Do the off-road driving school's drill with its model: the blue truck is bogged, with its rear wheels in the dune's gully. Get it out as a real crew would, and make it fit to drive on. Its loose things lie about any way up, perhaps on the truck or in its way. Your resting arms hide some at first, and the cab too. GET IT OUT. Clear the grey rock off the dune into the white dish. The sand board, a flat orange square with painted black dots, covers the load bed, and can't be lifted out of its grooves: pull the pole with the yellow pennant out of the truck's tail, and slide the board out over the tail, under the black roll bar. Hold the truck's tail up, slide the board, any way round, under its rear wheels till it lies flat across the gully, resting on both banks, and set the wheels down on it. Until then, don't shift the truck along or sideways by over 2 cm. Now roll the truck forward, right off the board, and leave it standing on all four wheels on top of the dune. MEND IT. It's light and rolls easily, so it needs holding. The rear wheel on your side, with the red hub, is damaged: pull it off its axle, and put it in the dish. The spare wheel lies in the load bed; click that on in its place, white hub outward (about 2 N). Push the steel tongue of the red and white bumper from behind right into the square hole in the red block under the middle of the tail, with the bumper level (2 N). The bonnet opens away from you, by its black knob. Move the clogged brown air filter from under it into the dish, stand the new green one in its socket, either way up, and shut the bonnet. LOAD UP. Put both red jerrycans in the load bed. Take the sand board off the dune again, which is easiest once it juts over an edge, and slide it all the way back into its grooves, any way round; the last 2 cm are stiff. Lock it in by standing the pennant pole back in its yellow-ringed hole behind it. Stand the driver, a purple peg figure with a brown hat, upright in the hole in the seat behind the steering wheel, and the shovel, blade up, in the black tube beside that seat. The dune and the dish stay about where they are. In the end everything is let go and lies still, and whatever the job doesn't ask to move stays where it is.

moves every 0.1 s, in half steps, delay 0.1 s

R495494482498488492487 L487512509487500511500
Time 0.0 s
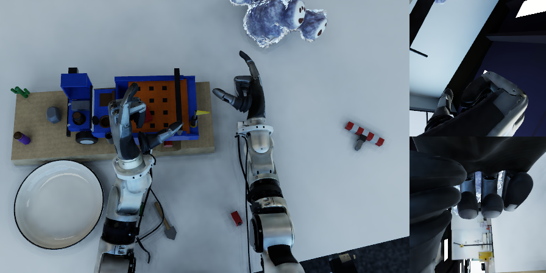C573 R510676335417473548449504414086e527668255 L476638302583457535446424536082e453677239

R488486463499474484487 L475524519477500523500
R481468451501464480486 L463528522468500528492
R474460453501462478492 L459528524467500526492
R479468451499462478488 L445522521467500526493
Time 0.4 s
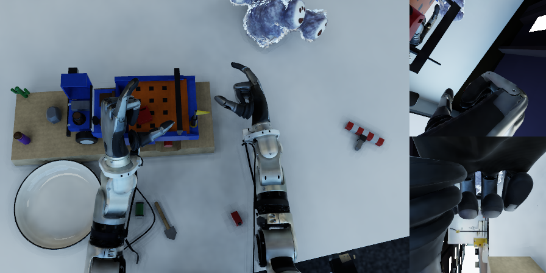C573 R509673328408482534465507407067e531674250 L471643305589480540460423550076e447677237

R479474449499462478491 L433516521466500528500
R481476447499464478488 L437506513470498530500
R481478447497464480491 L449500509472494531500
R483480447497464480488 L456492506474492531500
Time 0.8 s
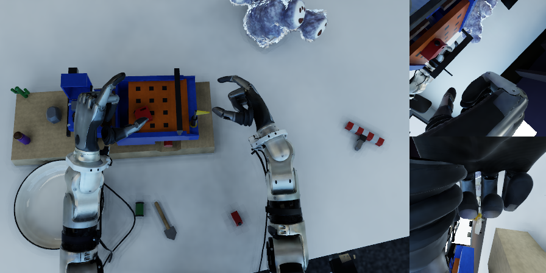C573 R506669321401494514486510402051e535676247 L461646307591504542474427564072e439674237

R485482447495464480491 L456490506474492531500
R485482447495464480488 L452488503474492533500
R485480447495464480491 L450488503474492533500
R490484467499478490500 L446486503474490533495
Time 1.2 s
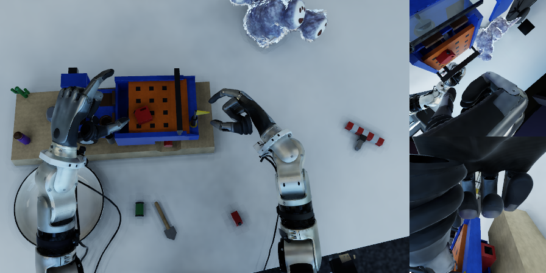C573 R503666312401508491509508401033e540674247 L454645307585531542486435575072e431668237

R497490486500490498500 L444484503474490531495
R502496498 L440484503474490531500
R504496500 L438486505474490533500
R504496502 L438488505474490533500
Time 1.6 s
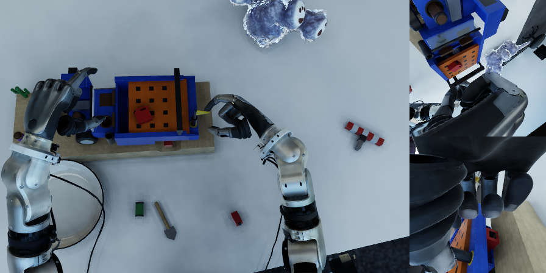C573 R501664309402512484517508402032e542673248 L445642307573556539496446584068e425659238

R504496502 L440490503474490533500
R506496502 L440494503474490533500
R506496502 L442498503472490535500
R506496502 L444502503472488535495
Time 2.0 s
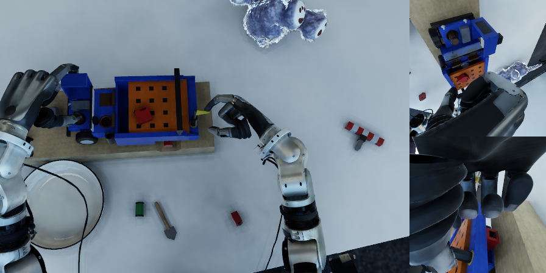C573 R501664309402512484517508402032e542673248 L436640308556578528504463593068e422648241

R506496502 L446504503472488537495
R506496502 L448508503472488537500
R506496502 L450510503474488537500
R506496502 L442530505476486531500
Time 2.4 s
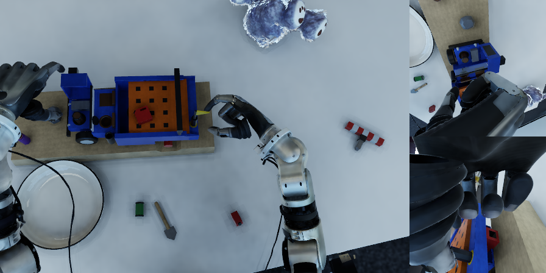C573 R501665309402512484517508402032e542673248 L429640309536592516506481598063e423640244

R506496502 L432544506479484527500
R506496502 L446532503485488515500
R504496502 L462538506491490512500
L472552509491488510500
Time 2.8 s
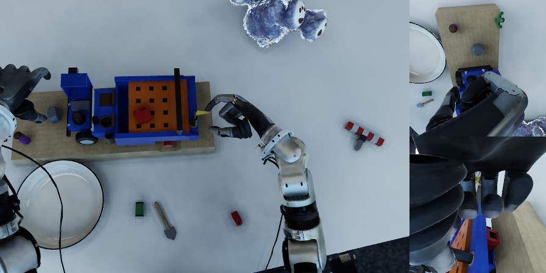C573 R502664309402511484517508402032e542673248 L421648310523597506501493600063e425638246

L471560511491488512500
L478538509496490508500
L480532507498490506500
L484530507498492506500
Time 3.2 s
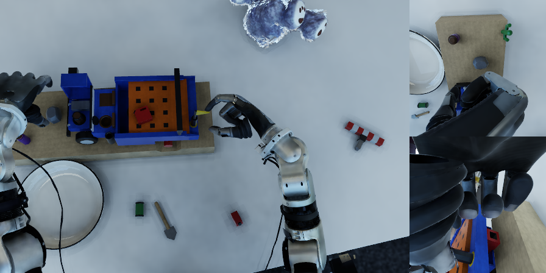C573 R502664310402511484517508402032e542673248 L419657311517599502498499600063e426641247

L484532507498492506500
L484524505498492504500
L486518505500492502500
L488514503500492502500
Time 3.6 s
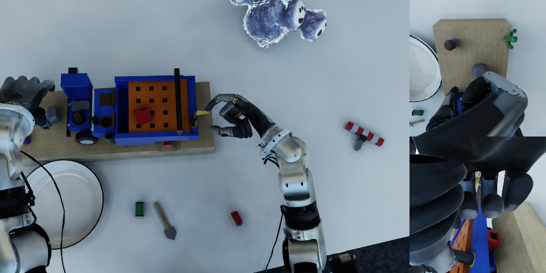C573 R502664310402511484517508402032e542673248 L418663312514599499495502600063e427642247

L488510503500494502500
L488508503
L488508503500496502500
L492504506502496502500
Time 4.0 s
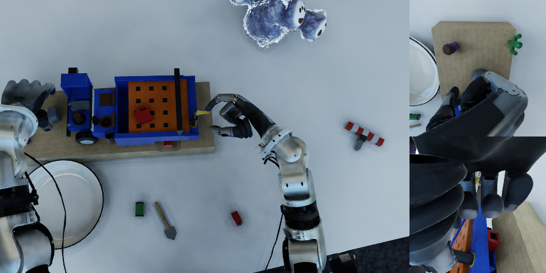C573 R502664310402511484517508402032e542673248 L416667312512599497493504600063e427643248

L494500506
L494492506
L494490504
L494488504
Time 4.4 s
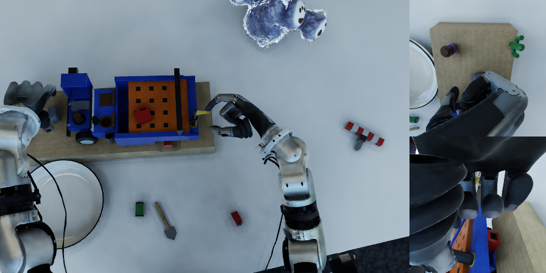C573 R502664310402511484517508402032e542673248 L416668312511599496492505600063e428643248

L496488504
L496488504
L496488504
L496488504
L496488504
L496488504
L496488504
L496490502
L496494502
L498496500
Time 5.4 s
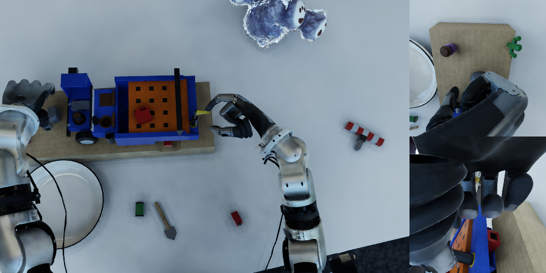C573 R502664310402511484517508402032e542673248 L416667313511599498492503600063e428643248

L496496500
hold
hold
hold
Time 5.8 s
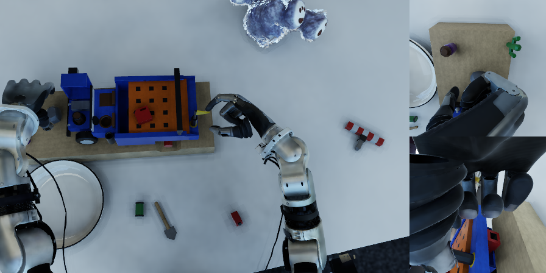C573 R502664310402511484517508402032e542673248 L416667313511599498492503600063e428643248

hold
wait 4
L502524502
L502550502
L502554500
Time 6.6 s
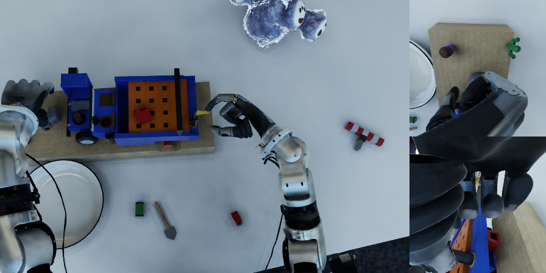C573 R502664310402511484517508402032e542673248 L416670313512599499491502600063e428644248

L502544498
L502524500
L502516498
L500512498496500500460
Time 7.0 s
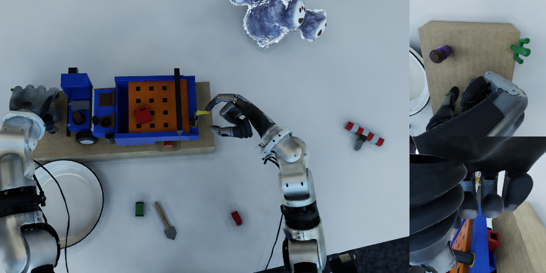C573 R502664310402511484517508402032e542673248 L416674313512599499491502600063e428646248

L502508498496500500460
L502508498496500500466
L504508498498502502470
L504508498498502502470
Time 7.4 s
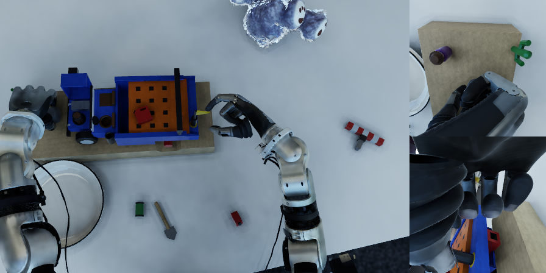C573 R502664310402511484517508402031e542673248 L415674313512599499491502600034e428646248

L504506498498502502470
L500482498
L498458496
L495446480
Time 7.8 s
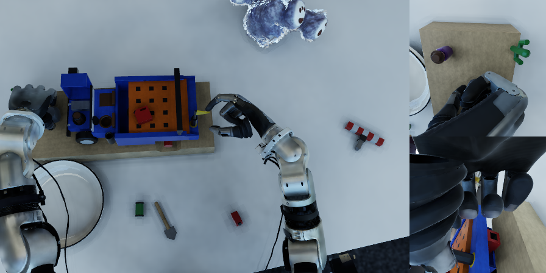C573 R502664310402511484517508402031e542673248 L415671313510599498491503600034e427646247

L494450464500502502490
L499468444504502502490
L504484430506504502490
L508488424508504500490
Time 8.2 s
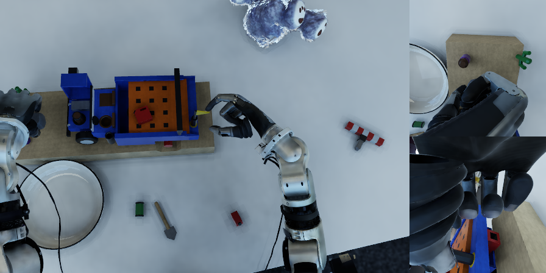C573 R502664310402511484517508402031e542673248 L411666303506600497490503599034e421645239

L516494429508504498490
L520506431506502494490
L517508445504502494490
L517512449504502494490
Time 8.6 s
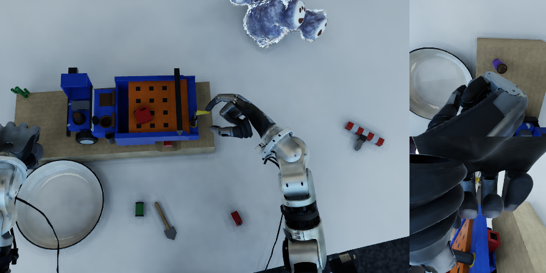C573 R502664310402511484517508402031e542673248 L413669289506600498491503600034e415647224

L515522445504500494490
L515528441502498494490
L515524449504500494490
L512522457504500496490
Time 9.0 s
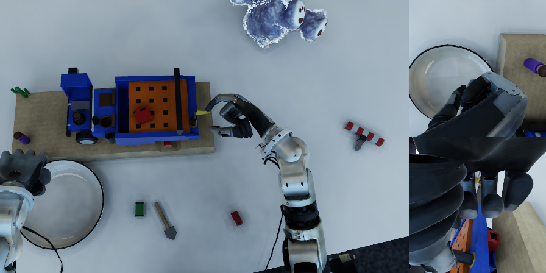C573 R502664310402511484517508402031e542673248 L415675278508600496492504600034e414648214

L508522460502498496490
L506520468
L501520480
L499522488
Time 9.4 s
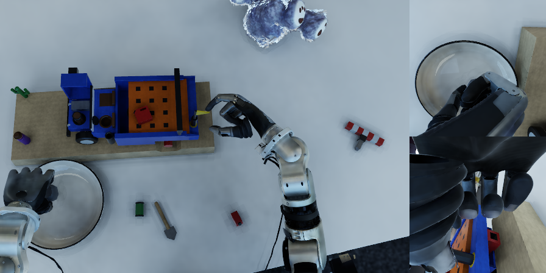C573 R502664310402511484517508402031e542673248 L417680273511599497492504600034e414649208

L496524492
L497526490
L494526492
L492524492
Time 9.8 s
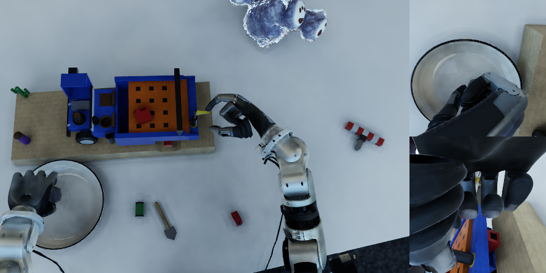C573 R502664310402511484517508402031e542673248 L418682273511599499492502600034e415651207

L492526492
L494522494
L494516494
L494510494
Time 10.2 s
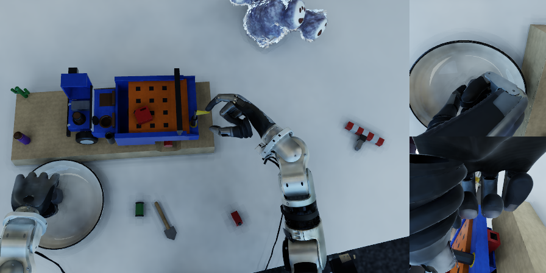C573 R502664310402511484517508402031e542673248 L417685272511599498492503600034e415652207

L494508494
L494506494
L496506494
L496506494
L496506494
L496506494
L496506494
L496506494
L496506494
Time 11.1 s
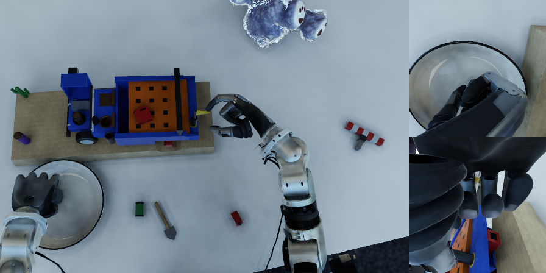C573 R502664310402511484517508402031e542673248 L417685272511599499492502600034e415652207

L496504494
L496504494
L498504494
L498506494
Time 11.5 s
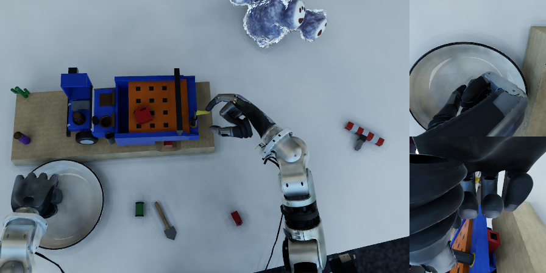C573 R502664310402511484517508402031e541674248 L417685272511599499491502600034e415652207

L498506496
L498504496
L498504496
L498506496
L498504496
L498504496
L498506496
L498504496
L498504496
L498504496
R474506501 L498506496496500500504
R448512499498502500500 L498506496
R446514499 L498504496498500500519
R460510498 L498504494498500500519
R480504499 L498478496498500500509
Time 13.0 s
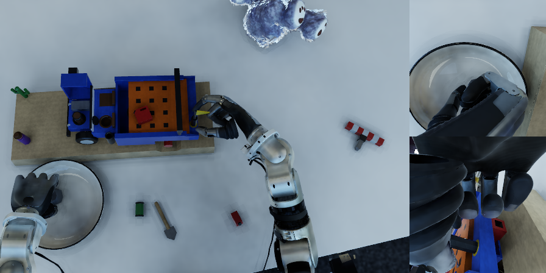C573 R494665310402510485516507401031e538674248 L417686272511599498491503600043e415651206

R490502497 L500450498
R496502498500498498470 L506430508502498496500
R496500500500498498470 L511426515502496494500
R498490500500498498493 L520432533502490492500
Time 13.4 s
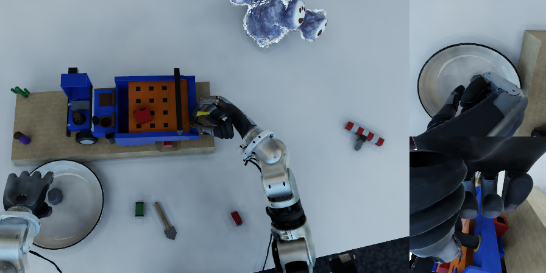C573 R493665310402510485516507402010e537674249 L417676273510599498490503599044e414649209

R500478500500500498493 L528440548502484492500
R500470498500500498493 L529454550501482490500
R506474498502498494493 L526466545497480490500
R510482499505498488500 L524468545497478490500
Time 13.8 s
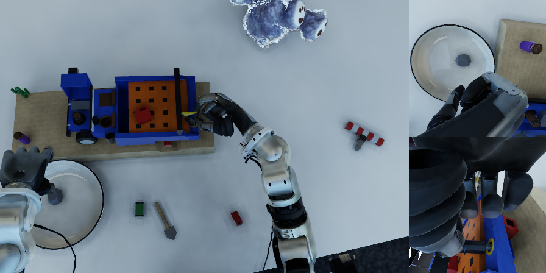C573 R494661310402513484517508402000e538672250 L423664283515599504483499598044e414646220

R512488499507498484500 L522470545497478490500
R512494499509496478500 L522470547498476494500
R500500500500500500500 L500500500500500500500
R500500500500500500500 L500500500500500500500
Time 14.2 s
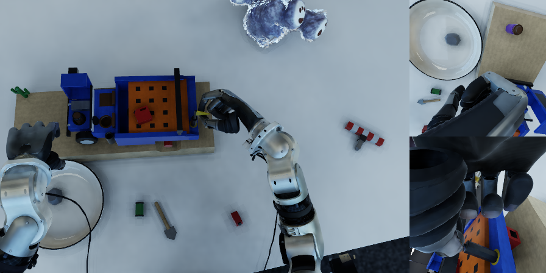C573 R496659310404521484519510402000e540670251 L427659290519598505473500596044e416645230

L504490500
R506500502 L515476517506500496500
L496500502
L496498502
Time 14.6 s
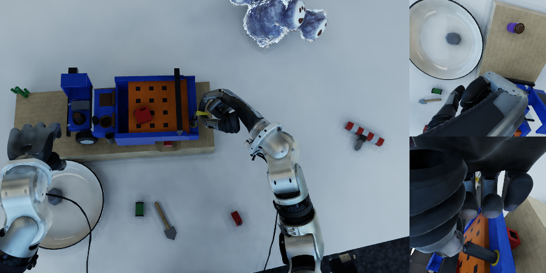C573 R496659310403520484518510402000e540670251 L428659289521598505474501597044e416645230

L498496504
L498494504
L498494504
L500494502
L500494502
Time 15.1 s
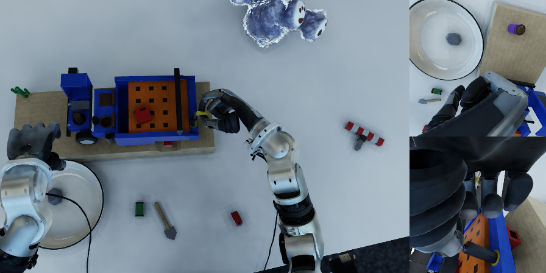C573 R496659310403520484518510402000e540670252 L428659289521598504474501597044e417645232

R500502500500500500514 L521482519502496496500
R500502500500500500513 L542468534500490492500
R502502498500500500508 L554464545499484488500
L529484528496486494500
R502504500500500500516 L531488526494484494500
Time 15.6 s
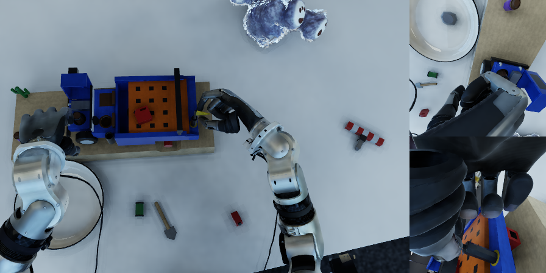C573 R496659310403520484518510402008e540670252 L436654295527596506471502596044e421643240

R504506500500500500516 L542480532495484490500
R504506500500500500509 L554472541497482488500
R498514498496502504506 L554488535501484486500
R494522498493502510505 L560498533507488482500
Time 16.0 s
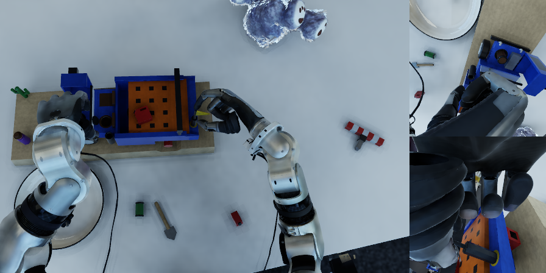C573 R496659310403520484519510402023e540671251 L446650301534594506462508592044e429641249

R490526499493502512500 L562498531511492483500
R490524499495502512500 L565502527517496481500e537504524
R490522499495502510500 L567508524521496479500e535516520
R490522499496502508500 L577518520519500477500
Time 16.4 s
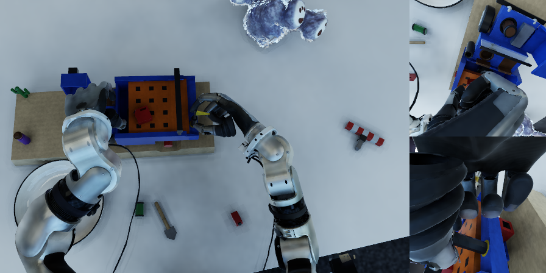C573 R494664309402514484517508402024e538673249 L458653306546588514460506591044e436643255

R494514500 L551510513515500485500
R498508498 L518496509510498495500
R498504498500500502474 L500488506508498500500
R498504498498500502473 L502490504
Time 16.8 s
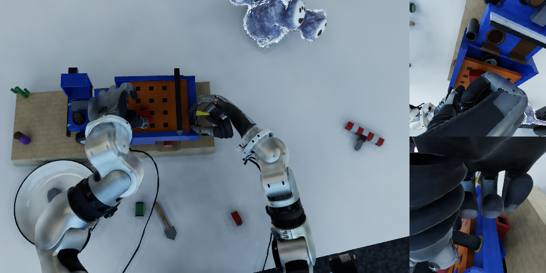C573 R493665310402512485516507402011e537674249 L464656307552584518460505592044e440647256

R498504498498500502492 L502490502
R500504498498500500492 L502490502
R500504498498500500492 L502490502
R500504498 L502490502
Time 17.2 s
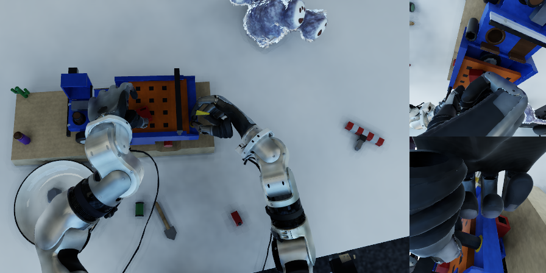C573 R493665310402512485516507402011e537674249 L464656307552584518460505592044e440647256

R498504498 L502490502
R498504498 L502492502
R498504498 L502490502
R500484498 L502490502
R502466498 L502492502
R508462496504498492492 L502492504
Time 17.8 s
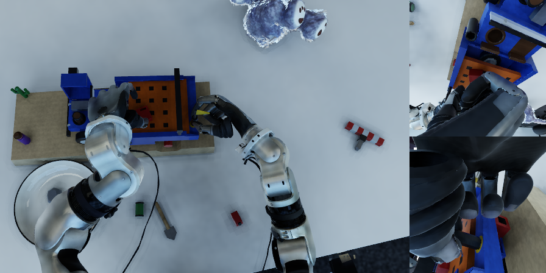C573 R493663310402513485516507402011e538673250 L464656307552583518460505592044e440647256

R516470499509496484492 L502490504
R522484499513494473492 L502490502
R524496499516492465492 L502492502
R526500499516492461492 L502492502
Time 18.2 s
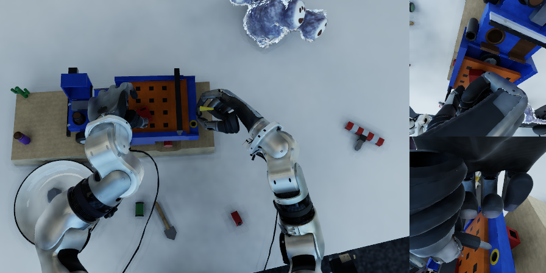C573 R496659310404524483520510403011e541669252 L464656307552584518460505592044e440647256

R524500499518490461492 L502492502
R526502499518492461492 L502490502
R528504501518492461492 L502490504
R528508503518492461492 L502490502
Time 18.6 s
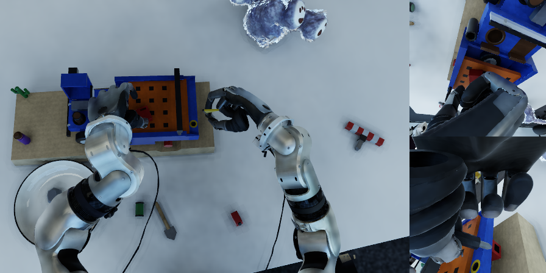C573 R501658310414548482528515405011e546664253 L464656307552584518460505592044e440647256

R530510504518492461492 L502490502
R532516504518492459492 L502490502
R534516506520492459492 L502490504e508506502
R532520506520490461492 L502490502e508506502
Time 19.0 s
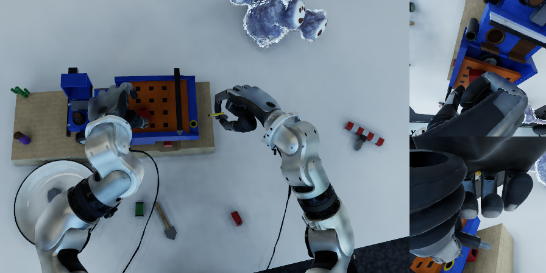C573 R506660310432572484539517410011e551660254 L464655307552583518461505592044e440647256

R532522508520488463492 L500492504
R532524508520488463492 L500494502
R532526508520488461492
R532528510520486461492
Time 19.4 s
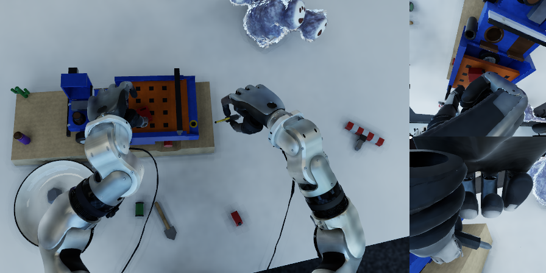C573 R510664310452587488551516415011e553657253 L464655307552583519460504592044e440648256

R534530510520486463492
R536534510520486463492
R536536510520488463492
R536540510520488463492
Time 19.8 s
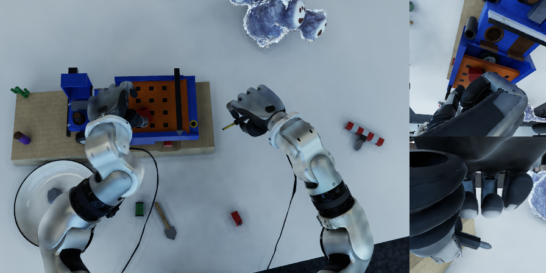C573 R514670311475597496562513423011e555656252 L464655307552584519460503592044e440648256

R538542510520488463492
R538544510518488461492
R538544510518488461492
R538544510518488461492
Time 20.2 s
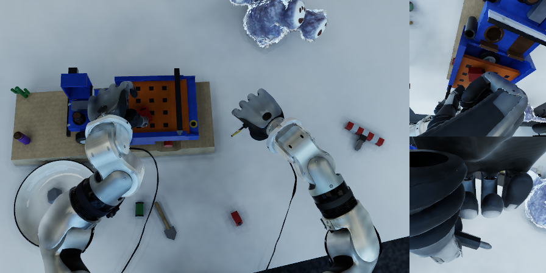C573 R519678312498600506572505430011e557656251 L464655307551584519460503592044e440648256

R536542510518488465492
R526528507513494475492
R518524505507498488492
R514522505
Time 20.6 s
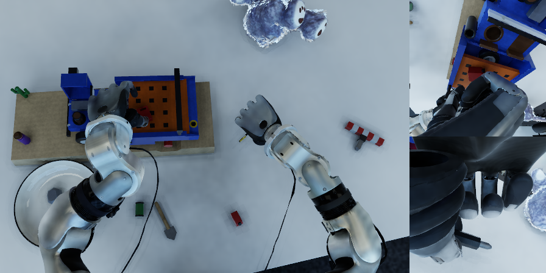C573 R522684312514598514577498436011e557656251 L464655307551584519460503592044e440648256

R514522507
R510514505
R508510504
R506512502
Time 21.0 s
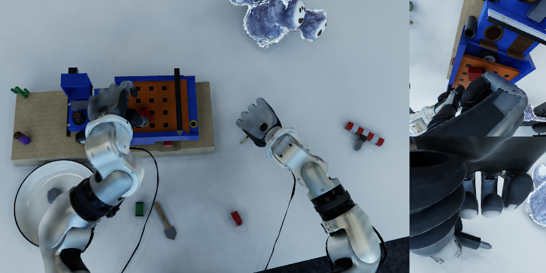C573 R523687313514598514577498436011e557657250 L464654307551584519460503592044e440648256

R506514504
R506516504
R508516504
R508510504
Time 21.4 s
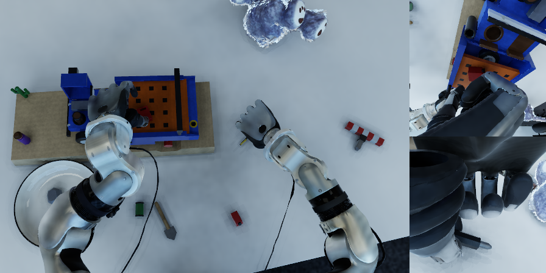C573 R523690312514598514577498436011e557658250 L464655307551584519460503592044e440648256

R506502504
R506500504
R506500504
R506500504
R506500502
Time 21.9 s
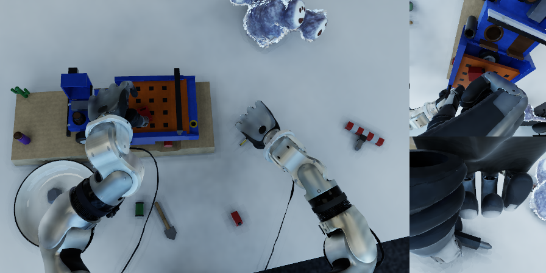C573 R523691313514598514577499436011e557659250 L464655307551584519460503592044e440648256

R506500502
R506498502
R506500502
R506500502
R506500502
R506500502
R506500502
R506500502
R506500502
R504500500
hold
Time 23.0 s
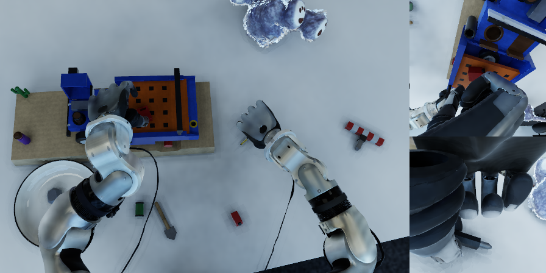C573 R523691313513598514576499435011e557659250 L464655307551584519460503592044e440648256

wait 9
R500500500500500498514 L502524498
R500500500500500498505 L504546496
R500500502500500500511 L502546496
R500500502500500500512 L502530498
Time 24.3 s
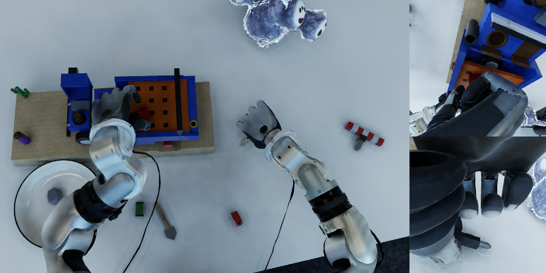C573 R523691313514598514576499435015e557658250 L465661307551584518461504592044e441651255

R500478500500500500507 L500512500
R498458500 L500504500
R496438500 L498502500500502500460
R492428502 L498502500500502500460
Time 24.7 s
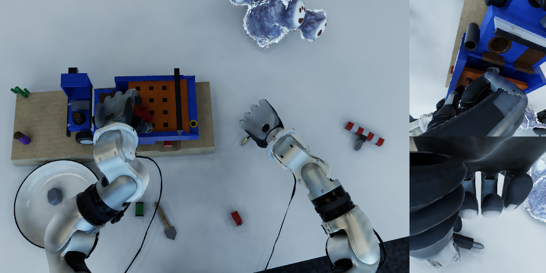C573 R524687313516598514575497434019e557657250 L465662307551584519461503592036e441653255

R492452502 L498504498500502498477
R492476502 L498504498500500498477
R494490502 L500502498500500498477
R494490502
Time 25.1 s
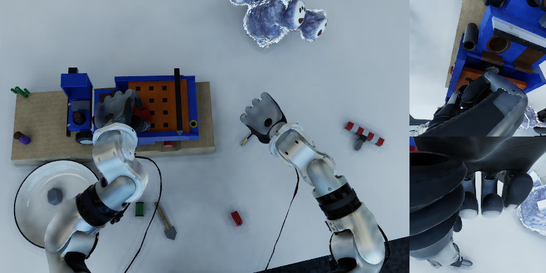C573 R524681313516598514575497434020e558655251 L465662307551584519461502592027e441653255

R494490504 L498480496
R494490504 L500456494
R496492504 L503460472502510494490
R496492504 L505478450503522488490
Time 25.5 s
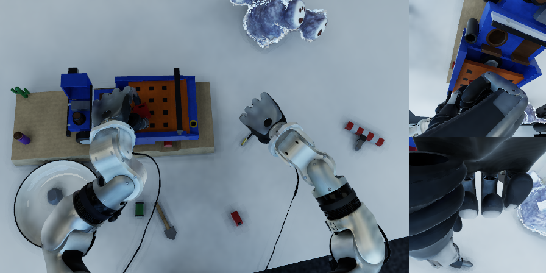C573 R524681313515598514575497434020e558655251 L465657306552583520462502592027e440651255

R496492504 L518496431505530482490
R496492504 L530500423507534480490
R496492504 L527502441507526486490
R496492504 L535502450500524502490
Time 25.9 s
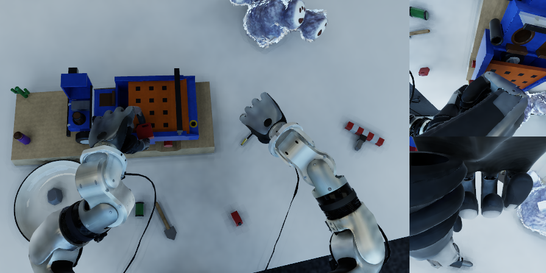C573 R524680313515598514575497434020e558655251 L467657294562577512479501598027e434654251

R496494502 L545508448493526518490
R496494502 L555522445489528525490
R496494502 L557530445489526527490
R496494502 L538528462491518520490
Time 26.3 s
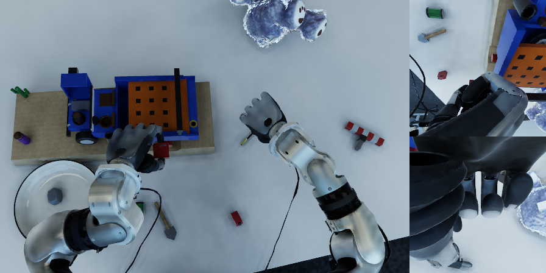C573 R524680313515598514575497434020e558655251 L475657287555583501493503600027e434652251

R496494502 L530540470491516512490
R496494502 L528554471490518507490
R498496502 L517568481494516496490
L500578496499512484490
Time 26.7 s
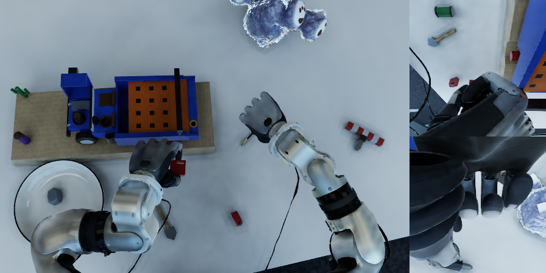C573 R524680313515598514576498435020e558654251 L481666282548587490505508600027e437655250

L496566502501510478490
L498550508505510480490
L495544510505508484490
L496546508501508486490
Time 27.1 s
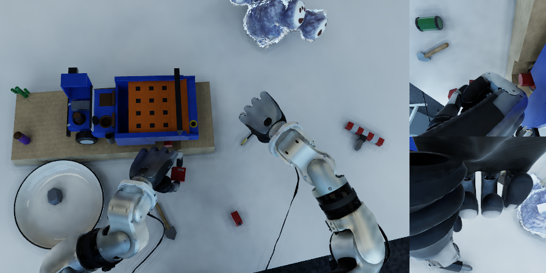C573 R524680313514598514576498435020e558654251 L479679283557581488510507599027e435668241

L498530504501506490490
L500524500500504494490
L502524496
L502528494
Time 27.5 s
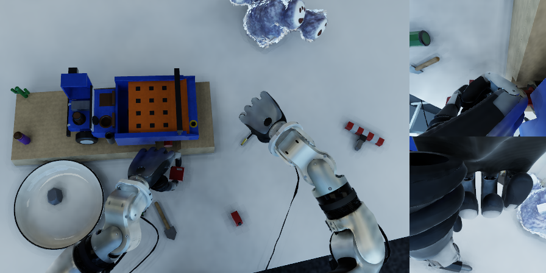C573 R524680313514598514576498435020e558654251 L478684284559580488512505599027e434671236

L504520494
L504518492
L504520492
L502524492
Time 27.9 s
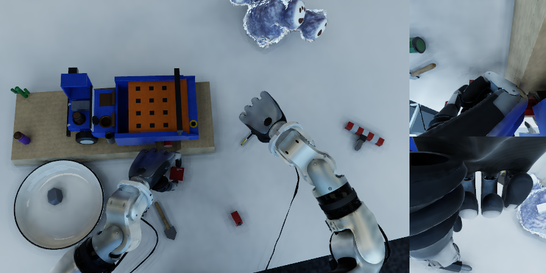C573 R524680313514598514576498435020e558654251 L478686284559580489512504599027e435672234

L504524492
L505522490
L505514490
L505510490
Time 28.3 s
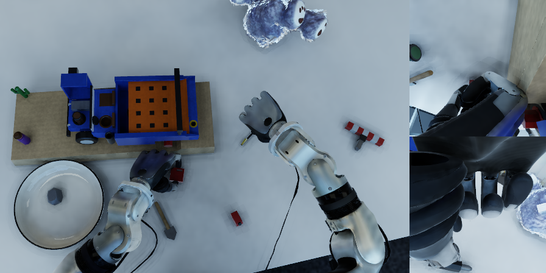C573 R524680313514598514576498435020e558654251 L478689284559580490512504599027e435673233

L505510490494502498490
L505510490494502498490
L505510490494502498490
L502510492
L502510492
L502510492
L503508490494500498490
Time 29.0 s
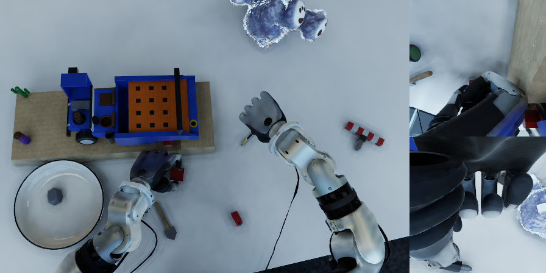C573 R524680313514598514576498435020e558654251 L478689284559580490512504599027e435673233

L503508490
L503510490494500498508
L505510490494502498500
L505508490494502498500
L503510490494502498500
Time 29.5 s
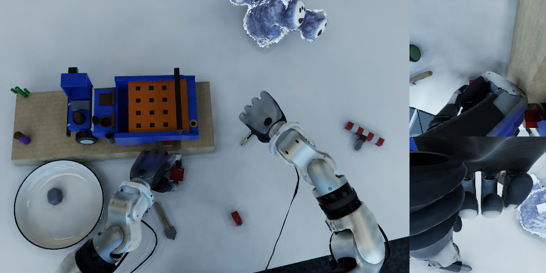C573 R524680313514598514576498435020e558654251 L478689284559580490512504599027e435673233

L503510490494500498500
L503508490494500498518
L503508490494500498518
L505510490494502498509
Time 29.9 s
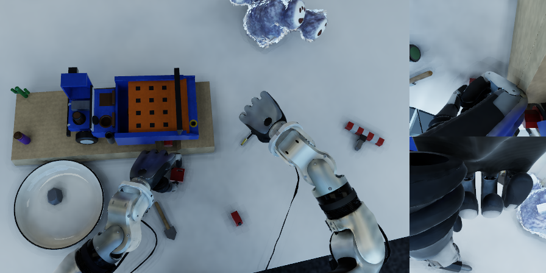C573 R524680313514598514576498435020e558654251 L478689284559580490512504599035e435673233

L505508490494502498500
L503510490494502498500
L503510490494500498500
L503482486
L503456480
L501432480498504498500
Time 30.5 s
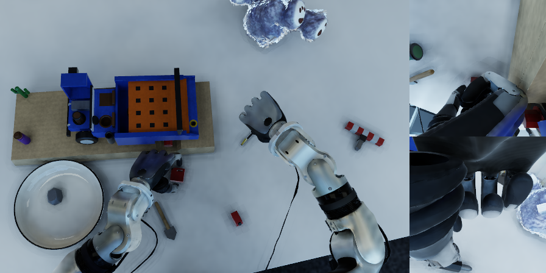C573 R524680313514598514576498435020e558654251 L478686283560579487513506599036e434671235

L495422488500504502500
L480406501504506508500
L469396512503508512500
L461400522503512516500
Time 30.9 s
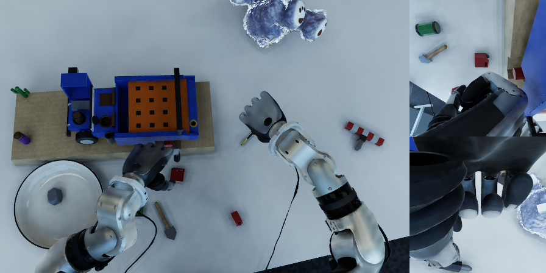C573 R524680313514598514576498435020e558654251 L476668284554583490516502599036e432663242

L458410528501514516500
L454438540499506518500
L451458550499498520500
L460480542497494516500
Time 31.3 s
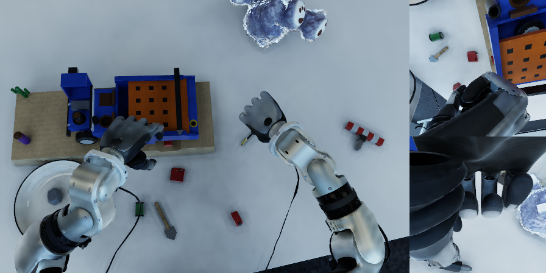C573 R524680313514598514576498435020e558654251 L468653292543590491520501598036e430652248

L460496546495490518500
L457506552495488520500
L453508558497486520500
L466508540499490514500
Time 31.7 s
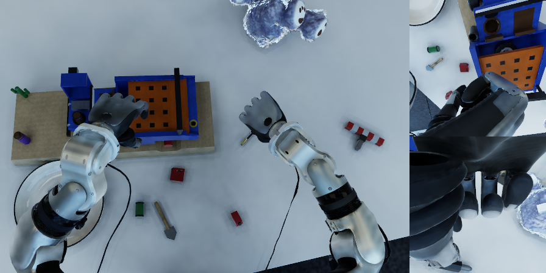C573 R524680313514598514576498435020e558654251 L462652301533594491514504599036e431646250

L470510534499490512500
L476508531499492510500
L476506533499492510500
L479506527500494508500
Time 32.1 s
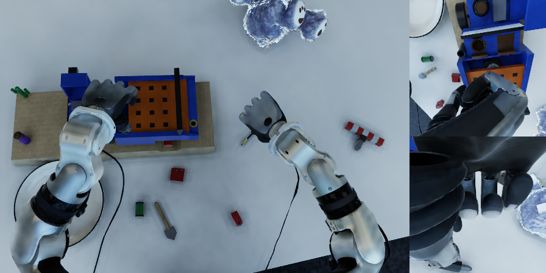C573 R524680313514598514576499435020e558654251 L458653306527596493509505599036e432644252

L483506521500494506500
L485504517502496504500
L489502515502496504500
L489500515
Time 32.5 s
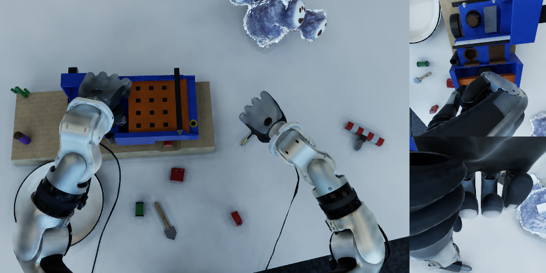C573 R524680313514598514576499435020e558654251 L456654309524597494506505600036e434643253

L489500515500498504500
L489502513500498504500
L493502510
L498500504
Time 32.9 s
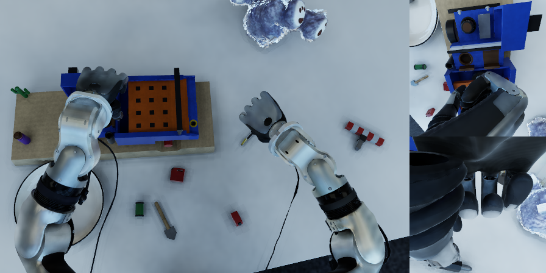C573 R524680313514598514576499435020e558654251 L454654312521598494505505600036e435642254

hold
hold
hold
R490490493511500511500 L498522500
R483480487523500521500 L496546500
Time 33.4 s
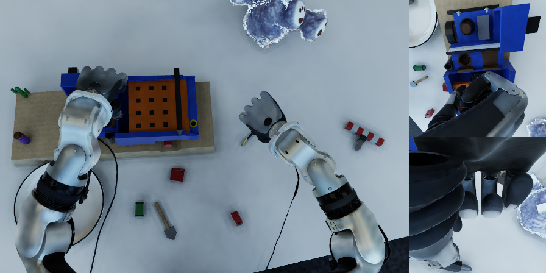C573 R523679313513598516576501435020e559655249 L454655312521598494505505600036e434643254

R475470483531498528505 L496550500
R475464487534498530505 L498540500
R475462487536498530506 L516522503
R477464485536500530505 L534514502
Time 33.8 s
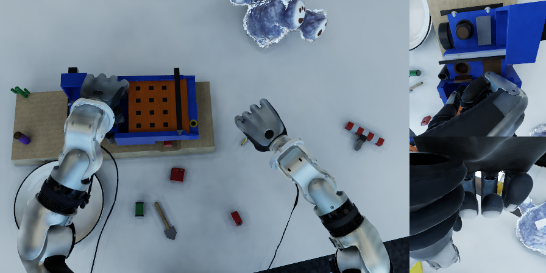C573 R520676309496595530574523437023e561659244 L454662312521598494505505600036e434646253

R477462485534500530505 L546508502
R477464485534500530500 L550508501
R475466483534498530505 L550510501
R475468481535498528500 L548508501
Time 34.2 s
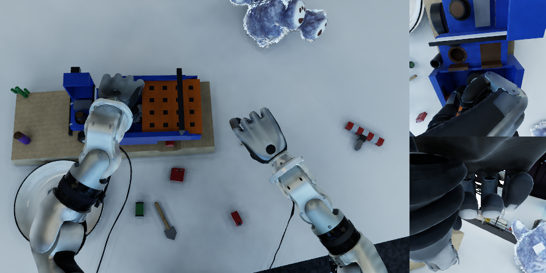C573 R515670306477583551566552446027e562665238 L463663313521598494506504600036e439647255

R475468481535500528505 L526506501
R475470481535500528500 L508504500
R477472479533500528505 L494476500
R477474479533498528500 L492448498
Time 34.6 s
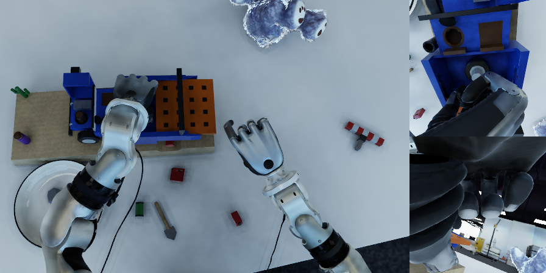C573 R511665302463565566554573459030e559671233 L466663313521598494505505600036e441646257

R475474479533498528505 L504446496506510506496
R473476477533498528500 L516460495511522513500
R471480476531498528505 L530470494515530519500
R471482474529498528500 L536472494519534521500
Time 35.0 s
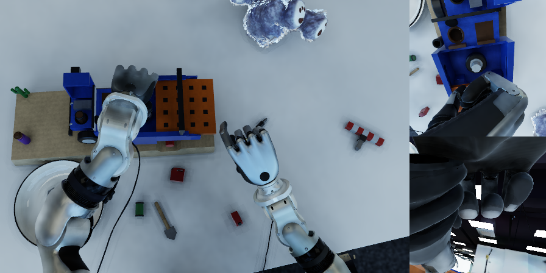C573 R508659299452542577538589476033e554677231 L468654313513599499515499599036e441643258

R471484474529496526505 L538474496521534523500
R471484474529496526500 L536474496521534523500
R479496481519498515500 L536474498521534523500
R487506487508498506500 L534474498521534523500
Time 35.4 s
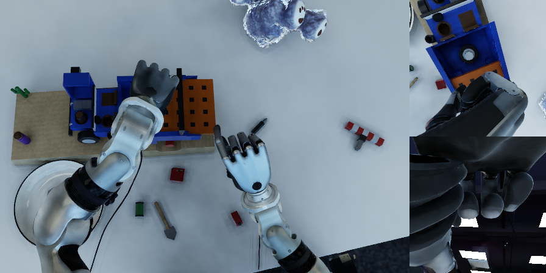C573 R504655296447519582523597493036e549680230 L475650312501600510536491593036e442640258

R491510489 L530478498521534525500
R490510491 L526482497521534525500
R490510491 L522486497519534523500
R490510491 L518488499519534523500
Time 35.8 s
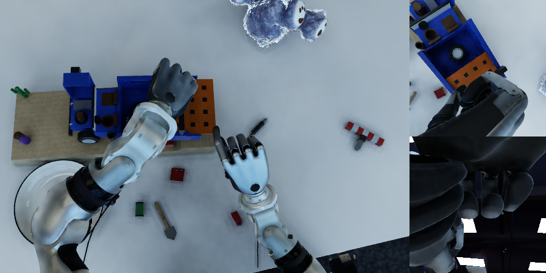C573 R504656296447518583523597494036e548681230 L480646312490597523556486581036e442638258

R490508491 L516492499513538521500
R490508491 L512496499507542518500
R490508491 L508502500501542516500
R490508491 L504506498499542516500
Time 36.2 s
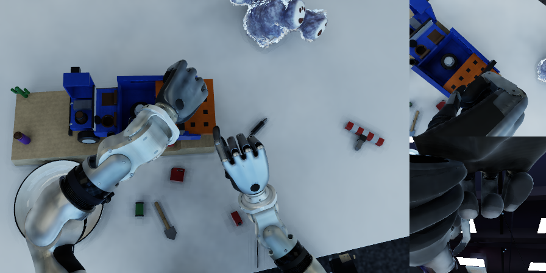C573 R504656296447518583523597494036e548681230 L483645313484592534576489564036e441635258

R490508491 L502510498497542514500
R492506492 L498512498497542514500
R494504494 L494514500497542516500
R496502496 L492514502499542516500
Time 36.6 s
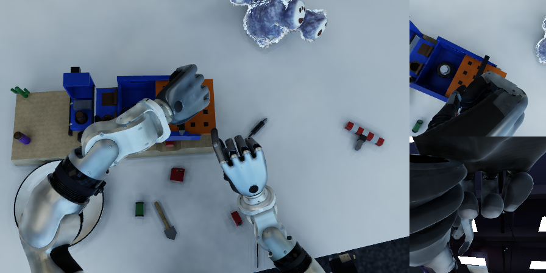C573 R503656295446518582523597493036e548681229 L483646313485591539591497541036e442631258

L488518501499540516500
L490520499497540516500
L490520499497540518500
L488520501497540518500
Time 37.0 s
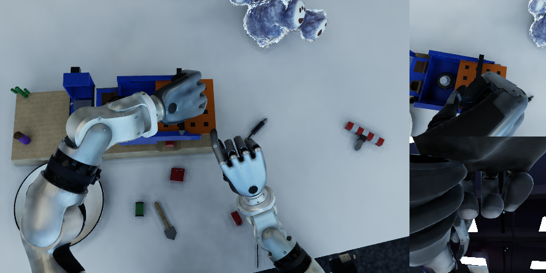C573 R503656295446519582523597493036e548681229 L483647314487589544599507515036e445627258

L488516501497524512500
L486514501498508506500
L492506502
hold
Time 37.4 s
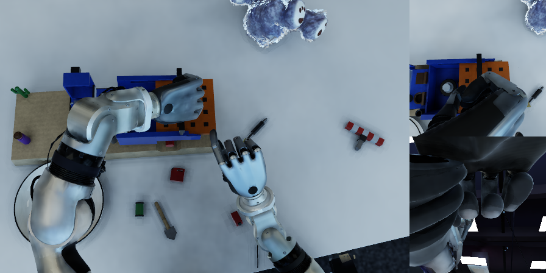C573 R503657295446519582523597493036e548681229 L482649314487588545599513505036e448625259

L498504502
L498502500
hold
L502524506
L501548512498500498500
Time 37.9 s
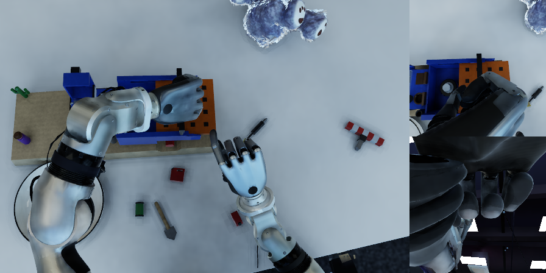C573 R503657295446519582523597493036e548681229 L482650315487588545599513504036e448625259

L501540510
L500526508
L498520508
L498516506
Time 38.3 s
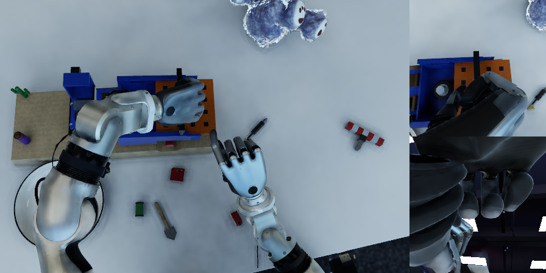C573 R503657295446519582523597493036e548681229 L482656316487588545599513503036e448628260

L498508504
L498504502498498498465
L498504502498498498465
L500504500498498498494
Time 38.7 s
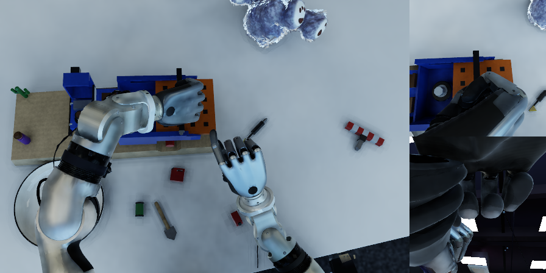C573 R503657295446519582523597493036e548681229 L482657316487588545599513503009e448628260

L498502500498498498495
L500502500498498498495
L494490502499498490495
L488478501499498484495
L486468499499498476495
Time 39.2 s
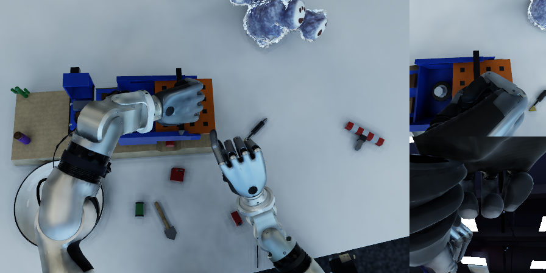C573 R503657295446519582523597493036e548681229 L481656316488589545599512503009e448628260

L486460501501498472494
L490456499502500470494
L494456498502502470494
L498466498501502476494
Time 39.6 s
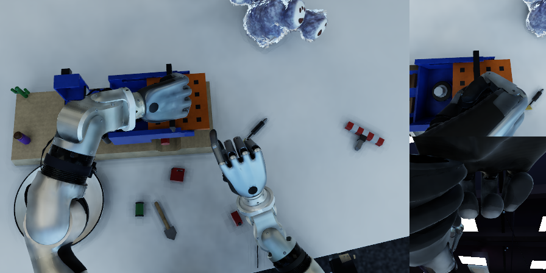C573 R503657295446519582523597493036e548681229 L477651316497589545600501504009e445628258

L504476498501502482494
L506484500501500488494
L506486500501500490494
L506486500501500490494
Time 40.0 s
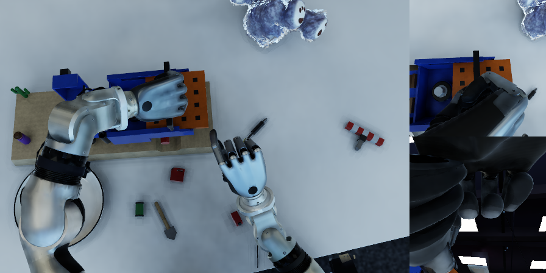C573 R503657295446519582523597493036e548681229 L476650316500589545600498504009e444627258

L506488500501500490494
L506488500501500490494
L506488500501500490494
L506488500501500490494
L506488500501500490494
L504490500500500492494
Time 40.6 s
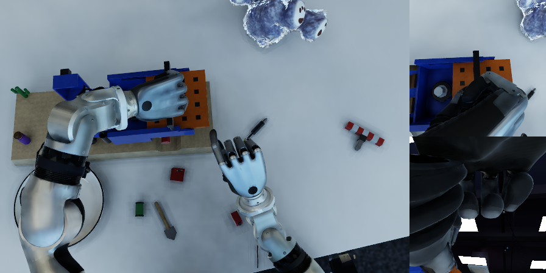C573 R503657295446519582523597493036e548681229 L477650316501589546600496504009e444627258

L502494500
hold
hold
hold
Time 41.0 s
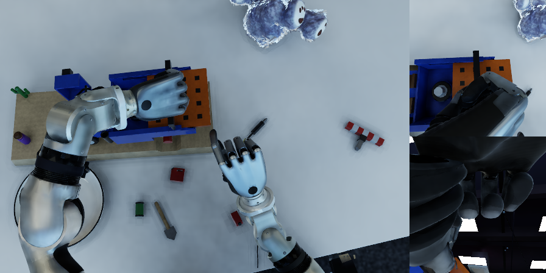C573 R503657295446519582523597493036e547681230 L477649316503589546600494504009e443627258

R489504523
R478506547498500502500
R473512555
R475516551
R482514537
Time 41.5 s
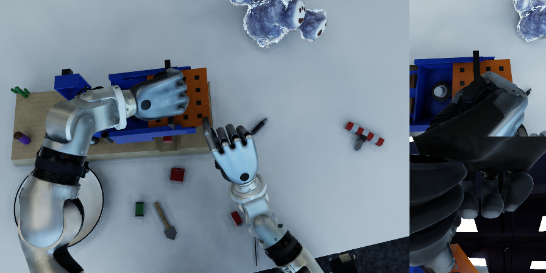C573 R499657301446518582522597493036e543681235 L477649316504589546600494504009e443627258

R484508529
R491504516
R496500508
R500498502502498502461
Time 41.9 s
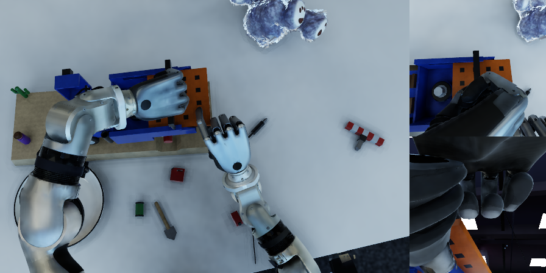C573 R497659306446520582523597492036e540680239 L477649316504589546600493504009e443627258

R500496502502498502461
R500496502500500502490
R500498502
R500498502
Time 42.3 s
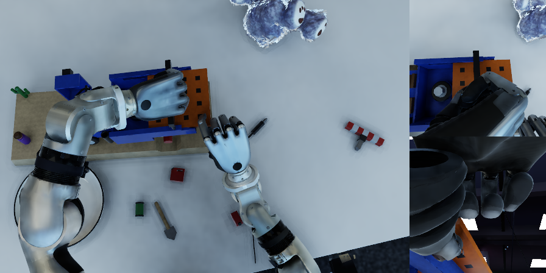C573 R497659306445519582523597493007e540680239 L477649316504589546600493504009e443627258

hold
R522496505
R546494506
R562490507
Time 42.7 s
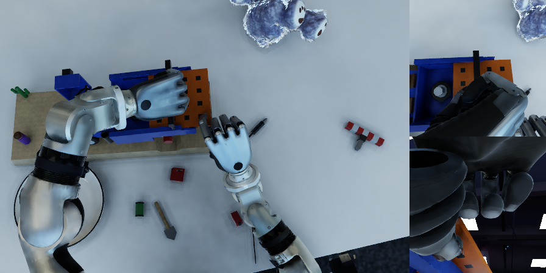C573 R500658306446519582523597493007e542679238 L477649316504589546600493504009e443627258

R564490507
R564490507
R566490507
R568490506
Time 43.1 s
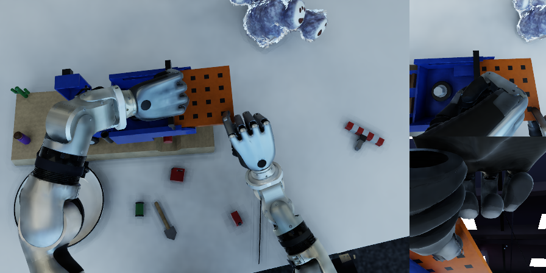C573 R510657307445519581523597492007e549677237 L477649316504589545600493504009e443627258

R570490508
R558496507502502494496
R546502506503502484496
R530512506501502472496
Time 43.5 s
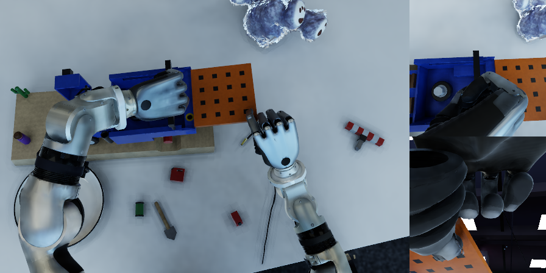C573 R519657307446521581526596493007e554675236 L477649316504589545600493504009e443627258

R518514503504502464496
R502516500506502460496
R490516499506500460496
R472512501506500470496
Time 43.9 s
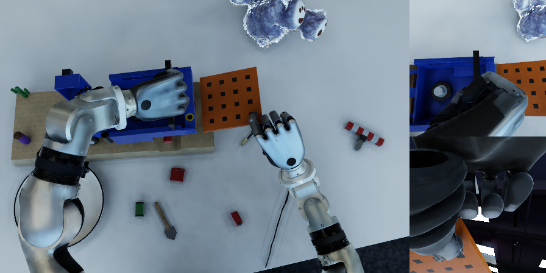C573 R520661307452531582545589493007e557672235 L477649316504589545600493504009e443627258

R458510500505502478496
R448510499505502484496
R444510499507502486496
R460512502507502490496
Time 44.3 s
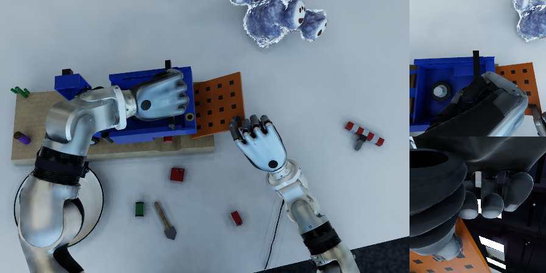C573 R510665307456537582557582494007e555673236 L477649316504589546600493504009e443627258

R478516501504502494496
R496508504502502498514
R502500504504502500512
R504498504502500500506
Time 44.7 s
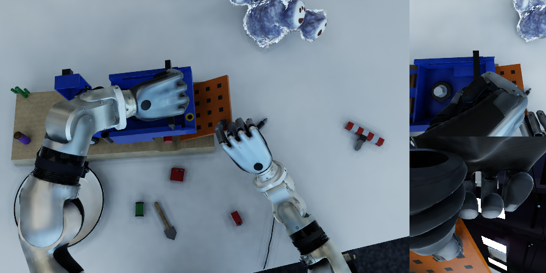C573 R507667306457537582559581494009e553675237 L477649316504589546600493504009e443627258

R504496504
R504494504
R504494504
R506504504490504507500
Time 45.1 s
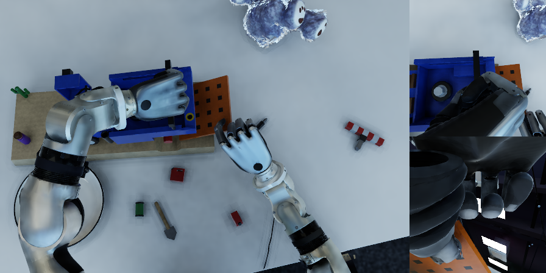C573 R507668306457537582559581495012e552675237 L477649316504589546600493504009e443627258

R508512502479508515500
R510518503471508520500
R514516505469510522500
R514518505469510522500
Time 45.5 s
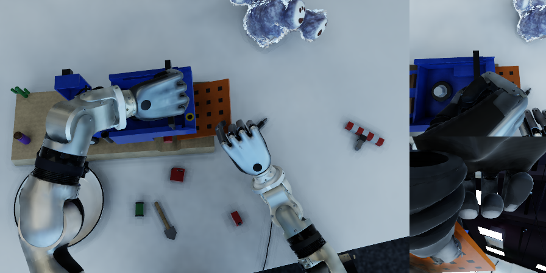C573 R508672306457546577551583479012e552677235 L477649316504589546600493504009e443627258

R510518503469508522500
R508518502471508520500
R508518502471508520500
R500514502481506513500
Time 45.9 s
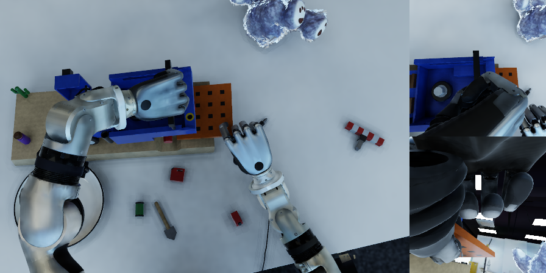C573 R508676307454554570541583463012e551678234 L477649316504589546600493504009e443627258

R496510504490504505500
R492510504
R490512501
R490512501498500496500
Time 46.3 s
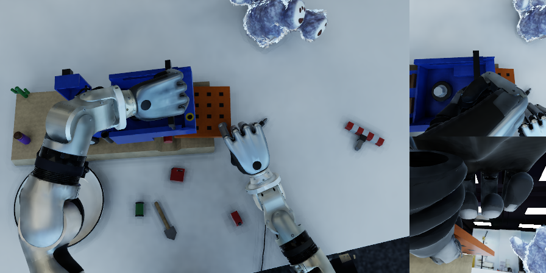C573 R507678307453557568536582456012e549679233 L477649316504589546600493504009e443627258

R488512501
R490512501496500496500
R494510502
R498508500
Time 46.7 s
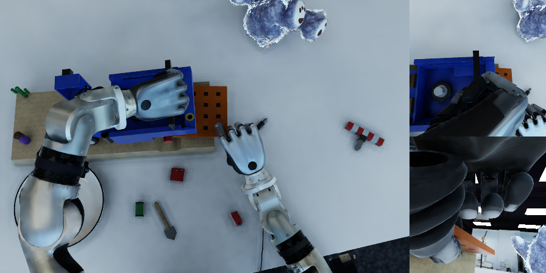C573 R506678307454557568536582456013e548680233 L477649316504589546600493504009e443627258

R500508500
R500508500
R500508500
R500508500
R500508500
R500508500
R500506500
R500506500
R500504500
R500504500
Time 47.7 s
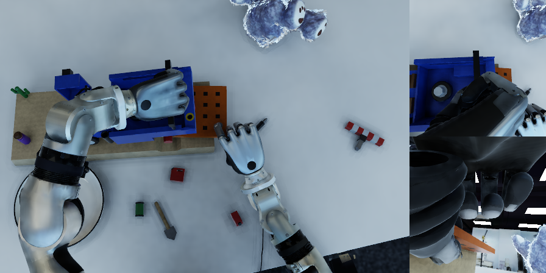C573 R505679307454557568537582456013e547680234 L477649316504589546600493504009e443627258

R500504500
R500504500
R500504500
R500504500
R500504500
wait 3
R500502498498500500515
R500502498498500500515
R500492500504500502508
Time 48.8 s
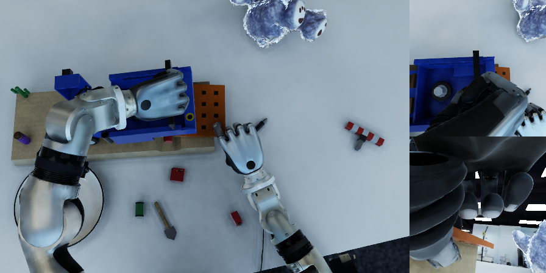C573 R505680307455560566538580453024e547680234 L477649316504589546600493504009e443627258

R500490500
R502490500
R502490500
R511478485
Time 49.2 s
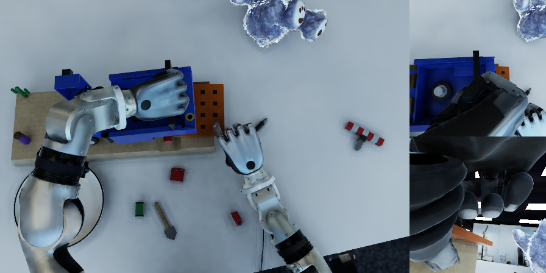C573 R505680307455560566538580453025e548680233 L477649316504589546600493504009e443627258

R522466471
R521458473491506512506
R515452487481512519506
R510448497475516525508
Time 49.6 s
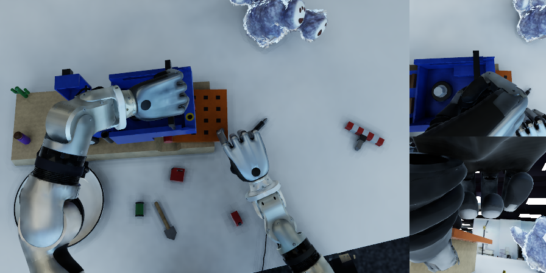C573 R508678303455566561536575445028e550680230 L477649316504589546600493504009e443627258

R512452499473516525506
R512456501471516526508
R510456503471516526507
R508460508471518524508
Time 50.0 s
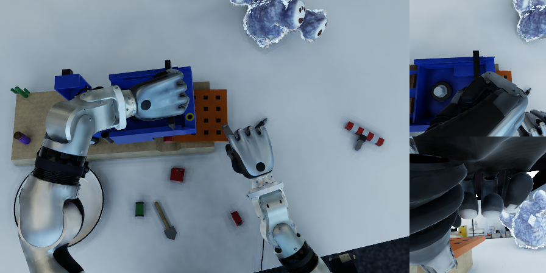C573 R509675302452572550523566428035e548680231 L477649316504589546600493504009e443627258

R507464512471518524506
R505472518473512525505
R503478522473506527500
R501484528470500528500
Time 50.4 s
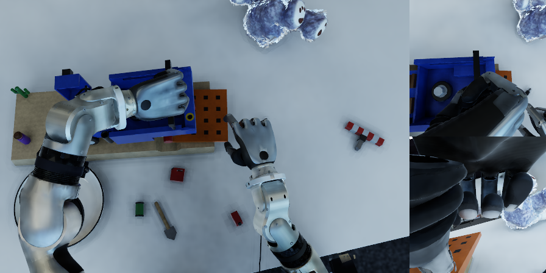C573 R509671305446575538510550414040e545680236 L477649316504589546600493504009e443627258

R498486532468498530500
R496490536468498530500
R494494540470498530500
R492496542470498530500
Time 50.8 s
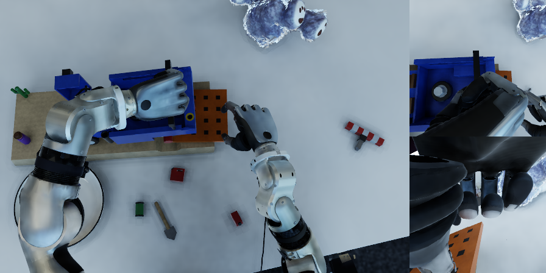C573 R508672311432572517506528404040e541676245 L477649316504589546600493504009e443627258

R490496544470496530500
R488496541470496530500
R488498539468496530500
R480510529481500521500
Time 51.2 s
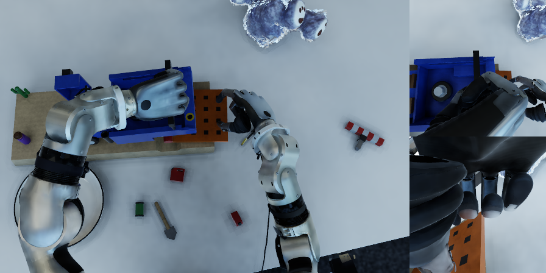C573 R506674317422563501507510401040e538672251 L477649316504589546600493504009e443627258

R471520520493502514500
R477516515504502506500
R487512511506502502500
R496508506
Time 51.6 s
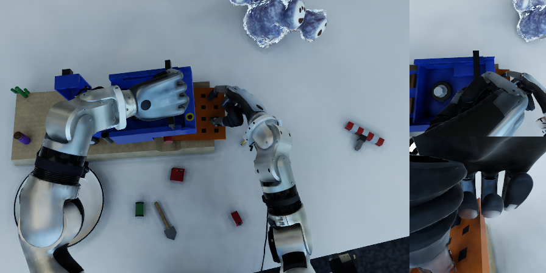C573 R502677320418557497508506400040e535670253 L477649316504589546600493504009e443627258

R500506504
R490506499
R478506497498500502500
R470504494498498500500
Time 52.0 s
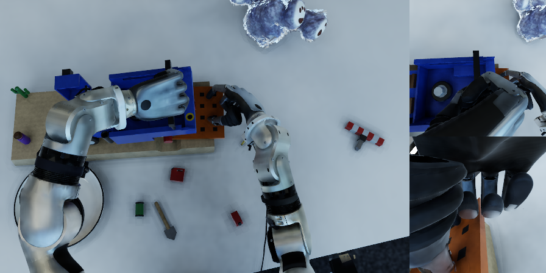C573 R501678320417556498507506400040e534670253 L477649316504589546600493504009e443627258

R466506492498496500500
R466506492498496500500
R466506492498494500500
R466506492
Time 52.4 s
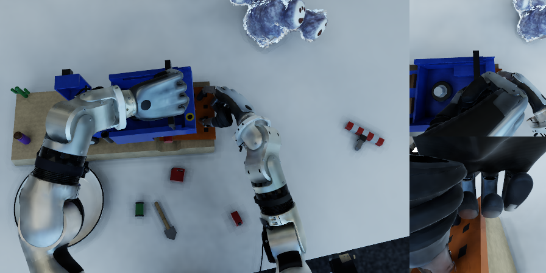C573 R496678319417556495510507401040e532670253 L477649316504589546600493504009e443627258

R464506492498496498500
R464506492498496498500
R466506492498494498500
R478506495
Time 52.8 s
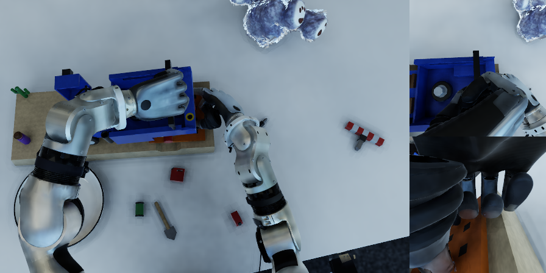C573 R490677318418556492515507401040e530670254 L477649316504589546600493504009e443627258

R488506497
R498490498
R504474498
R524468499
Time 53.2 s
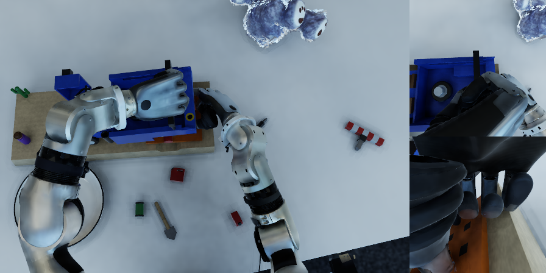C573 R489677317419557488517504401041e530669254 L477649316504589546600493504009e443627258

R542466506
R547464513506506504500
R526468509508504504500
R522470509508502504500
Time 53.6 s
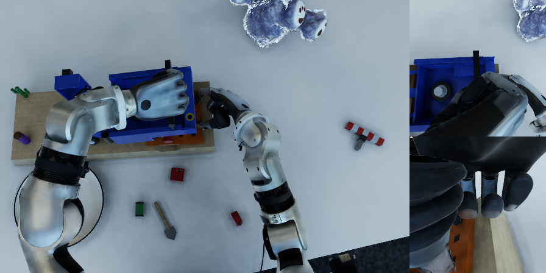C573 R496675317420558487516501401041e534668255 L477649316504589546600493504009e443627258

R522472509508502504500
R526472509508504504500
R518474509508502504500
R518474509508502504500
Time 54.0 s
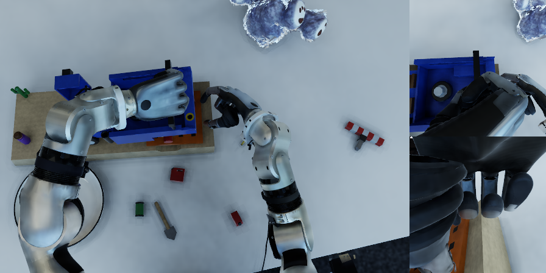C573 R500674317419558487517501401041e536668255 L477649316504589546600493504009e443627258

R515474511508502502500
R515474511508504502500
R515474511508504504500
R511472511510504505500
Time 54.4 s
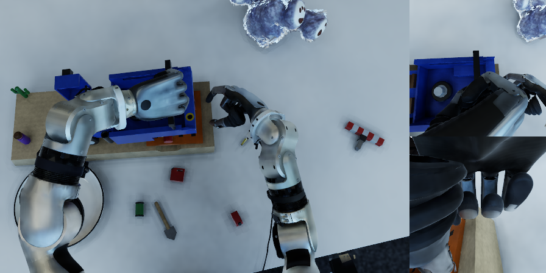C573 R503673317419558487517500401041e537667255 L477649316504589546600493504009e443627258

R505474510510504505500
R501478510510502503500
R501478510508502502500
R502480508508504502500
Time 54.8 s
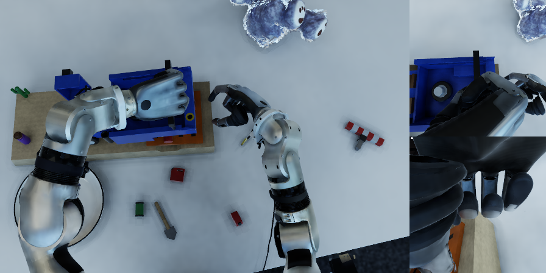C573 R503673317419558487517501401041e538667255 L477649316504589546600493504009e443627258

R501478510508504502500
R499478510510504503500
R499480510508504502500
R501478510508504502500
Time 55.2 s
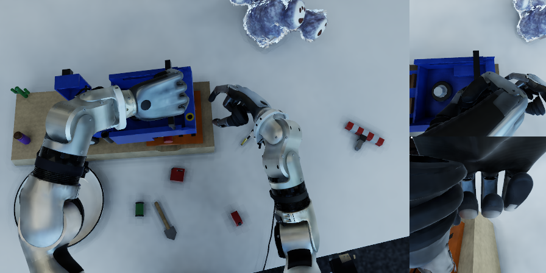C573 R503673317419558487517501401041e538667255 L477649316504589546600493504009e443627258

R501480510508504502500
R499478510510504503500
R499478510510504503500
R499478510510504503500
R499480510508504502500
R501480510508504502500
R500484508506502502500
R500484508506502502500
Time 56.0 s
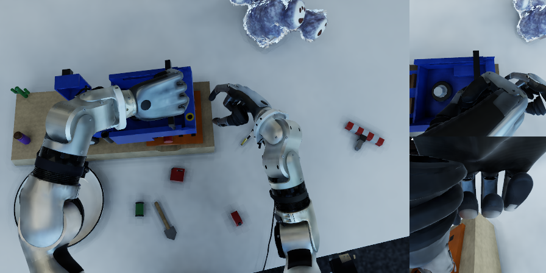C573 R504672318419557488516501401041e538667255 L477649316504589546600493504009e443627258

R500484508506502502500
R500484506506502502500
R500482506508502502500
R500482506508502502500
R500484508506502502500
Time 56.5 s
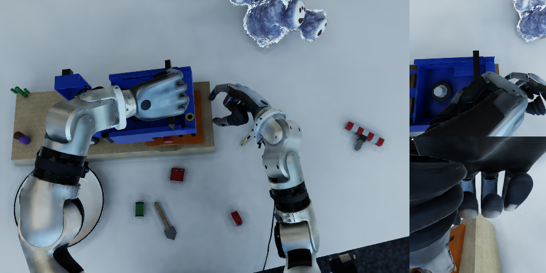C573 R503672318419558488516502401041e538667255 L477649316504589546600493504009e443627258

R502486506
R502488506
R500486506506502502500
R500486506506502502500
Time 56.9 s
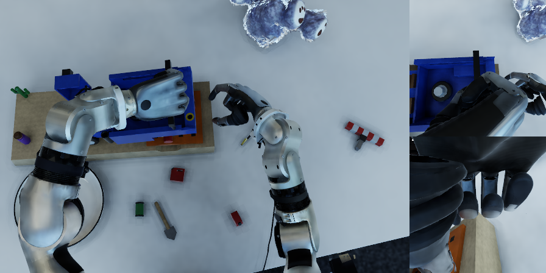C573 R504672318419558488516502401041e538667255 L477649316504589546600493504009e443627258

R500486506506502502500
R500486506506502502500
R500486506506502502500
R500488504
R500490504
R500494502
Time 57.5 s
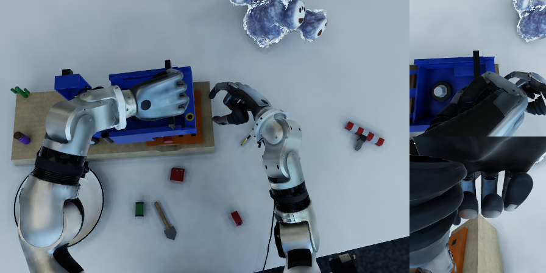C573 R503671318419557490515504401041e538667255 L477649316504589546600493504009e443627258

R500496502
R502496502
R502496502
R500496502 L502504500
L504508500500500504494
L506510500500500506494
L506514500500500508494
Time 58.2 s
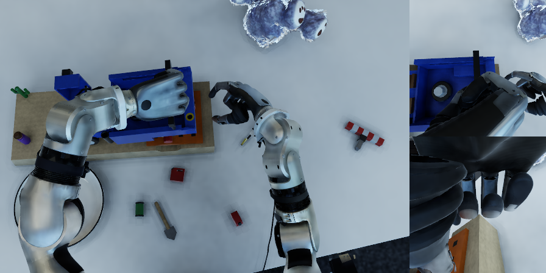C573 R503671318418557490515504401041e538667255 L477649316503589546600495504009e444627258

L506514500500500508494
L506514500500500508494
L504512500500500506494
L502508500
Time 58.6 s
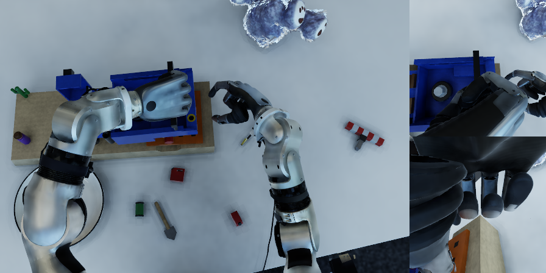C573 R503670318418557490515505401041e538667255 L478650316500589545600498504009e444627258

L502506500
L502506502
L502506500
L502504500
L500504500
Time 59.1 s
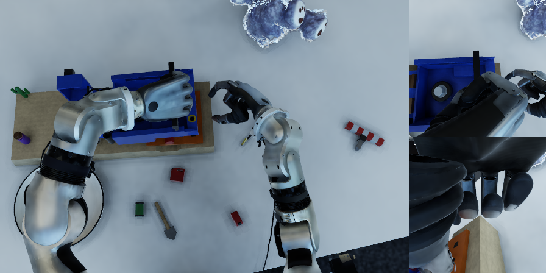C573 R503670318418557490515505401041e538667255 L478651316499589545600499504009e445628258

L500504500
hold
L500504500
L500504500
hold
L500504502
L498504502
L498504500
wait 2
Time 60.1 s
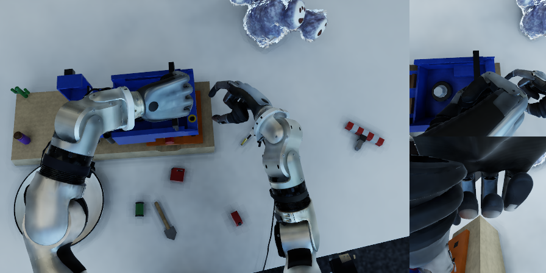C573 R503670318418557490515505401041e538667255 L479651316499589545600499504009e445628258

hold
L498504502
hold
hold
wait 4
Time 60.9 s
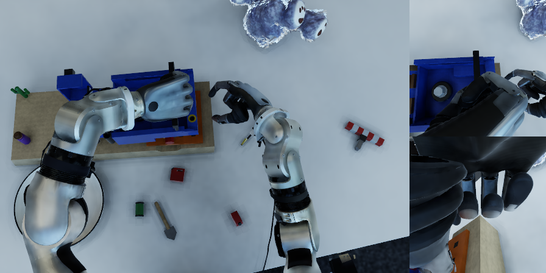C573 R503670318418557490515505401041e538667255 L479651316500589546600498504009e445628258

hold
hold
L484502497
L468502496
L456502496
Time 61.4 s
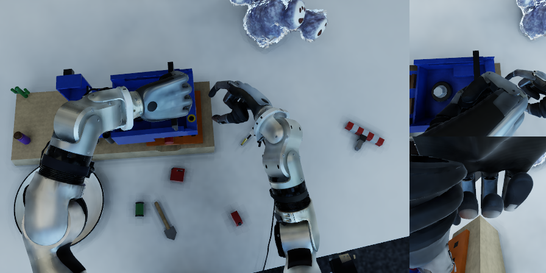C573 R503670318418557490515505401041e538667255 L476651316500589546600498504009e444627258

L452502495
L452504495
L456504496
L466504496
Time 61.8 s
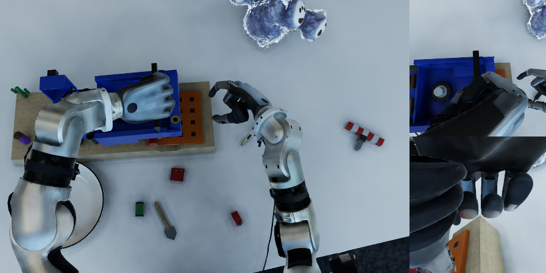C573 R503670318418557490515505401041e538667255 L469651316500589546600498504009e441627257

L472508497498500504494
L476510499498498506494
L476514499498498508494
L478514499498498508494
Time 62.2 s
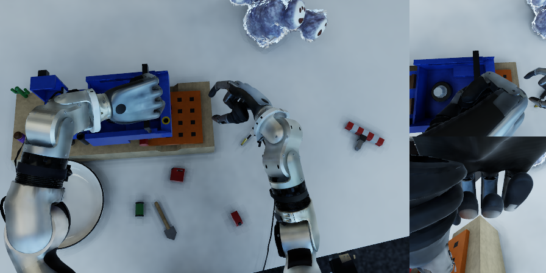C573 R503670318418557490515505401041e538667255 L466651315500589546600499503009e439627256

L480512497498498506494
L484504497
L482504497
L484504497
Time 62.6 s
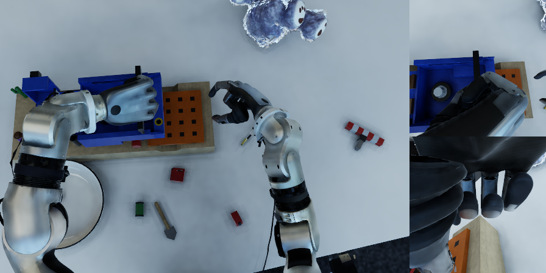C573 R503670318418557490515505401041e538667255 L463653315496589545600503504009e439627256

L488502497
L492502498
L494504498
L494502498
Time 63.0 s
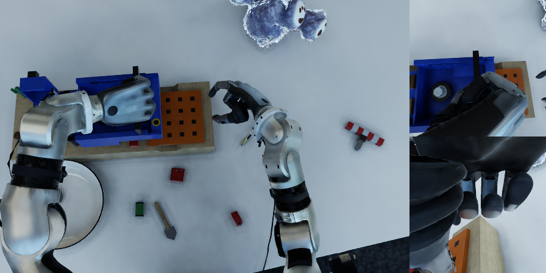C573 R503670318418557490515505401041e538667255 L462653315496589546600503504009e438627255

L494502498
L494502498
L494502498
L494502498
L496502500
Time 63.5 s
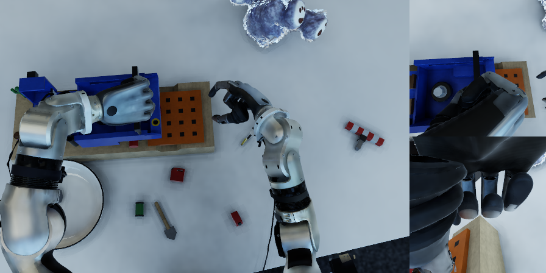C573 R503670318418557490515505401041e538667255 L461653315496589546600503504009e438627255

hold
hold
hold
hold
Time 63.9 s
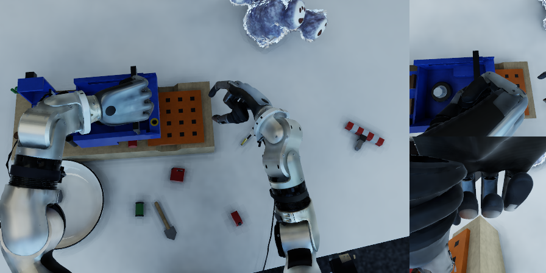C573 R503670318418557490515505401041e538667255 L461653315496589545600503504009e438627255

hold
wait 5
R492488502511494489500 L500502498500500502514
R482476503521490479500 L500502500500500502511
R474470503530486470500 L498500500500500502520
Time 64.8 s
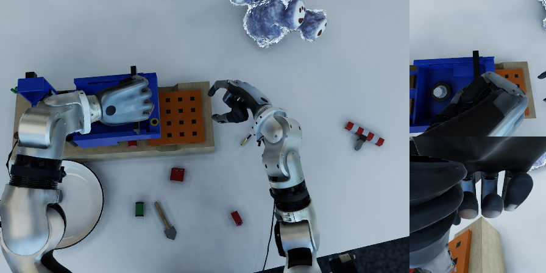C573 R502668319421561491518509402041e538666256 L461653315495589544600503504013e438627255

R472470503532484468500 L498496504502500500518
R474470503532484468496 L498472496502500500509
R474470503532484468500 L501446490
R474470503532486468500 L495442474508504494500
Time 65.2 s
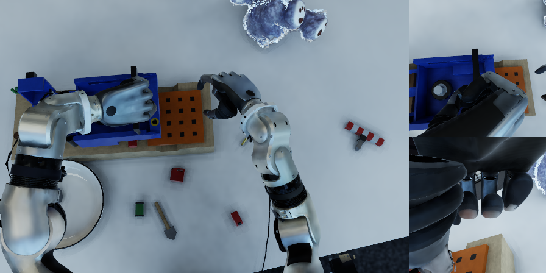C573 R497661319435576497530523408041e537662258 L461650314495590544600504504028e436626254

R474470503532486468500 L492454462515508489500
R474472503532486470500 L495464450525516479500
R476472505532486470500 L503470442531522478500
R476474505532486468500 L505472442535524474505
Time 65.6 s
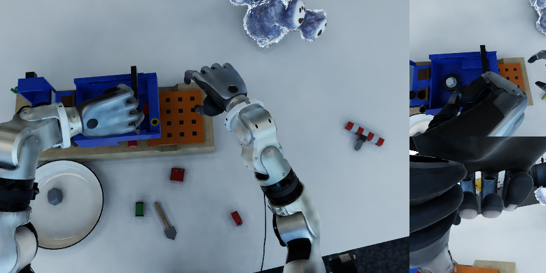C573 R491655319449586508544533417041e536658261 L455646306502585552600497500028e427626245

R476476505532486468500 L509472442537526474505
R476482505530486468494 L509484450539524474500
R476484505530486470494 L506494456541522474500
R476486507530486470500 L508516466541506476500
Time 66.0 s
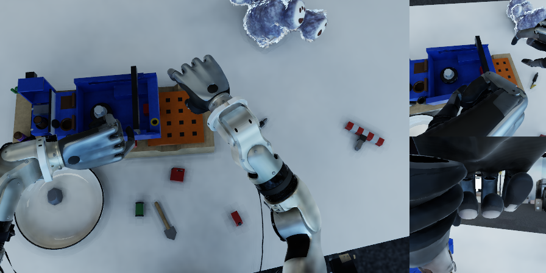C573 R486650319465591521558539429036e534654263 L454648296521574564598485486031e418630234

R474486507532486470500 L505530472541490478500
R476488507530486472500 L511544483539484480500
R476492505525486475500 L510546493539482480500
R482496503519490481500 L506542498533486486500
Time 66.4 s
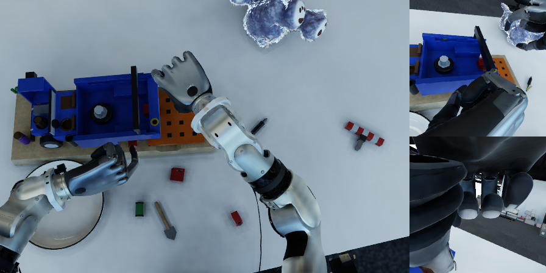C573 R481648320477591534570539441036e533650264 L455658291524560576596476489031e415635227

R482496503519490481500 L504548498529484487500
R480494505523488481500 L502556498529482487500
R482494505521490481500 L498556498527482489500
R478498505523488479500 L492528500520488497500
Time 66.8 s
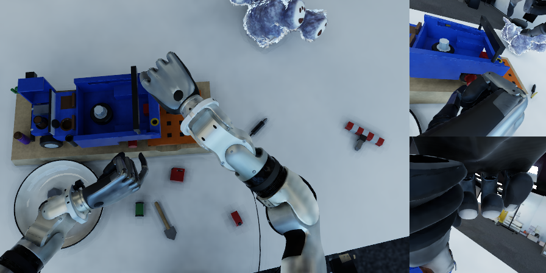C573 R477647320486588545580537453036e531648265 L457672290520545587594468495031e416646227

R474498505527486475500 L492504502512494501500
R472498505531484474500 L494494500
R472500507532484472500 L496496498
R472502507532484472500 L496496498
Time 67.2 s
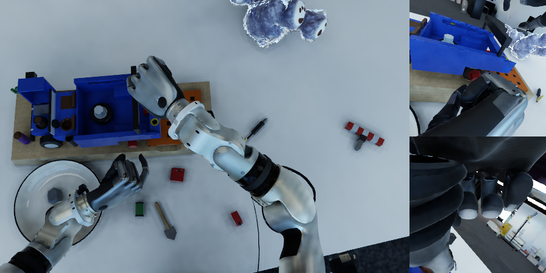C573 R472646319493582557588532465036e529645265 L456673290518541589595468495031e417650227

R472502507532484472500 L496496498
R484502505519490481500 L496496498
R484500505517492483500 L498496498
R484500505519492485500 L498496498
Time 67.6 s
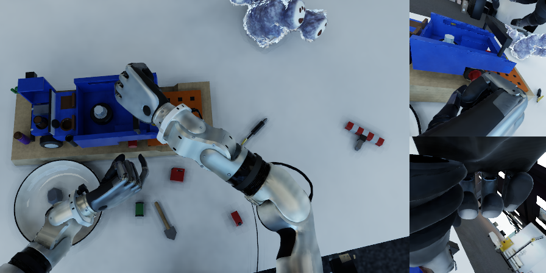C573 R467647319499572570595522479036e526643265 L456673290518541589595468495031e417650227

R482500505521490483500
R492500506513496491500
R492498506511496491500
R490496505513494489500
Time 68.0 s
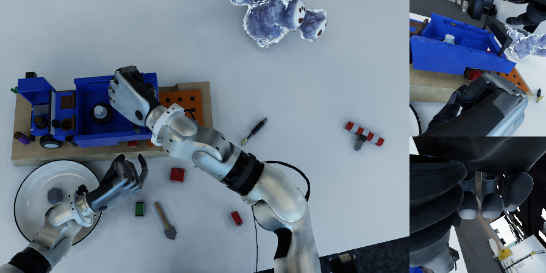C573 R464648319500565576598516486036e524642265 L456673289518541590595468495031e416650227

R488498505517492487500
R488500505515494487500
R494498506510496493500
R498496506
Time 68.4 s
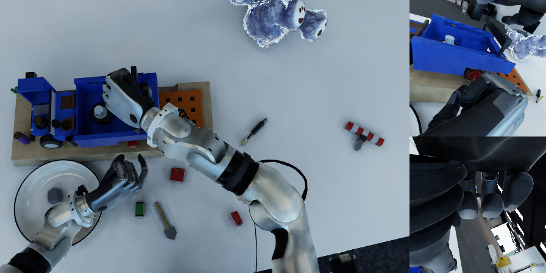C573 R462648319501559581599510492036e523641265 L456673289518540590595468495031e416650227

R502498504
R504498504
R502496504
R502496504
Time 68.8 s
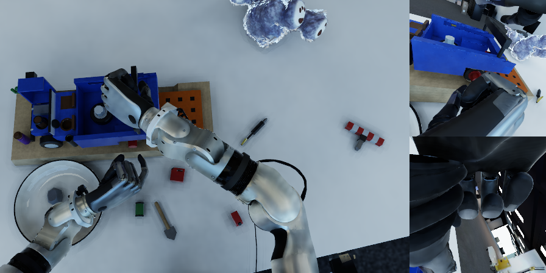C573 R461648319500558582599509494036e523641265 L456673289518540590595468495031e416650227

R504496506
R504496504
R502496504
R502496504
R502496504
R502496504
R502496504
R502496504
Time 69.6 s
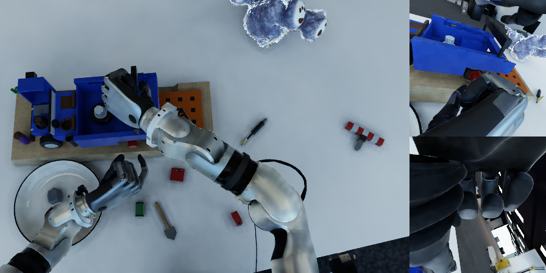C573 R461648319501558582599509493036e522641265 L456673289518540590595468495031e416650227

R502496502
R502496502
hold
hold
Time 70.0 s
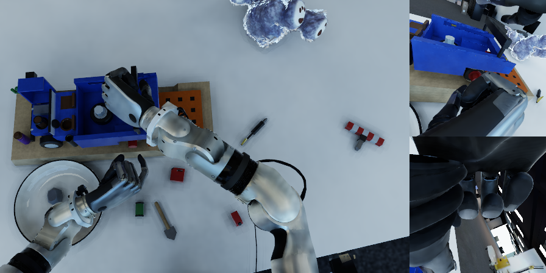C573 R461648320501557582599509493036e522641265 L456673289518540590595468495031e417651228

hold
R501520512 L501508526
R501540522 L501514552
R503544522 L497516554
R507536518 L492514540
R505520510 L493508520
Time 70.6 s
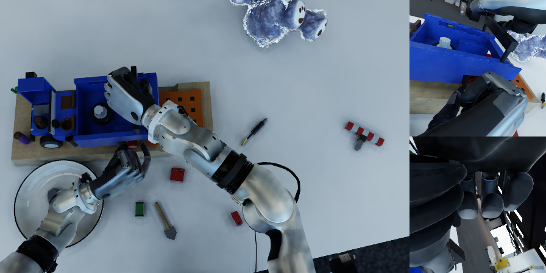C573 R461653323500557582599510493036e520643265 L456675297518540590595469494031e419653231

R502512504 L497502510
R500508500500502498466 L500498506500500498467
R500508500500500498466 L502496504500500498467
R500506500500500498492 L502496504498500498487
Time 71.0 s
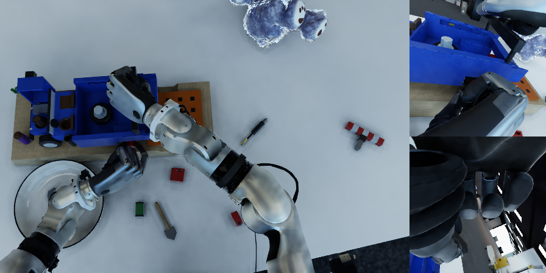C573 R462654323501557582599510493011e520643265 L455676297518540590595470495017e420654232

R500506500498500498492 L502496504498500498487
R500506500498502498492 L502498504498500498487
R502508500 L502498502
R502506498 L504496502
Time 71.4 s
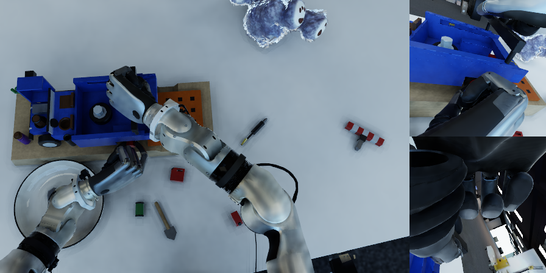C573 R462654323500557582599510493011e520643265 L455676297518540590595470495017e420654232

R500508498 L504496502
R500510498 L504498502
R500510500 L504498496
R500510500 L505498488
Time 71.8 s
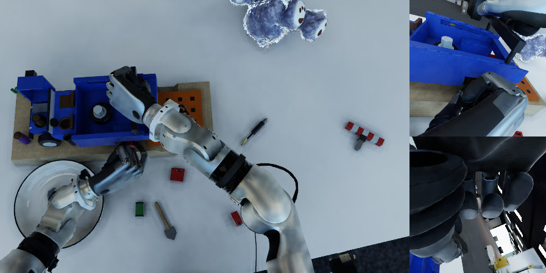C573 R462654323501557582599509492011e520643265 L455676297517541590595470495017e419654232

R502510500 L507496472
R502510500 L510496462
R502510500 L506492458496500496490
R502510500 L500488456490498493490
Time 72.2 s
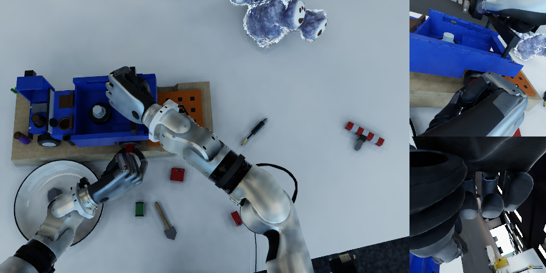C573 R461654323501557582599510493011e519643265 L455675292517542589595469497017e417651228

R502510500 L492484466477496489490
R504510500 L483480475465492484490
R504508500 L479482483457490480490
R502508500 L477480483457488480490
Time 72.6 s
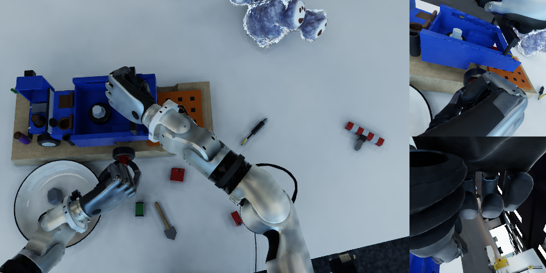C573 R461654323501557582599510493011e519643265 L452673287516553583594465505017e415645224

R502508500 L479480483457488478490
R504508500 L479480483457490478490
R504508500 L479482483457490478490
R504508500 L475486483457488480490
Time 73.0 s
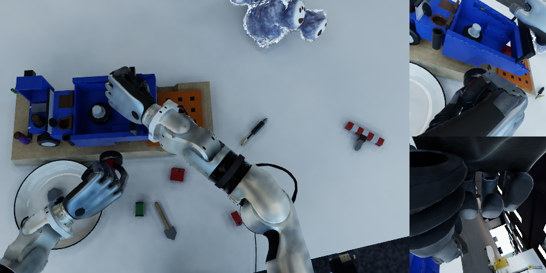C573 R461654323501557582599510493011e519643264 L447669283516573566588459524017e414634219

R504508500 L475490483457488478490
R504508500 L475492483457488478490
R504508500 L473496483457488478490
R504508500 L469500484457486480490
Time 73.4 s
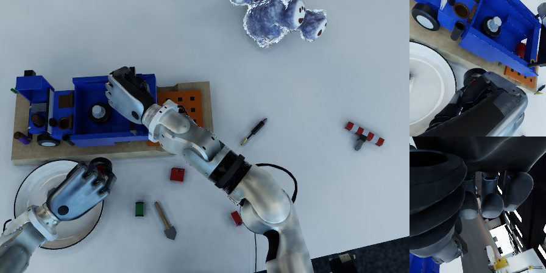C573 R461654323501557582599510493011e519643264 L442667280521586547582458540017e415628217

R504508500 L469504484457486480490
R502508500 L467506484457486480490
R502508500 L467510484457486480490
R502508500 L467512486459486480490
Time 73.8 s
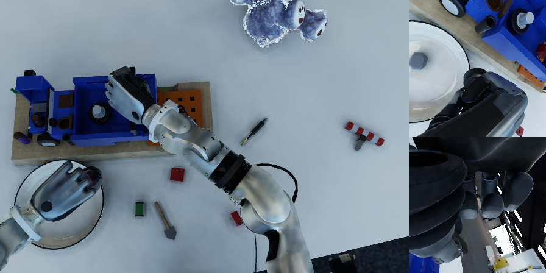C573 R461654323501556583599510493011e520643265 L437669277527593525574464557017e415626217

R502506500 L469514486459486480490
R502506500 L469518484459486480490
R502508500 L469520482457486480490
R502506500 L469518484459486480490
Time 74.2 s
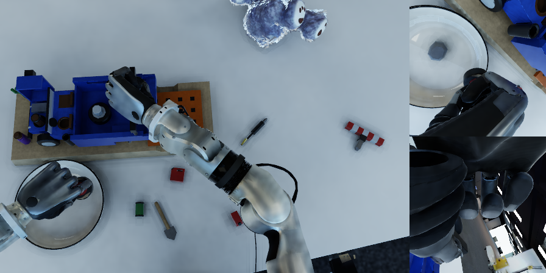C573 R461654323501556583599510493011e520643265 L431673274534594503567474570017e415629219

R502506500 L471518486459484480490
R502508500 L473520487459484480490
R502506500 L480522491473490485490
R502506500 L486520495488494491490
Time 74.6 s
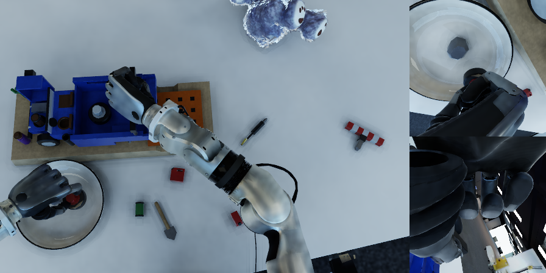C573 R461654323501556583599510493011e520643265 L427678271543589483559486579017e414633222

R502508500 L490518499498496496490
R502506500 L492518500
R502506500 L496516502
R502508500 L496514502
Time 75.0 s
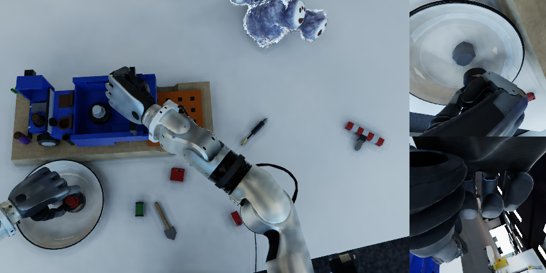C573 R461654323501556583599510493011e520643265 L426681271545588482559486580017e414636224

R502506500 L498514502
R502506500 L498516504
R502508500 L498510504
R502508500 L496504504
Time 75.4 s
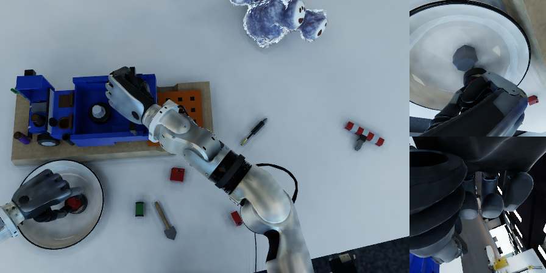C573 R461654323501556583599510493011e520643265 L426684270545588482559486580017e414637224

R502506500 L496500504
R502506500 L496500502
R502508500
R502508500
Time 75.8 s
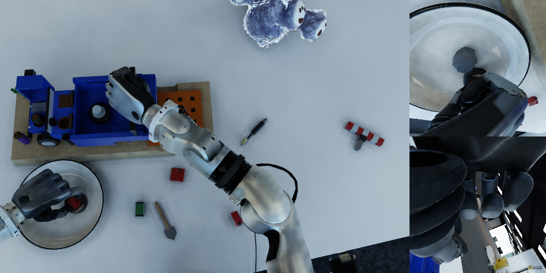C573 R461654323501556583599510493011e520643265 L426684271545588483558486580017e414638224

R502506500
R502506500
R502506500
R502506500
R502506500
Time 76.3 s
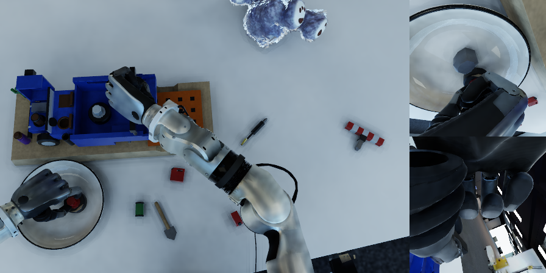C573 R461654323501556583599510493011e520643265 L425684271545588483558486580017e414638224

R502506500
R502506500 L502500500498498500514
R502508500
R502508500
R502506500 L498498500500500500493
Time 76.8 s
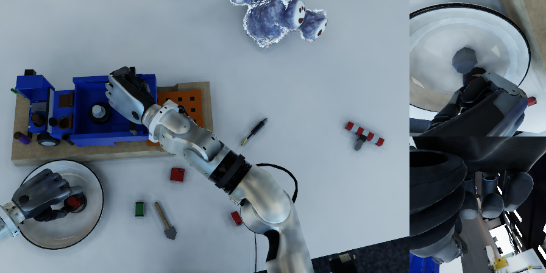C573 R461654323501556583599510493011e520643265 L426684271546587483557486581023e414638224

R502508500 L498498500500500500492
R502508500
R502506500
R502506500
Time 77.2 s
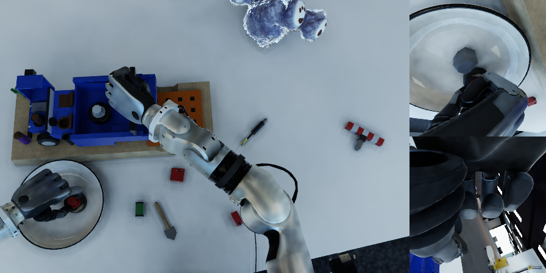C573 R461654323501556583599510493011e520643265 L426684271546587483557486581020e414638224

R502508500
R502506500 L500500500500502500517
R502506500 L500500500500502500517
R502508500 L500500502502500502508
R502506500
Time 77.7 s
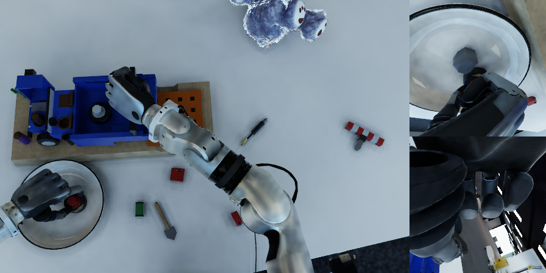C573 R461654323501556583599510493011e520643265 L426684271546587483557486581030e414638224

R502506500
R502508500
R502506500 L498472498
R502506500 L498446498
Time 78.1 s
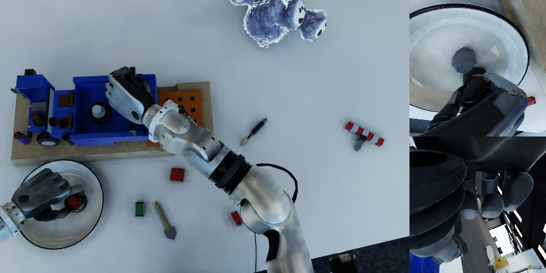C573 R461654323501556583599510493011e520643265 L425683271544588483557487581030e414636224

R502508500 L503420510
R502506500 L511412521
R502506500 L510402541500496496500
R502506500 L507394556502492496500
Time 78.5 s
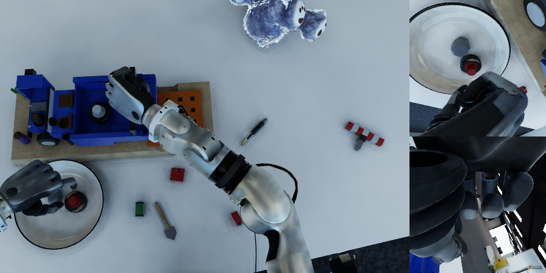C573 R461654323501556583599510493011e520643265 L426668274543589484558487581030e415632225

R502506500 L512404577502488496500
R502508500 L515420587502486496500
R502506500 L517448587502480498500
R502506500 L516466583504474500500
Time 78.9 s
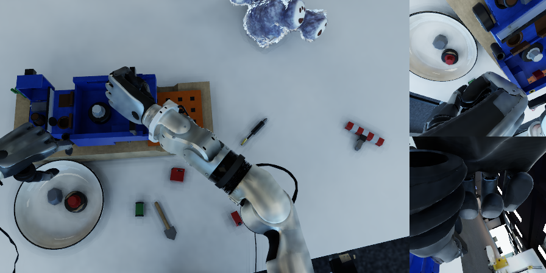C573 R461654323501556583599510493011e520643265 L429655287544589488553485583030e417631230

R502506500 L514478573504476500500
R502506500 L520488573504476504500
R502506500 L520492571506478504500
R502506500 L519494567506478504500
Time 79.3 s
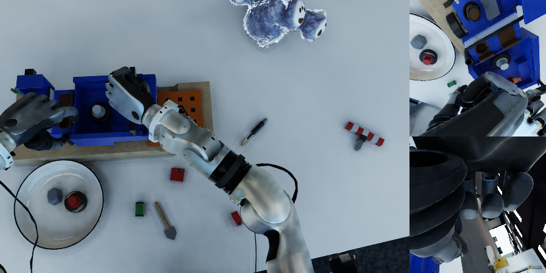C573 R461654323501556583599510493011e520643265 L432652301545589497538484591030e420631238

R502506500 L515496549506486502500
R502506500 L512500537506486502500
R502506500 L515504529506488502500
R502506500 L521508525504490502500
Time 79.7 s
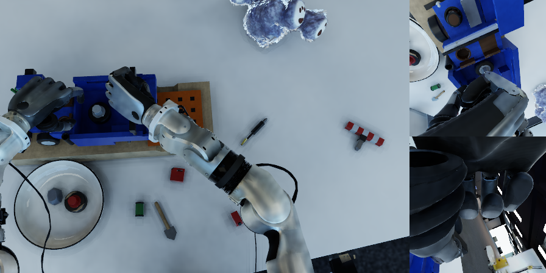C573 R461654323501556583599510493011e520643265 L434653307544590503529482594030e422632241

R502506500 L521508523504492502500
R502506500 L517504519504494502500
R502506500 L515504517504496502500
R502506500 L515504515504496502500
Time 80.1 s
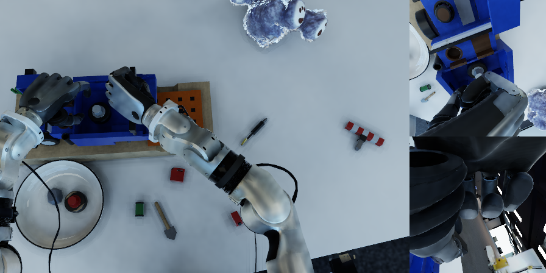C573 R461654323501556583599510493011e520643265 L437655310544590506524482595030e422632242

R502506500 L517502515504496502500
R502506500 L517502515504496502500
R502506500 L513502511
R502506500 L510496507
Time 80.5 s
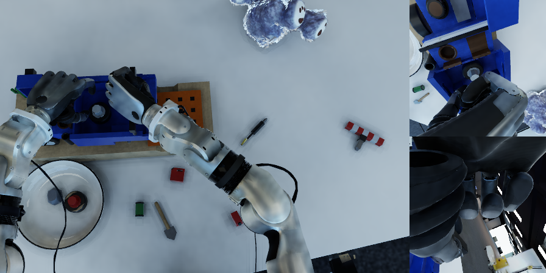C573 R461654323501556583599510493011e520643265 L439656312543590508522481596030e423633243

R502506500 L508494502
R502506500 L506496502
R502506500 L506496502
R502506500 L506494502
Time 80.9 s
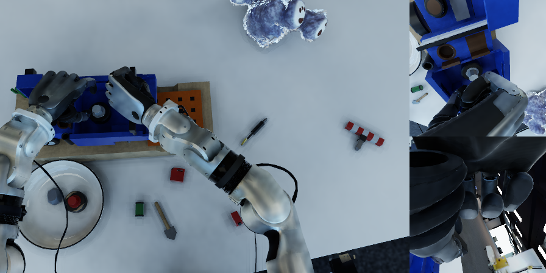C573 R461654323501556583599510493011e520643265 L439657312543590508521481596030e423633243

R502506500 L506494502
R502506500 L506494502
R502506500 L506494504
R502506500 L506494502
R502506500 L506494502
R502506500 L506494502
R502506500 L506494502
R502506500 L504494502
R502506500 L504494502
R502506500 L506494502
R502506500 L506494502
R502506500 L506494502
R502506500 L504494502
R502506500 L504494502
R502506500 L504494502
R502506500 L506494502
R502506500 L506494502
R502506500 L504494502
R502506500 L504494502
R502506500 L506508504
R502506500 L506522504
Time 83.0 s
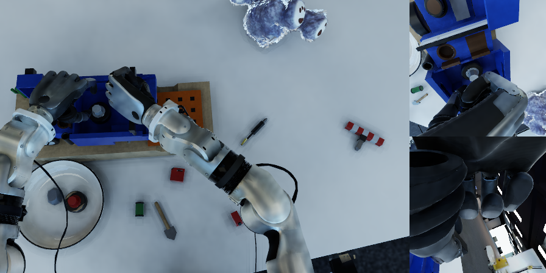C573 R461654323501556583599510493011e520643265 L439657312543590509522481596030e423633243

R502506500 L504528504
R502506500 L502524502
R502506500 L502520502
R502506500 L502516502
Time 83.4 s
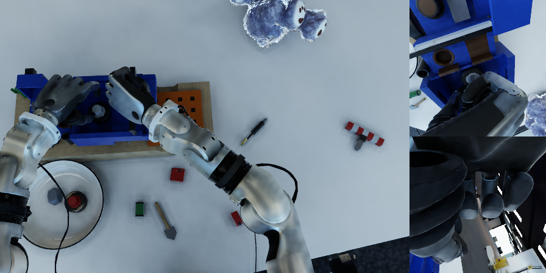C573 R461654323501556583599510493011e520643265 L439662313543590509522480596030e423635244

R502506500 L504516502
R502506500 L502516502
R502506500 L502516502
R502506500 L502512502
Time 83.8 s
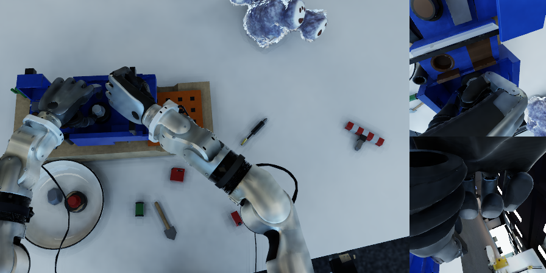C573 R461654323501556583599510493011e520643265 L440664313543590509522480596030e423636244

R502506500 L502506500
R502506500
R502506500 L502504500498500502468
R502506500 L500504500498500502468
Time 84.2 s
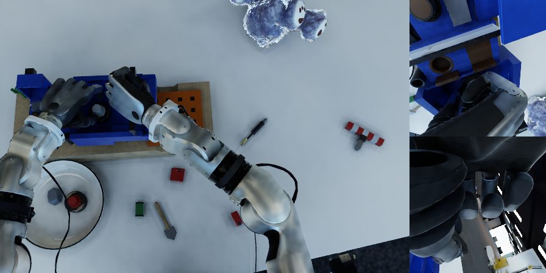C573 R461654323501556583599510493011e520643265 L440665313543590509522480595017e423637244

R502506500 L500502500498500502487
R502506500 L502502500498502502486
R502506500 L502502498498502502486
R502506500
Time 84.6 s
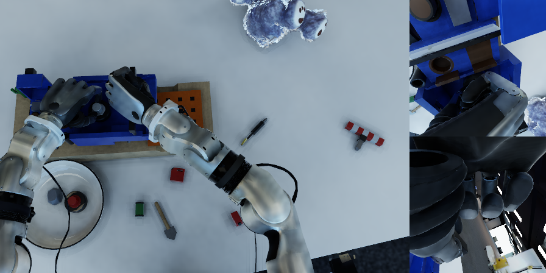C573 R461654323501556583599510493011e520643265 L440665313543590509522480595017e423637244

R502506500
R502506500
R502506500
R500506500
R502506500
R500506500
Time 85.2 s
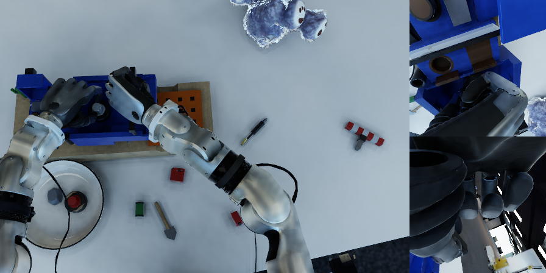C573 R461654323501556583599510493011e519643265 L440665313543590509522480595017e423636244

R500506498
R500506498 L500472500
R500506498 L500440500
R502506500 L498416500506502498490
R502506500 L496406498510502497490
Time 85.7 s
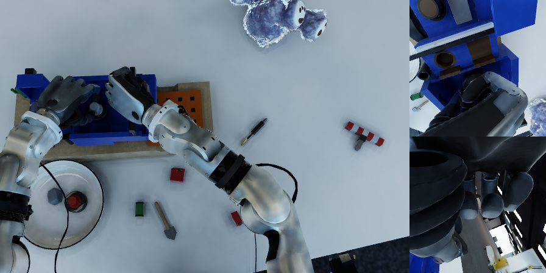C573 R461654323501556583599510493011e519643265 L439659312539592507524483596017e423634243

R502506500 L483418483520512501490
R502506500 L468428470528522505490
R502506500 L478442455534530510490
R502506500 L495454446535530512490
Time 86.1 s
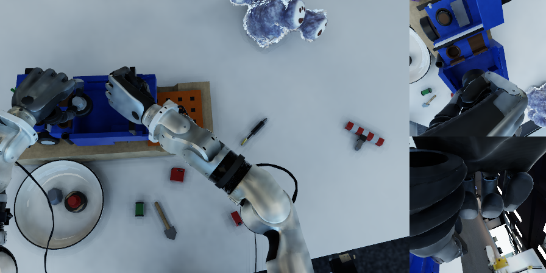C573 R461654323501556583599510493011e519643265 L434647308537592514534473590017e421630238

R502506500 L512470455535528520490
R502506500 L526480469533526524490
R502506500 L527486477533524528490
R502506500 L521490479531520528490
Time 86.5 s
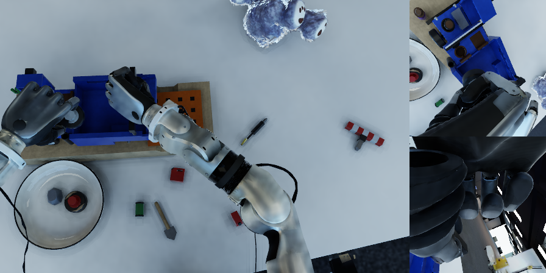C573 R461654323501556583599510493011e519643265 L435645300525593526552465578017e417627230

R500506500 L521490479533518528490
R500506500 L523490477533518528490
R500504498 L525490475532518530490
R500504498 L529492476532520530490
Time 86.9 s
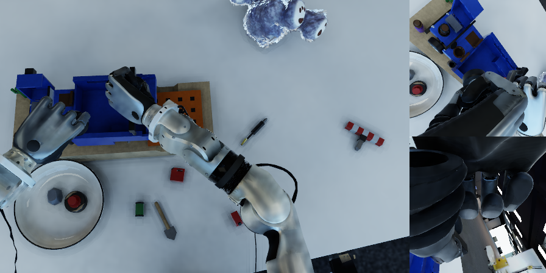C573 R461654323501556583599510493011e519643265 L439644296511591539566464566017e416625224

R500506498 L531494476532520530490
R502506500 L531496474532520530490
R502506500 L531496474532518530490
R502506500 L531498474532518530490
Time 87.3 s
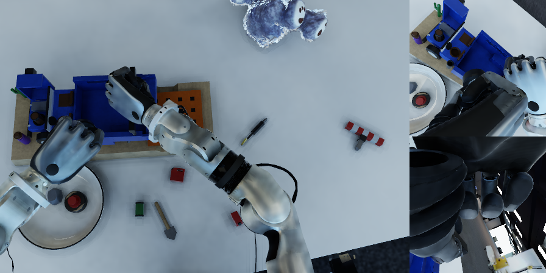C573 R461654323501556583599510493011e519643265 L443645291500585552578468553017e416623219

R502506500 L529500476532520530490
R502506500 L527504477530520530490
R502506500 L523506479530520530490
R502506500 L523508481530518530490
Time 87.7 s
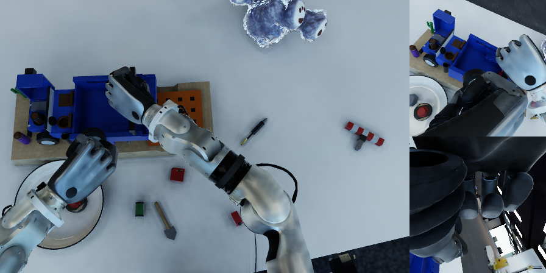C573 R461654323501556583599510493011e519643265 L448645287491574567589475539017e416622215

R502506500 L521512483528518532490
R502506500 L521512483528518532490
R500506500 L521526483529522524490
R500506500 L525538481529528514490
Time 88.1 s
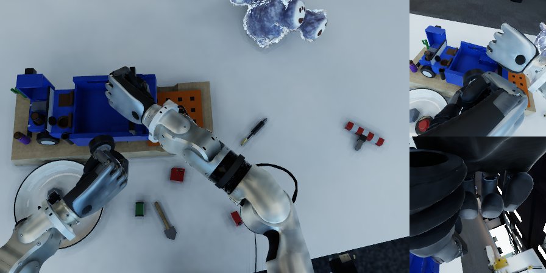C573 R461654323501556583599510493011e519643265 L452648284487557581596489524017e416624216

R500506498 L524556491526532501490
R500504498 L518568501524534495490
R500506498 L506556506518526495490
R502506500 L497550510518522499490
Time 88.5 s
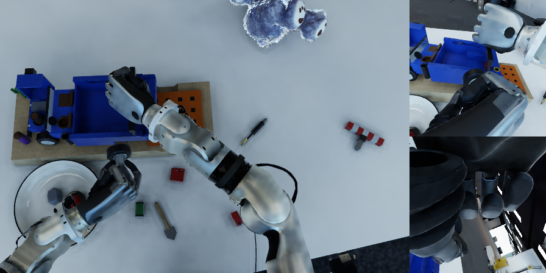C573 R461654323501556583599510493011e519643264 L455660284503546589599485504017e415632221

R502506500 L497546512516520499490
R502506500 L497548512512518497490
R502506500 L493540510510514499490
R502506500 L494532508508512498490
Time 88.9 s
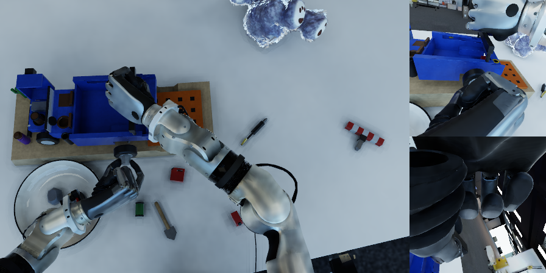C573 R461654323501556583599510493011e519643264 L455668286514539591598484492017e415640226

R502506500 L496526508506508500490
R502506500 L496520506
R502506500 L496518506502504500490
R500506498 L498516504
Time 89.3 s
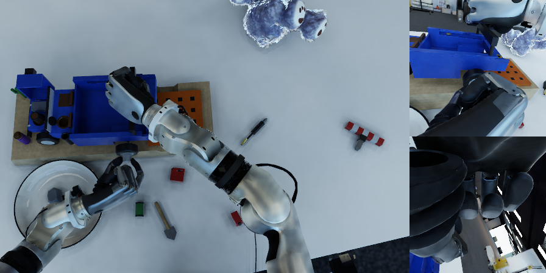C573 R461654323501556583599510493011e519643264 L454672288517536592598484488017e416645229

R500506498 L498516506
R502506500 L498516506500504498490
R502506500 L498514502
R502506500 L498508500
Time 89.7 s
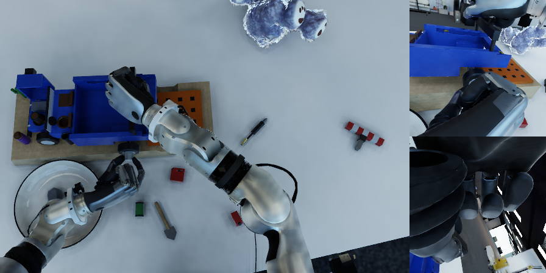C573 R461654323501556583599510493011e519643264 L455675290519535592598485485017e417647230

R502506500 L496502500
R502506500
R502506500
R500506498
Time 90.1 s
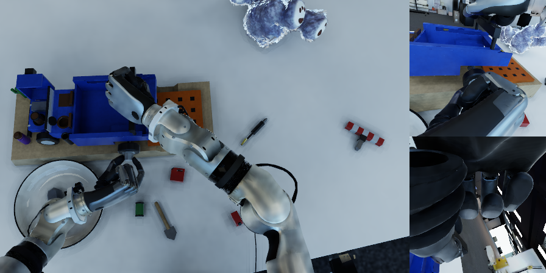C573 R461654323501556583599510493011e519643264 L454675290519535592598485485017e417648230

R500506498
R502506500
R502506500
R502506500
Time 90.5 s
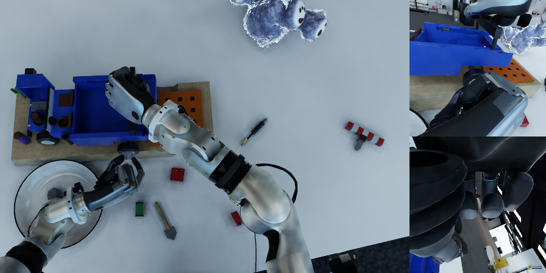C573 R461654323501556583599510492011e519643264 L454675290519535592598484485017e417648230

R502506500 L500500506
R502506500 L499498512
R502506500 L499498518
R500506498 L499500522
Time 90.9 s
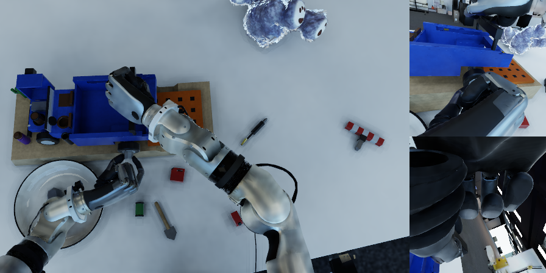C573 R461654323501556583599510492011e519643265 L454675291520535591597483485017e417648231

R500502498 L499500524500498504490
R502498500 L497500526
L499500524499500512490
L499500522499500518490
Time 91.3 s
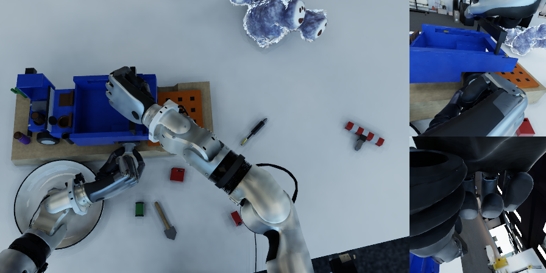C573 R461654323501557582599510492011e520643265 L454675295519536591598485485017e418648233

L501500520499500522490
L499500514499500520490
L497500514502500498490
R496498498 L497500518503498476490
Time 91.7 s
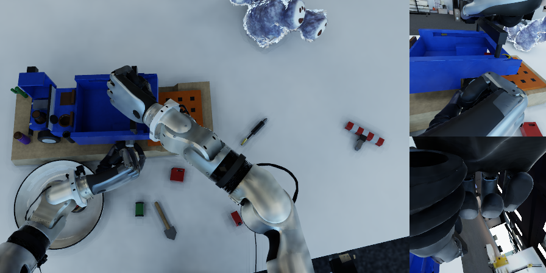C573 R462654324502557582599509491011e520643265 L455674297517537591599493485017e419648235

R494498496 L497498514502498470490
R492498494 L495498512499496474490
R488498491500494502492 L494498508500496500490
R488498491500494502492 L494498508499496522490
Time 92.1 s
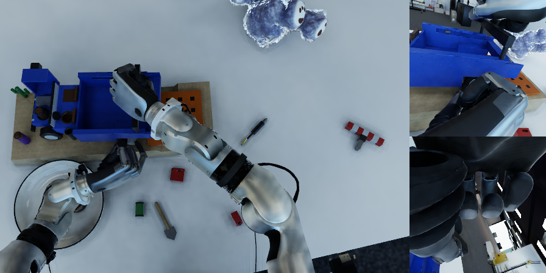C573 R463654325504557582599508489011e520643265 L455675298523534591596479483017e421652236

R486498491500494502492 L494500506499496524490
R486498491500494502492 L494500506499496514490
R486498491500494502492 L496500506500496506490
R486498491500494502492 L494500506500496506490
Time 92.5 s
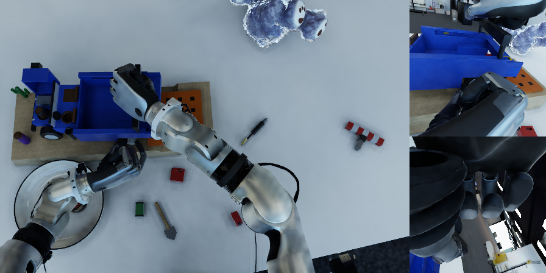C573 R463654325504557582599508489011e520643265 L455675298520536591598487483017e420650236

R486498491500494502492 L494500506
R488498493 L494498506
R490498493 L494500506
R492498494 L496500506
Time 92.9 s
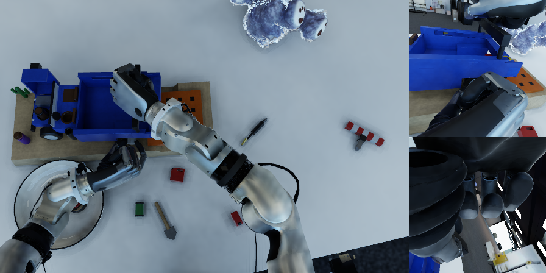C573 R463654324503557582599509490011e520643265 L455675298520536591598487484017e420649236

R492498494 L496498506
R492498494 L494498506
R492498496 L494500504500496502514
R492498496 L494500502
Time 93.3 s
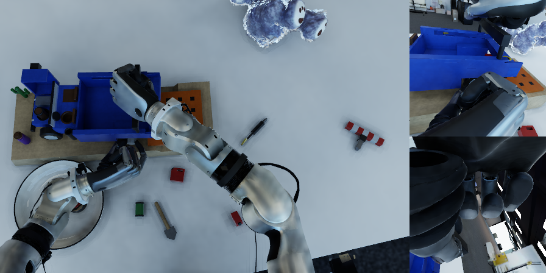C573 R463654324503557582599509490011e520643265 L455675298520536591598488484017e420649236

R492498496 L492498498500496502514
R494498496 L494496494502498502507
R500500500502500502514 L494486470
R502500500502500500509 L495476448
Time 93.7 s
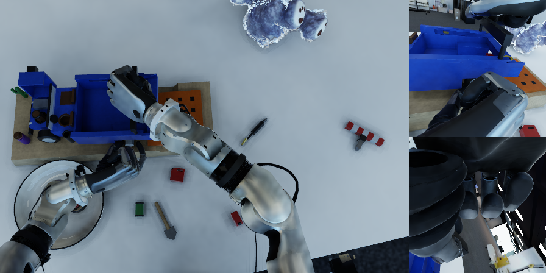C573 R462654323501557582599509493011e520643265 L454675297517538591598487487027e419647234

R506502504502502500519 L515472445492506504506
R512496509504504502518 L539478452478514507506
R508470496504504502509 L552488461464518508509
R505442484504504502500 L554494463457518510508
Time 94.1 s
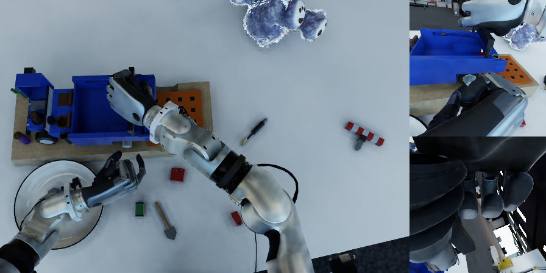C573 R462655322501558581600508494028e521643265 L457669289520546586598490482033e416640230

R523440489499510510500 L552498469453514510510
R542450498497516520500 L548502470451514509508
R565466513495524528500 L541508478453512510509
R575476522494528532500 L535510488457510510507
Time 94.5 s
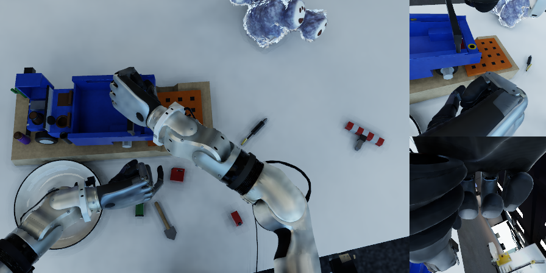C573 R467649321502562579598513487028e526643265 L466668285524569569597490477043e417635232

R561480523497522526500 L524510493470508508500
R563480523497522528500 L518512501471498513500
R573482528494526530500 L518514507469492514500
R565482525497524526500 L516512505473494513500
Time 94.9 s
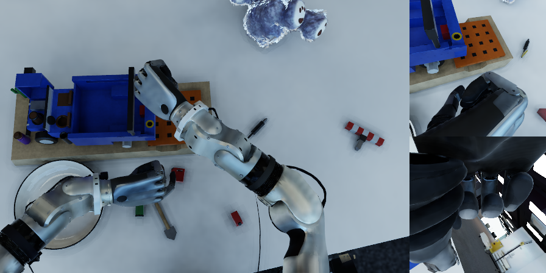C573 R478649324502567574593526473028e533647264 L471670285520582553597491477045e419634237

R565480523497524526500 L509518511471492513500
R575482526494528530500 L511524515469490516500
R567484524497524526500 L509518515473492513500
R569482524497524526500 L505522516471492515500
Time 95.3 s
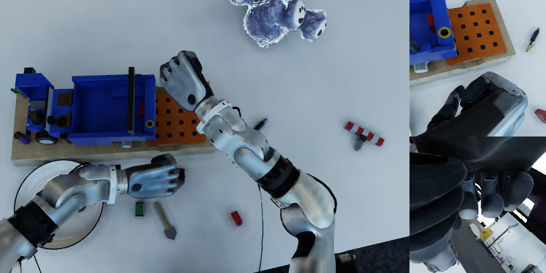C573 R489649327502571570584537461028e538649263 L475673287512591539598495481045e424634244

R579484526495528528500 L507526522469490516500
R569484524495524524500 L509520519475492513500
R571486522495526526500 L503520520473490515500
R581492522493528528500 L507522522469490516500
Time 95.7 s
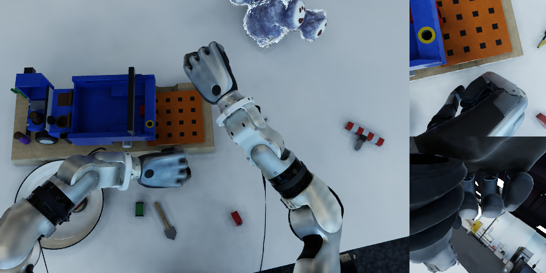C573 R498648330500575566574545450028e542651262 L477678290503597523599500486045e430634250

R571492518495526524500 L509518520475492513500
R573492514495526524500 L495506514488492507500
R583496514495530528500 L491496510
R569494512497524524500 L498492506
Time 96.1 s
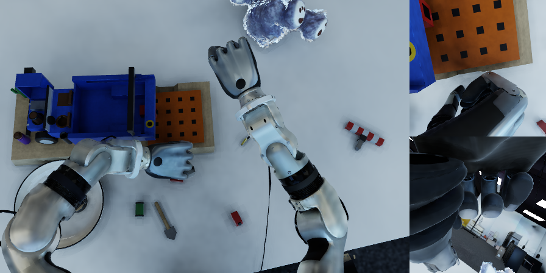C573 R510650333497579561560550438028e545653260 L478681292498599511599504489045e435635255

R570494508495526524500 L500492506
R582498504493528526500 L502492504
R570498504495524522500 L502492504
R570498500495524522500 L502492504
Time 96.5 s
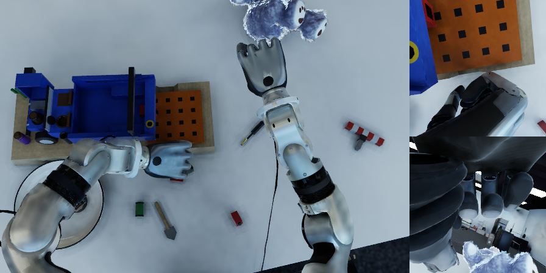C573 R521652334493582557545554429028e548655258 L477681293497599511599504490045e435635255

R578504498491526524500 L502492504
R572504498493524522500 L504492504
R572504494491524522500 L502494502
R581512488487526521500 L502496502
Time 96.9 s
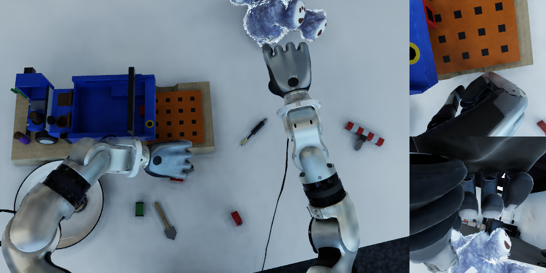C573 R531654333489584553530553421028e551657255 L478680293497599512599504489045e435634255

R577508488489524519500
R573510486489524519500
R579516482487524519500
R575514480487524519500
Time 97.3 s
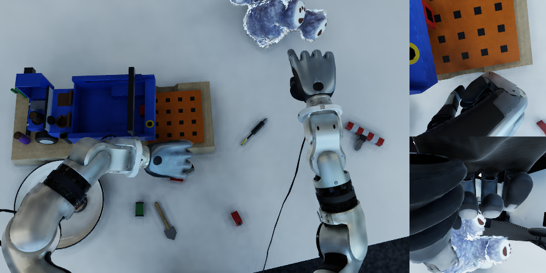C573 R543659330484587546514548413028e555658252 L478680293497599512599504489045e435634255

R575516478487524519500
R578520472487524519500
R576520472487524517500
R574520470487524519500
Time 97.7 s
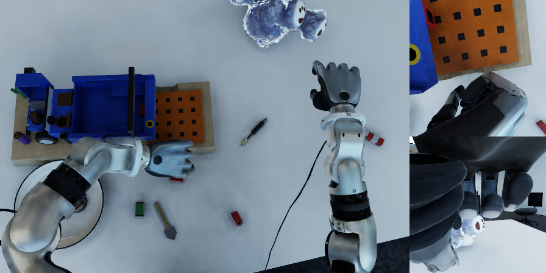C573 R554664326479589539499540408028e558659248 L478680293497599512599504489045e435634255

R574522468487524519500
R576524466487524519500
R576524466487524519500
R580526464485524519500
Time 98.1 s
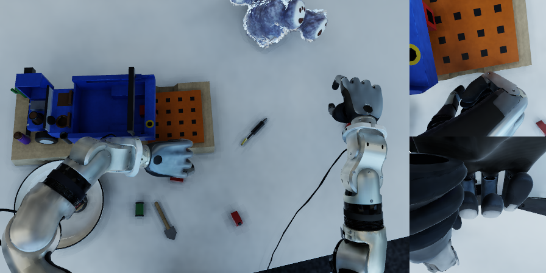C573 R565670321472589534484531406028e561660244 L478680293497599512599504489045e435634255

R576526464485522517500
R576526464485522517500
R576528462485524517500
R574526464485522517500
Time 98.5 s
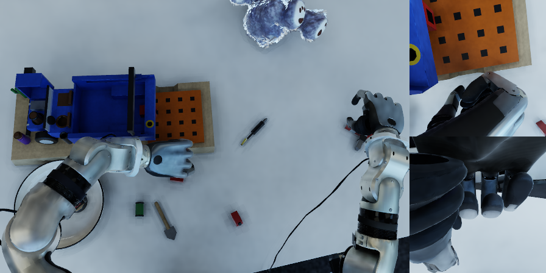C573 R576676315464589530471519406028e564660241 L478680293497599512599504489045e435634255

R554516473489516511500
R545514476490514507500
R543510478492514506500
R545512478490514505500
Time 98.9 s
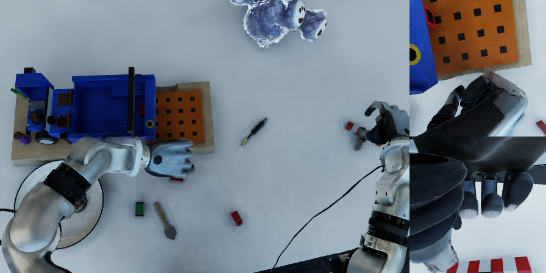C573 R583680311459587527463511408028e565659240 L478680293497599512599504489045e435634255

R539508482492512506500
R535506484494510504500
R531504484494510502500
R531500486496510502500
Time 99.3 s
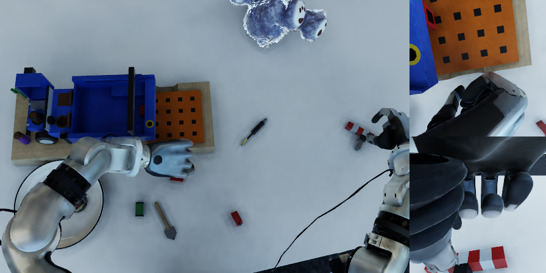C573 R586682310457587525460506409028e565658240 L478680293497599512599504489045e435634255

R529498487496510502500
R529500487496510502500
R527500487496508500500
R523496489496506498500
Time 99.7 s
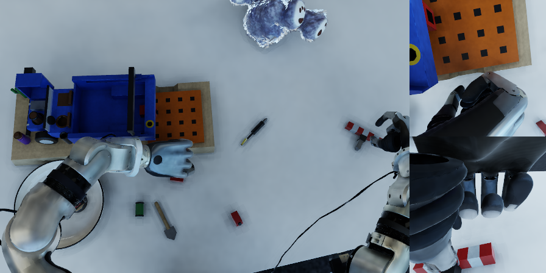C573 R589684308455586525457503410028e565657241 L478680293497599512599504489045e435634255

R518492493498506498500
R516492495498506498500
R516492493498506498500
R516494493498504496500
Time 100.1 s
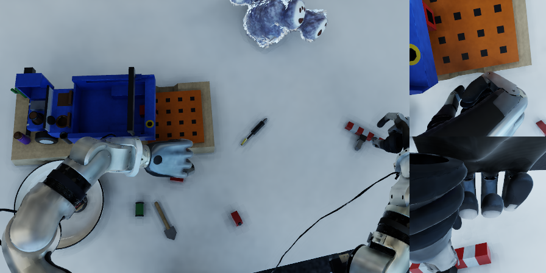C573 R589684308455586525457503410028e565657241 L478680293497599512599504489045e435634255

R514492493498504496500
R516494493498506496500
R516494493498506496500
R516494493498506496500
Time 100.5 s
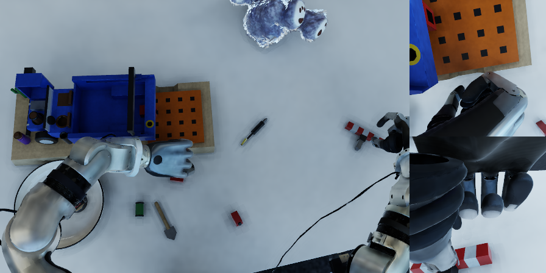C573 R589683308454585525457503410028e565657241 L478680293497599512599504489045e435634255

R516494493496506496500
R516494493496506498500
R517496491496506498500
R517498491496504496500
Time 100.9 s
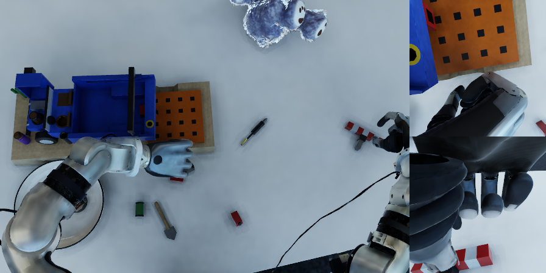C573 R589683308454585525456503410028e565657241 L478680293497599512599504489045e435634255

R516496493498504496500
R516496493498504496500
R516494493498506496500
R516494493498506496500
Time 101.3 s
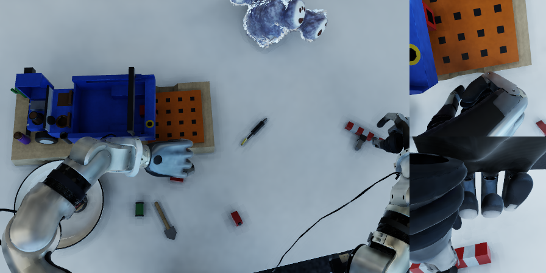C573 R589684308454585525457503410028e565657241 L478680293497599512599504489045e435634255

R516494493498506496500
R516494493498506496500
R516494493498506496500
R516494493498506496500
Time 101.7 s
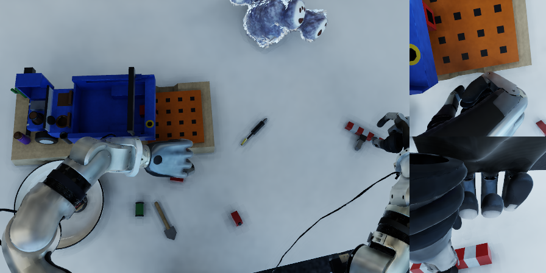C573 R589683308454585525457503410028e565657241 L478680293497599512599504489045e435634255

R516496493496506496500
R516496493496506496500
R517496491496506496500
R517496491496504496500
R514496493498504496500
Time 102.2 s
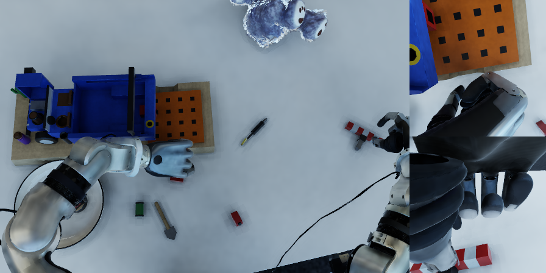C573 R589683308454585525457503410028e565657241 L478680293497599512599504489045e435634255

R516496493498504496500
R516494493498506496500
R516496493496506496500
R516494493496506496500
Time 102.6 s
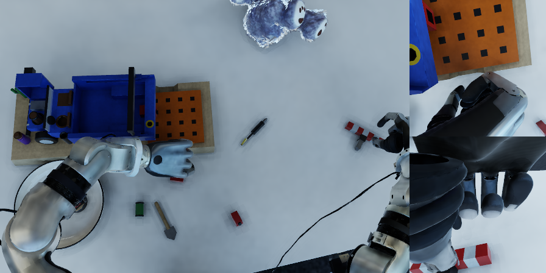C573 R589683308454585525457503410028e565657241 L478680293497599512599504489045e435634255

R516496493496506496500
R514496493496506496500
R516496493496506496500
R514496493498504496500
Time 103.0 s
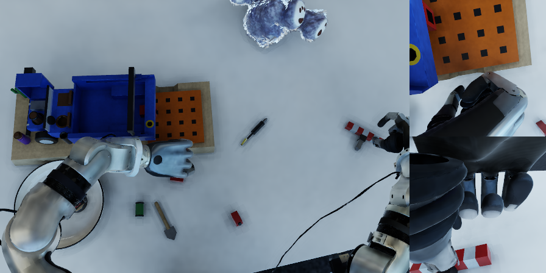C573 R589683308455585525456503410028e565657241 L478680293497599512599504489045e435634255

R515498491496504496500
R514496493498504496500
R514496493498504496500
R516496493498504496500
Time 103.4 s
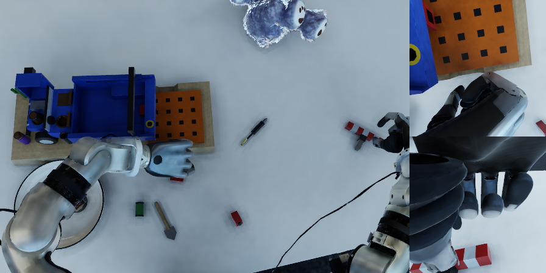C573 R589683308454585525457503410028e565657241 L478680293497599512599504489045e435634255

R517518491496508496500 L501528486
R519542491494512496500 L503554472
R519534491494510496500 L503544476
R517526489494508494500 L501528486
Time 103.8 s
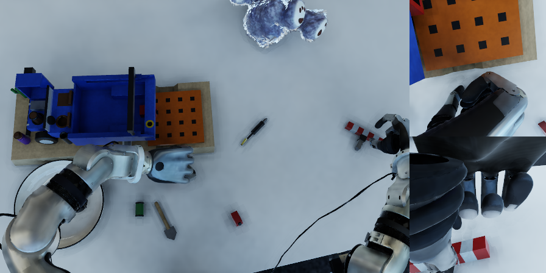C573 R589687308454585526455503411028e565658241 L479685290498599511599503489045e434637254

R512516493496504494500 L499522490
R512510495496504494500 L496520492
R514506493496504496500 L496512496
R514500493496504496470 L494506498502498502460
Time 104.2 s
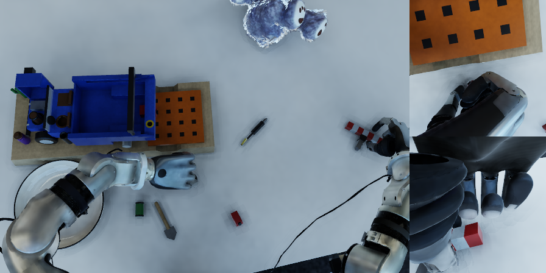C573 R590690308455586526454503411028e564659242 L479688289498599511599503490045e433639253

R512498495496504496470 L496506498500498502460
R512498495496504496490 L496504498500500500477
R514498495496504496490 L496506498500500502477
R514498495496504496490 L496506498500500502477
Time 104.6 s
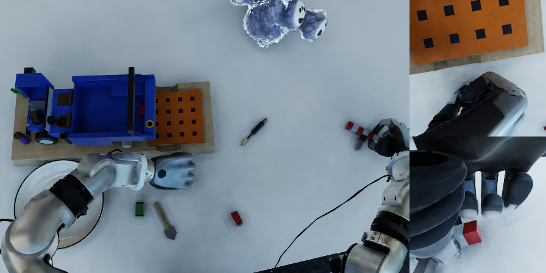C573 R590691308455585526454503411013e564659242 L479688289498599512599503490027e433639253

R512498495496504494490 L496506498
R512498493496504494490 L496506498
R512498495496504494490 L496506498
R514498493496504496490 L498506498
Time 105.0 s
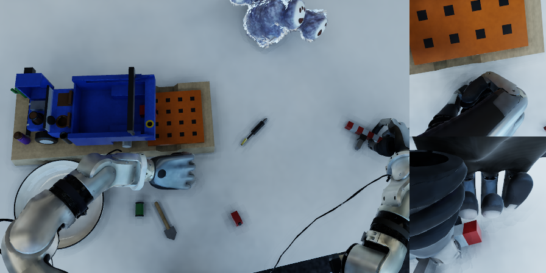C573 R589691308455586526454503411013e564659242 L479688289498599512599503490027e433638253

R512478495496504496490 L496478494
R510454497496504496490 L497452490
R488456499498512494490 L501426490498496498490
R466474498498522496490 L502420496496492496490
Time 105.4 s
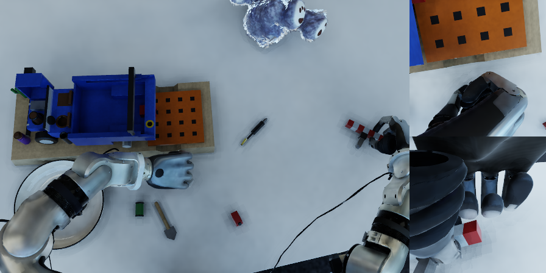C573 R588687308456586525454502411013e564659241 L478683288496599513599506491027e432636252

R452482499498526498490 L500420498496490496490
R456480490500528496490 L498420500496490498490
R461488472498530494490 L498418502496488498490
R462492462498530494490 L496418504494486498490
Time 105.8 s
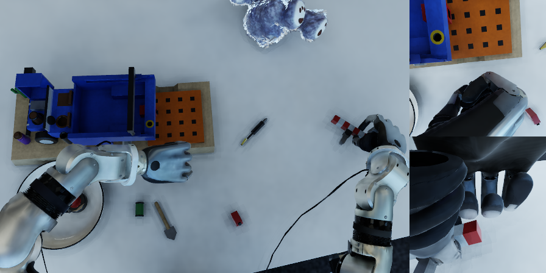C573 R577686307459586530443501418013e562665238 L478666289495599512600505497027e431628250

R479488473500524494490 L496444504494490496490
R480490471500524494490 L494444506494490496490
R472494462500528494490 L492434508496488498490
R462496454500530494490 L489420509496486498490
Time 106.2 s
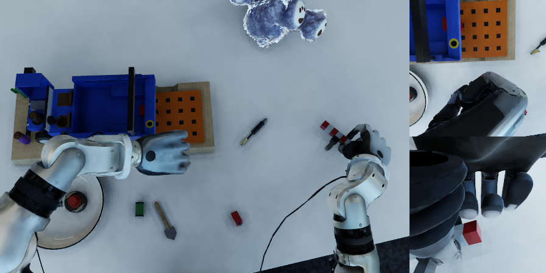C573 R570685302463586534433501426013e561668235 L477654290495599511600504504027e432622249

R465494442500528494490 L481434511494484498490
R468496430500526494490 L473446515494484498490
R466498424500522496490 L471452517494484498490
R481496451504516496490 L481470511496490498490
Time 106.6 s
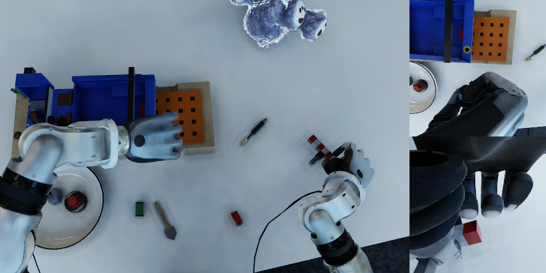C573 R561686291467587535425498434013e560671233 L473643292495599509599504513027e433617248

R498500470508512492490 L469478518498480496490
R503510474506510494490e481528473 L450480527500468494490
R503522478504508496490e474534471 L434488537504460492490
R509518490504506494490 L428500540505460490490
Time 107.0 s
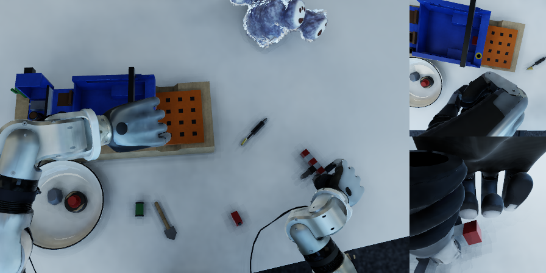C573 R559688286469587538422500437013e557675231 L467640295496600508597502525027e433616248

R512512499504504494490 L440508533502470494490
R510506497 L440516535504470496490
R508504494e481518487 L436522539504466494490
R506504492e477520487 L440524535504468494490
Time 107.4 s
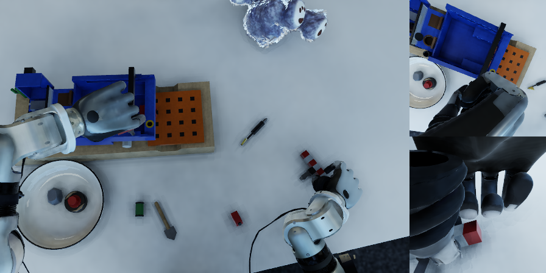C573 R559690286471587541421502438013e553678228 L455642301498600510589497546027e430618246

R508502492 L442526537504468496490
R513502491498504496490 L438530541504464496490
R511502491 L450526533504470498490
R508502492e484510491 L468536538498472508490
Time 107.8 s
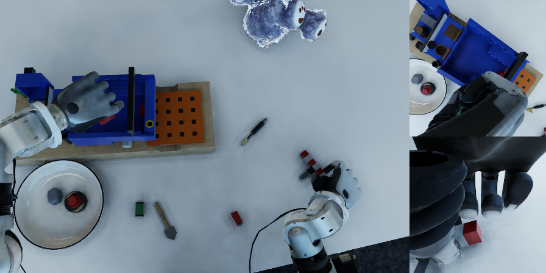C573 R559690286471587540422502438013e550681227 L446646306499599512579494561027e429622246

R506502492e482512491 L482552545491470516490
R510502493 L484552541489472515490
R513502491498504494490 L482552529493478512490
R509502490 L487552517498486508490
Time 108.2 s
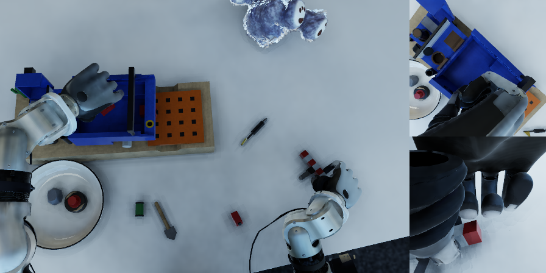C573 R559690286470587540422502438013e548682227 L446653312492599507571501570027e432624250

R506502492 L489540509498492506490
R506502492 L494536504
R506502492 L494536502
R506502492 L492538502
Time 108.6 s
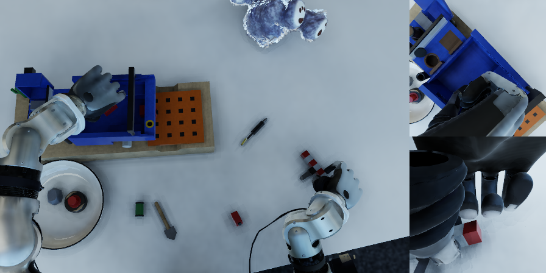C573 R559690286471587540421503438013e548682227 L446661314490599505568503573027e432627251

R504502492e492504494 L494524502
R504502492e492504494 L496522500
R506502492 L496522500
R508502492 L494524500
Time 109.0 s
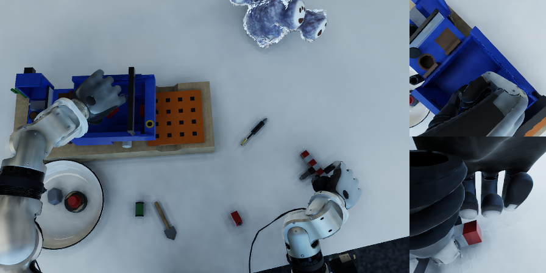C573 R559690286471587540422503438013e547682227 L446664314490599505568503573027e432629251

R506502492 L492522500
R506504492 L494522500
R506504492 L496522500
R504502492 L494518500
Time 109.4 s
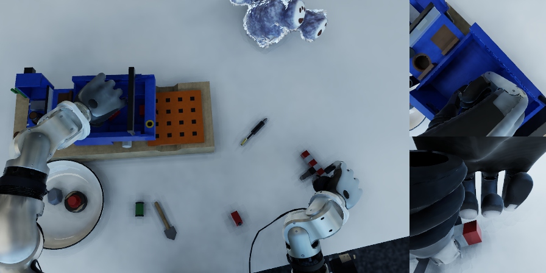C573 R560690286472587541421503438013e547682227 L446667314490599505568503573027e431630251

R504502492 L494512500
R504502492 L494508500
R504502492 L494508498
R504504492 L494506498
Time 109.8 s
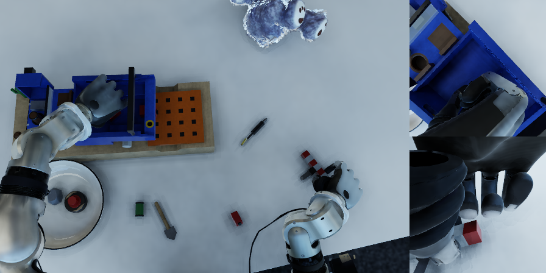C573 R560690286472587540421503438013e547682227 L446668314490599505568503573027e431630251

R504502492 L494506498
R504502492 L492506500
R504502492 L490506499
R504502492 L490506499
R504502492 L492506500
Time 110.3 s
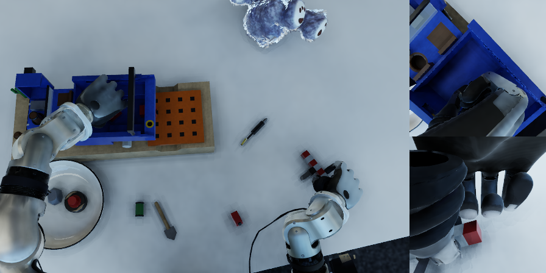C573 R560690286472587540421503438013e547682227 L446668314490599505568503573027e431630251

R504502494 L492506500
R502502496 L492506500
L492506498
L494506498
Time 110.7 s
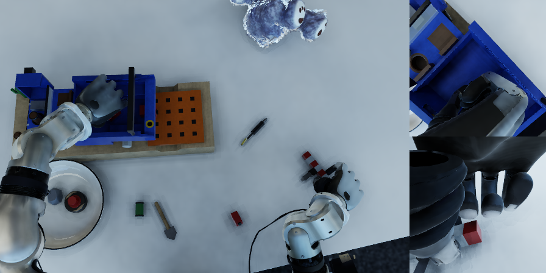C573 R560690286472587541421503439013e547682226 L446668314490599505568503573027e432630252

L494506498
L492506498
L492506500
L492506500
L490506499
L492506498
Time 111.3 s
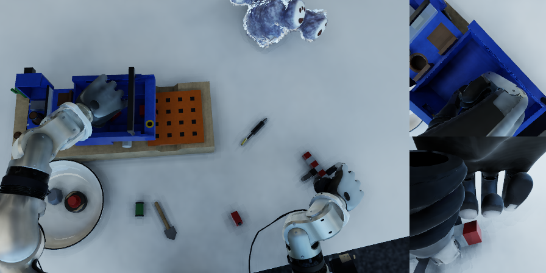C573 R560690285473587541421504439013e547682226 L446668314490599505568503573027e432630252

L492506498
L492504498
L492504500
L492504500
L492504500
L492504498
L494504498
R500502500500500502514 L494506498500498502507
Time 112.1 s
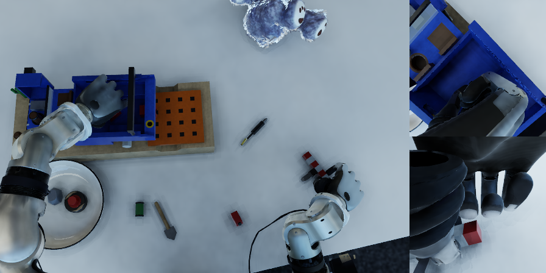C573 R560690285473587541421504439013e547682226 L446668314490599505568503573027e431630251

L492504500
R500502500500500502496 L492504500
R500496504502500500493 L492504500
R500496504 L490504499
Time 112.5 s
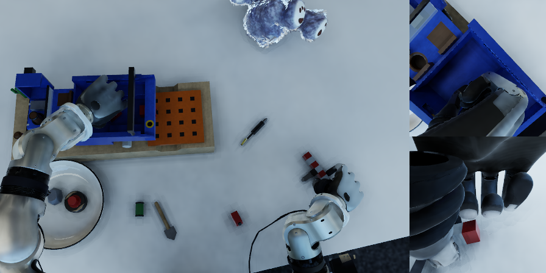C573 R560691285473588540421503439017e547682226 L446668314490599505568503573027e431630251

R500496504 L492504500
R500496504 L492504500
R500496504 L492504500
R500496504502500500513 L492504500500498502518
R500496504502500500513 L492504500500498502518
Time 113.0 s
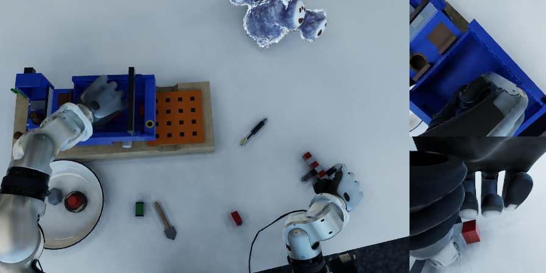C573 R560691285473588540421503439017e547682226 L446668314490599505568503573028e431631251

R500496504502500500507 L492504500500498502509
L492502500
L494502500
L494502500
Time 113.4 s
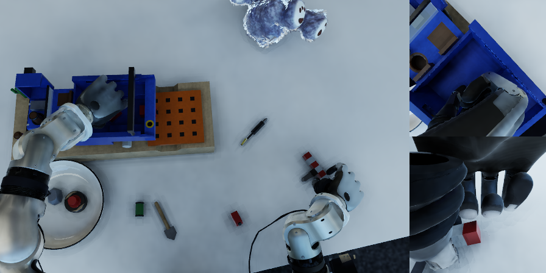C573 R560691285473588540421503439022e548682227 L446668314490599505568503574036e431630251

L494502500
R498474502 L494474500
R498450502 L494446498
R497430520508494498500 L498428498
R492424538514488499500 L502424498
R487424561520478499500 L521410489510502503500
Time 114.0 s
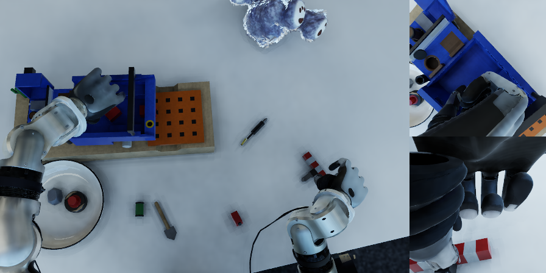C573 R559681288471586541423504437023e550679232 L445658314487599506567505574036e431626250

R484428575524472499500 L541396478518504509500
R482432585526468499505 L566396465525506513500
R481430587526468501505 L578406460525506515500
R484434579524470501505 L576436458515504511500
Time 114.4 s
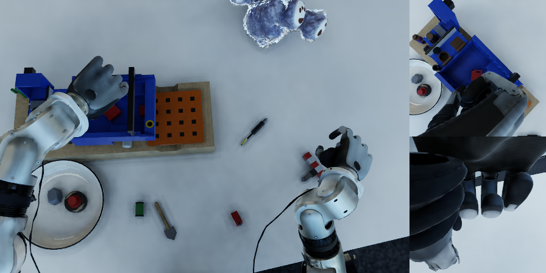C573 R556669302463580548435515425025e550674240 L453639309479596519568500573036e430619246

R486440571522474499500 L574460458504506506500
R489448559520478499500 L560476461498506502500
R487448559520478499500 L562486459492508500496
R485446561522476501500 L568496456488508497500
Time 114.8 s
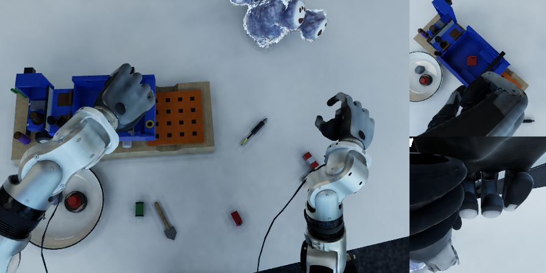C573 R555662312457575550445522419027e549670247 L463634303477595521570501571036e430616244

R485446559522478501500 L568500456486508497500
R490462538514486501500 L566504455488506497500
R493478516508494500500 L567506453488508497500
R496484506506498500500 L569508452486508497500
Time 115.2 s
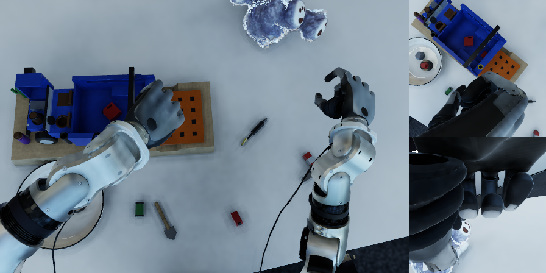C573 R553656321452571551453528416027e549666251 L476634295478597515574506567036e433614246

R496482504506498500500 L548504468490504497500
R496482504506498500500 L546510468490504497500
R496482504506498500500 L550518463490504497500
R496482504506498500500 L558522455488508499500
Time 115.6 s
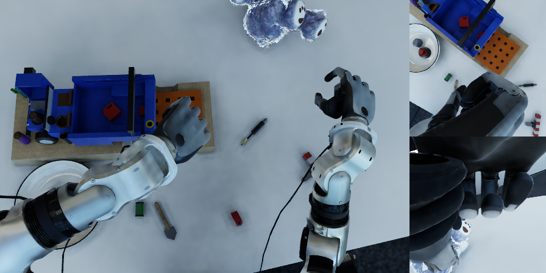C573 R553656321452571551454529416027e549666251 L484636289480597509576510564036e437613248

R496482504506498500500 L554530457490508497500
R496482502506498500500 L550538457492508496500
R496482502506500500500 L544540462494506496500
R496480504506500500500 L538550464498508494500
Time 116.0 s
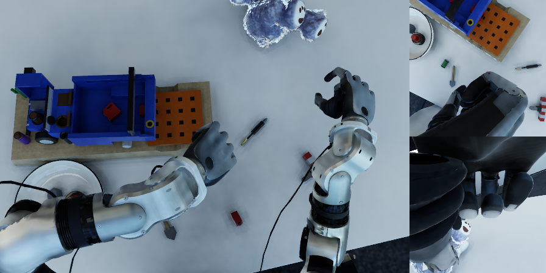C573 R553656321451571551454528416027e549666251 L494641281481598505580513559036e441614251

R496482504506498500500 L532560468500508494500
R496482504506498498500 L526564469502510494500
R496482502506498498500 L523566473506510494500
R496482502506500500500 L519570475506510492500
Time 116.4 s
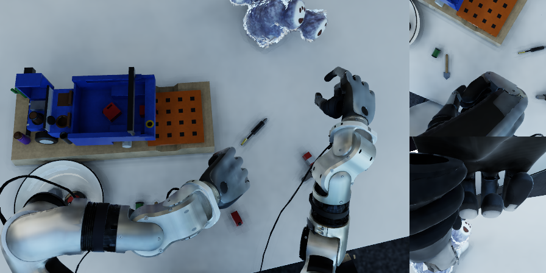C573 R553656321451571551454529416027e549666251 L500654274485599503584511553036e445618255

R496482502506498500500 L517570477506508492500
R496484502 L511548485506506494500
R496484504 L511540489506506496500
R498482502 L509538488504506496500
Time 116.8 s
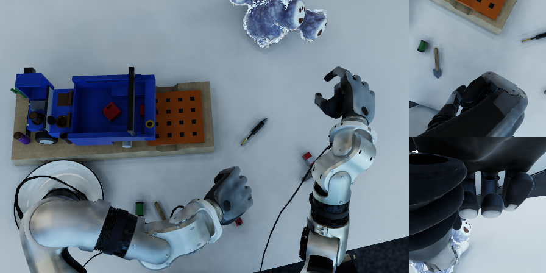C573 R553656321451571551454529416027e549666251 L502664271487599506586508550036e447624258

R496484502 L509538486504506496500
R496484502 L509530488504506496500
R496484502 L509524490504506496500
R496484502 L506520492502506496500
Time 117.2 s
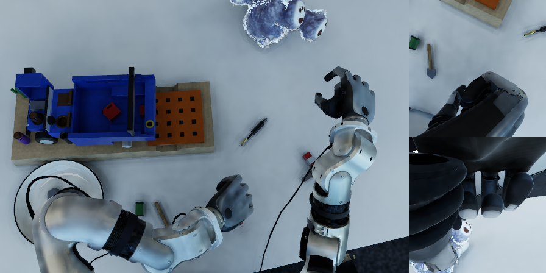C573 R553656321451571551454529416027e549666251 L503669269489599507587507549036e449627260

R496484502 L504516492502504496500
R498486502 L506516492
R498488502 L506516492502504496500
R500492502 L506516492502506496500
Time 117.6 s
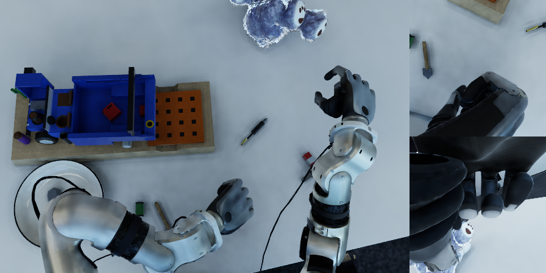C573 R553655321451570552454530416027e549666251 L504673268490599507588506548036e450629260

R500494502 L504510494
R500494502 L504504494
R500494502 L504502494
R500496502 L504502494
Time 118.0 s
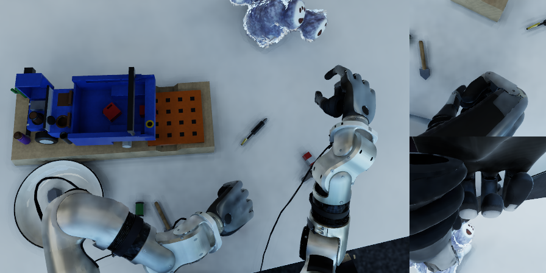C573 R553655321451570552454530416027e549666251 L504674268490599508588505547036e451630261

R500496500 L504502496
R500496500 L504502496
R500496500 L504500496
L502500496
L502500496
L502500496
L504500496
L504500496
L502500496
L502500496
L502500496
L502500496
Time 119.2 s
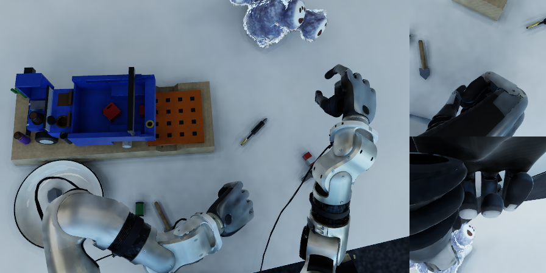C573 R553654321451570552454531416027e549666251 L504674267490599508588505546036e451630261

L502500496
hold
hold
hold
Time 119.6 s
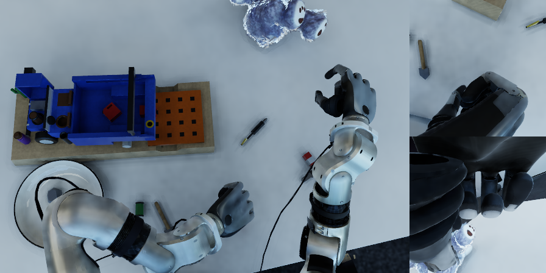C573 R553654321451570552454531416027e549666251 L504674267491599508589504546036e451631261

hold
hold
hold
hold
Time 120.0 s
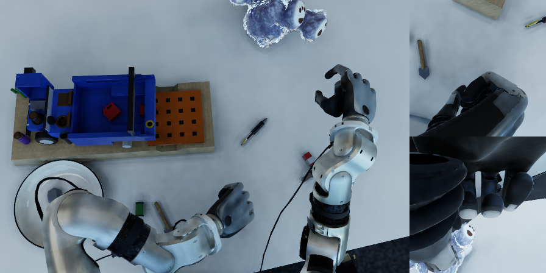C573 R553654321451570552454531416027e549666251 L504674267491599508589504546036e452631261

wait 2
L510526493
L521550485
L523556485
L516546495
L512534499
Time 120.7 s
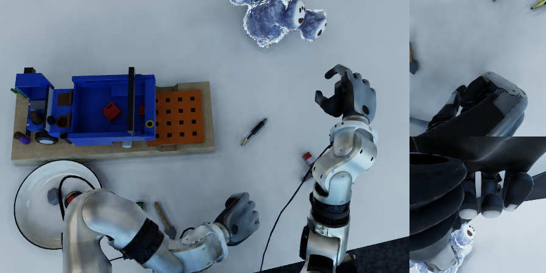C573 R553654321451570552454531416027e549666251 L508683263492599507589504545036e457637262

L510526501
L504514502
L502506502
L500502502502500502465
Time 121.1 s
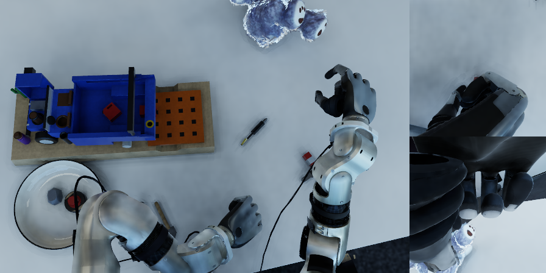C573 R553654321451570552454531416027e549666251 L509686263491599508589504545036e460640262

L500502502500500502465
L500500500500500500491
L500500500500500500491
L500500502500498500491
L498474502
L496448504
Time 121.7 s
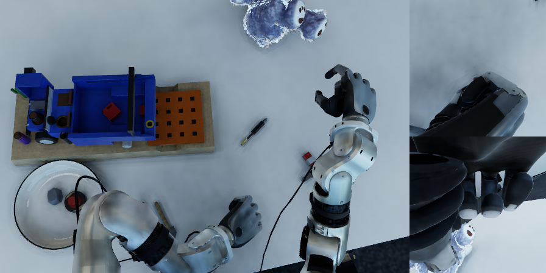C573 R553654321451570552454531416027e549666251 L509686263491599508589504546013e460640262

L477424521500494502491
L454420536498486504491
L439416549496480504491
L437418553496480504491
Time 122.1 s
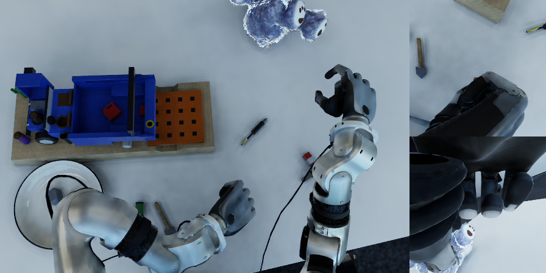C573 R553654321451570552454531416027e549666251 L502671271489599509584504554013e450630260

L437416555496482504491
L437416557496480504491
L435416559496480504491
L435416559496480502491
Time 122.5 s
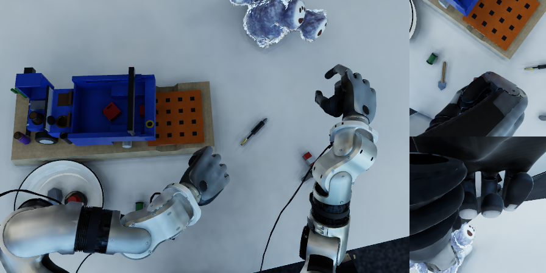C573 R553654321451570552454531416027e549666251 L489657281486599506575507565013e437622253

L435422559496480502491
L437426557498478502491
L441438553498478502491
L441446547498478500491
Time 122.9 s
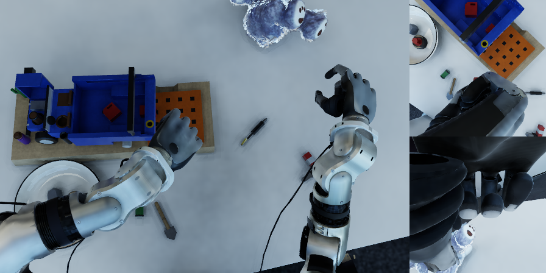C573 R553654321451570552454531416027e549666251 L477645292482598504566509575013e433618248

L458460534498484498491
L456464534498486498491
L450466537500484498491
L454470532500486496491
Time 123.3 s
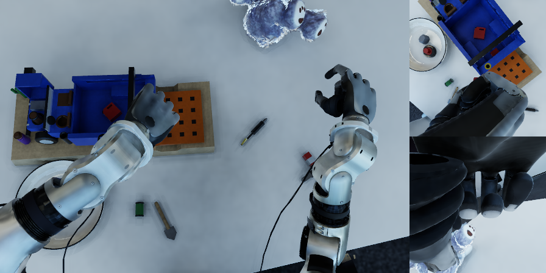C573 R553654321451570552454531416027e549666251 L469640298480598501558511581013e432617247

L448480531502490496491
L440490535502492494491
L430496540502494492491
L450494529502496496491
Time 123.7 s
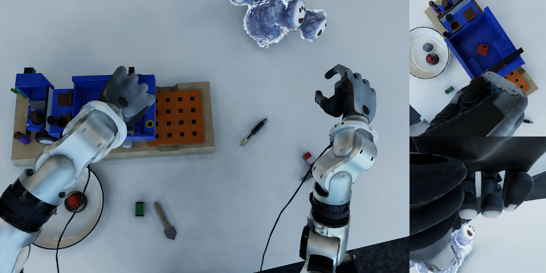C573 R553654321451570552454531416027e549666251 L459639304483598500553509584013e431618247

L453508524502496496491
L449524521502494494491
L439536525502494494491
L457520518504496494491
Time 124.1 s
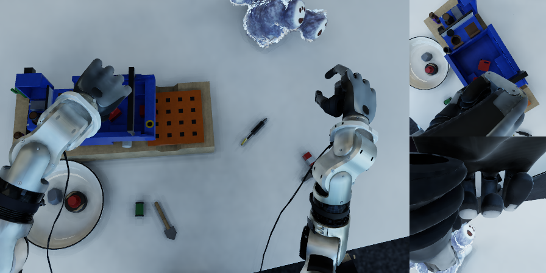C573 R553654321451570552454531416027e549666251 L449644308484599500551508586013e429621247

L459520518504496494491
L451528519504494494491
L439538523504492494491
L459522516504494494491
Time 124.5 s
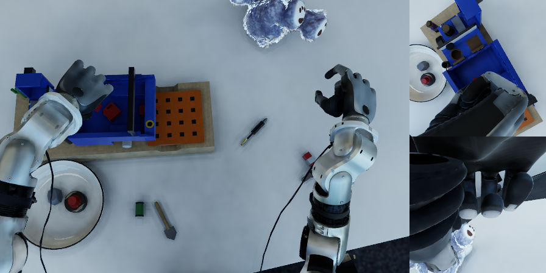C573 R553654321451570552454531416027e549666251 L440651311486599501548506588013e428624247

L475524513
L485534509
L490526507
L496522504
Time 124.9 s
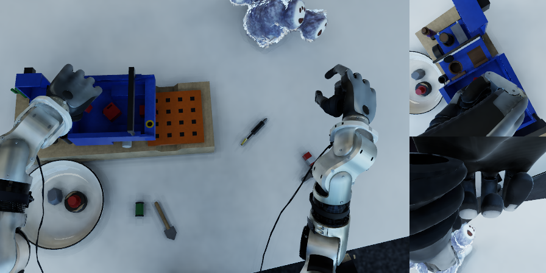C573 R553654321451570552454531416027e549666251 L436657312487599501547505588013e427627247

L502522504
L502524502
L502510504
L504506504
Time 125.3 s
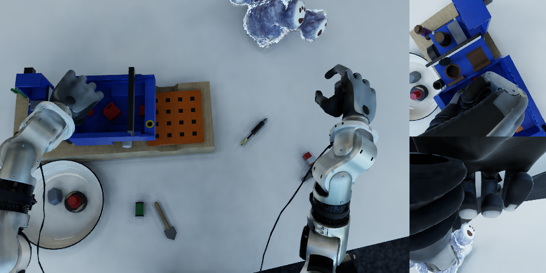C573 R553654321451570552454531416027e549666251 L436662312487599501547505588013e427629247

L504508504
L504510502
L504510502
L504508502
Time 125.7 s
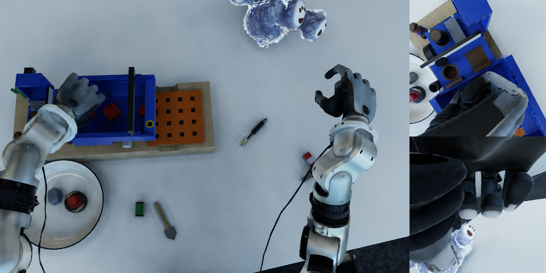C573 R553654321451570552454531416027e549666251 L436665312487599501547505588013e427631247

L502508504
L504504504
L502498504
hold
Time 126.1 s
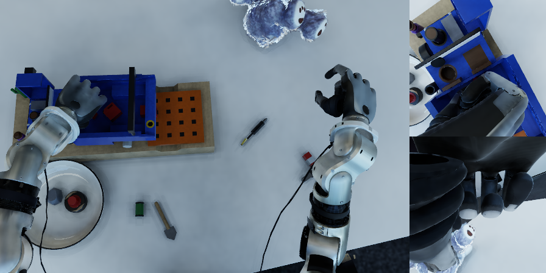C573 R553654321451570552454531416027e549666251 L436666313487599502548504588013e427631247

hold
hold
hold
hold
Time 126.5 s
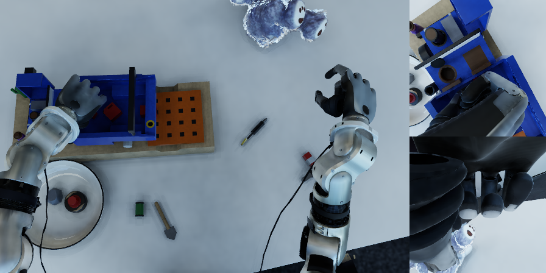C573 R553654321451570552454531416027e549666251 L436666313487599502547504588013e427631247

hold
hold
hold
L502498500500500500514
hold
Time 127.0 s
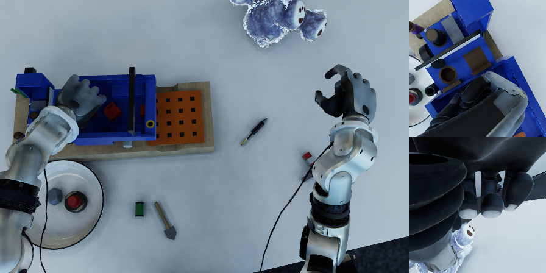C573 R553654321451570552454531416027e549666251 L436666313487599502547504588013e427631247

L502500500500500500496
L504498500500500498493
hold
hold
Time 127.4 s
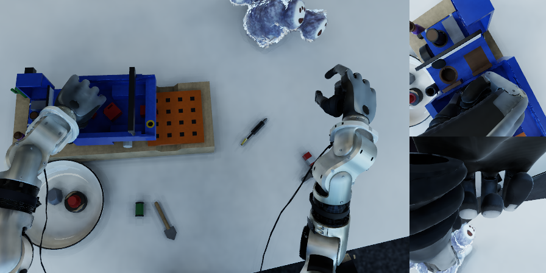C573 R553654321451570552454531416027e549666251 L436666313487599502547505588016e427631247

hold
hold
L502498500502500500513
L502498502502500500513
L500498500500500500506
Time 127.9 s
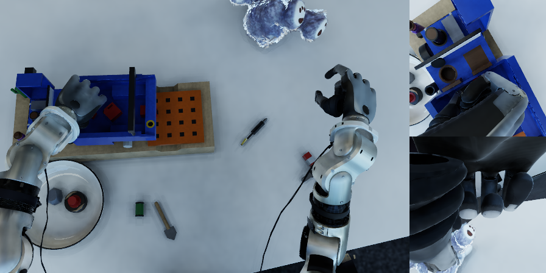C573 R553654321451570552454531416027e549666251 L436666313487599502547504588020e427631247

L496498502
hold
hold
L500470500
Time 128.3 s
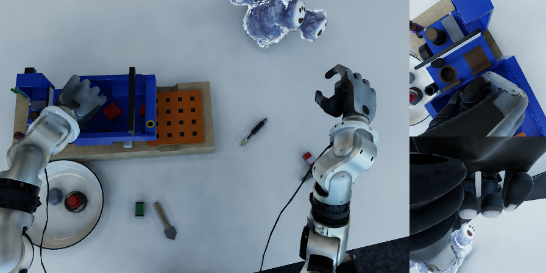C573 R553654321451570552454531416027e549666251 L436667313487599502547505588022e427631247

L500442500
L500422500
L496422500
L470440494500482498506
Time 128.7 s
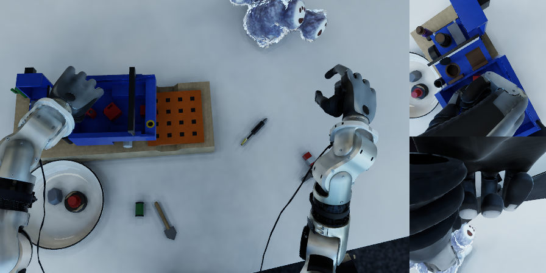C573 R553654321451570552454531416027e549666251 L436657313487599502547505588022e427628247

L448458491500466498506
L436474491502456498507
L436480493502454500505
L436494493502456500500
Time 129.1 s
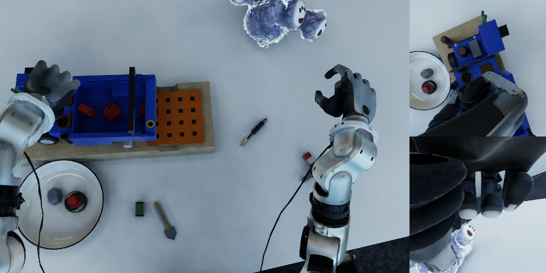C573 R553654321451570552454531416027e549666251 L427650311487599499525505597028e426626245

L442508493502460500500
L452514493502468500500
L462514494500474500500
L468514494500480500500
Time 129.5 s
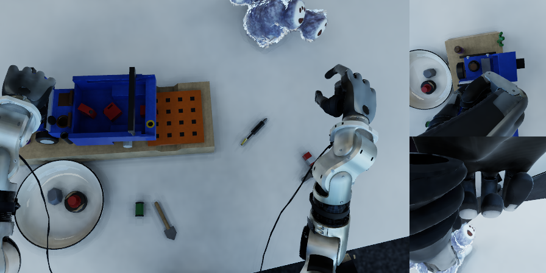C573 R553654321451570552454531416027e549666251 L419652310488599497505504600028e425626244

L470512494500482502500
L474512495500486502500
L478510497500488502500
L478510497500488502500
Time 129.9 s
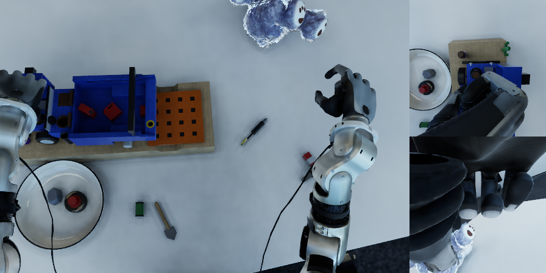C573 R553654321451570552454531416027e549666251 L416654309489599496497504600028e424627244

L478510497500488502500
L480510497500488502500
L486508497500492502500
L490504497
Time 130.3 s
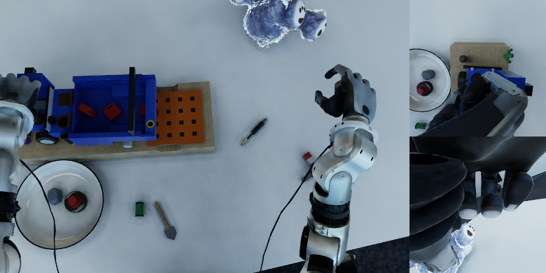C573 R553654321451570552454531416027e549666251 L414655309489599496491503600028e424628243

L494504498
L496502498
L494502498
L494502498
L494502498
L494502498
L494502498
L494502498
L494502498
L496502500
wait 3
L498526500509500488500
L498552500517502475500
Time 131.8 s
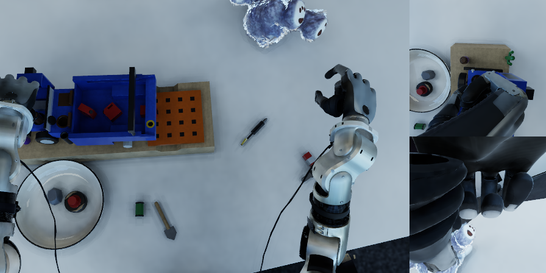C573 R553654321451570552454531416028e549666251 L413656308490599496490503599028e424628243

L504550500515502479500
L510526507513502487500
L508504508508502494500
L506504502
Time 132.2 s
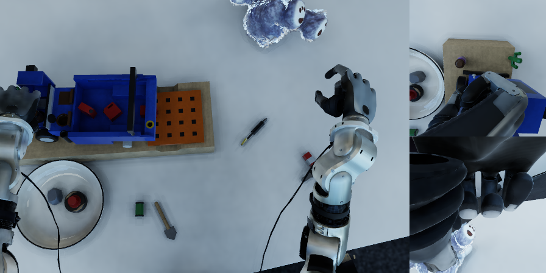C573 R553654321451570552454531416028e549666251 L412664308499600504490496599028e422632241

L506504500500502498470
L506504500500500498470
L504500500500500498488
L504500500500500498488
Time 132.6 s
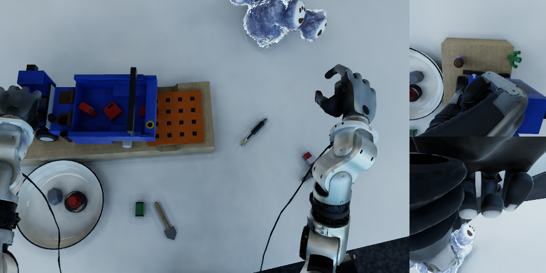C573 R553654321451570552454531416028e549666251 L412664308499600504490496599015e422632241

L504502500498502498488
L504478500
L504456500
L507446490500512498490
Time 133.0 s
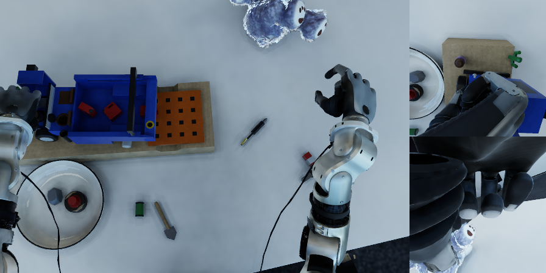C573 R553654321451570552454531416028e549666251 L412663308499600502491498600015e422632241

L503448478502520496490
L504460464502532494490
L514464461502544492490
L516468459502548492490
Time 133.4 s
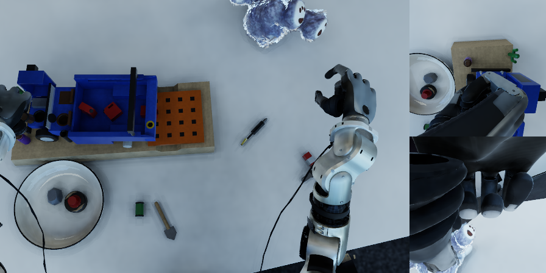C573 R553654321451570552454531416028e549666251 L411655303501600502506498600015e420628236

L514472457502548492490
L515478453503548490490
L515484449503548490490
L517498445502548492490
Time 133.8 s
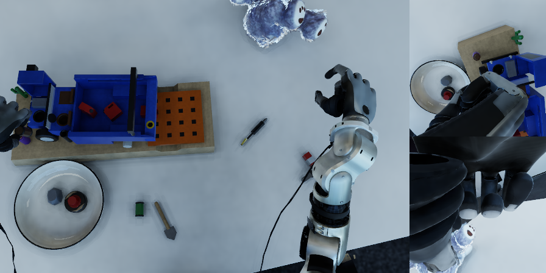C573 R553654321451570552454531416028e549666251 L412651295505600501534497594015e418627232

L517506443502546494490
L515516443502546500490
L515522445502546502490
L515532443502546502490
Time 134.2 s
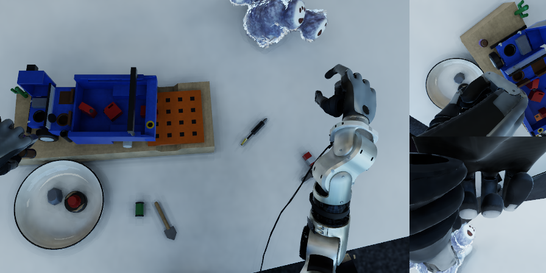C573 R553654321451570552454531416028e549666251 L414654286507600501559495581015e417627230

L515538441502546502490
L517542437502546504490
L521546437504546504490
L521546439504546506490
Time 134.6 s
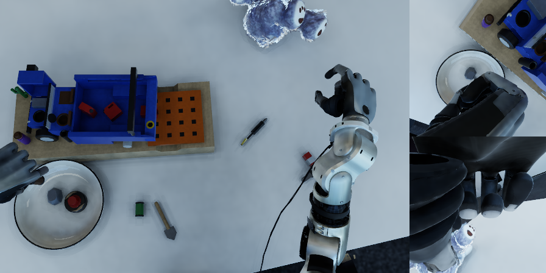C573 R553654321451570552454531416028e549666251 L415662275506600499578496563015e416627225

L523546443506548504490
L516528467506532504490
L514532467504532504490
L514538463504532502490
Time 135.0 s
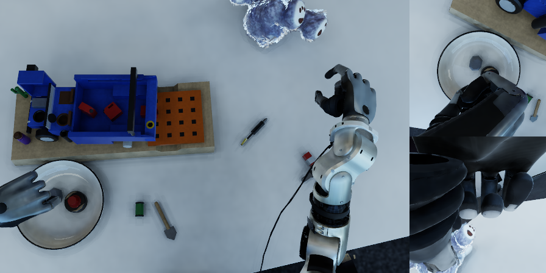C573 R553654321451570552454531416028e549666251 L419668269505600501590495543015e415627220

L508536464500526504490
L505530478502514502490
L503532488
L500536492
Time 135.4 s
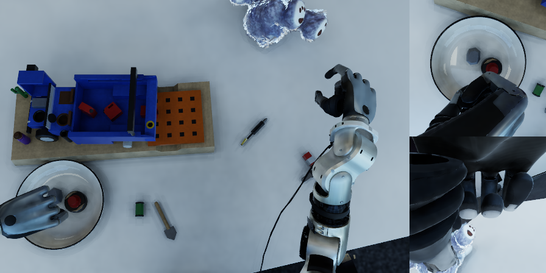C573 R553654321451570552454531416028e549666251 L420675264502600501595498532015e415627219

L500532496
L500526498
L500516498
L500514498
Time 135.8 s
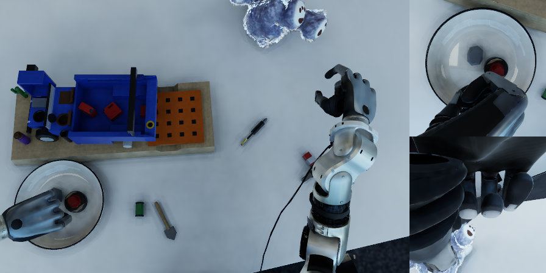C573 R553654321451570552454531416028e549666251 L420679264502600501595498532015e415629219

L500516498
L500518498
L498518498
L498518498
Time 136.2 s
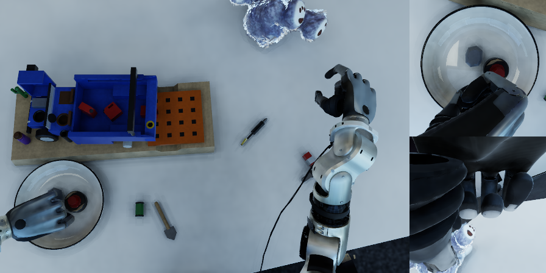C573 R553654321451570552454531416028e549666251 L420682264502600501595497531015e414630220

L498514498
L498508496
L496504496
L498502496
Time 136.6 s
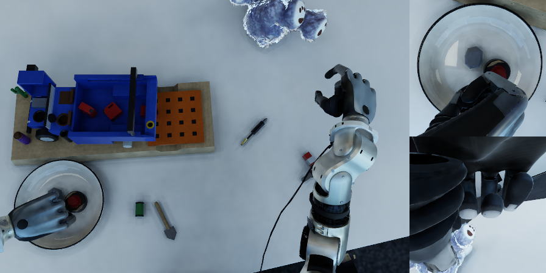C573 R553654321451570552454531416028e549666251 L420684264502600502595497532015e414631220

L498502496
L498502496
L498502496
L498502496
L498502496
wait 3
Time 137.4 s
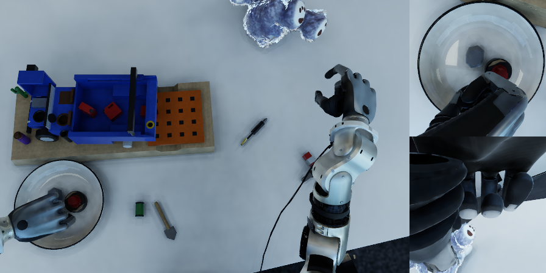C573 R553654321451570552454531416028e549666251 L420684264503600501595497532015e414631220

hold
L500500500500500500514
hold
L500500500500500500496
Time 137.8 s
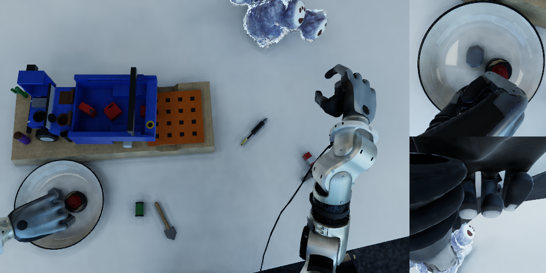C573 R553654321451570552454531416028e549666251 L420684264503600501595497532020e414631220

L500500500500500500491
hold
hold
hold
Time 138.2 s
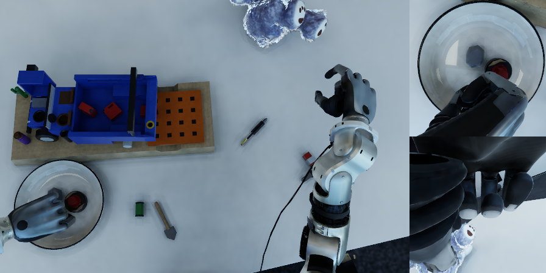C573 R553654321451570552454531416028e549666251 L420684264503600501595497532016e414631220

hold
L500500500500500500514
L500500500500500500514
L500500500500500500507
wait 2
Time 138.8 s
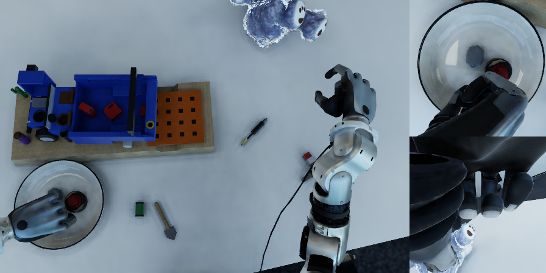C573 R553654321451570552454531416028e549666251 L420684264503600501595497532023e414630219

hold
L500472500
L500446500
L504434504500496498500
L508438506502492494500
L507452514505478490500
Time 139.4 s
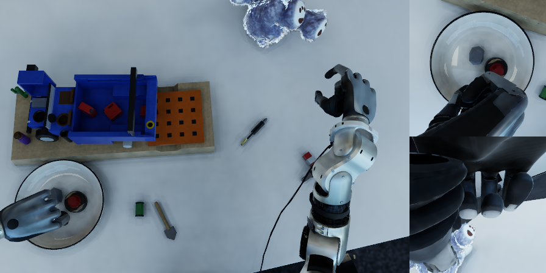C573 R553654321451570552454531416028e549666251 L419674264502600501593497536023e415627218

L507464522507468488500
L508470530509460484500
L508472532511458485500
L506474532511458485505
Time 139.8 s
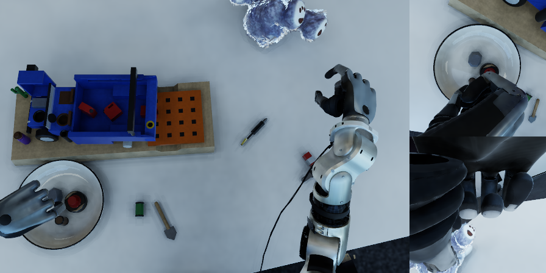C573 R553654321451570552454531416028e549666251 L420669267508599507583490555023e416623215

L506474530511458485505
L504476530511458485505
L504476530509456484500
L502478532509456484500
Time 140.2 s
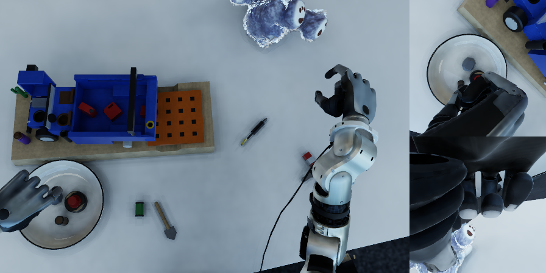C573 R553654321451570552454531416028e549666251 L420665271512598515565480574028e417620212

L500480532509456486500
L496484532509456486500
L492486530509456486500
L490490530509456486500
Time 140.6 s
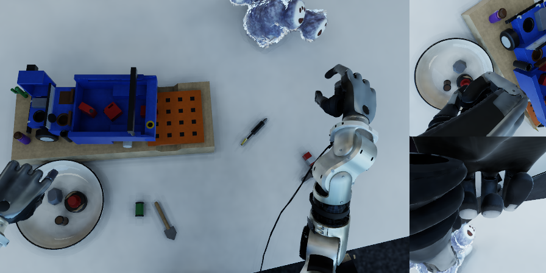C573 R553654321451570552454531416028e549666251 L420662276515596524541472587028e418618210

L486490529509456486500
L482492533503458484500
L480494537499458484500
L478496539495460482500
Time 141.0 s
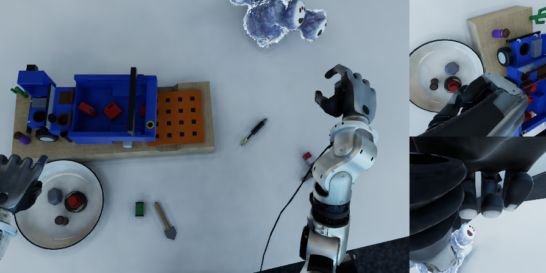C573 R553654321451570552454531416028e549666251 L418662280516594529514468594028e418619211

L474494541495460482500
L468498540495460482500
L462498542497458482500
L460500540497460482500
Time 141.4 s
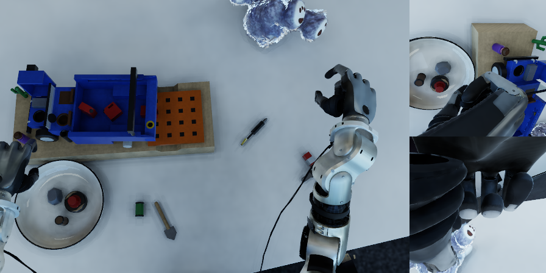C573 R553654321451570552454531416028e549666251 L414663286520594529487473596028e416624216

L458500542497460484500
L460500538497462486500
L464498534499466488500
L468494528501472490500
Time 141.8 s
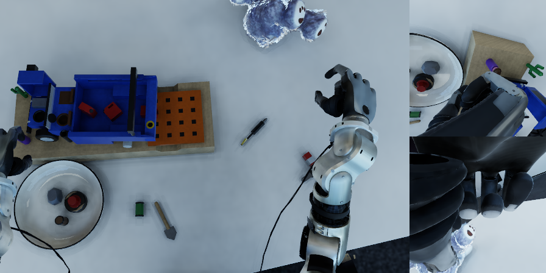C573 R553654321451570552454531416028e549666251 L408666292523593530463480591028e415629221

L481490521502484494500
L485490517502488496500
L489490519502488496500
L491492522502488496500
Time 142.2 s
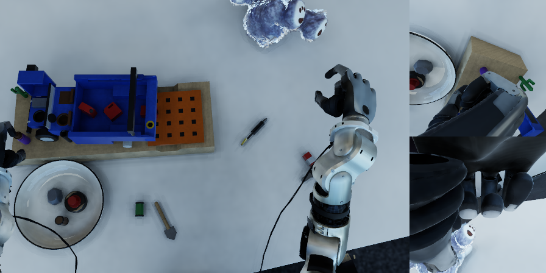C573 R553654321451570552454531416028e549666251 L405666294524592530453484587028e415631225

L489490519502488496500
L489490517502488496500
L489490519502488496500
L493490516504492498500
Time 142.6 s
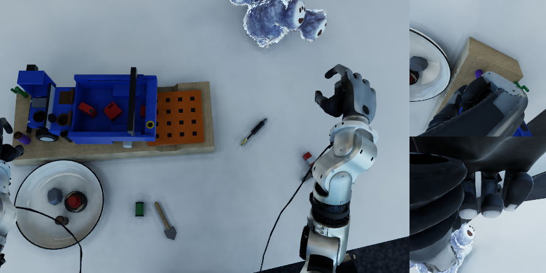C573 R553654321451570552454531416028e549666251 L403667296525592531445487582028e416633228

L497488512
L501486510
L503488510
L503488510
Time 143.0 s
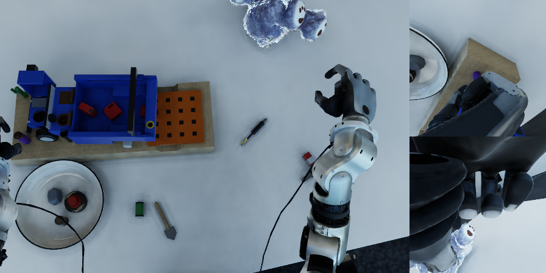C573 R553654321451570552454531416028e549666251 L402667296525592531443488581028e416633229

L505486510
L505488510
L505488510
L505488510
L505488510
L505488510
L505488510
L505488510
L504488508
L502488508
L502490506
L502490506
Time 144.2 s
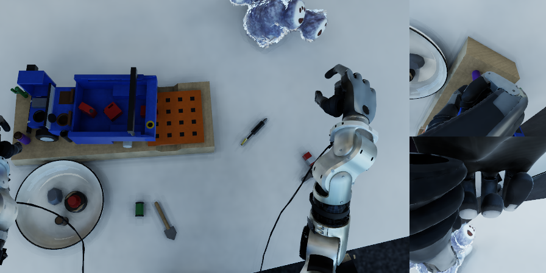C573 R553654321451570552454531416028e549666251 L403667297525591532443487581028e416633229

L504490506
L504492506
L504492506
L504492506
L504492506
L504492506
L502492506
L502494504
L500496502
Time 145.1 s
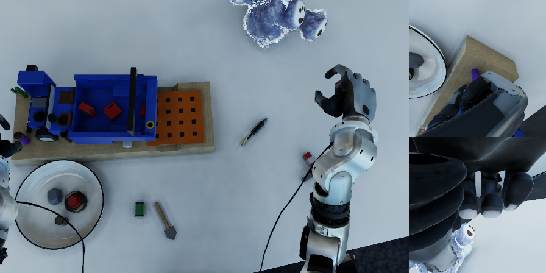C573 R553654321451570552454531416028e549666251 L403666297525591533443486581028e416633229

L500496502
hold
L502510504
L502520506
L500524506
L496522504
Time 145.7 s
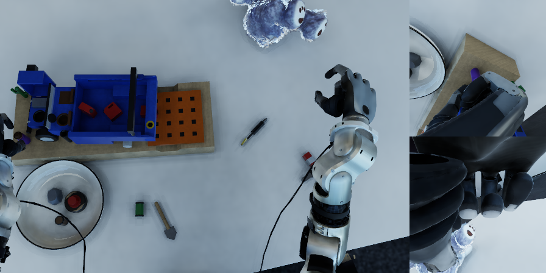C573 R553654321451570552454531416028e549666251 L404669298525591533444486581028e416635230

L498520502
L498518500
L498518500
L496518500
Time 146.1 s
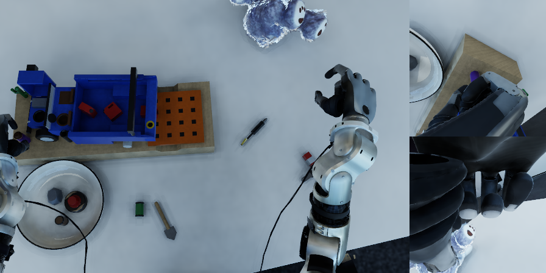C573 R553654321451570552454531416028e549666251 L404671299525591534444485581028e416636231

L496518500
L496512500
L496508498
L496506498
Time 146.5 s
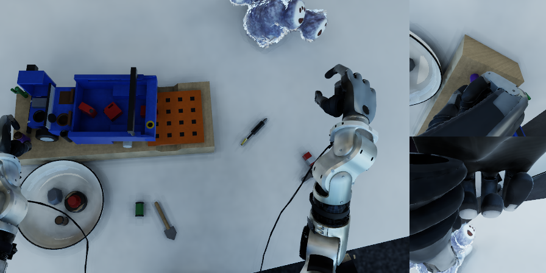C573 R553654321451570552454531416028e549666251 L404673299525591534443485581028e416637231

L496504498
L496504498
L498504498
L498504498
L498504498
L496504498
L498504498
L498504498
L498504498
L498504498
L498504498
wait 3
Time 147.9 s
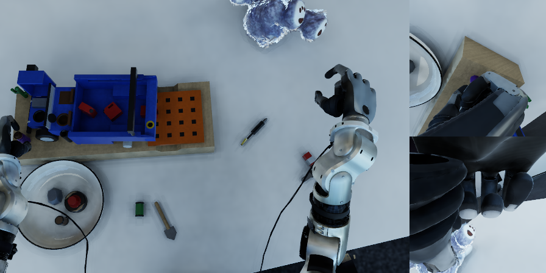C573 R553654321451570552454531416028e549666251 L404674299525591533443485581028e416637231

hold
L500500500500500500480
L500502500500500500480
L500502500500500500482
L500502500500500500487
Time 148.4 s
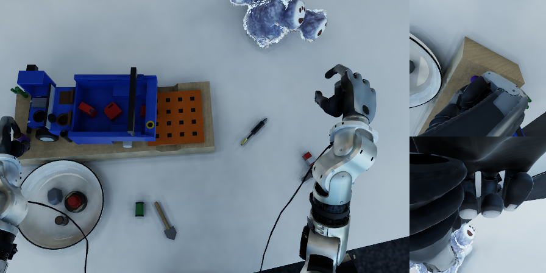C573 R553654321451570552454531416028e549666251 L404674299524591533444485581017e416637231

L500502500498500500487
L500502500498500500487
L502476498
L504448498
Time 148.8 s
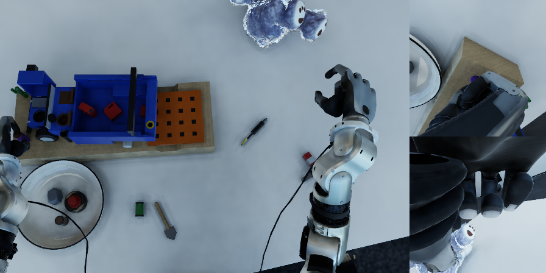C573 R553654321451570552454531416028e549666251 L404673299524591533444486581017e416636231

L518418503504516500490
L532400508510530503490
L545396512514542505490
L555398513516546505490
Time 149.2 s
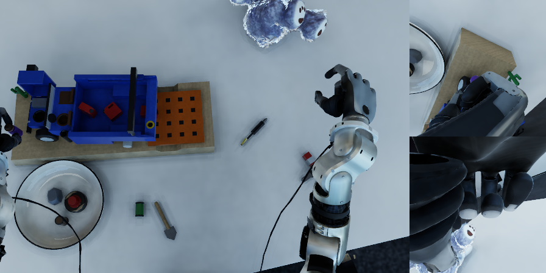C573 R553654321451570552454531416028e549666251 L407658300527590533455482588017e416632229

L555418513516548505490
L551432513516546505490
L549460513516546505490
L549478513516546505490
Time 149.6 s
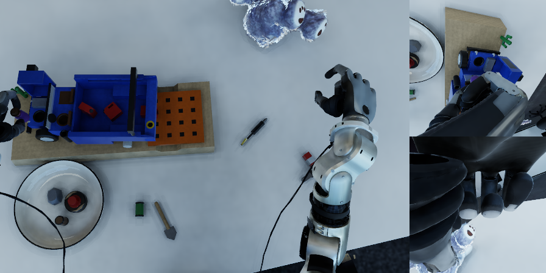C573 R553654321451570552454531416028e549666251 L414648302533589532479474594017e416629228

L553504513516546505490
L547516513516542503490
L534514508512530503490
L524512505510522501490
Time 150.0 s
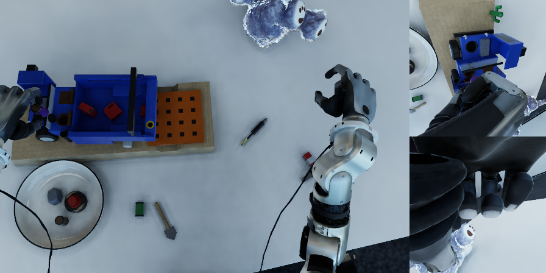C573 R553654321451570552454531416028e549666251 L422650305538588529507466594017e416632230

L518516505508518500490
L518520505506516500490
L512512503504510500490
L506508500
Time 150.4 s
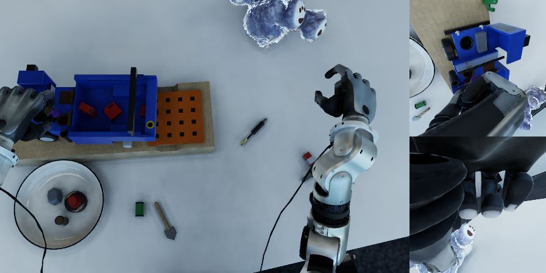C573 R553654321451570552454531416028e549666251 L424654306540587529515463592017e417634232

L504508500
L504512502
L504512502
L504512502
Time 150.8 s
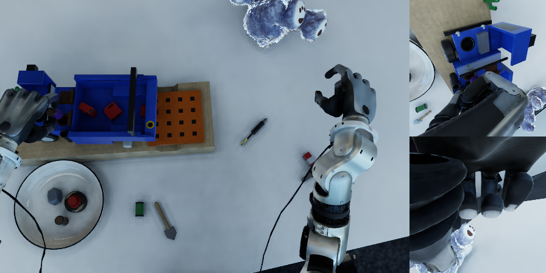C573 R553654321451570552454531416028e549666251 L424657306540587528516463591017e417635232

L502506500
hold
L504496502
L504494502
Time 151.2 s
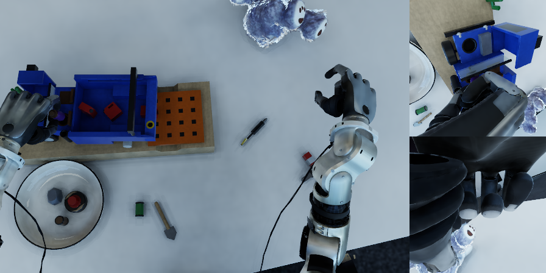C573 R553654321451570552454531416028e549666251 L424658306540587528516463591017e417636232

L504494500
L502494500
L502494502
L502494502
L502494500
L502494500
L504492500
L502492502
L502492500
L502492500
L502492500
L502492502
L502492500
L502492500
L502492500
L502492502
L502492502
L502492500
L502492500
L504492500
L502492502
L502492502
L502492500
L502492500
L502492500
L502492502
L502492502
L502492500
L502492500
L502492500
L502492502
L502492502
L502492500
L502496502504500492490
L504502502509502488490
L504502500509502490490
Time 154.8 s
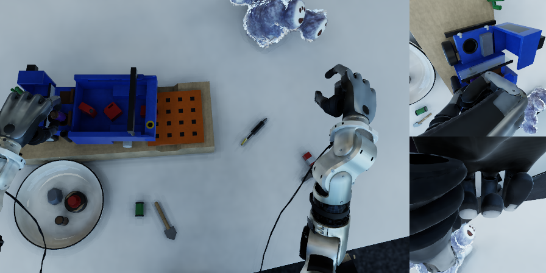C573 R553654321451570552454531416029e549666251 L424659306540587529516463591017e417636232

L504498498506500494490
L502496494
L502494492
L500492494498500498490
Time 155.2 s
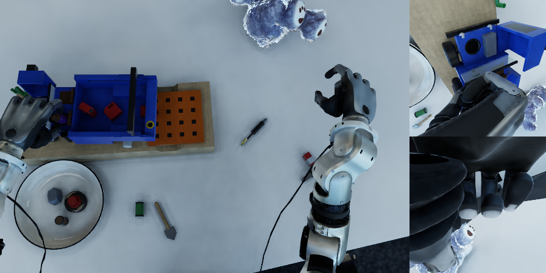C573 R553654321451570552454531416029e549666251 L424661305542586530516460590017e416637231

L502492496496500498490
L502494500484500497490
L502494506474500495490
L501494512468500494490
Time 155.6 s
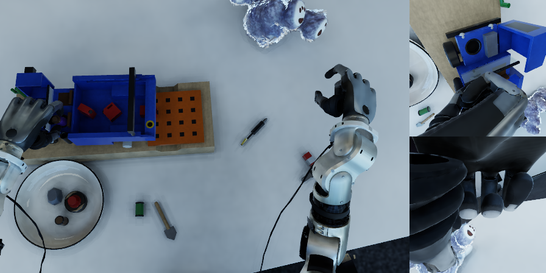C573 R553654321451570552454531416029e549666251 L424661304541588524517466593017e417637232

L501496514466500494490
L500494508478498495490
L498494502490498495490
L502494498
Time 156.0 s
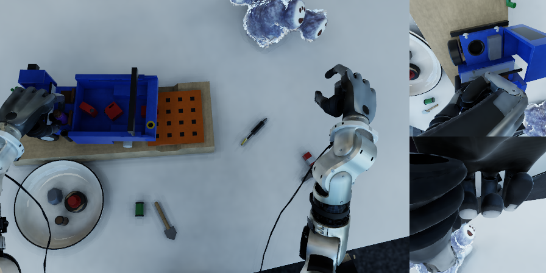C573 R553654321451570552454531416029e549666251 L424661307542590509516482597017e420637238

L502492502
L506490502
L506490502
L508490500
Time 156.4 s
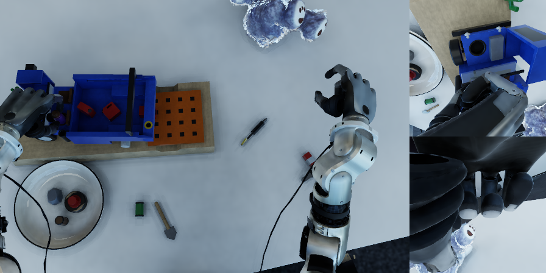C573 R553654321451570552454531416029e549666251 L424661306542591509515484597017e420637239

L508490500
L506490502
L506490502
L506490500
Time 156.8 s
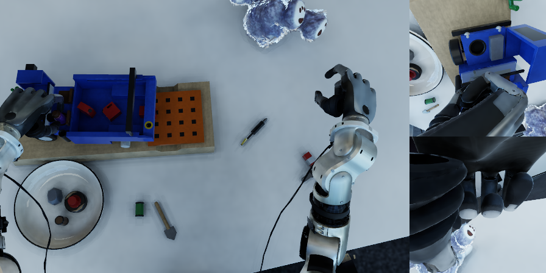C573 R553654321451570552454531416029e549666251 L424661307542590509516484597017e420637239

L506490500
L506490500
L506490502
L506490502
L504490500
L506490500
L506490502
L506490502
L506490500
L506490500
L506490502
L506490502
L506490500
L506490500
L506490502502500496514
L506490502
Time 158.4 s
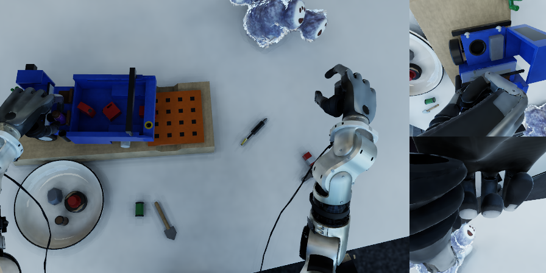C573 R553654321451570552454531416029e549666251 L424661306542591509516484597017e420637239

L504490502502500496495
L506490500502502496489
L504490500502502496495
L504490500
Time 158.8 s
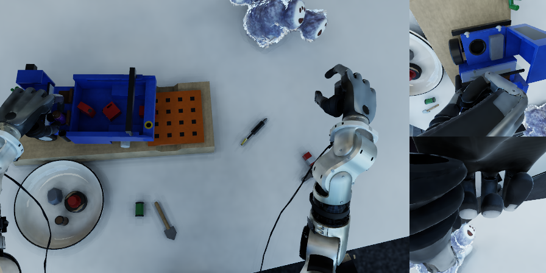C573 R553654321451570552454531416029e549666251 L424661306542591508516484597017e420637239

L504490502
L506490502
L506490502502500496513
L506490502502500496512
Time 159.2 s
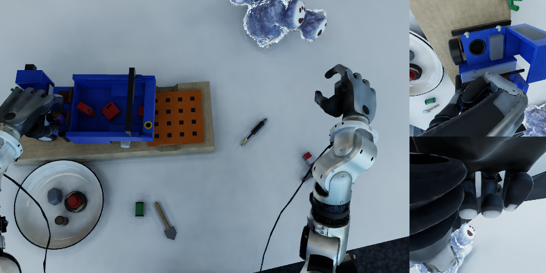C573 R553654321451570552454531416029e549666251 L424661306542591508516484597018e420637239

L506490502502500496505
L506490502
L506490500
L506490500
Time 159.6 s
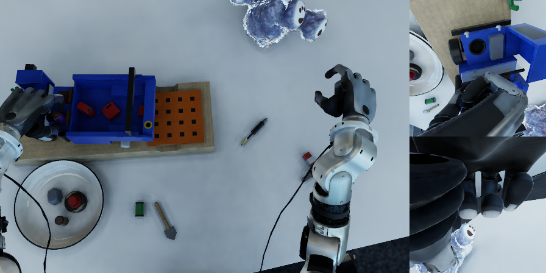C573 R553654321451570552454531416029e549666251 L424661306542591509516484597021e420636239

L498464498
L490438495
L498434492508508500500
L511446487510518505500
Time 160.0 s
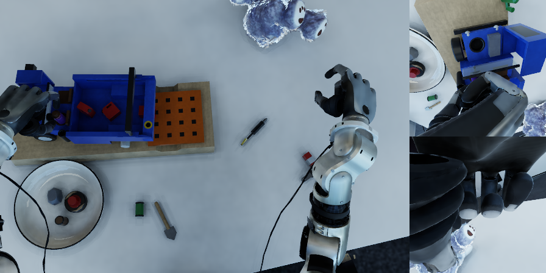C573 R553654321451570552454531416029e549666251 L423655306541591509517483597021e420635238

L527464481513528511505
L535472478517536517505
L539476476519538519505
L541480476517540519500
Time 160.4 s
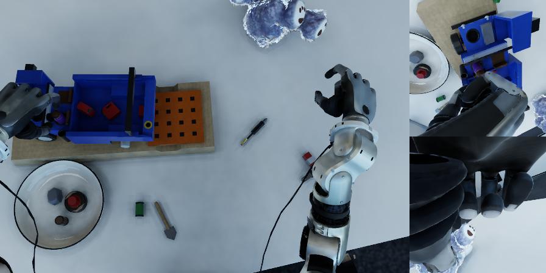C573 R553654321451570552454531416029e549666251 L426651303533594509536478591025e419632236

L541484474517540519505
L540486472517538519500
L542492468519540519500
L542500464519540521500
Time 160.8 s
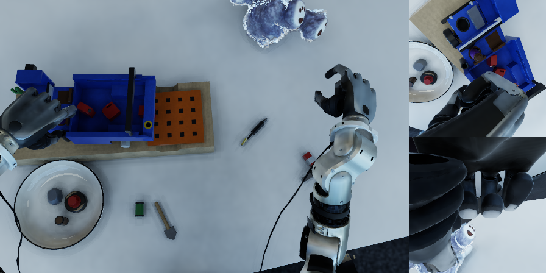C573 R553654321451570552454531416029e549666251 L432650298523597512559477578028e418631234

L544510458517540521505
L546516454517538521505
L547524448517540519500
L547528446519540519500
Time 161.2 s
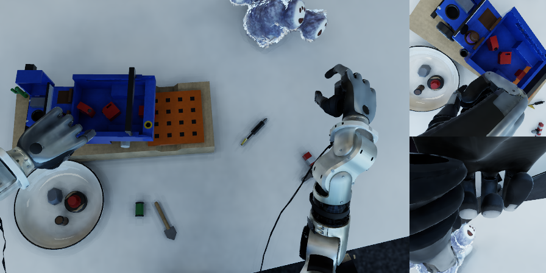C573 R553654321451570552454531416029e549666251 L438654291512598516578481560030e416630228

L547534446519538519500
L545538446519534517500
L536526460515526511500
L534528462513524511500
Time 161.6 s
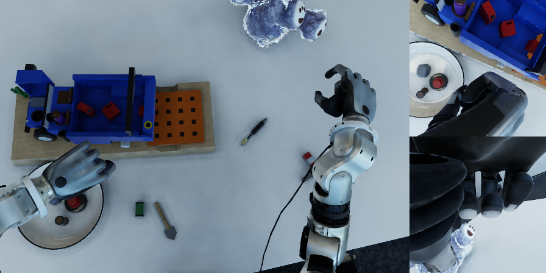C573 R553654321451570552454531416029e549666251 L444661281504597522590487541030e415628222

L534534458513526511500
L530540454513524513500
L533542452513526513500
L533542452511526513500
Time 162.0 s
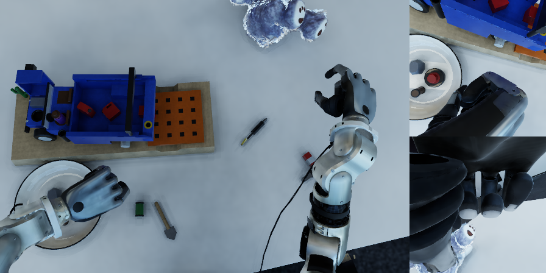C573 R553654321451570552454531416029e549666251 L449667275501596528595491529030e415627218

L530540454509524511500
L522526469508514506500
L517522475506512506500
L515522475504510504500
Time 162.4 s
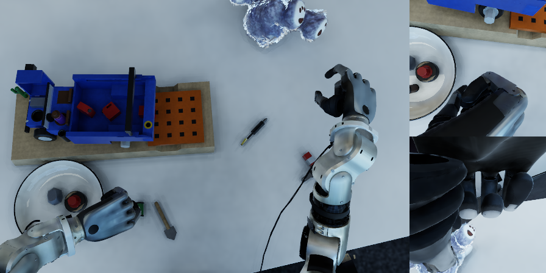C573 R553654321451570552454531416029e549666251 L453673268498594534599496516030e415626216

L513524475504510506500
L513520477502508504500
L511516481502506504500
L511516483500504502500
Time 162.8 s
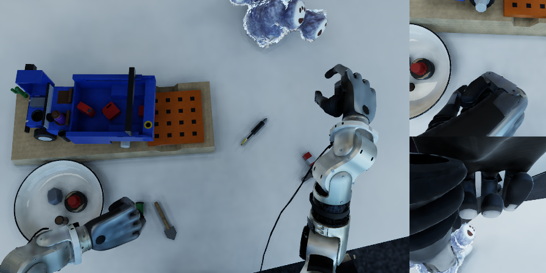C573 R553654321451570552454531416029e549666251 L455676265497593537600500509030e415626216

L509514482500504500500
L509514484500504500500
L509514482500504502500
L509512484
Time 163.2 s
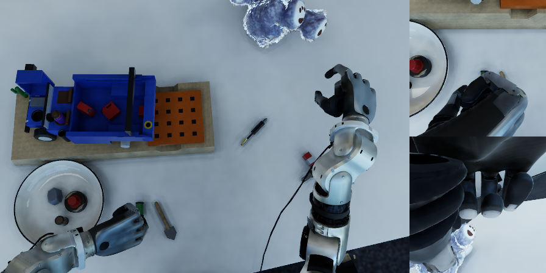C573 R553654321451570552454531416029e549666251 L456679263496592539600502506030e415627216

L507508488
L506504492
L504504494
L504504494
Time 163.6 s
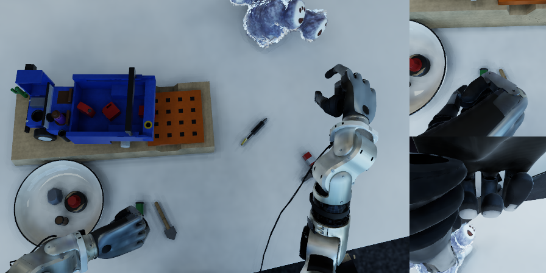C573 R553654321451570552454531416029e549666251 L457679262495592540600503505030e415627216

L504504494
L502502494
L502504494
L502504494
L502502494
L502502494
L502504494
L502504494
L502502494
L502502494
L502504494
L502502494
L502502494
L502502494
L502504494
L502504494
L502502494
L502502494
L502502494
L502502496
L502502496
L500502496
L502502496
L502502496
L502502494
L502502494
L502502496
L500502496
L500502496
L500502496
L506518502496500498500
L510530509
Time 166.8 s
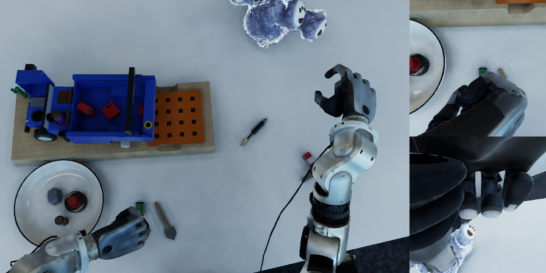C573 R553654321451570552454531416029e549666251 L457680262496592539600502505031e415628216

L507534512494500502500
L503528510
L504524508
L504520508
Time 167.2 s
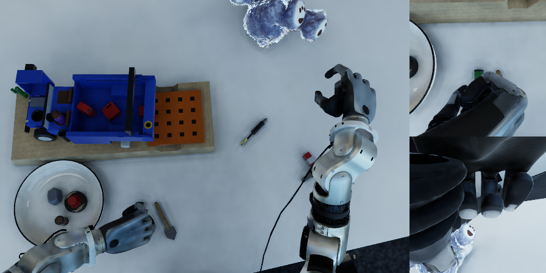C573 R553654321451570552454531416029e549666251 L459685264497593537600502504031e414634219

L504516508
L502512506
L502512506
L504512508
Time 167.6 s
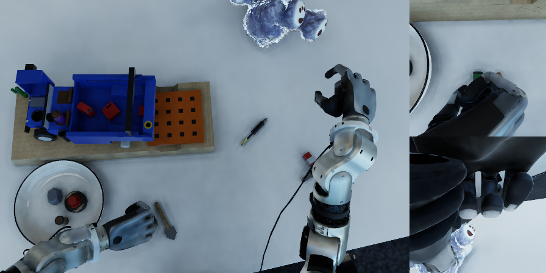C573 R553654321451570552454531416029e549666251 L459688265496593536600502505031e414638221

L504510506
L502504502
hold
hold
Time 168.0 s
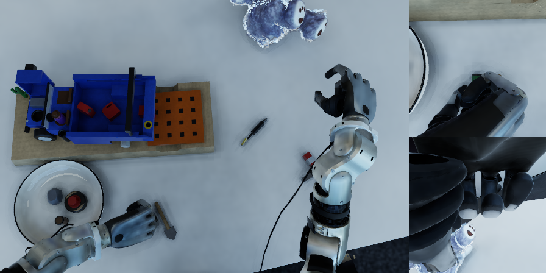C573 R553654321451570552454531416029e549666251 L460689266496593536600503505031e414639222

hold
L502500500500500500467
L502500500498500500467
L504500500498500500488
L502500500500500500488
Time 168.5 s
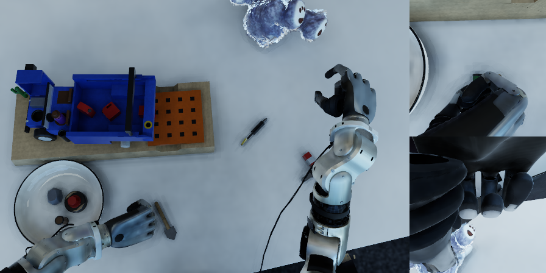C573 R553654321451570552454531416029e549666251 L460689266495593536600503504016e414639222

L500500500500500500488
L500472500
L502446500
L506432504493490486490
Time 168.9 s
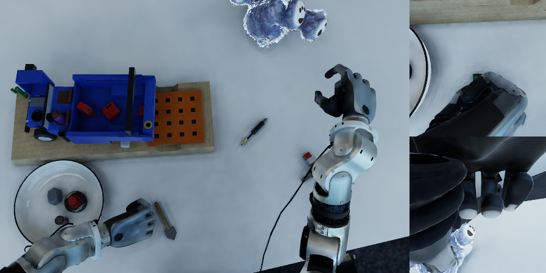C573 R553654321451570552454531416029e549666251 L459685267493593537600505504016e414637221

L512438509485480475490
L511444513482472467490
L511444517480470465490
L507444520480468465490
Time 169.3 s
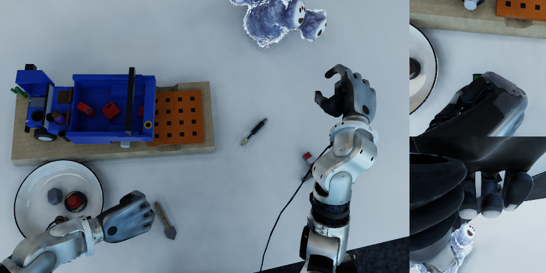C573 R553654321451570552454531416029e549666251 L460676268504596528598491518016e414631220

L505444524480468467490
L501446524480468467490
L499446524482468465490
L491448528482468465490
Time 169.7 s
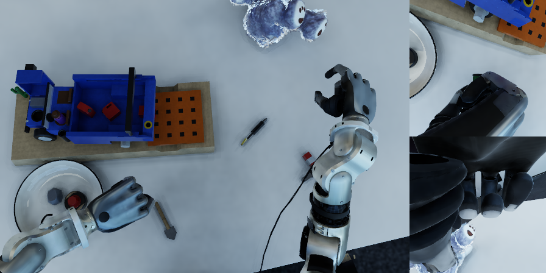C573 R553654321451570552454531416029e549666251 L460668272518597519590476537016e415629219

L486448529482468465490
L478452533484468465490
L474454533486466465490
L468458534488466465490
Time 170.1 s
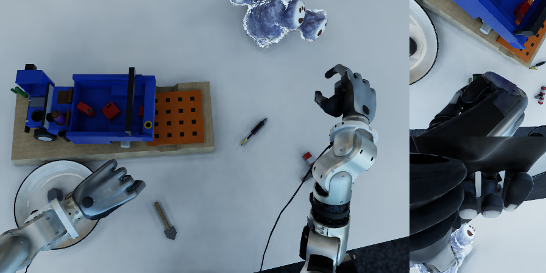C573 R553654321451570552454531416029e549666251 L458662275532594513577466554016e415627218

L464462534490466465490
L458466536492464466490
L454468536492464466490
L448470537492464464490
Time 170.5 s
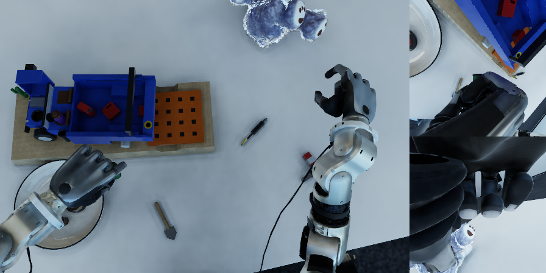C573 R553654321451570552454531416029e549666251 L451657280548587515555457572016e415626217

L444470541492462464490
L440472541492462466490
L440472541492464466490
L440474541492464466490
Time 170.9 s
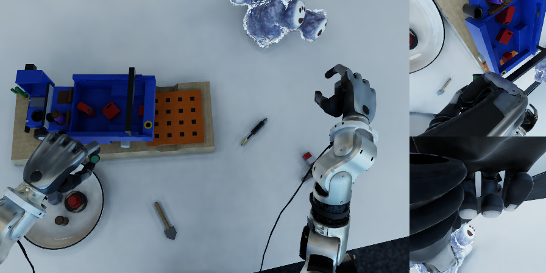C573 R553654321451570552454531416029e549666251 L442654286560577522529453583016e415626218

L438472541492464464490
L438472541494464464490
L436472541494462466490
L438472539494464466490
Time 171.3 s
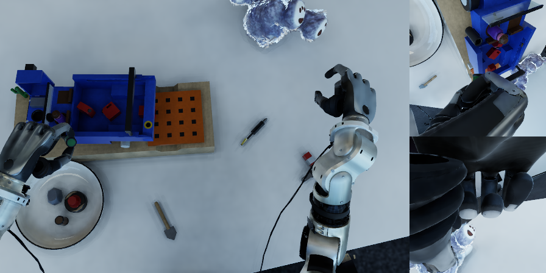C573 R553654321451570552454531416029e549666251 L434652291568567529506455589016e415628219

L438470539494464466490
L442470539496464466490
L444470537496462466490
L448474533494462466490
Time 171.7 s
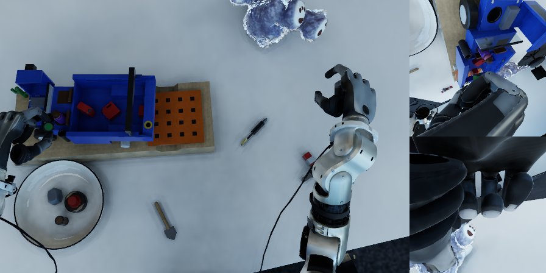C573 R553654321451570552454531416029e549666251 L424650298573554542476464590016e415631221

L452478530494462466490
L448488535490468465490
L442496541486472465490
L446514539482476467490
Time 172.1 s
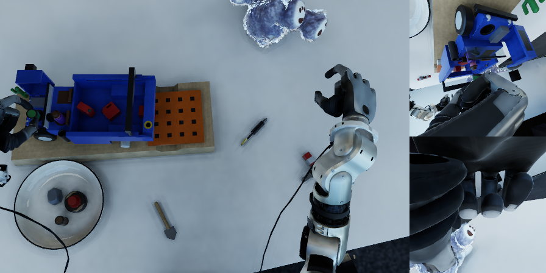C573 R553654321451570552454531416029e549666251 L418650303574544551454478586016e415633225

L456528530480480469490
L471524519485486477490
L477520511489488483490
L483520509493490488490
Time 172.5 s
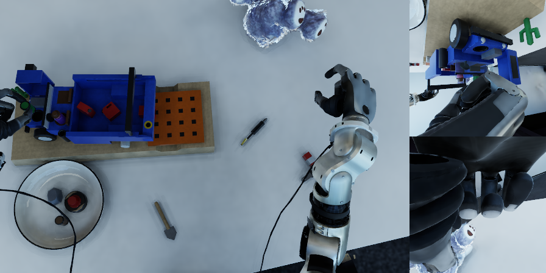C573 R553654321451570552454531416029e549666251 L413655307575539553445495583016e416637231

L489520509495494488490
L492512508497494490490
L492506506500496494490
L496504504
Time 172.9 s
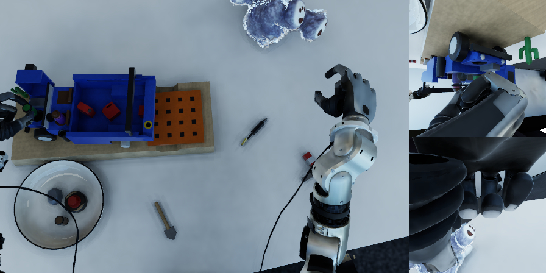C573 R553654321451570552454531416029e549666251 L412661308576538553442503581016e417640233

L498504502
L496506502
L496506502
L496502504
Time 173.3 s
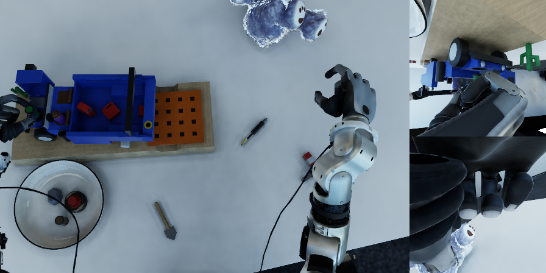C573 R553654321451570552454531416029e549666251 L412663308576537553442503581016e417641233

L496498502
L496494502
L496492502
L496490502
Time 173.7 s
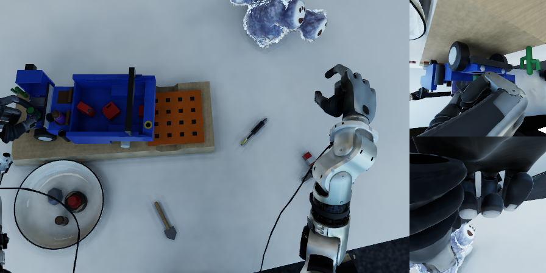C573 R553654321451570552454531416029e549666251 L412664308576537553442503581016e417641234

L496490502
L496490502
L496490502
L496490502
L496490502
L494490502
L496490502
L496490502
L496490502
L496490502
L496490502
L496490502
L496490502
L496490502
L496490502
L496490502
L496490502
L496490502
L496490502
L496490502
L496490502
L496490502
L496490502
L496492502
L498494502
L498494502
L500496502
L500494502
L500496502
L500494502
L502500500
L504504500
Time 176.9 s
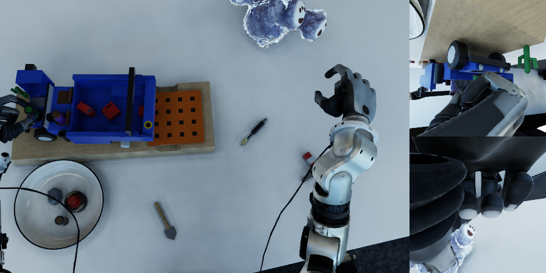C573 R553654321451570552454531416029e549666251 L411663308576536554441503581016e417642234

L502508500
L502510502
L502514502
L500516500
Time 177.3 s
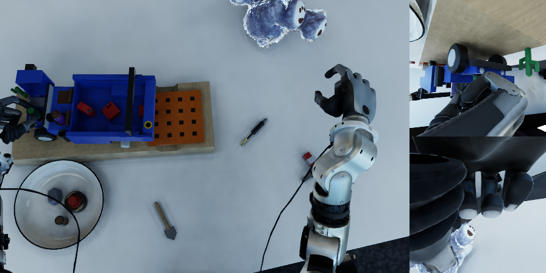C573 R553654321451570552454531416029e549666251 L412665308576536554441503581016e418642234

L500512500
L500506500
hold
hold
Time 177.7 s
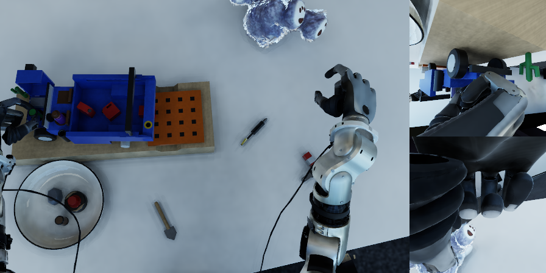C573 R553654321451570552454531416029e548665252 L412667308576536554441503581016e418643234

hold
R473498515498498494500
R446498527497496488500
R430500536495496482500
R453504526495498486500
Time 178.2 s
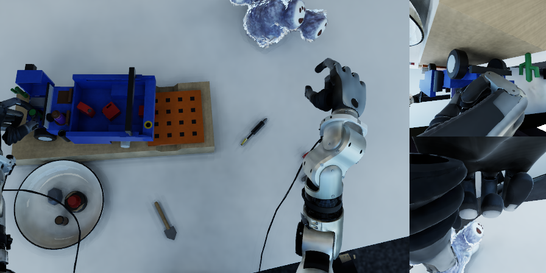C573 R545653325453572551458532415029e545664254 L412667308576536554441502581016e418643234

R449502515497496488500
R437498511499494488500
R419492512499492488500
R439496509499494490500
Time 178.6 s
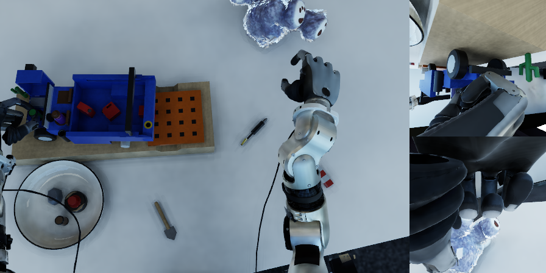C573 R534652328456576548464534413029e540662257 L412667308576536554441502581016e418643234

R440496501502490496500
R432494494504484500500
R426486494508480502500
R426484490508480502500
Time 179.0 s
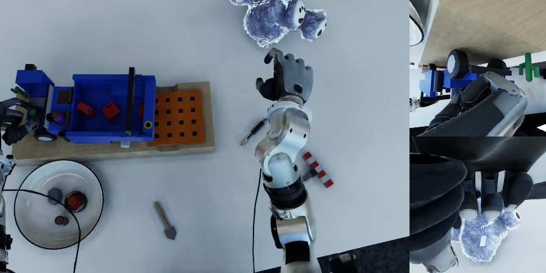C573 R522652327452576545472535411029e534662259 L412667308576536554441502581016e418643234

R421484488508480502500
R415482485508478502500
R442486489506486502500
R444486489508486502500
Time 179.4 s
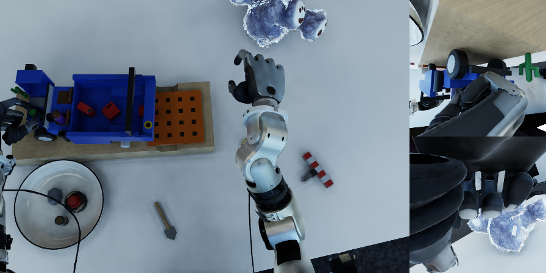C573 R509650325446573541482537409029e529663259 L412667308576536554441502581016e418643234

R433486486508484502500
R419484484508480502500
R441486489506486502500
R442488489506486502500
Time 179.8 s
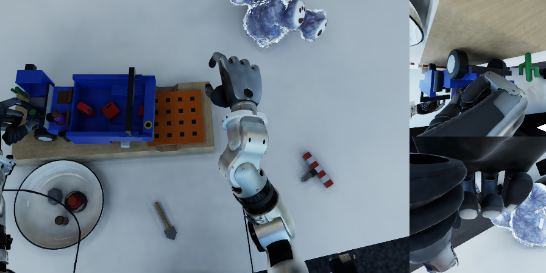C573 R500648324441571539489540409029e525663259 L412667308576536554441502581016e418643234

R431490486506482502500
R417488484506478502500
R439490487504484502500
R439492487504486502500
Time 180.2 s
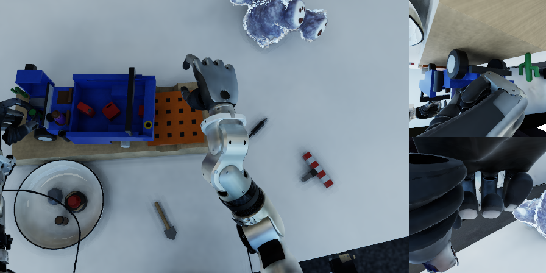C573 R487646321435568534498543410029e520662259 L412667308576536554441502581016e418643234

R429490484506484502500
R415488482506478502500
R439492487506484502500
R439494487506484502500
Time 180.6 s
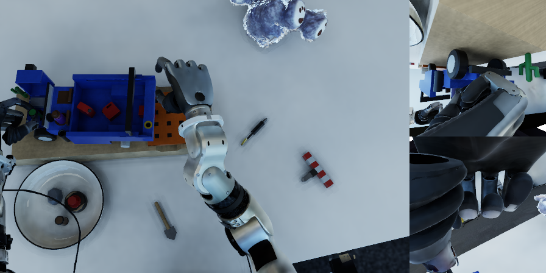C573 R476645319431566530505546411029e515660258 L412667308576536554441502581016e418643234

R429492482506482502500
R415492480506476504500
R417498476506476502500
R417504472504476500500
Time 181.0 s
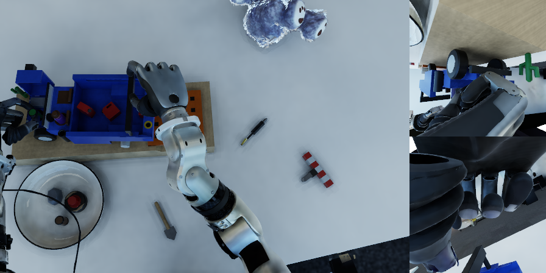C573 R463644316427564524514549414029e510658257 L412667308576536554441502581016e418643234

R431504474504480500500
R436516467501488488500
R438526459495494478500
R442530457495500472500
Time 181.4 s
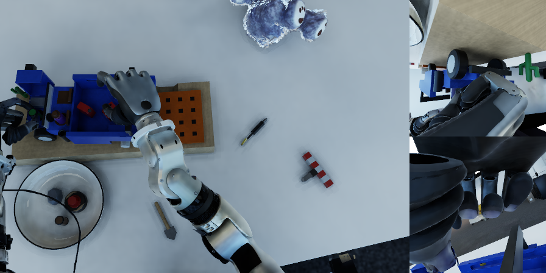C573 R453645312427566518523549416029e505656256 L412667308576536554441502581016e418643234

R463524472495502480500
R473526475497502482500
R477524475497500484500
R477522475497500484500
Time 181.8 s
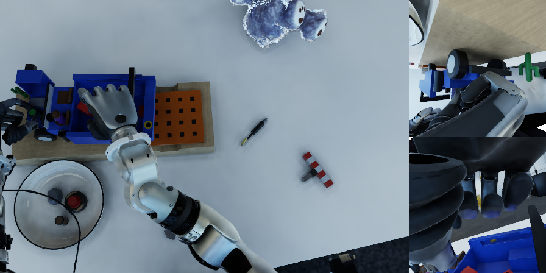C573 R445650306436576515529542414029e500653253 L412667308576536554441502581016e418643234

R483518479499500486500
R487516481499500488500
R487512483500500492500
R487510485500500492500
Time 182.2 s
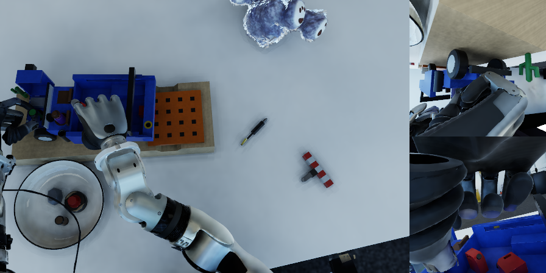C573 R443653303442580514531538413029e498652252 L412667308576536554441502581016e418643234

R487510487500500492500
R489508487500500492500
R491508487500498494500
R493504490
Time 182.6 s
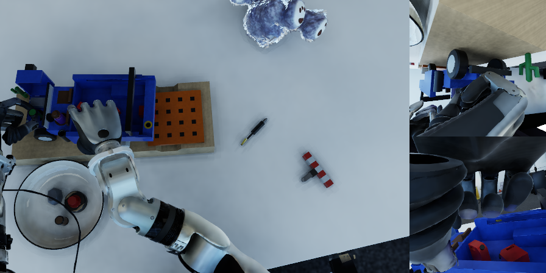C573 R441655302445582514532536413029e496651251 L412667308576536554441502581016e418643234

R494502494
R494502494
R494500494
R496500496
R496500496
R496500496
R496500496
R496500496
R496500496
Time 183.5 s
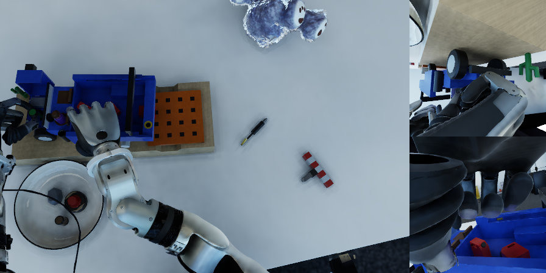C573 R441655301445582514533537413029e496651250 L412667308576536554441502581016e418643234

R496500496
hold
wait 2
L500500500500500500514
hold
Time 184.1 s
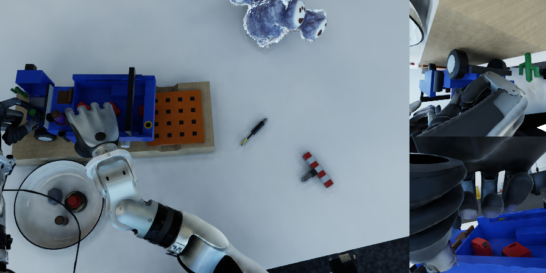C573 R441655301445583514534537413029e496651250 L412667308576536554441502581016e418643234

L500500500500500500496
L500500500500500500490
hold
hold
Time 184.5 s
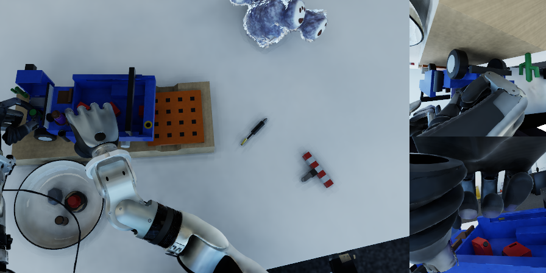C573 R441655301445583514534537413029e496651250 L412667308576536554441502581016e418643234

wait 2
L500500500500500500513
L500500500500500500513
L500500500500500500506
hold
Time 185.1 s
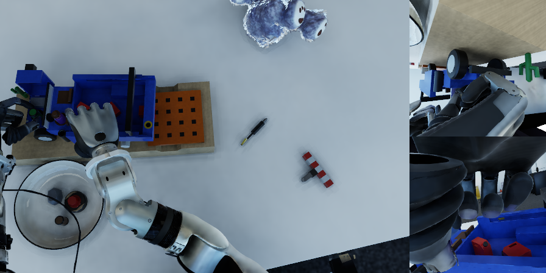C573 R441655301445583514534537413029e496651250 L412667308576536554441502581022e417643233

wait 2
L487480489
L473462479
L473442483497502510510
L484432491497504518510
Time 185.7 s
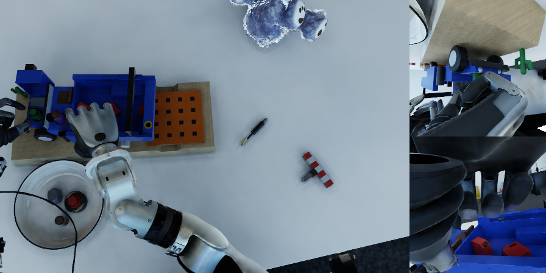C573 R441655301445583514534537413029e496651250 L408661306575538554441501581026e417640233

L495430510492508530518
L501438518490508538515
L497466518488506541511
L493494510486504543506
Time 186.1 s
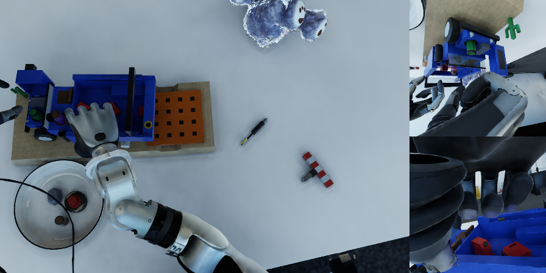C573 R441655301445583514534537413029e496651250 L409648309571550550446492584042e418635235

L495506510486506545507
L497504510488508545506
L499504512488508545506
L499504512488508545505
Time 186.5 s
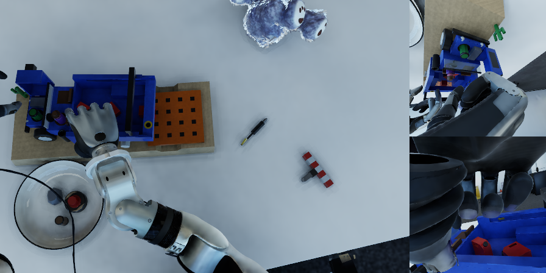C573 R441655301445583514534537413029e496651250 L409647311555572542454484587049e420632239

L501504514490508546506
L501504514490510546505
L501504516490510544506
L499504516490508544505
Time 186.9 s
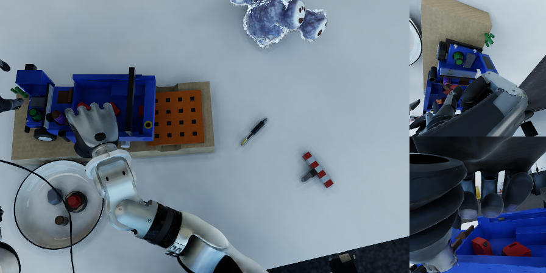C573 R441655301445583514534537413029e496651250 L410646314537586536465477591055e423631242

L497506514490508546506
L497504512490508546505
L499502514492508546506
L499502514492508546505
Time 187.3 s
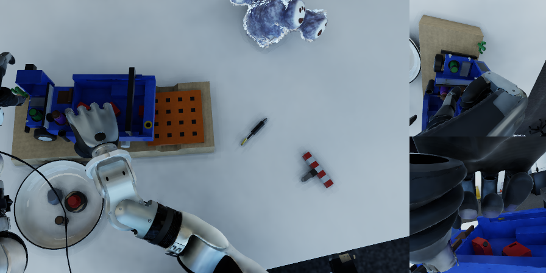C573 R441655301445583514534537413029e496651250 L410647317515595529476475594060e425630245

L501504516492508546505
L501506518492508546500
L501514522491508548500
L499518520492508544500
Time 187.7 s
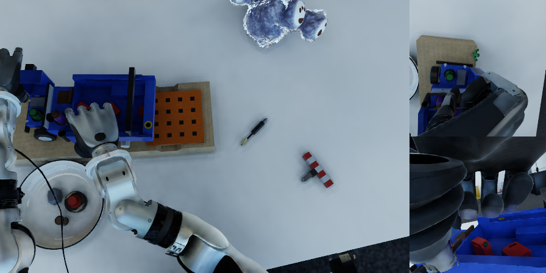C573 R441655301445583514534537413029e496651250 L411648320491597524489476596063e428630249

L497514514494504532500
L495510512497502520500
L497506512499500512500
L497506512500500508500
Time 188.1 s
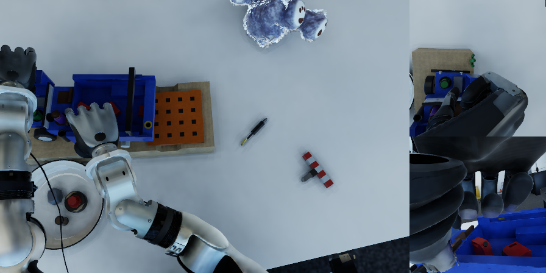C573 R441655301445583514534537413029e496651250 L412652323479596521494478597063e431631251

L495506510502500508500
L495506510502500508500
L497508510500500508500
L498508508498500506500
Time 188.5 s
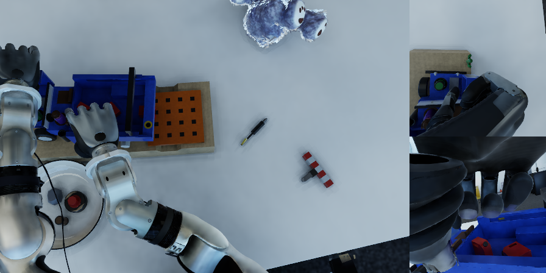C573 R441655301445583514534537413029e496651250 L412654325477595522496477597063e434632253

L494502502
L492496500
L496494502
L498494502
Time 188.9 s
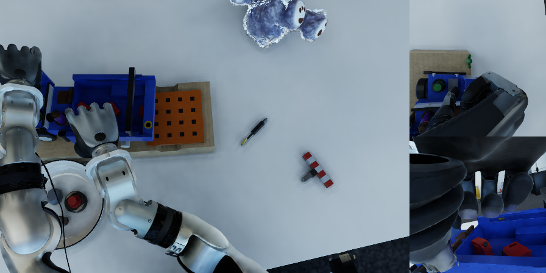C573 R441655301445583514534537413029e496651250 L412655325477595521496478597063e435633255

L498494502
L500492502
L498492500
L500492502
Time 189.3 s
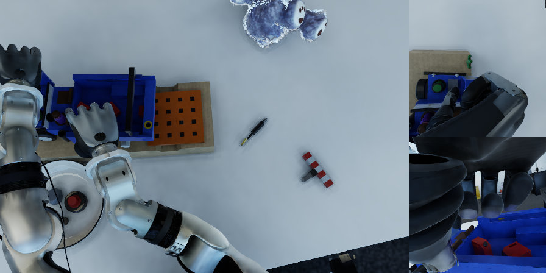C573 R441655301445583514534537413029e496651250 L412655325477595521496478597063e436633255

L502492502
L498494500
L498492500
L498494500
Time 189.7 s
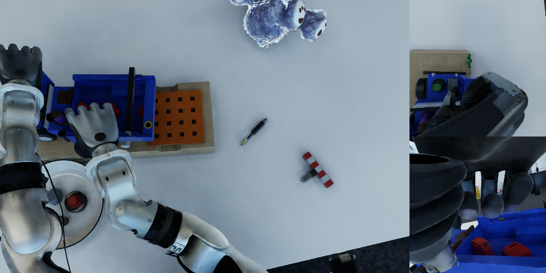C573 R441655301445583514534537413030e496651250 L412655325477595521496478597063e435633255

L496494500
L498494500
L496494500
L496494500
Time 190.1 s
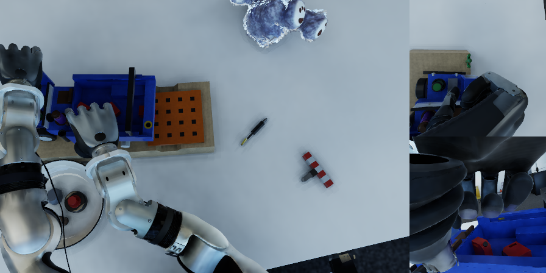C573 R441655301445583514534537413030e496651250 L412655325477595521496477597063e435633255

L496494500
L498496502
L498496502
L498494500
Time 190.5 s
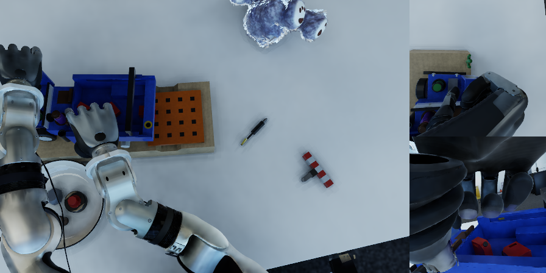C573 R441655301445583514534537413030e496651250 L412655325477595521495478597063e435633255

L500492500
L500494502
L498496502
L496494500
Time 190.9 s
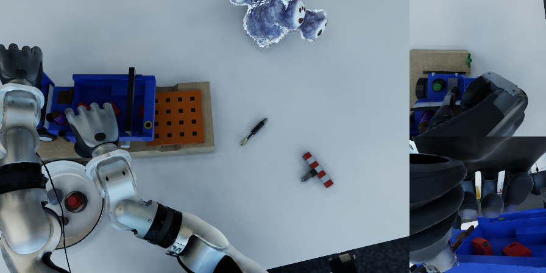C573 R441655301445583514534537413030e496651250 L412655325477595521496478597063e435633255

L498492500
L500494502
L498494502
L496494500
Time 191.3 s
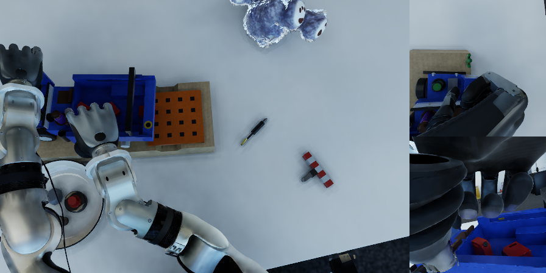C573 R441655301445583514534537413030e496651250 L412655325477595521496478597063e435633255

L500492502
L500492502
L498494500
L500492502
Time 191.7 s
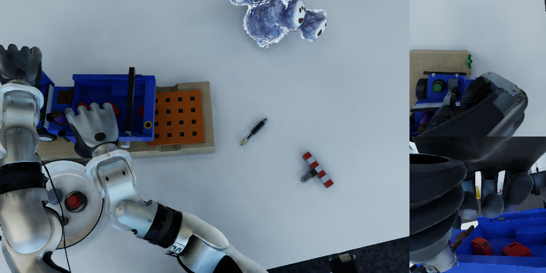C573 R441655301445583514534537413030e496651250 L412655325477595521496478597063e436633255

L500492502
L498494500
L498492500
L498494502
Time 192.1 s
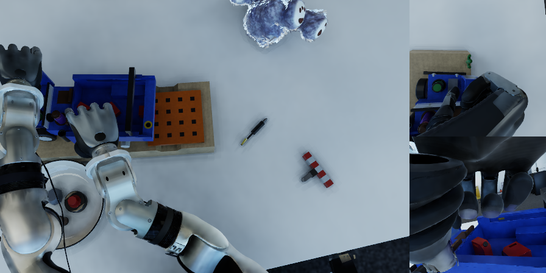C573 R441655301445583514534537413030e496651250 L412655325477595521496478597063e436633255

L498494502
L496494500
L500492502
L500492502
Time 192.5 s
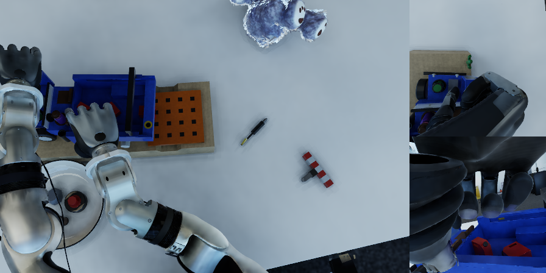C573 R441655301445583514534537413030e496651250 L412655325477595521496478597063e436633255

L498494502
L498492502
L498492500
L500492502
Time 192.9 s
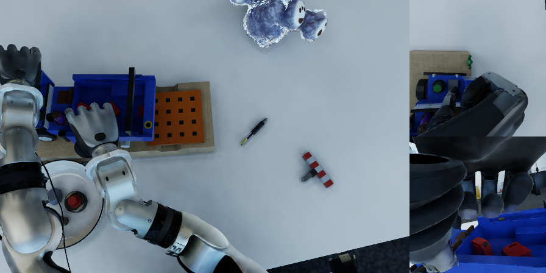C573 R441655301445583514534537413030e496651250 L411655325477595520495478597063e436633255

L502492502
L500494502
L500492502
L500492502
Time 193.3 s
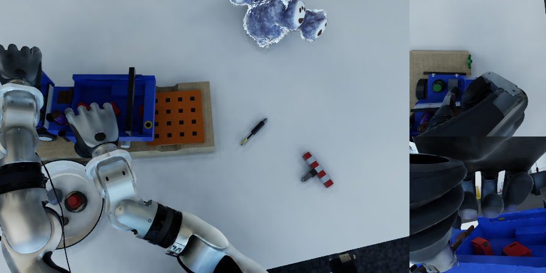C573 R441655301445583514534537413030e496651250 L412655325477595521496478597063e436633255

L500492502
L500492502
L500492502
L502492502
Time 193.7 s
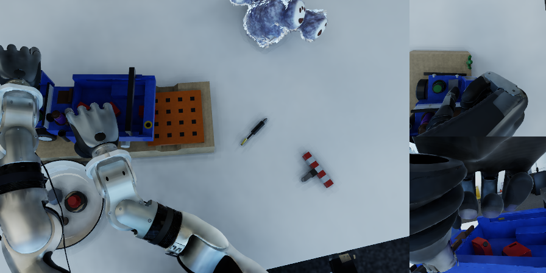C573 R441655301445583514534537413030e496651250 L411655325477595520495478597063e436633255

L502492502
L502492502
L498492502
L498492500
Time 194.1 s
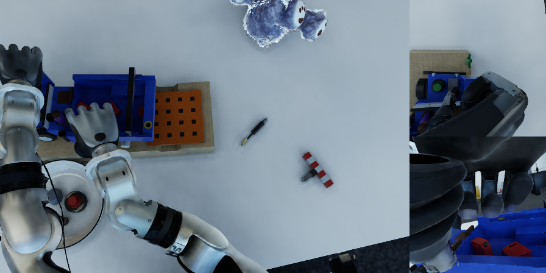C573 R441655301445583514534537413030e496651250 L412655325477595521496478597063e436633255

L496492500
L500492502
L500496502
L500494502
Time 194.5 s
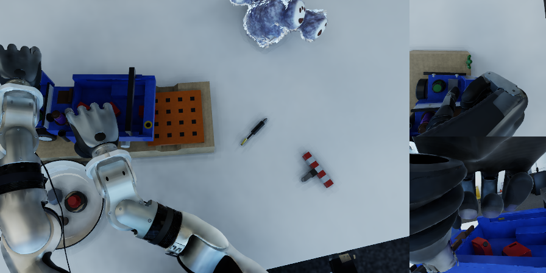C573 R441655301445583514534537413030e496651250 L412655325476595521496478597063e435633255

L500494502
L500494502
L500492502
L502494502
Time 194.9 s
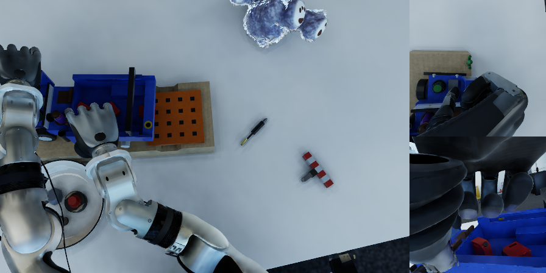C573 R441655301445583514534537413030e496652250 L411655325476595520495478597063e435633254

R496522502 L502496496504500506500
R492544504 L500498492504500506500
R492546504 L501502488504502508500
R494534502 L505504490504502506500
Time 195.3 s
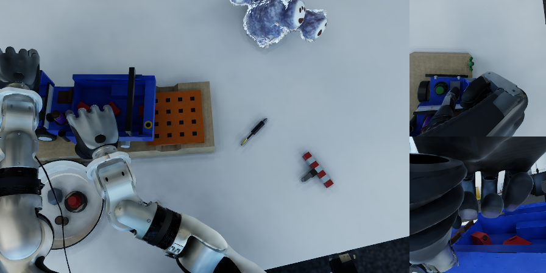C573 R440660301446583514534537414030e495652249 L411655323475594522496476597063e432633252

R498518502 L502500494504500506500
R498512500 L504496498
R500506498498502500469 L500494500
R500506498498502500469 L496496500
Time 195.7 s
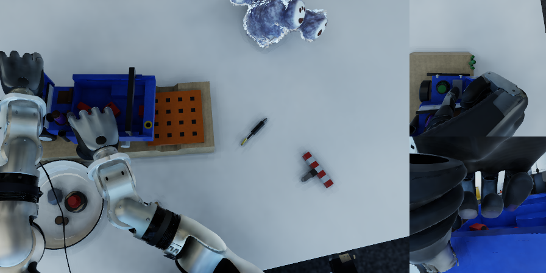C573 R439661301446583514534537413021e495653249 L412656323473594523497475597063e430633250

R500502500500502500491 L496498500
R498502500500500500491 L496498500
R500502500500500500491 L496496500
L496496500
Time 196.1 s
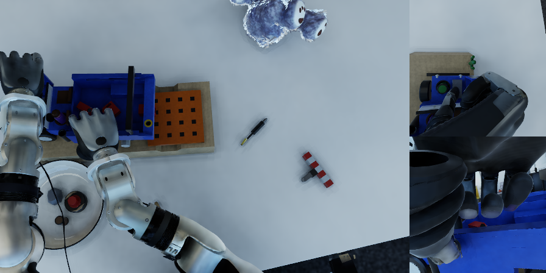C573 R439662301446583514533537413012e495653248 L412656322473593523497475597063e429633249

L496496500
R500504500 L497488482
R500506500 L496482464
R500504500 L502478454
R500504500 L512482455
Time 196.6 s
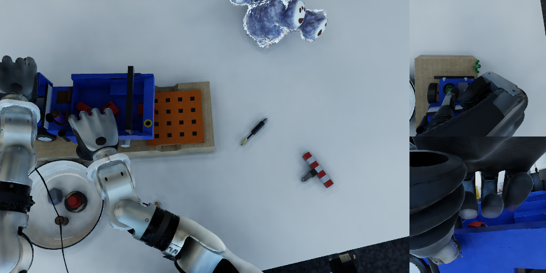C573 R439662301446583514533537413012e495653248 L410653317472593523496474597063e425631245

R502506500 L511488452
R502506500 L511492452
R502504500 L509498450
R502504502 L509504450
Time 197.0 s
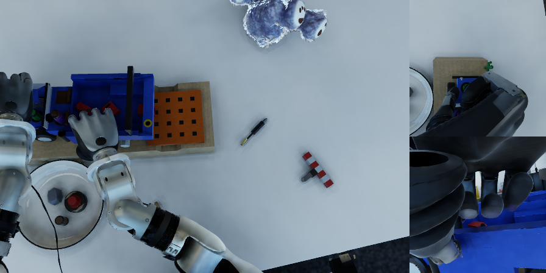C573 R439662301445583514533537413012e495653248 L410651309471593523497475597063e420629237

R502504502 L507512452
R502506502 L506516454
R502504500 L506520464
R502504500 L506520470
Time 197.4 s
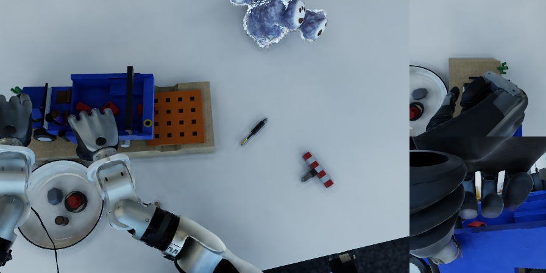C573 R439662301445583515533537413012e495653248 L411654299471593523497475597063e417628229

R502504500 L505522478
R502504502 L503524480
R502504502 L501516488
R502506502 L498508494
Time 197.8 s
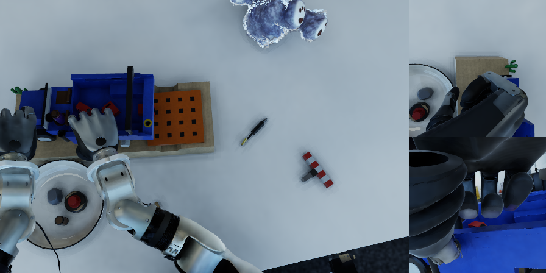C573 R439662301445583514533537413012e495653248 L411658296471593524498475597063e416628226

R502506500 L498492494
R502504500 L499482490
R502504500 L499476488
R502504502 L502476492
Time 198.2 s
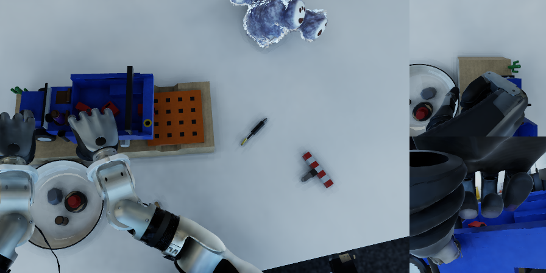C573 R439662301445583515533537413012e495653248 L411657295472593523497475597063e416627225

R502504502 L502480494
R502504500 L502480496
R502504500 L500480494
R502504500 L500480494
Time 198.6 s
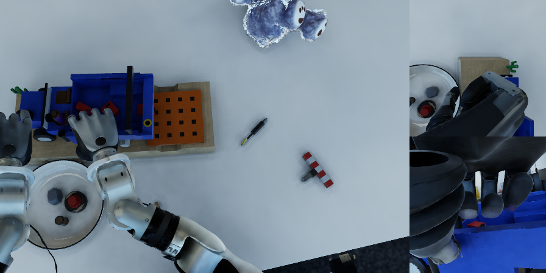C573 R439662301446583515533537413012e495653248 L411653293471593523498475597063e416626223

R502506500 L500486496
R502504500 L500490500
R502504500 L500494500
R502504502 L498494500
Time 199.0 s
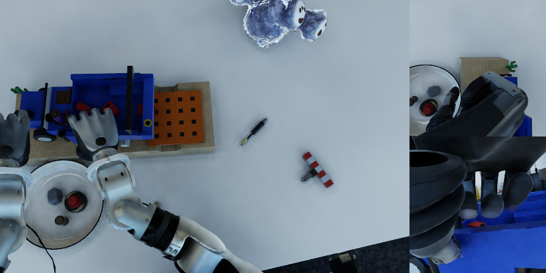C573 R439662301445583515533537413012e495653248 L412652293472593523498475597063e416625222

R502504502 L498496500
R502506500 L498496500
R502504500 L498496500
R502504500 L498496502
R502504500 L498496502
R502504500 L498496502
R502504502 L498496502
R502504502 L498496502
R502506500
R502504500
R502504500
R502504500
R502504502
R502504502
R502504500
R502504500
R502504500
R502504502
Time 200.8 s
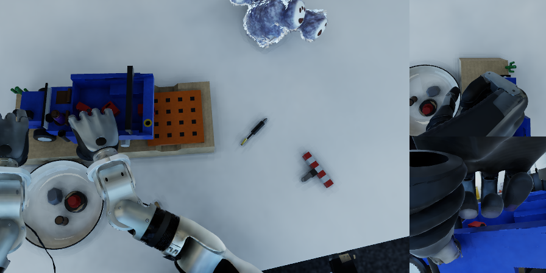C573 R439662301445582515533537413012e495653248 L411651293471593524497475597063e416625222

R502504502
R502504502
R500504500
R500504500
R502504500
R502504500
R502504500
R502504502498500500514
R500502502498500500506
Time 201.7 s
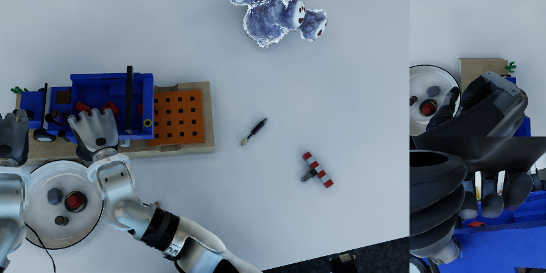C573 R439662301445582515533538413012e495653248 L411651293471593524497475597063e416625222

R498502502498500500514
R498498502498500502514
R502468498500500502508
R508440494
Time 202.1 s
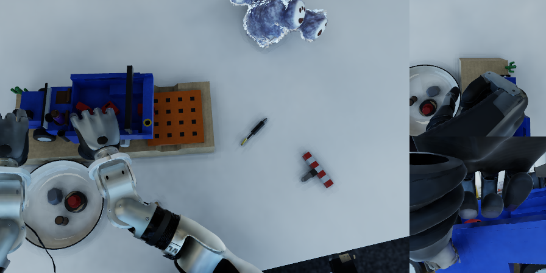C573 R439662301446583513533535412024e495652249 L411651293471593524497475597063e416625222

R524422501500500502508 L521510489494510498496
R536424508498502504507 L541520478490520497500
R540428508496502506500 L554526471488528495500
R552440511494502508507 L556530471488528495500
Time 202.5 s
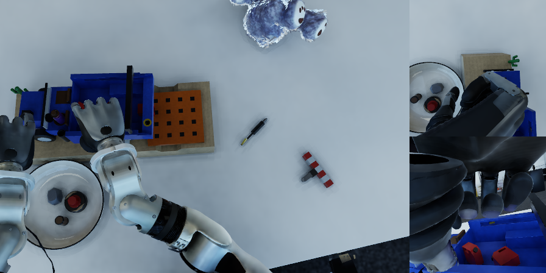C573 R444652303446583512532534411029e498651252 L415653291474594523503477597063e416624220

R563452517492504508507 L556530471488528495500
R569460520489504509500 L556532471486528495500
R546472510492502508500 L537526476490520497500
R549480513489504509500 L541530474488520495491
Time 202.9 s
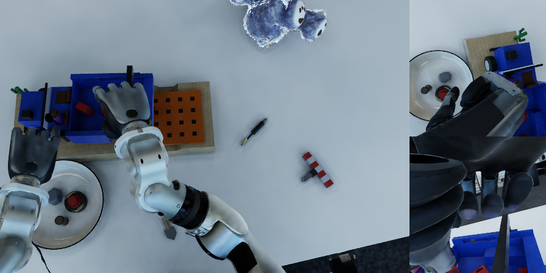C573 R457644307443582509528530409033e505650258 L424656287480596521520483596063e416623217

R561486517487506509500 L550534469486524495491
R565486521487506511500 L552534467486526495500
R563488517487504511506 L550534467486526495495
R565490517485504511506 L550534467486526495494
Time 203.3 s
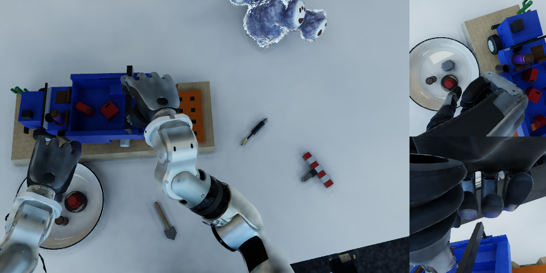C573 R467643310440580506523524406034e511651260 L431660283485597518532487594054e416623216

R575492522485504511505 L552534465484528495500
R547492513489502509500 L535526474488518497500
R547494513489502511505 L540528470488520497495
R557498517487504511500 L550534467486524495495
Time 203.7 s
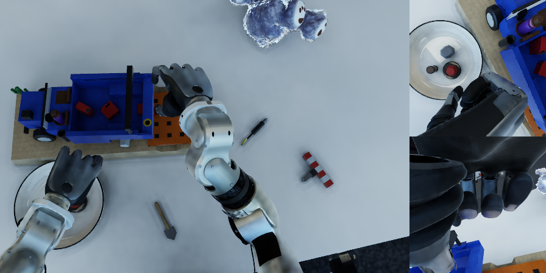C573 R478643313437577502519517403038e518652262 L438663279490598514544492590049e416623216

R563498519487504511500 L552536465486528495500
R559508517487502511500 L552534467486528497495
R563520519489502509500 L550534465486528497494
R569526522489504509500 L554536463484528497500
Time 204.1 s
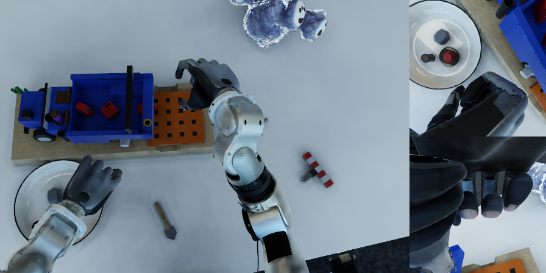C573 R491647317433574497514509401039e524653263 L448668275495599509558496581040e416624218

R543512514496502508500 L536528472488520497500
R531522512496500508500 L536526472488520497495
R531542512496500508500 L540530468488522497495
R541556514496502508500 L552534463486526497500
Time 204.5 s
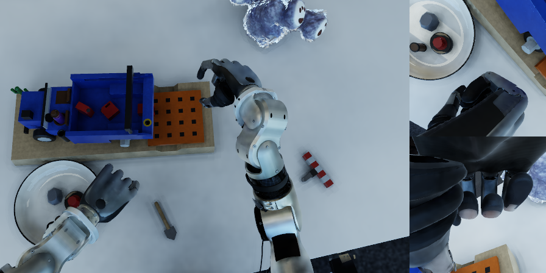C573 R499654320431572495512504401039e529657262 L455672272498600504568499573035e416626221

R528532509498502506500 L536526470488520499500
R512506507 L540528468488522497495
R502492504 L544530464486524497495
R502490504 L548532462486526497500
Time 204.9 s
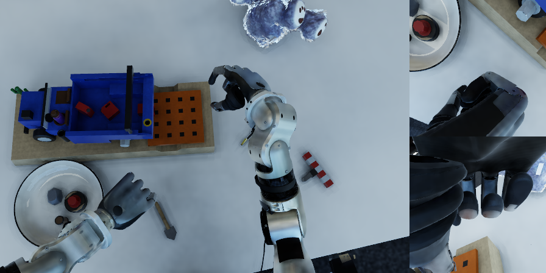C573 R503660321430571494511502401039e531660260 L462676268500600498577501563030e416629225

R502488502 L530524472490516499500
R502488502 L523522475490514499495
R500488502 L523520475490514499495
R500488502 L523520475490514499500
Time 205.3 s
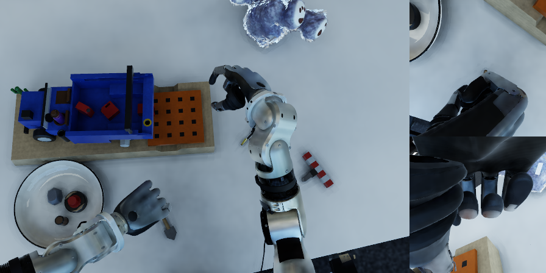C573 R503660321430571494511502401039e531660260 L467678266501600495583502556026e416632228

R500488502 L519518479492512500500
R500488502 L515516481494510500500
R500488502 L513514481494510500500
R500490502 L513514481494510500500
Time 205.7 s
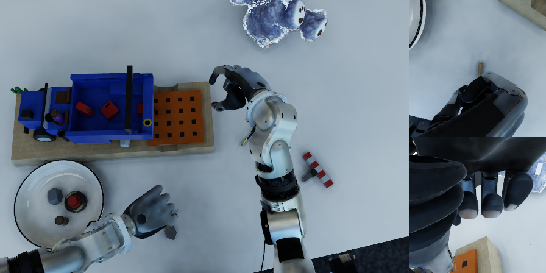C573 R503659321429570494511502401040e531660260 L471680264502600492586503551025e417634231

R500492502 L513514481492510500500e500520506
R500494500 L513514483492508500500e500522504
R500494500 L509508488496506500500
R500494500 L504502492
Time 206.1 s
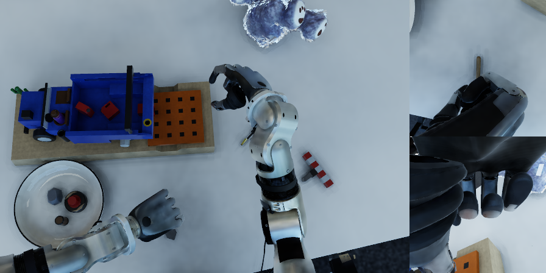C573 R503659321429570494511503401040e531660261 L473681263502599489588503547025e417637232

L501504490
L501506490
L501506490
L501506490
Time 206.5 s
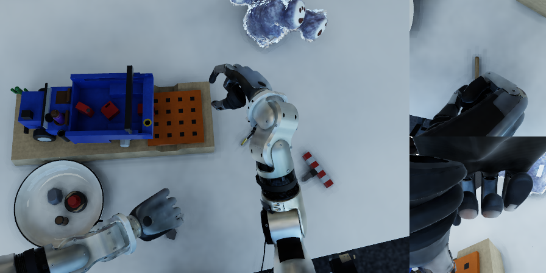C573 R503659321429570494511503401040e531660261 L473681263502599489588504547025e417637233

L503504488
L503504488
L503504490
L500504492
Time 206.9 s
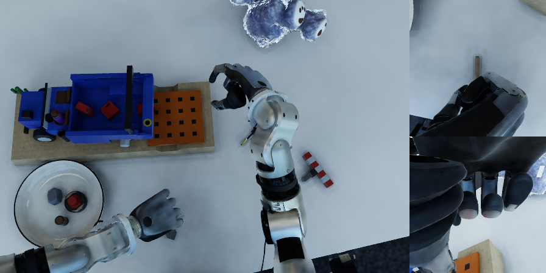C573 R503658321429570494511503401040e531659261 L473681262501599489588504547025e417637232

L500504492
L500504492
L500504492
L500504492
L500504492
L500504494
L502502492
L502502494
L500502494
L500502494
L500502494
L500502494
L500502494
L500502494
L500502496
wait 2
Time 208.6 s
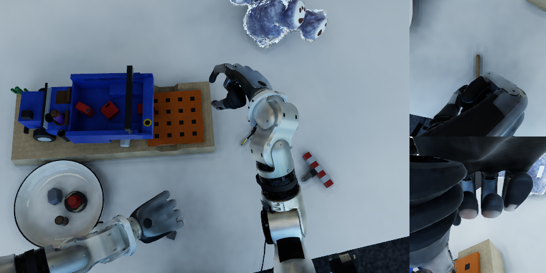C573 R503658321429570494511503401040e531659261 L473682262501599488589504546025e417637232

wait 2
L500516498
L502526498
L502530502
L502524504
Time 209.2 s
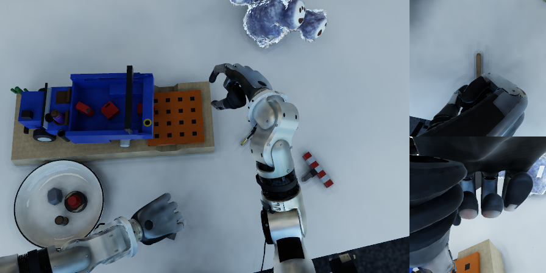C573 R503658321429570494511503401040e531659261 L473685261502599487589504546025e417639233

L500520504
L500518502
L500516502
L502514502
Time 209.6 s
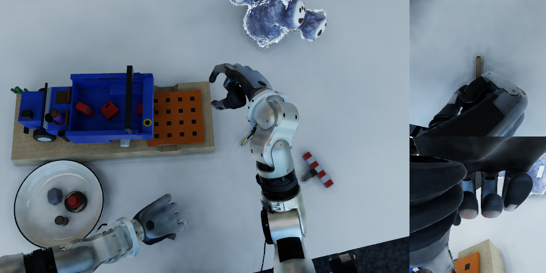C573 R503658321429570494511503401040e531659261 L473689261501599488589505546025e417641233

L502508502
L502504502
L502506500500500500487
L502508500500500500487
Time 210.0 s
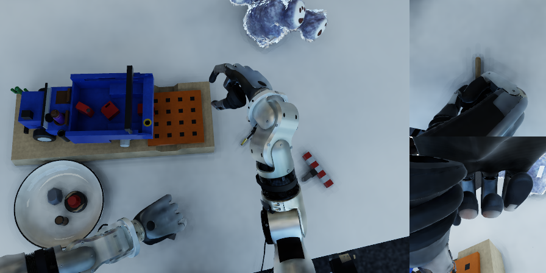C573 R503658321429570494511503401040e531659261 L473690261501599488589505546017e417642233

L502508502500500498486
L502508500502500498491
L502504500
L500504500
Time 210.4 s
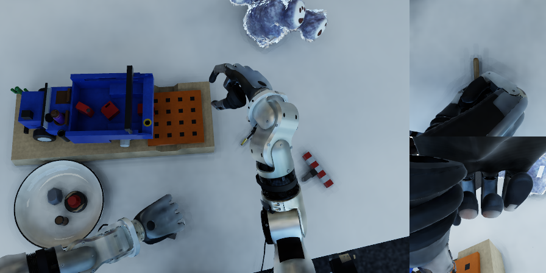C573 R503658321429570494511503401040e531659261 L473690261502599489589503546006e417642233

L500504498
L500504498
L500504498
L500504498
L500504498
L500504498
L500504498
L500504498
L498478498
L498450498
L496430506496496492498
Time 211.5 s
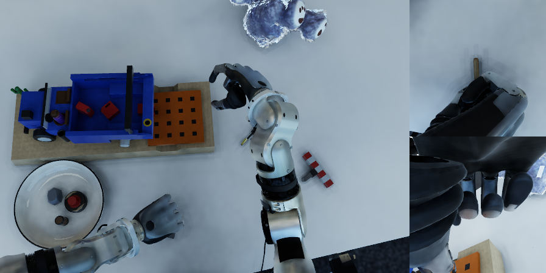C573 R503658321429570494511503401040e531659261 L472689262501600490588504546006e417641233

L493428512495492484498
L481434525493484474498
L474434537496478466498
L468434544496474462498
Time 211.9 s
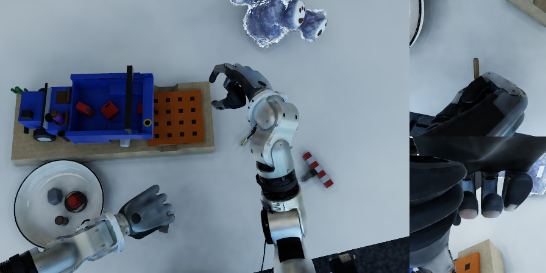C573 R503658321429570494511503401040e531659261 L468676265513598488584495554006e416632227

L468432546496474460498
L467432548496472460498
L465430550496472458498
L463430550498472458498
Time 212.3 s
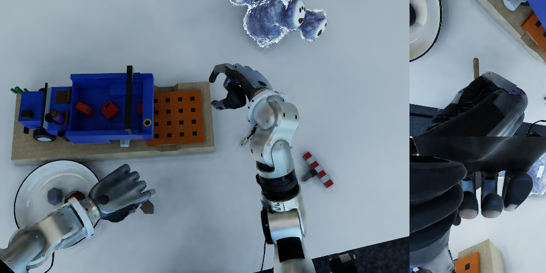C573 R503658321429570494511503401040e531659261 L461667272536592489571480568006e415628222

L461428550498472458498
L463430550498472460498
L461432548498470460498
L462436546500470460498
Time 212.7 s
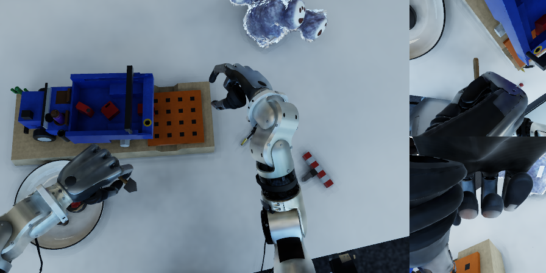C573 R503658321429570494511503401040e531659261 L455659278555583494555469578006e415627221

L462438544500470460498
L460444542500470460498
L460448540498470460498
L462456534498470460498
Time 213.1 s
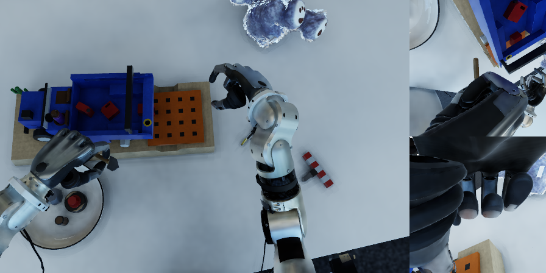C573 R503658321429570494511503401040e531659261 L448651285574567505530460587006e415627221

L464460532500470460498
L466466528500468460498
L464468530500466460498
L465472526500468460498
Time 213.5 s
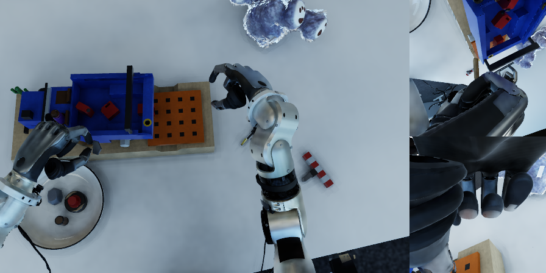C573 R503658321429570494511503401040e531659261 L443647289585549518505458590006e415627220

L467474524500468462498
L467478520500468462498
L467480520500468462498
L467484518500468462498
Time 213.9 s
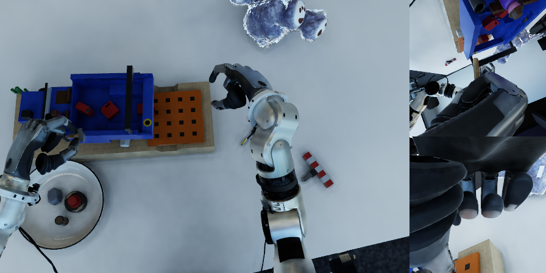C573 R503658321429570494511503401040e531659261 L439645292589530534480460590006e415627220

L469486516502468462498
L469490514500468462498
L469490514500468462498
L469492514500468464498
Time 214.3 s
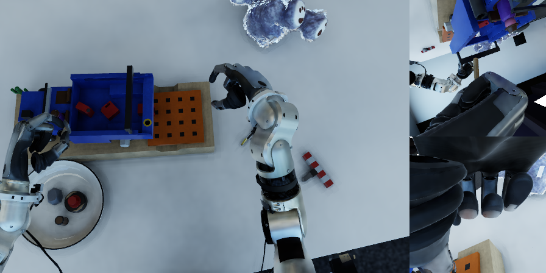C573 R503658321429570494511503401040e531659261 L436645294586510550455468584006e415628219

L469494514500468464498
L471496515498470462498
L471496515498470462498
L471498515500470462498
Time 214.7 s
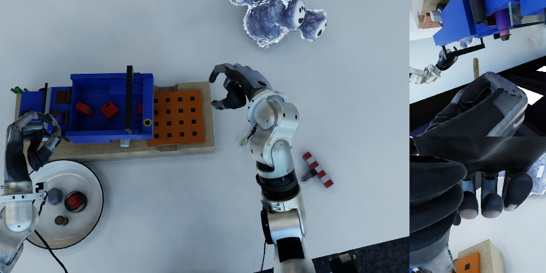C573 R503658321429570494511503401040e531659261 L432645296576493565435481574006e415629220

L475498513500470464498
L479504511499476472498
L481508509501484480498
L488506505503492490498
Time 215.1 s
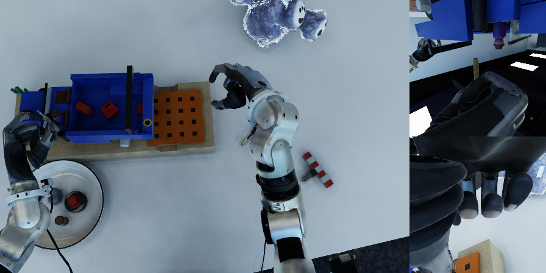C573 R503658321429570494511503401040e531659261 L430647297564483575423494564006e415630222

L490502503504494494498
L492504504
L496510504
L496510502
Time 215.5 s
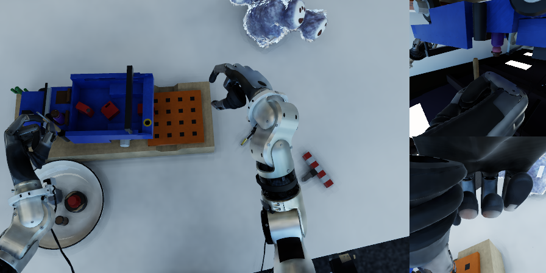C573 R503658321429570494511503401040e531659261 L429649298561480577421497562006e415632223

L496508502
L498502502
L498498502
L498494502
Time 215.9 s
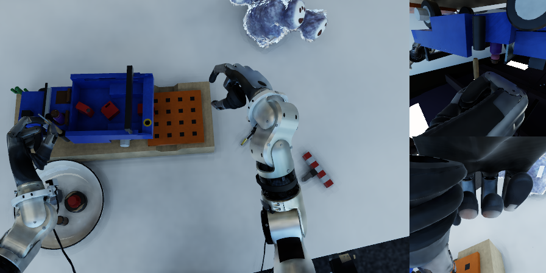C573 R503658321429570494511503401040e531659261 L429651298561480577421497562006e414633223

L498494502
L498494502
L498494502
L498494502
L500494502
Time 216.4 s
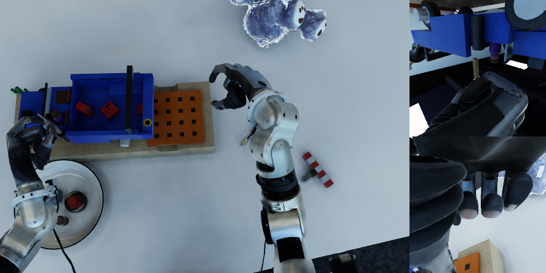C573 R503658321429570494511503401040e531659261 L428651298561480577421497561006e414634223

L500494502
L500496502
L500496502
L500494502
L500494500
L500494500
L502494500
L502494502
L500494502
L500494500
L500494500
L500494500
L500494502
L500494502
L500494500
L500494500
L502494502
L500494502
L500496500
L500498500
L500502500502502502498
L498504500
L498508500
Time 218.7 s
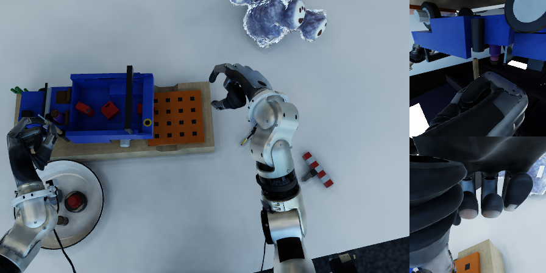C573 R503658321429570494511503401040e531659261 L428652298561480577421496562006e414634224

L500508502
L500508502
L498508502
L498510500
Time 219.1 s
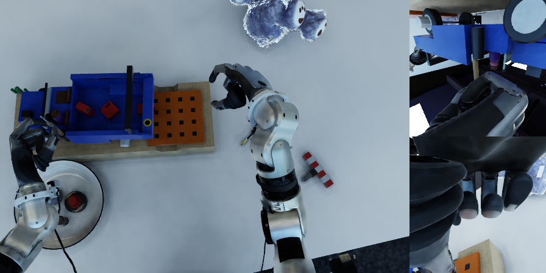C573 R503658321429570494511503401040e531659261 L428654298561480576422496562006e414635224

L498514500
L498514500
L500518500
L498518500
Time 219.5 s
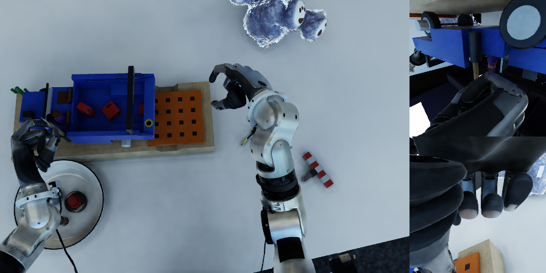C573 R503658321429570494511503401040e531659261 L428656298561479576422495562006e414637225

L498522500
L498512502
L498506502
hold
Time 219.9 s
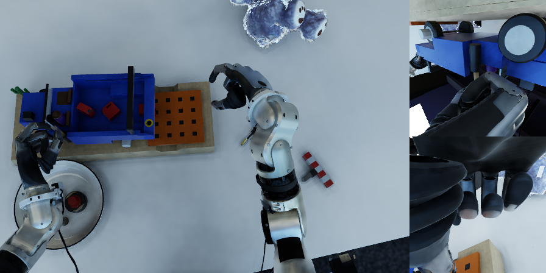C573 R503658321429570494511503401040e531659261 L428659298561480576422496562006e415639225

hold
hold
hold
hold
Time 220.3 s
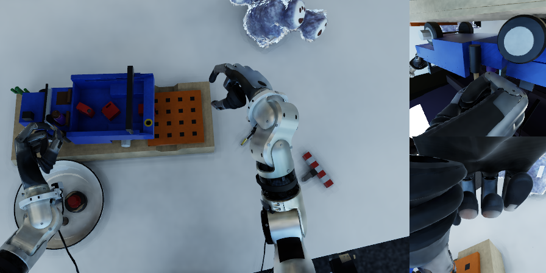C573 R503658321429570494511503401040e530660260 L428659298561480576421496562006e415639225

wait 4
R474516495500500494500 L502498500500500502514
R450534489501500488500 L502498500500500502512
R437546485503500484500 L500498500500500500505
R458536490503502486500
R456534490501502486500 L500498500500498500516
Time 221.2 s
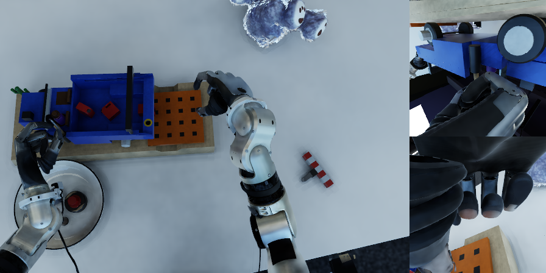C573 R493664319433574494513503401040e525662259 L428659298562481576422495562010e415639225

R448540489501502484500 L500498500500498500516
R437550485501502482500 L500498500500498500508
R458538490501502486500
R470546492501502490500 L485498477
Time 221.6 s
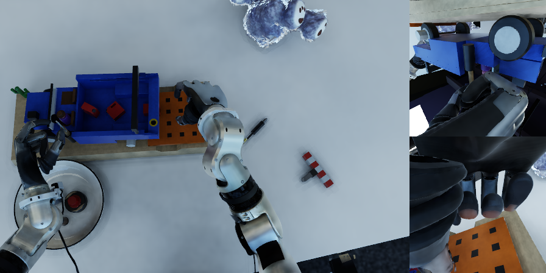C573 R484668317439579495513504401040e520663258 L428659298561480577421495561023e414638225

R472556495500502492500 L468498456
R478552495 L474488453506504508500
R492538498 L490480463511506515500
R498522500 L509470476517508527500
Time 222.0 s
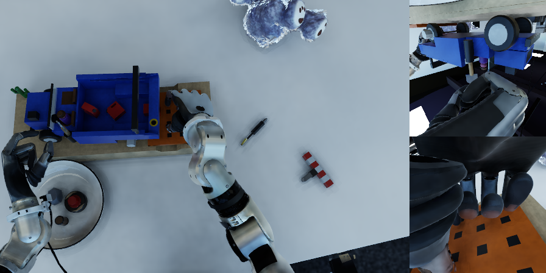C573 R480676316441581496512504401040e517665256 L424657291563481576422490562023e414635221

R498514498 L517466483520508533500
R512514499 L523466489520508537500
R526512499 L524462491522508539500
R536512502 L526464497524506541500
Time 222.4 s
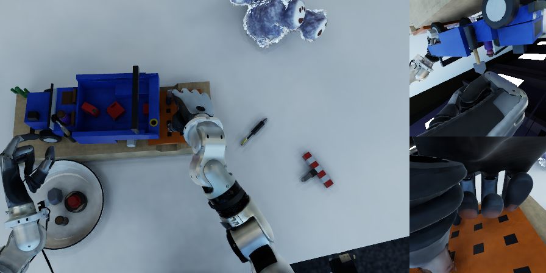C573 R481676317442581497513506401040e518666256 L427652289570486570430467564023e414634220

R540514502 L528468501524506541500
R538512504 L530476508522508541505
R538512504 L529484512518508541505
R540514504 L523490511512510541500
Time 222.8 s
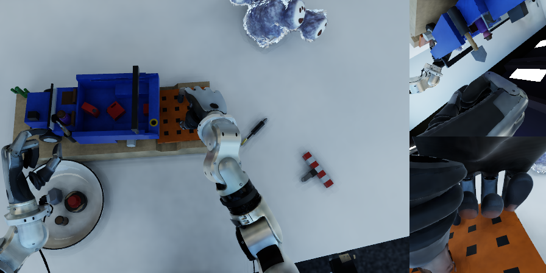C573 R487676318442581497513505401040e522666256 L431648290576494565443445562025e414633221

R540512502 L515494511508512542500
R540512502 L513496511506514544500
R540512502 L511498511506512544500
R526512499 L513498511506512542500
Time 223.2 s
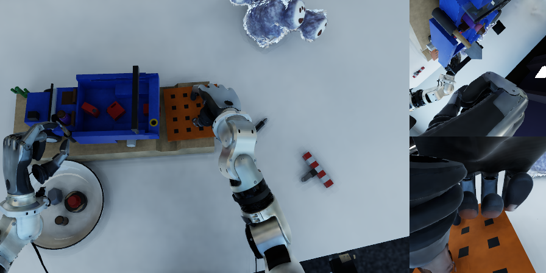C573 R495676320442581497513505401040e526667256 L434647292581513557468429562026e414633222

R512512497 L513498513504514542500
R508496494 L515498515504514542500
R514478495 L515498515506514542500
R515468477507512490500 L515498515506514542500
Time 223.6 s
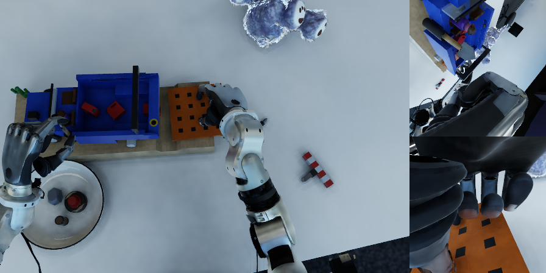C573 R497675319442582495513503401040e527667256 L437647294580534549494422563026e415633224

R512462461517522483500 L515498515506514542500
R511464450523528475500 L515498515506512542500
R513466449525528475500 L517500517506512542500
R512478457531518480500 L517500517506512542500
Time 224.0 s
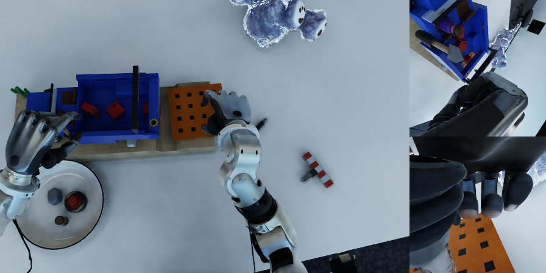C573 R499668311453588512500514401040e529670253 L440647297573554543522423560026e416633227

R514486465535508484500 L517498519506514542500
R513494473539500486500 L517498517506514540500
R513494477543494486500 L517498517506514540500
R513496479543492486500 L515498517506514540500
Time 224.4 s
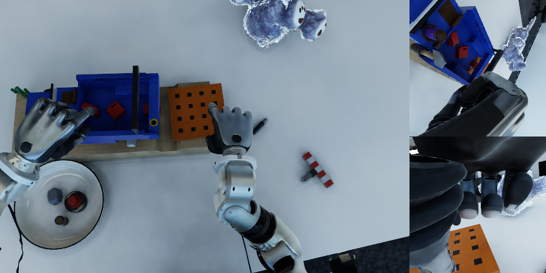C573 R501667305462586532500535406040e532675248 L443647300560570537547431554026e417632232

R511496479545490488500 L515498517506514540500
R511498481545490488500 L513500517506512542500
R511502483543490488500 L515498515506512542500
R509504484541488490500 L515498515506514540500
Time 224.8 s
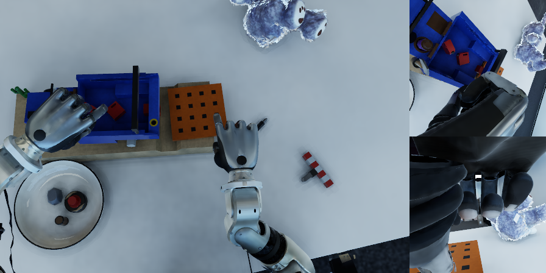C573 R504667302466578553509559419040e539680239 L446646303543583535569445547026e420631237

R509506486541488490500 L515500513504514540500
R514516493541488490500 L513502513504514540500
R522524499539486488500 L511502513504514542500
R528536509537486486500 L513502513504514542500
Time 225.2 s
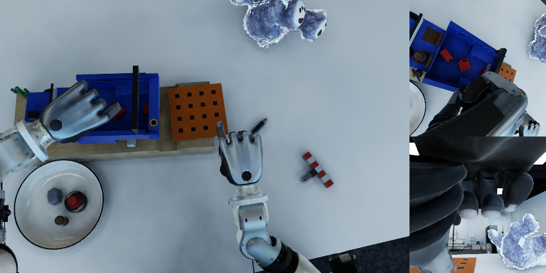C573 R507669300467565569520576438041e545681232 L449645306524591534585464538026e424628242

R529538518537488488500 L511502513504514540500
R521530513522492493500 L508502508503510526500
R514520505508498498500 L513502513505512518500
R508510498 L521500515509516515500
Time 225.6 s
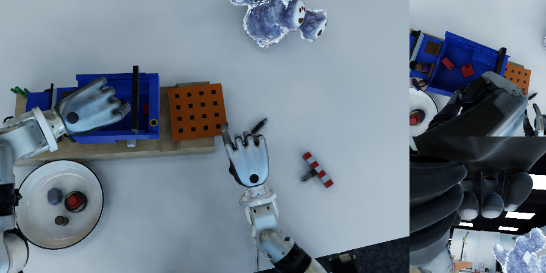C573 R509673302465554576528584454041e549681229 L451646308508594534593481530026e428625247

R508510498 L525498517509518515500
R508510498 L515496515507512510500
R508510498 L513496513509514515500
R508508498 L513494511511518517500
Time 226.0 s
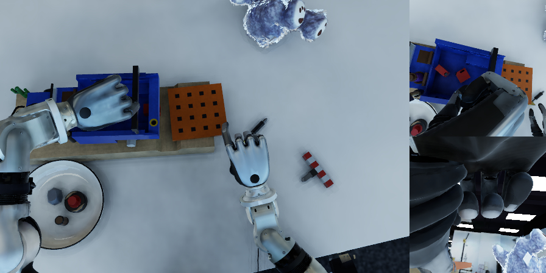C573 R509673302465554577528584454041e549680229 L455647310504593537597488521026e433624251

R506508498 L515494511511522519500
R506508498 L511494513511522521500
R506508498 L509496515513524523500
R508508498 L505496512511520521500
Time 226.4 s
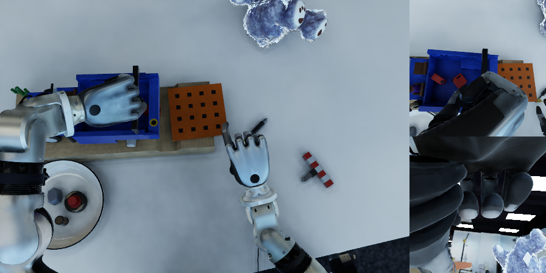C573 R509673302465554577528584454041e549681229 L458646312499591542600498505026e437622253

R506508498 L502494508507510512500
R506506498 L498492504506504504500
R504506498 L502490502
R504506498 L504490502
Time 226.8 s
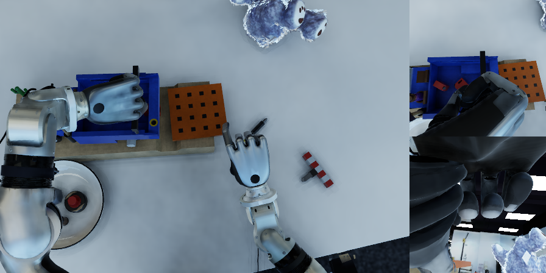C573 R510674302465554577527584453041e549681229 L458646313496590544600503501026e440622255

R504506498 L504492500
R504506498 L504492500
R506506498 L504492502
R504506498 L504492502
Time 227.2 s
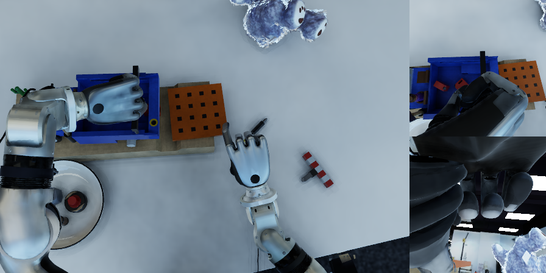C573 R510674302465554577527584453041e549681229 L458646313496590544600504501026e439622254

R504506498 L504492502
R504506498 L504492502
R504506498 L504492502
R506506498 L504492502
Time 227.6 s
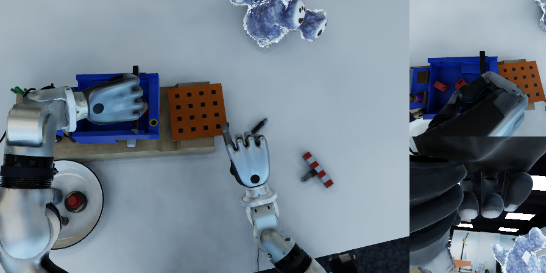C573 R510674302465554576527584453041e549681229 L458646313496590544600504501026e440622254

R504502500 L504492502
L504492502
L504492502
L504492502
L504492502
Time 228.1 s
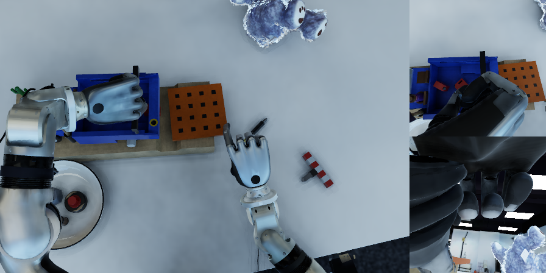C573 R510674302465554576527584453041e549681229 L458646313496589545600504501026e440621254

L504492500
L504494500
hold
hold
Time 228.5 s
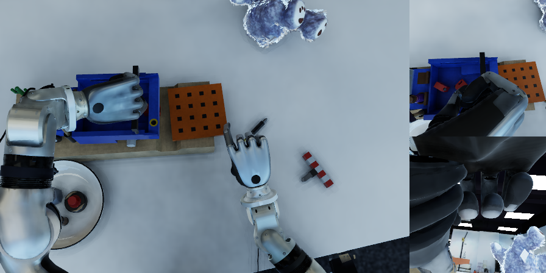C573 R510674302466554577527584453041e548681230 L458646313496589545600504501026e440622255

R483514519500494500500 L512520507
R468526540500488500500 L521542513
R468532542498490500500 L521542513
R476532531496494500500 L516528509
R489520515 L506512506
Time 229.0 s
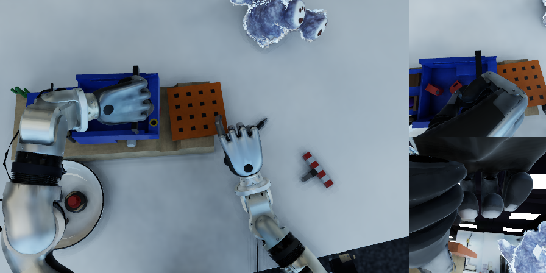C573 R506678308462554575529584454041e545681234 L460652315495589545600505500026e440624256

R494508506 L504506502
R496500500500498500460 L504500500500498498471
R496496500502498500460 L502500500500498498471
R496496500502498502486 L502500498498500496495
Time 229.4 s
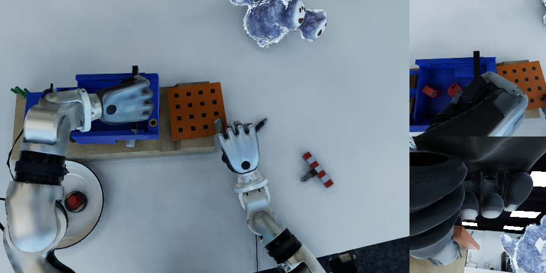C573 R505678309462552576529585456011e544680235 L461653316494589546600506501009e440625256

R498510500494498500492 L502498498498500496495
R498510500494498500492 L502500498498500496494
R498510500494498500492
R496490498506498504492
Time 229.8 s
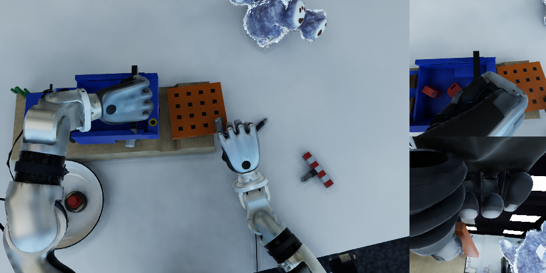C573 R505678309462552576529585456011e544680235 L461653316494589546600506502009e440625256

R498470498517500511492
R498454500529500516492
R500444500535500518493
R502462500523500511493
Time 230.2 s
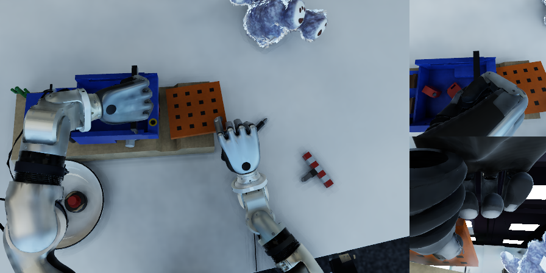C573 R505674309459542581524591466010e543681235 L461653316494589546600505502009e440625256

R498460498521500511493
R496460498522502509494
R496458498524504509494
R498470498516504505494
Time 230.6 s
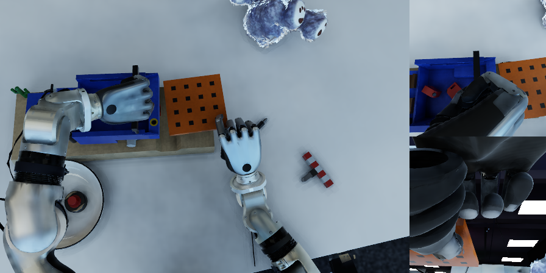C573 R505668308457528586518596477009e541681236 L461653316496589546600504501009e440625256

R498476496512504501494
R496476494510504501494
R492474492510506501494
R490476491508506498494
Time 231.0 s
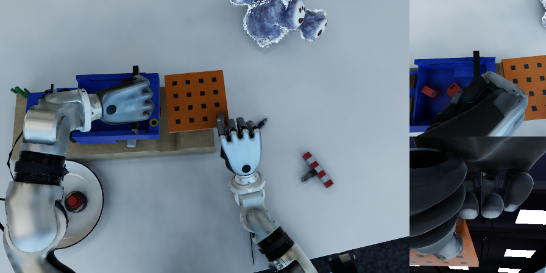C573 R505665308460523589517597483009e540682236 L461653316496589546600504501009e440625256

R490478491508504498494
R491480489508504498494
R492484492506502500494
R492490494
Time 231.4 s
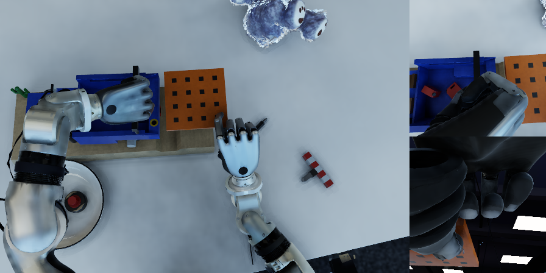C573 R504662307464520591517597486009e539682236 L461653316496589546600504501009e440625256

R494494496
R494496498
R494496498
R494496498
R494496498
R494496498
R496496498
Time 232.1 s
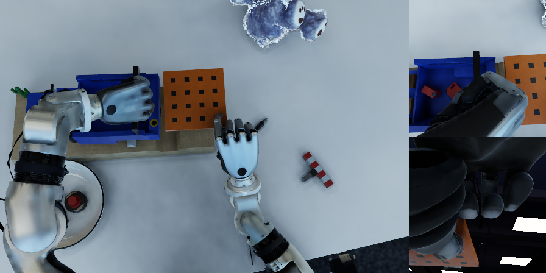C573 R504662306464519591517598486009e539682236 L461653316496589545600504501009e440625256

R498496498
R498496498
R498496500
hold
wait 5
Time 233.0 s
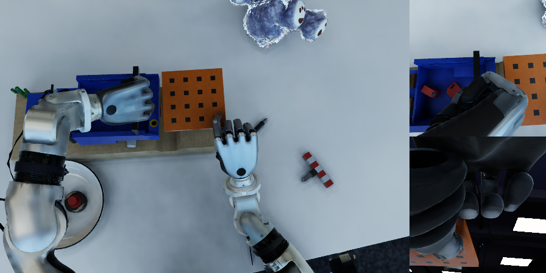C573 R503661306464519591517598487009e539682236 L461653316496589545600504501009e440625256

hold
R500500498492502496494
R498500496486504493494
R494498494482506491494
R496504496481506489494
R492506496486504493494
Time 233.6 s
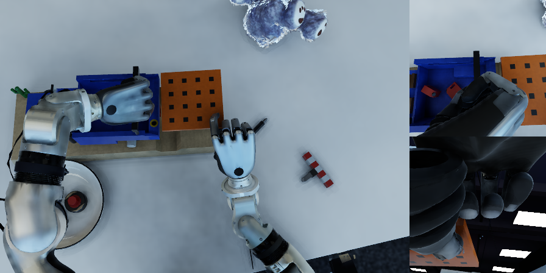C573 R502661306467529590521595477009e539682236 L461653316496589545600504501009e440625256

R486504497494502496494
R482504497
R480506499
R480510499
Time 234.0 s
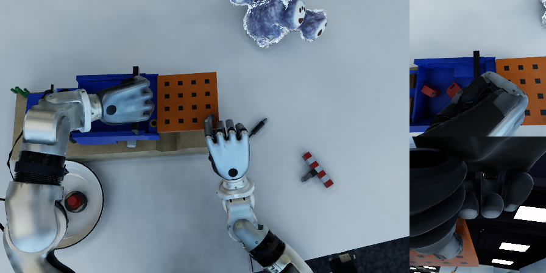C573 R499662305468532589522594474009e537682236 L461653316496589545600504501009e440625256

R480510501
R478508499
R476504499
R474502499
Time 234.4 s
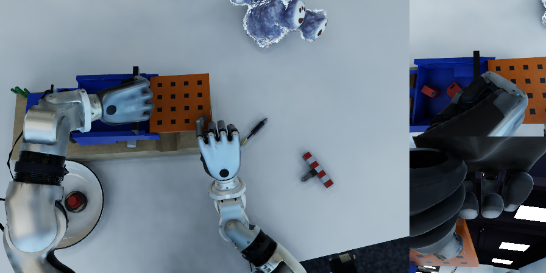C573 R495663305468532589522594474009e534682237 L461653316496589545600504501009e440625256

R478502499
R482504499
R484504499500500500494
R482504499
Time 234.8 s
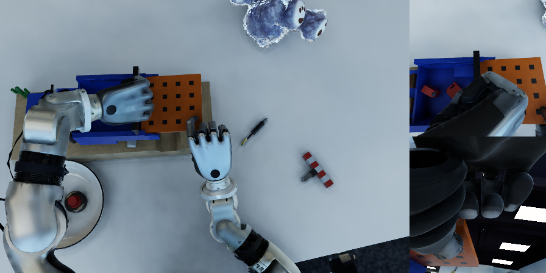C573 R492663305468531589522594475009e531682237 L461653316496589545600504501009e440625256

R482504499498500502494
R482504499
R488502499
R494502500
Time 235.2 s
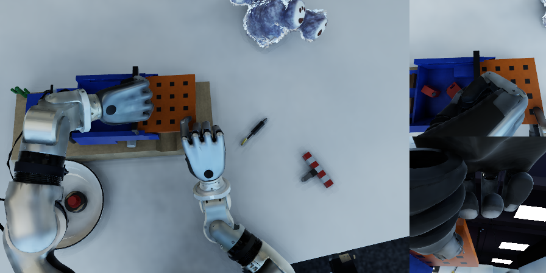C573 R489663305468531589521594474009e529682238 L461653316496589545600504502009e440625256

hold
hold
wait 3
R498504500500500500514
R498506500500500500510
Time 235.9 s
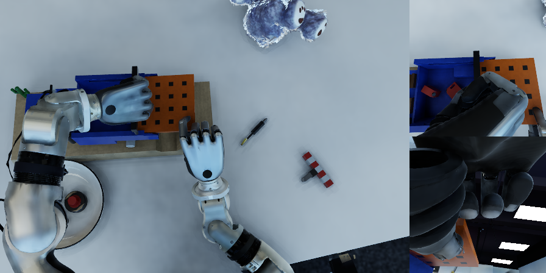C573 R489663305468531589521594474009e528682238 L461653316496589545600504502009e440625256

R498508500500500500521
R500504500500498500518
R522506497500500500510
R544506492
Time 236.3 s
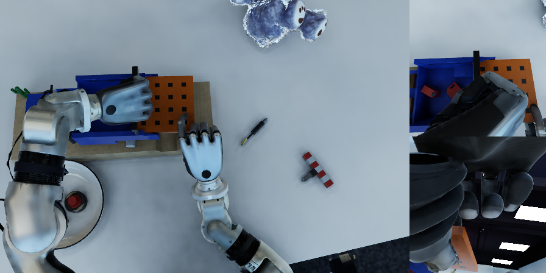C573 R489664305468532589522594474027e530682237 L461653316496589545600504501009e440625256

R548506495494492502505
R538506498486484501505
R524510503478474499507
R518516505474470499506
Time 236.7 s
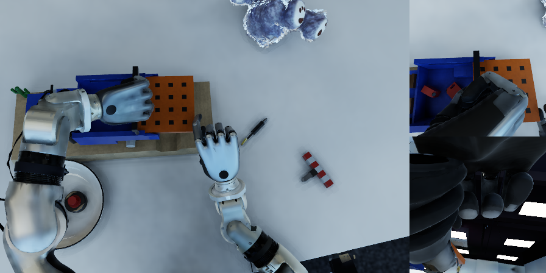C573 R496665305462538584526592470032e538682236 L461653316496589545600504501009e440625256

R514518507472466499508
R512514507470466500506
R510510507472468501507
R506508506474470501506
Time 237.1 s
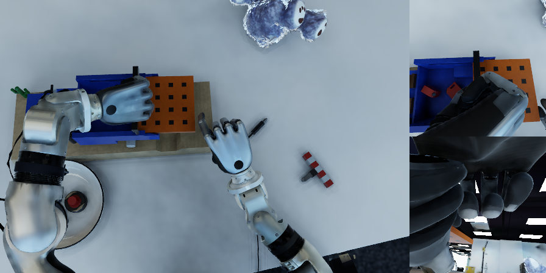C573 R498669306448553567536585461038e546678238 L461653316496589545600504501009e440625256

R490506503484482501500
R474502503492494502500
R464500502
R462500502
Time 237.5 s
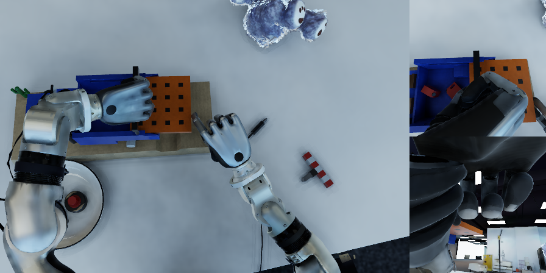C573 R494669307442557559539582459040e547676240 L461653316496589545600504501009e440625256

R464502502
R464502502
R464502502
R462500502
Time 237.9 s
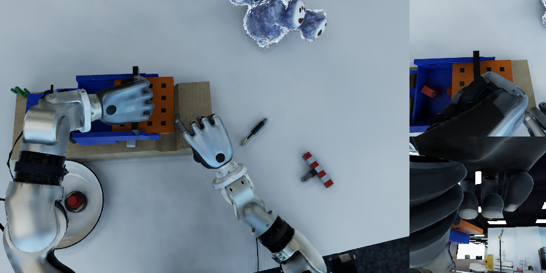C573 R486669306442557559539582459040e541678242 L461653316496589545600504501009e440625256

R462500502
R462502502
R468504502
R472504501
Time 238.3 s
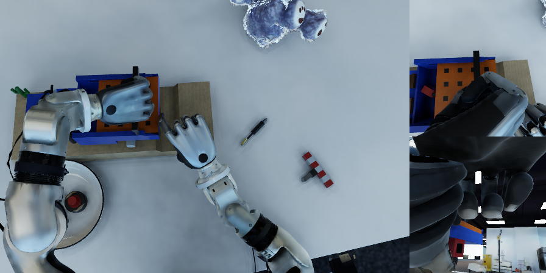C573 R479669307444557560538582458040e534678244 L460653316495589545600505503009e440625256

R472502497 L506498500
R472502497 L510498499
R470500494 L512498497
R468500492500494500500 L518498497500506496494
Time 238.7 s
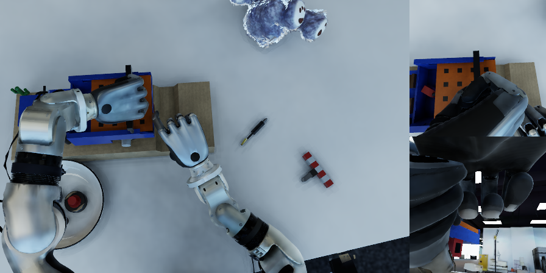C573 R476669308445557562537582457040e531678245 L458653316492589545600506505009e440625256

R474500493500492500500 L522496495500508496494
R478498491500492500500 L524496495500510496494
R481498489498492500500 L526496493500510494494
R483498489498492500500 L528496493500510494494
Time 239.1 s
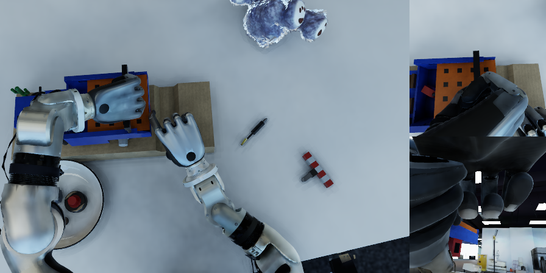C573 R475670308446557562537582457040e530678245 L457654316491589545600507507009e439625255

R493492490500492500500 L530496494500510494494
R505486490500492502500 L530496496500510494494
R513478491500492502500 L528496495498510492494
R514474493500492504500 L522496497498508494494
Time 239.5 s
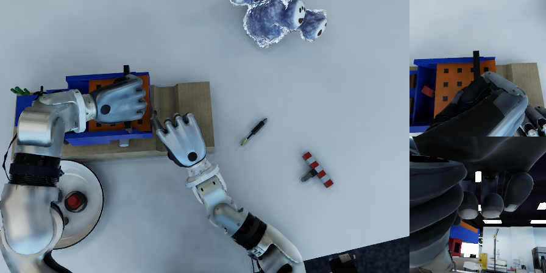C573 R477669307446559561539581456040e532678245 L458653316492589546600506504009e439625255

R506478494502494504500 L516498497500506496494
R500486496500496504500 L510498499
R504492500
R504494500
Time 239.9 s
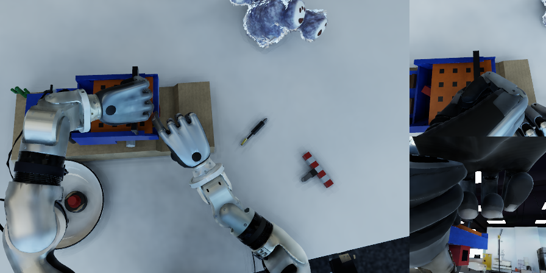C573 R477667306444558559540581458040e533677245 L461653316496589545600505501009e440625256

R504494500
R504496502
R504498502
R506498502
R506498502
R504498502
R504498502
R506498502
R504498502
R504498502
R506498502
R504498502
R504498502
R506498502
R506498502
R504498502
R504498502
R506498502
R504498502
R504498502
R506498502
R514504503
R524510503
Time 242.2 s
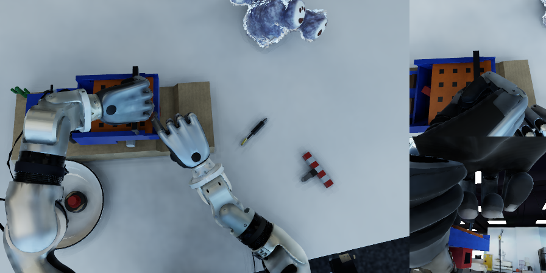C573 R477667306444558559540582459040e534678245 L461653316496589545600504501009e440625256

R516514503
R506516502
R496514504
R490512501
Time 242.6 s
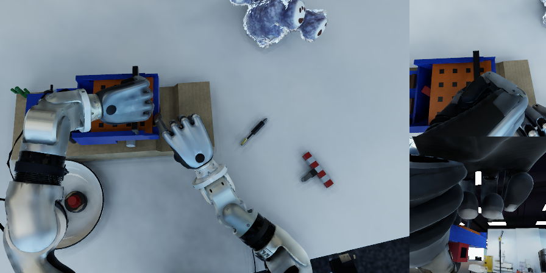C573 R478668306443556560539583460040e534678244 L461653316495589545600505501009e440625256

R486512501
R482512499
R482512499 L504500498
R484512499 L504500498
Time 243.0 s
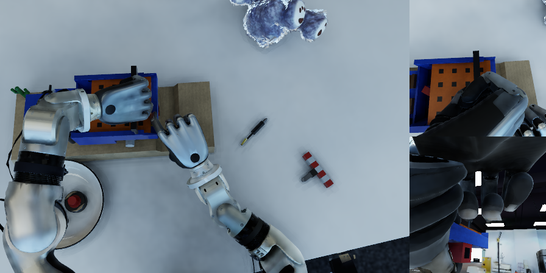C573 R476668307443555561537583459040e531678245 L460653316495589546600505502009e440625256

R486510497 L504500498
R486510497 L504500498
R484510497 L504500498
R484510497 L506500498
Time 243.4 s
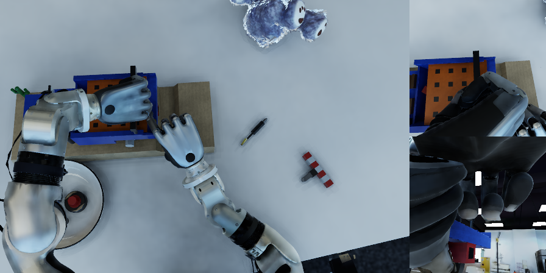C573 R474668307444555562537583459040e530678245 L460653316494589546600505503009e440625256

R488510495 L508500498
R492510496 L510500497
R492510496496496498500 L512500497
R492510496496496498500 L512500497
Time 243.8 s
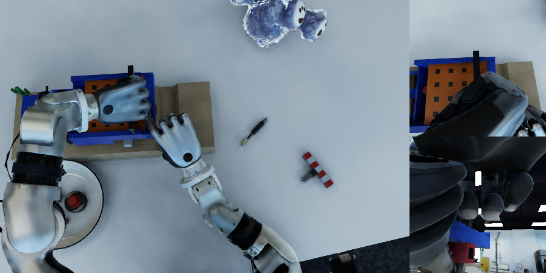C573 R473668307444555562537583459040e529678245 L459653316493589546600506503009e440625256

R494510496496496498500 L512500497
R494510494496496498500 L512500497
R494510494496496498500 L514500497
R494510496496496498500 L514500497
R494510494496496498500 L514500497
R494510494496496498500 L514500497
R494510494496496498500 L514500497
R494510494496496498500 L512500497
R510502499496494498500 L512500497
R528494501496492498500 L512500497
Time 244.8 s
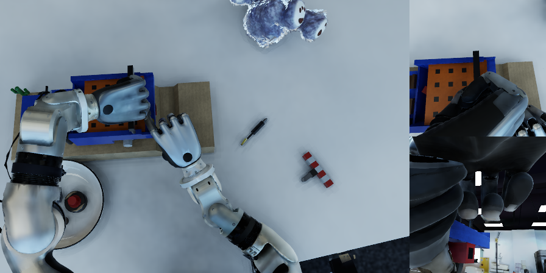C573 R473668307444555562537583459040e530678245 L459653316493589546600506503009e440625256

R546486500494490500500 L510500499
R560478505494496504500 L504500498
R574480506486498507496
R580486506477496511500 L496500502
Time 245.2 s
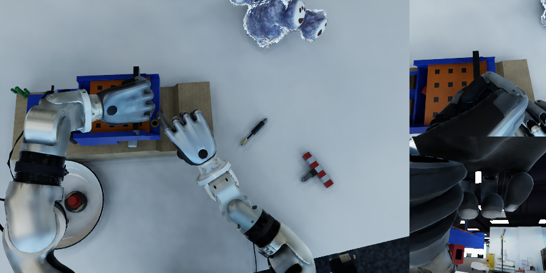C573 R482666308443559557542581458040e538676245 L462653315496589546600504500009e440625256

R578490504473494513500 L496500502
R578490504471494513500 L494500502
R582492504471494513500 L494500502
R580492506473494513500 L494502502
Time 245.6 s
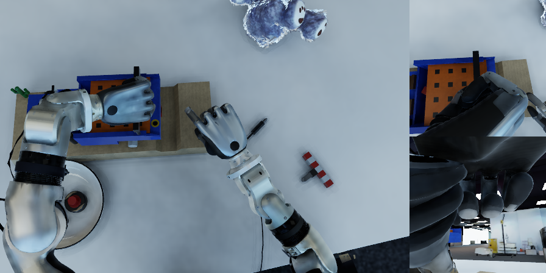C573 R497667309439566544540573445040e548674243 L462653315496589546600504500009e440625256

R580492502471494513493 L494502502
R586496501469496512493 L496502502
R580496500471496513500 L496502502
R580498494471496513495 L494502502
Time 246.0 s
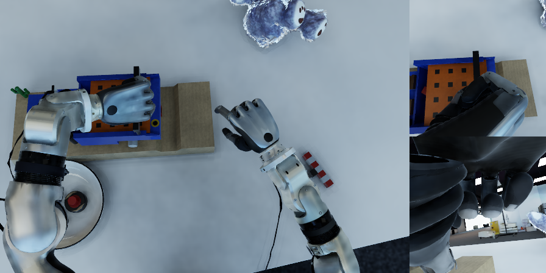C573 R510668309435570529540564434035e556670241 L462653316497589546600504500009e440625256

R583500490469496512495 L494502502
R577498488473498511500 L494502502
R575500482476496505500 L494502502
R577506476474496497500 L494502502
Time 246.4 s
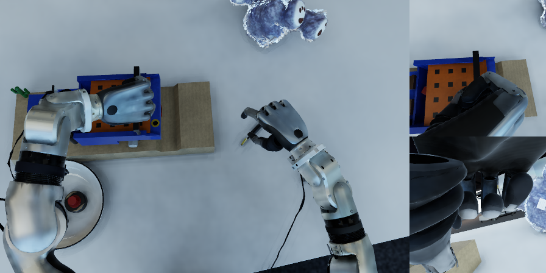C573 R522670307433573513541552425030e561665239 L462653316497589546600504500009e440625256

R569504480478498495500 L494502502
R565506473476498495500 L494502500
R570512466474496493500 L494502500
R566510467478498493500 L496502500
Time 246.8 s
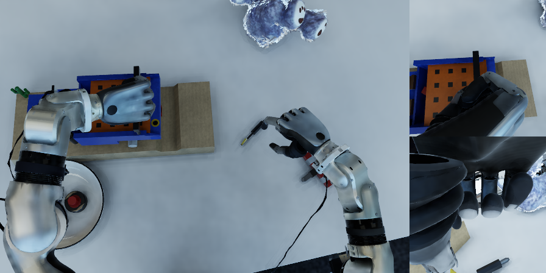C573 R531674303437578500546537420030e565662237 L462653316497589546600504500009e440625256

R564510465478498493500 L494502502
R564512463478498493500 L494500502
R562510463480498493500 L494502502
R543502476488500497500 L494502500
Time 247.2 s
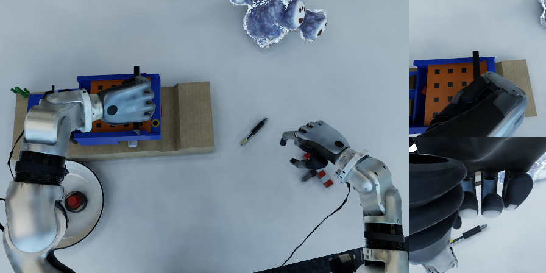C573 R542679296444581483552519417030e567659235 L462653316497589546600504500009e440625256

R537500482490500497500 L494502500
R535500484492502498500 L496502500
R537500484492502496500 L494502502
R531496486494502498500 L494502502
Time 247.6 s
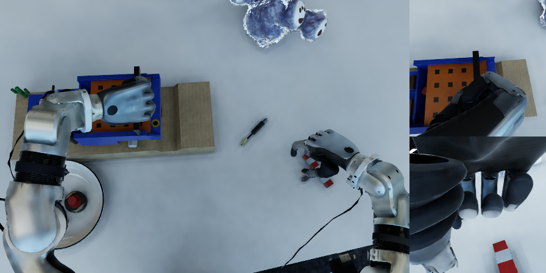C573 R547681292447582476554510417030e568657234 L462653315497589546600504500009e440625256

R529496487494502500500 L494502502
R524492491498502500500 L494502500
R522494493498502500500 L496502500
R522492495498502500500 L496502500
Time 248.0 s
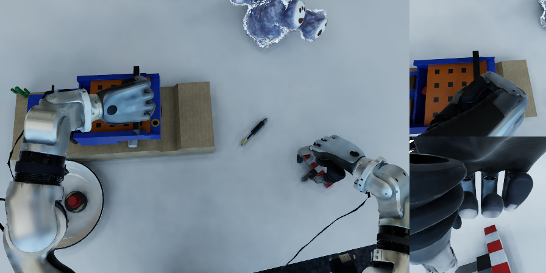C573 R550683290449581472555505417030e569657234 L462653316497589546600504500009e440625256

R522492495498504500500 L494502500
R518492497 L494502500
R514490499 L494502500
R512488501 L494502502
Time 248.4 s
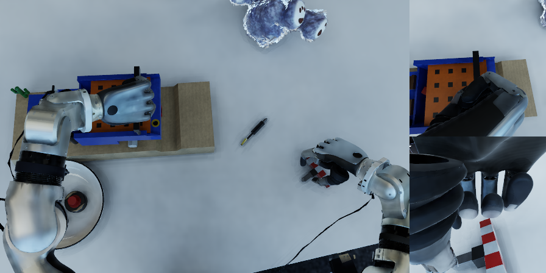C573 R551684289451581469556503417030e569656234 L462653316497589546600504500009e440625256

R512488501 L494500502
R512488503 L494502502
R512488503 L496502500
R510486503
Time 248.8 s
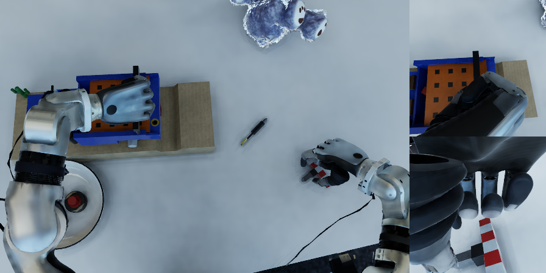C573 R552684289451581469556502417030e569657234 L461653316496589546600504501009e440625256

R508486502
R508486502
R510486505
R512486505 L496502500
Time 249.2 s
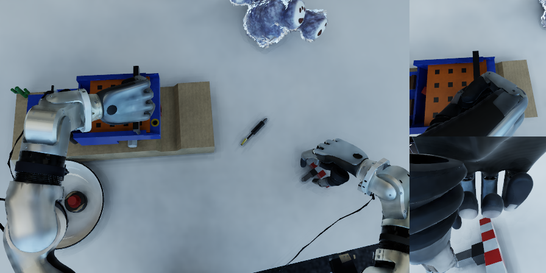C573 R551684289451581469556502417030e569657234 L462653316496589546600504500009e440625256

R512486505 L496500500
R510486503
R508484504
R508484504
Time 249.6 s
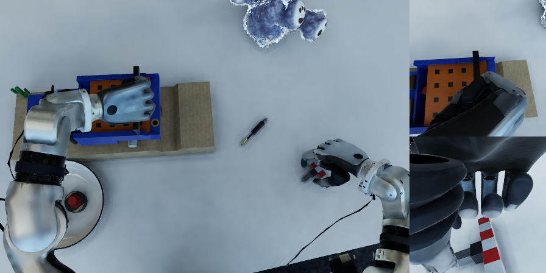C573 R552684288451581469556502417030e569656234 L461653316496589546600504500009e440625256

R510486505
R510486505
R510486505
R510484505
R510484505
R510484505
R510486505
R510486505
R510486505
R510486505
R508484504
R506488504
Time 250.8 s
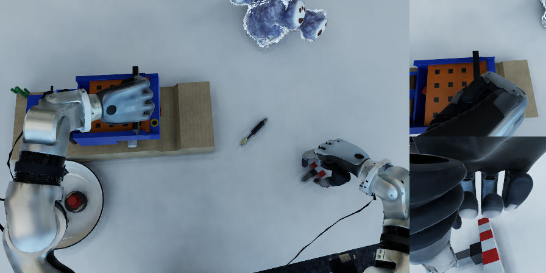C573 R552683289450581469555502417030e569656234 L461653316496589546600504501009e440625256

R506490502
R506490502
R506490502
R506490502
R508490502
R508490502
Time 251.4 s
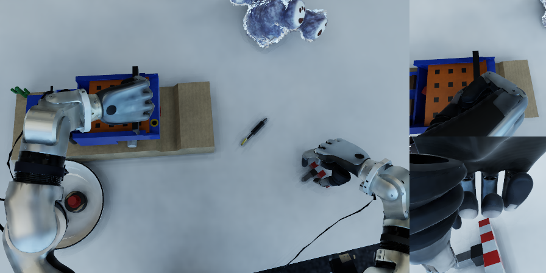C573 R552683289450581470555503417030e569656234 L461653316496589546600504501009e440625256

R504494502
R504494502
R504494502
R504496502
R504496502
R504496502
R504494502
R504494502
R504496502
R502496502
R502494502
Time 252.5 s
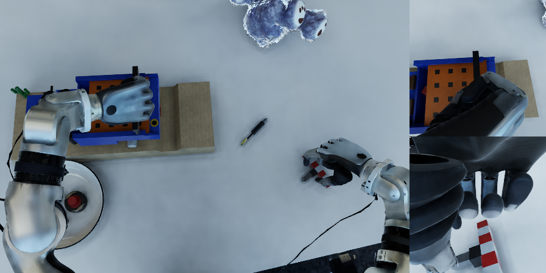C573 R553683289449581471554503416030e569657235 L461653316496589546600504501009e440625256

R502494502
R502494502
R506518504
R512544507
R514548505
R512540499
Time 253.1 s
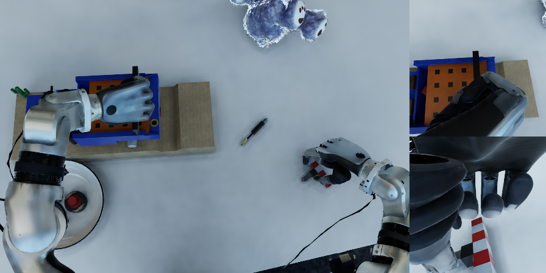C573 R554688290448581472554505416030e567658237 L461653316496589546600504501009e440625256

R508520496
R504510498
R502504498498500498482
R500504498498500498482
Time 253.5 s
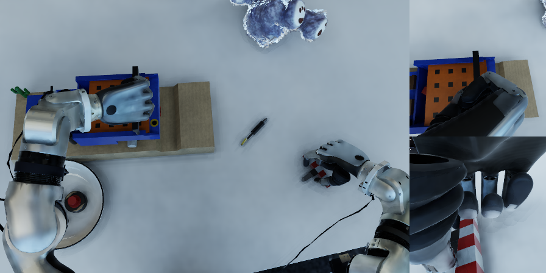C573 R555690290449581472554505416024e566658239 L461653316496589546600504501009e440625256

R500504500498500498484
R500504498498500498489
R502504498498500498489
R500504498498500500489
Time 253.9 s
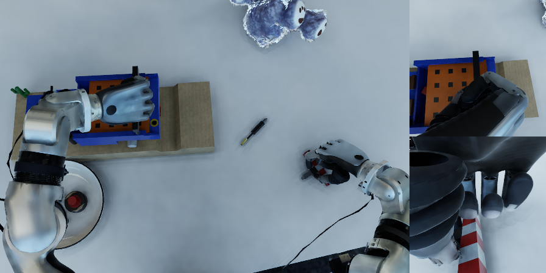C573 R554690290449581472554505416014e566658239 L461653316496589546600504501009e440625256

R500480498
R496454500
R471446519498506502490
R448452537496512502490
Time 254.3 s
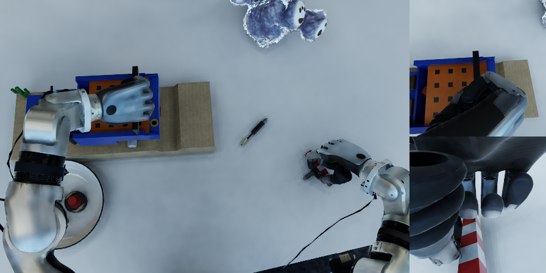C573 R553685291450581471553503415014e567658238 L461653316496589546600504501009e440625256

R440464543494514502490
R440472545492516502490
R437478547492516500490
R435482547490516497490
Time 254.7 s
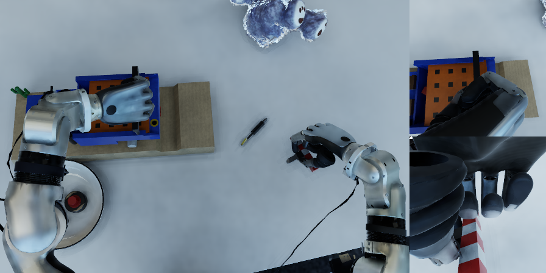C573 R542679299446579472546500411014e566658239 L461653316496589546600504501009e440625256

R456490532492512498490
R458490532492512498490
R450486537492514498490
R436482545492516498490
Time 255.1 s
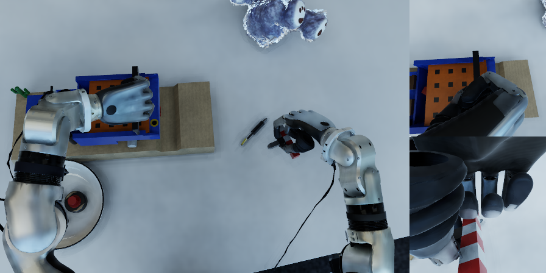C573 R532677306444578472539496408014e562658245 L461653316496589546600504501009e440625256

R460490528494512498490
R461492526494514498490
R450486531492514498490
R440482535494514498490
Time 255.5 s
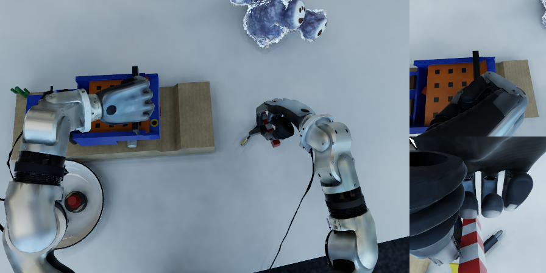C573 R523675311442577473532492406014e555658251 L461653316496589546600504501009e440625256

R442486531498518496490
R438488529502520494490
R430482530508520494490
R447484523508516494490
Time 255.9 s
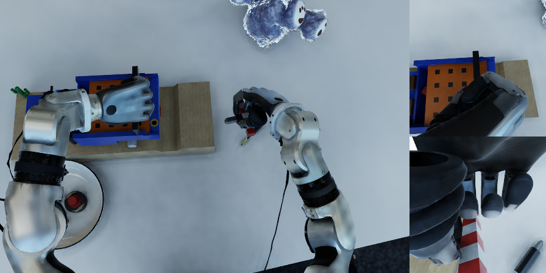C573 R511673316440577478522490403014e547657257 L461653316496589546600504501009e440625256

R447486517510516495490
R435484515514518493490
R423480512516518493490
R443482511514516493490e457488516
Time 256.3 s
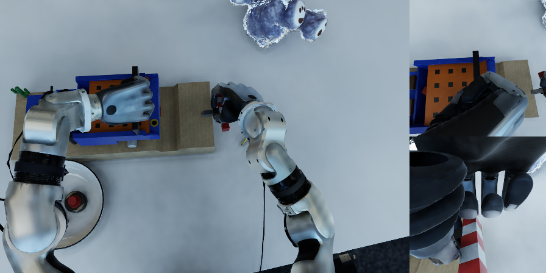C573 R499671317440579488513494401014e539657260 L461653316496589546600504501009e440625256

R453486510512514495490
R458490506510510497490
R458492504508508496490
R472490507510508495490
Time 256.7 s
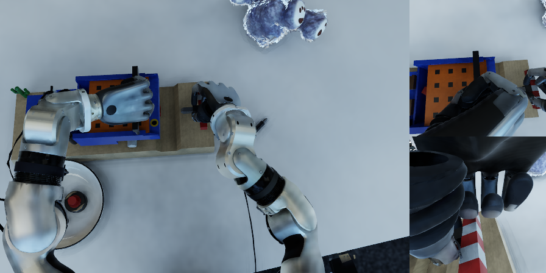C573 R491670318440580495506498400014e532656262 L461653316496589546600504501009e440625256

R476490507510508495490
R480490505508506496490
R482490505508504496490
R484492505506502496490
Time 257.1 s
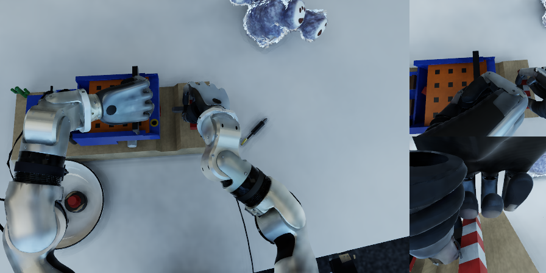C573 R487670318441581498503500400014e528656262 L461653316496589546600504501009e440625256

R482494503506500498490
R482496503506498498490
R486492503506498498490
R492492504506498498490
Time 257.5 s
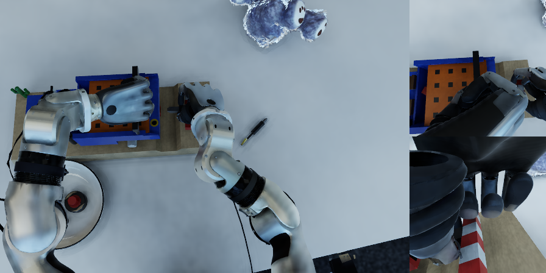C573 R485671318441581499502500400014e526656262 L461653316496589546600504501009e440625256

R494490502506498498490
R494488502506498498490
R494488502
R494490502
R494490502
R494490502
R494490502
R494490502
R496490502
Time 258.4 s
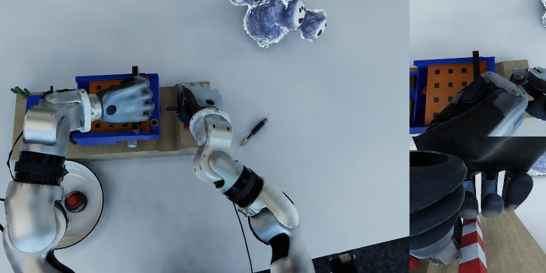C573 R484671318441581500502501400014e525656262 L461653316496589546600504501009e440625256

R498492502
R498496500
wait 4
R496496500
R494496498
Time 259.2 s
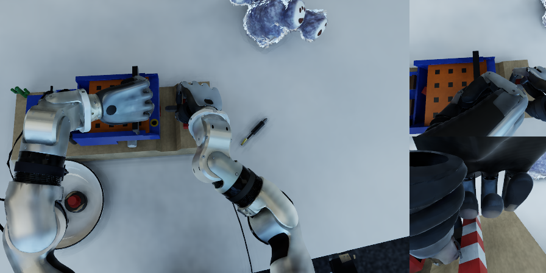C573 R484670318442581501503503400014e525656262 L461653316496589546600504501009e440625256

R492498500
R494500500
hold
hold
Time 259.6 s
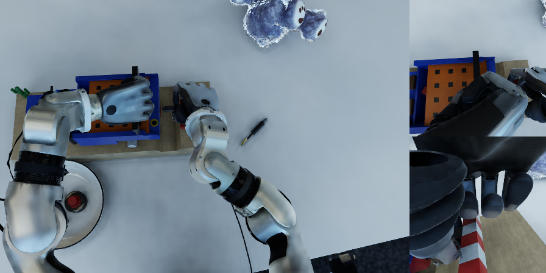C573 R483670318442581501503503400014e524655262 L461653316496589546600504501009e440625256

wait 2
R496500500500500500505
R490500499
R488500499
R488500501
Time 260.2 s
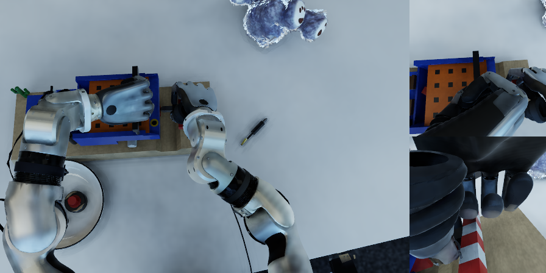C573 R481670318442581501503503400014e523655262 L461653316496589546600504501009e440625256

R488502501
R486502499
R490500499
R488500499 L504500498
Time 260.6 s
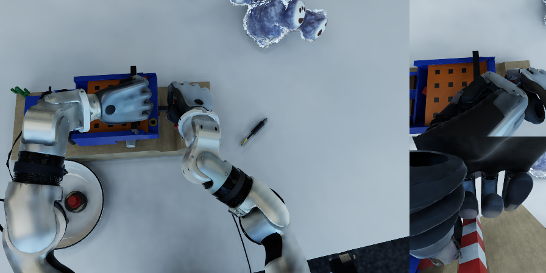C573 R480670318442582501502503400014e521654262 L460653316495589546600505502009e440625256

R484500499 L506500498
R482500499 L506500498
R486500497 L508500496
R490500495 L510500497
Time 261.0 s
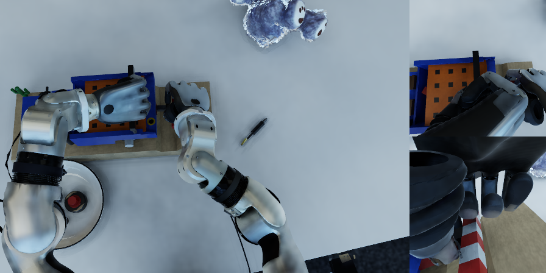C573 R479670318442582502501503400014e519654262 L459653316493589546600506504009e440625256

R492500496 L512500497
R492500496 L512500497
R492500498 L514500497
R492500498 L514500497
R492500498 L512500497
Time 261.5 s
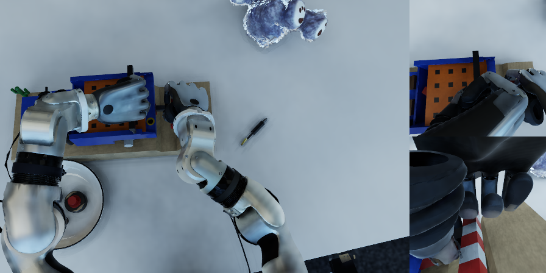C573 R478670318442582502501503400014e519654262 L459653316493589546600506504009e440625256

R494500496 L512500497
R494500496 L514500497
R504500498500496500490 L514500497
R520502503 L508500498
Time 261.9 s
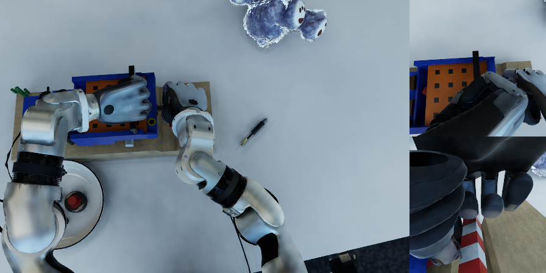C573 R478670318442582501503503400014e520654262 L460653316495589546600505502009e440625256

R530502506500496500490 L506500498
R536504508 L506500498
R536502508 L504500498
R528502503 L504500498
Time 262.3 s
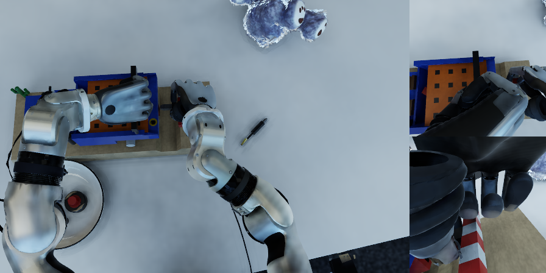C573 R483670319443582501504504400014e523654262 L460653316495589546600505501009e440625256

R518502499
R504504496
R490504495
R488504495
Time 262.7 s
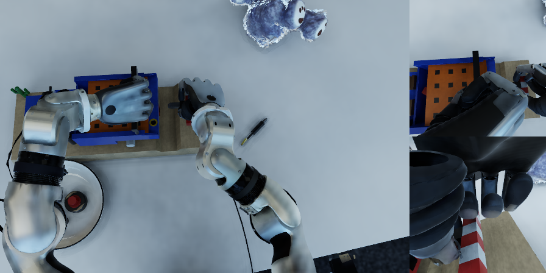C573 R485670319443582501504504400014e526655262 L461653316495589546600505501009e440625256

R490504497
R488500499
R490500499
R496500500
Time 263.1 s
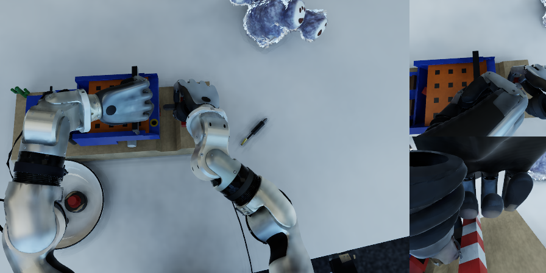C573 R483670319442582500505503400013e524655262 L461653316496589546600505501009e440625256

hold
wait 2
R498500496
R496500494500498502490
R496500494
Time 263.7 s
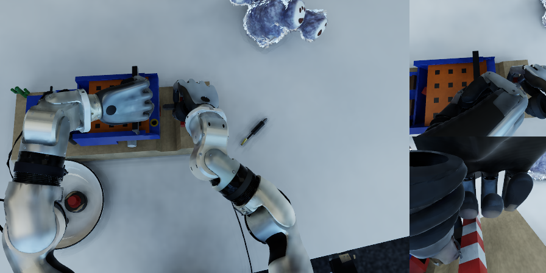C573 R483670319442582500504503400013e524655262 L461653316496589546600504501009e440625256

R500502494500500502490
R502504496
R504506498
R504506498
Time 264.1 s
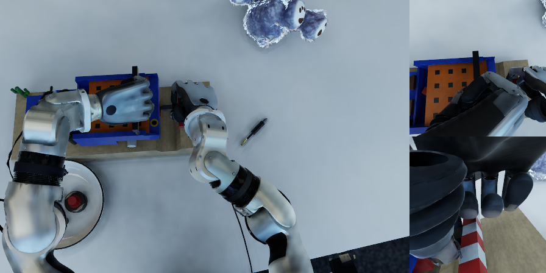C573 R482669318441581500505504400013e524655262 L461653316496589546600504501009e440625256

R504506498
R504504500
R504506500
R504506500
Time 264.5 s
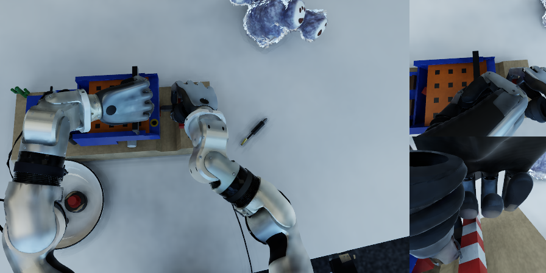C573 R482669318441581500505504400013e524655262 L461653316496589546600504501009e440625256

R504506500
R504506500
R504506500
R502504500
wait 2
R496500500500500500505
R490500499
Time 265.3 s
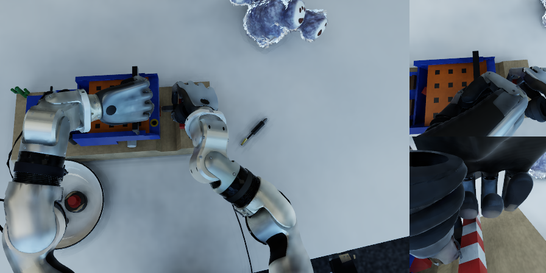C573 R482670318441581500504504400013e524655262 L461653316496589546600504501009e440625256

R484500499
R480498499
R484496499
R480494497
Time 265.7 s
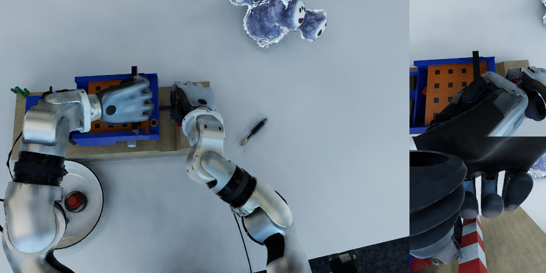C573 R481671318442581501502503400013e522655262 L461653316495589546600505502009e440625256

R476494495
R472494495
R472494493 L506500498
R476492493500494502500 L506500498
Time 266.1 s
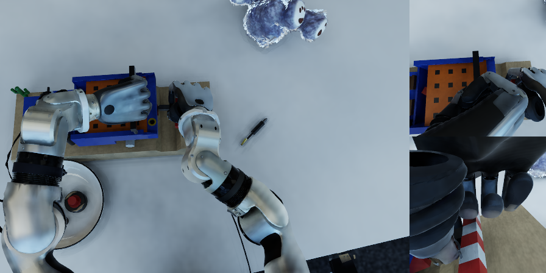C573 R480671319442582502501503400013e521655262 L460653316494589546600505503009e440625256

R478492491500492502500 L508500498
R478492491500492502500 L508500498
R478492491502492502500 L508500498
R478492491502492502500 L508500498
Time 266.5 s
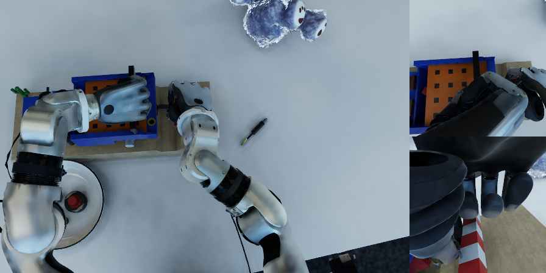C573 R480671319443582502500503400013e520654262 L460653316494589546600505503009e440625256

R478492491502492502500 L508500498
R478492491500492502500 L508500498
R478492491502492502500 L506498498
R488492491500492502490 L506498498
R498492494502492502490 L506500498
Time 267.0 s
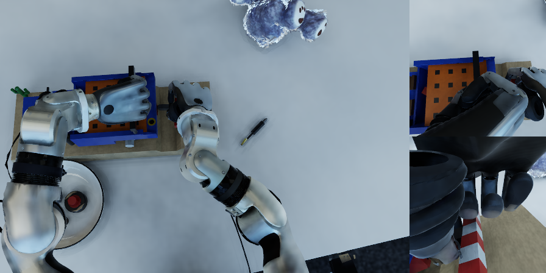C573 R480671319443582502500503400013e521654262 L460653316494589546600505503009e440625256

R504492494502492502490 L506500498
R508494494502492502490
R512494495500492502490
R516496497
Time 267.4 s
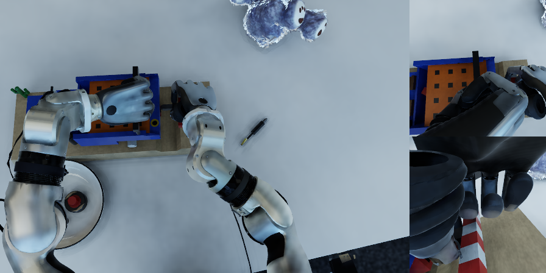C573 R483670319442582501504504400013e524655262 L462653315497589546600504500009e440625256

R520496499 L494500502
R518498497 L494500502
R512496497 L494500502
R496496496 L494500502
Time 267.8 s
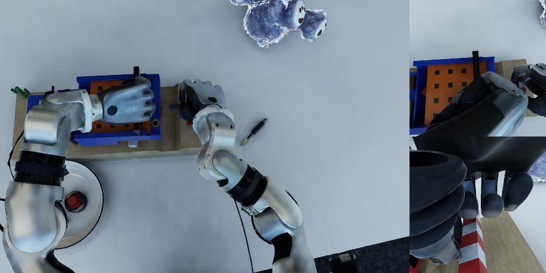C573 R487670319442582501505504400013e526656262 L462653315497589546600504500009e440625256

R486498497 L494500502
R486498497 L494500502
R486496499 L494500502
R484494499 L494500502
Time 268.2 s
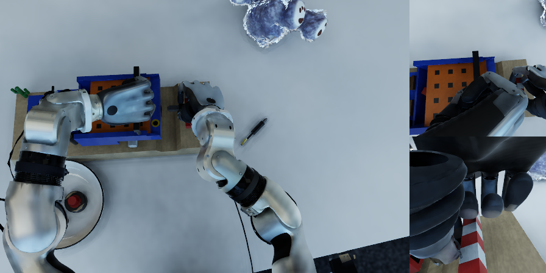C573 R485670318442582500505503400013e526656262 L462653316496589546600504500009e440625256

R486496499 L496500502
R494496500
R498496500
R496496500 L496500500
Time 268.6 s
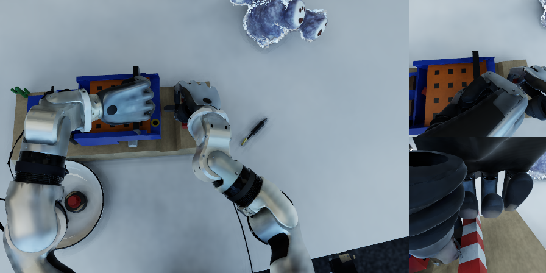C573 R483670319442581500505503400013e525655262 L461653316496589546600504500009e440625256

R496496500 L496500500
R496496500
R498494500
R496494500
R498496500
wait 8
R498500498
R498498496
R498498494500502498490
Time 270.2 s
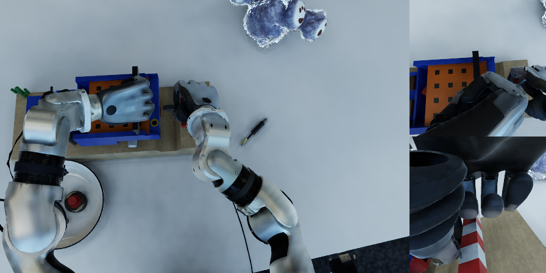C573 R483670318442581500505503400013e525655262 L461653316496589546600504501009e440625256

R498500494
R500502496
hold
hold
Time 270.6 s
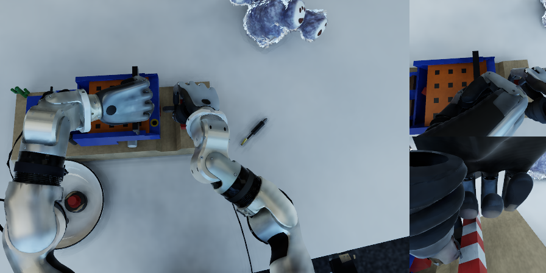C573 R483669318442581500505503400013e525655262 L461653316496589546600504501009e440625256

hold
hold
R498502498
R498504498
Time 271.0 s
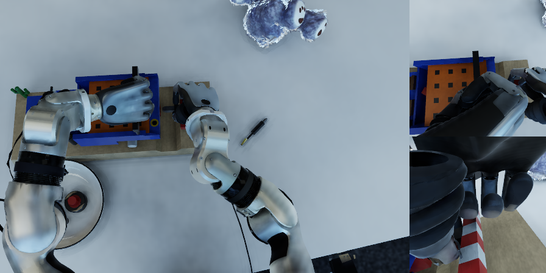C573 R483669318442582500504504400013e525655262 L461653316496589546600504501009e440625256

R498504498
hold
hold
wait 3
R494500500500500500505
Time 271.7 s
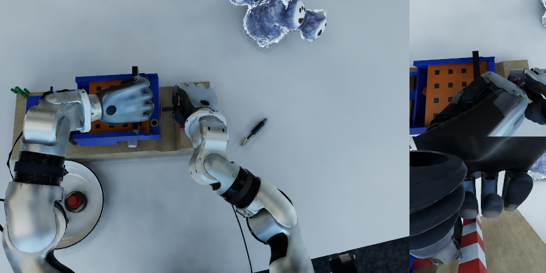C573 R483670317442582500505503400013e524655262 L461653316496589546600504501009e440625256

R488500499
R486500501
R484498501
R488498501
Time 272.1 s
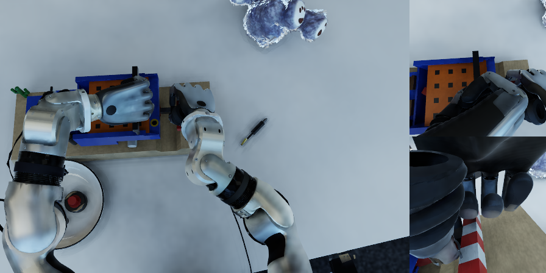C573 R481670317442582500504504400013e523655262 L461653316496589546600504501009e440625256

R488498499
R486498497
R484500499
R488500499
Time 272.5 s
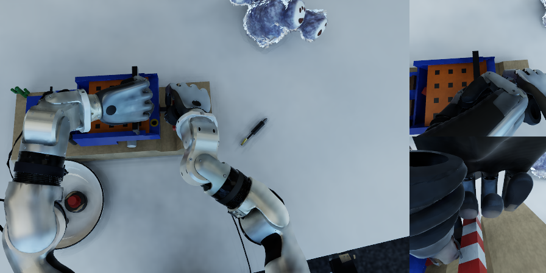C573 R478670317442582501504504400013e521655262 L461653316496589546600504501009e440625256

R494500500
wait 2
R496500498
R496500498
R498500500500500502514
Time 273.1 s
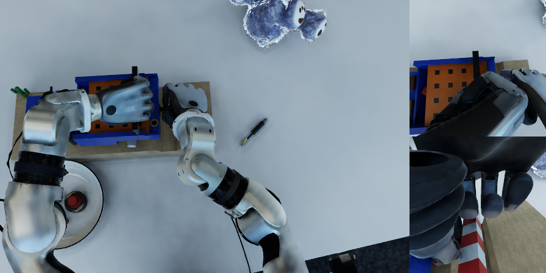C573 R478670317443582501504504400013e520654262 L461653316496589546600504501009e440625256

R500500502
R500500502500500502507
hold
R502492500
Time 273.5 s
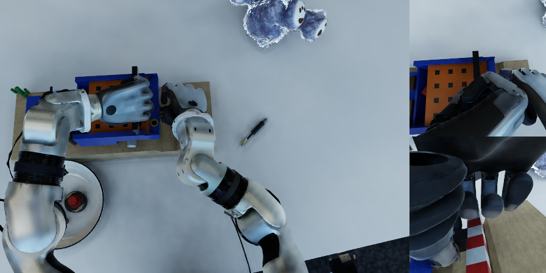C573 R477670317442582501504505400019e520654262 L461653316496589546600504501009e440625256

R504480500
R506474500
R506470500
R524482503498498500496
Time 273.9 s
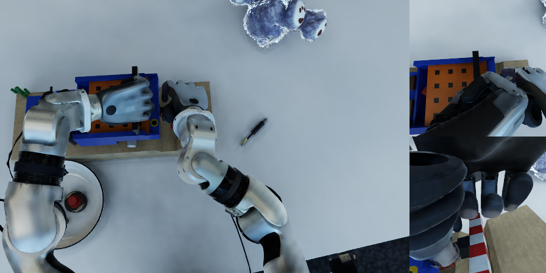C573 R478666317442581501504504400019e521653263 L461653316496589546600504501009e440625256

R542494506498494500500
R544512504498492500494
R532526500498492500494
R520534499500496502494
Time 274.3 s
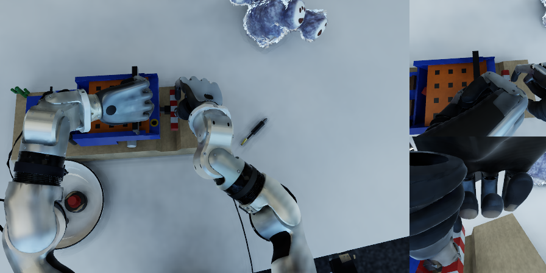C573 R485668318443582498507502400015e526654263 L461653316496589546600504501009e440625256

R518536501
R500522500
R484506501
R476498499
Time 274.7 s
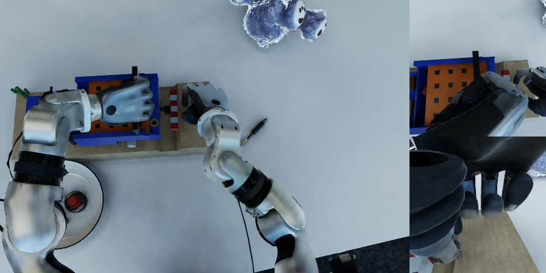C573 R486673318442581498508503400011e528657262 L461653316496589546600504501009e440625256

R478496499
R480494499
R476492497
R480490497
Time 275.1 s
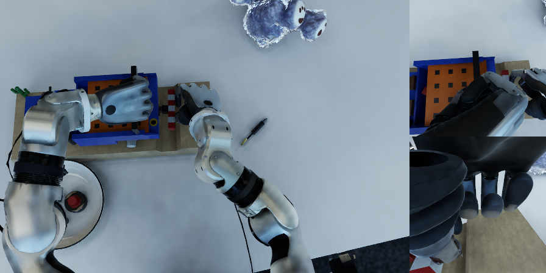C573 R483673318442581498507503400011e525657262 L461653316495589546600505501009e440625256

R486490497
R484490495
R480488493
R478486495
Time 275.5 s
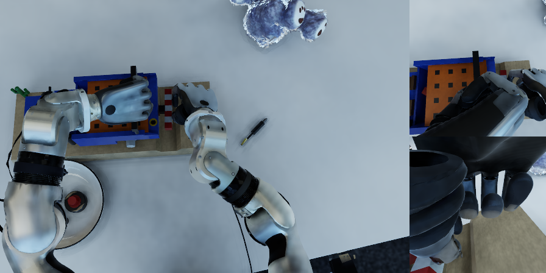C573 R482672318442582499504502400011e523656262 L460653316495589546600505502009e440625256

R476484497502494500500
R476488495502492500500
R476494493504492500500 L504500498
R478492491504492502500 L506500498
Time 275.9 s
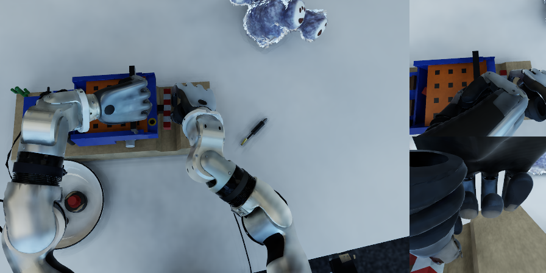C573 R482672318443582499503501400011e522655262 L460653316494589546600505503009e440625256

R480492491504492502500 L508500498
R492492494502492502500 L508500498
R500492496502490502500 L508500498
R504490498502492502500 L508500498
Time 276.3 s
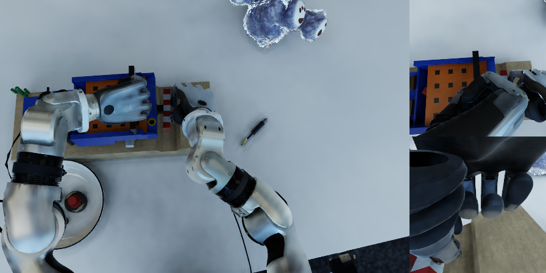C573 R482672318443582499504502400011e523656262 L460653316494589546600505502009e440625256

R500492498502494502500 L506500498
R504494498
R510496501
R512496501
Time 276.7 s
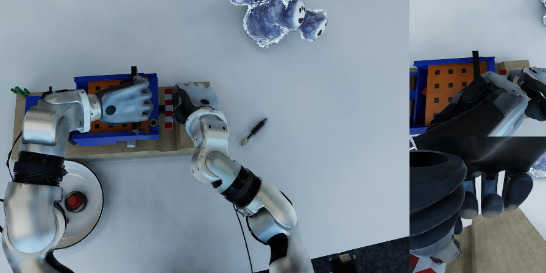C573 R483671318442582499507503400011e525656262 L461653316495589546600505501009e440625256

R514498501
R514498501
R510498501
R504500500
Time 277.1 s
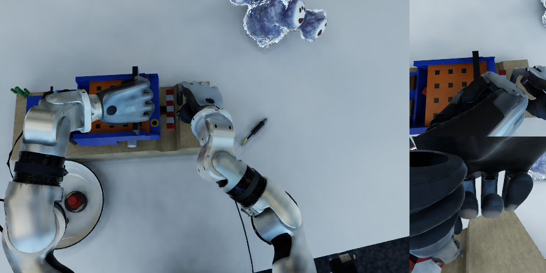C573 R485671318442582499507504400011e527656262 L461653316496589546600505501009e440625256

hold
hold
hold
R528500497503490490506 L498500502500498500514
R552500495509478478506 L498500502500498500511
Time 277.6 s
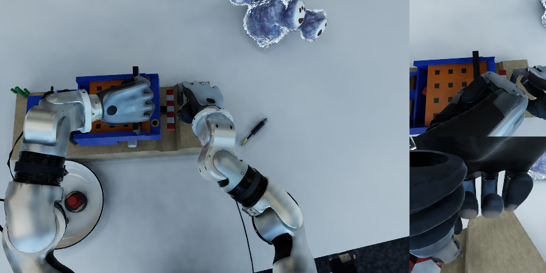C573 R487671319443582498508504400011e529656262 L461653316496589546600504501010e440625256

R559500491514470471500 L498500500500500500520
R549498487514466471500 L494502500500500502518
R541498488514466471506 L494476494498500502509
R539498490514468471506 L493450488
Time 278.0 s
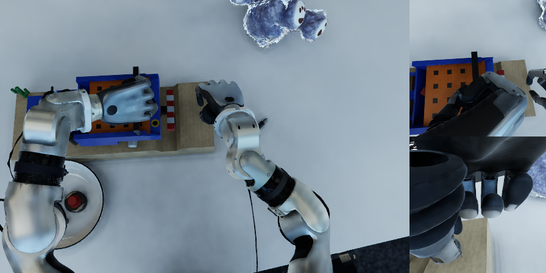C573 R496670318457590496524508403012e538655261 L462652315498589546600502500028e439625255

R536500492511470473505 L474446471506500500513
R538500492511472473500 L454458458514502495513
R530500494509478480500 L466470460514506493507
R528500495509480482500 L478474459517512491517
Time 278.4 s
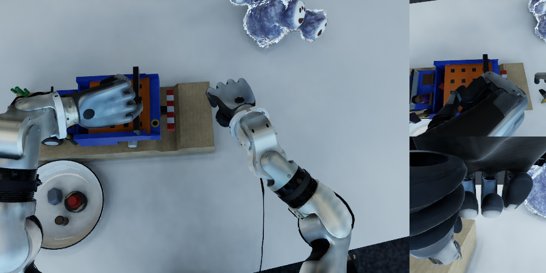C573 R503670316473596497542509410015e546653260 L456642310500586552600500501038e433621249

R530500496509480482500 L468474456521512489517
R534500498509480480500 L454470452523510487508
R536502496509476476506 L482482469514510493500
R540504496511472473506 L499496488506506496500
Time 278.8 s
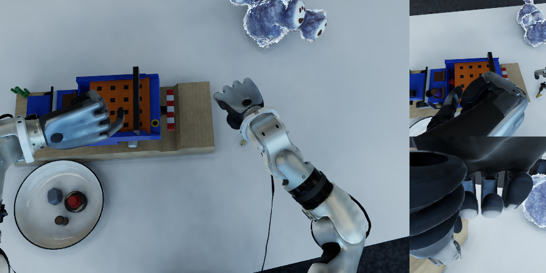C573 R508670315485599499554508416016e551651258 L449636303509578562600493495053e424621240

R550510497514472471505 L504506498
R554514497515470473500 L500508500
R538510498511480483500 L496506500
R526522497505488488500 L496508502
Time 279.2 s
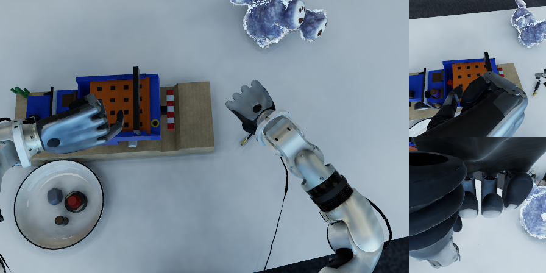C573 R517673314503600507570503429020e556649255 L450636302511577563599492492053e423621239

R522528499504492492500 L496508502
R526530501504494492500 L496508502
R524524501504494492500 L496508502
R520520501504496494500 L496508500
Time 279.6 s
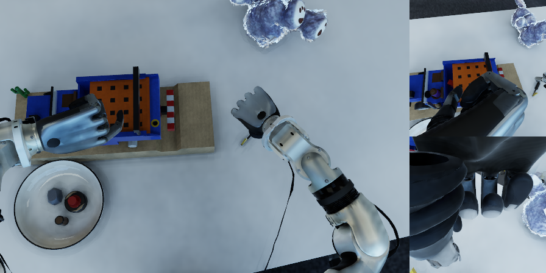C573 R519678313507599509575501433020e557649253 L449636302511577563599492493053e423621239

R518516501 L496506500
R516514503502500496500 L496506500
R516512503502500496500 L496504502
R518512503502498496500 L496504502
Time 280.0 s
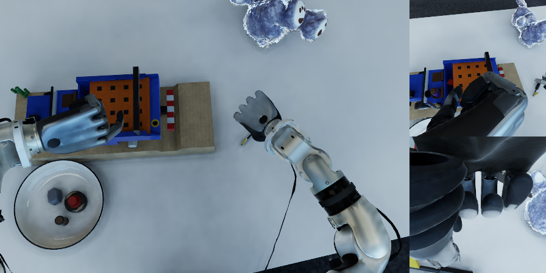C573 R521681313510599511576499435020e558650253 L449636302511577563599492493053e423621238

R516512503 L496504502
R514506503 L498504500
R510502503 L498504500
R508500502 L498504500
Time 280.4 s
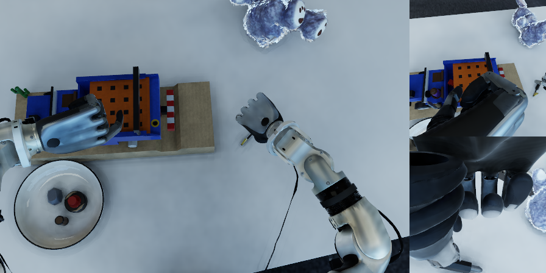C573 R522682313511599511577499437020e558650252 L449636302511577563599492493053e423621239

R508500502 L498504500
R508498504 L498504500
R508498504 L498504500
R508498504 L498504500
R506496504 L498504500
R506496502 L498504500
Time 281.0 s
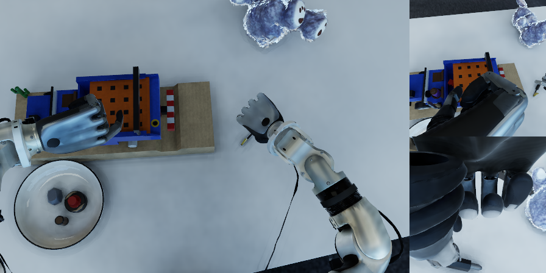C573 R522683313511599511577499437020e558650252 L449636302511577563599492493053e423621239

R506496502
R506496502
R506496504
R506496504
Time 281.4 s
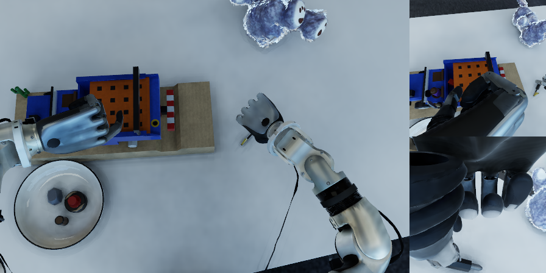C573 R522683313511599511577499437020e558650252 L449636302511577562599492493053e423621239

R506496504
R506496504
R506496504
R506496504
R506496504
R506496504
R506496504
R504496502
R502496502
hold
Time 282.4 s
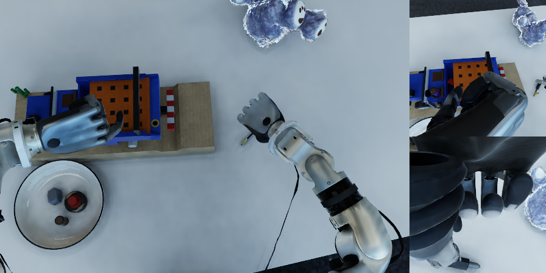C573 R523683313511599511577499436020e558650252 L449636302511577562599492493053e423621239

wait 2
R502510502
R502522502
R502528502
R502526500
R502524500
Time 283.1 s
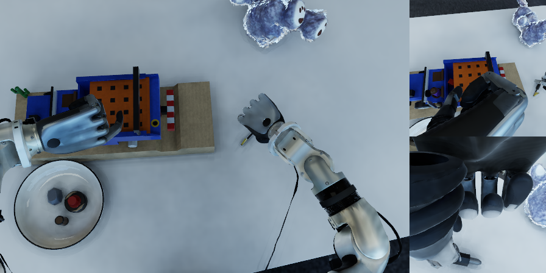C573 R523686314510599512576500436020e558651252 L449636302511577562599492493053e423621239

R502520500
R502522500
R502522500
R500520498
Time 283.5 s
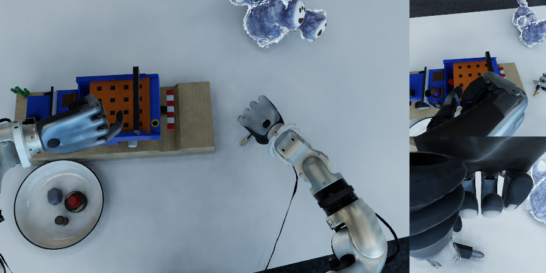C573 R523689314510599512576500435020e558652252 L449636302511577562599492493053e423621239

R500514498
R500510498
R500508498
R498506498
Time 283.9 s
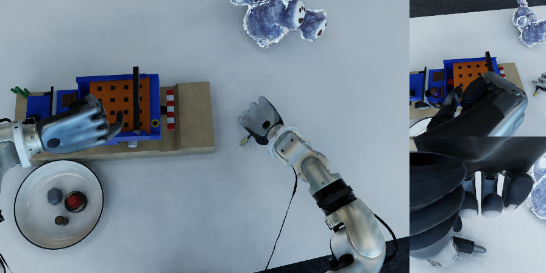C573 R524690314511599512576500435020e557653252 L449636302511577562599492493053e423621239

R498506498
R500506498
R500506498
R498506498
R498504498
R498506496
R498504496
R498504498
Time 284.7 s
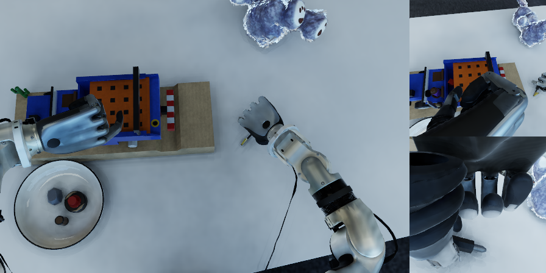C573 R523690314510599512576500435020e557653252 L449636302511577562599492493053e423621239

R500504498
R500504498
R500504498
R500504498
R500504498
R500504498
R500504498
R500504498
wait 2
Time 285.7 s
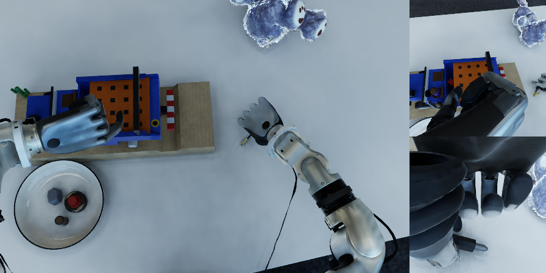C573 R524690314511599512576499435020e557653252 L449636302511577562599492493054e423621239

hold
R500502500500500498487
R500502500500500498487
R500502500500500498485
R498502500500500500491
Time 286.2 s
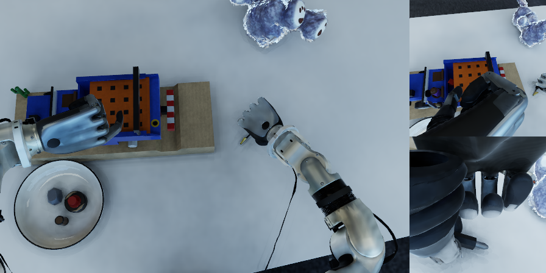C573 R524690314511599512577499436010e557653252 L449636302511577562599492493054e423621239

R498502500500500500493
R498502500500500500493
R496476498500500500493
R494450498
R484440499497504516493
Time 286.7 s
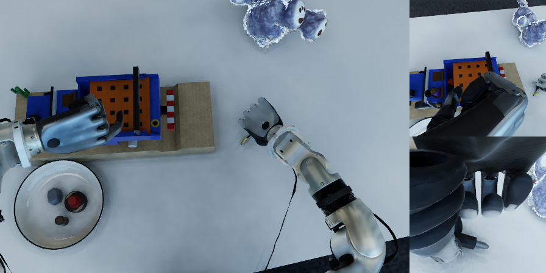C573 R524688314513598511576497435010e558653252 L449636302511577562599492493054e423621239

R474446501492510530493
R468456498490516538493
R464458498490518540493
R460462498488518543493
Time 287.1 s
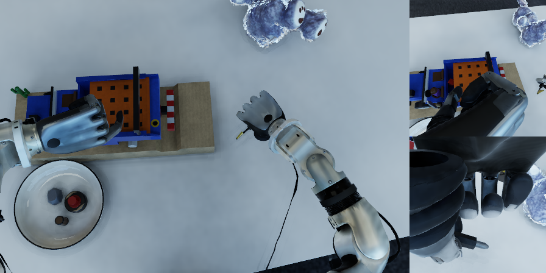C573 R520680314496600506571507430010e558652252 L449636302511577562599492493054e423621239

R460466498488518543493
R462464498488520543493
R462464498488520541493
R462464496488518543493
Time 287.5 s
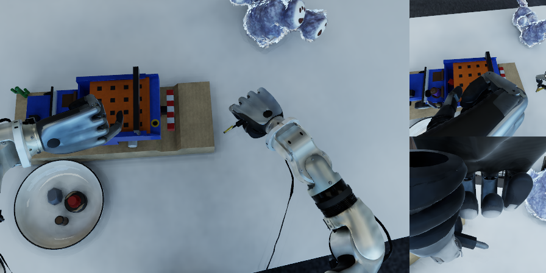C573 R514675313472596500559517421010e557654252 L449636302511577562599492493054e423621239

R462464496488518541493
R464464496488518541493
R464464498488518541493
R464466496488518541493
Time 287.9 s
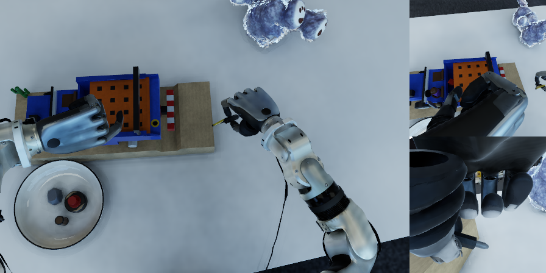C573 R508671313449586497544523413010e555657252 L449636302511577562599492493054e423621239

R464466496488518541493
R466466496488520541493
R468466496488520541493
R468468496488520541493
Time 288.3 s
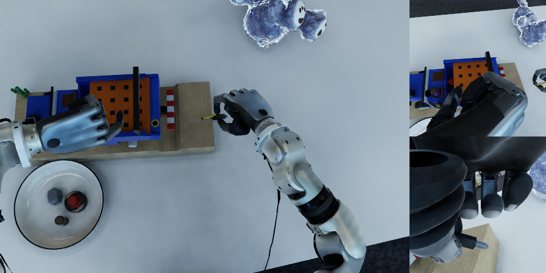C573 R503667312432573498530525408010e553660252 L449636302511577562599492493054e423621239

R470468496488518541493
R470470496488518541493
R472472497488518539493
R472474497490518540493
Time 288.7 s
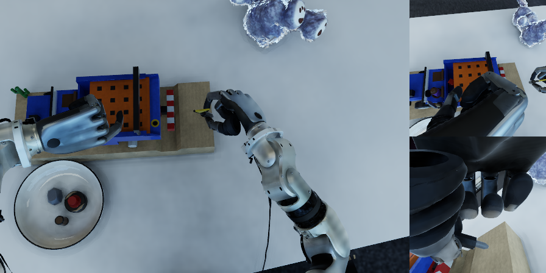C573 R498663312415553502512523403010e548665252 L449636302511577562599492493054e423621239

R474476497490518540493
R464470494488520537493
R454464492488522537493
R441462489489522527493
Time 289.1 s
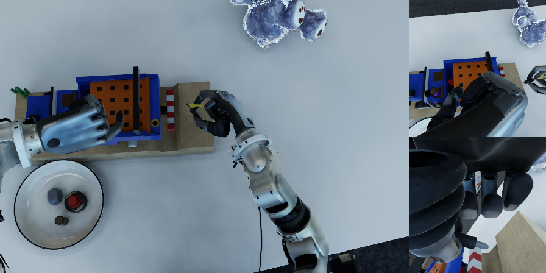C573 R493659311406532510495516401010e540669252 L449636302511577562599492493054e423621239

R437460489493520518493
R440466491495518510493
R452476491496516506493
R468488492498510502493
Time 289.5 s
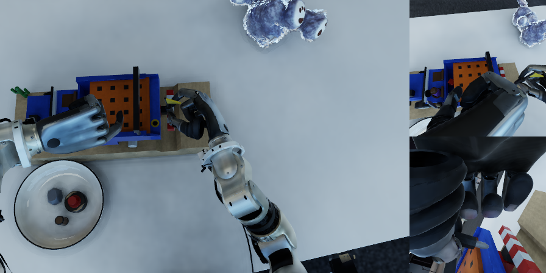C573 R481652309404519521480509402010e526669254 L449636302511577562599492493054e423621239

R472496493498510502493
R470500492498508504493
R464498490498506504493
R474498495500506502493
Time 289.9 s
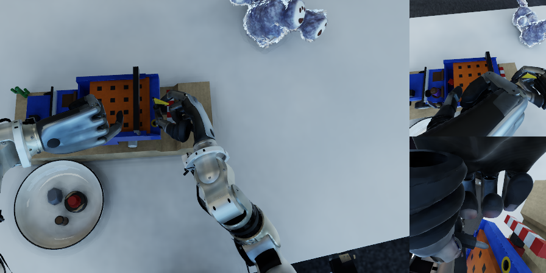C573 R477652308405517526474505403010e520669254 L449636302511577562599492493054e423621238

R484502495
R490506495
R490512493
R488514491
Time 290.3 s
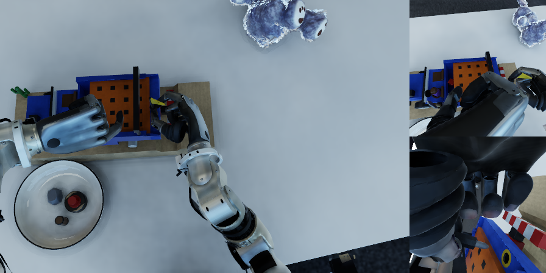C573 R476654309406516529471504404010e517670252 L449636302511577562599492493054e423621238

R488512491
R488504491504496498493
R488500491
R488498491
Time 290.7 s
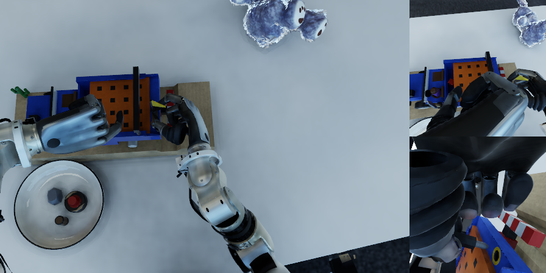C573 R476656309406516529471504404010e518671251 L449636302511577562599492493054e423621238

R488498491
R488498491
R488498491
R490496493
R494496496
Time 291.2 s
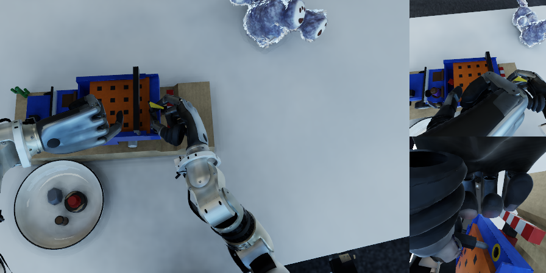C573 R475656308406517529472505404010e518671251 L449636302511577562599492493054e423621238

R498496498
R498496498
R498498498
hold
R498498498
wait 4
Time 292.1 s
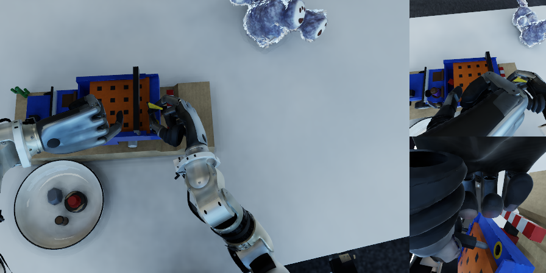C573 R475655308406517528472506404010e518671251 L449636302511577562599492493054e423621238

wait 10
R500502500
R502504498
R502506498
R502504498
hold
hold
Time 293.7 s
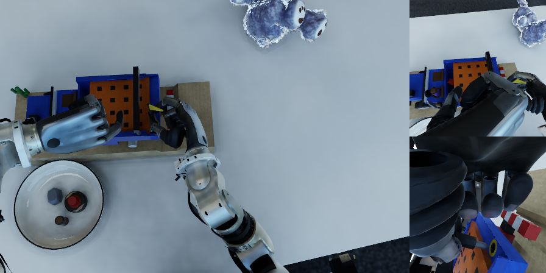C573 R475657307405517528472505404010e518672250 L449636302511577562599492493054e423621238

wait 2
R500506502
R500512500
R500514502
R500514502
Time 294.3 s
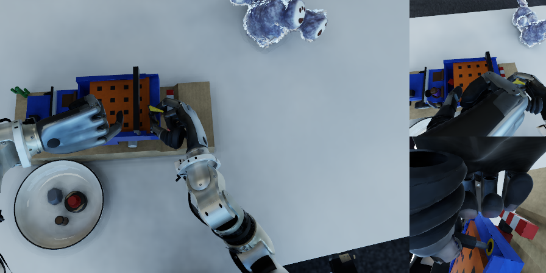C573 R475658307405516528473506404010e518673250 L449636302511577562599492493054e423621238

R500514502
R500518502
R500516502
R500510502
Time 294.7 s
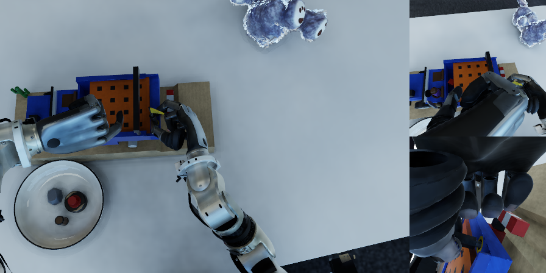C573 R475661307405516528473505404010e519674248 L449636302511577562599492493054e423621238

hold
hold
hold
R502502500498500498514
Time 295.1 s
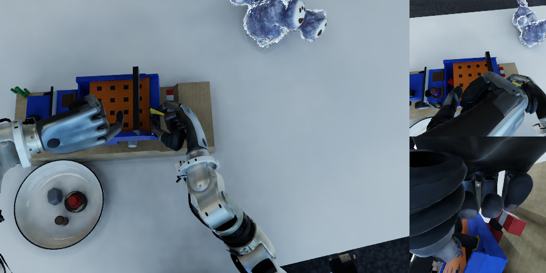C573 R475661307405516528473506404010e519674248 L449636302511577562599492493054e423621238

R502502500498500498505
hold
hold
R498496500
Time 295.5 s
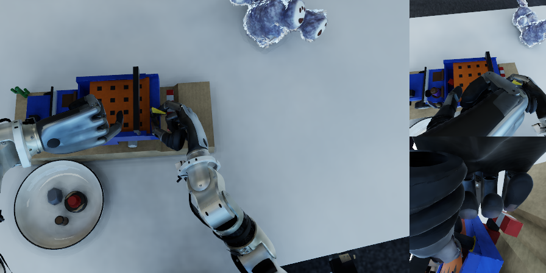C573 R475662307406517528472505404012e519674248 L449636302511577562599492493054e423621238

R498496500500500500512
R498496500500500500512
R498498500500500500507
R498496498
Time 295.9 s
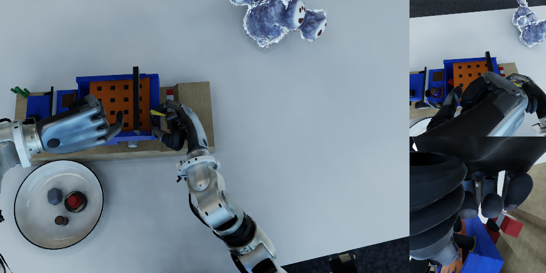C573 R475662307406518528472505404019e519674248 L449636302511577562599492493054e423621238

R498496500
hold
R522490493
R549482487
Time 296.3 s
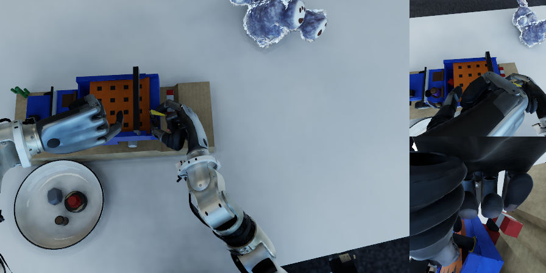C573 R476661307406518528472505404019e521674248 L449636302511577562599492493054e423621238

R567472481502500502516
R569470480500498504516
R565472481498498504508
R557476485498498502523
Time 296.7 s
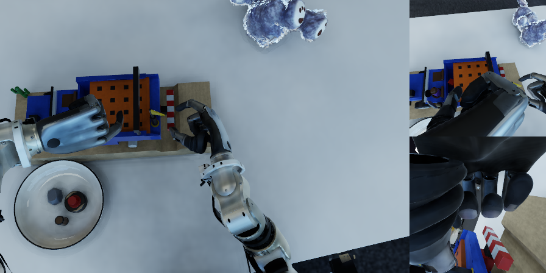C573 R489656305406518529472507404032e527675249 L449636302511577562599492493054e423621238

R547482488498500502522
R537484490498500502511
R530486492
R526488495
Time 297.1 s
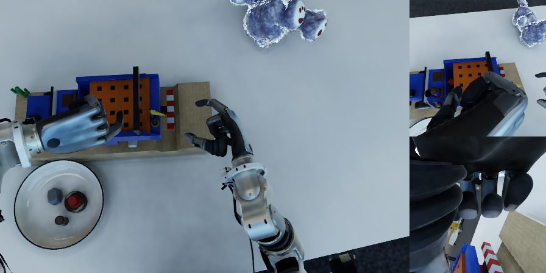C573 R496654303406518529472506404053e533674250 L449636302511577562599492493054e423621238

R520488497
R518490497
R518492497
R518492499
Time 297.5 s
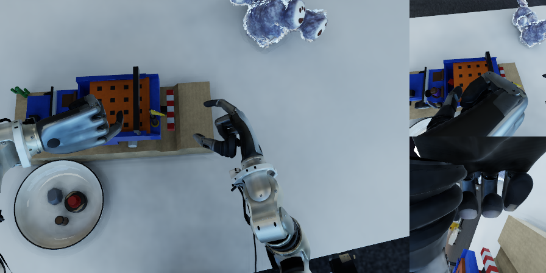C573 R499652302406518529472506404053e535673250 L449636302511577562599492493054e423621238

R518492499
R512494499
R508494498
R504496500
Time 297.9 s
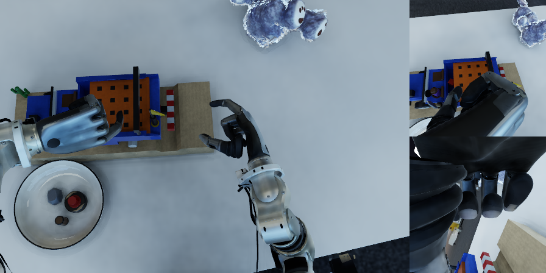C573 R501652302406518529472506404053e537673250 L449636302511577562599492493054e423621238

hold
hold
hold
hold
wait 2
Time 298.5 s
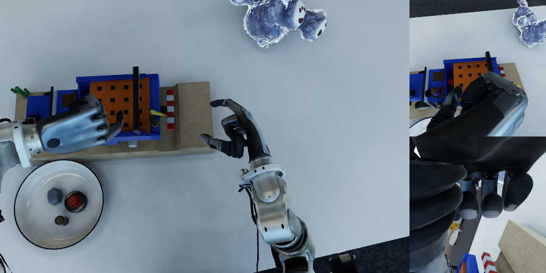C573 R501651302406517529472506404053e537672250 L449636302511577562599492493054e423621238

hold
hold
hold
hold
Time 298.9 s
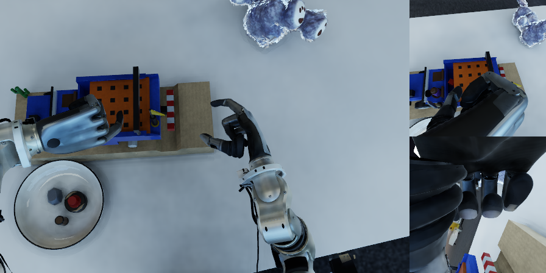C573 R501651302406517529472505404053e537672250 L449636302511577562599492493054e423621238

hold
hold
hold
hold
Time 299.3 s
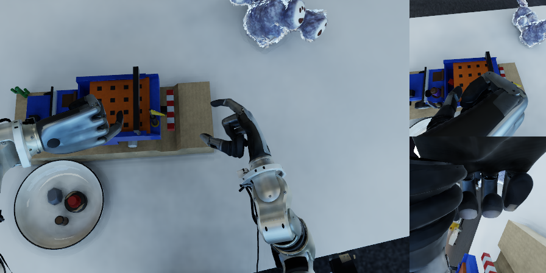C573 R501651302406517529472505404053e537672250 L449636302511577562599492493054e423621238

hold
hold
hold
hold
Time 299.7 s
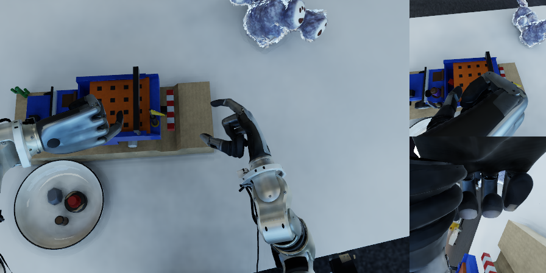C573 R501651302406517529472505404053e537672250 L449636302511577562599492493054e423621238

done
